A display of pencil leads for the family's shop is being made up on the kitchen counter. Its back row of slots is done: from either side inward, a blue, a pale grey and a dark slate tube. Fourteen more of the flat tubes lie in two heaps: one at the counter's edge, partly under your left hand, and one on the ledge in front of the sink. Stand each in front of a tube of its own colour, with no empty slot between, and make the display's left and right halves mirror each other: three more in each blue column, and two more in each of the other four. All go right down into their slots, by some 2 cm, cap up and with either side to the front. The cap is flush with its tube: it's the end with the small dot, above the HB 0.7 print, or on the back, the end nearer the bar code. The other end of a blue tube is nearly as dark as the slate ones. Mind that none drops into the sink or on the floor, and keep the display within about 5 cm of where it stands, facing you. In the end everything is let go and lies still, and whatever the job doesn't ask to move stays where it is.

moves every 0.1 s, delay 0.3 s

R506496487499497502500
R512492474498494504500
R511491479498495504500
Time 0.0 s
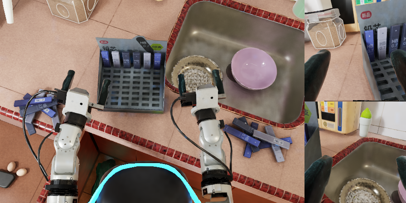C567 R538695357490501599599491510073e545690264 L469691352520503598597515479073e458692260

R510484479499495505500
R510483474498493505500
R510485476499495504500
R509483475499494504500
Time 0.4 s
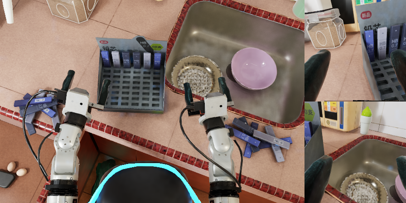C567 R541693349484503599598493516073e548691258 L469691352520503598597515479073e458692260

R510483471497494504500
R511485475498495503500
R509483474497494502500
R511483471496494500500
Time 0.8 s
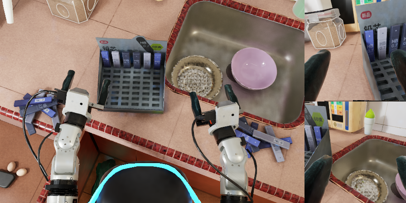C567 R545689339477506597597497523073e552690250 L469691352520503598597515479073e458692260

R511486474496495500500
R511485474495495499500
R514485470492494497500
R513487474493495496500
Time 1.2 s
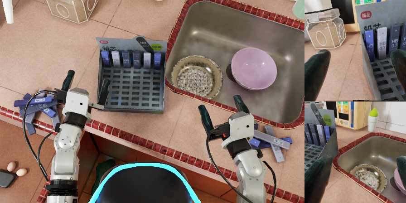C567 R548684330470510595595498530073e558686242 L469691352520503598597515479073e458692260

R514487475491496493495
R517489473488496490495
R519492473484497486500
R519494478484498486500
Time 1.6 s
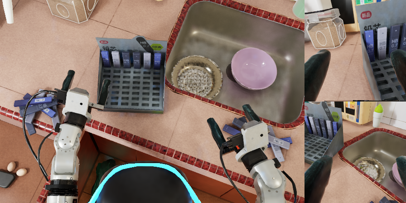C567 R551680321465519592593496537072e564680236 L469691352520503598597515479073e458692260

R518498484483500486500
R519501487483501486500
R518503490483502485500
R519505492483503485500
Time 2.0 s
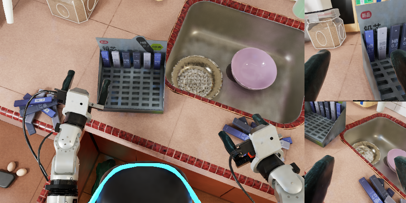C567 R556678313466543584589486544069e572671235 L469691352520503598597515479073e458692260

R518506494483503485500e517466513
R519506496484505485500e515466515
R518507497484505486500
R518508499484506486500
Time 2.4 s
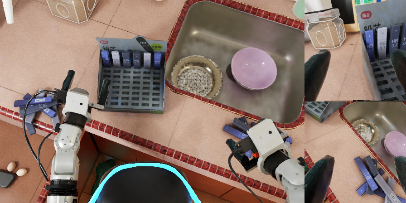C567 R560679310475565572584479549069e579661239 L469691352520503598597515479073e458692260

R518510499483506486500
R517511499482506485500
R516511499484506487500
R514512497485506489500e495458518
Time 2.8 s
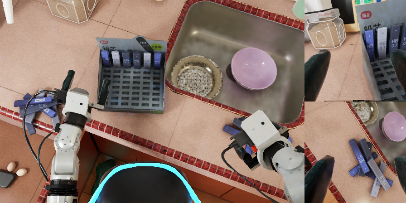C567 R563681310490580559580471553069e583649247 L469691352520503598597515479073e458692260

R511510497490506495500e495468509
R508505500495505498500
R505504503498504500500
R507503504498503497500
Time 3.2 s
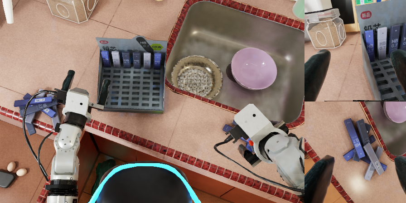C567 R567686309505590543576469557069e583639254 L469691352520503598597515479073e458692260

R507503504499503497500
R505502504500503499500
R503499505501503501500e495489502
R504496507502503501500
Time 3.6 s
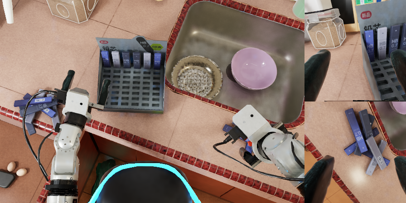C567 R568688308508592539576469557069e581631256 L469691352520503598597515479073e458692260

R504494508503503500500
R503492508504502500500
R503493507503502499500
R504495505e499498500
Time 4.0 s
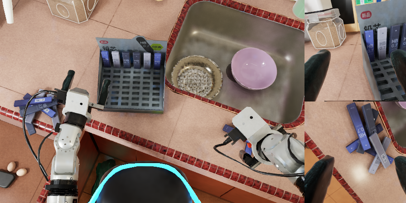C567 R568690307507593537577471557069e579627257 L469691352520503598597515479073e458692260

R504497504
R499497505503500502500
R500497502
R502500499e499498500
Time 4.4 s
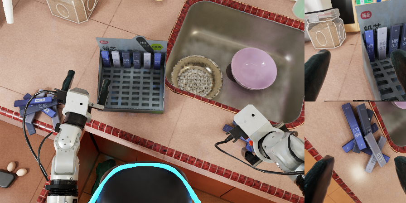C567 R569689309509592538578470555069e579627257 L469691352520503598597515479073e458692260

R502502498e497494501
R500503498
R499507494497501501500
hold
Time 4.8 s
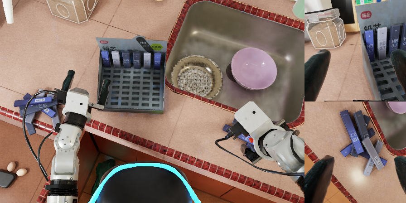C567 R569686311509590542577467555069e579627256 L469691352520503598597515479073e458692260

R499498501
R499498503
Re501503500
Re502504499
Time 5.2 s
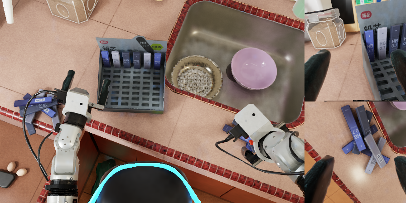C567 R569688309509592539578469555069e579626257 L469691352520503598597515479073e458692260

R501498502
R502497502
hold
R501501499
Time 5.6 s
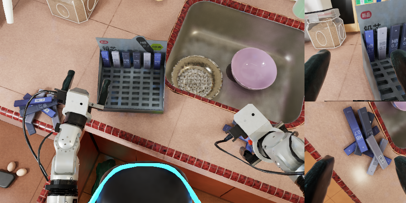C567 R568688309508592539578470555069e579627257 L469691352520503598597515479073e458692260

hold
hold
hold
hold
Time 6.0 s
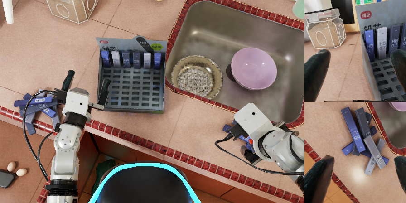C567 R569688309509592539578469555069e579627257 L469691352520503598597515479073e458692260

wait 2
R507507503499503507500
R515514506499506514500
R524517510500507516500e509524496
R526517510500506516500
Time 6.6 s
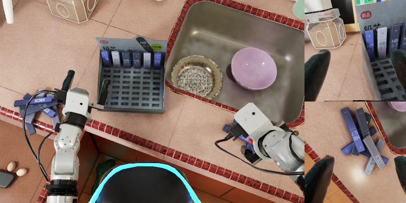C567 R569689309506592539579472554069e580629256 L469691352520503598597515479073e458692260

R527518509499503515500
R528519508499501514500
R526518505499497512500
R523515504499494510500
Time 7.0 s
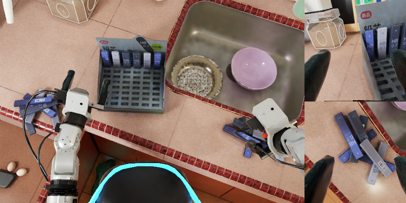C567 R576694314489591540587490547069e582637256 L469691352520503598597515479073e458692260

R517508502499495505500
R512506500499491504500
R511505499499487504500
R510505500500482504500
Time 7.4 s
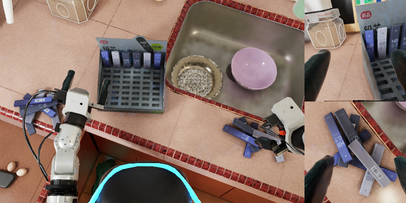C567 R582699317474588540586502551069e583646258 L469691352520503598597515479073e458692260

R510505497499480502500
R507505495498479501500
R506505494498480500500
R505508493497486499500
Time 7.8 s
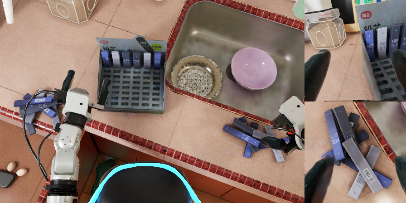C567 R585701318461585536575507565069e582651263 L469691352520503598597515479073e458692260

R504509493497490498500
R503509495497493498500
R502507497498494499500
R502504497499497499500
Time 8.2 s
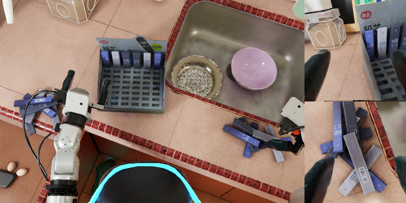C567 R586703317455585527563508578069e579655270 L469691352520503598597515479073e458692260

R502501497
hold
R500497501
R500498501
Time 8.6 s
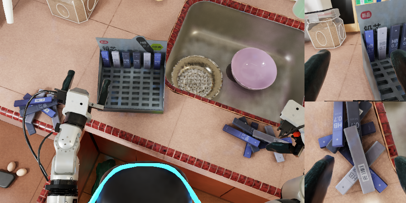C567 R587705316455586524559509580069e577656273 L469691352520503598597515479073e458692260

R500498501
R500498501
hold
hold
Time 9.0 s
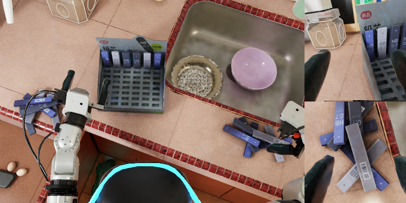C567 R587705316455586523559509580069e578656273 L469691352520503598597515479073e458692260

hold
hold
R498502500499496498483
R496505501497492496483
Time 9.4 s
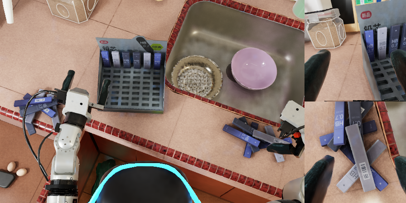C567 R587705316455586524559509580069e577656273 L469691352520503598597515479073e458692260

R495507500496490494490
R495510496494489493484
R496509495494489492485
R495508498495489493491
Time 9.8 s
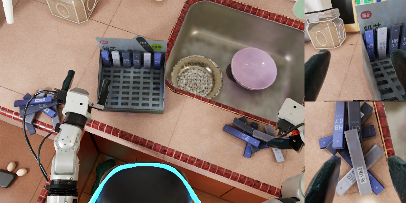C567 R585705318456587521554507584052e577656275 L469691352520503598597515479073e458692260

R495509499496491495495
R495510499497494496500
R497509497497497497500
R496508498498498498500
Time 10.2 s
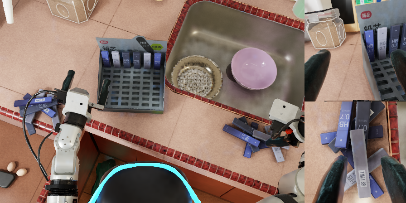C567 R583707318460591512543507590036e576656277 L469691352520503598597515479073e458692260

R497508499
R497509499
R498510498
R499508497
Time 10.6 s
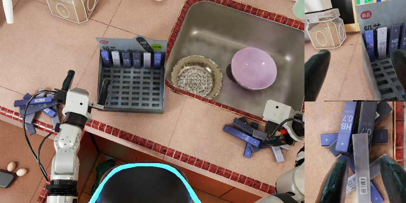C567 R582709317461592509541508591034e575657277 L469691352520503598597515479073e458692260

R500506497
R500503498
R501503498
R501503498
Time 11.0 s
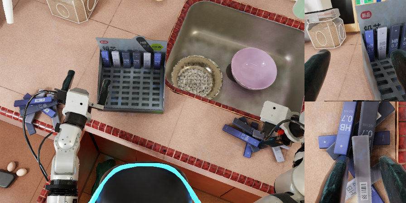C567 R581710317461592509541508591034e575658277 L469691352520503598597515479073e458692260

R500503499
hold
hold
hold
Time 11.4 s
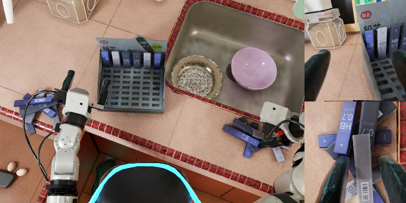C567 R581711317462592509541509591034e575658277 L469691352520503598597515479073e458692260

hold
hold
hold
R500500500500500500474
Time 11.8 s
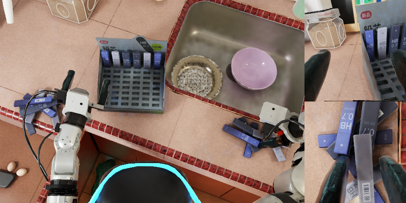C567 R581711317462592508541509591034e575658278 L469691352520503598597515479073e458692260

R500500500500500500474
R500500500500500500486
R500500500500500500491
R500500500500500500491
R500500500500500500491
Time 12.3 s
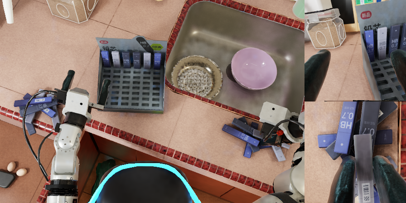C567 R581711317462592508541509591018e575658278 L469691352520503598597515479073e458692260

R501494500
R501489500
R494480502500501501490 L508498493504500507500
R487475503500502503490 L517495485508500514500
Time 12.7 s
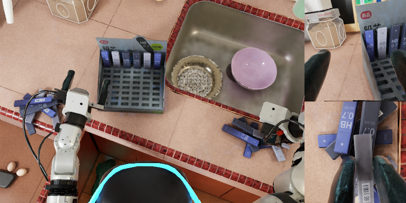C567 R581711317462592508541509591018e575657277 L469691352520503598597515479073e458692260

R472475507500507510490 L524493481511501519493
R464476510501511516490 L528489482512502520493
R472484508501510513490 L520491489508502514495
R472485509501510513490 L519492489508503514494
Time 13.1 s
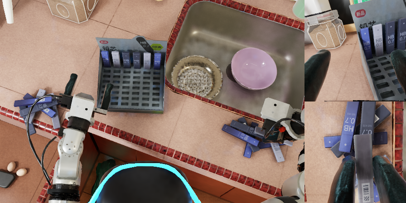C567 R579704318461592509543510590018e577655274 L473692348520500598594528481071e459692257

R467486511500511515490e502493498 L519493487509503515495
R472488509500509513490e502493499 L516495488508503513500
R470490507498509514490 L516494489508504513495
R465490509497510516490 L515495488509506514495
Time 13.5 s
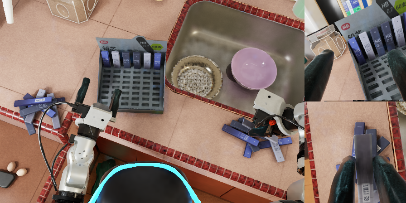C567 R568700321449585514552517584018e578654273 L479690343523495597587546482062e459692254

R470489509498508514490 L513496490508505512500
R468488510498508514490 L512496490508506512495
R465487513497509515490 L512498489509507513500
R470487511498508514490 L509499490507506511500
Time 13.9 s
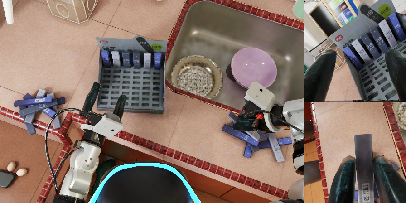C567 R558698323438577517557528577018e578653273 L484688340529489595578561483058e457692252

R469487512496508514490 L508500490508507511500
R466486514495508515490 L507499490509508511500
R471488511496507513490 L506500492508507510500
R471487511494507514490 L505499492508507509492
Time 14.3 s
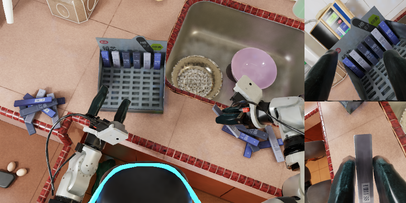C567 R548695327430569521559539570018e576655276 L487687337538484591568572484054e454691252

R468485513493508515490 L504499492510508510492
R470487511494506514490 L502500494508507509495
R471487512493507514490 L502501493509508508495
R468485514492507514490 L501500493510509509495
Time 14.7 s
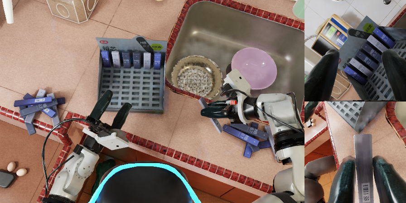C567 R537693331423559521558553562018e573658279 L489686334549480585557581486047e450690253

R471486511493505513490 L500501494508508508500
R472485511491506513490 L500500494508508508500
R469485514490507514490 L499499494510509508500
R471485511492506512490 L498500496509507507500
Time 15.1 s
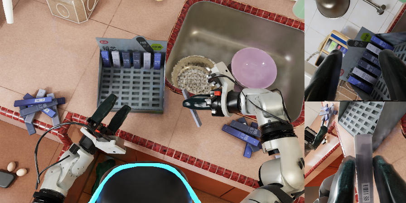C567 R526691335417551522554566551018e568661284 L490686331560477576546588490043e446688256

R473485512491506512490 L498501496509508507500
R469483513490507513490 L498500496511508507500
R472485511491505512490 L497501497509507507500
R473484510492505512490 L497502497508507506500
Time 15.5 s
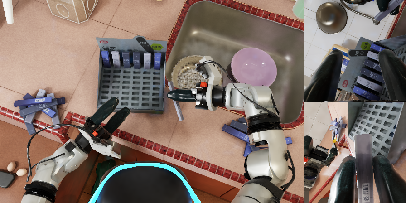C567 R518689339414544524551577539018e562662289 L491685329570474566538592496043e443685260

R474484511492505510490 L497500498509506506500
R470483510492505511490 L497500498509506506500
R481485507495503508490 L496501499505503504500
R485486506497503507490 L496500501504502503500
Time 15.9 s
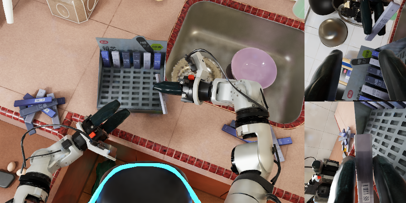C567 R508686343411538525544586525018e556663292 L492685328579472555530595504043e441683265

R485486505498502506490 L497499502505502503500
R482486504498501507490 L497498503506502503500
R485486504498501506490 L497500503504502502500
R487487504499501506490 L496499503503501502500
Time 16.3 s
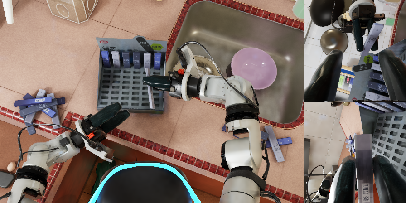C567 R502685345410535527540590517018e552663294 L492685327583473548526596509043e441682268

R488487504499501506490 L496499503503500502500
R488487504500501505490 L496498503503500502500
R487486503500500505490 L496498503504500501500
R488486502500500505490 L496499504503500501500
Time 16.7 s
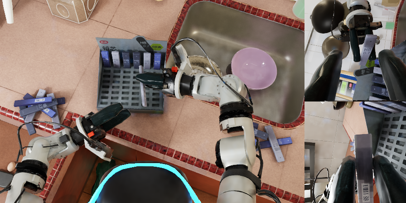C567 R499684346410533528538592512018e549663295 L493685326586473543524596512043e441681270

R492488502501500504490 L495499504
R494489501502499504490 L495498504
R495490500502499503490 L495498504
R495491500502499503490 L495498504
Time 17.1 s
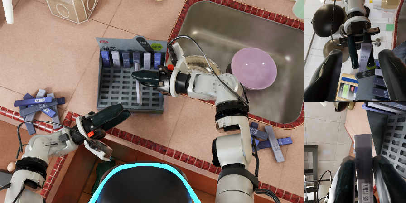C567 R497683347410532529536593509018e548663296 L493685326587473541523596515043e441680271

R495491500502499502490 L496498504
R496492500501499503490 L497497503
R497494500 L498498502
R498496500
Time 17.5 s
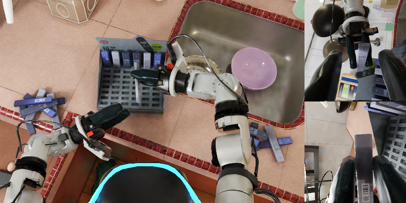C567 R496682347409531529535593510018e548663296 L492685327587473541523596515043e441680271

hold
hold
hold
hold
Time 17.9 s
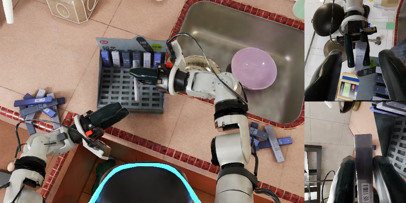C567 R496680347409529529533594511018e547663296 L492685327587473542522596516043e440680271

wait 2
L507499504
L513498506500498500500
L516497507
L515496506
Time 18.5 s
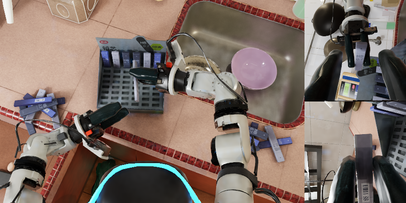C567 R496680347409529529533594511018e547662296 L492685328587473542522596516043e441680272

L512497505501499500500
L510498503
L509498502
L509497502
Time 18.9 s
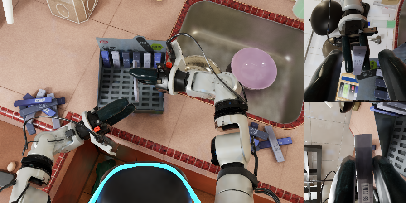C567 R496680347409529529533594511018e547662296 L497684330586473544522596516043e443681273

L510496503
L509497502
L507498501500500499486
L504500500500500499486
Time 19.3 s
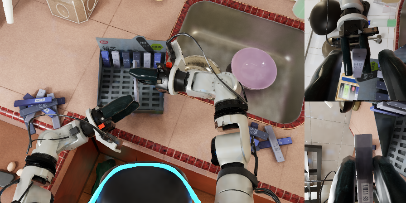C567 R496680347409529529533594511018e547662296 L499683332585473544521596517043e444682274

L503500499500500499492
L503500498
L503500498
L503500498
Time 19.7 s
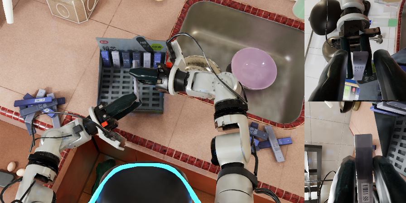C567 R496680347409529529533594511018e547662296 L500683333585473545522596517030e445682274

L502500498500501500479
L501500498500501500479
L501500499500501500489
L501500499500501500492
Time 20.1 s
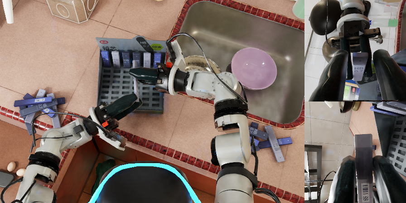C567 R496680347409529529533594511018e547662296 L500683332585473545522596517020e445682274

L501500499500500500492
L501500499500500500492
hold
hold
hold
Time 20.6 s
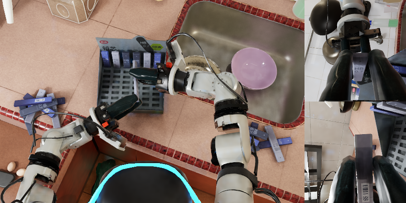C567 R496680347409529528533594511018e547662296 L500683332585472545522596517018e445682274

hold
R500500500501500500514
R500500500501500500511
R500500500500500500508
R501502499 L498500502
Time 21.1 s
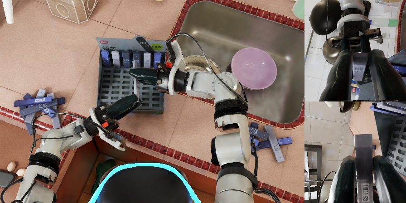C567 R496680347409529529533594511020e547662296 L500683332585473545522596517018e445682274

R501502499 L498500502
L498500501
R507499500500500500506 L498500501
R513497500500500500506
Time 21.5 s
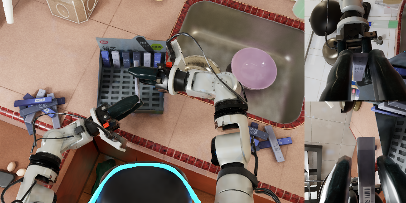C567 R496680347409529529534594511028e548662296 L501683332585472544522596517018e446682274

R526501497504497494509 L495500502495499494490
R534504494507494487506 L491501503490499488490
R540508490509492483508 L488500504485499484490
R539510488510491482505 L488500504484499483490
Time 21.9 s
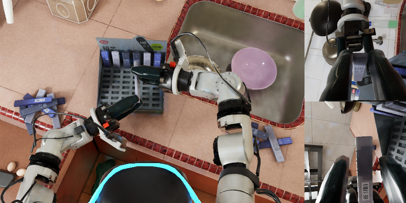C567 R500679347409529529533593513036e550661296 L500683332585472545523596516018e446682274

R526509491506494487500 L492499503489499488490
R526511491506494487500 L493499503489499488490
R531511489506494487500 L492500504488499487490
R529509493506496489500 L493500503490499489490
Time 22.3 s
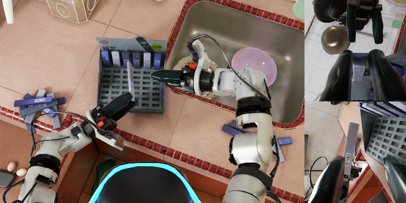C567 R513681344413542525548584526043e557657294 L497683333578465551540592501018e447683274

R528511491506495488508 L492500503489499489490
R531512490507493487508 L491500504487499488490
R529510493506496489505 L494500503489500490490
R529512492505495488500 L493499504489499489490
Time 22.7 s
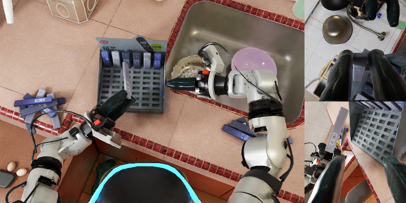C567 R521683341416550521554576535046e562655292 L494683335573463557550586492018e448684273

R532512490506494488500 L493500504487499488490
R529511493505495489500 L494500503489499490490
R530512493506494489508 L495498504489499489490
R534513491507493487508 L495498504487499488490
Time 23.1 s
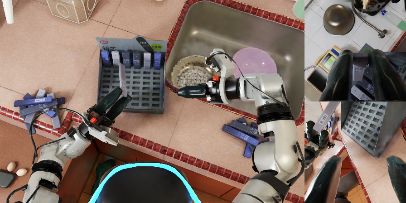C567 R531686337422559519561566545051e566653289 L491683336567462564562576481018e448685271

R531510494506496489500 L496499503489499490490
R526510494505496490500 L496498504488498490490
R525510494505495491500 L496499505486498489490
R531511493506495489508 L494499506483497486490
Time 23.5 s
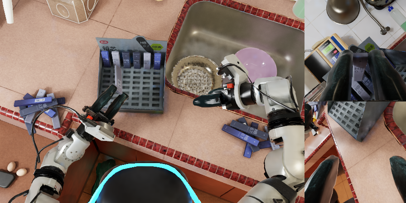C567 R541689334428567518564554554058e570652286 L489682338560464571571565473018e448686268

R531511493506495489508 L494498507483497485490
R530510493506495489500 L495498508483496486490
R529510493506495489500 L496499508483496487490
R528510494506495489500 L496500508482496487490
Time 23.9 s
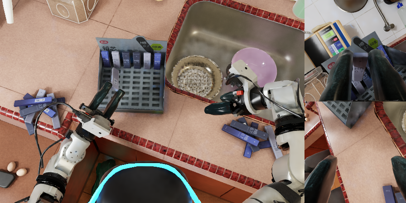C567 R548692332433572517564545562066e573651283 L486682340551469580581548466018e448687264

R527511494505495490500 L496500508482495487490
R527510495505495490500 L496499509482495487490
R527510495505496490500 L496499509483494487490
R526511495504497491500 L497500509483494487490
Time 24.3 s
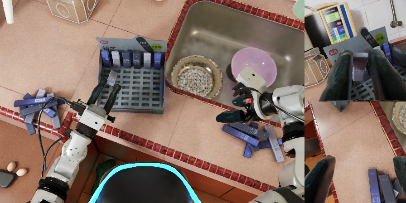C567 R555695329439578516563535570066e575651280 L484682344541480589590526464018e447688262

R524511495504497492500 L497500509483493487490
R521511496503498493500 L498500511483493487490
R520511496503499494500 L498500512483493487490
R519510496502499494500 L498501513484493487490
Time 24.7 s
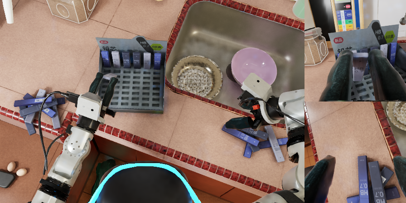C567 R561699327444581516560526575066e576652278 L481682348531494595595504469018e448688262

R518509497502499494500 L498503514484492488490
R515506498501500495500 L499502509489495492490
R512505498500501497500 L500503508494498496490
R510504498500502497500 L500502507498499498490
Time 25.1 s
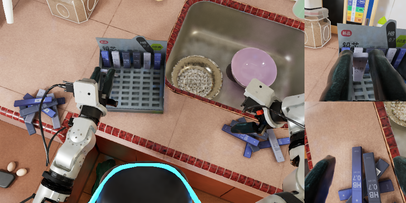C567 R564702326447583517558521578066e576653277 L480682353521509597597483481018e451688266

R509504498500502497500 L501501509499499499490
R510503498500502497500 L501502508499500499490
R510502499500502497500 L502502508499500499490
R510502499500502497500 L502502508
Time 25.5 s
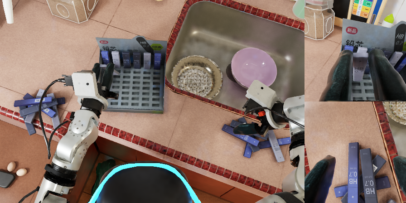C567 R565703326448584517558520579066e576653277 L479684356518514597596478485018e453688270

R510503498500502497500 L502501508499500499490
R508502499 L502499506
R505501500 L502498503
R504500501 L503498500
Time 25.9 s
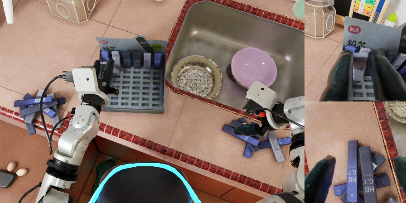C567 R567703325450585517559519578066e576653277 L479685359517517597596476487018e454687272

R503499501e501495501 L503497500
R503500500e500495501 L503497500
L503497500
L503497500
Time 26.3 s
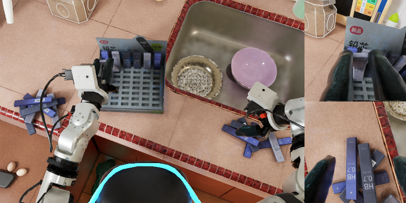C567 R568704325451586517559518579066e577653277 L479685360517517597596475487018e454687273

L503497500
L502498500
hold
hold
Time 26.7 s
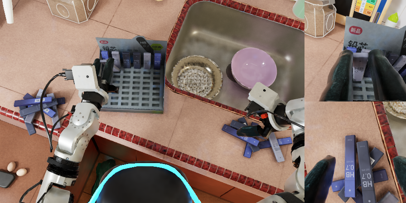C567 R568704325451585517559518578066e577652277 L479685360518517597596475487018e454687273

hold
hold
R493499500503494497500
R485499500506489494500
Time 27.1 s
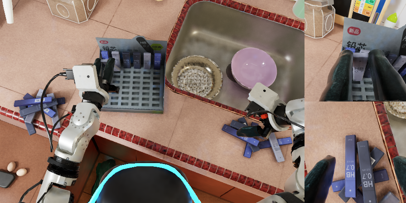C567 R568704325451585517560518578066e577652276 L479685360518517597596476486018e454687273

R480499498508486491500
R480501497507487490500
R487501497505491491500
R491506497504494494500
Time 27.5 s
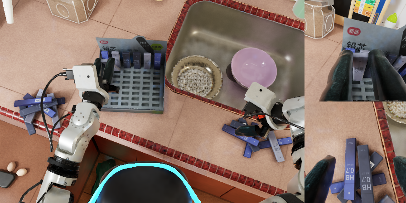C567 R564703326454587519553510584066e578650275 L479685360518516597596476486018e454687273

R495508498503496495500
R496509498503496496500
R496508499503496496500
R496509498502496496500
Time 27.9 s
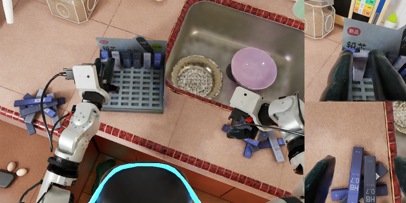C567 R560704324458589519546502589066e579649273 L479685360518516597596476486018e454687273

R496509499502497496500
R497507498501497497500
R498505498
R500503499
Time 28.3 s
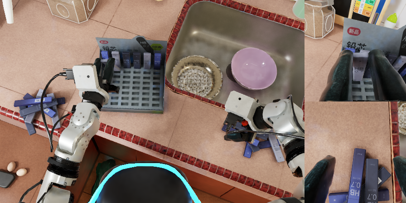C567 R559706324461590521543497590066e579650273 L479685360518516597596476486018e454687273

R500502499
R500502499
R500502499
hold
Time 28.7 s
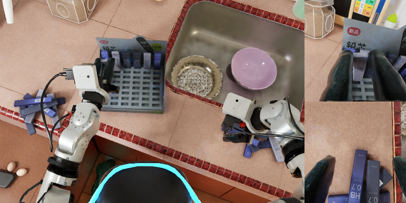C567 R558707324461590521542497591066e579650273 L479685360518516597596476486018e454687273

hold
hold
hold
R498502501500500500494 L501502500499499500490
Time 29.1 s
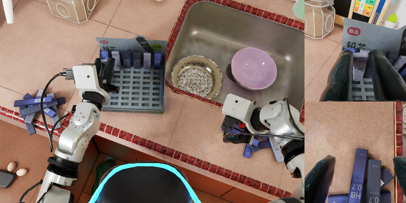C567 R559707324462590520541497591066e579650273 L479685360518516597596476486018e454687273

R498504501499500499494 L502503500
R498506501499500499489 L501505500
R500506501498500498492 L500506501
R499505502498500498489 L499507500
R500504502498500498493 L498507498
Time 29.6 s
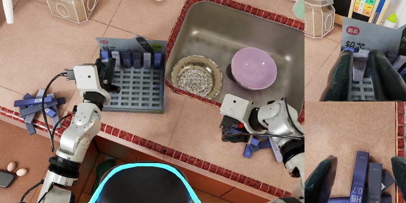C567 R557708324462590519540497592058e578651274 L480685360518516597596475487018e455687273

R499505501498500498490 L498506496
R499505501498500498493 L497505496
R499505501498500498490 L497503497
R499505501498500499493 L496503498
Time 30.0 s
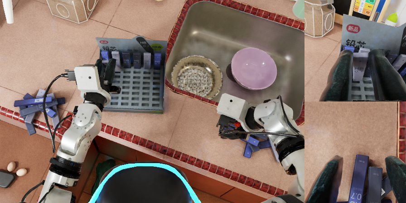C567 R557710325463591518540498592045e577652275 L480686360517517597596475487018e455687272

R499505501 L495504499
R500504501 L494504499
R500504501 L494505500
R499504501 L495506500
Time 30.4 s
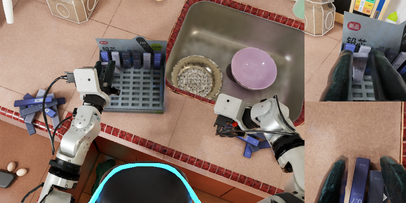C567 R556712325464592516540499592035e577653276 L479687359518516597596475486018e455688272

R499505501 L498505502496498502490
R500505501 L500504504494497505490
R500504500 L502505503493498505490
R500503500 L504504503493498506490
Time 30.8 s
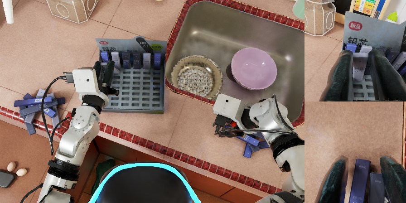C567 R556713325464592516540500592035e576654277 L479687359517516597596476487018e454687272

R501503499 L505504503493499506490
R501503499 L506505503492499507490
R501503499 L506505503492499507490
R500503500 L504505502494499505490
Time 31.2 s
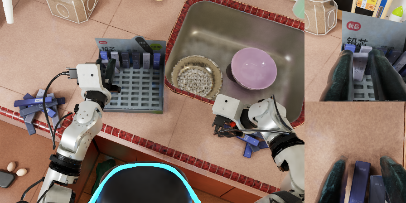C567 R555714326464592516540500592035e576655277 L480687361514524596598482490018e455686275

R500503499 L504506502494499505490
R501502499 L505506503494499506490
R501502499 L506505504493499507490
R501503499 L506506504493499507490
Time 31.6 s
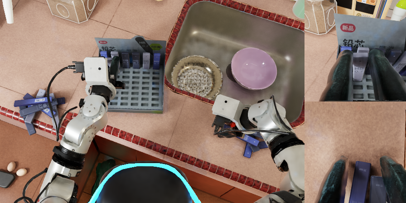C567 R555715326464592516540500592035e576655277 L482687362511530595599489493018e457684279

R501503499 L506506504493499507490
R501503499 L504506502494500505490
R501503499 L502509501496500503490
R500500500 L500500500500500500490
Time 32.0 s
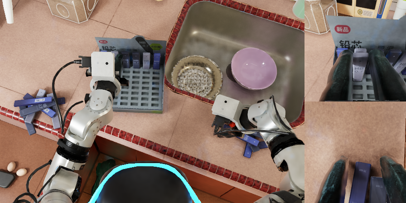C567 R555715326464592516540500592035e575655277 L484687364507536593600496494018e458682282

L500500500500500500490
hold
hold
hold
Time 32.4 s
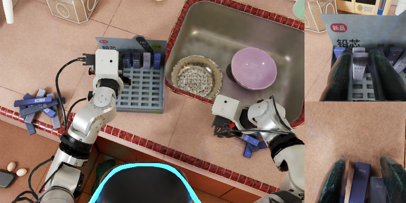C567 R555715326464592516539500592035e575655278 L485687364506538592600498494018e459681284

L499502501498501500490
L499503501497503500490
L499504501498502500490
L499505500500501500490
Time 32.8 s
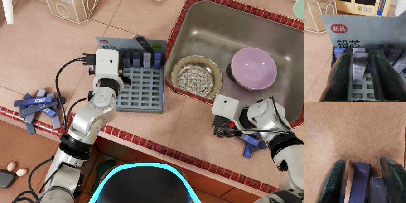C567 R555715326464592516540500592035e575655278 L485687364507538592600499493018e459681284

L499506500
L499508500
L499510501499500500490
L499508501
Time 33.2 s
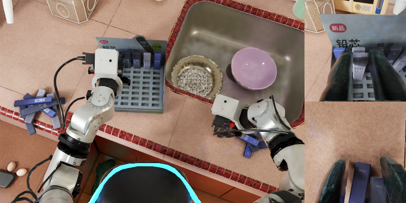C567 R555715326464592516540500592035e575655278 L485688364509538592600498491018e459681284

L498505501
L499503500
L499502500
L498502500
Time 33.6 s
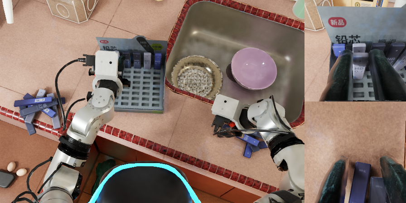C567 R555715326464592516540500592035e575655278 L485690364509539592600498491018e458682283

L499502500
L499502500
hold
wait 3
R500500500501500501473 L500500500500500500514
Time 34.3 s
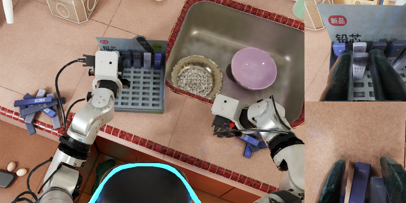C567 R555715326464592516540500592035e575655278 L485691364509539592600498491018e459682283

R500500500501500500473 L500500500500500500512
R500500501501500500485 L500500500500500500509
R501500501500501500493
R501500500500501500493
R501500500500500500493
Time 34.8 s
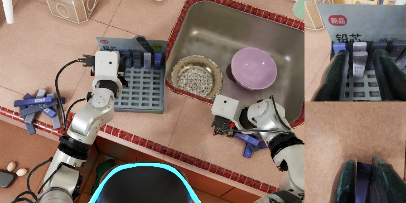C567 R555715326464592516539500592016e575655278 L485691364509539592600498491028e459682283

R500495500 L500494497
R500489501 L500488493
R492477503499503503490 L502486487505502505500
R482466506498505506490 L503487482511504509500
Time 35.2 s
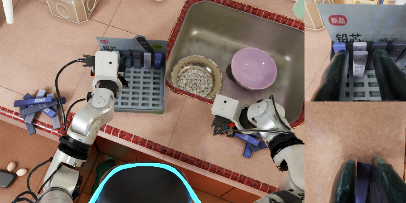C567 R555715326464592516539500592016e575654278 L485691364509539592600499491028e458682283

R483471505498505507490 L503491486510504509500
R477475505496508510490 L506488486513504509500
R472476507495511513490 L507489483515505511500
R463473511493514516490 L506491478518505514505
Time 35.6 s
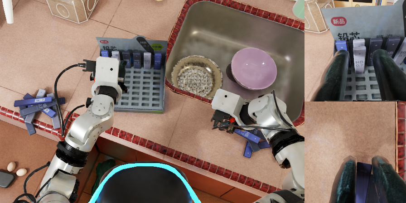C567 R553707327464592516544502590016e575652279 L485688359508533594599507489028e456684279

R461475512493515517490 L510488476520507514505
R461478512492515518490 L511488475520507514505
R463478512492515518490 L512489475520507514500
R461478513492514518490 L512490474519506514500
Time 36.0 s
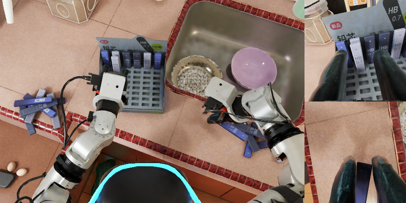C567 R542701330453587515555516582016e573652282 L486687352510518598596524486032e452685273

R462478514492515517490 L512491474519507513500
R461478514492514518490 L512492473519507513500
R463477515492514518490 L512493473519507513500
R462477514492513518490 L511495474519506514505
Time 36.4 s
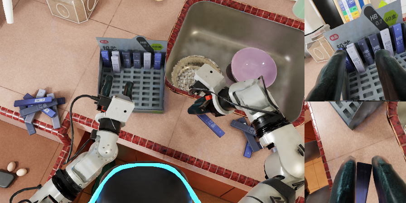C567 R530697334442580516565534568016e568654287 L490685344516499599589543486034e447686267

R463476515491513518490 L511497474519506514505
R462475514491512518490 L511498474519506513500
R462475514492512518490 L510500473518507513500
R464474514493511517490 L510500474518506513500
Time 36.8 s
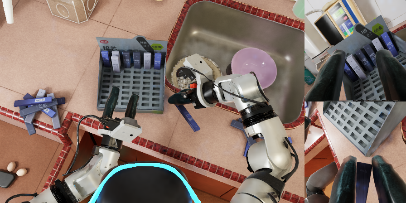C567 R518693338432571518568553551016e561656292 L494683335526480595580560491038e444685264

R465474513494510516490 L510501476517506513500
R476478509496506512490 L507501484512504509500
R480480508497505510490 L505502487510503508500
R480480508498504509490 L504501489510503507500
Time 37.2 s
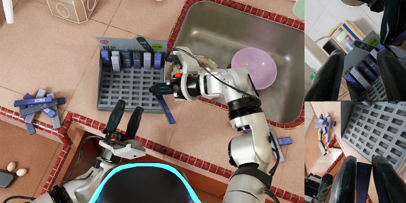C567 R506688343424562522565568535016e554658295 L497682327537465586569572500038e442684262

R477480506498503510490 L505501489510503507500
R482481506499503508490 L503501491508502505500
R484481506500503507490 L503501494507502505500
R485482505501502507490 L502500496506502505500
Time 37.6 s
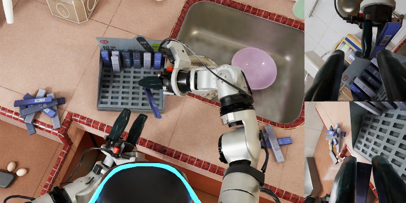C567 R501686345421557523562574526016e550658297 L500682323544458579563578506038e442684263

R486483504501501507490 L502500497506501505500
R487482505502501506490 L502501496506501504500
R486483504501501506490 L502501497506501504500
R486483504502501506490 L502501497505501504500
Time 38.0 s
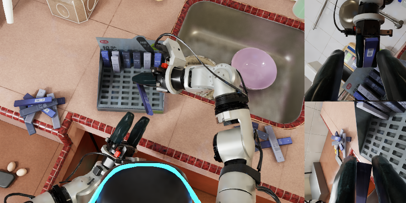C567 R498684346420555525560577521016e548659297 L501681321549454574559580511038e442684264

R490484503502500505490 L500501498503500502500
R493485502503499504490
R494486501503499504490 L498501501
R493487501503499504490
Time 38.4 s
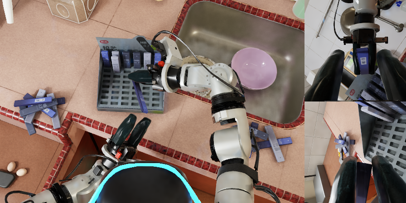C567 R496683347420553526558579518016e546659298 L502681320552451570556582515038e442683265

R493487501503498504490 L499501500
R495491501502499502490 L498501500
R497495500 L499501500
R499498500
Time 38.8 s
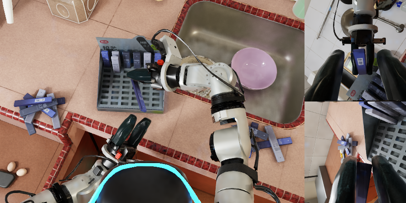C567 R495681347418551527557580520016e546658298 L502681320552451570556582516038e442683265

R499498500
hold
hold
hold
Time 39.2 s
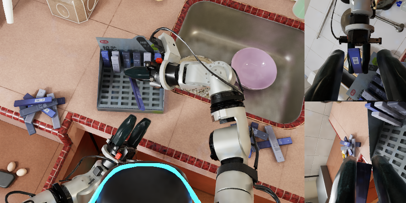C567 R494680347418550527556580521016e546658298 L502681320552451570556582516038e442683265

L500493506497505498500
L501486512494509496500
L502487513493508496500
L503490509495505497500
L504494507497502498500
L503494507
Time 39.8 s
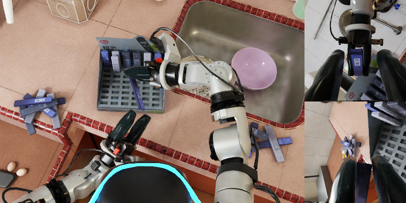C567 R494680347418550527556580521016e546658298 L502678323556453568558581509038e441682267

L502496505499501499490
L500498503500501499490
L500499502500500499494
L499499503
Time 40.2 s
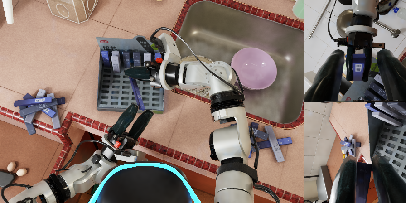C567 R494680347418550527556580521016e546658298 L503677324557454568559581506035e441681268

L500498502
L499499502
L499499502500500500479
L499499501499500500479
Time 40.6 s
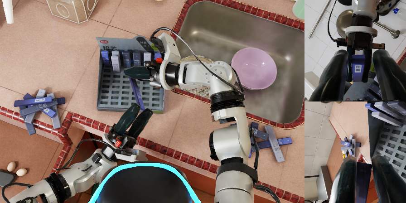C567 R494680347418550527556580521016e546658298 L504677324557453568559580506029e441681269

L500499500499500500489
L500500500499500500492
L500500500500500500492
L500500500500500500492
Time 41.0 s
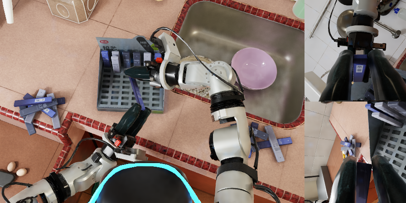C567 R494680348418550527556580521016e546658298 L503677325557454568559580506018e441681269

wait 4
R500501499500500500514
R500500499500500500513
R500500500500500500510
hold
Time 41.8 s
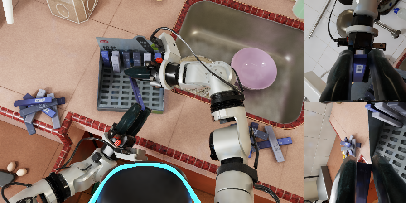C567 R494680347418550527556580521018e546658298 L503677325556454568559580505018e441681269

hold
hold
R505496501500500500506
R510493503500500500506
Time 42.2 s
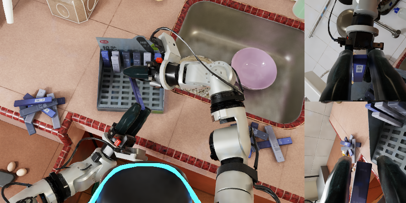C567 R494680347418550527556580521028e546658298 L503677325556454568559580506018e441681269

R524494501506497496509 L493503504494497495490
R534498499511494492507 L485506509489494490490
R541506494515493488508 L481505516485492487490
R540511491514492488505 L481502519485492486490
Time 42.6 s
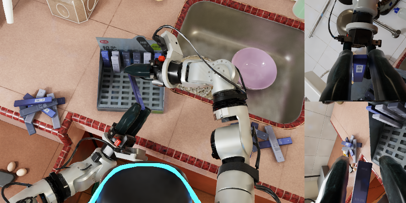C567 R497677348417549527555580523036e549656298 L503677325556454569560580505018e441681268

R525510491510493492500 L487500514489494490490
R527509493510495492500 L488500514489494490490
R530512491510494491500 L487500516488493489490
R528510494509496492500 L490500514490494491490
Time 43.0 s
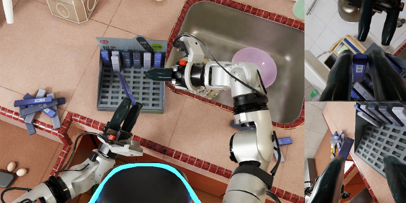C567 R511679346421554528561569539043e557655294 L497679330542460582571571498018e441682266

R527510493509495491508 L490501514489494491490
R530512491510494491508 L489501515488493490490
R529510495509497491500 L491500512490494491490
R526511493509495492500 L491500513490494491490
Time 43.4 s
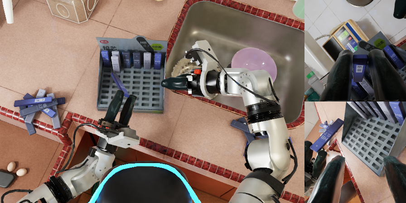C567 R519682342423557528563560550047e564655290 L493680335532468589578563495018e442683266

R531512492509494490500 L491500515488493490490
R530511495508496491500 L493500512490494491490
R527511493508494491508 L493499512490494491490
R533513492509493490508 L492499514489493491490
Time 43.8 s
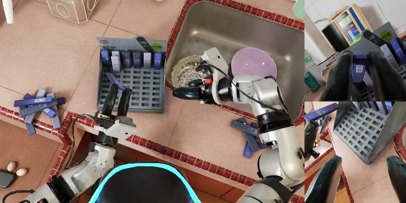C567 R529686339427562529565548559051e569655285 L490680340521478595585553494018e444684266

R530511493507495490500 L494499512491495492490
R530511493508494490500 L494500512490494492490
R533513491508493489500 L493500514489494491490
R531511494507495490500 L496499511491495493490
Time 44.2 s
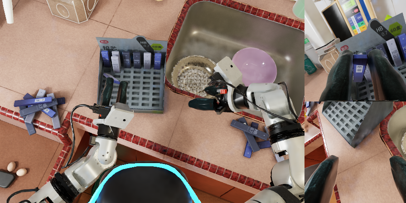C567 R538690336431567529564536568058e574654280 L487681345511489599590542494018e447686267

R530512493507493489508 L494500512491495493490
R536515491508492488508 L495501514490494492490
R532513492507494489500 L496500512493495494490
R530512494507494489500 L496503513494496496490
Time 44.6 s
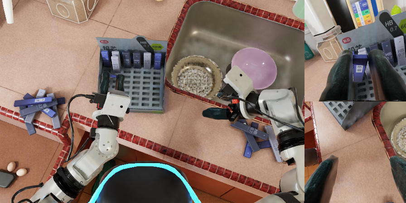C567 R545694332435570527559525577062e576654277 L485682349504501600594534496018e450686270

R529512494506494489500 L496504514495496497490
R532514493506494489500 L497503515496497497490
R524509495504496492500 L498502510497498498490
R520509496503498493500 L499502508
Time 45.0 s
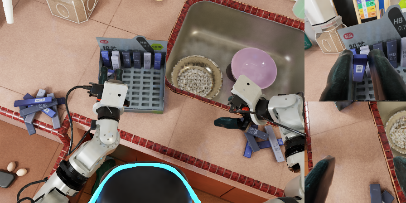C567 R554698329440575527554513583066e578654274 L483683353499509600597526499018e453686273

R519510496502499494500 L501500508
R519511495502499494500 L501500508500500499490
R517509496502499495500 L501498506
R514508496502499496500 L502497505
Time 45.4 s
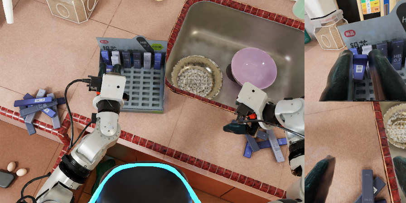C567 R559702328443578527549506587066e578654273 L482685356497513599597525500018e455686275

R514508497501500496500 L502497505500500499490
R514508497501500496500 L502497506
R514509496501500496500 L502497506
R512507496500500496500 L502498504
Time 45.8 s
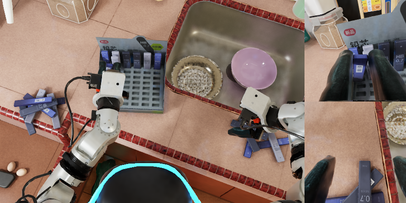C567 R562704327445578528547502588066e578655272 L482685358496514599597524500018e455685276

R510505497500501497500 L502497502
R509503498 L502496502
R508502499 L502495501
R508502499 L502495501
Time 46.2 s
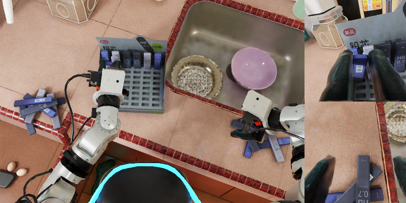C567 R564705326446579528546500589066e578656272 L482686359496515599597523500018e456685277

R507502498 L502496501
R506501499 L502496501
R504500500 L501498500
R503499501 L501499500
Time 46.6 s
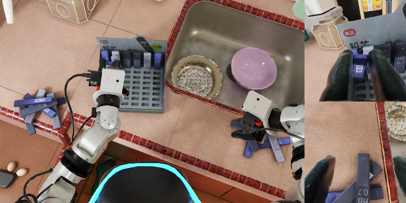C567 R564706326446580528546500589066e578656272 L482685359496515599597523500018e456685277

hold
hold
hold
hold
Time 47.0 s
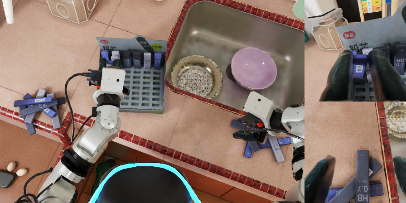C567 R565706326447580528547500588066e578656272 L482685359496514599597523500018e456685277

R499502500500500500493 L500502500501499499490
R499504501500500500493 L500504500501497498490
R498506501501500500488 L499506500501497499490
R496507501501500500491 L498508500
R495506502501500501487 L497506498
R494507501501500501491 L499505497
R496507501501501501488 L500504496
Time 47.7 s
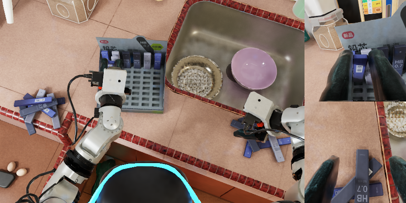C567 R565707326448580529547499588052e578657272 L483685360495512599598522503018e457686277

R496506501501501500492 L501502496
R495506501500500501492 L502502496
R495507500500500501495 L503503497
R497508500 L504503498
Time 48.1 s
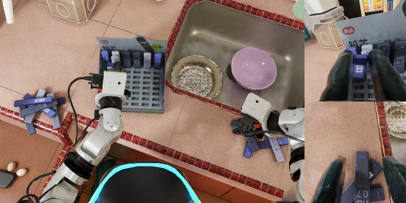C567 R565709327448580531548498587037e578658272 L483686359494513599598522503018e457686276

R497507500 L504504499
R497507500 L502505500
R497507500 L502506500
R498507499 L500504502496501498490
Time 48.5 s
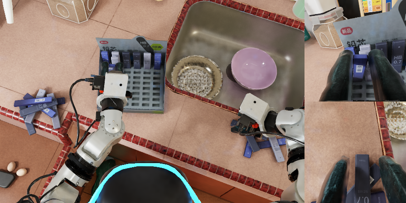C567 R563710327447579531549498587032e577659272 L483686358494512599597522504018e458686276

R498506500 L497503504493502496490
R498504500 L496503505492502495490
R497504499 L496503504492502494490
R498503500 L495503504492502494490
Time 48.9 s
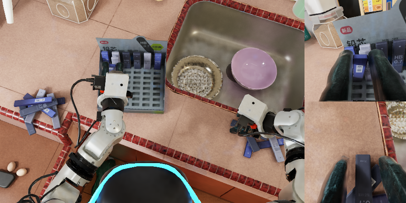C567 R563712328447579532549498587032e577660273 L483687359494514599598521503018e458686276

R497504500 L495503505492502493490
R498504499 L494503505491502493490
R497503499 L494502504493501494490
R497503499 L494503504493501494490
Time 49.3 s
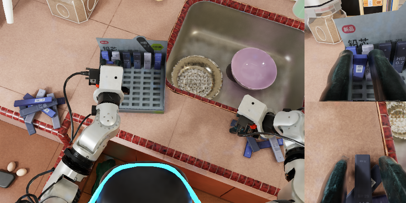C567 R563713328447579532549498587032e576660273 L482687361497522597599515500018e457685278

R497503499 L494503505493501494490
R497504499 L493503506493501494490
R498503499 L493504506493501493490
R498503499 L492503506493500493490
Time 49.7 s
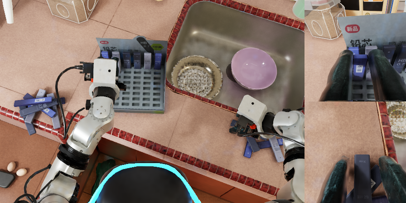C567 R563713328447579532549498587032e576661273 L480687362500529596600508497018e457683280

R499502499 L494503505493500494490
L495503502495500497490
L497503501497500498490
L498502500
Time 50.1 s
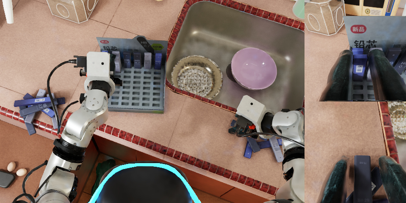C567 R563714328447579531549498587032e576661273 L478687364503536593600500496018e456682282

L498502500
hold
hold
hold
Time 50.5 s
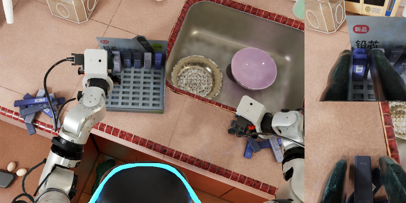C567 R563714328447579531549498587032e576661273 L478687365504537593600499496018e456681283

hold
hold
hold
hold
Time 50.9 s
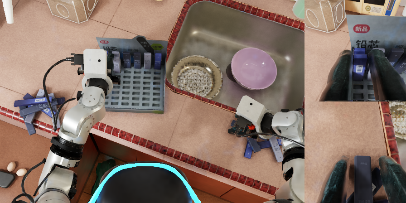C567 R563714328447579531549498587032e576661273 L478688365504538592600498496018e456681283

R500500500500500500476 L500500500500500501514
R500500500500500500476 L500500500500500501512
R500500500500500500487 L500500500501500500509
R500500500500500500490
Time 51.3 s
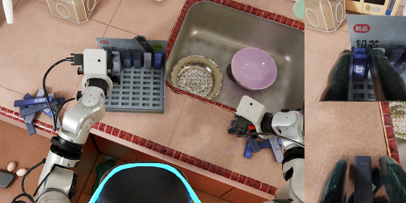C567 R563714328447579532549498587021e576661273 L478688364504538592600498496020e456681283

R500500499500500500491
R500500499500500500491
R500495500 L500494496
R500490500 L500488493
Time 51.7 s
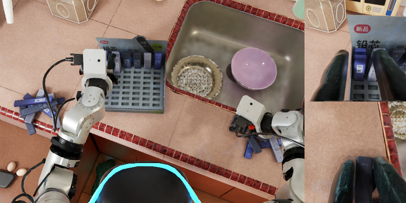C567 R563714328447579532549498587018e576661273 L478688365504538593600498496028e456681283

R492478503498502502490 L503486485505502506500
R484468507497504505490 L507489480509503511500
R484472508498504506490 L507492484509503510500
R478477510496506509490 L510491485511503511500
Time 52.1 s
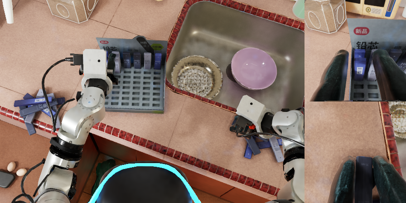C567 R563712327448580530549499587018e577659273 L478685363504537593600500496028e455682282

R471478512494508512490 L512492482513503512500
R476481511495507511490 L511494484510503510500
R473484511493508512490 L514493483511503511505
R469484513492510513490 L514494481512504513505
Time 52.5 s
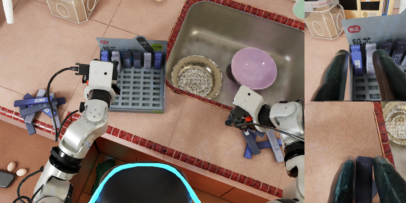C567 R556704330444577529554508584018e577656274 L480684356503527596599515493028e453684277

R473485512494508511490 L510496484510503510500
R473486510493508511490 L514494484511504510500
R468484513492509512490 L515495482513504512500
R472486511494507511490 L511497485511503510500
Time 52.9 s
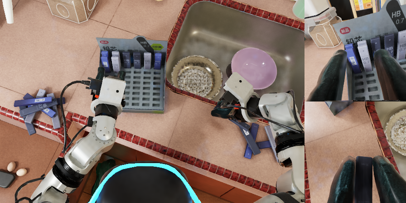C567 R546700334437573528560523577018e574656279 L485683350504516599595530491032e451685273

R473486511493508511490 L513497484511504510500
R469485512492510512490 L514496482513504512500
R472486510494507511490 L510498485510503510500
R472486510493508511490 L512497484511504510505
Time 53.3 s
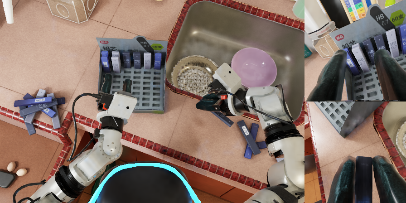C567 R538697337433569527564536568018e571657283 L489683345508504600590542491032e449686270

R468484513492509512490 L513498483512505511505
R473484511494507510490 L510499486510504509500
R472484510493508511490 L510500486510504510500
R469483511492509512490 L512500484512505512500
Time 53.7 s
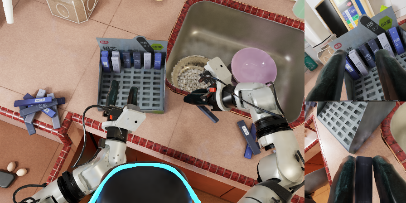C567 R527695340428563528565550557018e567659287 L493682340514492599583555493036e448686269

R472483509494506511490 L509501487510504509500
R473483510494507510490 L510500487511504510500
R470482512493508511490 L511499486513505511500
R459479512491509514490 L513500484516506514500
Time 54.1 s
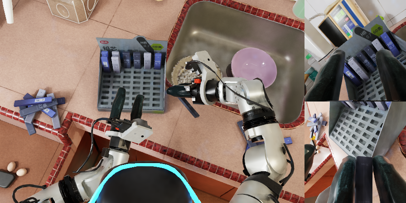C567 R518692343424558529564562545018e561660291 L497682335521483596575566496036e446685268

R466479513492509513490 L513500485515507514500
R475482508495506510490 L509500490511505510500
R480483507496504508490 L507500492509504508500
R480483506497503507490 L507499493509504507500
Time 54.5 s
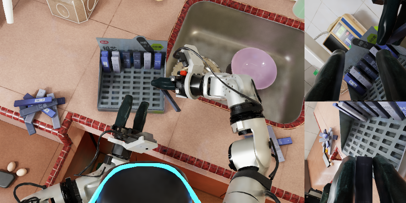C567 R507689347421553531561573530018e555661294 L501682331531471591565576502036e446684269

R479484506497503507490 L506499493509503508500
R482485505499502506490 L505500494508503506500
R485486505500502505490 L504500496507502505500
R486486504500501505490 L503500498506502505500
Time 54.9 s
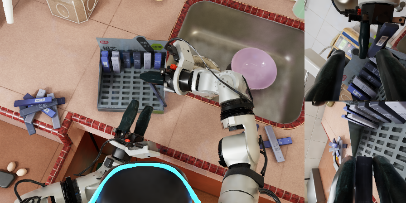C567 R502687349420550533558578522018e550661295 L504682328539465585557582507036e445683270

R486486504500501505490 L503499498506502505500
R487486504500501504490 L503499498506502505500
R487486504501501504490 L503499498506502505500
R488486503501501504490 L502499499506502505500
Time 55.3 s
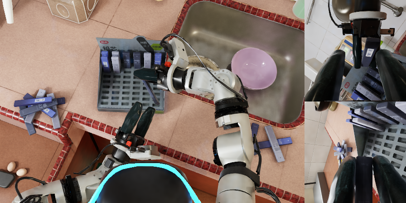C567 R499685350419549534556581517018e548661296 L505682328544462581552584512037e445683271

R490487502502500504490 L501500499504501503500
R492488501502499503490
R494489501502499502490
R494490501502498502490
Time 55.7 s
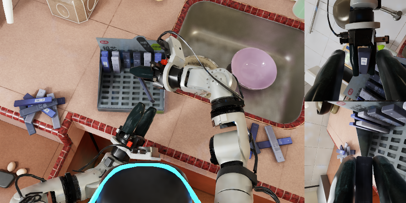C567 R496684351419548535555582514018e547661297 L506681327548459577548586516037e445682273

R493489500503498502490
R493490500503498502490e495500501
R496493500
R499498500
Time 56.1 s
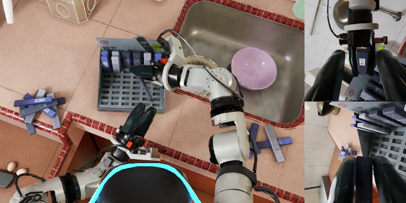C567 R496683351419547535554583515018e546661297 L506681327548459577548586516037e445682273

hold
hold
hold
hold
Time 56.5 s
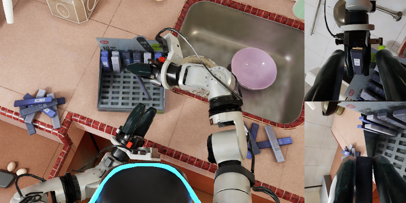C567 R495682351418545535553583517018e545661297 L506681327548459577548586516037e445682272

hold
L500497505499502501500
L500495509498503501500
L500495511497504501500
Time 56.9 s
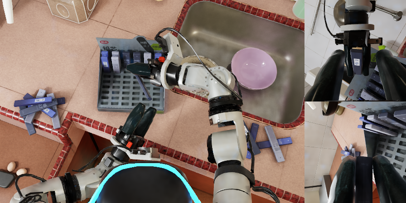C567 R495682351418545535553583517018e545661297 L506681327548459577548586516037e444682273

L500495510496503501500
L500497506497502500500
L501497506
L503497506
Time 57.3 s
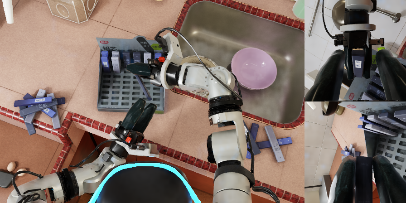C567 R495682351418545535553583517018e545661297 L506680330552461576547587513037e444680274

L504496508
L503497509499500501500
L501498507499500501492
L499499504499500500492
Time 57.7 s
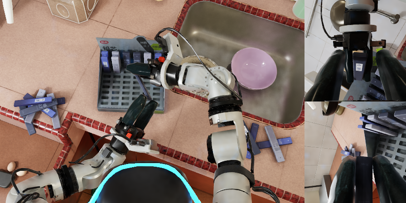C567 R495682351418545535553583517018e545661297 L507679331552461576547587512037e444680275

L499500502499500500495
L499500502
L499500503
L499500502
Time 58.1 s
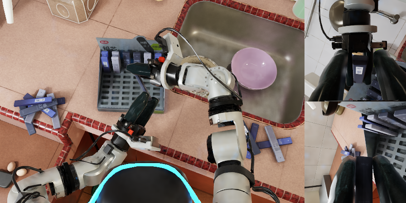C567 R495682351418545535553583517018e545661297 L508678332553462576547588511030e444679276

L499500502500500500479
L499500501500500500479
L499500501500500500489
L499500501500499500492
L499500501500499500492
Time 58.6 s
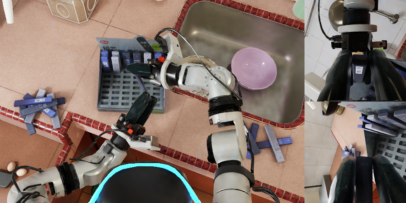C567 R495682351418545535553583517018e545661297 L508679333553462576547588511018e444679277

L500500501500500500492
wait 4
R500500500500500500514
R500500500500500500511
R500500500500500500507
L501499498
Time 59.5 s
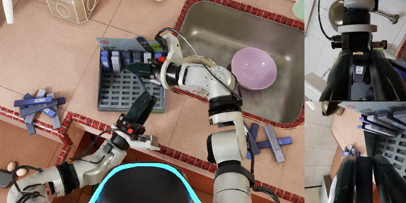C567 R495682351418545535553583517021e545661297 L507679333553462576547588511018e444679277

L501499498
hold
R505496503500500500506
R510493505500500500506
R525496502504501495509 L495503501497500493490
R535500497508502491506 L490506503493500487490
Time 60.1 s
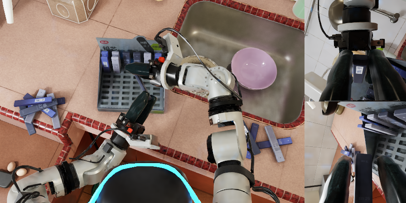C567 R495681352418545535553583517030e546661297 L507679333553462576547588511018e444679277

R527498495508500492500 L489506504493499487490
R525496493508500493500 L487506507492498486490
R530501490508501493500 L486506509491498485490
R527502491507501494500 L487507509492499487490
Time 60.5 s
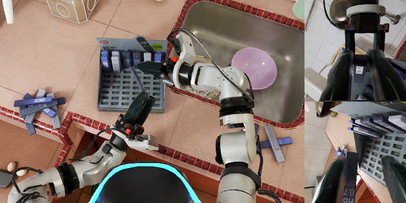C567 R505681352422549540560577521039e551662295 L505680333549461578555583506018e444680276

R525500490507500494506 L487506510491498487490
R529502489507501494506 L487506512489497486490
R527503490506502495500 L489505510490497488490
R526502490507501495500 L490505511490496488490
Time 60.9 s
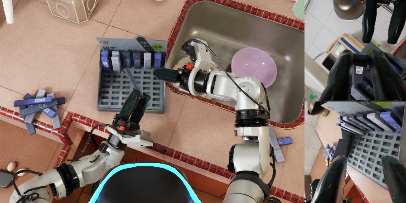C567 R514683349427552544566570526041e558665290 L502681336543461582567574500018e445681275

R530504488507502494500 L490506512488496487490
R528504491506503494500 L491505510489496489490
R528503492506503494507 L491504510488495490490
R532505490506503493507 L493503511487494489490
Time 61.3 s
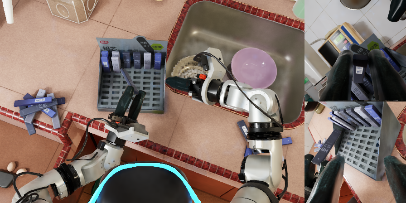C567 R525686344432555548572563529044e564667284 L499682339534466588578563494018e446682274

R531505492505503493500 L495502509489494490490
R530504492505503493500 L496502510489493490490
R533505490505504493500 L496502510487492490490
R530506491504504493500 L496502509489493492490
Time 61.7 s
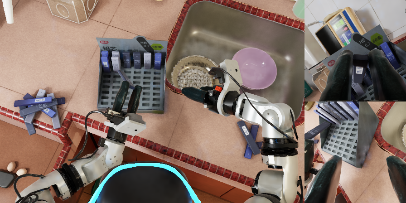C567 R535689339437558553577556531051e571668276 L496683343525474593585552492018e447683274

R531503492505504493507 L498501508489493492490
R535505490505504492507 L499501510488492492490
R533505492504504492500 L500499508490493493490
R533503492505504492500 L499500509490492493490
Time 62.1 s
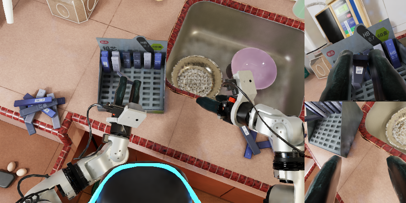C567 R543691335442559556581549531054e575667269 L495683346514485598590542493018e450684274

R536504490504505492500 L500500509489491493490
R534505491503505492500 L501500507491493493490
R533503492504504491507 L500500508491493494490
R537505489504505490507 L500500509491493494490
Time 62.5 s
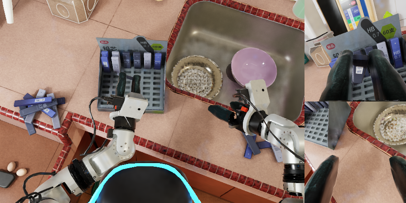C567 R554695330450563559586541529057e578665262 L495683349504496600595532498018e455685276

R535504491503505491500 L502500508492494495490
R535503491504504491500 L499504509492494497490
R539505489503504489500 L501505511493494497490
R536506490502505489500 L501504510495495497490
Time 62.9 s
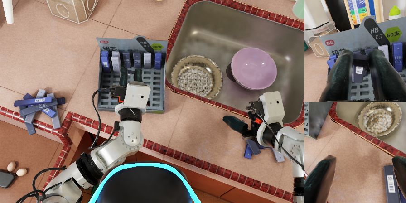C567 R563697326457566562590533527064e580663256 L495682352496506600597525503018e460685279

R535504492503505489500 L501505510496497498490
R534505491502505490500 L501504510497498499490
R536507489502505489500 L503503510497499499490
R526503493501503492500 L503503506
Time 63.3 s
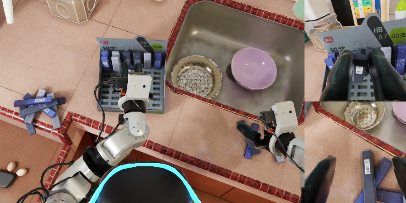C567 R572700322465567565594524525064e581662251 L495683356490512599597522508018e464684281

R523503494501503493500 L503502504
R521505494500503494500 L504501502
R521507493500503494500 L505500502500500499490
R519506494500503495500 L505500502
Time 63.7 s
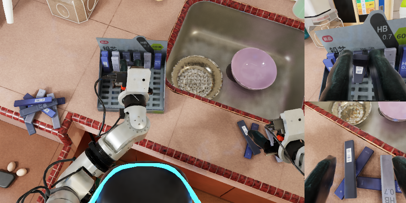C567 R579702320472569567596517524064e581661248 L495684359488515598597521509018e466683283

R517507494500503496500 L504499502
R516507494499503496500 L503499502
R515507493499502496500 L504499502
R515506493499502496500 L504499502
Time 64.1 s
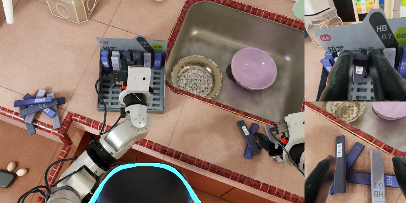C567 R583704319475569568597513522064e581661247 L495684360487516598597520509018e466683283

R514506493499502496500 L504498501
R512504495499502497500 L504498500
R510503495499502497500 L504498500
R509502495499502498500 L504498500
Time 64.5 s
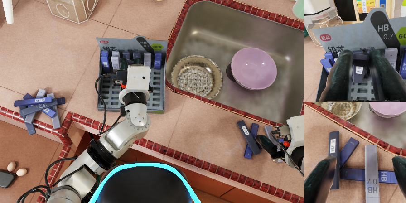C567 R585706318477570568597511522064e581662247 L495685360487516598597520509018e467683283

R509501496499502498500 L504498500
R509501497499502498500 L503499500
R509501497499502498500
R507500497
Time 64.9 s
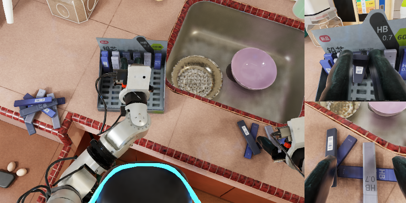C567 R586706317477570568597510522064e580662247 L495684360488516598598520509018e467683283

R504499498
R503499500
hold
hold
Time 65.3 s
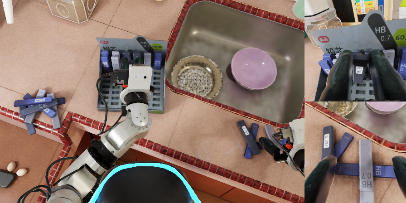C567 R587707316479571568597509520064e580662246 L496684360488515598598520509018e467683284

hold
hold
R499502501500500499495 L501503500499499500490
R499504502501500498495 L502506499500498499490
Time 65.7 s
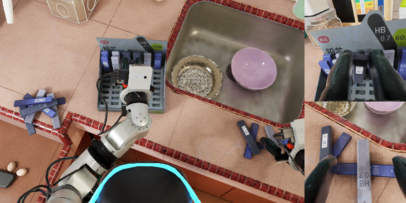C567 R588706316480571568598509520064e580662246 L496684360488515598598520509018e467683284

R499503502 L501505499
R499504503501500499491 L499504500
R498504504501499498491 L498506500
R499505504501500497488 L499506498
R499506503501500497492 L500505497
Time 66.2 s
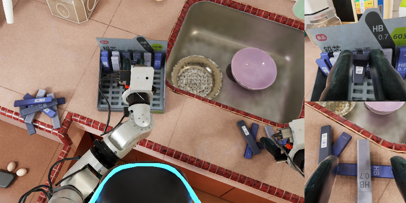C567 R587707317480570568598507521056e580662247 L497685360487515598598519510018e468683283

R498506504502500498488 L501504496
R498506504502499498491 L502503495
R499506503501500498491 L503503496
R500505503 L504502497
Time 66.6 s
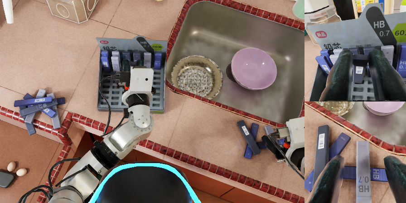C567 R587708318482570569598504522041e580663247 L496687360486515598597520510018e468683283

R499506503 L504503498
R499506503 L503504499
R499507502 L503505499
R499506502 L503505499
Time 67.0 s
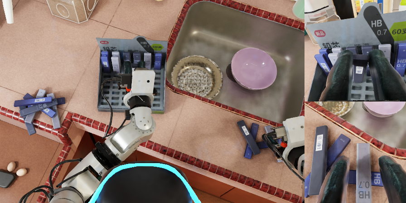C567 R587710320483570570598502522032e579665248 L497687359486515598597520511018e469684282

R499506501 L500504501496501498490
R499505501 L498503503493502496490
R499504500 L497503503493502495490
R498504501 L496503503493502494490
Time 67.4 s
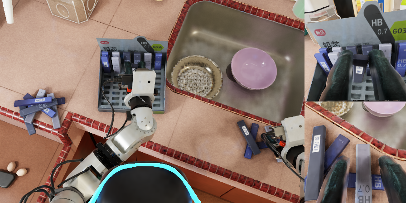C567 R587711320483570570598501522032e579666249 L497687359486515598597520511018e469684282

R498504501 L495502504493502493490
R498504500 L494502504492502492490
R499503500 L494502504492502492490
R498502501 L496502503494501494490
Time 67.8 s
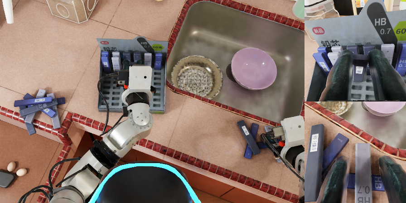C567 R587712320483570570598501522032e579666249 L496688361489523597599515508018e468683283

R498503500 L496502503495501495490
R498503500 L495502504495501494490
R498503500 L495502505494501493490
R499502501 L493501505493501493490
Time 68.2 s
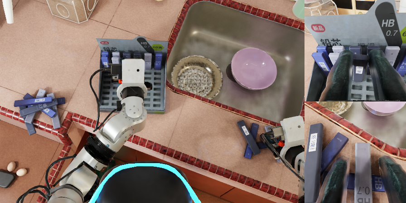C567 R587713320484570570598501522032e579666249 L494688362491530595599508506018e467682285

L493501505493501493490
L494502504495501495490
L497502502497500497490
L499502500
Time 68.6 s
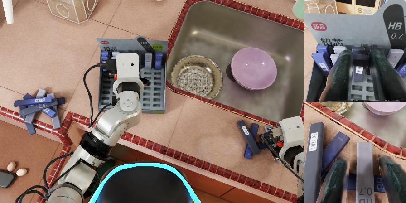C567 R587713321483570570598502522032e579667250 L493688364495536593600501505018e467681286

hold
hold
R500500500500500500476 L500501500499500499514
R500500500500500500476 L500501500499500499512
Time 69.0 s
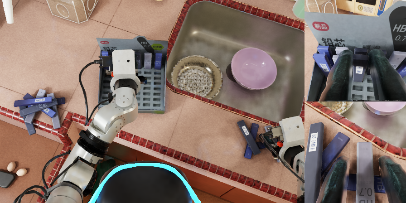C567 R587714321483570570598502522032e579667250 L492688364496538592600499505018e466681286

R500500500500500500487 L500501500499500500509
R500500500500500500492
R500500500500500500492
R500500500500500500492
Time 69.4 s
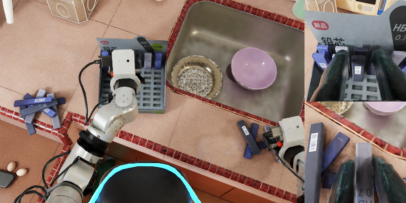C567 R587714321483570570598502522017e579667250 L492688364497539592600498505028e466680286

R500495500 L500494497
R500489500 L499488493
R491479504500499503490 L501485488506504504500
R481470508500499506490 L502488484512507508500
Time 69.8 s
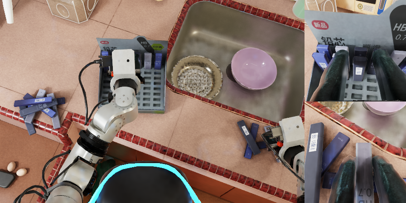C567 R587714321483570570598502522017e579666250 L492688364496540592600499505028e466681286

R483478507500499506490 L504493488510506507500
R477483509499499509490 L507492488512507507500
R471485512498499513490 L506493487513507509500
R475488509498499511490 L504495488511506508500
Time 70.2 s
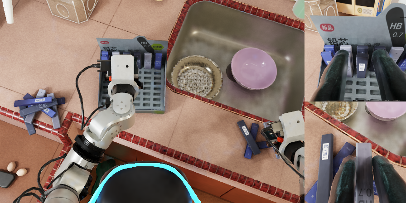C567 R583706322480570569597505524017e580664250 L491685360498532595600505500028e463682283

R472492508497498512490 L507494488512506508505
R467493510496498513490 L507495486514507509505
R472493509497498511490 L504496489511505508500
R471496507495498511490 L506494488512506508500
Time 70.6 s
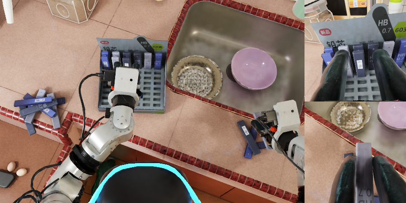C567 R575703326472568568596516524017e580664254 L494684356503521598599514493030e459684280

R467496509495498512490 L506496486513507509500
R471496508496498510490 L504498487511506507500
R471497506494498510490 L507496487512506508500
R468496508494498511490 L508496485514507509500
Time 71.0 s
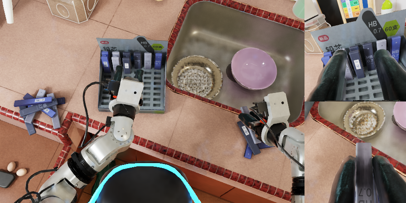C567 R564700331461565565592529526017e579666259 L495684352509509599596526489032e455685277

R471496507495498510490 L505498487511505508500
R471497506494499510490 L505500487511505508505
R467495509493499510490 L506500485513506509505
R471495507495498509490 L504500488511505508500
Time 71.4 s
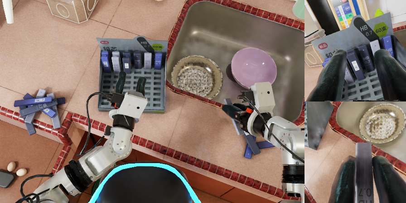C567 R554698334453564561588540526017e576668265 L497684347516497599592537486032e452685274

R471495506494498509490 L505500487511505509500
R467494507493498509490 L507500485512505510500
R469493506494498509490 L505501487510504508500
R470493506493498508490 L506501486511505508500
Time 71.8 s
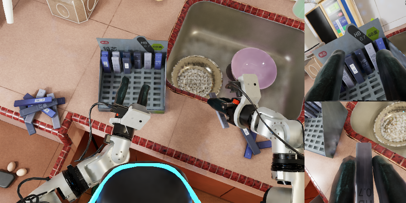C567 R546697338448563557584549523017e572670272 L499683343524486596587547485037e449685272

R466492508492499509490 L506502485512505510500
R469492507494498508490 L505502488510504509500
R470492506494499508490 L506502488510505509500
R467490508493499508490 L506502487511505510500
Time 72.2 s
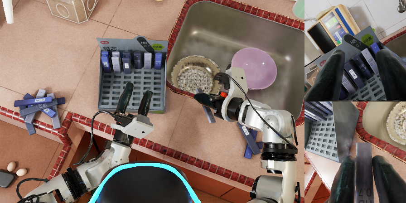C567 R535695341442562552579558519017e567671278 L502683339532476592581558487037e448685272

R468489506495498508490 L504502490509504508500
R470489506494498507490 L506501490510504508500
R466488509494499508490e484493516 L506500490511504509500
R468489507495498507490 L505501492509503507500
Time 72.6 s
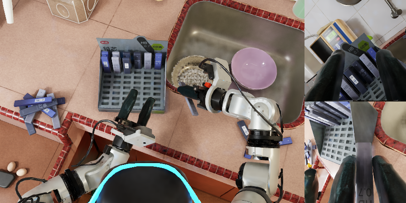C567 R525693344437561547574566513017e561671284 L504684335540470587573567490037e447684272

R471491506495499506490 L504501493507503507500
R470490506495499506490 L504501495507503506500
R467487507496498507490 L504500495507503507500
R478490504498499505490 L502501497505502504500
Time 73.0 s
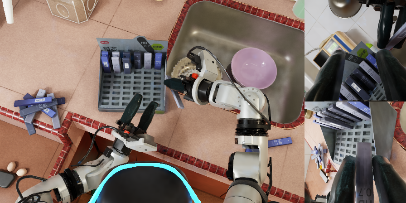C567 R518692347434561544571571507017e556669289 L506684333546465582567574494037e447683273

R481492503498499503490 L501501498503501503500
R481490503499498503490 L500501499503501503500
R480489504499498504490 L500501498503501503500
R483490503500498503490 L500501499502501503500
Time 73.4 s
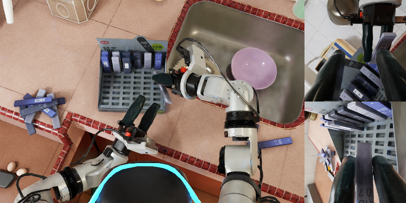C567 R510691349432560542567574502017e551668292 L507683332551462578563578497037e446683274

R484491502500498503490 L499501499
R485491502500498502490 L499501499502500502500
R485491502500498502490 L500501499
R484490502500497502490 L500501499502501502500
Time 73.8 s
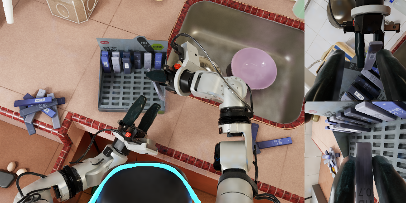C567 R507689351431559541565576500017e549666294 L508683331553462576561579498037e446682274

R487491501501497502490
R490492500501497502490e492498503
R492494499e493500502
R493493499502498501490
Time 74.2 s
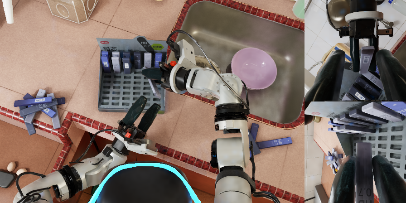C567 R504688352430559539564577498017e547665295 L508683331554461575560580499037e446682274

R495492500503498500490
R494493499503498500490
R494495499
R495495499
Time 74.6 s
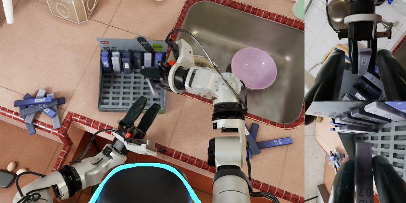C567 R503688352429558540563578498017e546665295 L508683331554461574559581499037e446682274

R497497499
R498498500
hold
hold
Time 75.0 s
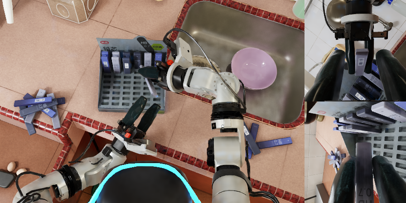C567 R502687352429558540563578501017e545665295 L508684331554461574559581499037e446682274

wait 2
L502499504500499499500
L504498508501498498500
L504498510501498498500
L502498508
L502498507
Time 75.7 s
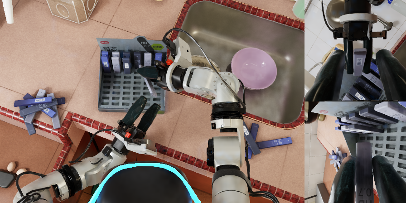C567 R502687351428557539563578501017e545665295 L509684332554461575559580500037e447682275

L503496507
L504496508499499498500
L504496508
L502498506499499498492
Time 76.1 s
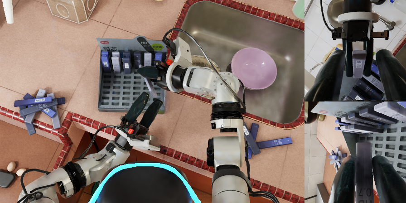C567 R502687352428558539563578501017e545665295 L510683334553459575560580501037e449683276

L501498504500500499492
L501499502500500499495
L501498501
L500498501
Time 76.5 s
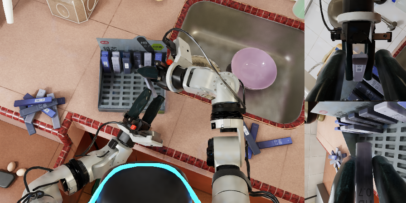C567 R502687352428558539563578501017e545665295 L510683336552460575560580501030e450683277

L500498501
L501498501500500499479
L501498500500500499479
L500499500500500500489
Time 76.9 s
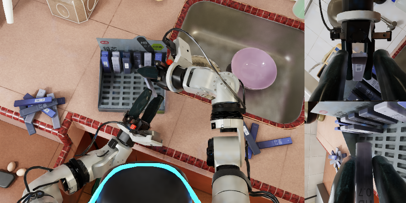C567 R502687352428558539563578501017e545665295 L510682336552459575561580501030e450683277

L500500500500500500492
L501500500500500500492
L500499500500500500492
hold
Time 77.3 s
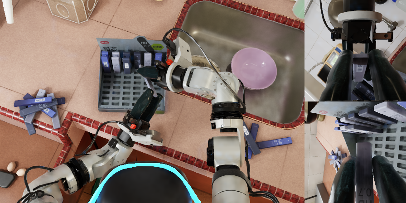C567 R502687352428558539563578501017e545665295 L510682336552459575561579501018e450683277

hold
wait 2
R500500499499499500514
R500500499499499500512
R500500499500500500508
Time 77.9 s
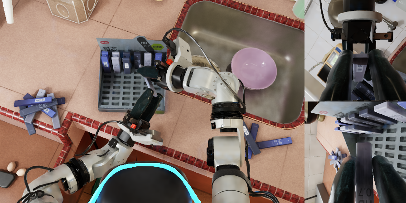C567 R502687352428558540563578501017e545665295 L510682336551459575561579501018e450683277

hold
hold
hold
R505496503499500500506
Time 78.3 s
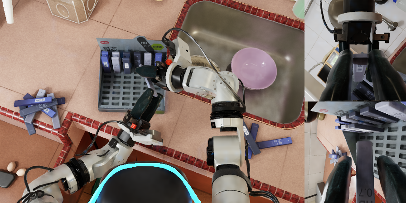C567 R502687351429558539563577501028e545665295 L511682336551459575561579501018e450683277

R510493505499500500506
R524495501505497495510 L494502500494499495490
R534500495511494490507 L489504501489498489490
R527502495510495491500 L490503501491498490490
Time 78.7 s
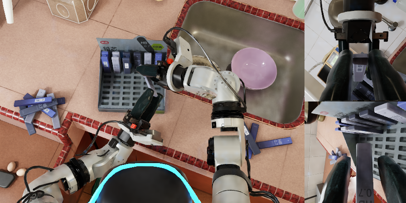C567 R503685353428557540562578501033e547664295 L511682336552459575561579501018e450683277

R523505489509494490500 L489501503491498489490
R527508486509495490500 L487500503489498488490
R527507489509496491500 L488500503490499490490
R524507487509495491508 L488499503490499489490
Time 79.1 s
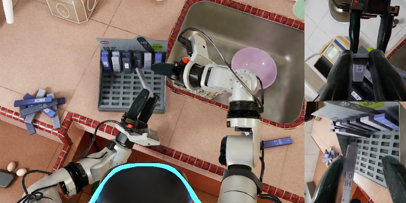C567 R513685351431559542568572512039e553663294 L507683337546462580569572495018e449684275

R529508485509496489508 L486499504489498488490
R526508488507498490500 L488500504490498489490
R525507487507497490500e524498481 L488499505490498489490
R528509485508497489500e527496476 L487499505489498488490
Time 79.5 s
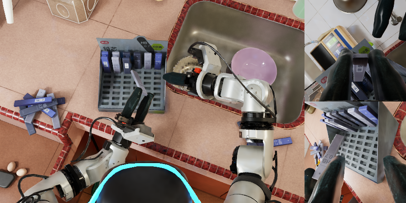C567 R524688346436562545575562522047e560665288 L503683338539467586578561488018e448684273

R527507488507498491500 L489500503490499490490
R519505486507496492508 L488500504490498489490
R527507485507497490508 L486500505488498488490
R528507488506500490500 L488500505490498490490
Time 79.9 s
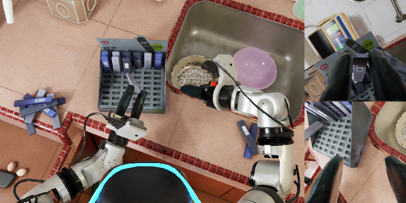C567 R533691341442566548581550530047e569665281 L499682339533473590586549483018e446684271

R528505489507499489500 L488499505490498490490
R531506486507499488500 L488500505488498488490
R531504489507500488500 L489501504490498490490
R527503489507499488508 L489500505490498489490
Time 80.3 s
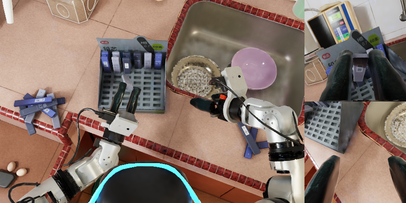C567 R540693335446568549584541536054e574664273 L495682341528480594591536480018e445684269

R532504487507499486508 L488501506488497488490
R529504490506500488500 L490501505490498490490
R529502490507499488500 L489501505489498490490
R533504487507498486500 L487501507488498488490
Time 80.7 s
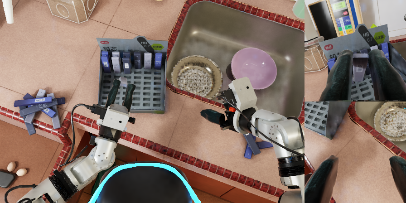C567 R550697329455573551588526540062e579662266 L491682343523489597596520479018e444684268

R529503490505499487500 L490501505490498490490
R527499494507498487500 L490502506490498489490
R529503490506499486500 L489502507489498489490
R528503492505500487500 L491502506491498491490
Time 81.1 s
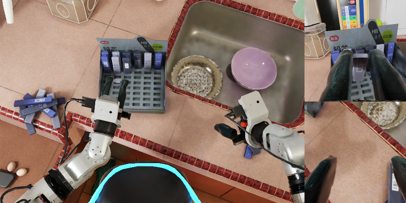C567 R558700323463576553589513543062e581658258 L487681345519498598598504481018e443683268

R523502495506499488500 L492502508491498491490
R523503496505499489500 L492502509491498490490
R524505493504499489500 L492502510490498490490
R520503496504499491500 L493504511492499493490
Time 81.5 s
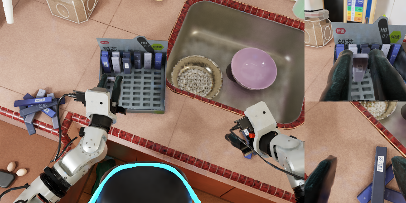C567 R564702320470578555589502546062e582656252 L484682347517507598598491484018e443683269

R518502498503500492500 L495505511495499496490
R515501499502501493500 L495506510497499498490
R515502498501501494500 L496505509498499498490
R515502497501501494500 L496504509
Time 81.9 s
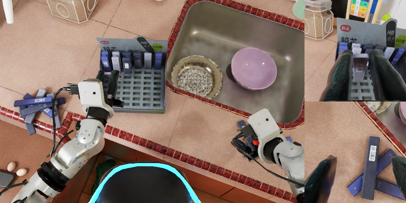C567 R568704317475578557588494548062e582655249 L482682351516514598597480486018e443682271

R514502498501501495500 L496503509498500498490
R514502498501501495500 L496502509
R513501498501501495500 L497501507498499498490
R512501498501501496500 L498502504
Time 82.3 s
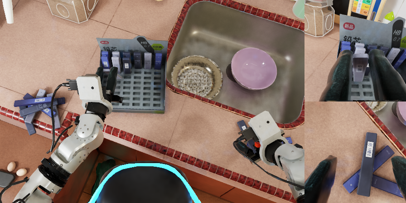C567 R570705316476579557587491548062e582655248 L481684354516516597597478487018e444682272

R510500499501501496500 L499501501
R510499500501501496500
R510500499500502496500
R509500499500502497500
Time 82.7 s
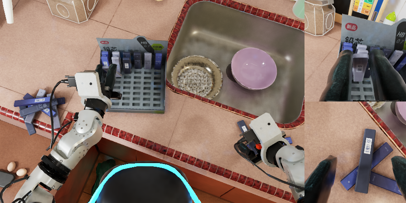C567 R570706316477578558587489549062e582655248 L480684355516517597596476488018e445682273

R507500500
R505500500
R504500499
R502500500
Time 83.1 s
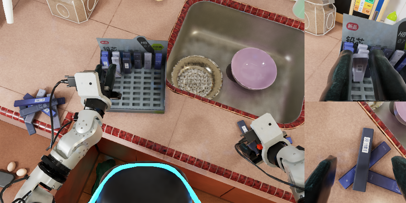C567 R572706316479579558587488548062e582655247 L480685355516517597596476489018e445682273

hold
hold
hold
hold
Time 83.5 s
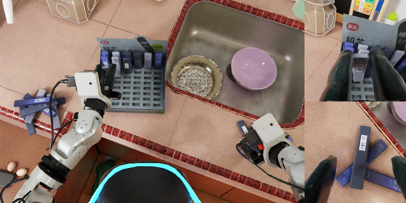C567 R573706316480579558587487547062e582655247 L480684355516517597596476489018e445682273

R499502500 L499502501
R499504501499501500500 L499503502
R499505502499502500491 L499505502
R499506501499503500491 L499506501
R499507501499503500488 L499505499
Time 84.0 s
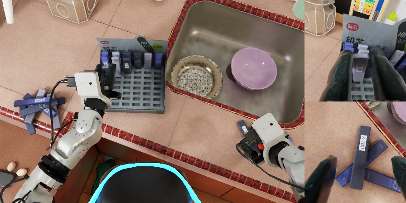C567 R573706316480579558587487548062e582655248 L480685356516518597596476488018e445682273

R498506501499503500492 L499505498
R498506501498503501489 L499505496
R498506501498503501492 L498504496
R497505502499503501490 L498503496
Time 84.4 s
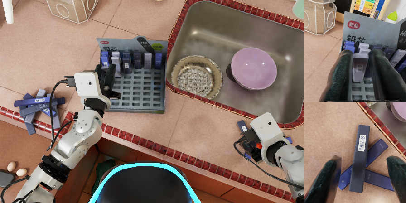C567 R573708317483580558588487545047e582656249 L480686356516517597596475489018e445682273

R498506501499502501493 L497503497
R497506500 L497503498
R497506501 L496503499
R497505501 L496504500
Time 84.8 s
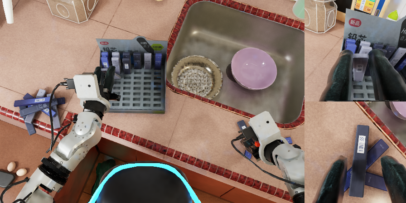C567 R573709317485581557590487542034e582658250 L479687355516517597596475489018e445683272

R499504501 L496504500
R499504501 L499504502497499503490
R498504502 L502503504495498506490
R498503502 L502504503494498506490
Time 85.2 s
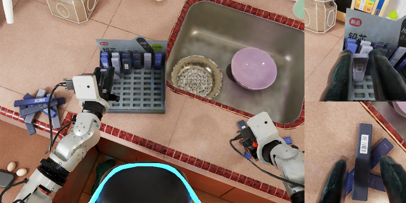C567 R572711317484581556590488542034e582659250 L479687355517517597596475488018e445682272

R498502501 L504505502494499506490
R498502501 L506504502493500507490
R498502501 L507503503493499508490
R498502501 L507504503493499508490
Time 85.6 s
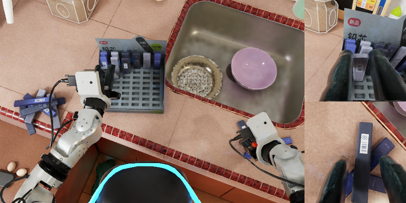C567 R572712317485581556590488542034e581660251 L480687356514522597598480490018e445681275

R498501501 L505504502495499505490
R498501501 L505505502495500505490
R498500501 L505505503494500506490
R498501501 L506505504494500507490
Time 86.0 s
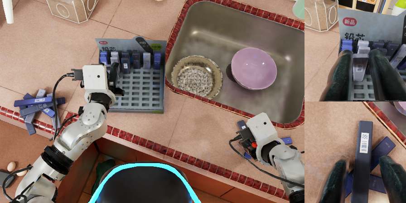C567 R572713317485581556590488542034e581660251 L482687358510529595599488493018e447679279

R498501501 L506505504494499507490
L507505504494499507490
L505504503495500505490
R500501500 L502508501496500503490
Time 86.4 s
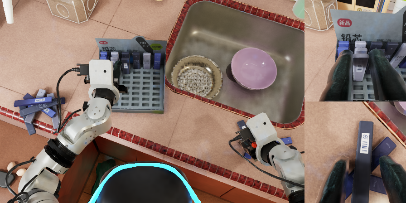C567 R572713318484581557590488542034e581660251 L484687359507535593600495494018e448678282

R500502500 L501511500
R500502500 L500511501
L500508501
L500504501
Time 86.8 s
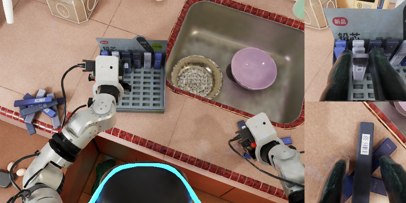C567 R572713318484581557590488542034e581661251 L485688360506539592600499494018e450677285

L500502500
hold
hold
R500500500500501500474 L500501500500500501514
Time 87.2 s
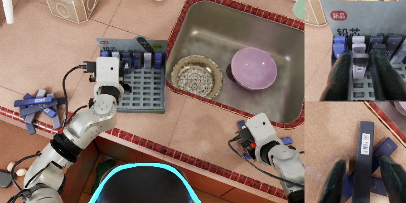C567 R572714318484581557590488542034e581661251 L485690360506540591600499494018e450677284

R500500500500501500474 L500501500500500501512
R500501499499500500486 L499501500500500501509
R500502498499500500492
R500502498499500500492
R501501499499501500492
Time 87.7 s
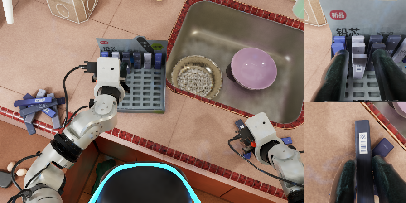C567 R572713318485580558590487542017e581661251 L485690360506540592600499494028e451677284

R500496499 L499495497
R499491499 L499488494
R493479501504499499490 L505484482498502492500
R487467506510498499490 L510483472496503484500
R481466510518496498490 L516482467496504479500
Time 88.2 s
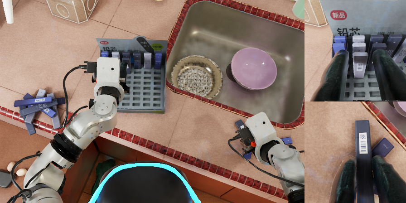C567 R572713317485582555590488542017e581660250 L485689359505540592600501494028e450678284

R477470512522496497490 L520481467496505479500
R476476512525495496490 L520485471496505481505
R476476514527495495490 L520487475496505484505
R475479513526495495490 L518489478496504486505
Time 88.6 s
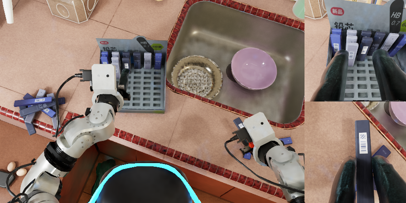C567 R567706317485574565589482542017e581659247 L488684350515542589598481493028e449680280

R473482511525494495490 L517490479495503486500
R472484510525494495490 L517491480495503487500
R471486509525494495490 L517492481495503487500
R469487508524494495490 L517493482495503488500
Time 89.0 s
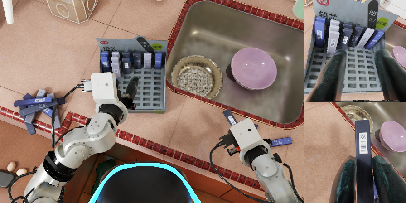C567 R559700321485554583586466538017e579664242 L494680342526543587593464490034e450683277

R468488507524494495490 L518494483495503489500
R467489506524494495490 L517495484495503490505
R466489506524493495490 L517496485495503490505
R465489505524493495490 L516497486495503490500
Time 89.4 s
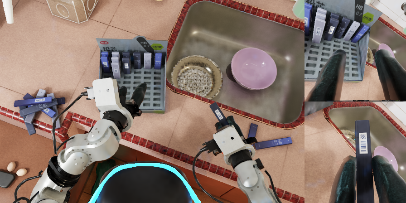C567 R550697325483531594582452531017e575671241 L499677337533543584587451491034e453685276

R464489504523493496490 L516498488495503491500
R462490503523493496490 L514499490495503492500
R462489504523493496490 L514500492495503493500
R462490503522493496490 L512501493496503493500
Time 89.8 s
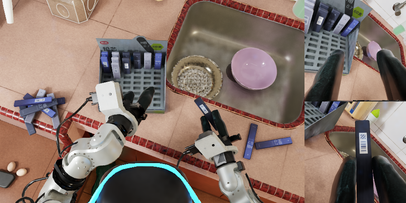C567 R540694328479505598577440520017e569678244 L503675333539542582581441492038e456686276

R465491501520494497490 L511501493496503494500
R471492500516495498490 L509502494497503496500
R475493499512495498490 L508501495497503497500
R478493499510495499490 L507502495498502498500
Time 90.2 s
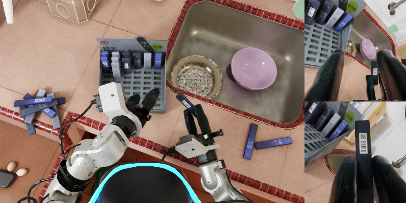C567 R529691331474482595573432507017e564684250 L506675332542542580576435494038e458687275

R480493499508496499490 L506502496498502498500
R483493498507496500490 L505502496
R484493498506496500490 L505502496
R485493498506496501490 L505502496
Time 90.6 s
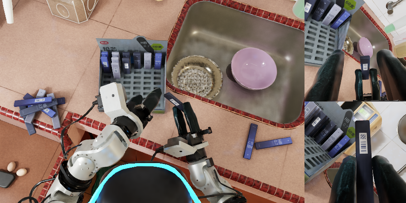C567 R523690332471472591571429501017e560686254 L507674331544542579574433494038e459687275

R484492498506496501490 L504502497
R484493498506497501490 L503501498
R487494498505497501490 L502500499
R490495497503497501490
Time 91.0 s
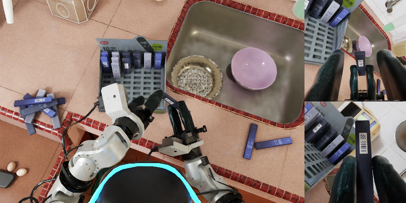C567 R521689332469467589570428498017e559687256 L508675331545543578574433494038e459687275

R493495497502497501490
R493494497502497502490
R493494497502497502490
R493494497502497502490
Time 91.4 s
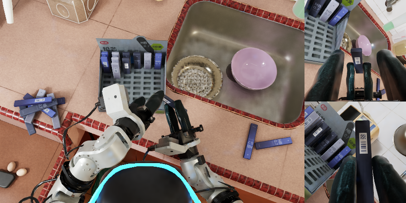C567 R519689332469465588569428496017e558687257 L508675331546543578574433494038e460687275

R494496497
R496497498
R498498499
R499498500
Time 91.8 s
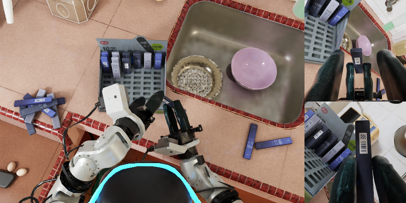C567 R518688332467464587570429497017e558687257 L508675331546543578574433494038e460687275

hold
hold
hold
hold
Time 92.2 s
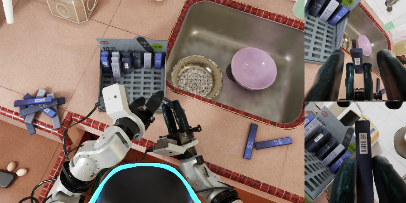C567 R517687332467463587571429497017e558687257 L508675331546543578574433494038e460688274

L502505503500499497500
L504508505500498495500
L504510507501497494500
L503508507501496496500
L501505505501497498500
L502503505
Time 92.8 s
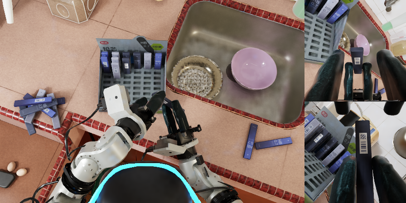C567 R517687332467463587571429497017e558687257 L510677332547541578570429495038e461688273

L503504505501499499500
L504505506
L504503506
L502503504500499500490
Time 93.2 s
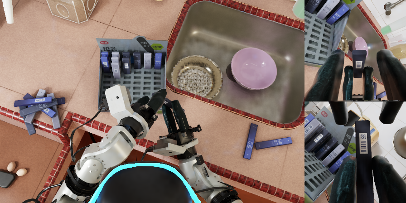C567 R517687332467463587571429497017e558687257 L510678333546539579568427496038e462689272

L501500502501500500490
L500499501501500500494
hold
hold
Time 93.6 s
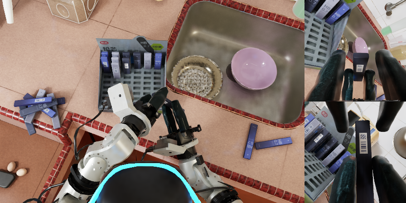C567 R517687332467463587571429497017e558687257 L511679335546539580568426497030e463689272

hold
L500500500501500500479
L499500500500500500479
L500500500500500500489
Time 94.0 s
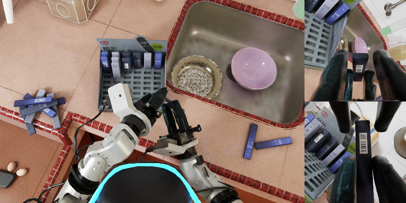C567 R517687332467463587571429497017e558687257 L512679335546539580567426497029e463689272

L500500500500500500492
L500500500500500500492
L500500500500500500492
hold
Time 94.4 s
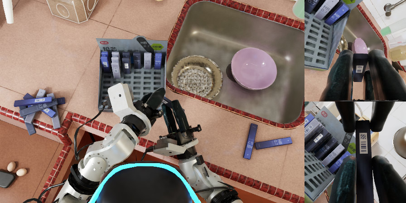C567 R517687332467463587571429497017e558687257 L511679335546538580567426496018e463689272

hold
hold
hold
R500501500500500500514
R500501500500500500512
R500501500500500500509
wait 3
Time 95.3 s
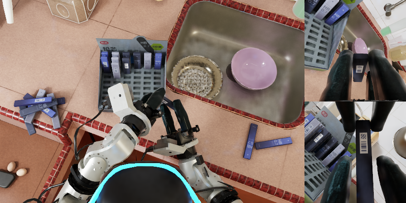C567 R517687332467463587571429497028e558687257 L511679335546538580568426496018e463689272

R499499493500500500506
R498498487500500500506
R504498483495503504509 L498501505503498507490
R511500483489506508506 L497502511505497514490
R520503487485508511507 L494503513507495520490
R528503492485509513500 L493504512507495521490
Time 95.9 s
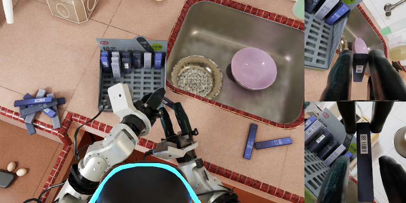C567 R517687328468464588572430497035e558687253 L511679335546538580568427496018e463689273

R531506494484509513505 L490504510507495521490
R533507495484509513500 L490503510507495521490
R534508497483509513505 L489502509508495521490
R535508498483508512500 L489502509508495521490
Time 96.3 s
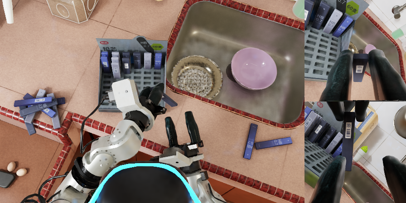C567 R525689324481477596580441502043e560686244 L510680339532540586584445494018e463687277

R536509498483509513506 L487502508509495522490
R535509498483509512500e504492485 L487501508509495521490
R534509498483509512505 L487500508509495520490
R534509498483509512500 L488500509508496518490
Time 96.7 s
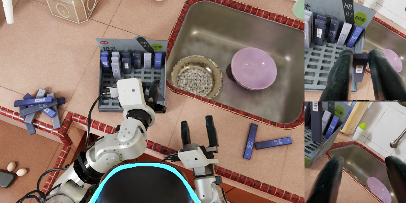C567 R537692323494495600588453503049e562683238 L506681342519538591595468494018e462685280

R534510498482509512505 L488500509508496517490
R533510498482509512500 L488500509508496516490
R532510498482509511506 L489500509507496515490
R531511497482509511500 L489500510507496515490
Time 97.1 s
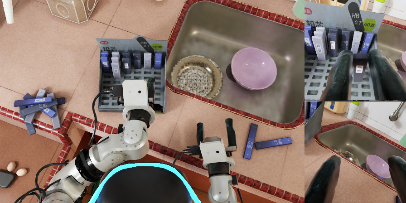C567 R548695322504515599595467501055e564680235 L503681345507532594599490496018e461684281

R530511497481509511506 L489500511507496514490
R529510497482509511500 L489500511507496513490
R529511497482509511500 L491500513506496511490
R529511496482510511500 L492501515505497508490
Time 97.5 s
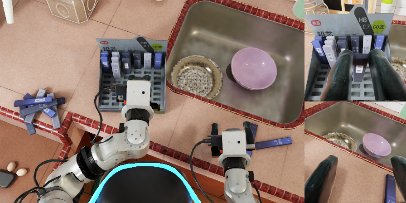C567 R559698322511536593598480496062e566679237 L500682347499526597600508499018e460682283

R529513496482510510500 L493501516504497506490
R525512495483509509500 L494501514504498504490
R520510495486507507500 L494499511504498503490
R516510495490505505500 L496497508503499501490
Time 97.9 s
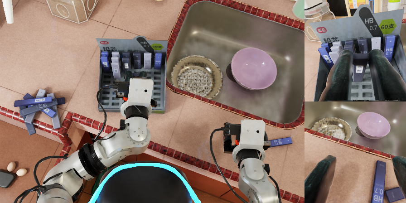C567 R567701322514555582599492488064e569678241 L498684351495521598598519501018e460681284

R513509496493504504500 L496496506502499501490
R512508497495504503500 L497496505
R511506498496503502500 L497496505502498501490
R511505498496503502500 L496496505503498501490
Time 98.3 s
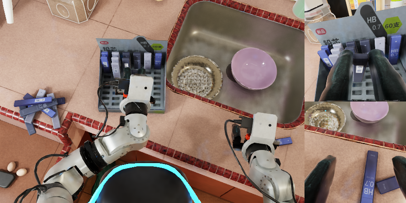C567 R572705321515566573598497483064e571678246 L498686354494520598598521501018e460681285

R511505499496503502500 L496495505503498501490
R509504499496502502500 L497495505
R507502498 L497495504
R505500498 L498494503
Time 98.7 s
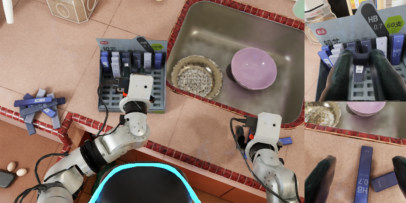C567 R574707321515570570598499480064e571677247 L497686354493519598597522502018e460681285

R504498499 L498494503
R504498499 L498494503
R504498499 L498496502
R504498499 L498497501
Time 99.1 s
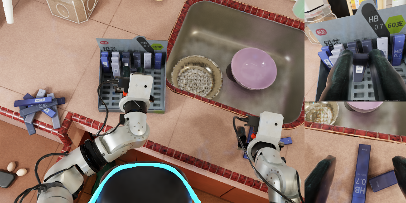C567 R575708321514572568598500479064e571677248 L497686355493519598597523503018e460681285

R503499499 L499498501
R502499499
hold
hold
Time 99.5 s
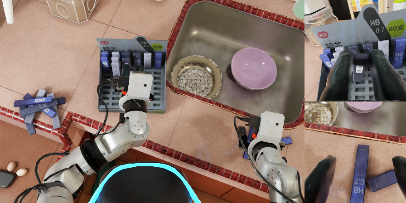C567 R576708321515572568598500479064e572677248 L496685355492518598597522504018e460680285

hold
hold
R500502501499501500494 L500503500
R500504503497503501494 L501505500
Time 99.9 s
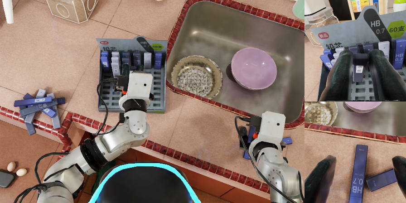C567 R576708320515572568598500479064e572677248 L496685356492517598597522504018e460680285

R500506504495504502489 L501506500
R499507503494504502492 L502508499
R499508502493504502488 L501507498
R499507502493505503492 L502506497
R499507503493505503488 L503504496
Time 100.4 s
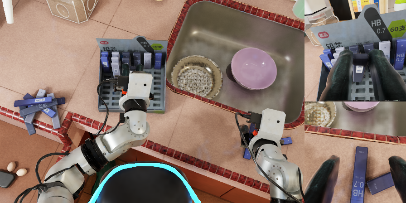C567 R576709322516575564597500475052e571678251 L496686356492517598597522505018e461681285

R498507502494504503491 L503504495
R500506502495503502491 L504504495
R499505503496503501495 L505503496
R499505504 L506503497
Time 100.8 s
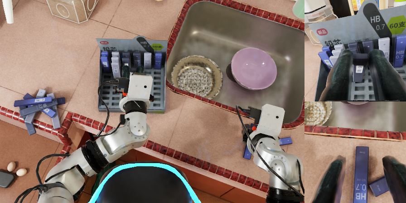C567 R576711323518580558595501470037e570678256 L496687355491517598597523505018e461681285

R497505503 L505504498
R498505503 L504505499
R499504505 L503505500
R500504505 L501504501496501497490
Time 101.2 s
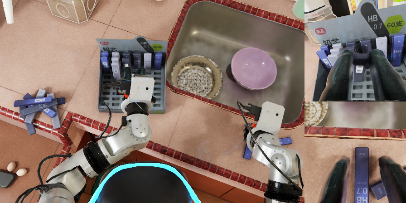C567 R576713323518582554594501467032e569679258 L498687355492517598597522505018e461682284

R499503504 L499503503494502495490
R499502504 L498503503493502494490
R499501504 L498502503493503494490
R499502503 L497502503493503493490
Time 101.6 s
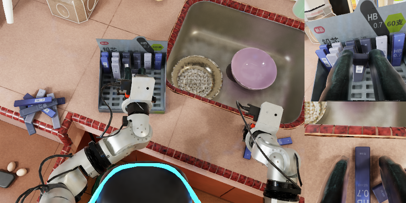C567 R576714324518583553594501467032e569679259 L497688355491519598598520505018e462681284

R499502503 L496502503492503493490
R499502502 L497501504492503492490
R498502502 L498501502494502494490
R498502501 L498502502495502494490
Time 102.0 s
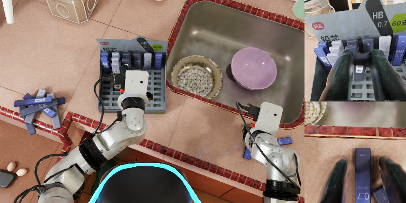C567 R577714324518582554594501466032e569679259 L495688357495527596599514501018e460681285

R498503501 L497501503495502494490
R498503501 L496502504494502493490
R498503500 L495502505494501493490
R500500500 L500500500500500500490
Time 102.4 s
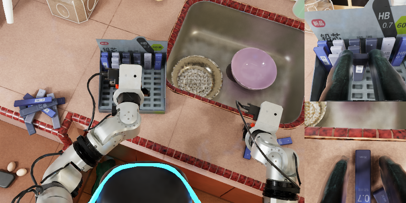C567 R577714325519582555594501466032e569679259 L494688358498533595600507500018e459680285

R500500500500500500500 L500500500500500500490
hold
hold
hold
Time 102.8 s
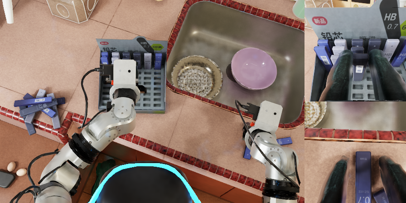C567 R577714325519582555594500467032e569679259 L493688359499535594600504499018e458679286

hold
hold
hold
hold
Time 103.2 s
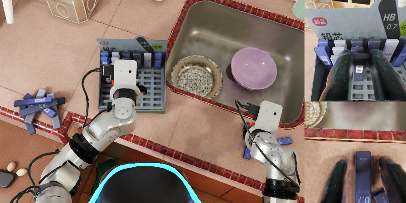C567 R577714325519582555594500467032e569679259 L493688359500535594600503499018e458679286

R500500500500500500476 L501500500500500500514
R500500500500500500476 L500500500500500500512
R499500500500500500487 L500500500500500500508
R500500500500500500492
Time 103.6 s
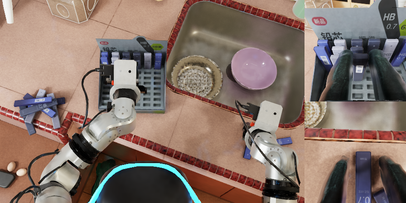C567 R577714325519581555594500466021e569679259 L493688359500535593600503499020e458679286

R500500500500500500492
R500500500500500500492
R500495500 L500494496
R500489500 L500488493
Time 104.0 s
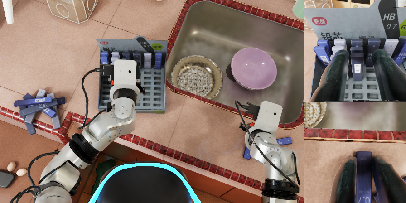C567 R577714325519581555594500466017e569679259 L493688359500535593600503499028e458679286

R492479504501498503490 L501487487505504505500
R483470509504497505490 L501491484511507509500
R473471514506494510490 L502494482515509512500
R466476516507491514490 L504494482517510512500
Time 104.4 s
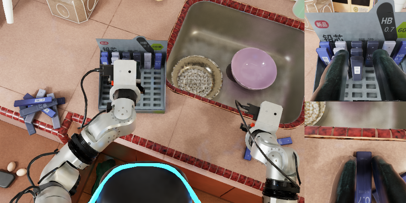C567 R576712325519582554594500467017e569679260 L493685357501534594600503498028e456680285

R476484512506493511490e505494504 L505494487512508508500
R473488512505493511490e504494504 L504495487512507509505
R466488515506491513490 L504497486513508510505
R470491513505493512490 L502499488511506508500
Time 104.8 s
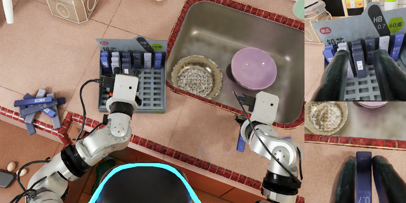C567 R568705329505580560596513474017e568679264 L493684351507519598598518490028e451681281

R470491513504493512490 L503499488512507508500
R466490514504492513490 L505498485513508509500
R472491512503493510490 L502499488511506508500
R471491511502493511490 L505499487512507508500
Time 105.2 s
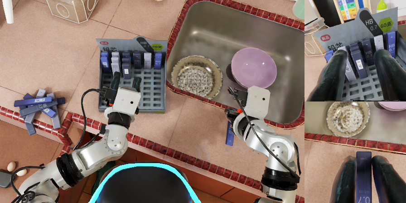C567 R559703332491577563595526482017e568678266 L494683347514508599595528484032e447681278

R466489513502491513490 L504500485513507510500
R471490511502492511490 L502502488511505509500
R470491510500492511490 L503503488511506509506
R465490511499492512490 L504503486513507510506
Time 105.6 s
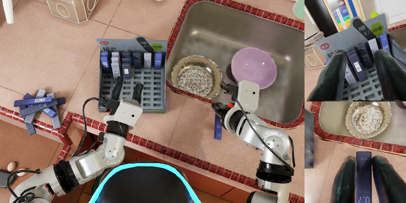C567 R548700337474573563592539492017e566678270 L495683343522495597590540481032e444680275

R470490509499493510490 L503504488510506508500
R470490508498493511490 L504504487511506509500
R466488509497492512490 L504504485513507510500
R470489508498493511490 L502504488510505509500
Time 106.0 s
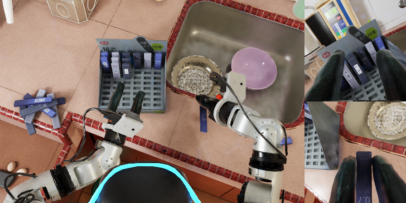C567 R538698340461570560587550498016e563677275 L497683338531485594584551481037e442680273

R469489507497493511490 L503505487511506509500
R465487509496493512490 L504506486512506510500
R470487508497494511490 L503506488510505509500
R470488507495494511490 L504505488511505509500
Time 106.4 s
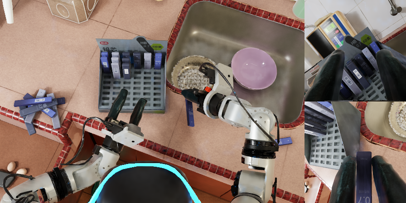C567 R529696342450568554581559501016e559676281 L498683334539476589577561482037e441679272

R466486508494494512490 L504505487513506510500
R470486508496495510490 L503506490510505509500
R472488506496496509490 L504506490510505509500
R474487508497497509490 L504505491510505508500
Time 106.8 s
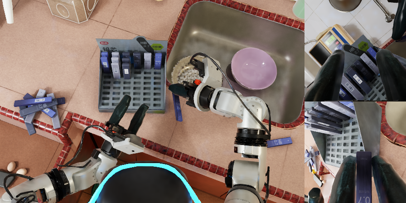C567 R519693345438563546572569502016e556673286 L500684330548468582569571487037e440679272

R471485509496496510490 L504505492510505509500
R481489507498498506490 L502504494506503506500
R485491506499498504490 L501504496505502505500
R485490505500498504490 L501504498505502505500
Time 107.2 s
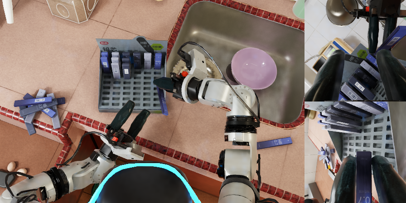C567 R510690347429559539564577501016e551670291 L502685327557463574562578492037e440678273

R485489506499498504490 L501504498505502505500
R486490505500499503490 L501503498504502504500
R488491506500499503490 L500503498503501504500
R489490505 L500503499503501504500
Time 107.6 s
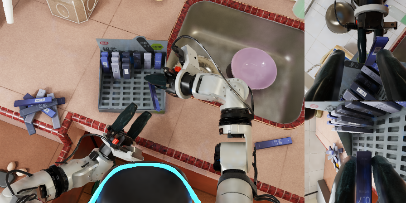C567 R505689348426557536561580499016e549667293 L503685327561461569557582495037e440678274

R490491506500499502490 L500504499503501504500
R489490505 L500504500503501504500
R491492504 L499504500502500503500
R494491503 L499504500
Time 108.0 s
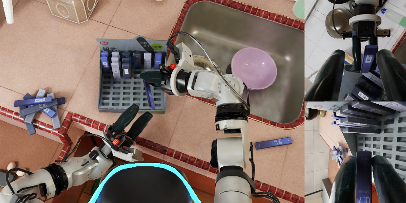C567 R502689349424556534558581497016e547665295 L504685326564461566555584497037e440677275

R496491504 L498503500
R497491503 L498503500
R497492503 L498503500
R497491503 L498503500
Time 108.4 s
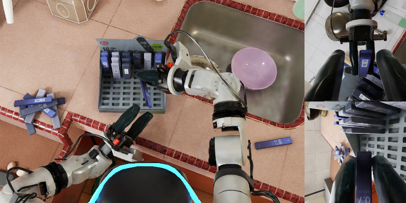C567 R501688349424555534558582496016e546664295 L504685326565460564553585498037e440677275

R497493503 L498502500
R498495502 L499502500
R499497501
hold
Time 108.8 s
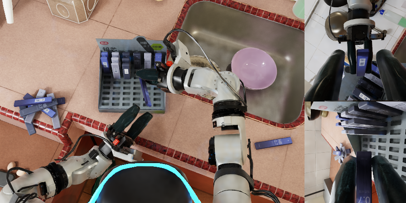C567 R501687350424555534558581498016e546664296 L504685326565461565553585499037e440677275

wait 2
L503499504500500498500
L506497508499500496500
L507496509499501496500
L504496509499500496500
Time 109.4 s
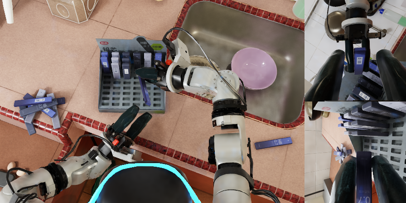C567 R500687350424555535558582499016e546663296 L504686326565461565553585499037e441678275

L503496509
L503496508
L503495509
L504495508
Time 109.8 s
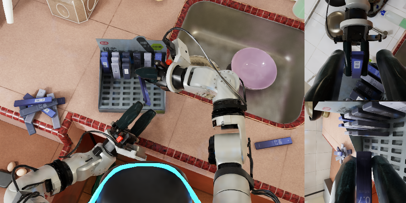C567 R500686350424555535558582499016e546663296 L506685328564459565556583498037e443678277

L503496506500499499491
L501497504500499499491
L500497503500499499494
L499498503
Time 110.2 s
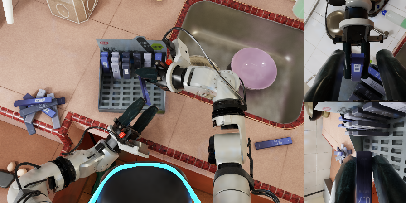C567 R500686350424555535558582499016e546663296 L507684330564459565556583498035e444679278

L499498503
L499498502
L500497501500500499479
L500498501500500499479
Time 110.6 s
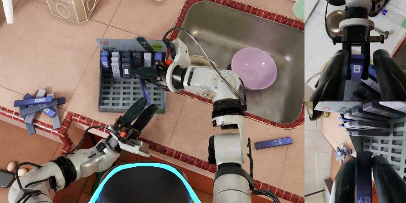C567 R500686350424555535558582499016e546663296 L507684330563459565556583498029e445679278

L501498500500500499490
L501499500500500499492
L500499500500500500492
L500499500500500500492
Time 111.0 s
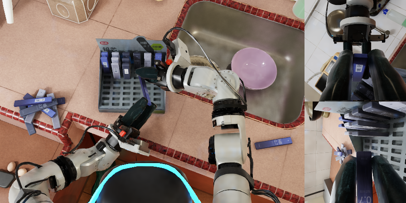C567 R500686350424555535558582499016e546663296 L507684331563458566556583498018e445679278

hold
hold
hold
hold
R499500499500499501514
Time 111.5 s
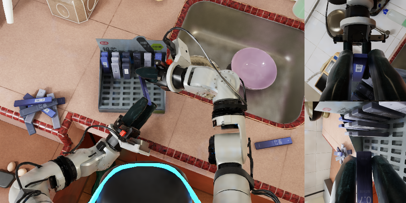C567 R500686351424555535558582499016e546663296 L507684331563458566556583498018e445679278

R500500499500499501513
R500501499500500500510
R502502501
R502501501
hold
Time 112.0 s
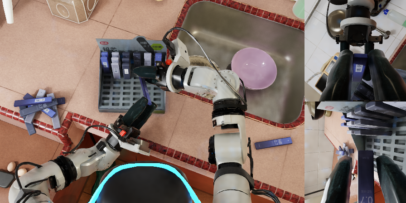C567 R500686350423553534556583499028e546663296 L507683331563458566557582498018e445679278

R506497502500500501506
R511493504500500501506
R516495502502502494508 L494503502494497496490
R517499498505503488505 L487504503489494491490
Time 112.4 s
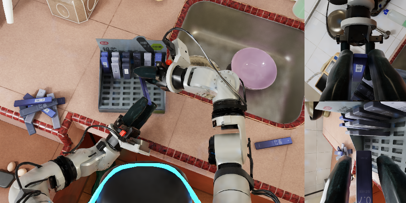C567 R501686351423553535557582499030e546663296 L507683331563458566557582498018e445679278

R519500494509504486505 L482503506485491488490
R522497493511505486500 L481501509486490487490
R525499490512506485505 L482499511486490487490
R527500488513506485500e502526482 L482499511485490487490
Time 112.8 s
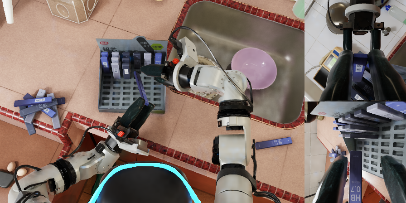C567 R507686351431560540566575500038e549665294 L504684332556460573563577494018e444680276

R530500486514507485500e502526478 L483498510485490487490
R535503485514509484500 L483498510485489488490
R540507484514511484505 L485499510486490488490
R538508483514512485505 L486499510486490488490
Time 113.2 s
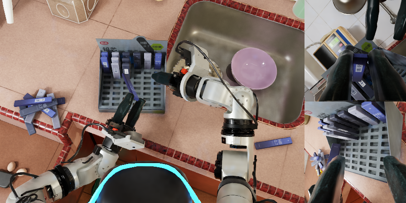C567 R516687346444564552578563505043e551674287 L498684335540467585575565490018e443681273

R528505489510509489500 L490499507490493492490
R527505488509509490500 L492499506490493492490
R530507486508511490500e511512469 L491499507489493491490
R529508487507511491500e512510470 L492500506491493492490
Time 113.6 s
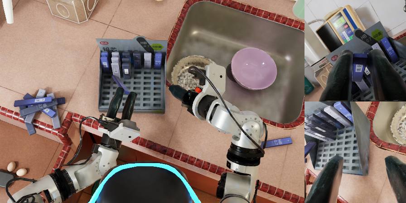C567 R528690340463563568587548503047e554682277 L493684339525477594585553490018e443682271

R528506488507512492505 L494500504492495493490
R530508486507513493505 L495499504493495494490
R529508488506512494500 L496499503495496496490
R531506489506514494500 L496499503495496496490
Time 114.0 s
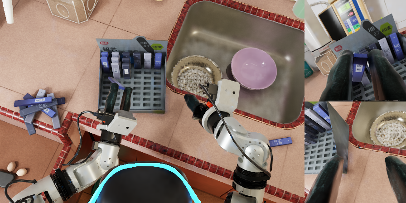C567 R537692336476560577591541497049e556686267 L490683341516485598589544492018e443682271

R534508487505517494500 L495499504495495495490
R530508487503515495500 L497498503495496495490
R532507487502517495505 L497498504495496495490
R536508485501519496505 L496498505495496495490
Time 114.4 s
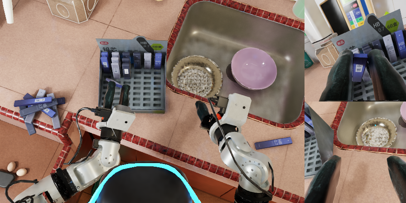C567 R547695331492556582592536484052e556688257 L488683343510491599592538494018e444683271

R540511483498523496506 L496498506494495494490
R540510484497524496500 L495499506494495494490
R538510484495525497500 L495499507494495494490
R537511483493525497500 L496499507494495494490
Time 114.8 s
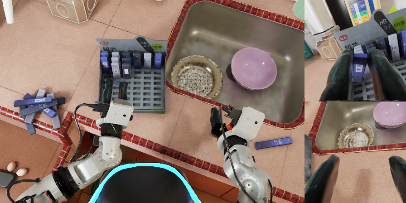C567 R557697326511554583588533466058e554689250 L486683345504498600595532497018e446683272

R534511484491524497505 L496499507494495494490
R532511485490523498505 L496499506494495495490
R530512485489523498505 L497500508496497496490
R529512485488523498500 L498501510497498497490
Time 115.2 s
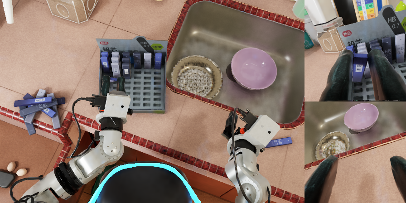C567 R569699323534558574576529442061e550690250 L485683347497506600597525501018e448684273

R527513486486522498500 L497503511498498498490
R526513486485522498500 L498503511
R523513486485521498500 L499503509499499499490
R520513486485519498500 L499502508
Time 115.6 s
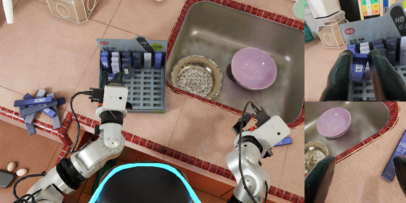C567 R577701320552564556559521422066e548691256 L484684351494511599598521504018e450684275

R515511488488514498500 L500501505499500499490
R512510489491510498500 L500499504
R510510490493507498500e492500505 L501499502
R509509492494506498500e491500506 L501499502
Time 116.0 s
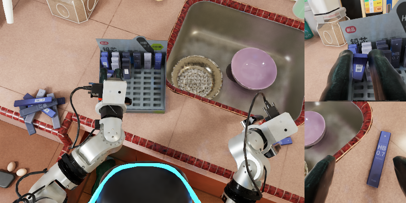C567 R584704318562570535541509409066e547690263 L483685353492512599598520505018e451684276

R509509492493505497500 L502499501
R509508493494505497500 L502499502
R508508494494504497500 L502499502500500500490
R506505495496503498500 L501499501
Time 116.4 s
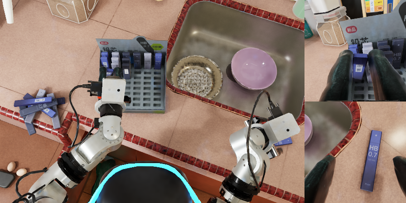C567 R586706316564572526534504406066e545690266 L482685354492513599598520505018e451683277

R504503496497501498500e495500503 L501499501
R502501497498501498500e494500502 L501499500
R502501497497500497500
R502500497498500497500 L501498500
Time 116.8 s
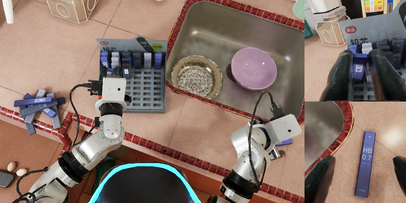C567 R588708316565573522531501405066e545689267 L483685354492513599598519505018e452683277

R501500498498500498500
hold
hold
hold
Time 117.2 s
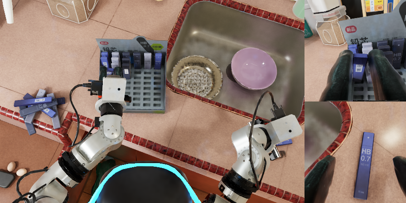C567 R589708315566572521530500405066e544689267 L483685354492514599598520505018e452683277

hold
hold
hold
hold
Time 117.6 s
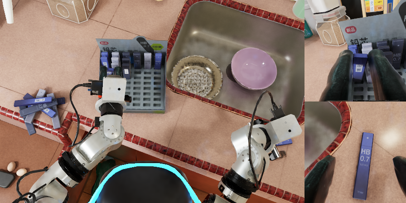C567 R589708315567572520530499405066e544689268 L483685354492513599598520505018e452684277

R501502499499501501493 L500502500501498499490
R502504500499503503493 L499504501501496498490
R503506500499505505488 L499506501501497499490
R504506499499506507491 L498509500
R505505499499507507487 L498508499
R504505500499506508491e496494516 L500507497
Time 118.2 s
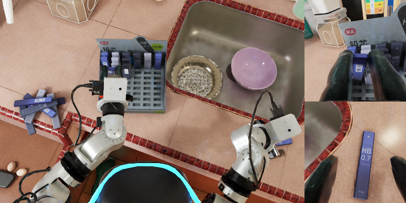C567 R589709315565574518529499404056e544689269 L483685355490512599598518508018e453684277

R503506500499506507488e495493516 L501506496
R505507497498507506492 L502505495
R506506497498505505492 L503504496
R504505500499503504495 L504503497
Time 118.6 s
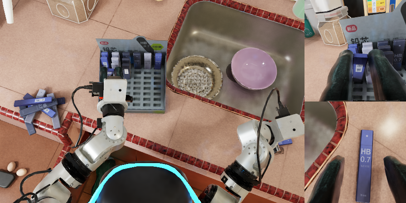C567 R590711316560579513521500402041e543687273 L483686354490512599598519508018e453684277

R504504501 L504504498
R502504502e497497505 L504505498
R503502503e496498505 L503506499
R503503500 L503507500
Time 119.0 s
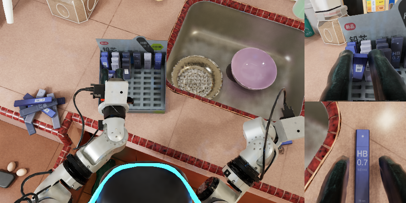C567 R591713314557582507516498401032e543686276 L484687354490511599598518508018e454685276

R503502501 L500506502496501498490
R502502502 L498505504493502496490
R502501502 L498504504492502495490
R501502501 L497503504492502494490
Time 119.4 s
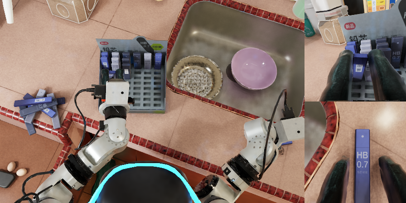C567 R592714315556582508516498401032e542686276 L484687354489511599598519509018e454685276

R500502501 L496503504492502493490
R500503501 L495503504492502493490
R500504500 L495503504492502493490
R500504500 L496503503493502494490
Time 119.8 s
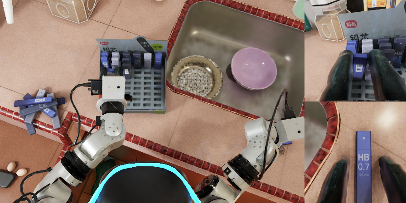C567 R592714315557582508515499401032e543686276 L482687356491519598599513506018e453684278

R499504499 L496503504493502494490
R499504499 L495503504493501494490
R499504499 L494504505493501493490
R500500500500500500500 L500500500500500500490
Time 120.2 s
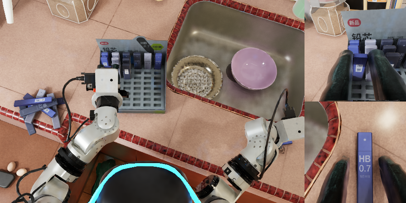C567 R593714315557582509515500401032e543686276 L480687357495527596600507504018e452683279

L500500500500500500490
hold
hold
hold
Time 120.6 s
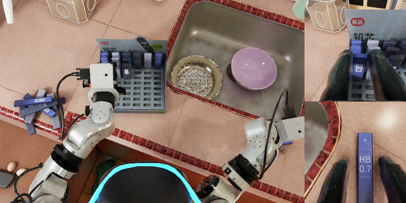C567 R593714315557582509515500401032e543686276 L480687358496530595600504503018e452682279

hold
hold
hold
hold
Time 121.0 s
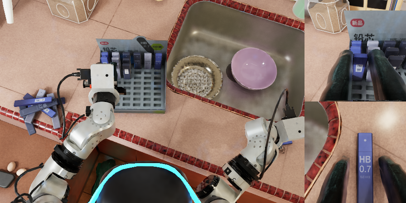C567 R593714315557582509515500401032e543686276 L480687358496530595600503503018e452682279

L498501502497505498490
L497502504493510496490
L498503503494509496490
L496504502495504495490
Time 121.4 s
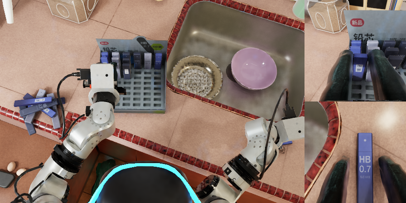C567 R593714315557581509515500401032e543686276 L479687358498531595600503502018e451682280

L496505502496501495490
L497504502496500496490
L499504501496500498490
L499503501
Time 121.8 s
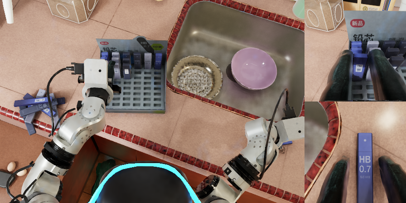C567 R593714315557581509515500401032e543686276 L478687359506536593600497494018e449680280

L500503500
L500503500
L500502500
L500502500
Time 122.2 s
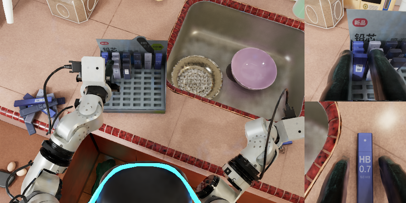C567 R593714315557581509515500401032e543686276 L478687360507538592600495494018e448679281

hold
hold
hold
hold
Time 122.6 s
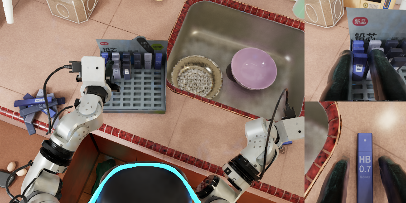C567 R593714315557581509515500401032e543686276 L478688360507539592600495494018e449679281

R500500500500500500476 L500500500500500500514
R500500500500500500476 L500500500501500500512
R500500500500500500487 L500500500501500500509
R500500500500500500493
R500500500500500500493
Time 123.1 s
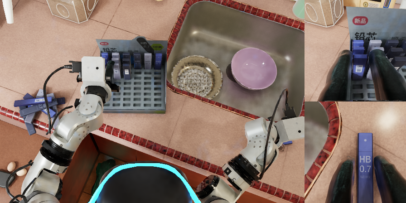C567 R593714316557581509516500401016e543686276 L478688360507539592600495494028e449679281

R500500500500500500493
R500494500 L499494496
R500489500 L499488493
R498477505501497497490 L509483482499505495500
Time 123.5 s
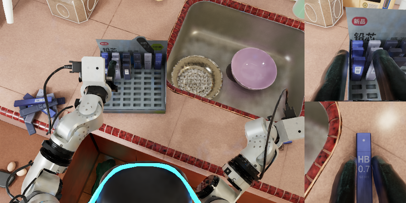C567 R593714316557581509516500401016e543685276 L478688360507539592600495494028e448680280

R495466512503494494490 L518482474497510490500
R496473511503494494490 L516487480498509491500
R495477513503491492490 L521488481498510491500
R494479515504487489490e495501499 L526489479497510490500
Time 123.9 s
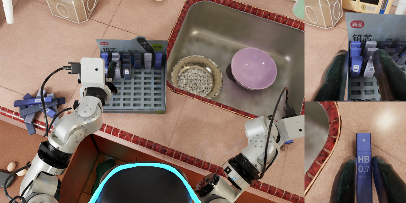C567 R592709316559580509518498402016e542685277 L480684355513539591599491490028e448680280

R495483513504489491490e495501499 L522492482497508492500
R495483512503488489490 L518494486498507494500
R495482513504487487490 L514496489498505496500
R490480516505484485490 L517495488497505495505
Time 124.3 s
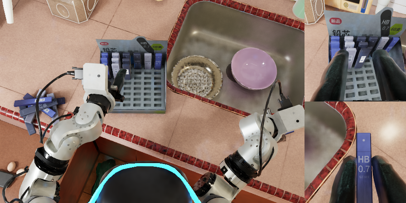C567 R590703320564574520531499405016e542685277 L488680348527539588596480480028e448681278

R487479519507482484490 L518495487497505495505
R483480518508482484490 L518495488497505495500
R481480517509483484490 L517495488498505495500
R478481517511483485490 L517495489498505496500
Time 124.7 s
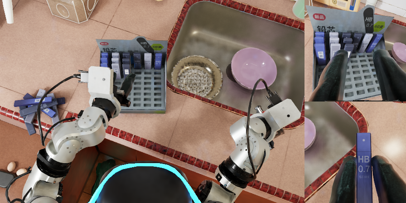C567 R586700323569564533547496412016e542688272 L493678345533540586594474476032e449681278

R477482515511484485490 L517495489498505496500
R474482513512484485490 L517497488497505497500
R473483511512484485490 L517497488497505497500
R471483509513485484490 L517497489497504497505
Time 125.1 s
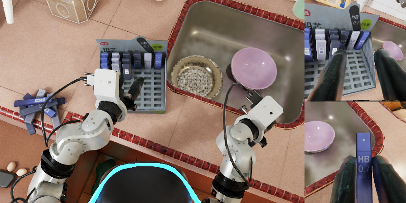C567 R579697328570549553563492423016e543690264 L498676342538539584591469473032e451682279

R469483509514485484490 L517497489497504497505
R467483508515486484490 L517498489497504497505
R467485507515486485490 L516498490497504497500
R465485505515486484490 L516498490497504497500
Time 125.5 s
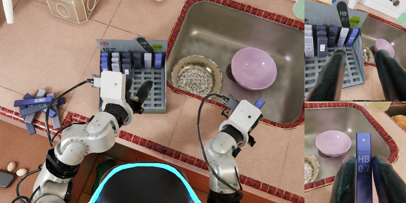C567 R568694330564530571576488436016e545691256 L502675339542540581589465471036e454683280

R465486504515487484490 L515498491497504497500
R464486503515487484490 L515498492497504497500
R463487503514488484490 L515499493497503497500
R463488501514488483490 L514500493496503497500
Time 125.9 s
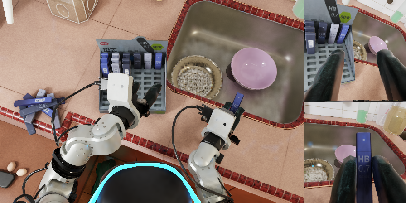C567 R556692332553508584584483449016e547691251 L507674336545541579587461470038e457683281

R463488501514489483490 L513501494496503498500
R462487501515489483490 L512501495496503498500
R462487501515489483490 L512502495496503498500
R475491500511493488490 L509502495497502499500
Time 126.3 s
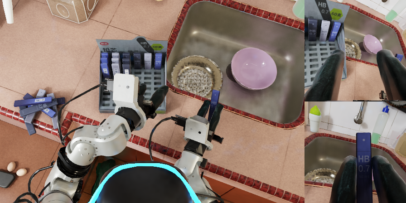C567 R542690333538488591587473460016e548691251 L510673335548542577585457470038e459683282

R479491500510494490490 L507502496498502499500
R480490501509494490490 L507501496498502499500
R478489502510494490490 L507501496498502499500
R486492501507496493490 L507502496498502499500
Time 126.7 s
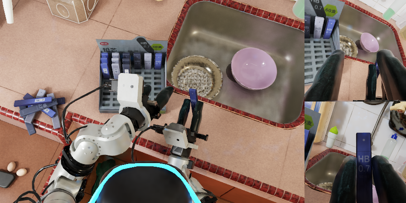C567 R532688333525472593586464465016e547691254 L513673334550543576584455470038e461683282

R490493501506497494490 L505502497
R491491501506498495490 L505502497
R491491502506498495490 L504502497
R492492502505498496490 L505502497
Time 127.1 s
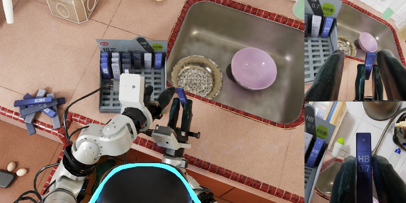C567 R525686334515463592585457469016e547691257 L514673334550543575584454470038e462683282

R493492502505498496490 L504501498e507502499
R493491502505498497490 L503501498e507502499
R493491502505498497490
R495492502505499497490 L498502500
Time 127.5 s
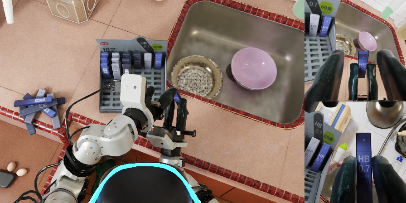C567 R521685334509459591583453470016e547691259 L515673333552543574583453469038e462683282

R498493501504500498490
R500494501503500500490
R501494501
R502494501
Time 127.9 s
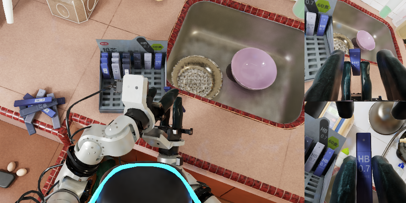C567 R519685335505456590582451471016e546691260 L515673333552543574583453469038e464684282

R502494501
R502493501
R502494501
R502495501
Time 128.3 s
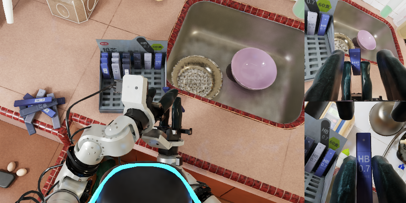C567 R519685334505456590582451471016e546691260 L515673333552543574583454469038e464684282

R501498501
hold
hold
hold
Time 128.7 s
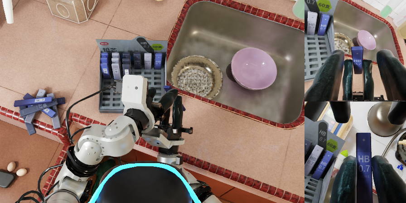C567 R519683335506455589582452470016e546691261 L515673333552543574583454469038e464684282

hold
L502503505498500499500
L504505508498499498500
L505506510497498497500
L505505508498498497500
L506505506
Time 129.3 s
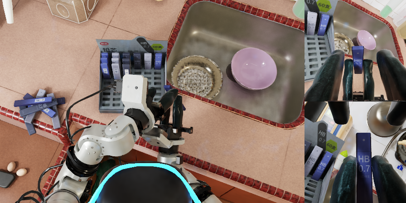C567 R519683335506454589582452470016e546690261 L516674334552544573583453470038e464684282

L506505506
L506505506
L506504506
L505502503499500499490
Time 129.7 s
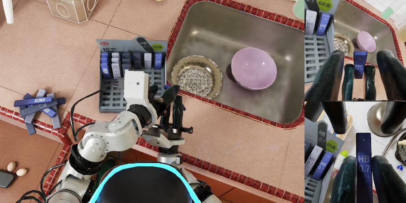C567 R519683335506454589582452470016e546690261 L517676337551544574582450473038e465684282

L504500501499500499490
L503499500500500500494
L502499500
L502499500
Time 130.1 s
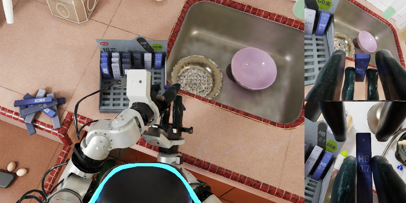C567 R519683335506454589582452470016e546690261 L518677338551544574582450473030e466684282

L502499500
L502500500500501500479
L501500500500501500479
L501500500500500499489
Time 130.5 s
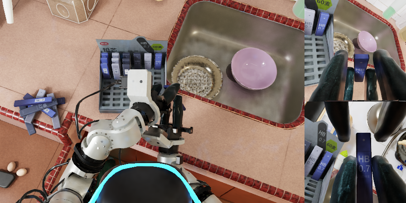C567 R519683335506454589582452470016e546690261 L518677338551544574582450473029e466684282

L500500500500500500492
L500500500500500500492
L500500500500500500492
hold
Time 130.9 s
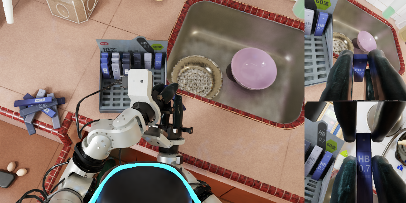C567 R519683335506454589582452470016e546690261 L518677338551544574582450473018e466684282

hold
hold
hold
R500500500500500500514
R500500500500500500513
R500500500500500500510
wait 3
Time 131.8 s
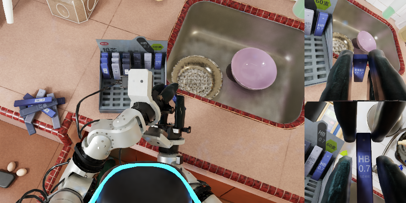C567 R519683335506454589582452470027e546691261 L518677338551544574582450473018e466684282

R498499494500500500507
R495499488500500500507
R495499484494496502506 L492501505504497505490
R496499484489492504500 L485503510507494510490
R500498489485489507500 L475503511510492514490
R503498494483488508500 L471502508511491515490
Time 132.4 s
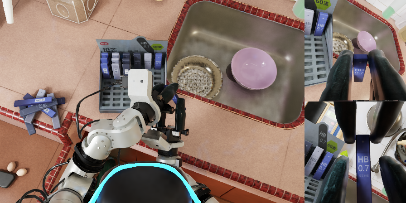C567 R518683332506456590583452471035e547691258 L518677338550544574583451473018e465684282

R506499498482488508500 L468502505512491515490
R508500499482488508500 L468502504512491516490
R509501501481488508500 L469501504512491516490
R511502502481489508500 L471500503511491515490
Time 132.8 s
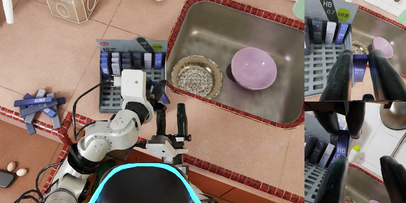C567 R519682328495473596589455492036e553689251 L508679342534543584592469478018e461684282

R512501502481489508500 L472501503511491515490
R513502502480489507500 L473501503511490515490
R513501502480489507500 L474501504511490514490
R514501502480490507500 L476500504511491514490
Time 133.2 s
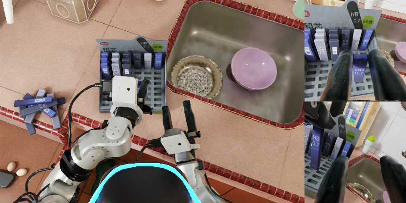C567 R522682329482493598592463514036e559687249 L498680343518537591598490484018e456684279

R515501502480490507500 L477500506510491514490
R515500501480490507500 L479501508510491513490
R515499501481491506500 L482504510508492510490
R513499500484493505500 L484504511506494508490
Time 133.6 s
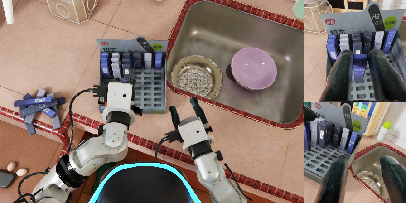C567 R526683330469514594591475533036e565683250 L490681344504527596599509494018e453684277

R512500500487494504500 L487504510504496505490
R510501500491496503500 L490502508503497504490
R511501500491497503500 L492500507503497503490
R511500500491497503500 L493500507502497502490
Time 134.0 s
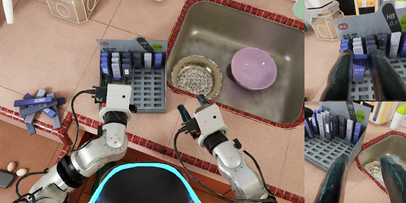C567 R530682330459528587588488546036e570679253 L486683347496521598598519500018e451684277

R512499500490497503500 L492501508502497502490
R512499501490497503500 L492501509503498502490
R510499500492498502500 L494500507503498502490
R508499500495500502500 L495498505502498501490
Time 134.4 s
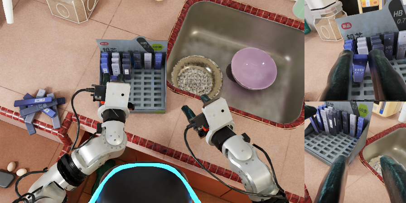C567 R532682330454535581586495551036e572676255 L485685349493520598598521502018e451683277

R506499500 L496497503
R505498501 L497497502
R505498501 L496497501
R505498501 L496497501
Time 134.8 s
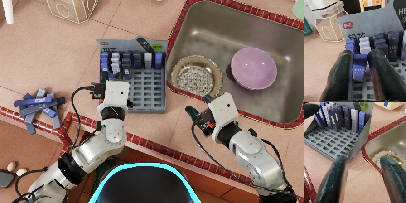C567 R533682330451540578585500553036e573674257 L484685351492518598597523503018e451683277

R504499501 L497497501
R503500501 L498497501
L498498500
hold
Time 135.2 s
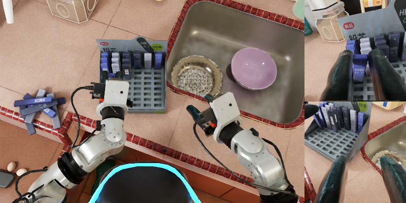C567 R534681330452540578585501552036e574674257 L483685351492518598597523504018e451683277

hold
hold
hold
hold
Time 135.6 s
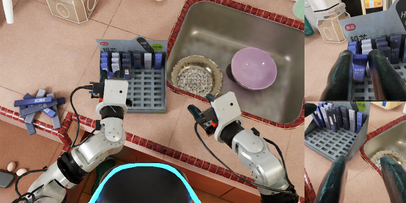C567 R535682330452540578585501552036e574674257 L483685351492517598597522504018e451683277

L499503500
L499506500501498500490
L499507501
L500508501
L501506499
L503505498
L504504496
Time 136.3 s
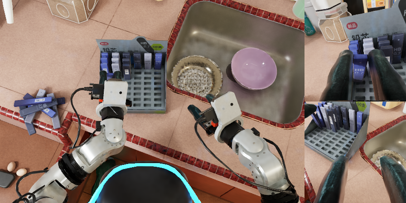C567 R535682330452540578585501552036e574674257 L482686351489516598597523507018e451684277

L504504495
L505504496
L506505497
L506505498
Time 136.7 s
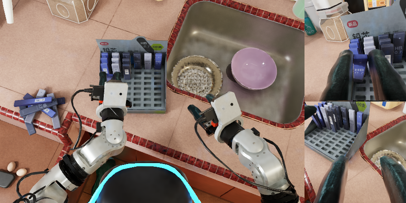C567 R535682330452540578585501552036e574674256 L482686351489515598597523508018e452684276

L506505499
L504505500
L503505500
L501504502496502498490
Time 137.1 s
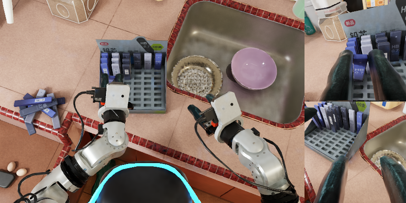C567 R535682330452540578585501552036e574674256 L484687350489516598597522507018e452684276

L499503504494503495490
L499503504493503494490
L498503504493502494490
L497503504493502493490
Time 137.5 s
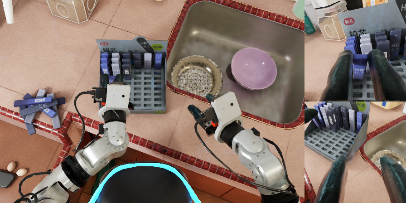C567 R535682330452540578585501552036e574674256 L483688351490518598598521506018e452684276

L496503504492502493490
L496503504492502492490
L497503503494502494490
L497502504495502494490
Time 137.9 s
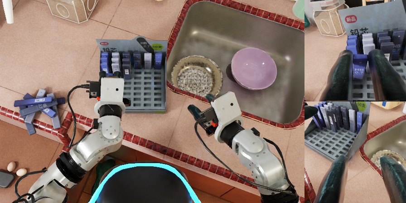C567 R535682330452540578585501552036e574674256 L482688352493525597599515503018e451683277

L497502504495502494490
L495502505494501493490
L495502506494501493490
L494502506494501493490
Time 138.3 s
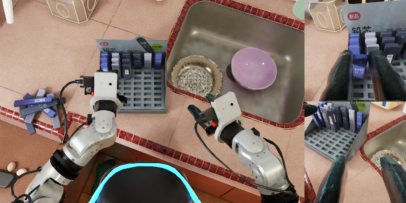C567 R535682330452540578585501552036e574674256 L480688354496531595600508501018e450682278

L496502505495501494490
L498504503497500496490
L499507502
L500509501
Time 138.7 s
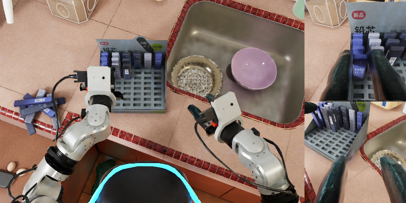C567 R535682330452540578585501552036e574674256 L478688355500537593600501500018e449681278

L500507501
L501504500
L501502500
L501502500
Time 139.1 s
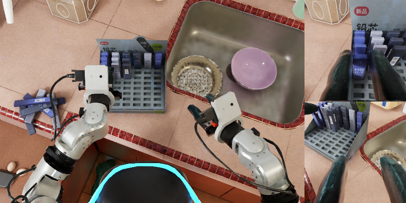C567 R535682330452540578585501552036e574674256 L478690356500538593600499500018e449681278

L501502500
L501502500
hold
hold
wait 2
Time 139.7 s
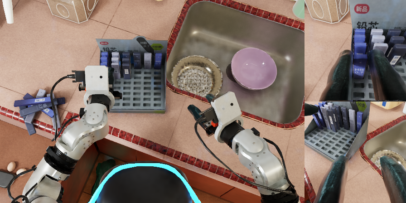C567 R535682330452540578585501552036e574674256 L478691356500538592600499500018e449682278

L501500500499501500514
L501500500499501500512
L501500500499501500508
hold
hold
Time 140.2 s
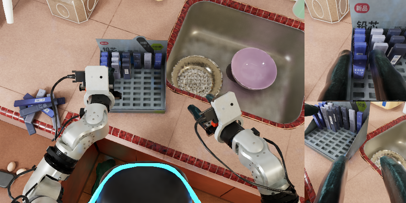C567 R535682330452540578585501552036e574674256 L478691356500539592600500500028e449681278

hold
L499493497
L499487493
L496486488500507504505
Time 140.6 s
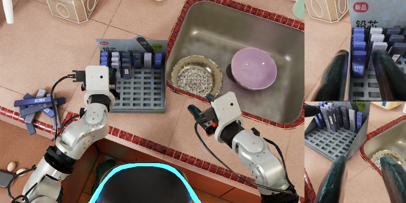C567 R535682330452540578585501552036e574674256 L478691356501539592600499500028e448681278

L492490485500514507505
L486496485500518510508
L486499486499519510506
L482499487498519510508
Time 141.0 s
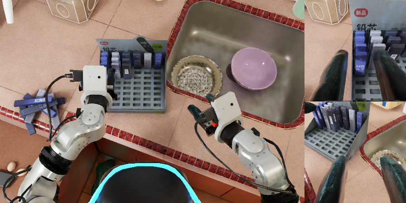C567 R535682330452540578585501552036e574674256 L475687353504539592600505494032e444679277

L479500488498519510506
L476499490498518510508
L475498492499517511506
L473499492497516511508
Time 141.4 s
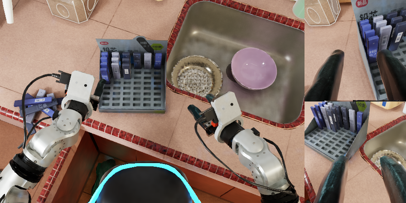C567 R535682330452540578585501552036e574674256 L469689347521545587594517469041e433671271

L470499492496515512506
L469498492495515512508
L468499492494515512506
L467500492493515512508
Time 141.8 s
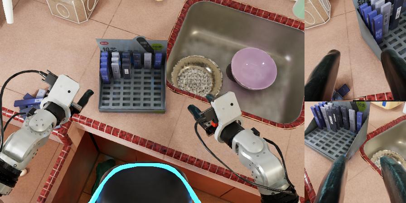C567 R535682330452540578585501552036e574674256 L461689343533553579582526448051e426661266

L466501491492514513506
L466500491491514513508
L466501491490514513506
L474501494493508508500
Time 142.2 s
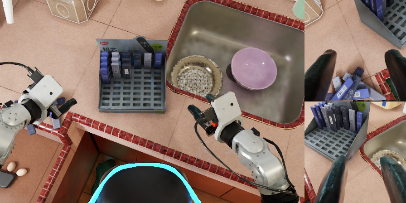C567 R535682330452540578585501552036e574674256 L451689339539564566565531431060e424654265

L475504493493507508500
L477503493493507508500
L476502495493507508500
L483502496495504505500
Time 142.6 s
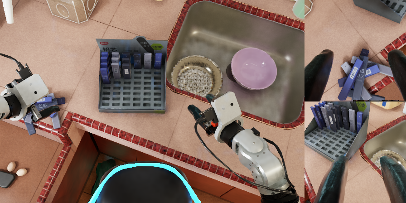C567 R535682330452540578585501552036e574674256 L444690336541574553551530419066e424651267

L485505496496502504500
L487505496497502503500
L487505498498502503500
L488505498498502503500
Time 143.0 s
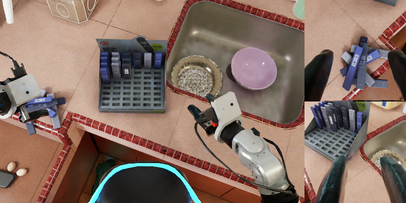C567 R535682330452540578585501552036e574674256 L439690335540580545542527413066e425651269

L488504498498502503500
L488504497497502503500
L489503498498501503500
L492502498
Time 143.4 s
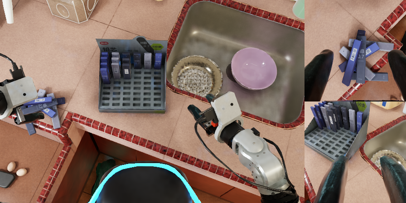C567 R535682330452540578585501552036e574674256 L436692334540582540537526411066e425651271

L494501499
L496500500
L496499500
L496499500
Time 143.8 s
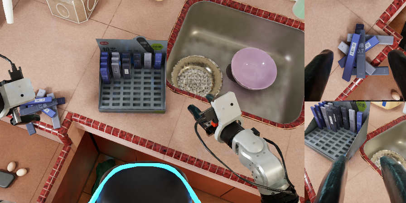C567 R535682330452540578585501552036e574674256 L435693333538584538534525410066e426652272

L496499500
L496499500
L497499500
hold
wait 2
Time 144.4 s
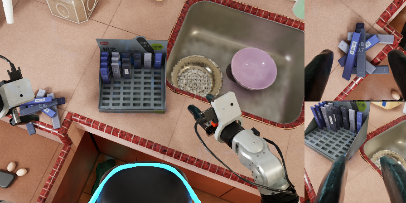C567 R535682330452540578585501552036e574674256 L434693333538584538535525410066e426651272

hold
L499501502502494503500
L498502504503488507500
L500502506505484510500
L503501508507483509500
L502501508507482509500
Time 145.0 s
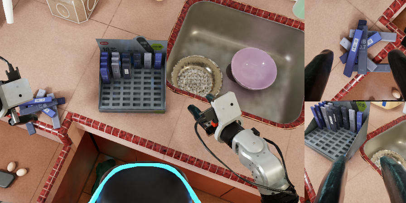C567 R535682330452540578585501552036e574674256 L432694333531585542540529413066e425651270

L500501509508481509500
L499501509508481509500
L498501508509481509500
L499502508509482508500
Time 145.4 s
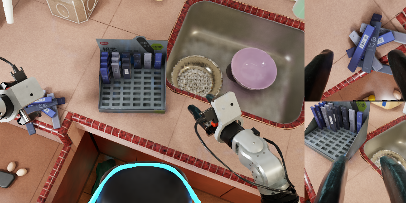C567 R535682330452540578585501552036e574674256 L432694336510584554553541426066e424650268

L498500508510482508500
L497501508511481507500
L496499508511481507500
L496498508512481506500
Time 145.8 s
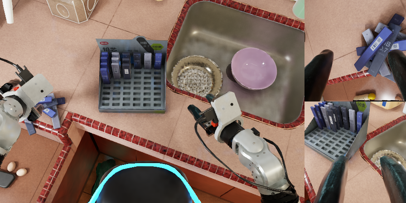C567 R535682330452540578585501552036e574674256 L431696340489577562563554444066e425654270

L494497507512481505500
L494496507513481504500
L496497506512481503500
L495497506512480503500
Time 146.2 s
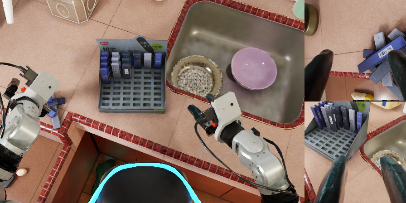C567 R535682330452540578585501552036e574674256 L431696343470567568570564468066e430663274

L493496505513479503500
L494496504513480501500
L494495504513480500500
L495495503511480499500
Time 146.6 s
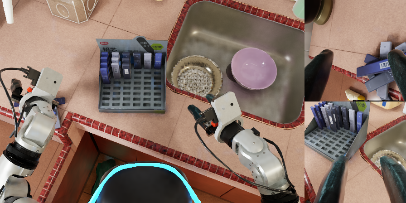C567 R535682330452540578585501552036e574674256 L430697345453558567574567493066e437672277

L497496502511481498500
L499496502511481496500
L500495502511481496500
L502495502510482494500
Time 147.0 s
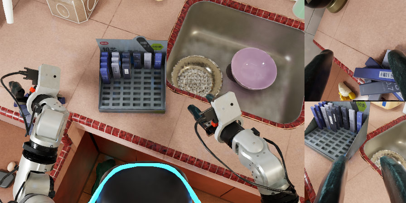C567 R535682330452540578585501552036e574674256 L429697346439551561574564520066e447679280

L502495501509482494500
L502495500509482494500
L504496501508482493500
L504495500507482493500
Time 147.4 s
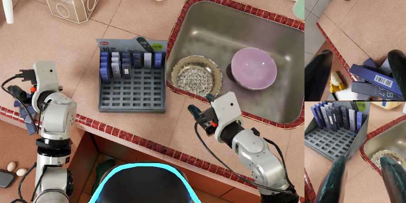C567 R535682330452540578585501552036e574674256 L428697346430551550571554545066e456681284

L504494500507482493500
L506496500506483492500
L506496500506483492500
L506495500505483492500
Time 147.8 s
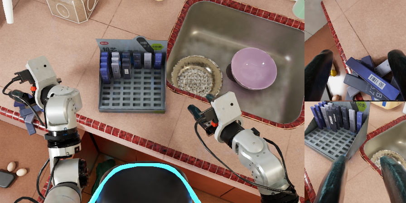C567 R535682330452540578585501552036e574674256 L427697345426557536563542565066e464679288

L507496500504483492500
L507495500503483492500
L508497500502483492500
L508497500502483492500
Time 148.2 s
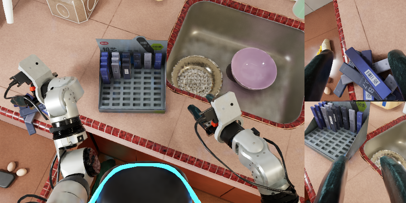C567 R535682330452540578585501552036e574674256 L427698344427565520550531581066e468675292

L508498501502484491500
L507498502502487494500e504481510
L505499503501490496500e504483508
L504499503501493499500
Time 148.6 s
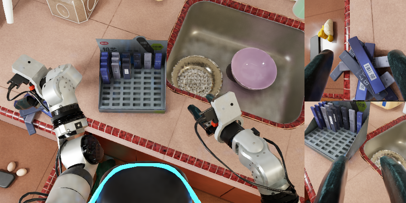C567 R535682330452540578585501552036e574674256 L428700341433575503533526591066e469669296

L501498503501495501500
L501493505502498503500
L500488507502500505500
L500486508502502505500
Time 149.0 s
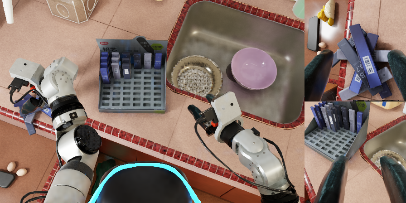C567 R535682330452540578585501552036e574674256 L430704340441581494523524594066e469664298

L499486508502503505500
L498486508502503505500
L499489506502502505500
L500493504501501503500
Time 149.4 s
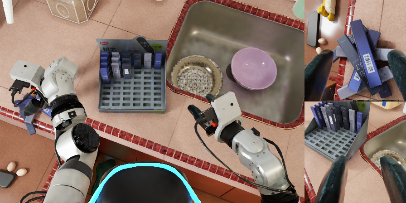C567 R535682330452540578585501552036e574674256 L430704341441581494522524595066e469664299

L499496502
hold
hold
hold
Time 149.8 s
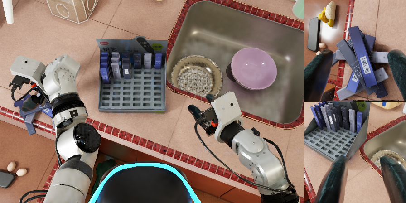C567 R535682330452540578585501552036e574674256 L430701342438578496523523595066e469663299

hold
L501503500501499498484
L501506500501498496484
L502509501501497495490
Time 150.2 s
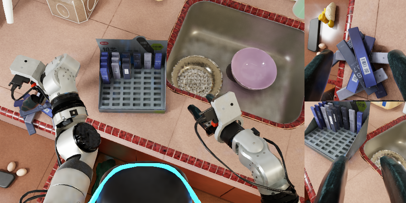C567 R535682330452540578585501552036e574674256 L430701342438578496523523595066e469663299

L503509501501498495500
L504509501501498495485
L504510501501498495485
L504512501501497494492
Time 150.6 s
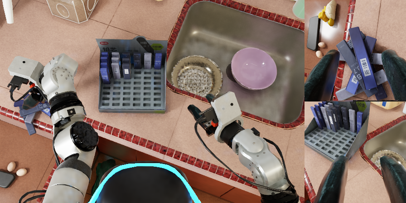C567 R535682330452540578585501552036e574674256 L429702342440580494521522595050e468662299

L505512501501498495500
L505511501501499496500
L504510501
L503510500
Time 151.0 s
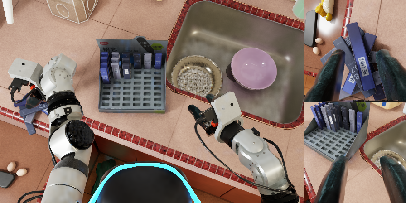C567 R535682330452540578585501552036e574674256 L430705342443582493518521596036e466661300

L503510499
L502508499
L502506499
L502504499
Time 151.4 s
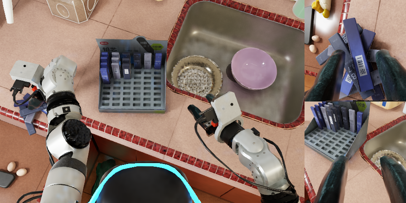C567 R535682330452540578585501552036e574674256 L430707342444583494519520596036e465661300

L501503499
L501503499
L501503499
L501502499
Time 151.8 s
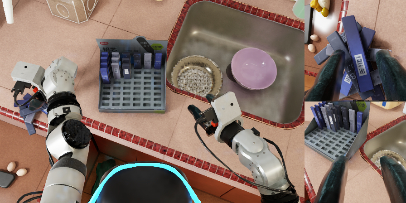C567 R535682330452540578585501552036e574674256 L430708342444583494519520596036e465661299

L501502500
hold
Le504500500
Le505500500
hold
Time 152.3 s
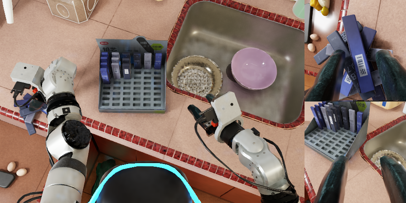C567 R535682330452540578585501552036e574674256 L430709342445583493519520596036e465661299

hold
hold
hold
hold
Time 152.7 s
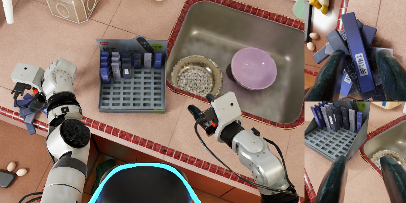C567 R535682330452540578585501552036e574674256 L431709342446584493518520596036e465661300

hold
hold
L501500500500500500472
L501500500500500500472
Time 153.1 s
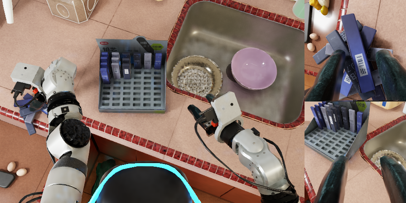C567 R535682330452540578585501552036e574674256 L431709342445584494519520596036e465661300

L500500500500500500484
L500501500500500500492
L500500500500500500492
L500500499500500500492
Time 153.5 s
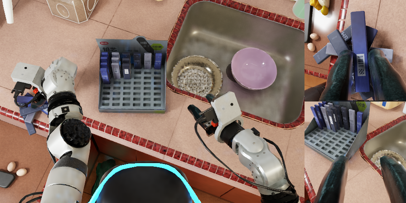C567 R535682330452540578585501552036e574674256 L431709342445583493519520596018e465661300

L500495500
L498489501
R490499502505503495500 L499484501501501500490
R481498505510506490500 L501480503503503500490
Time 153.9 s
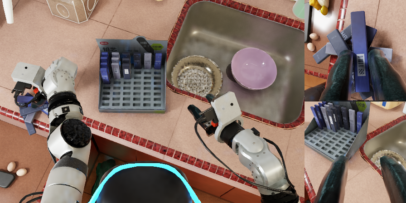C567 R535682330452540578585501552036e573675257 L431708342445583494519519596018e466661300

R473497506514507485500 L501483503505506500490
R472498506514508483500 L499488503507508500490
R471499504513507483500 L499491505510512499490
R472499504513506483500 L499491506512514499490
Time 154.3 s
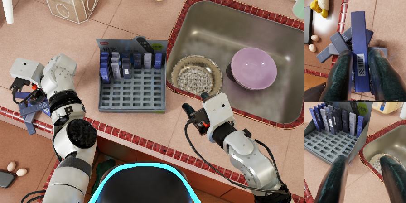C567 R529681331459536584587490548036e571677260 L431703343445584498522517596018e469662299

R474499504514505482500 L499490507514516500490
R474499503515504482500 L501490508515518500490
R476498503516503482500 L502490509515519500490
R477500503515502483500 L503489511515520499490
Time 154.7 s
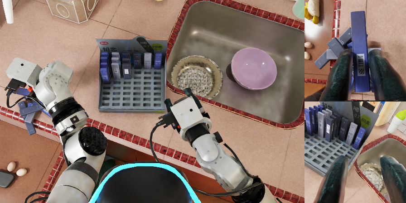C567 R519679334472528592586465537036e564680267 L431702344447584515536506593018e473667297

R479499504516501484500 L506491511514521499490
R480499503517499484500 L507491511514521499490
R482498503518497485500 L508491511514521500490
R482497502519496486500 L509491511514522500490
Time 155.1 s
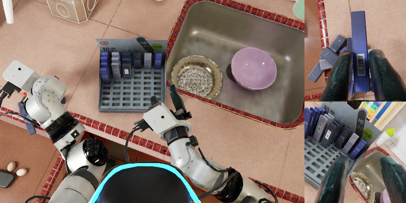C567 R511679335478517596577443527036e559681274 L431700346454580539555491583018e471674292

R484497502519495487500 L512492510513523499490
R486497501520494488500 L513491510512522499490
R488497501521493489500 L515492509511522498490
R488497500521492490500 L518493508511523497490
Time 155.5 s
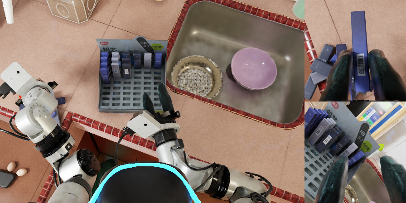C567 R506680337476502597565426517036e558679277 L432698348466573560573480565018e465679288

R489496500521491490500 L518492507510523497490
R490496499521491491500 L520491506509523497490
R491497499519492493500 L523491506508523496490
R492497499517492494500 L524493504507523495490
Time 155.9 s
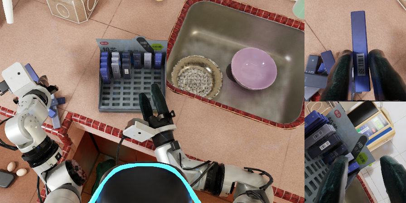C567 R504681338468484593553416504036e559677279 L437696350485566574587473542018e458682283

R493496499515493495500 L525493503506522494490
R493496499514493496500 L527492503505522493490
R494496499514494496500 L531491502504522492490
R494496499514493496500 L532490501503521491490
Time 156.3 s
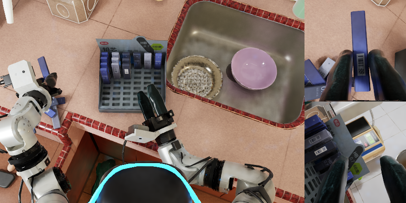C567 R502681338459470586546412492036e559676281 L444693352509560580594468514018e451681280

R494496499513494497500 L535487500502520490490
R494496499512494497500 L538486500500520488490
R494496498512494498500 L539485499499519487490e493486509
R495496499512495497500 L539486498498518486490e495486510
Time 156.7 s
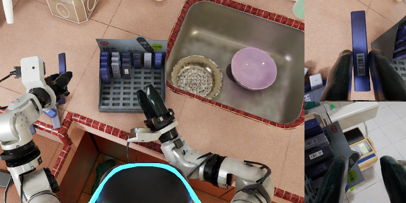C567 R502681338452461578543412482036e558675282 L456690352534556576591460489018e446678281

R495496499508496498500 L526489499499512489490
R495496499507496498500 L528488499499511488490
R495496499508496499500 L531485500498511487490
R495496500507497499500 L526486500499508488490
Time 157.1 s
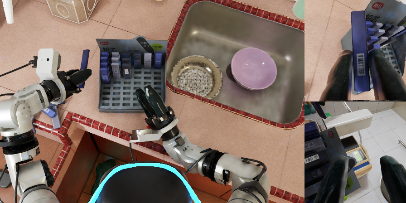C567 R501681338447454572541413475036e556675283 L469686352556552564581449471018e445674284

R495496500507497499500 L528486499498509486490
R495495500507497499500 L532485498498509484490
R495495499506497499500 L527485500498508486490
R496496499506497499500 L526485500498507486490e504494506
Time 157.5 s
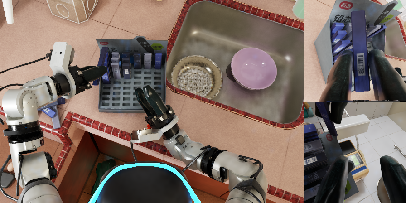C567 R500681338445451567541414471036e555675284 L479683352568547556571440463018e447671288

R496496499506497499500 L525484501499506486490
R496496500505498499500 L526483501499506485490
R496496500504498499500 L516486501500503488490
R496496500503498499500 L513486502500503489490
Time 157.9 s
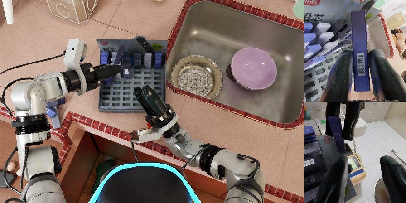C567 R500680338443448563541415467036e554675285 L489679351580539546558430459018e450669291

R496496500503498499500 L513486502501503489490
R496496499503498500500 L513487502500502490490
R498498499 L510488502500501491490
R498499500 L508488502501501492490
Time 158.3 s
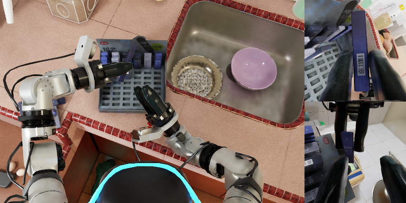C567 R499680339441447561541415465036e553675286 L495677351585532541549424457018e452668292

L507487503501501491490
L507487503501501491490
R500500500501500500500 L507488502500501492490
L505489502501501493490
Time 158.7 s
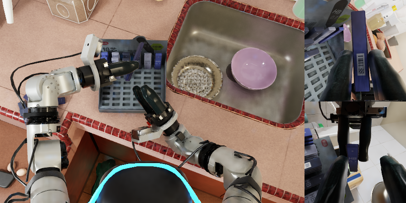C567 R499680339441446560541416464036e552675286 L499676351588527539544421457018e453668294

L503490502501500495490
L501492502501499496490
L499492502501499496490
L499491502502499496490
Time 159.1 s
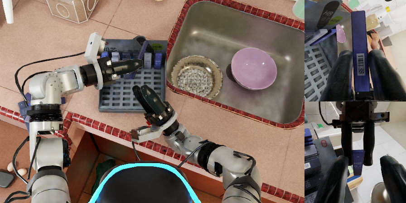C567 R499680339441445559541416464036e552675286 L501675352590524537539419456017e454667294

L499491502502499496490
L498492502501499496490
L499493501501499497490
L500495500
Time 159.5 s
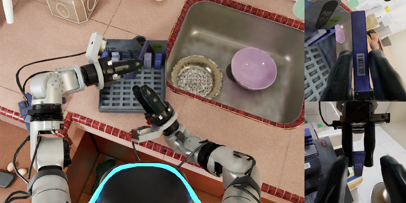C567 R499680339441445559541416464036e552675286 L501674352590523537539419456017e454667294

L500497500
hold
hold
hold
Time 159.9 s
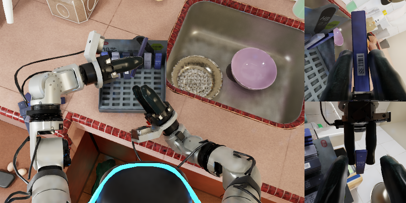C567 R499680339441445559541416464036e552675286 L500672352590521538538419456017e454667294

R493492509501499495500
R487485517502497490500
R486486518502498490500
R490493514500499493500
R495499508499501497492
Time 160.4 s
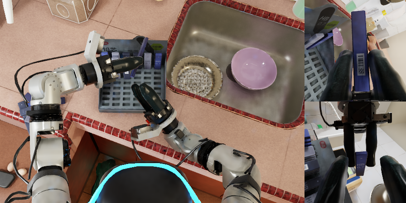C567 R496676341437447557538415463036e551673288 L501673352590521538537418456017e454667294

R499499505499501499492
R501500503499501500495
R502499503
R502499503
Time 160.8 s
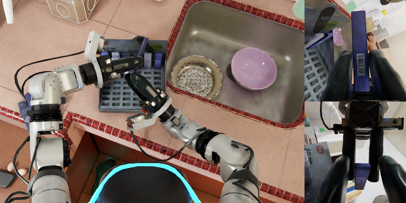C567 R493675344433450555534413463029e550670291 L501673352590521538537418456017e454667294

R502499503
R501499502500501500480
R501499501500501500480
R501499501500500500489
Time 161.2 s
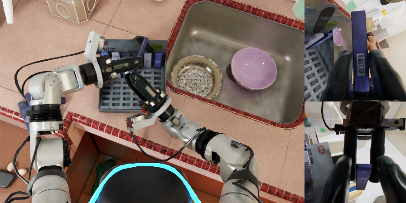C567 R494675344433451556533413463028e550670291 L501673352590521538537418456017e454667294

R501499501500500500492
R500500501500500500492
R501500501500500500492
R501500501
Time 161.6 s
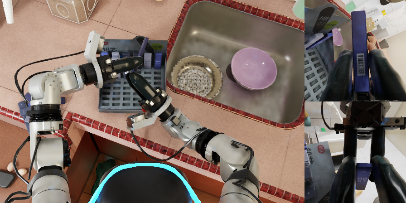C567 R494675344433451556533413463017e550670291 L501672352590520538537418456017e454667294

R500500500
hold
hold
L500500500500500500514
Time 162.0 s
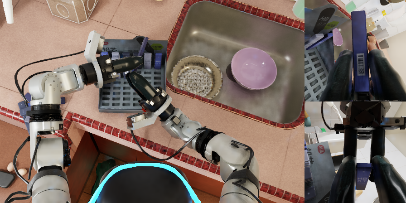C567 R494675344433451556533413463017e550670291 L501672352590520538537418456017e454667294

L500500500500500500512
L500500500500500500509
hold
hold
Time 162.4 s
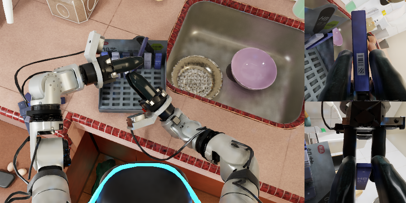C567 R494675345433451556533413463017e550670291 L501673352590521538537418456028e454667294

hold
L494497502500500500507
L488495503500500500507
R504500500495500507490 L475498502502501508510
R509501500490500513490 L467502499503502516506
R512500500486500517490 L460509495503502521507
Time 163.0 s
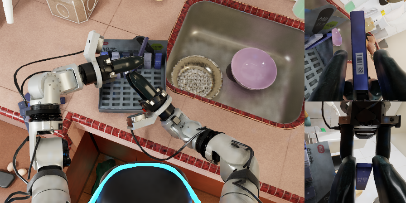C567 R494675345433451556533413463017e550671290 L499671352590520538536418455034e453665294

R512500500485500518490 L461513491503503521505
R509499501490500513490 L473511493502502515500
R508500501489500512490 L474511493503502514505
R509500501487500513490 L470513492503503515500
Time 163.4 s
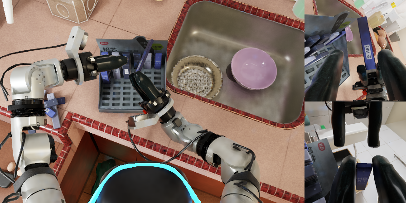C567 R497675345442449563547415474017e551672289 L486673351586536537551429451043e447660294

R508500500489500511490 L471510494503501514500
R507499501488501511490 L472512493503502514505
R508499501487501512490 L469513491503503515500
R507500501489501510490 L470511494503501513500
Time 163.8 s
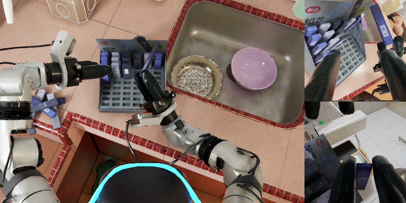C567 R500675345450450570558420484017e553673287 L477677348580549535560440447047e441657291

R506499500488502510490 L471512494502502514500
R507499500486503511490 L467514492503504515500
R506499500489503510490 L469512494503502513500
R504498500488503510490 L470512493503503513508
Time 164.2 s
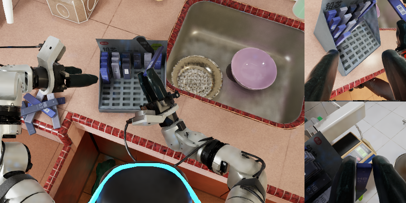C567 R503674346457454578567426493017e555674285 L469680345574559533565450443051e437655288

R505499500486504511490 L467513493503504515508
R503500499488503509490 L470511495502503513505
R503500499488504509490 L469512494502503514505
R504499500486506510490 L463515492503503516500
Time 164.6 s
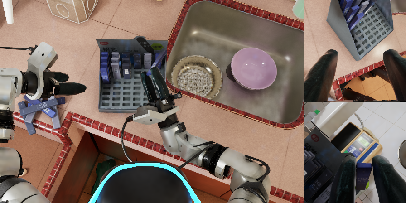C567 R505674346466462586575434501017e557674284 L459685341565569531569463438058e434654286

R503499499489504508490 L468510495503502513500
R502499499488506509490 L471511495503504513505
R502500499487507510490 L467513494503504514500
R502500499484510512490 L461516493504504517500
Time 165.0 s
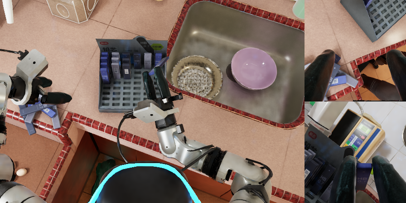C567 R506673347475473593582443505017e557675282 L450690338555578529570476433062e432653283

R502499499483511512490 L461516493504504517500
R501499499483512511490 L464515494504504515500
R501500500484512510490 L467514495503503514500
R502499500490509506490 L475509497502501510500
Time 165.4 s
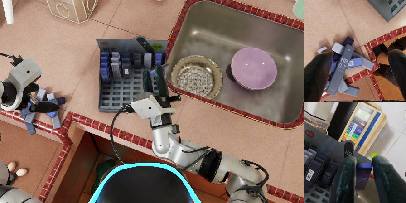C567 R506673347488488598589455506017e554677283 L441695336545585528567489427066e430653281

R501500501491509507490 L478509498502500508500
R500500502491509508490 L479509497502500507500
R498500502491508507490 L481509497501499506500
R502503506494507504490 L485506498501499504500
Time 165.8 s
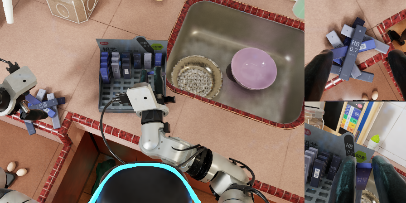C567 R507673347501503600594465500017e547679284 L434699334537589527563498422066e430654279

R501504507496505502490 L487503499501498504500
R500504508498503502490 L489503499501498503500
R499502507498502503490 L489503499500498503500
R498502507498502503490 L489502499501498503500
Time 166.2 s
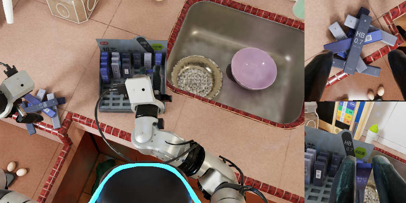C567 R506674349509512599595471495017e542679285 L431702334534590528562501421066e430655279

R497502506498502503490 L488503499500498503500
R497501504 L490501499501498502500
R497500502 L490500499501497502500e499495499
R497499500 L492499499501497502500
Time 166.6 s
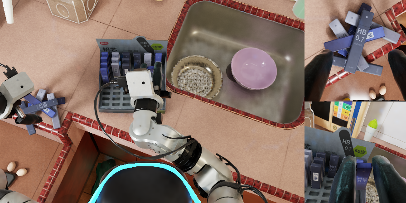C567 R506675352512516598596473493017e540678286 L431703333533590527561502421066e429655279

R497498499 L493499500
R497498499 L495499500
R497498499 L493498501
R497498499 L494498501
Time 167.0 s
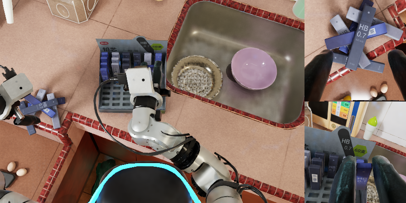C567 R507676353513517598596473492017e539678286 L430704333531591527561503421066e429654278

R498498499 L495499500
L497499500
hold
hold
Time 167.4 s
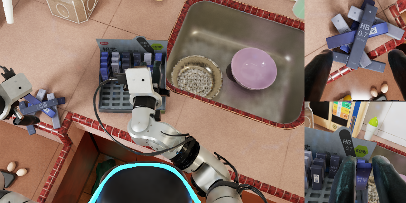C567 R506675352512517598596474493017e539678286 L429703333530591529563504422066e429654278

hold
hold
R500507506
R501512511501500500490
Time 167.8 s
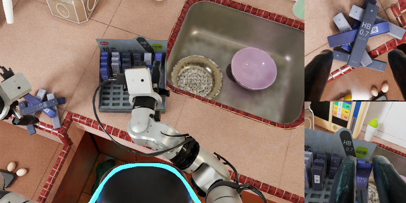C567 R506675352512516598596474493017e539678286 L428703333530591529563504422066e429654278

R502514514
R502509510
R503508508501500500490
R501507506
R501507506
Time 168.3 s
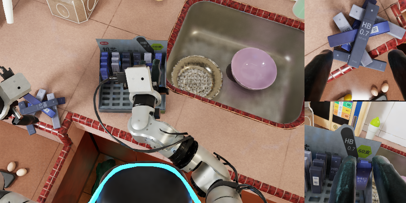C567 R506679356512515598596474492017e539678286 L428703333530591529563504423066e429654278

R502508506500500501490
R502509506
R501508506
R501507505
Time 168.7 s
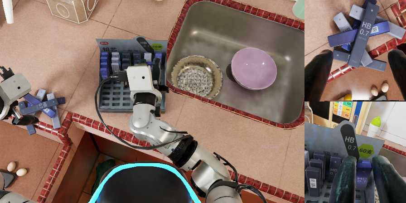C567 R506681358511514598597475493017e538678286 L428703333530591529563504423066e429654278

R501505503
R501502501
hold
hold
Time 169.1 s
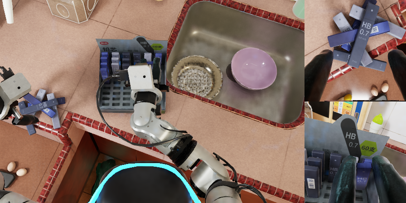C567 R506683359510515598597476493017e538678286 L428703333530591529563504423066e429654278

R501502500500499500490 L500502501500501500494
R501505500 L501504501500501501494
R500506500 L501505501500502501490
R501506501 L502506501499503502493
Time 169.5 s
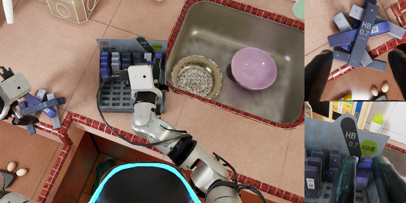C567 R506683359510515598597476494017e538678286 L428703333530591529563504422065e429654278

R500505499 L502507501499503502489
R500504498 L501506501499503502492
R499503497 L501506501500503502489
R499502496 L502506501500503502493
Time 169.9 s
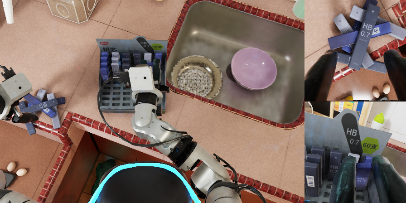C567 R506685359509514599597476494017e538679286 L429704334530591529562505422052e430654279

R498502496 L502506501500502502490
R497502497 L502507501499502502493
R496503499 L502507500
R496503500 L501507500
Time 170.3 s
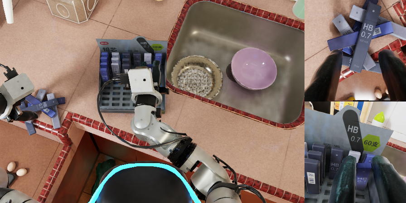C567 R506686358509514599597476494017e538679285 L429705335529591529560506420040e430655280

R497504500 L501505501
R497503500 L501506500
R500502502498498502490 L501505500
R502501504495498505490 L501505501
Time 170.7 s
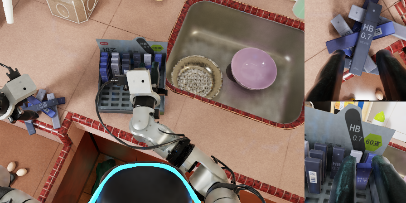C567 R505687358510514598597476493017e538680285 L429707335529592528560506420036e431656280

R503501504494498506490 L501505500
R505501505493499506490 L501505499
R505501505494498507490 L501503500
R506501505493498508490 L502504500
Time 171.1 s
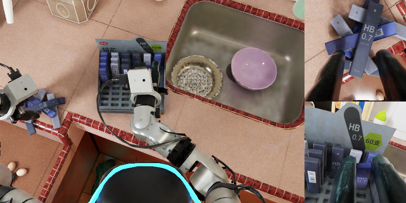C567 R506687359508517598598479495017e538679285 L429708335529592528560506420036e431656281

R506500505493498508490 L502504500
R505500504494499506490 L501504500
R505500504495499506490 L501504499
R506500504495499507490 L501503500
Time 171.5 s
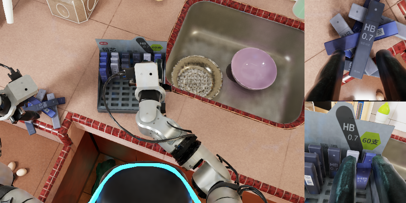C567 R508687361505524597599486498017e540679286 L429709335529592528560506420036e432657281

R507500505494499507490 L501503500
R507500506494499507490 L501503499
R507500506494499507490 L501503499
R506500505495500506490
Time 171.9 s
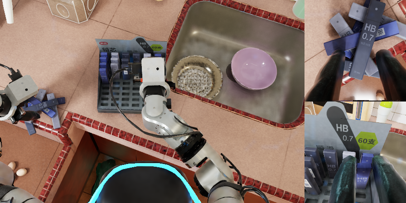C567 R510687362502530595600493500017e541678286 L429709335528592528559506420036e432657281

R504503503497500504490
R503506502
R502507502 L501502500
R501506501
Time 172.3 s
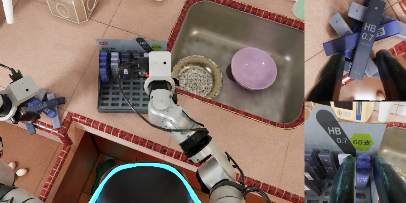C567 R511687363499535594600499501017e542677287 L429710335528592528559506420036e432657282

R501503501
hold
hold
hold
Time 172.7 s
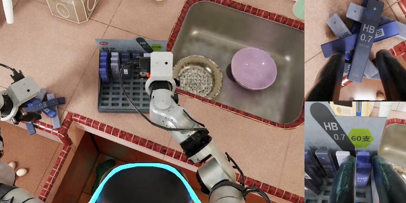C567 R511689364499535594600500501017e542677287 L430710335528592527559506419036e432657282

hold
hold
hold
R500500500500500500514 L500500500500500500472
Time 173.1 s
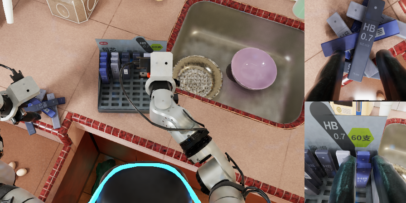C567 R511689364499536593600500501017e542677287 L429710335528592527559506419036e432657282

R500500500500500500512 L500500500500500500472
R500500500500500500508 L500500500500500500485
L500500500500500500490
L500500500500500500490
L500500500500500500490
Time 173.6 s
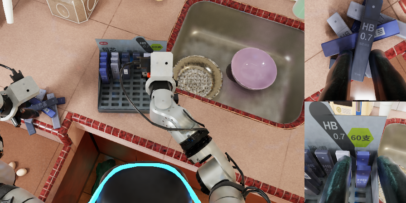C567 R511689364499535594600500501028e542677287 L430710335528592527559506419019e432657282

R500494496 L500494500
R500488493 L501489500
R498487481501498508500 L506480500504500499490
R497492470502496516500 L511474502507499497490
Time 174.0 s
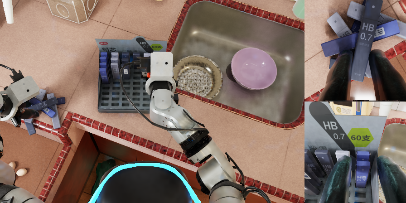C567 R511689364499535594600500501028e543678286 L429710335528592528559506419019e431657281

R496494463503494521500 L519475505514499494490
R493492462504493523500 L524479507519498493490
R492491466503493520505 L526484506522497492490
R490489471502493518505 L532482510524498491490
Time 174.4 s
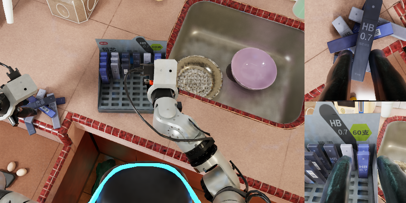C567 R511687355492534594599513504028e546682280 L431704335528590534560511421019e428655276

R491489475499494515500 L533482511525498492490
R492492476497495514500 L531482510525497493490
R491491477495495513500 L532482509526497493490
R491492478494496513500 L533482507526496493490
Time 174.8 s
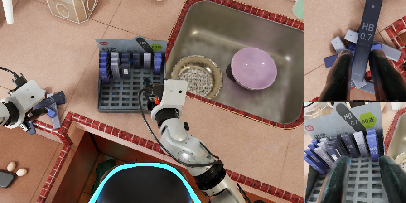C567 R509685344479529593594533511033e549687271 L439702336532577554564524427019e425656267

R491491480493496512505 L533484504525495494490
R491492482492497511505 L534484503525495494490
R491492484491497509500 L534485501525495496490
R491493485490497508500 L535486499525494497490
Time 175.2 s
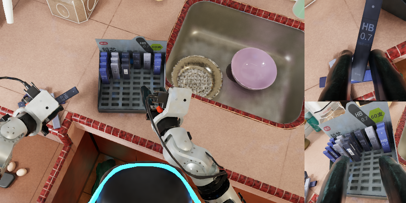C567 R507681337471530591587547513035e549688268 L450700337533558575570538440019e424660260

R491494488491497508500 L537489495524494498490
R491495490491497507500 L538489493523494499490
R492497492492497506500 L539490492523494500490
R492498493492498506500 L539491490522494501490
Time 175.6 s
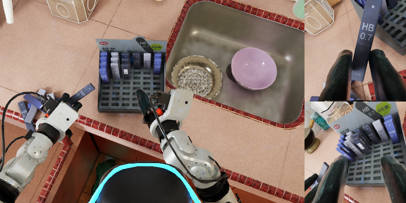C567 R504677333466534587582557510037e547688268 L462697337528532590577549458019e428668257

R494500494493498505500 L537492490521494501490
R494500495494498504500 L534491490519495501490e527527497
R496501496495498503500 L526493492515496502490
R495501497496499502500 L522494493512497502490
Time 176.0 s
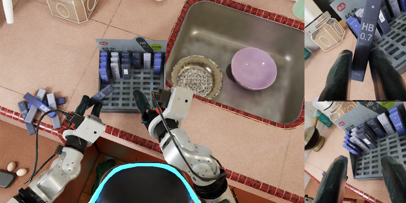C567 R502676332462539584577563506037e544688270 L475694336521507598580556479019e435679256

R496502497496499502500 L518496494509498502490
R496503497497499502500 L517496494507498500490
R497503497497498501500 L514497494506499500490
R497503497 L513498495505499500490
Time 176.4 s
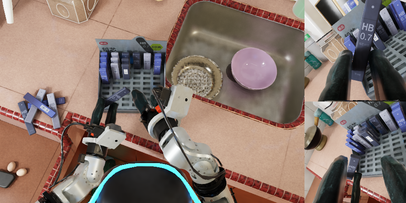C567 R502675332461540583576565504037e543688271 L483692335516492598580560492019e442685257

R497503497 L511497495505499500490
R498502498 L512496495505500499490
R498502498 L511497495504500499490
R499501499499500501500 L511497495503500499490
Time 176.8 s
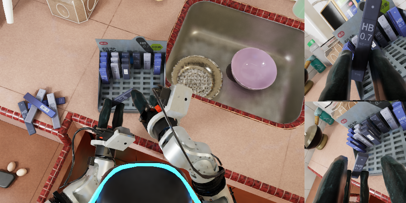C567 R501675331460541582575566503037e543688272 L486691334514485598579561498019e446687258

L508498495
L505498496
L504499496
L504498497
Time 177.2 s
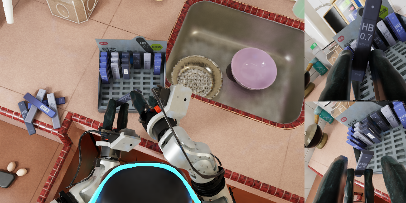C567 R501675331460542581575566503037e543688271 L488691334513482598579561501019e448688258

L504498496
L504499496
L503498497
L502498498
L501499499
hold
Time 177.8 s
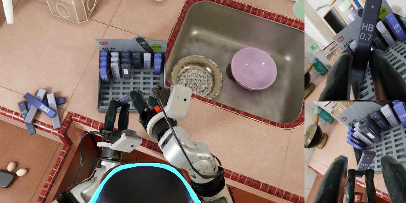C567 R501675331460542581575566503037e543688271 L489691333513482597579562501019e448688258

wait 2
R499505504499501503500
R498509508499502506500
R499511511499503507500
R500509511500504506500
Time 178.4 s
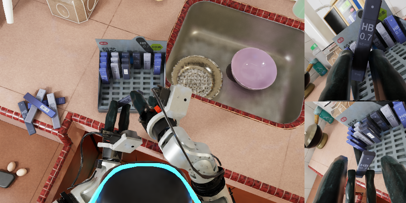C567 R501676331459542581574567503037e542688271 L489690333513481597579561501019e448688258

R500507509500503505500
R499505508500502503500
R498504508
R497503508501501501500
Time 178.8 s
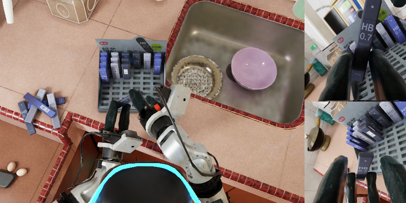C567 R500679334458540581568574499037e541689269 L489690333513481597579561501019e448688258

R497502507
R498500505501501500491
R499499503501500500491
R499498502501500500494
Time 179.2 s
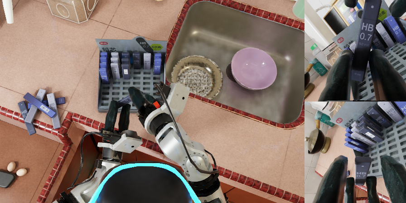C567 R499681336458539582566575498037e540689268 L489690333513481597579561501019e448688258

hold
R500498501
R500498501
R500498501501500499480
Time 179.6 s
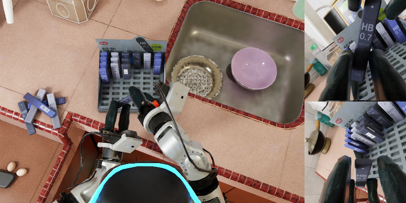C567 R499681336458540581566575497028e540689269 L489691333513481597579561501019e448688258

R500498501501500499480
R500500500501500499489
R501500500500501500492
R501500500500501500492
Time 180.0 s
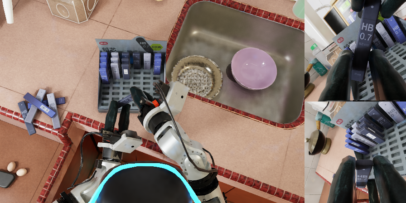C567 R499681337458539582566575498017e540689269 L489690333513481597579561501019e448688258

R501500500500500500492
hold
hold
hold
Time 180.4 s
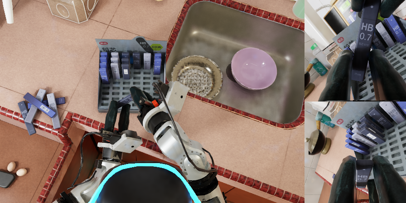C567 R499681337458539582566575498017e540689269 L489691333513482597579561501019e448688258

hold
L500500500500500500514
L500500500500500500511
L500499500500500500507
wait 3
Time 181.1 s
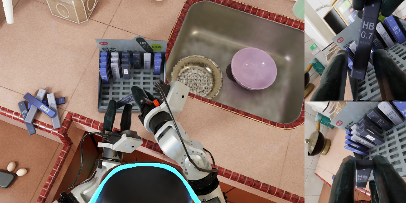C567 R499681337459539582566575498017e540689269 L489691333513482597579561501028e448689258

L501499493500500500506
L501499487500500500506
R499500510503502493490 L493499484498496494510
R499500520507503486490 L483500485495492489507
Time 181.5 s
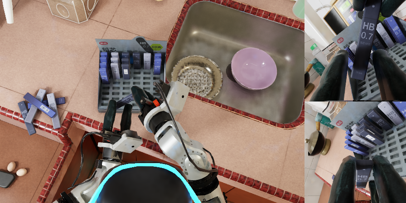C567 R499681337459539582566575498017e540689269 L489691333513482597580561501030e448689257

R501500525510505481490 L471502491492489485507
R503502523511506481490 L464502498491488483500
R504501518511506483490 L459504503490488483506
R505500514510505485490 L458504506490488483500
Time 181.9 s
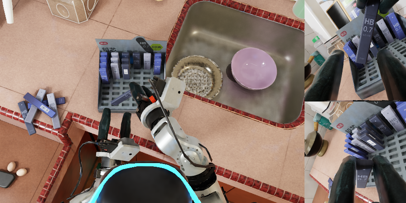C567 R498680342464538585575567502017e539688272 L485691327504487599585553503041e447688251

R505499511509505487490 L458505508490488484506
R505498511509505488490 L459506509489487484500
R504498511509505489490 L459507509488487485506
R504498511509505489490 L461507509488487485505
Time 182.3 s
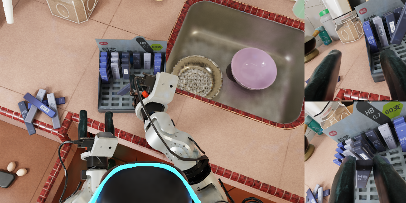C567 R499682346475534591586551504017e539686275 L471693329488499599593536511047e446687247

R505498511509505490490 L462506510488487486506
R505498511509504490490 L463506510488487486500
R505498512508504490490 L465506510487487486506
R505498512508504491490 L466506510487486486505e507505518
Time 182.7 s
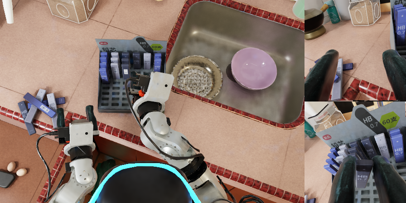C567 R500682349483528594592540505017e539686276 L457695332474516595595522522054e445687248

R505499513507504492490 L468507510487486486506e508504523
R504499513507504494490 L468508509487486487500
R503499514505503495490 L468510508485486487505
R503499514504502497490 L470511508485486487500
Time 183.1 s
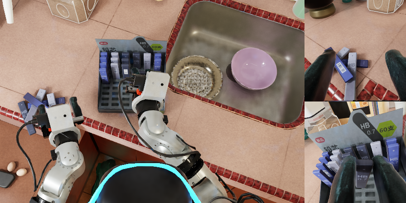C567 R501683353488523597595530504017e538685278 L447696337464534587593510535061e447688255

R503498510503502498490 L480509504489491491500
R504498509503502499490 L482510503490491492500
R503496509503502499490 L484509503491491492500
R503496509503502498490 L485508505492491491500
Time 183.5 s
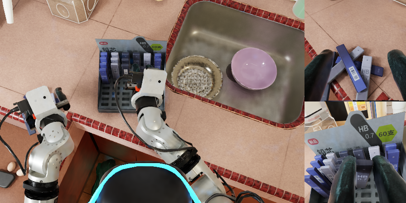C567 R501685356491521597597526504017e537684279 L437697340457551575588503548065e449688264

R503495507503501499490 L488509503493494493500
R503495506503501499490 L491508503495496495500
R502494505503501500490 L493507503496497496500
R503494505503502499490 L493505504497497497500
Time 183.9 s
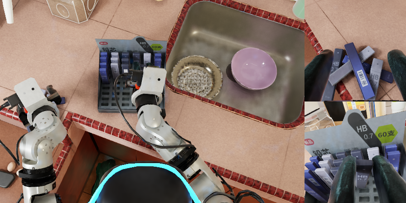C567 R501686358492520598597524503017e537684280 L432700341455561566583501556065e449686270

R502494504 L493505504497497497500
R502494504 L493504504497497497500
R502494504 L494503503498497497500
R502494504 L497501502
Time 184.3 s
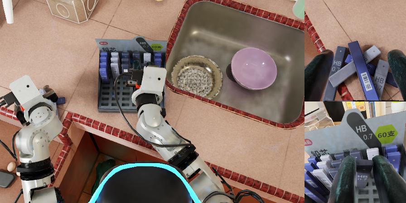C567 R501686359492519598597524503017e536683280 L430703342455565561581500559065e449685272

R502495503 L499499502
R501496501 L500497503
R500498501 L501497503
L501497503
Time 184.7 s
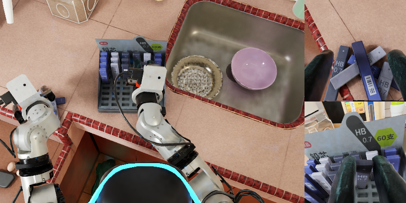C567 R502685359493518598597524503017e536683281 L428704342454568558579500562065e449685274

L500498502
hold
hold
hold
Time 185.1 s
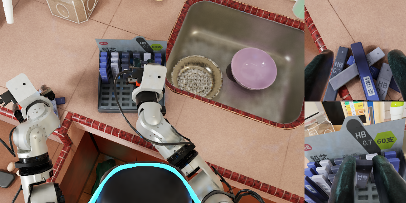C567 R502685360493517598597524503017e536683281 L428704343455568558579499561065e449684274

hold
R500502499501497500490 L499501501500498500494
R499503499501494499490 L498503502499496501494
R499505499501495499490 L497504503498493501488
R498506498500497500490 L496506502497492502491
R498507497 L496506502497491501488
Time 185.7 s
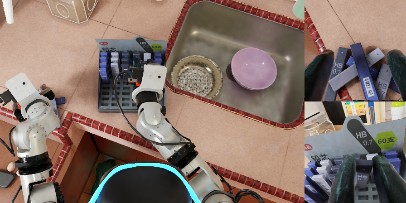C567 R502685360491516598597523506017e537683281 L428704343455568558578499562061e450684275

R500506497 L496506501496490502492
R501505496 L496505502496490502488
R501504495 L496506501496491502491
R502503495 L496505501497493502491
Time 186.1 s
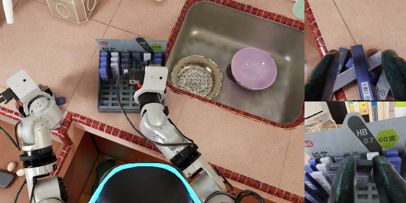C567 R502686359488516598597523508017e538684280 L427705345449569551572501570046e452683278

R503503496 L497505501498495501495
R504504498 L497504502499497501500
R504505499 L498504503
R503505499 L499504503
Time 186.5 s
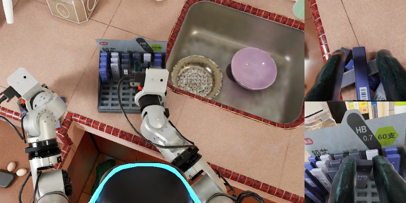C567 R502686358488515598597523508017e538684279 L426707345444571543565505576034e454682281

R503506500 L499503503
R500505502496501497490 L498502502
R498505504493502495490 L498502502
R498505503493502495490 L499500502
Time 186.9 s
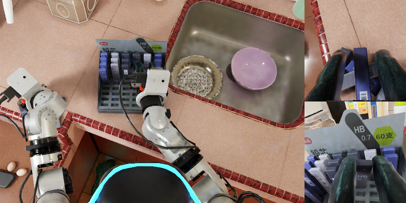C567 R503687358487515598597523509017e539684279 L425709346444571542563505577034e454682282

R497505503493501495490 L499500502
R496505503492501495490 L499500502
R495505504491502494490 L499500502
R495506504491502494490 L499500502
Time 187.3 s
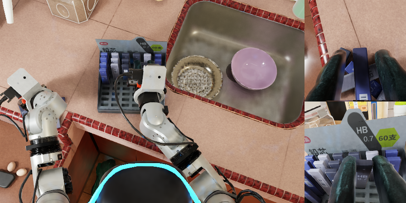C567 R502687360489520597598518507017e537682282 L425710346444571542563505577034e454681282

R497506503493501495490 L499499501
R497506502493501495490 L499498501
R497506503493501495490 L499498501
R496506504492501494490 L499499501
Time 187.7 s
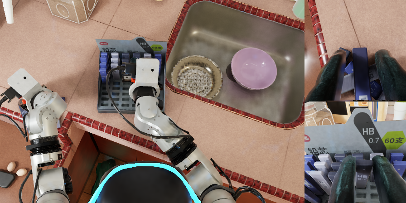C567 R499686362492527596599511505017e535680285 L425711346444571542563505577034e454681282

R496507504492501494490
R496507504492501493490
R498507503494501495490
R500507501496501497490
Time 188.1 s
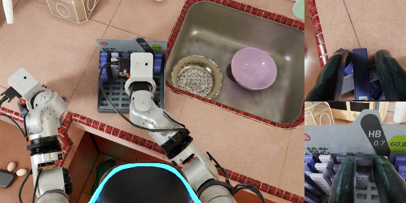C567 R498686363495533594600505503017e532677288 L424710346443570542564505577034e454681282

R501506499497501499490
R501506498
R501506498
R501506498
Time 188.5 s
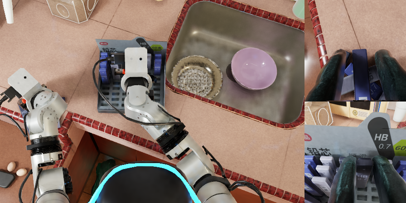C567 R497686364497536593600501503017e530674289 L424710346443570542564506577034e454681282

R501506499
R501505499
R501505499
R501505499
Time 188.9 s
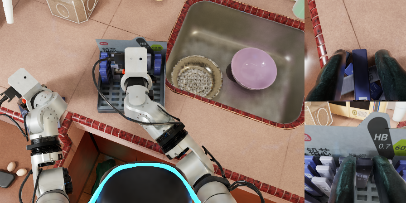C567 R497686364498536593600501502017e530674289 L424710346443570542564506577034e454681282

R501504499
R501499499
R501495499
R500495499
R500496500
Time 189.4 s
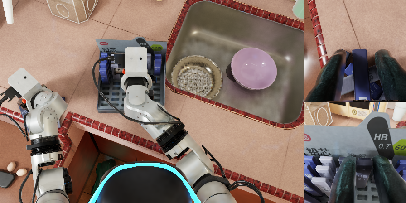C567 R497686364498537593600501502017e530674290 L424710346443570542564506577034e454681282

R503496497505499505490
R506496494510498509490
R505495495509498508490
R504495495509498507490
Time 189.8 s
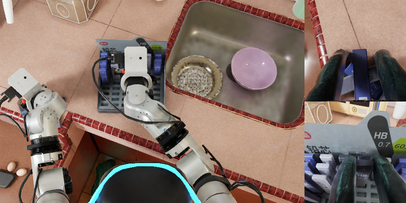C567 R497686363497539592600502502017e531675289 L424710346443570542564506577034e454681282

R505496495508499506490
R505496494510498507490
R503496496507499505490
R503495496507499505490
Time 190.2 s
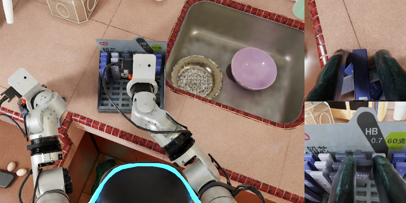C567 R500686361493530595599512504017e534679285 L424710346443570542564506577034e454681282

R504495496508499506490
R504494494510498507490
R502494496507499504490
R500493498505499502490
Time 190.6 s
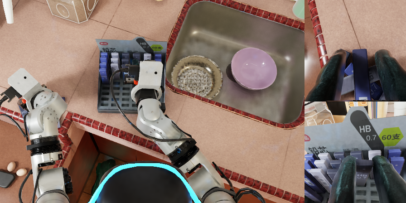C567 R501687359490523597598519506017e537682282 L424710346443570542564506577034e454681282

R500492500504500500490
R499492501504500500490
R499492501504500500490
R500492501504500501490
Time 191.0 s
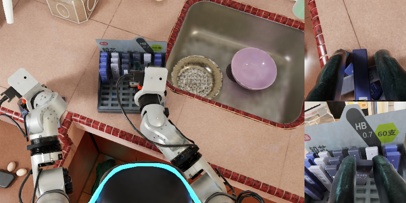C567 R502687358488520597597521507017e538684280 L424710346443570542564506577034e454681282

R499492501503500501490
R499493500
R499495500
R499497500
hold
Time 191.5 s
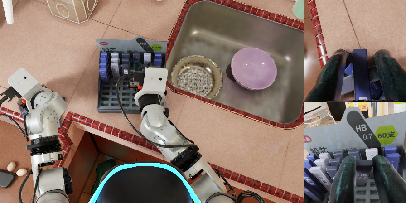C567 R502686358488518598597521508017e538684279 L424710346443570542564506577034e454681282

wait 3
R500500501498499499490
R500500502495498499490
R500502502495498500490
R501505501496499501490
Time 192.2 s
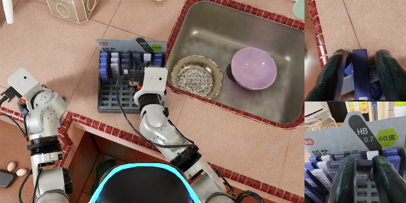C567 R502685359488517598597521508017e538684280 L424710346443570542564506577034e454681282

R501506499
R501506498
R501505496
R502504495
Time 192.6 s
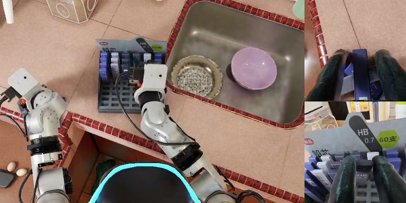C567 R502685359487520597597521508017e538683280 L424710346443570542564506577034e454681282

R502503496
R503504497
R504505499
R504505499
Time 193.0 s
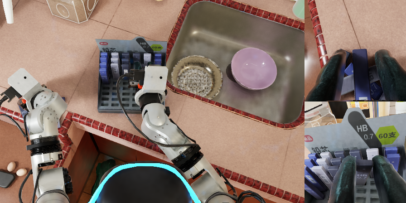C567 R502686358487521597597521509017e539684280 L424710346443570542564506577034e454681282

R503505500
R503506500
R500506502496501498490
R498506503493502495490
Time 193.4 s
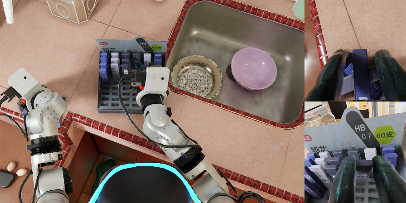C567 R503686358487520597597521509017e539684280 L424710346443570542564506577034e454681282

R498506503493502495490
R498506503492501495490
R497506504492501495490
R496507504491501493490
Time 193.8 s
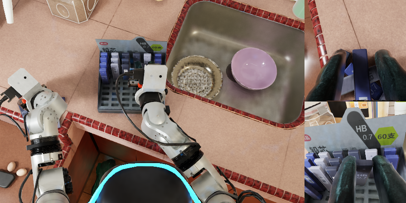C567 R502686359489524596598517507017e538682281 L424710346443570542564506577034e454681282

R495506504491502493490
R497506503493501495490
R498506503493501495490
R496506503493501495490
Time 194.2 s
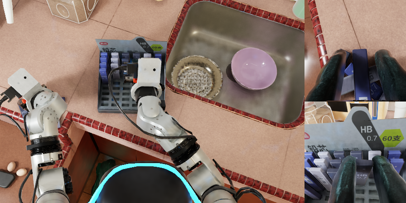C567 R500686361492531595599510505017e535680285 L424710346443570542564506577034e454681282

R496506504493501494490
R496506505493501494490
R496505505493501494490
R497506503493501496490
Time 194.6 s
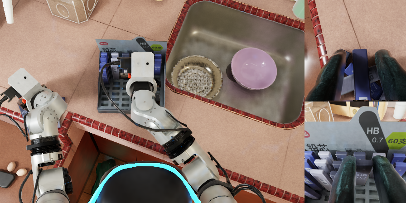C567 R498686362495537593600504504017e532676288 L424710346443570542564506577034e454681282

R500506501495501498490
R501505500
R501505499
R501505499
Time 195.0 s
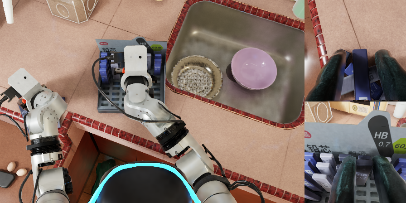C567 R497686364498542591600499503017e530673290 L424710346443570542564506577034e454681282

R502505499
R501505499
R500505498
R501505499
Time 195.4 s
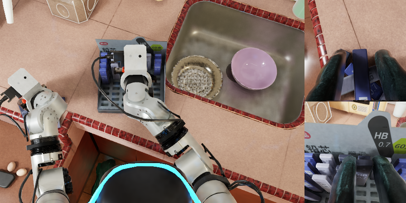C567 R497686364498542591600499502017e529673290 L424710346443570542564506577034e454681282

R501504499
R500499499
R500494499
R501495499
R501495500
R503495497506499506490
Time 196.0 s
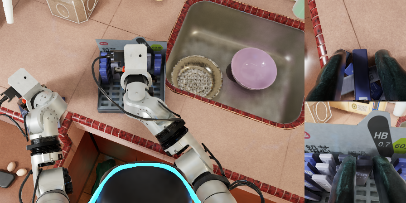C567 R497686363498544590600499503017e529673290 L424710346443570542564506577034e454681282

R507495495510498510490
R505493496509498509490
R504495496508498507490
R505496496508499507490
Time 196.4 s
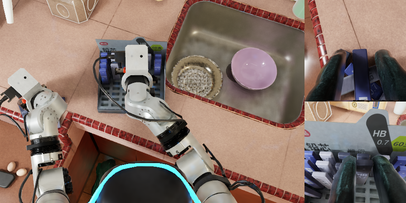C567 R498686362495541591600505503017e531674289 L424710346443570542564506577034e454681282

R505495495509499509490
R503496497507499505490
R503495497507499505490
R504496496508499506490
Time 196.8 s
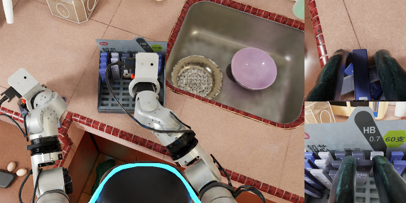C567 R500686360491534594599514505017e535679285 L424710346443570542564506577034e454681282

R504496495508499508490
R502496497506499504490
R500495499504499502490
R499495499
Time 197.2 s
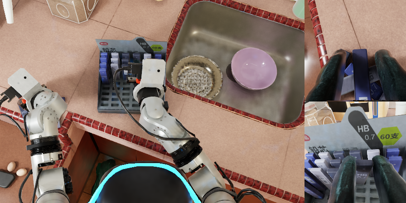C567 R502686359488527596598521506017e537682282 L424710346443570542564506577034e454681282

R499495499
R499495500
R500495500
R500495500
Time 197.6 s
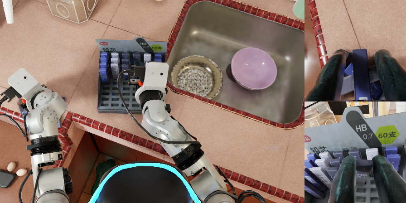C567 R502686359487526596597522507017e538683281 L424710346443570542564506577034e454681282

R500496500
R500496501
R500496501
R500497501
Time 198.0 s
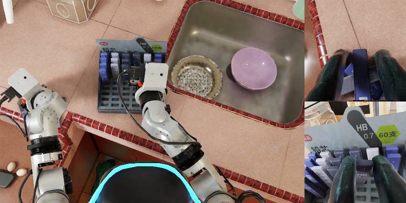C567 R502686358486525596597522508017e538683281 L424710346443570542564506577034e454681282

R500497501
R500498501
hold
hold
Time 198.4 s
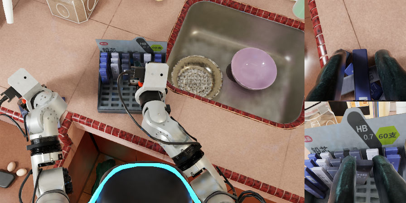C567 R502686359486524596597522508017e538683281 L424710346443570542564506577034e454681282

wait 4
R500500500
R499500500500501499490
R499502500
R500505500
R500505498
R499504497
R499504495
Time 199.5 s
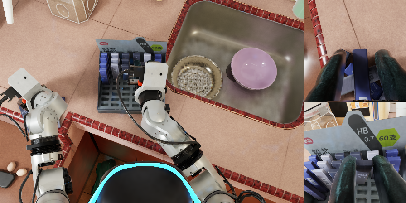C567 R502686359488524596597522507017e538683281 L424710346443570542564506577034e454681282

R500503494
R501503495
R503503497
R504504498
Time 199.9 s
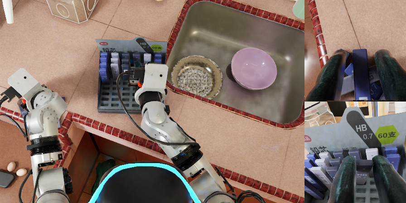C567 R502687358487524596597522507017e538683280 L424710346443570542564506577034e454681282

R504505498
R503505499
R502506499
R500506501496500497490
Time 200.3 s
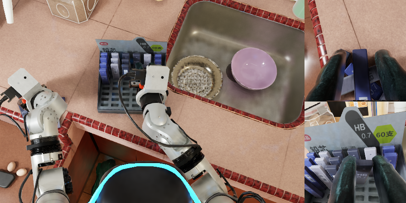C567 R503687358487523597597522508017e539684279 L424710346443570542564506577034e454681282

R498505503494501495490
R497505503493501495490
R496506503492502495490
R495506503492501494490
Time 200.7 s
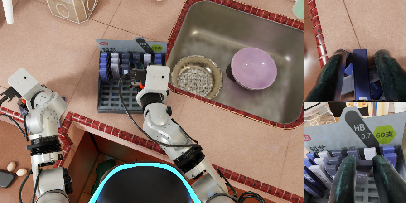C567 R503686358488524596598519508017e538683280 L424710346443570542564506577034e454681282

R494506503491501493490
R495506503491501493490
R496507502493501495490
R496506502493501496490
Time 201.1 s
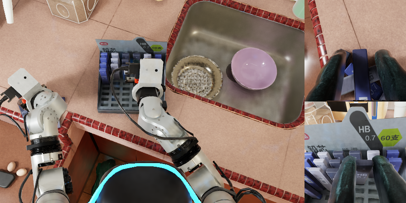C567 R501686360491531595599512505017e536680284 L424710346443570542564506577034e454681282

R496505503493501495490
R495505504493501494490
R495506504493501494490
R494505504493501494490
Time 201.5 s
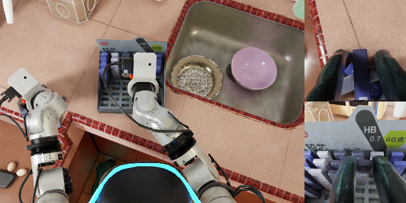C567 R499686362495538592600506503017e533677287 L424710346443570542564506577034e454681282

R496506502494500495490
R499506500495500497490
R500505498497500499490
R501505498
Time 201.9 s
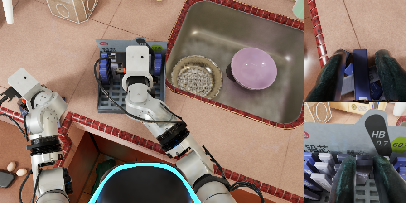C567 R497686363498543590600500502017e530674290 L424710346443570542564506577034e454681282

R500505498
R500505498
R500505498
R500505499
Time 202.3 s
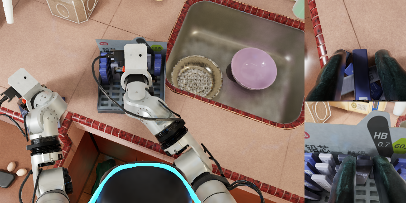C567 R497686364499544590600499502017e529673290 L424710346443570542564506577034e454681282

R500504499
R500504499
R500500500500500500490
hold
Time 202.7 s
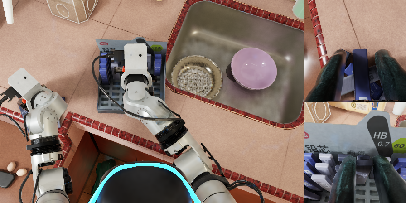C567 R497686364499544590600499502017e529673290 L424710346443570542564506577034e454681282

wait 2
R500496500
R500491500
R500491500
R500492501
R502491499506499506490
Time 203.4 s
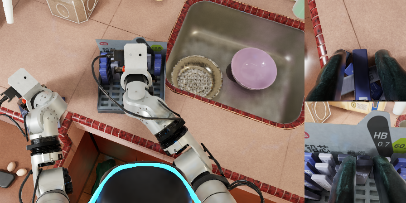C567 R497687363499545589600498502017e529673291 L424710346443570542564506577034e454681282

R505492495510498511490
R502490496510498510490
R502489497510499509490
R503488498510499509490
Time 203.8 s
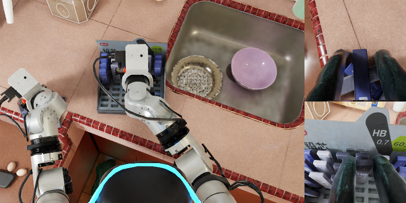C567 R499688362497545589600503502017e530674289 L424710346443570542564506577034e454681282

R503488496511498510490
R501487498509498507490
R501488498509499506490
R502488498510499507490
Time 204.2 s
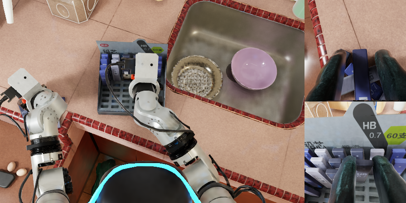C567 R501688360492538592599513503017e534679285 L424710346443570542564506577034e454681282

R503488497511498509490
R501488498509498506490
R500488500507499504490
R498488501505500502490
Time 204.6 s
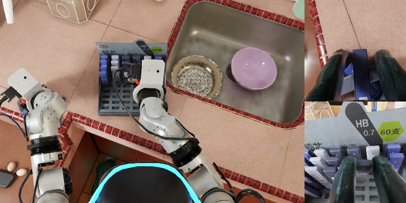C567 R502689358488532594598519505017e537682282 L424710346443570542564506577034e454681282

R498488502505500502490
R498488502505500502490
R499488502505500501490
R499489502504500502490
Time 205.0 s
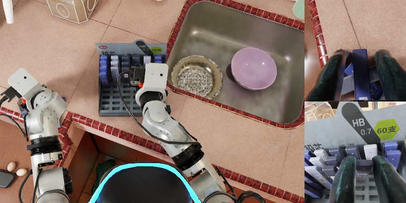C567 R502689358487531594597521506017e538683280 L424710346443570542564506577034e454681282

R499491501503500501490
R500493501
R500495501
R500497501
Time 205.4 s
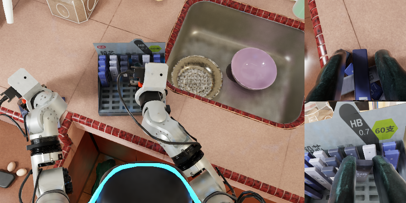C567 R502687358487528595597522507017e538683280 L424710346443570542564506577034e454681282

hold
R501506500
R501506499
R501505499
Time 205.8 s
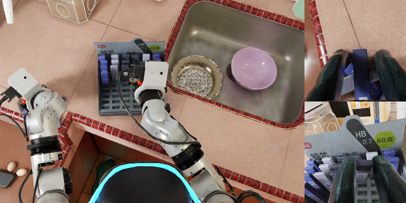C567 R502684358486525596597523508017e537683281 L424710346443570542564506577034e454681282

R501503499
R501502500
hold
hold
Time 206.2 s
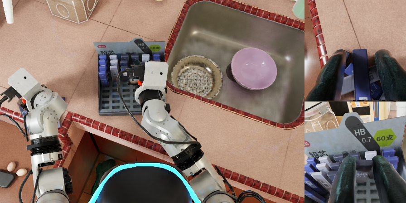C567 R502685358486526596597522508017e537683281 L424710346443570542564506577034e454681282

hold
R499502499500498500490
R498502499499496500490
R498504499499497500490
R497504499
R498503499
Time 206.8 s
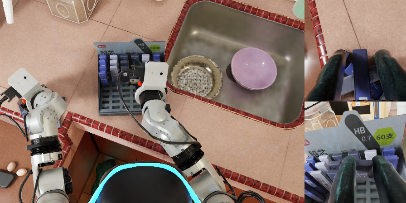C567 R502686358485526595597522509017e538683281 L424710346443570542564506577034e454681282

R499503498
R499502496
R500501495
R500502496
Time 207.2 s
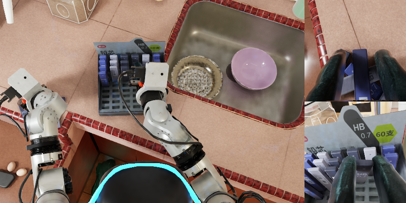C567 R502687358484527595597522510017e538683280 L424710346443570542564506577034e454681282

R501502497
R502503499
R502503499
R501504500
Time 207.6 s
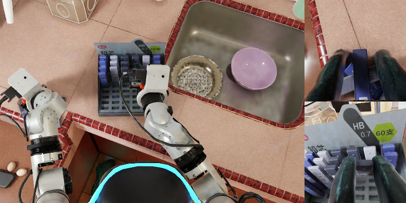C567 R502687357484527595597522510017e539684279 L424710346443570542564506577034e454681282

R502504500
R500504502497500497490
R497503503494501495490
R497504504494502494490
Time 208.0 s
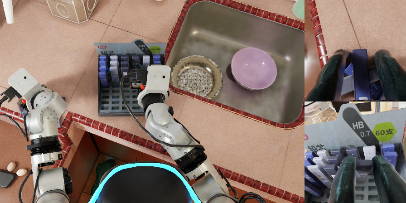C567 R503688357483526595597523511017e539684280 L424710346443570542564506577034e454681282

R497503504494502495490
R496503504494502494490
R496502505493502493490
R495502505492502493490
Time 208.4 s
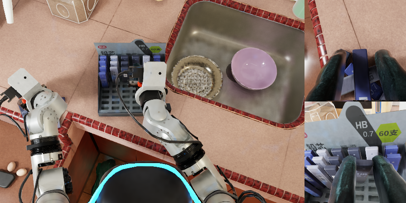C567 R501688358485531594598517509017e537682282 L424710346443570542564506577034e454681282

R497502503494501495490
R497503503495501495490
R495501503495501495490
R494502505494501493490
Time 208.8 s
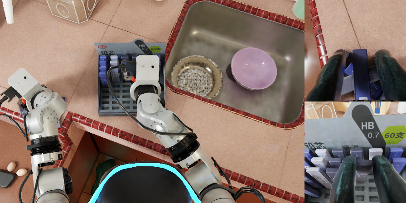C567 R499688360490539591599510507017e534679286 L424710346443570542564506577034e454681282

R493501505494501493490
R493501505494501494490
R496502503496500496490
R498501502498500498490
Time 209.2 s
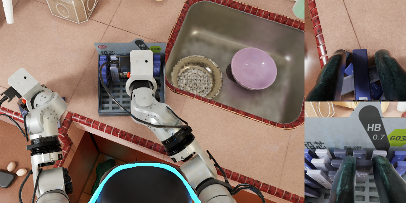C567 R498688361494545589600502506017e531676288 L424710346443570542564506577034e454681282

hold
hold
hold
hold
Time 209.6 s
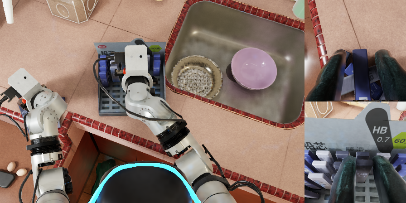C567 R497688362496547588600499505017e529673290 L424710346443570542564506577034e454681282

R499501499
R499502499
R499502499499500500514 L500500500500500500475
R499502499499500500512 L500500501500500500474
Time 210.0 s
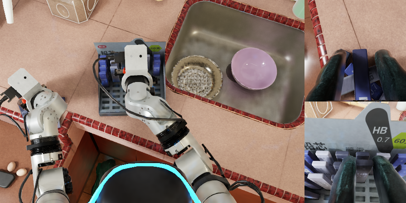C567 R497688362497548588600499504017e529673290 L424710346443570542564506577034e454681282

R499502499499500500508 L500500500500500500486
R499503499 L500500500500500500493
R499503499 L500500500500500500493
R500503499 L500500500500500500493
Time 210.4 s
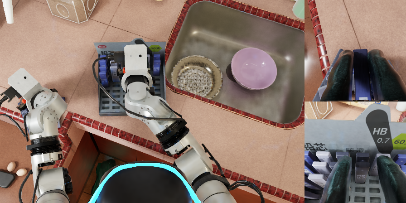C567 R497688363497547588600499504028e529673290 L424710346443570542564506577016e454681282

R500495495 L500495500
R500488492 L501489500
R501486488506498496500 L509477502502503498490
R502485487514496492500 L517468504505505496490
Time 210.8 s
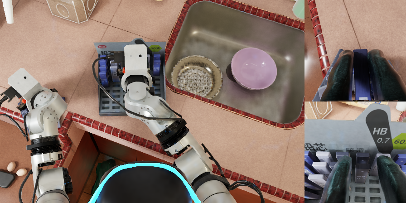C567 R497688362497548588600499505028e529673290 L424710346443570542564506577016e454681282

R502486484519494488500 L526469505509510493490
R502483484521495486500 L532474506511513490490
R501483484521494487500 L534478506512516489490
R502484484521494488500 L536481506512516489490
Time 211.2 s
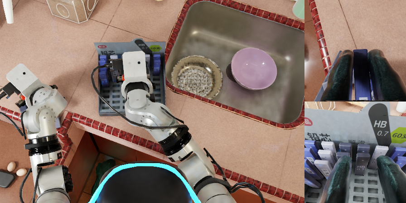C567 R497687357496542591599490509028e532677287 L429702347447570548567500574016e454681282

R501485483521493488506 L538483506511517489490
R501486482521494488506 L540484506511518489490
R501486482522493489505 L541485505510519489490
R502487482521493489500 L542487504509519489490
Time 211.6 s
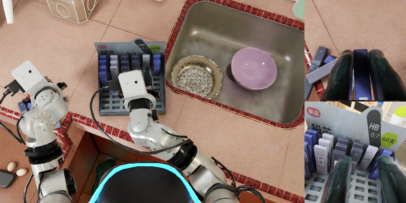C567 R499685351494524597595471513030e539681283 L440695349465568565578483560016e456683281

R502487482521493489500 L543487504507520489490
R502488482521493489500 L543488503506520488490
R503489482521493490500 L543489503505520488490
R504489482521492490500 L544489503505520488490
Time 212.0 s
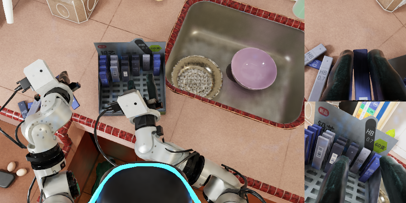C567 R500683345487504599588454513034e547682280 L453690350488563577586468540016e457684280

R503489483521492490500 L544489502503521488490
R503490483521492490500 L545491501501521487490
R503492483521492490505 L546491500500521487490
R504493483520491490505 L544492500499520487490
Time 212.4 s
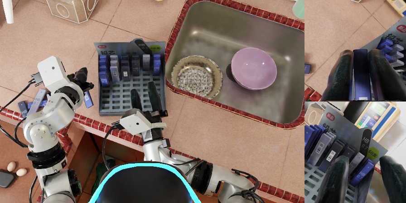C567 R502682339478486596579439510034e554681278 L466686351513558580587455519016e458683281

R504493483520491490500 L545492499498521486490e498491510
R503493484520491491500 L545492499498521486490e498490510
R503494485521491491500 L546491499497520485490
R503494486521491490500 L546489499496519485490
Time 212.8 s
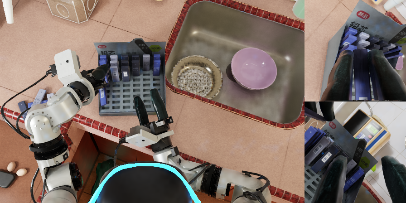C567 R503682334466470589569428503039e559679277 L480682352538555574583444499016e459680285

R502494487519491490500 L543489498496518486490
R501494489517492492500 L538491497496516487490
R501495491514493494500 L532493498496513489490
R500495494512495495500 L525494499497510492490
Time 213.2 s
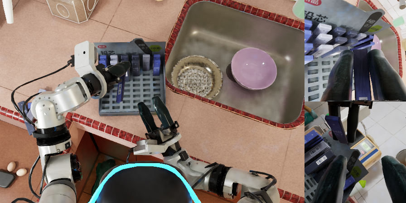C567 R504681330453457577560421492039e562677277 L494679352561550562571432484016e459676289

R500495496509496496500 L521494499498508493490
R500495498508497496500 L518495498498506494490
R500496498507497497500 L515495499499505495490
R501496499506497498500 L514494500499504495490
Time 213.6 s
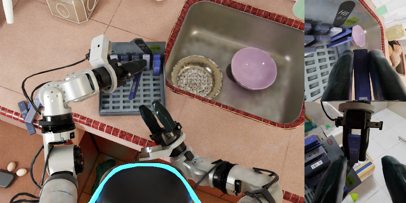C567 R504680328445451568555418485039e563675278 L503677352573545552562424478016e461673292

R501496499505498498500 L512493500499504496490
R501496499505498498500 L511493500499503496490
R501496499505498498500 L512493499500504495490
R502497499505498498500 L510495499500503496490e498496502
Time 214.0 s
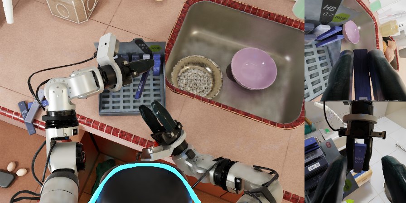C567 R504680327442449564553417483039e562675279 L507676352577543548558422477016e462671294

R502497499504499499500 L507495500500502497490
R502497500 L505494499500501497490
R501496500 L506493498500502496490
R501497500 L504493499500501497490
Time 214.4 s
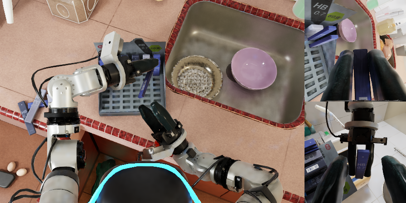C567 R504680327440448561552417481039e562674279 L509676352578543546557421476016e462670294

R501497500 L504494499500501497490
R501497501 L502495499
L501497500
L501498500
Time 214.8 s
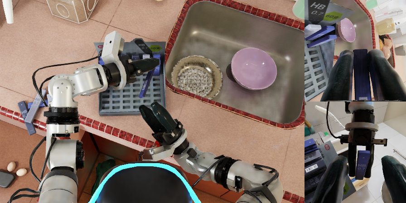C567 R504679327439448560552417479039e563674279 L510675352579541545555420476016e461670295

hold
hold
hold
R496494505497501501500
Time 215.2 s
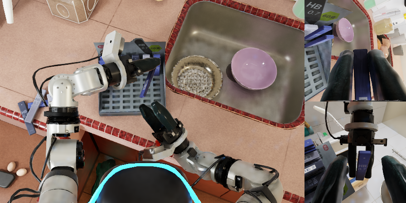C567 R504679327440447560552417479039e563674280 L510674352580540545554419476016e461670295

R491487510494502501500
R491488511494502501500
R494492510495502501500
R496496508497501501500
R496496507
R497498505498501501489
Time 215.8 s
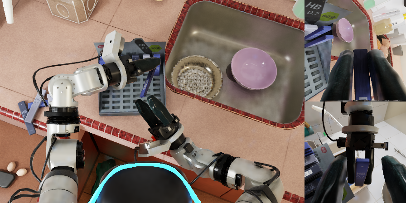C567 R501675330440450562552416482039e562673281 L510674352580540545554419476016e461670295

R499500503498501501489
R500500502498501501493
hold
hold
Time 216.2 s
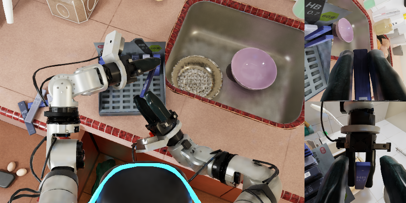C567 R500674331441450563552416482029e562673281 L510674352580540545554419476016e461670295

hold
R500501501499500500480
R500501500500500500480
R500501500500500500490
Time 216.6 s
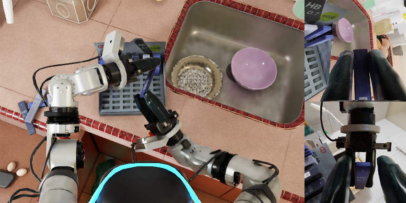C567 R500674331441450564552417483028e562673281 L510674352580540545554419476016e461670295

R500500500500500500492
R500500500500500500492
R500500500500500500492
hold
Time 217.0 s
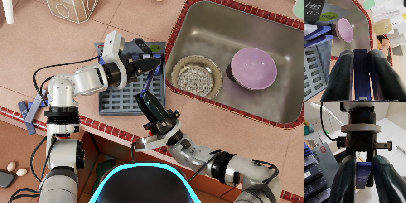C567 R500674331441450564552416483017e562673281 L510674352580540545554419476016e461670295

hold
hold
hold
L500500500500500500514
L500500500500500500513
L500500500500500500510
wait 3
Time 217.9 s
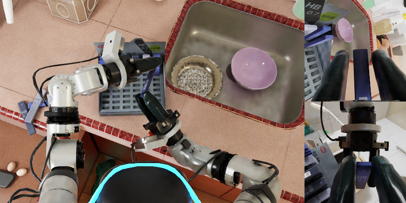C567 R500674331441450564552416483017e562673281 L510674352580540545554419476027e461670295

L495496502500500500507
L489492503500500500507
R502502501495500506490 L475495502504500505510
R505505503490501511490 L465501499508500509506
R505504503491501510490 L472502499508500509500
R504503505491501510490 L473508497507500510505
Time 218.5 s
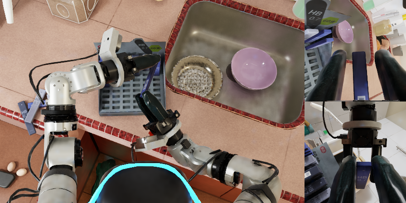C567 R500675331442450564553417484017e561673281 L506672353580540546555420475036e459668295

R503503506489501512490 L470512495507500510505
R503503505491501510490 L472511497506499509500
R503503507490502510490 L473511496506499509500e476500487
R503503508488502511490 L469513495506499509500e474499484
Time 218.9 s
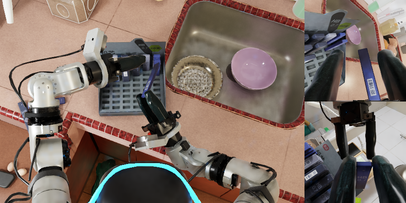C567 R502676333449452571564423494017e561675280 L495673352575543550563429467043e452668293

R501503506490501509490 L475512496505499507500
R501503506489501510490 L477510496506500507507
R500503508487502511490 L469513496506498509507
R500503506489502509490 L470511498504497509500
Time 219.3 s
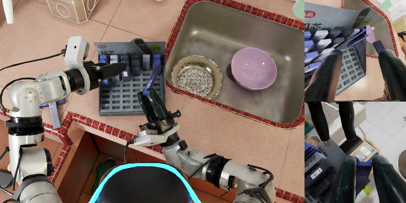C567 R503677335457456579572431501017e559677279 L486677350570547553569438463043e444668288

R500503507489502509490 L471510497504498508505
R501503508487503509490 L466513496505498510500
R500503506489503507490 L470512497504497509500
R500503506488503507490 L470510497504498509500
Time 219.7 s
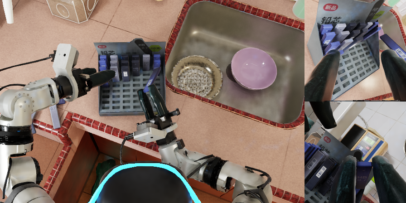C567 R503678338463462585579440507017e558678279 L479681348567550555574446459051e439668283

R500503507486504508490 L466512496504498510500
R500502506489504507490 L468511498503497509500
R500502506489505507490 L470511497503498509507
R500503506487506507490 L464513496503498510507
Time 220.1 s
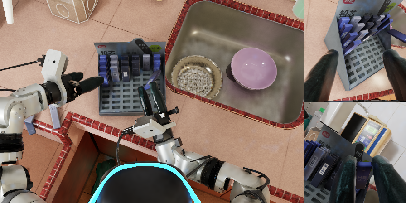C567 R504680340471472592585449511017e557679278 L468685346560555558580456458053e434667279

R500502504489505506490 L466511497502497510500
R500501505489506506490 L466511497502497510505
R501502506487508506490 L462514496502497512500
R500501504490506505490 L464512497502496510500
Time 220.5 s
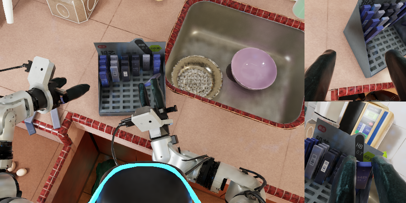C567 R504681343479484597590458512017e555680279 L459689344555559560583466457059e431665274

R501500505490507505490 L464512497501497511500
R501500507489509505490 L461514495501497512500
R499499506491507505490 L464512495500497511500
R501500507491507504490 L467512495500498511500
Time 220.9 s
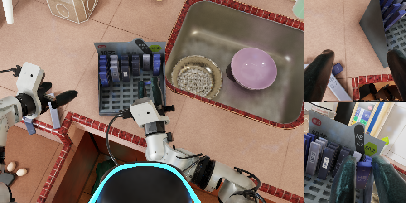C567 R505682345489496599593465509017e551681279 L451693343550562560586474456063e429663271

R501501507492507504490 L467512495500498511500
R500501508491507504490 L464513495501497512500
R501501505494505502490 L473509496500497509500
R500501507497503501490 L477508497500498507500
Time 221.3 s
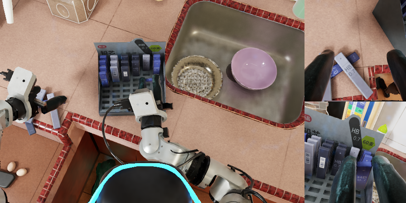C567 R505682347498508600596472504017e547681281 L442698341542567560588484456063e427662270

R499502508498502500490 L478509497500498506500
R498502509 L478509497500497507500
R497501508499500501490 L480508497500497506500
R497500507 L482508497500498505500
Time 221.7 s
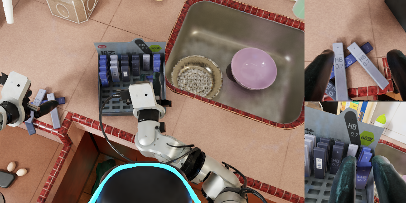C567 R506684350505515599597474499017e544681282 L437701340538570561589490456063e427662269

R497499506500500501490 L482508497500498505500
R496499505 L483508496500498505500
R495499505500500501490 L483508496499497505500
R496499504 L485506497499497504500
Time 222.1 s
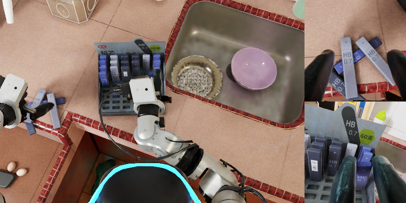C567 R507685352506517598597475498017e543680283 L434703340535571561590493456063e427662269

R496499502 L487504497499497503500
R496498500 L489501498
R496497500 L490501498
R495496499 L490501498
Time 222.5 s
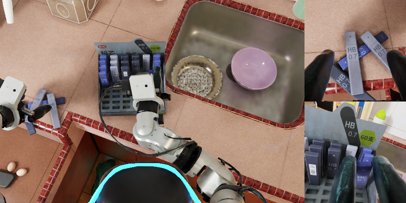C567 R507686354507518598597476497017e542680284 L433705339533572561590495457063e427663269

R495496499 L490501498
R496497499 L491500499
R497498500 L494500499
R498498500 L496500499
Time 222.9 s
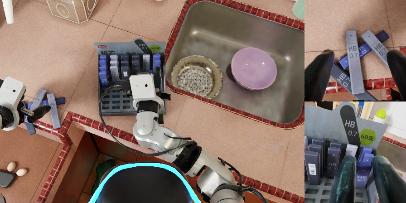C567 R506686354507518598597476497017e542680284 L432706339532572561590496457063e427663268

L498499500
hold
hold
hold
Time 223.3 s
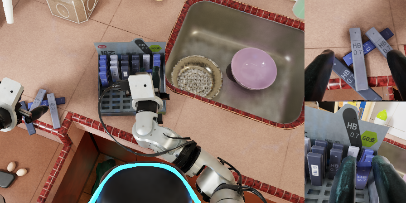C567 R506685354506517598597476498017e541680284 L430706339531573561591496458063e427663268

hold
R501499500502499499490 L500502501500500500496
R501498500504498499490 L501504501500500501500
R501500499503498499490 L502505502500499502490
R502503499 L504506502500500502492
R502506500 L505506502500500502489
R502506500 L504507502500500502492
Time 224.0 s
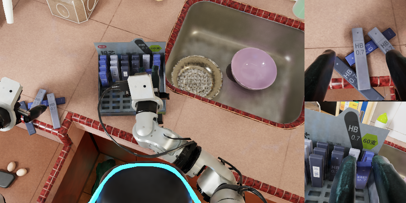C567 R505684354504514599597475499017e542680284 L429706339529573562591498459057e427663268

R502507499 L504506502500499502488
R502506498 L504506502500499502492
R501505497 L505505502500500502488
R501505496 L505506502500500501492
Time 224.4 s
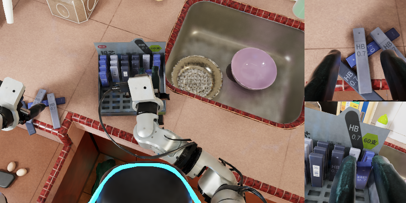C567 R505685354504513599597475500017e542680284 L430707340526573563592501461043e428664269

R500504496 L505506501500500501492
R499505497 L505506502
R498504499 L504505502
R497505499 L504506501
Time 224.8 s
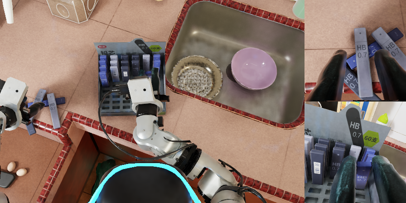C567 R505686353504513599597475500017e542681283 L430709341524574563592503462031e428665269

R498506500 L503506501
R498505500 L504506501
R501504502497500503490 L503506501
R503503504494499505490 L503505501
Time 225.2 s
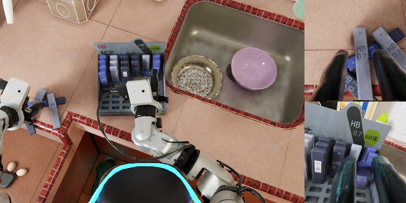C567 R504687353505513599597474499017e541681283 L430710341523574563592503462029e429665269

R504503504493499505490 L503504501
R505503504493498506490 L504504501
R506502504493499507490 L504503501
R506502505492498508490 L504503500
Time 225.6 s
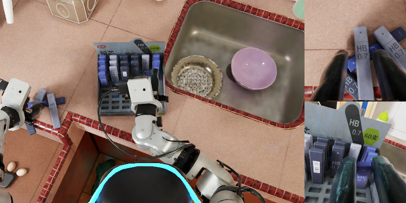C567 R505687354504517599597477500017e542681283 L430711342523574564593504462029e429666270

R507502505492499508490 L504503500
R506502504493499506490 L504503500
R506502504494499506490 L503503500
R506503505494499506490 L501502500
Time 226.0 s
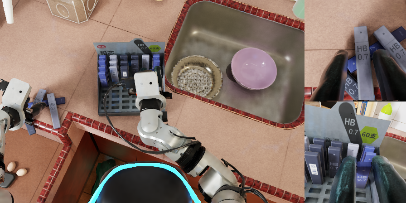C567 R507687355501524597599485503017e543680284 L431712342523574564593504462029e429666270

R507502505494500507490 L501502500
R508502506494500507490 L501502501
R508502506494500507490
R507502505495500505490
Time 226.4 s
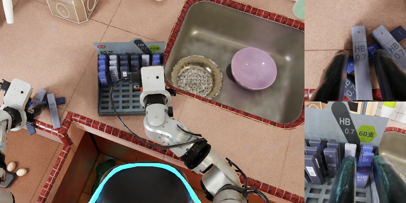C567 R508687357498529596600492505017e544679284 L431713342523574563592503462029e430667270

R505505503496500503490
R503508502497500502490 L500501500
R503510502
R503507501
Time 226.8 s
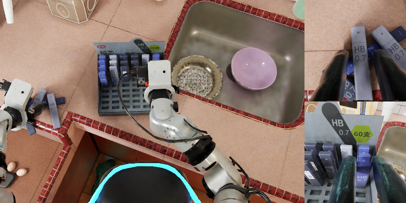C567 R510687358496534594600498505017e545679285 L431713342524574563592503462029e430667270

R502505500
R501503500
R501503500
R502503500
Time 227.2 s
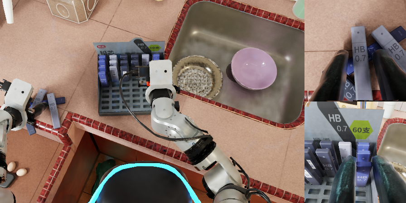C567 R510689359495535594600499506017e545679285 L431713342524574564592504462029e430667271

R502503500
R501502500
R501502500
R501502499
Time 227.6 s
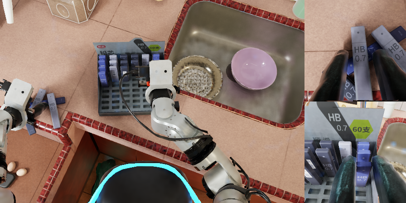C567 R510689359495535594600499506017e545679285 L431713342524574564592504462029e430667271

hold
hold
hold
hold
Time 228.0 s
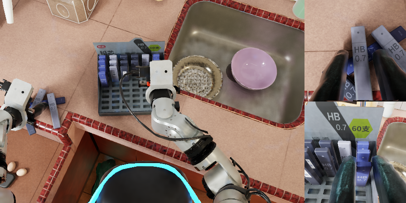C567 R511690359495535593600499505017e545679284 L431713342524574564592504462029e430667271

R500500500500500500514 L500501500499500500480
R500500500500500500512 L500501500499500500480
R500500500500500500508 L499502499499500500489
L499501498500500500492
L499501499500500500492
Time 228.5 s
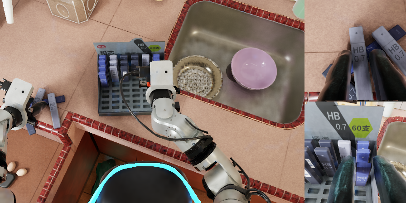C567 R511690358495535593600499505028e545679284 L432713342524573563592504461017e430667271

L499501499499500500492
R500493497 L500496499
R500487494 L500490499
R499485484499498507500 L507478499504500501490
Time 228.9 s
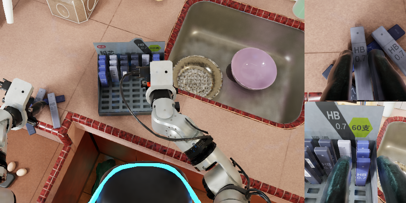C567 R511690358495536593600499505028e546679284 L432713342524573564592503461017e430667271

R498486476498496514500 L514467501510501501490
R496486471497494518500 L524462505519503502490
R494485470497493520500 L529463508524504503490
R494487474497494517505 L531469507526504503490
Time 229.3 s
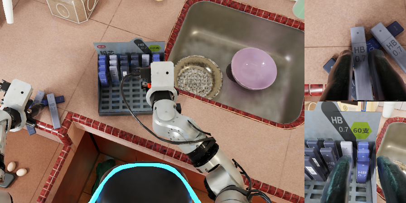C567 R511687354491537593600506507028e547680282 L432710340522575563592505462017e429666268

R494489478497495515505 L533467509528505503490
R493490481497495513500 L532471506528504504490
R493492481496496512500 L531473504528504505490
R492492482495496511500 L533473503529504505490
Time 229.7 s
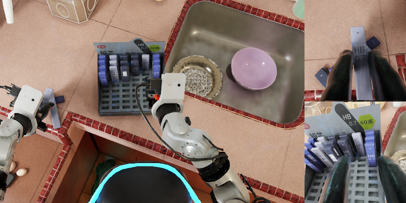C567 R509683344478537590596527513032e550684276 L441704339522559577591517461017e428669259

R491492482495496511500 L534475502528504505490
R490492483494496510505 L536478499527504505490
R489492484494497510505 L537479497527504505490
R489493486493497509505 L537480495526504506490
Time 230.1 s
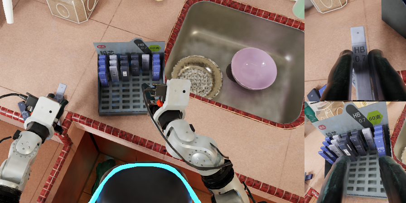C567 R507680339469538587591539515032e550685274 L451699340521536591588533466017e431675254

R489493487493497509500 L539481493526505506490
R490495489493498508500 L537483492525504506490
R489495491494498507500 L539485491525504505490
R490497493494498506500 L540484490525504505490
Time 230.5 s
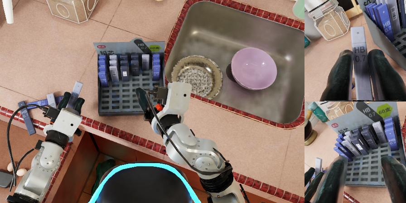C567 R504677334463540584585550513039e548686273 L463694339522510597585548476017e437681252

R490497495494498506500 L542485489524504506490
R491498496494499506500 L541485489523504506490
R492499497495499505500 L538486489520504504490
R494501497496499503500 L532488490516504503490
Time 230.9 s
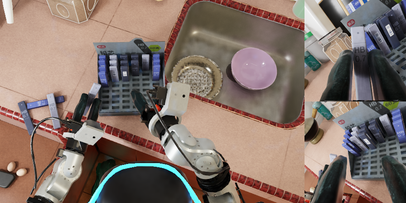C567 R502675332459542581581557511039e545686274 L474691337523485596580559490017e443686253

R495501498497499502500 L527489491513504502490
R496501498498499502500 L523490492511504501490
R496501498 L520491493509503500490
R496502498 L518492494507503500490
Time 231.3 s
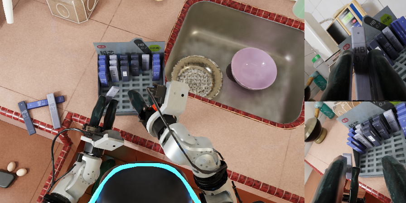C567 R500674331458543580579560509039e544686275 L484688335526469591576565500017e448689255

R496502498 L516492495506503500490
R497502498498499501500 L514493495505503500490
R498502499 L514493495505503499490e509503500
R498501499 L514493495505503499490e509504501
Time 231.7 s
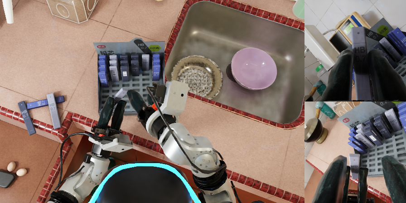C567 R500674331457543579578562509039e543686275 L488686334528462588574567505016e450690257

L511493496505502499490
L508494496503502499490
L506494497502502498490
L506494497502502497490
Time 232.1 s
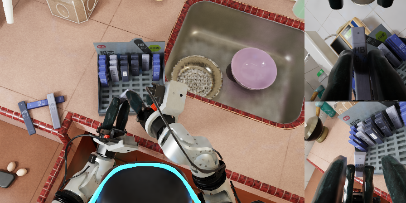C567 R499674331456544578578562509039e543686275 L491686333530459586573568507016e452690257

L506494497502503497490
L505494497502503497490
L505496497501502498490
L503497498
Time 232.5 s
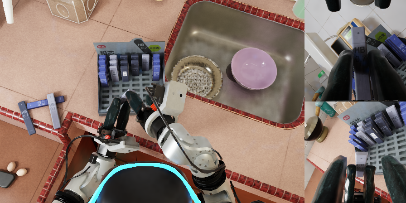C567 R499674331456544578578562508039e543686275 L491685333529458586573568508016e452690257

L502498499
hold
hold
hold
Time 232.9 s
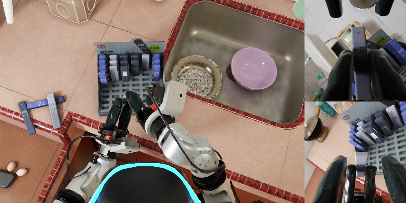C567 R499674331456544578578562508039e543686275 L492684332530457585574567508016e453690257

hold
R497503504501501499500
R495505507502503498500
R495506509503504497500
R496505509503504497500
R497504508502502498500
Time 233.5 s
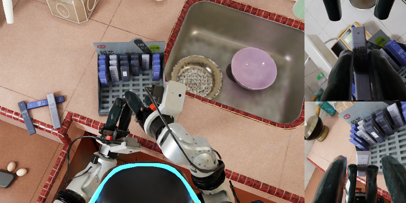C567 R498675331456544578578562508039e542686275 L493684332530456585574566508016e453690257

R497503508
R498503508501501499500
R498504507
R499502505501502499489
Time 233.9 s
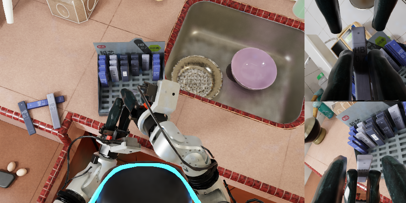C567 R496677334459544580579560508039e540686275 L493684332530457585574566508016e453691257

R500500503502501499489
R501499502502501499494
hold
hold
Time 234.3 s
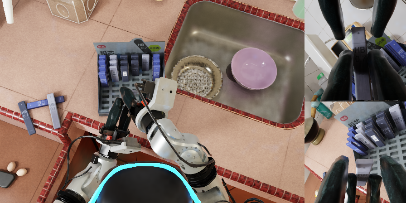C567 R495678335460544581580560507029e540686275 L493684332530457585574566508016e453691257

hold
R501499500501500500479
R500500500500500500479
R500500500500500500490
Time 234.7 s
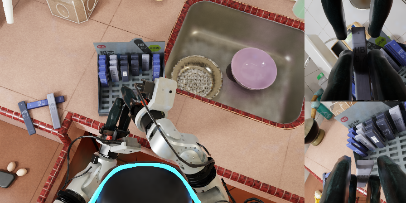C567 R495678336461543581580559507029e540686275 L493684332530456585574566508016e453691257

R500500500500500500492
R500500500500500500492
R500500500500500500492
hold
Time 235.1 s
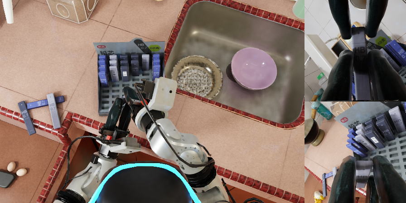C567 R495678336461543581580559507017e540686275 L493684332530456585575566508016e453691257

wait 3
L500500500500501500514
L500500500500501500513
L499500500500500500510
hold
hold
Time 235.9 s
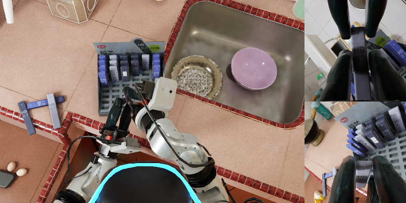C567 R495678336461543581580559507017e540686275 L493684332531457585574566507027e453691257

hold
L500498494500500500507
L502498487500500500507
R500500506503501493490 L496499484495498495509
R500501513505503486490 L491501484489497490506
R500502517507504480490 L480504490485496487507
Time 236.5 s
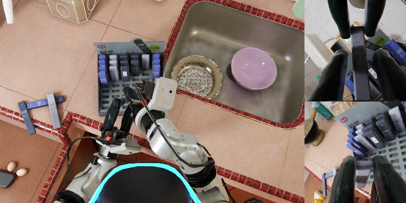C567 R495678336461543581580559507017e540686276 L492684330530457585575566507034e453690255

R502504516507504479490 L472505496484495486505
R503504514508504479490 L469508500484495486506
R504504514509505479490 L467509502483494486500
R504504513510505479490 L467510503482494487506
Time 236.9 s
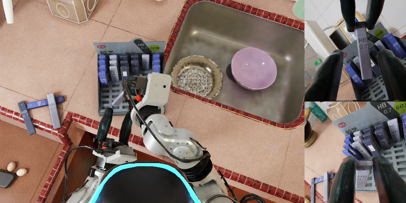C567 R495677340471543585590543509017e539684280 L487687326522469592582558501042e451690246

R505504513511505479490 L466510504482494487505
R506503512511505481490 L468510505482494487506
R506503511510505483490 L468510505482493488500
R506502510510505485490 L470510505482493488506
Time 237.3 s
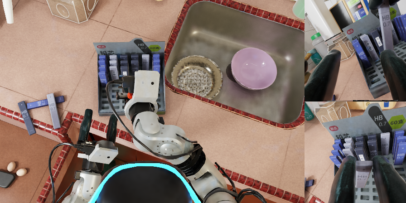C567 R495679344484539591598519509017e538681283 L476691327511487599589545496049e449688241

R506502510510505485490 L471511504481492489505
R506501511510505486490 L472511504481492489506
R505501511510505487490 L473511503481492490500
R505502512510505488490 L474511503481492490506
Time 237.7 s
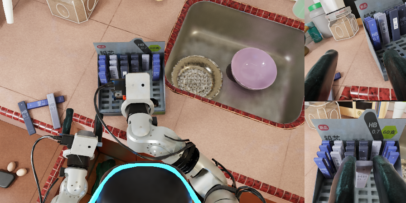C567 R497681347495531595600499506017e537680284 L465694329502508600595531496056e447686240

R505502512510505489490 L475511503481492490505
R504502514508504491490 L476511503481492490506
R504502515506503493490 L477512502480491490500
R503502515505502496490 L478513501481491491500
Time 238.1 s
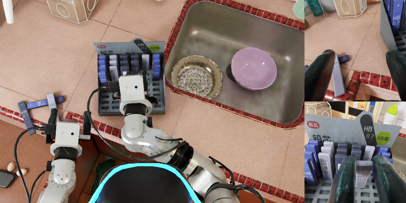C567 R498683350503522598599484500017e537680285 L456698330494530595598518500063e445686243

R503501513504502497490 L481514499482492491500
R502499510503501498490 L485512498486494493500
R502497508503501499490 L488512498490495495500
R502496506 L490510498493496497500
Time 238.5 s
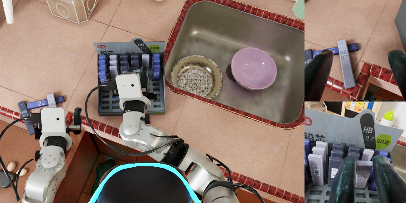C567 R498685355506517598598478498017e535679286 L450701332490550586599508507066e445687249

R502495505 L492509499495497497500
R502495504 L492508500495497498500
R501496504 L493508501495497497500
R501496505502501499490 L493508501495497497500
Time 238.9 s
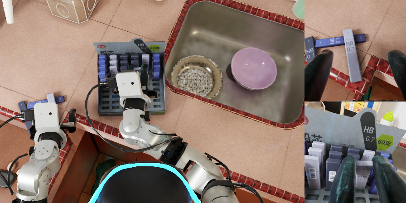C567 R499686356506517598597477498017e535678286 L447704332489558580599504511066e445687253

R501496504 L494506500497498498500
R502496503 L496503500
R502496502
R502496502 L498499500
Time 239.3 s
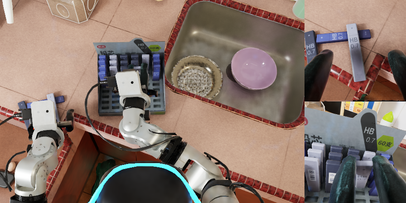C567 R498686357506516598597477497017e534678286 L445707332488563577599502513066e445687255

R502496502 L498499500
R502496502
R502497502
R501498502
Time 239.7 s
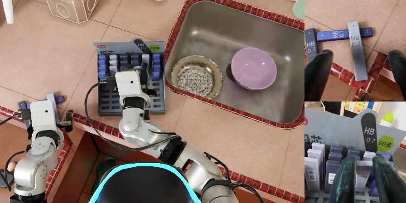C567 R498686357507516599597477497017e534678287 L444707332488563577599502514066e445687255

hold
hold
hold
hold
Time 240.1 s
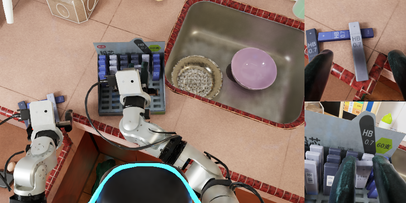C567 R499685358507515599597476496017e534678287 L444707332488563577599502514066e445687255

R499501499 L500502501500499500493
R499502499501499499490 L500503503500499500493
R499504499 L499504504500498500488
R499507499 L499505504500498500491
R500508498 L499504504500497500488
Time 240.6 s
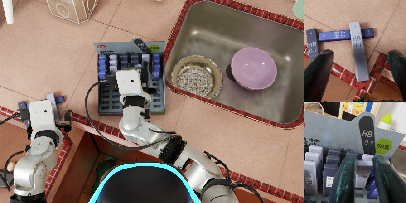C567 R499685358507514599597477496017e534678287 L444707332488563577599501514060e445687255

R499507497 L499504505501497500492
R498505495 L500504505501497500488
R497505495 L499504504501498501491
R497504495 L499503504500498501491
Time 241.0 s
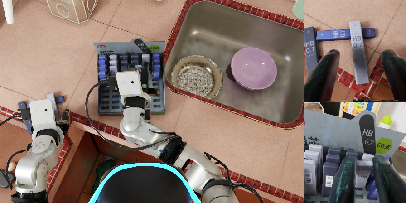C567 R499686358507513599597476497017e534678286 L444709333487563576599500517046e446688256

R496504496 L499503504500499501495
R496505497 L500503504
R495506498 L500504503
R497506499 L500503504
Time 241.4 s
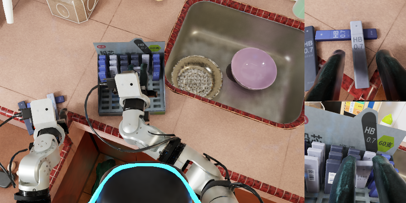C567 R498687357507513599597476497017e534679286 L443710334485563576598500519034e447688257

R497506499 L500503504
R499504501496498502490 L501503503
R501503503493498504490 L501503502
R502503503492498505490 L501501502
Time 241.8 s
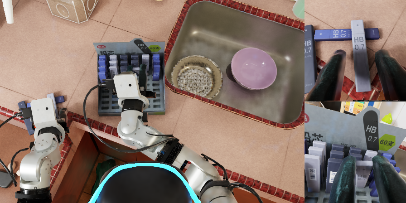C567 R498687357508513599597476496017e533679286 L443712335484563576598500520034e447688257

R503502503492498506490 L501501502
R503503503492498507490 L500501501
R504502504491498507490 L501501502
R504502505491498507490 L501500502
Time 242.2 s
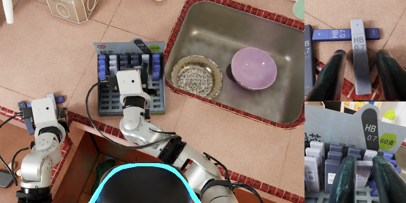C567 R499688358505519598598480499017e534678286 L443713335484563576598501520034e447688257

R503503503492498506490 L500501501
R504503503493498506490
R504502504493498506490 L501500501
R504502505493498507490 L501501501
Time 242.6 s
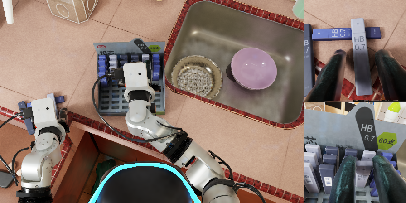C567 R501688360502527596599487501017e536677287 L443713336484563576598501520034e447688257

R505502505493499507490
R505503505493499507490
R505503504494499505490
R503503502496500503490
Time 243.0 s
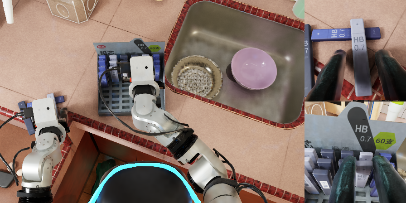C567 R502688361499534594600494504017e537676288 L443714336484563576598501520034e447688257

R501502500497500502490
R500502499
R499502499
R499502499
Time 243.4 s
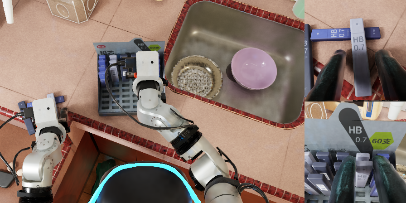C567 R503688363497537593600499504017e538675289 L443714336484563576598501520034e447688257

R499502499
hold
hold
hold
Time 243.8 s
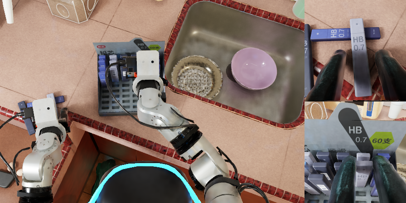C567 R503688363496538592600500504017e538675289 L443714336484563576598501520034e447688257

R500502499
R500503499
R500503499500500499514 L500500500500500500474
R500503500500500499512 L500500500500500500474
R500503500500500499508 L500500500500500500486
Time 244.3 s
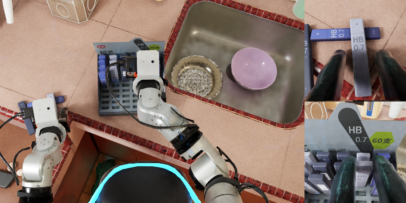C567 R503688363496538592600500504017e538675289 L443714336484563576598501520034e447688257

R501503500 L500500500500500500492
R501503499 L500500500500500500492
R501503499 L500500500500500500492
R501496496 L500495500
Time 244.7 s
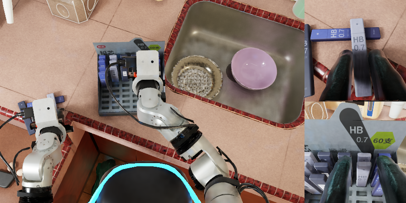C567 R503688363496538592600500504028e538675289 L443714336484563576598501520018e447688257

R501489493 L500489500
R502486483499498508500 L505478499503502502490
R501483477499496517500 L510469499507503504490
R500482472499494522500 L514470499511506508490
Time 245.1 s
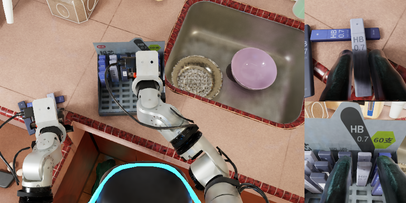C567 R503688361496539592600498505028e539676288 L443713336484563576598502520018e447688257

R499481471499493522500 L516476499514507510490
R500482474500494519505 L518481499516509512490
R499484478500495516505 L519481500517509512490
R498485482499496514500 L520482501518509513490
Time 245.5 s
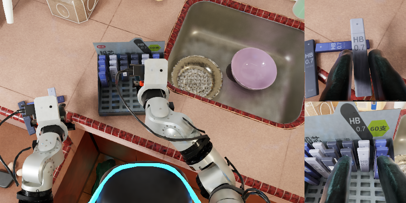C567 R504685352484541590598518509028e543680283 L447704335484554583599507515018e447688255

R499487483499496513500 L521483501518509513490
R499488483498496513500 L522485500518509513490
R498488483497496512500 L522488499517509513490
R497488483497497512500 L522489498517509513490
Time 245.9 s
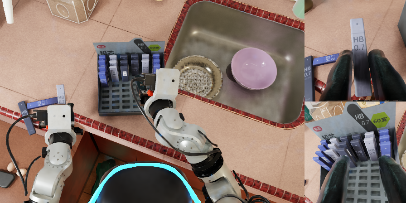C567 R504682345473540588593535513032e546684278 L454699335487534593598519507018e446687249

R497488484497497511500 L522490497517509513490
R497489485496497510506 L522491497517509513490
R496488485495497510506 L523492496517509512490
R495489485495497509505 L524492496517509512490
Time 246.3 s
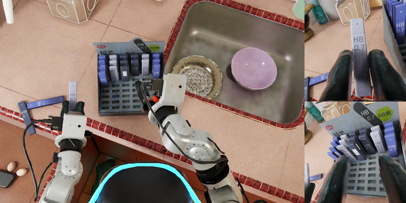C567 R504679339465539585587547514032e547685275 L461695335493513599595532502018e446687247

R495490486495497509500 L524492496517508512490
R495492489495498508500 L526492496516508512490
R495494491495498508500 L526493495516508512490
R494495493495498507500 L527493495516509512490
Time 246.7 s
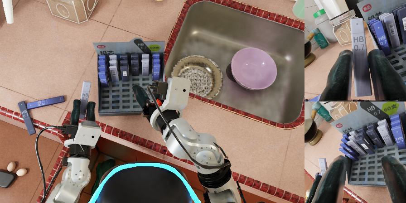C567 R503675335459540582582556514039e546686275 L469692335503492600589546501018e446687248

R495494495495499507500 L527493495516509512490
R495495496496499506500 L527493495515508512490
R496495496497499505500 L524494495513507510490
R497496497497499504500 L520496495510505508490
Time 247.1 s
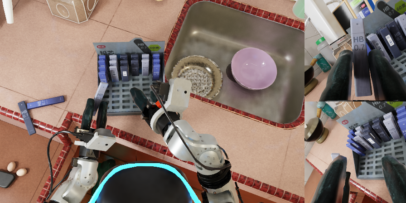C567 R501674333454542579577562512039e545686275 L478689334516474595581558502018e447688251

R497496497498499503500 L515497496508504506490
R497497498 L512497497506503504490
R498498499 L510497498505503503490
R498497499 L509497498504502503490
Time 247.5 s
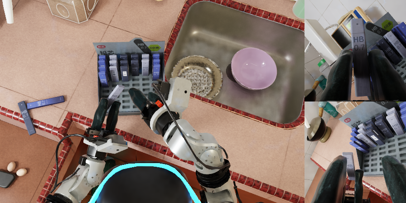C567 R500673332452543577575565510039e544686275 L485686333526463589575566505018e448689255

R498497499 L508497498504502503490
R498498499499500502500 L508497498504502503490
R499499499 L508497498504501502490
R499499499 L505498499
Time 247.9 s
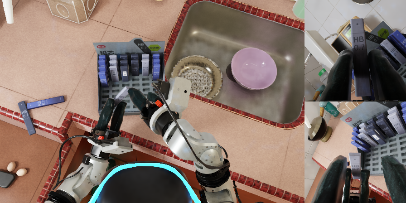C567 R500673332452543577574566510039e544686275 L488685332531459586572569507018e449689257

L502499499
hold
hold
hold
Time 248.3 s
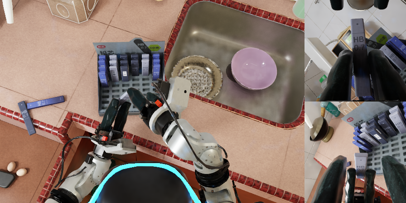C567 R500672332451542576574567509039e543686276 L490684332533457584570571508018e449689258

R496502503501501499500
R493504505501501498500
R493505508502502497500
R495505507502502497500
R496505507502502498500
R496504507
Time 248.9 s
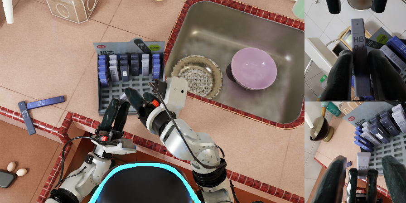C567 R498673332452542577574567510039e542686276 L490684332533457584570571509018e449689258

R497505508
R497504507
R498503505501501498489
R499501503501501499489
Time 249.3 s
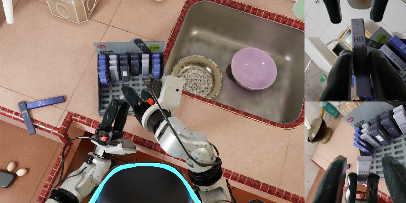C567 R496674334453542578575566510039e541686276 L490684332533457584570570509018e449689258

R500500502501501499493
hold
hold
hold
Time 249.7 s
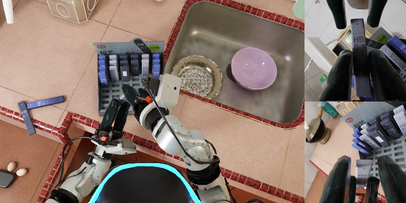C567 R496675335454542578575565509029e540686276 L490684332533457584570570509018e449689258

R500500501500500500480
R499500500500500500480
R499500500500500500489
R500500500500500500491
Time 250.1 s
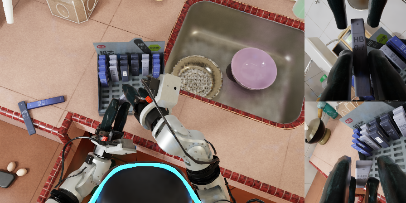C567 R496675336455542578576565509019e540686276 L490684332533457584570570509018e449689258

R500500500500500500492
R500500500500500500492
hold
hold
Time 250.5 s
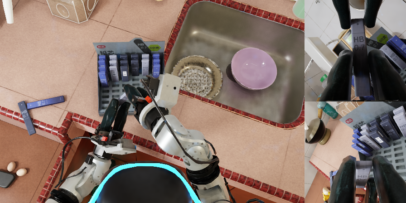C567 R496675336455542578576565509017e540686276 L490684332533457584571570509018e449689258

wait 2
L501500500500501501514
L501500500500501501512
L500500500500500500509
hold
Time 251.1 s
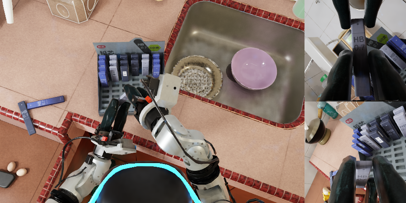C567 R496675336455542578576565509017e540686276 L490684332533457584570570509020e449689258

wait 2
L501499494500500500506
L503499488500500500506
R500501506502501492490 L497500484495497495509
R499502512505503485490 L490501485491494491506
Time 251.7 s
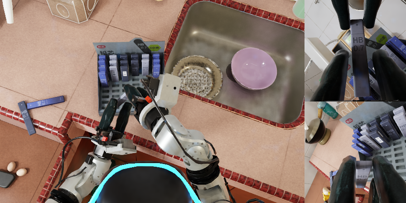C567 R496675336455542578576565509017e540685277 L490684331533457584571570508030e449689256

R500504514507504479490 L481503490488491487507
R502506513507505478490 L474504495487490485500
R503505511508505477490 L469506498486490485505
R505505511508505478490 L467507498486490485500
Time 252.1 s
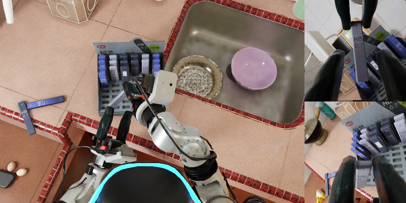C567 R495675339461543582584554511017e539684279 L488685326524462589576565507040e449689249

R505506510509505478490 L465508500486490486505
R506506509510506479490 L465509501486491486500
R506506508510506481490 L464510502485491486506
R506504507509505484490 L464511502485490485500
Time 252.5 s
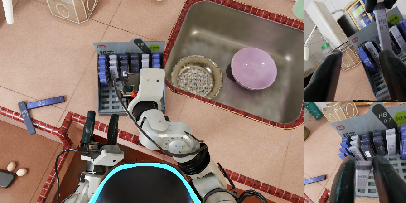C567 R495676342476543587595530512017e538681283 L477688325507475597585552507045e449688243

R506502507508505487490 L465511502485490485505
R506502506508505488490 L465511502485490486500
R506502506508505488490 L466511503484491486505
R506502507509505488490 L466511503484490487500
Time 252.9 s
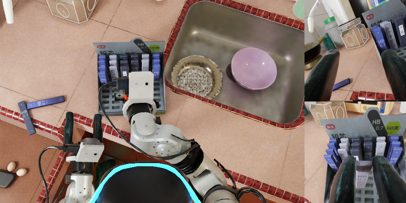C567 R496678344488537592599509510017e538680284 L464691326493493599592538509051e448686239

R506502507508504489490 L466512502484490487505
R506502508508504490490 L467512502484490487500
R506502508508504491490 L468511502484490487506
R506502508508505491490 L470511503484491487500
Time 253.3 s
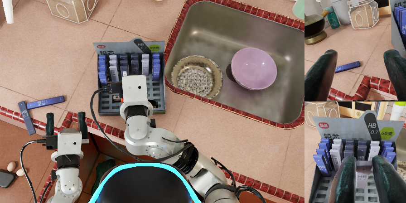C567 R497680346496530595600494506017e537680284 L453695327481513597596524515057e446685238

R505502510507504492490 L470512502484490487505
R504502511506504493490 L469513501483490487500
R504503512505503495490 L470513500483489487500
R504503512504502497490 L471514500483490487500
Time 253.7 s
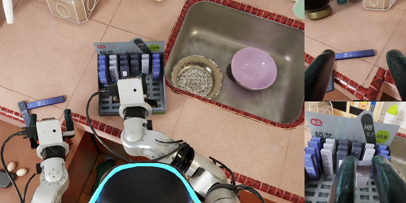C567 R498682348502523597598483502017e537680285 L443698329475533591597512522063e445686243

R504502512503502498490 L472517499483490488500
R503500510503502498490 L475516498484490489500e500500524
R503499508503502499490 L480514497487492492500e501500520
R503498506 L484513496491494494500
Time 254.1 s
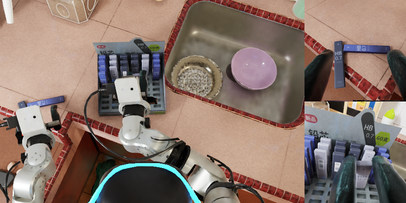C567 R498685351504520598597478500017e536679285 L434701331472553580595502532064e444686251

R502497504 L487512496493496496500
R502496503 L489510498495496496500
R502496503 L491508500496497497500
R502496504502501499490 L491507500496497497500
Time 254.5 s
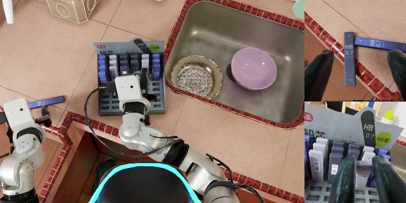C567 R498686353505519598597477499017e536679286 L429705330471564571592499539064e444686257

R502496504 L491507500496497497500
R502498503 L492506499497498498500
R501498502 L493504499
R501497501 L495501500
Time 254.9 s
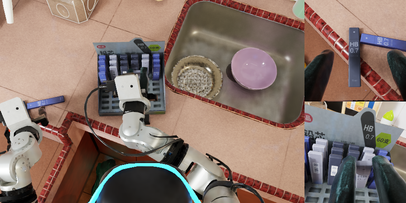C567 R498685354506518598597476499017e536679286 L427707331471568567591497541064e443686258

R501497501 L496500500
R501497501 L497499500
R501497501 L497499500
R501498501 L497499500
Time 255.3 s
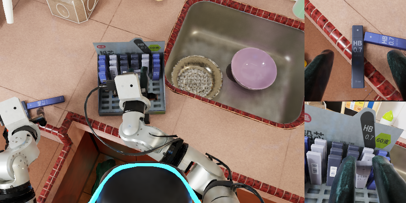C567 R498685354506518598597475498017e536679286 L426709331471570566591497542064e443685259

L497499500
L498499500
hold
hold
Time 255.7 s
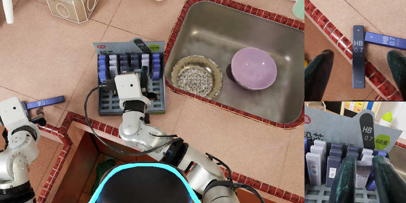C567 R499685354506517598597476498017e536678286 L426708331471570566590498542064e443685259

hold
R500501500 L500501501498500499495
R500502499501499500490 L499503502495500497495
R500504499 L500506501492500496490
R500506499 L500507500490500496492
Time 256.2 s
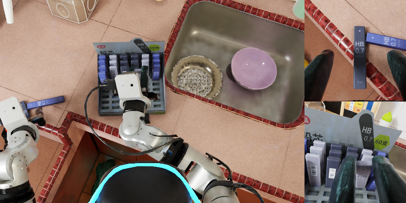C567 R499685354506517598597476498017e536679286 L425708331471569566590498543063e442685260

R499507498 L501508499490500495489
R500507497 L501507499489501495492
R499506496 L501507499490501495489
R499506495 L501507499491501496492
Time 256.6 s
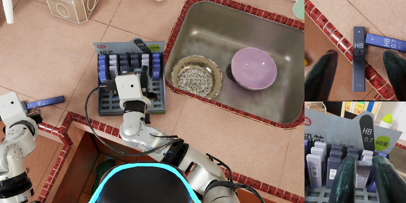C567 R499685354506515599597476498017e536679286 L425709332474576559590497543051e442683265

R497505495 L501507500492500496489e491490507
R497504496 L501506500493500497492e490489505
R496505497 L501504502496501498495
R497506498 L505506503
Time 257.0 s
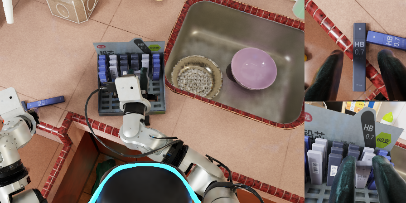C567 R498686353506516599597476498017e536679285 L424711332477583551590498544037e441681269

R497507499 L502504503
R497507499 L501504503
R499506501496498502490 L499503502
R502504503493498504490 L499502502
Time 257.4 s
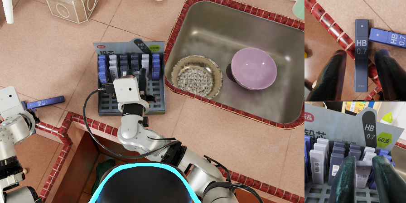C567 R498686353507515599597476497017e535679285 L425713332480585548590497543033e438679270

R502504503492498505490 L499502501
R503503503492498506490
R504503503493498506490 L500501501
R505503504492498507490 L499501500e495497497
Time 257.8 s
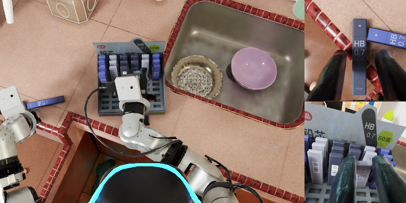C567 R498687354505519598598479499017e536679285 L425714333480585548590497543033e438678270

R505503504492498507490 L499502500e495496497
R504503503493498506490 L502502501
R504503503494499505490 L504502501
R504503503494499506490 L501501500
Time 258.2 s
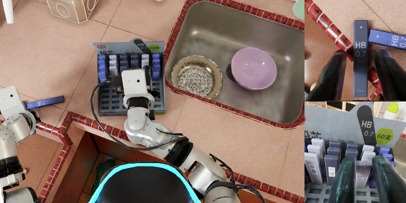C567 R500687356502526596599486502017e537679286 L423714333478585548590499543033e438678270

R505503504493499506490 L501501501
R505502505493498507490
R506502505493498507490 L500501500
R504502503495499505490
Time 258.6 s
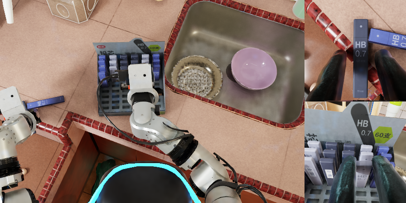C567 R502687357499532595600493503017e538678286 L424715333479585548590498543033e437678270

R502503501496499503490 L500501501
R501503501
R500503500
R500503500
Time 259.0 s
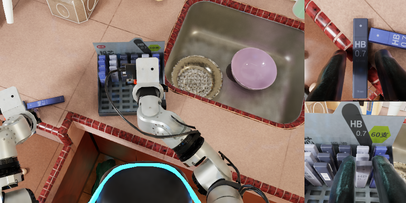C567 R503687358496537593600499505017e540677287 L425715333479585548590498543033e437678270

R500503500
R500503499
R500502499
hold
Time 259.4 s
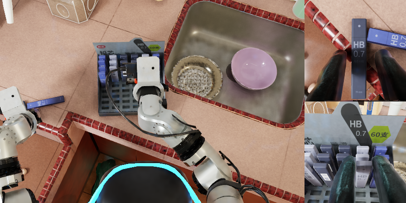C567 R503687359496538593600499505017e540677287 L425715333480585548590497543033e437678270

hold
hold
R499501500500500500514 L500500500500500500476
R500500500500500500512 L500500499500500500476
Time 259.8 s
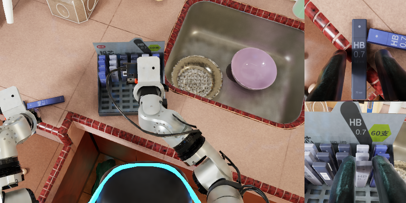C567 R503688359495538592600500505017e540677287 L425715333480585548590498543033e437678270

R500500500500500500508 L500501499500499500487
L500500499500500500493
L500501499500500500493
L501501499500500500493
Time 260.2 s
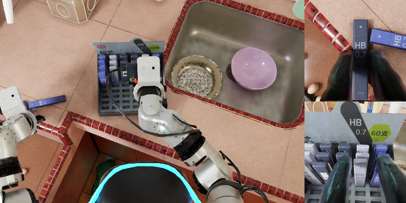C567 R503688359495538592600500505028e540677287 L425715333480585548590497543017e437678270

R500494497 L501495500
R500488493 L501489500
R500486483498497506500 L507479501503502501490
R500487475497494513500 L514470504507504502490
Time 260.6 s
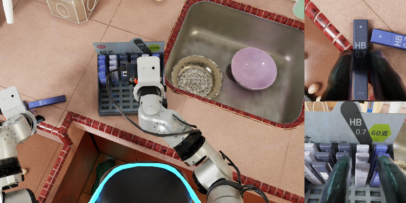C567 R503688358495538592600500506028e540678287 L424715333478585548590499543017e437678270

R500491474496494514500 L520471506513507506490
R497491478497494513500 L522475506516508509490
R498493483497495511500 L525479506519509511490
R499495483497495510500 L526479508520509513490e502508478
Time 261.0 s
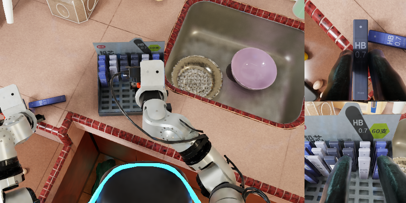C567 R503684351486540590599511510028e543679285 L427708333477582552591500540017e438679268

R498495484496496509506 L528480508520510513490e502507478
R498495484496496509506 L529481509520510513490
R498496485496496509505 L530483508521510512490
R497497485496495509500 L531484507521509513490
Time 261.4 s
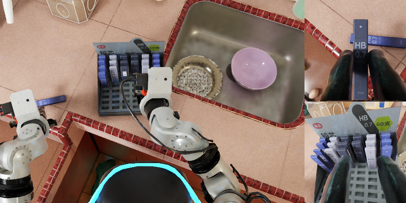C567 R502681345476541588596523515030e545682281 L435703333472567569595507531017e440683261

R497496486495496508500 L532484506521509513490
R496495486495496507500 L534484506521509513490
R496495487494497507500 L535485504520510513490
R495496487494497507500 L536486503520510513490
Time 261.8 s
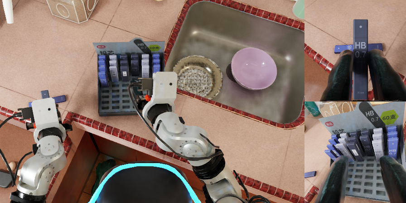C567 R501679341468542585592534518035e546683279 L445700334472546584596515523016e441685254

R495497488494497507505 L536487501519509514490
R495497489495497506505 L538489500519509514490
R495498491494497505500 L539489500519509514490
R494499493494497505500 L540488500519509514490
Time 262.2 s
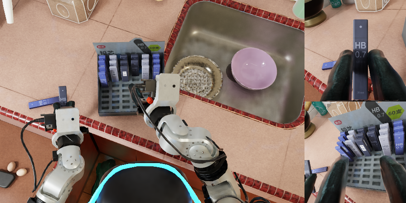C567 R500676337462543582589543519037e545683279 L456696335476522594595526518016e444686251

R494499494494497505500 L541487499518509514490
R494500495495498504500 L542488497518509514490
R495500496495498504500 L542489497517509514490
R496501497496499503500 L539489497515508512490
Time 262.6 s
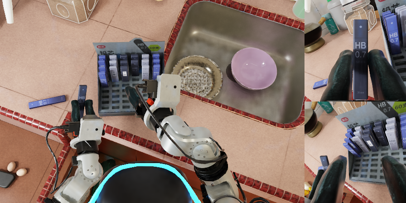C567 R499675335457545578585549519039e544683279 L468693336483498598591539517016e447688253

R497501498497499502500 L533491497512507510490
R497501498497499502500 L527492497510506507490
R498502498 L523494497508505506490
R498502499 L520494497506504505490
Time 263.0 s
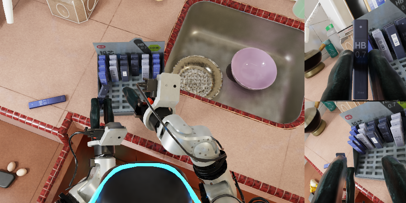C567 R497674334455546576583552518039e544683279 L479689335492479598585549517016e450689257

R498502499 L517495498505503504490
R499502499 L515495498504503503490
R499502499 L514495499504503502490
R499501499 L514495498504503502490
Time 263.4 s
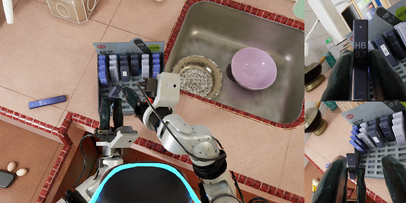C567 R497674334454546576583554518039e543683280 L485688335497472596582554518016e452690259

Re494502498 L514495498504503502490
Re494502498 L512496498503503502490
L509497499502502501490
R502502501 L507497499
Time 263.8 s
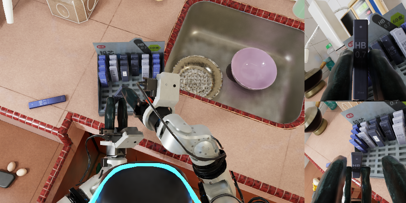C567 R497674333453547575582554518039e543683280 L488687335500468595581556519016e453690260

L506498499
L506497498
L506497498
L504498499
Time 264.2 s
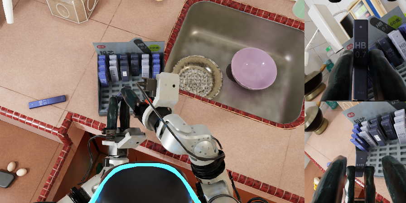C567 R497674333453547575582555518039e542684279 L488687335501468595580557519016e454690261

L503498499
L502498499
hold
hold
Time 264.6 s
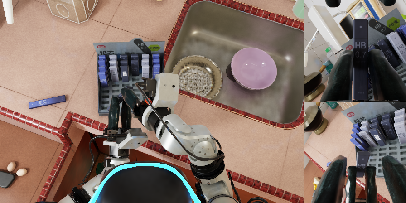C567 R496674333453547575582554518039e542684279 L490687335502467594580557518016e454690261

hold
hold
R498504504500501501500
R495507508
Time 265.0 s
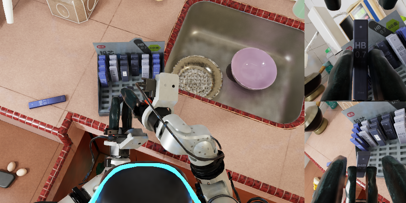C567 R496674333453547575582554518039e541684279 L490686334502467594581556518016e454690261

R493508509501501502500
R493507507
R495505505
R495503505
R494503505
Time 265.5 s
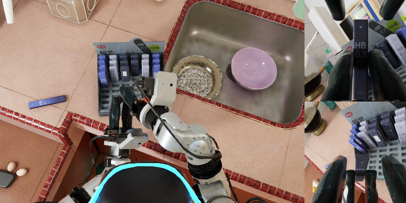C567 R495677336454546576582555516039e541684279 L490686334502467594580556518016e454690261

R494503506
R494501506
R495500504502500501489
R496498501502500501489
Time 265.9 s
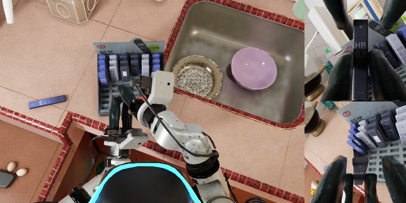C567 R494679338454547576582555516039e540685278 L490686334502467594580556518016e454690261

R497497500501500501493
R498497499
R498497499
R498497499
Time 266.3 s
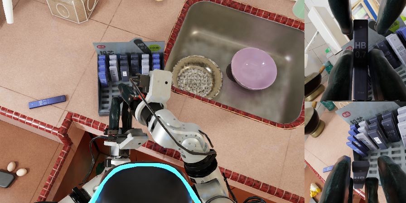C567 R493680339454546576582555516029e539684278 L490686334502467594580556518016e454690261

R498497500501499501480
R499497500501499500480
R500498500501500500489
R500499500500500500491
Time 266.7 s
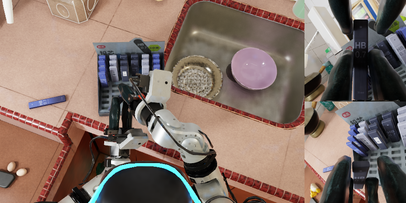C567 R493679339454546576582555516020e539684278 L490686334502467594580557518016e454690261

R500499500500500500492
R500500500500500500492
hold
hold
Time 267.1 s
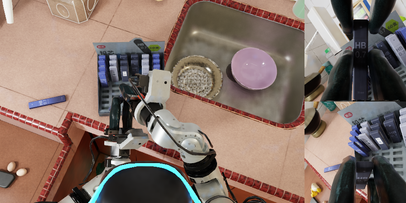C567 R493679339454545576582555517017e539684279 L490686334502467594581556518016e454690261

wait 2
L499501501500500500514
L499501501500500500513
L500501501500500500510
hold
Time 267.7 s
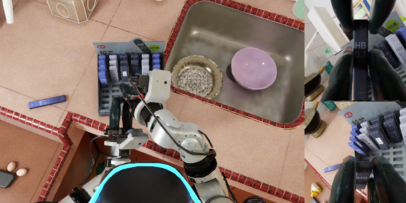C567 R493679339454545576582555516017e539684279 L490686334502467594581556518018e454690261

hold
hold
L502499494500501500507
L504499487500501500507
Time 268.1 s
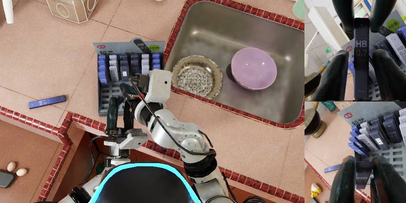C567 R493679339454545577582555516017e539684279 L490686335502466594580556519028e454690261

R498501507502501492490 L495496486497496494508
R497501515504502485490 L485493489495492489505
R497502520506503480490 L471490495494489485505
R499504520507504480490 L462489500494489485500
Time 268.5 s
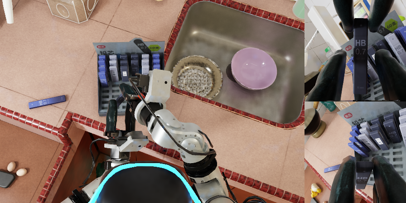C567 R492679339454545576582554517017e539683280 L490687332501468595581555518036e454691259

R500505514505504486490 L471491501496493489500
R502504509505504491490 L470492503495493490500
R503502506505503495490 L466493504494493490500
R503499505505502497490 L471494503495494492500
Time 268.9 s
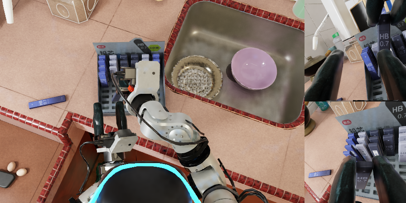C567 R491679345466548581592534519017e537680285 L479683331484476596587543525040e453691254

R503500506504502497490 L470494503496494491505
R504500507505503496490 L466494504495493490505
R504500505504503497490 L471495503496493492500
R504499505505503497490 L470495504495493491500e502501497
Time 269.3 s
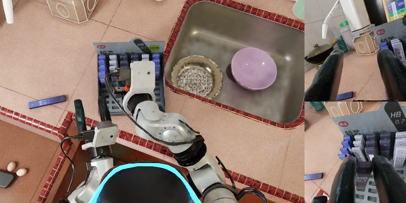C567 R491679346469545584594528519017e537679285 L470681332475483595589535529042e451690252

R505499505506503497490 L466495506494492490500
R505499505505503498490 L470496504495493492500
R506500504505503499490 L468497505494491491505
R507500504506504500490 L465497506493490488505
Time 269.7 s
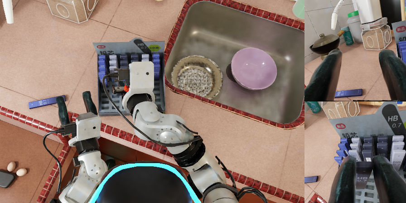C567 R491679347473542587595524519017e538679285 L459679334465492593590526536044e450690252

R506500503505503500490 L473497505494492490500
R506499503506503500490 L472500504494491490500
R506499502506503500490 L471501505493490489500
R508500503507504500490 L468502506491487486505
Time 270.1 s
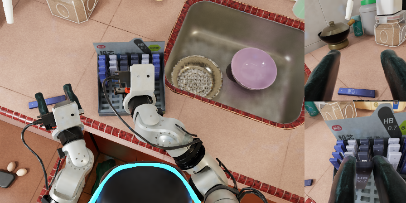C567 R493680348475538589596522517017e539680284 L447678336454503589588518544048e452690255

R508498503508504500490 L468505506490486485505
R508499503508504501490 L473509505490486485505
R508499503507504501490 L476512504489486486500
R508499503507504502490 L483514504489486485500
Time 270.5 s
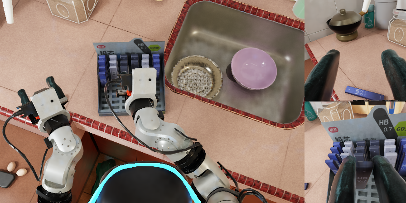C567 R495681348478533592597520516017e540682282 L438676339444517581583508555052e455690264

R509500503506504501490 L486515504489486485500
R509501503506504501490 L491517504489486485505
R509500503506504501490 L494517504490486486505
R508500503506504501490 L499517504490487486505
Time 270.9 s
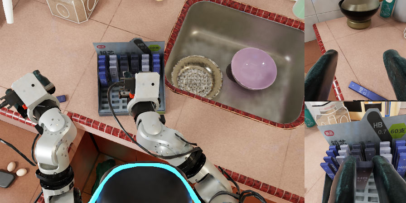C567 R496682349480526594597521514017e541683280 L431679341436536568572499569054e461687275

R507501504506504501490 L501517503491487487500
R506501505505503501490 L504517503491486487500
R506502506504502501490 L506517503492486487500
R505501506503502501490 L509516504492486487505
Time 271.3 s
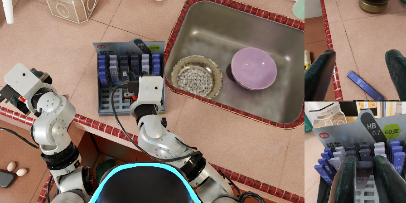C567 R498683349483521596597522512017e541685278 L429685343434555551558494581060e467683284

R505502506502502500490 L511517504492486487505
R505502506502502500490 L514517504493486487500
R505501506503502500490 L515517504493486487500e515479514
R505500506503502501490 L516517504493486487500e513478514
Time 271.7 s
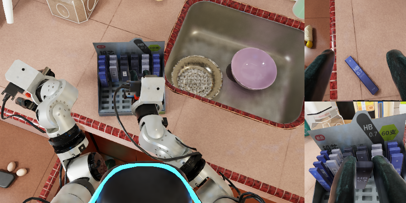C567 R499684351484518597597522512017e541685277 L432692343438571533541493591064e472677290

R504500506503502501490 L515517503493485488500
R504499505 L514517503494487489500
R504499504 L512513504495489491500
R503497504 L510508504497491493500
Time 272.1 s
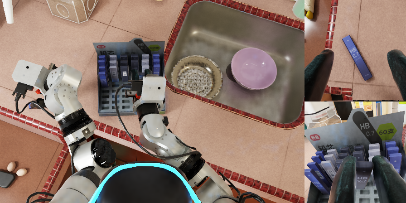C567 R500686353485517597597523511017e541685277 L437699344448584516523496597065e476670294

R503497503 L507505505498495496500
R503497503 L505502506500497499500
R502496502 L503500506500499500500e500490505
R503497502 L503499507501499500500e501489505
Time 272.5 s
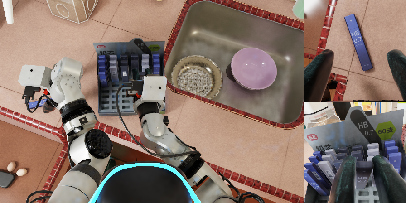C567 R501686353485517597597523511017e541685277 L441706343458591504509500600065e475666297

R502496502 L500500506500499501500
R502497502 L500501506500499501500
R502497502 L500497506
R501498501 L499494506502501502500
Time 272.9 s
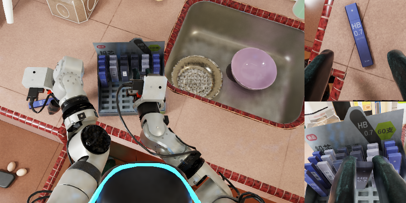C567 R501686354485516598597523511017e541685277 L443709344461592500505502600065e474664298

L498491507502502503500
L498491507502502503500
L498491506502502503500
L497490506502502503500
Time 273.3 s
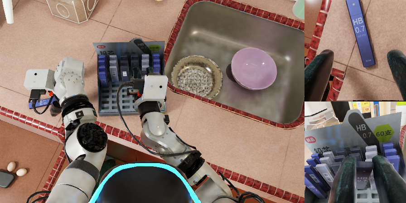C567 R501686354486515598597523510017e541685278 L443710343462593499504503600065e473663299

L497492505502501503500
L498495504
L499497502
hold
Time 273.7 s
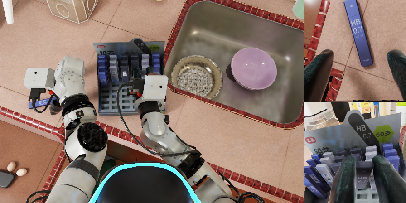C567 R501686354486515598597523510017e541685278 L443709345461592500505502600065e473663299

hold
hold
hold
R500501501 L499502500500500500495
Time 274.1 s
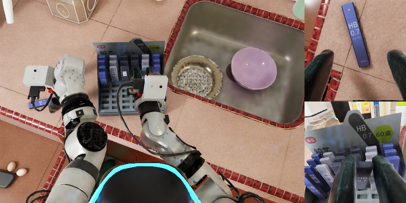C567 R501686354486515598597523510017e541685278 L443708345460592501505501600065e473663299

R500502502499501501490 L498504500500500500495
R500504501 L497505500500499499490
R500505501 L496506499500498499492
R502505499 L496507499500498499488
R501505497 L497508499500498499492
R501504496 L496508498499498499489
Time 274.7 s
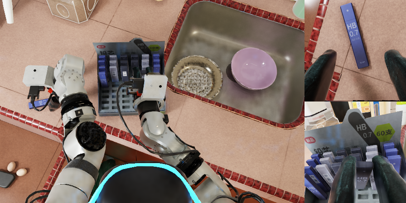C567 R501686355487515598597524509017e540685278 L442709345460591501504500600054e472662299

R501503495 L497509498499498499492
R503503496 L497508498499499499492
R503504496 L498508498500499499495
R504505498 L498507498
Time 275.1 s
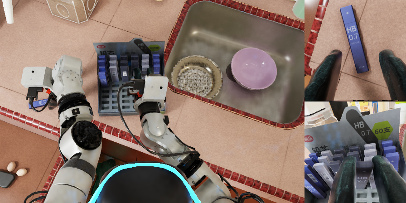C567 R502687354487515598597524509017e540685277 L440710346460592501502500600040e470662299

R503505498 L497508498
R503506499 L497508498
R502506499 L498508498
R500506501496500497490 L499508498
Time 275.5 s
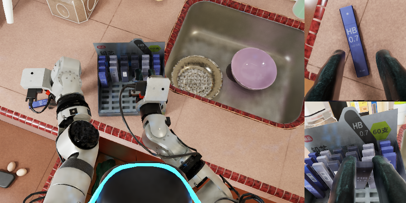C567 R503687354487515598597524509017e541686276 L440712346460592501502499600036e469662299

R498505503493501494490 L499507497
R497505504492501494490 L499505498
R497505504492502495490 L500505498
R496505504492502494490 L499505498
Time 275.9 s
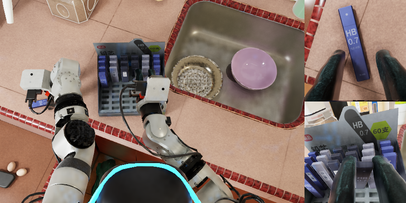C567 R502687354486516598597521510017e541685277 L439713346460592501502500600036e467662299

R495505504491502493490 L500505498
R496506504491502493490 L500505498
R497505503493501494490 L500504498
R497506503493501494490 L500504498
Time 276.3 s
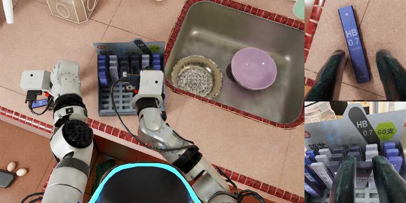C567 R500687356490525596599514506017e539683281 L439714346460592501502500600036e466662299

R496505504493501494490 L500503499
R495505504493501494490 L501504498
R495505504493501494490 L501503499
R495505504493501494490 L501502499
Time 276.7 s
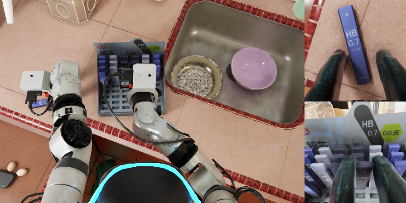C567 R498687357493531595600508505017e536680284 L439715345460592501502500600036e466661299

R496504504493501495490 L501502499
R499504502495500497490 L501502499
R500504500497500499490 L500502499
R500503499 L501502499
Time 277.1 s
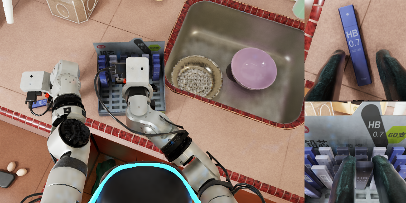C567 R497687359497537593600501503017e533677287 L439715345460592501501500600036e465661300

R500502499
R500502499
R500502499
R500502499
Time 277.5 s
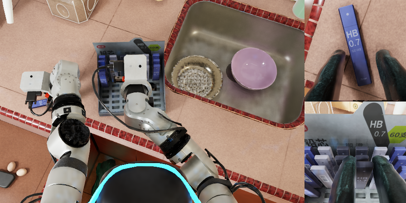C567 R497688359497539592600500503017e532676288 L439715345460592501501500600036e465661300

hold
hold
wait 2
R500502500
R500502500500500500514 L500502499499500499472
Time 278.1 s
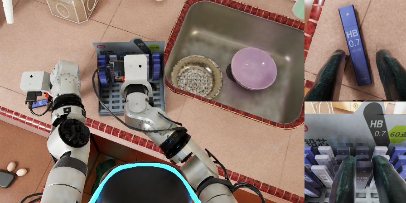C567 R497688359497539592600500503017e532676288 L439715345460592501501500600036e465661300

R499502500500500500512 L500502499499500499472
R500502500499500499508 L501502499499501499485
R501503500 L502502499499500500492
R501503500 L502502499499501499492
R501502500 L502502499499501499492
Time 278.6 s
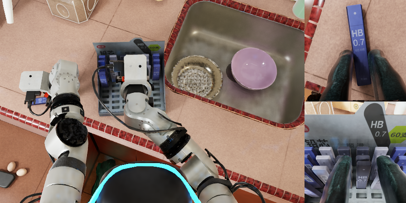C567 R496688359497539592600501503028e532676288 L438715346460592501501499600017e464660300

R501495496 L502496499
R502489493 L502491499
R499482487496495504500 L501482501500504501490e521508498
R497476484493490509500 L497472505501507503490
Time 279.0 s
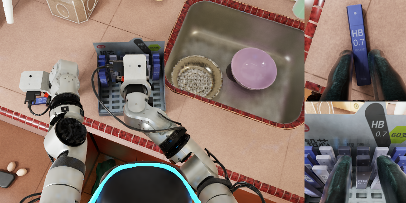C567 R496688359497540592600500504028e533676288 L438715346461592501502500600017e465661300

R495477487493489510500 L490471507501512507490
R494482491494491508500 L490475508500517509490
R495484496495494506500 L493480509501520510490
R495484497496495505500 L492482510501521510490
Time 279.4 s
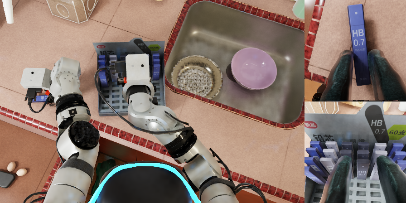C567 R496684354487548587599505512028e535676289 L440710346460592503510502599017e470663299

R495484497497495505500 L493484510502521510490
R495485497497495505500 L493484510502521509490
R495484498497495505505 L495484510503521509490
R495485498496496505505 L497484510503522509490
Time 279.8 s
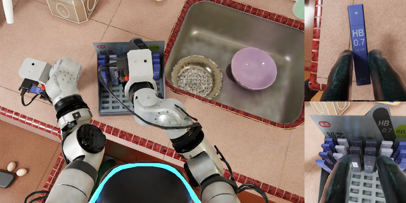C567 R494681352479554582598511518028e535674290 L438706348454588513534504594017e472665298

R495486498496496505505 L498484509504521509490
R495487498496496505500 L500484510505522509490
R493487498496496505500 L503483510507521509490
R493487498496496505500 L505484509507522508490
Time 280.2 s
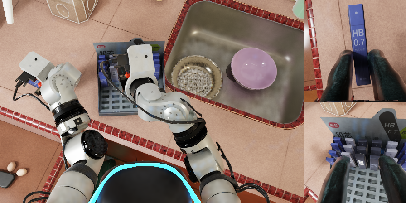C567 R494678351473557577596516522033e535672292 L438703350452584526556507582017e472669296

R493487499495497504500 L507482509509521508490
R492487498495497504500 L511483509510522507490
R492487498495497504500 L514483508511521508490
R492488498496497505500 L517482507512521508490
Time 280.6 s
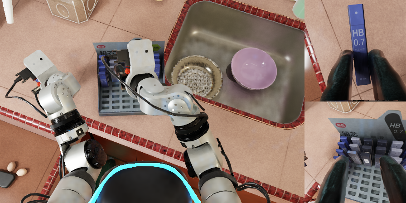C567 R492675350467561572594521525034e534669294 L438701351453578542574509566017e470674292

R492488499496498504505 L520483505513520509490
R491488499496498504505 L522483504514519509490
R492489499496498504500 L526482503515518509490
R492491500497498504500 L528481503517517509490
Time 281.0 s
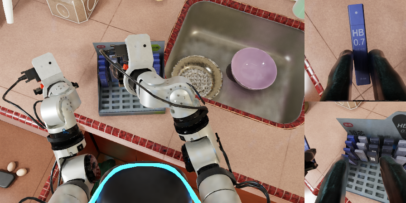C567 R489673350463565567593526526036e533666296 L443699351458569559587511548017e467681286

R492491500497498504500 L531480501518516510490
R492491500497499503500 L532481499519515511490
R492491500497499504500 L534480497519513512490
R493492500498499503500 L533479496520510513490
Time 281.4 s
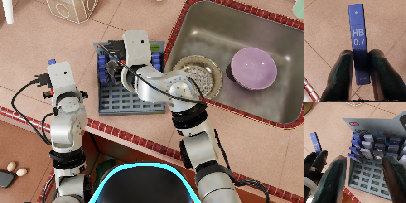C567 R488672349460567562592530526039e531663297 L451697350465555576593516532017e464687277

R494491501498499503500 L534479495520509513490
R493491501498499503500 L532480494520508513490
R494492500499499503500 L521483497514505509490
R495492500500499503500 L518485497513503508490
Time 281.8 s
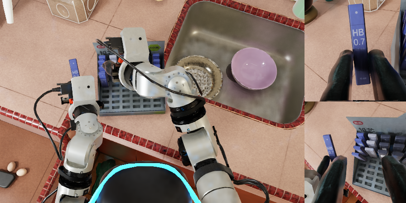C567 R486671349458569559591532526039e530661297 L464693348471535589595525521017e463690269

R495491500500499503500 L515489496511501509490
R494491501 L515490495511502509490
R495492501e493497500 L510491497508501507490
R496492501 L507492497507500506490
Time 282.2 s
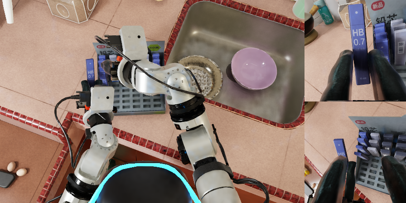C567 R485671349457570557590534526039e530660298 L472689347474518595593533519017e462691265

R498492502 L505493498506499506490
R501492503 L505492498506500505490
R499492502502500501500 L504492499506500505490
R499494502 L504491499506500504490
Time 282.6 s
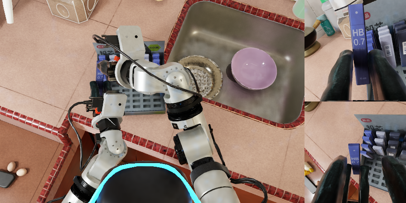C567 R484671349455570555589536526039e528659298 L477688346475509597590540519017e462692264

R499496502 L503492499506500505490
R500498501 L502493499505499504490
L500494499504499502490
L498495500503499501490
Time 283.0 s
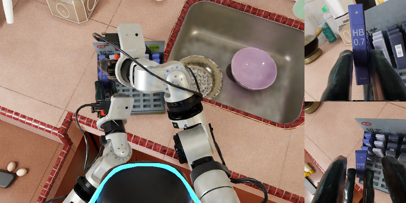C567 R483669349454569556589536527039e528659298 L480687345477503597588544520017e462692264

L497495500
L496496500
L496496500
L495496500
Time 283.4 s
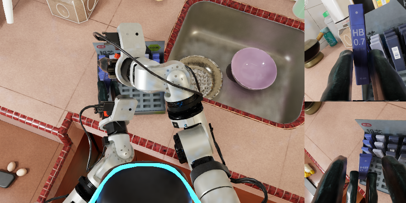C567 R484669349454569556589537527039e528659298 L481686345478500597587546520017e462692264

L496496500
L497497500
L498498500
hold
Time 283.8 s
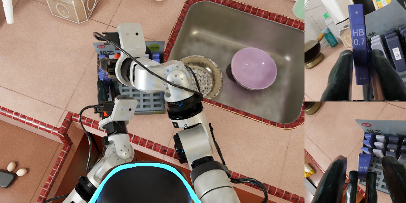C567 R484669349454569556589537527039e528659298 L480685345477499597586546521017e462692264

hold
hold
hold
R497504502
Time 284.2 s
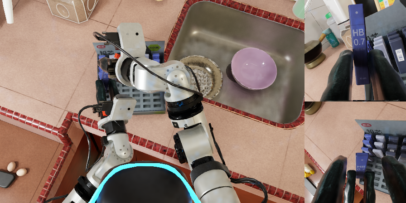C567 R484669349455569556589537527039e528659298 L480685345476499597586545522017e462692264

R495507504501500500500
R494509505502500500500
R494508504
R495509504501500501500
R495510504
R495510504
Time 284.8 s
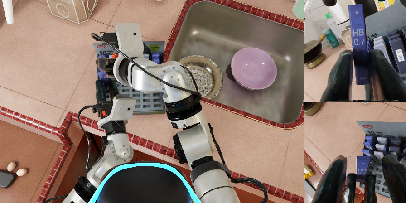C567 R482670351454568558589536528039e528659298 L480685345476498597586545522017e462692264

R496509504
R497506502500500500489
R498503500500499500489
R499501500501499500494
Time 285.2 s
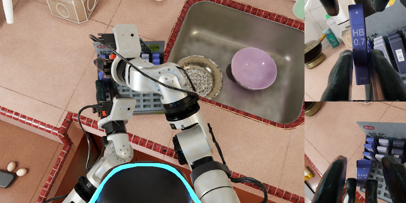C567 R481673352454567558589537528039e528659298 L480685345476498597586545522017e462692264

hold
hold
hold
R499501499499500500480
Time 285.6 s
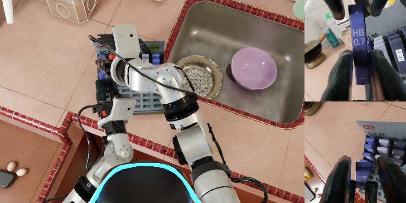C567 R480674352454567558589536529029e528659298 L480685345476499597586545522016e462692264

R499501499499500500480
R500501500499500500489
R500500500500500500491
R500500500500500500491
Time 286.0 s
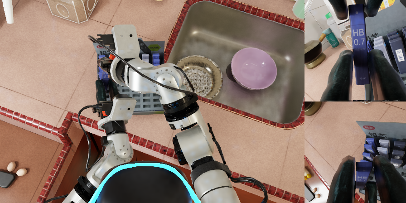C567 R480674352454567558589536529018e528659298 L480685345476499597586545522016e462692264

R500500500500500500492
R500500500
hold
hold
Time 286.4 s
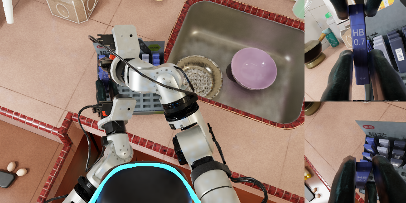C567 R480674352454567558589536529018e528659298 L480685345476499597586545521016e462692264

hold
L500500500500500499514
L500500500500500499513
L500500500500500500510
hold
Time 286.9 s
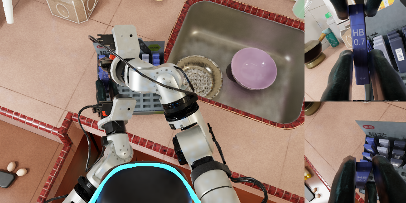C567 R480674352454567558589536529018e528659298 L480685345476499597586545522018e462692264

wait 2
L503498494500500500507
L506496489500500500507
R506503502506503496490 L504495483497506497507
R512506505513505491490 L500495481495512494500
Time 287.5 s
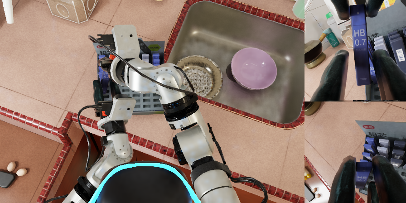C567 R480674352454567558589536529018e528660298 L480685345476499597587545522031e461692263

R519506503518507488490 L493496483493518491500
R524504501520507487490 L489498487492519490500
R526501497520508488490 L483498491492519490500
R525500495521508488490 L482497493492519489500
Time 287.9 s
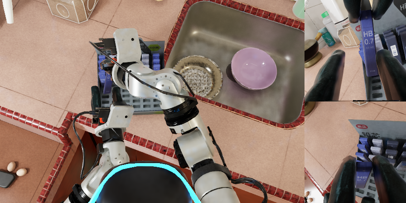C567 R484677353462565566592526528018e530664296 L480684338488505599591541509037e457691259

R522500492520508488490 L479497493491518489500
R522500491520509488490 L476496493490517489500
R520501490520509489490 L475496493489516490500
R520502491520510489490 L473495492488515490500
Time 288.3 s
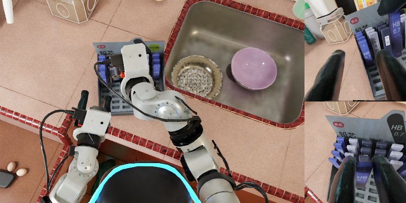C567 R493679351477553582597506523017e534673291 L474684335511517598594531484037e445687252

R517502493519510489490 L473496491487513491500
R514502495517509491490 L473497491488511492500
R511502496514507493490 L477498493490508493500
R509503500510505495490 L479498494491505494500
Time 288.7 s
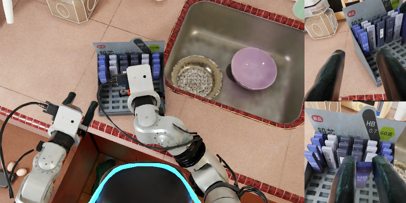C567 R501681348494536593599488511017e539679285 L466683332533528590591517462037e437681249

R506504504507504497490 L482498495493503495500
R506505506504503498490 L484499495494503497500
R505506506503502498490 L485499496495502497500
R505506505503502498490 L485498497496502498500
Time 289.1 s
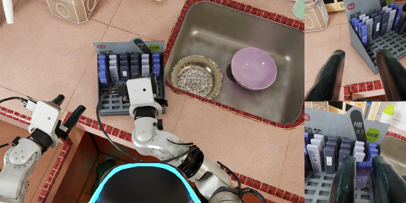C567 R503682348502524597598480503017e541682282 L461683329543535583587507452037e433676248

R505506505503502498490 L485498497496501497500
R505506505503502498490 L485498497496501497500
R504504503502502499490 L488498498497500498500
R503503501 L490498499
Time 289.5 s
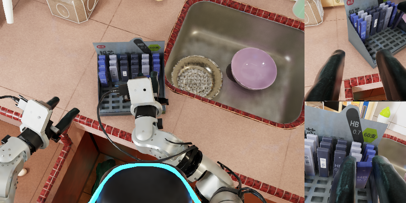C567 R505684350504521598598478501017e541682282 L458683328548538579585502447037e431674248

R502501500 L492498500
R501501499 L493498500
L493498500
L493498501
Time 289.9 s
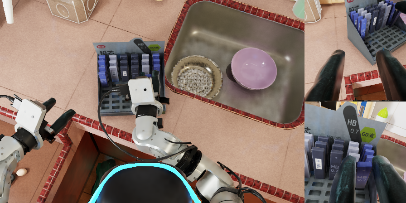C567 R505685351505519598597477499017e541682282 L457683327550538578584500446037e430673248

L495499501
L497500500
hold
hold
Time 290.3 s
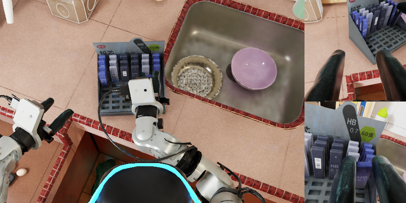C567 R505685351506519598597477499017e541682282 L455682327549539578585499447037e430673248

hold
hold
R501500501501500499490
R501500501502500498490
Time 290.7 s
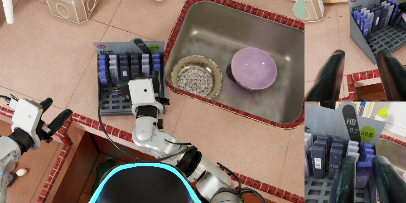C567 R505685351506518598597477499017e541682282 L455682327549539578585499447037e430672247

R501501501
R501503501
R501505501
R501506501
R501505499
R500503498
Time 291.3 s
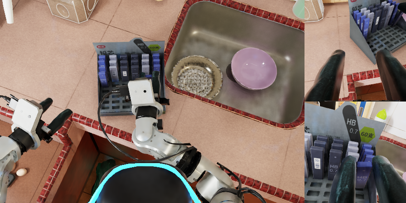C567 R506686351506517598597476498017e541682282 L455682327549539578585499447037e430672247

R500503497
R499504496
R498504496
R497503497
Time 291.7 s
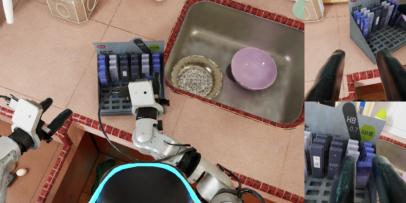C567 R506686351506516598597476498017e541682281 L455682327549539578585499447037e430672247

R496504498
R496504499
R497504500
R497504500
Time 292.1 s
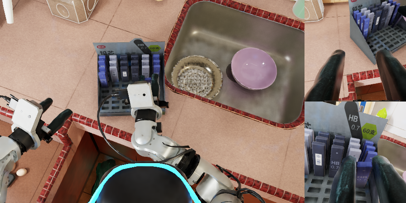C567 R505687350507516598597476498017e541683281 L455682327549539578585499447037e430672247

R499503502496498502490
R502502504494498504490
R502502504493498505490
R503502504493498506490
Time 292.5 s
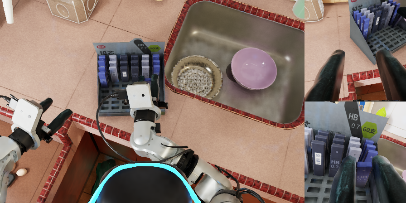C567 R505688350507516598597476497017e541683281 L455682327549539578585499447037e430672247

R504502505493498506490
R505502505492498507490
R506502506492498507490
R504501504494498506490
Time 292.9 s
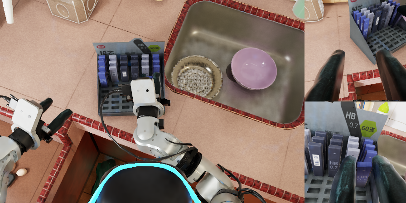C567 R506688351505523597598482500017e542682281 L455682327549539578585499447037e430672247

R504501504494498506490
R505501505494499506490
R505500506494498506490
R505500506494498506490
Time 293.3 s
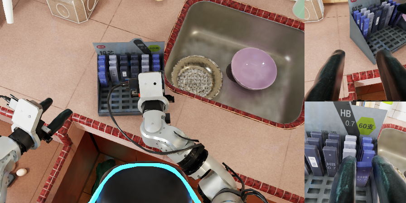C567 R508688353501530595599489502017e543681282 L455682327549539578585499447037e430672247

R506500506494499507490
R505500505495500506490
R503503503497500503490
R501505502
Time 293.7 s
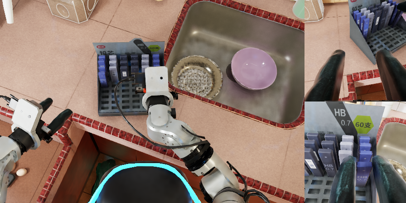C567 R510689354497537593600496504017e544681283 L455682327549539578585499447037e430672247

R500507502
R500505501
R501503501
hold
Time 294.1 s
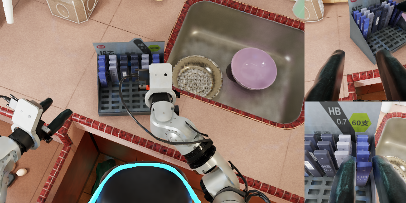C567 R510690355496539592600499504017e544681283 L455682327549539578585499447037e430672247

hold
hold
hold
R500500501500500500514
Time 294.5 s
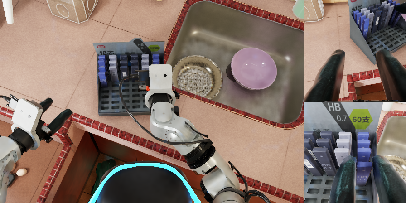C567 R510691355496539592600499504017e544681283 L455682327549539578585499447037e430672247

R500500500500500500512
R500499500500500500508
hold
hold
hold
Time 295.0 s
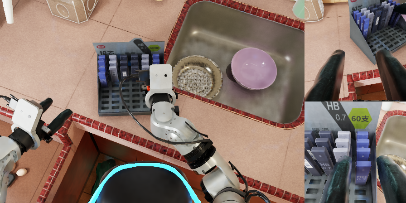C567 R511691355496540592600499504028e545681283 L455682327549539578585499447037e430672247

R500493497
R500488493
R507486485503494502500
R513487479505489503500
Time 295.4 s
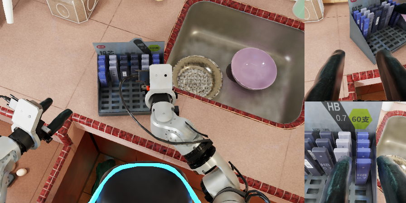C567 R510691355496539592600499505028e546681282 L455682327549539578585499447037e430672247

R521490476506485503506
R520490477506482504506
R523491478504481503507
R523491477502481503500
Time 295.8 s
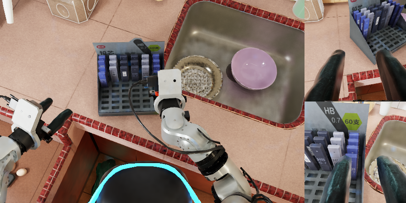C567 R516687349488535593599499514030e554680277 L455682327549539578585499447037e430672247

R521490477499483502505
R519489479498486501500
R514490482497488501500
R510492490498493502500
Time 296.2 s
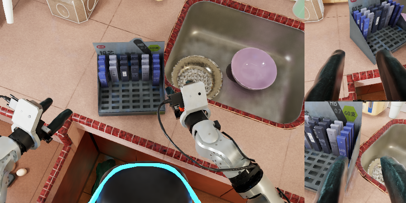C567 R526686341468534588594499535038e568676268 L455682327549539578585499447037e430672247

R510494492498495501500
R510495493498496501500
R512497492498497500500
R510496494499498501500
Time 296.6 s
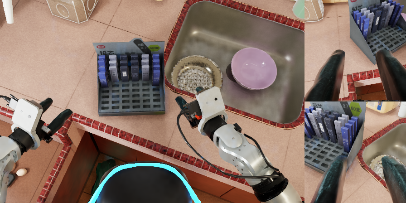C567 R529684336457537583589500546039e575670262 L455682327549539578585499447037e430672247

R509496495499498501500
R509496495499498501500
R510496495499498500500
R510496496499498500500
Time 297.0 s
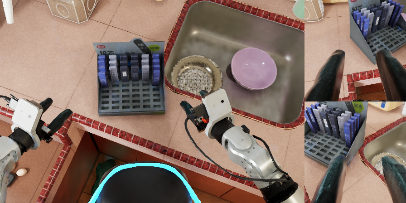C567 R532683333454539580586500550039e578667259 L455682327549539578585499447037e430672247

R507497498
R506498500
R506499501
R506499502
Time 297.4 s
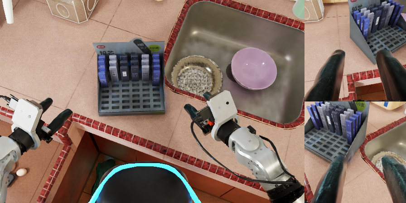C567 R533682331450540577584500554039e579665258 L455682327549539578585499447037e430672247

R506500502
R505500502
R504500501
R502500500
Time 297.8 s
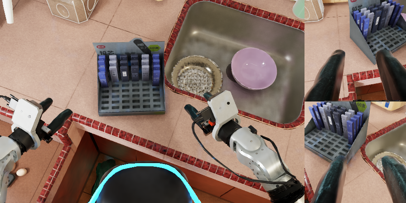C567 R533682331451540577584500554039e579665257 L455682327549539578585499447037e430672247

R502500500
hold
hold
hold
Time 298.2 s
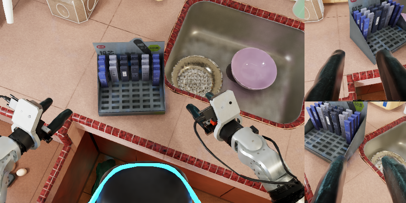C567 R534682331451540578585501553039e579665257 L455682327549539578585499447037e430672247

hold
hold
hold
hold
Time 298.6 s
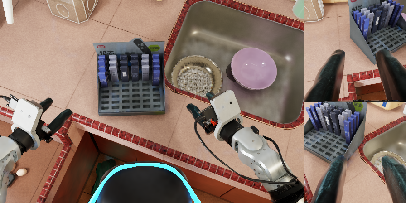C567 R535682331451540578585501553039e579665257 L455682327549539578585499447037e430672247

hold
hold
hold
hold
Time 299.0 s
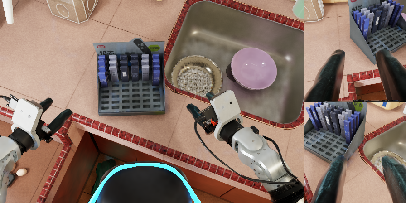C567 R535682331451540578585501553039e579665257 L455682327549539578585499447037e430672247

hold
hold
hold
hold
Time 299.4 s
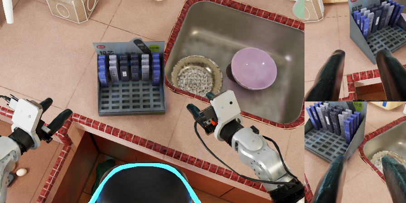C567 R535682331451540578585501553039e579665257 L455682327549539578585499447037e430672247

done
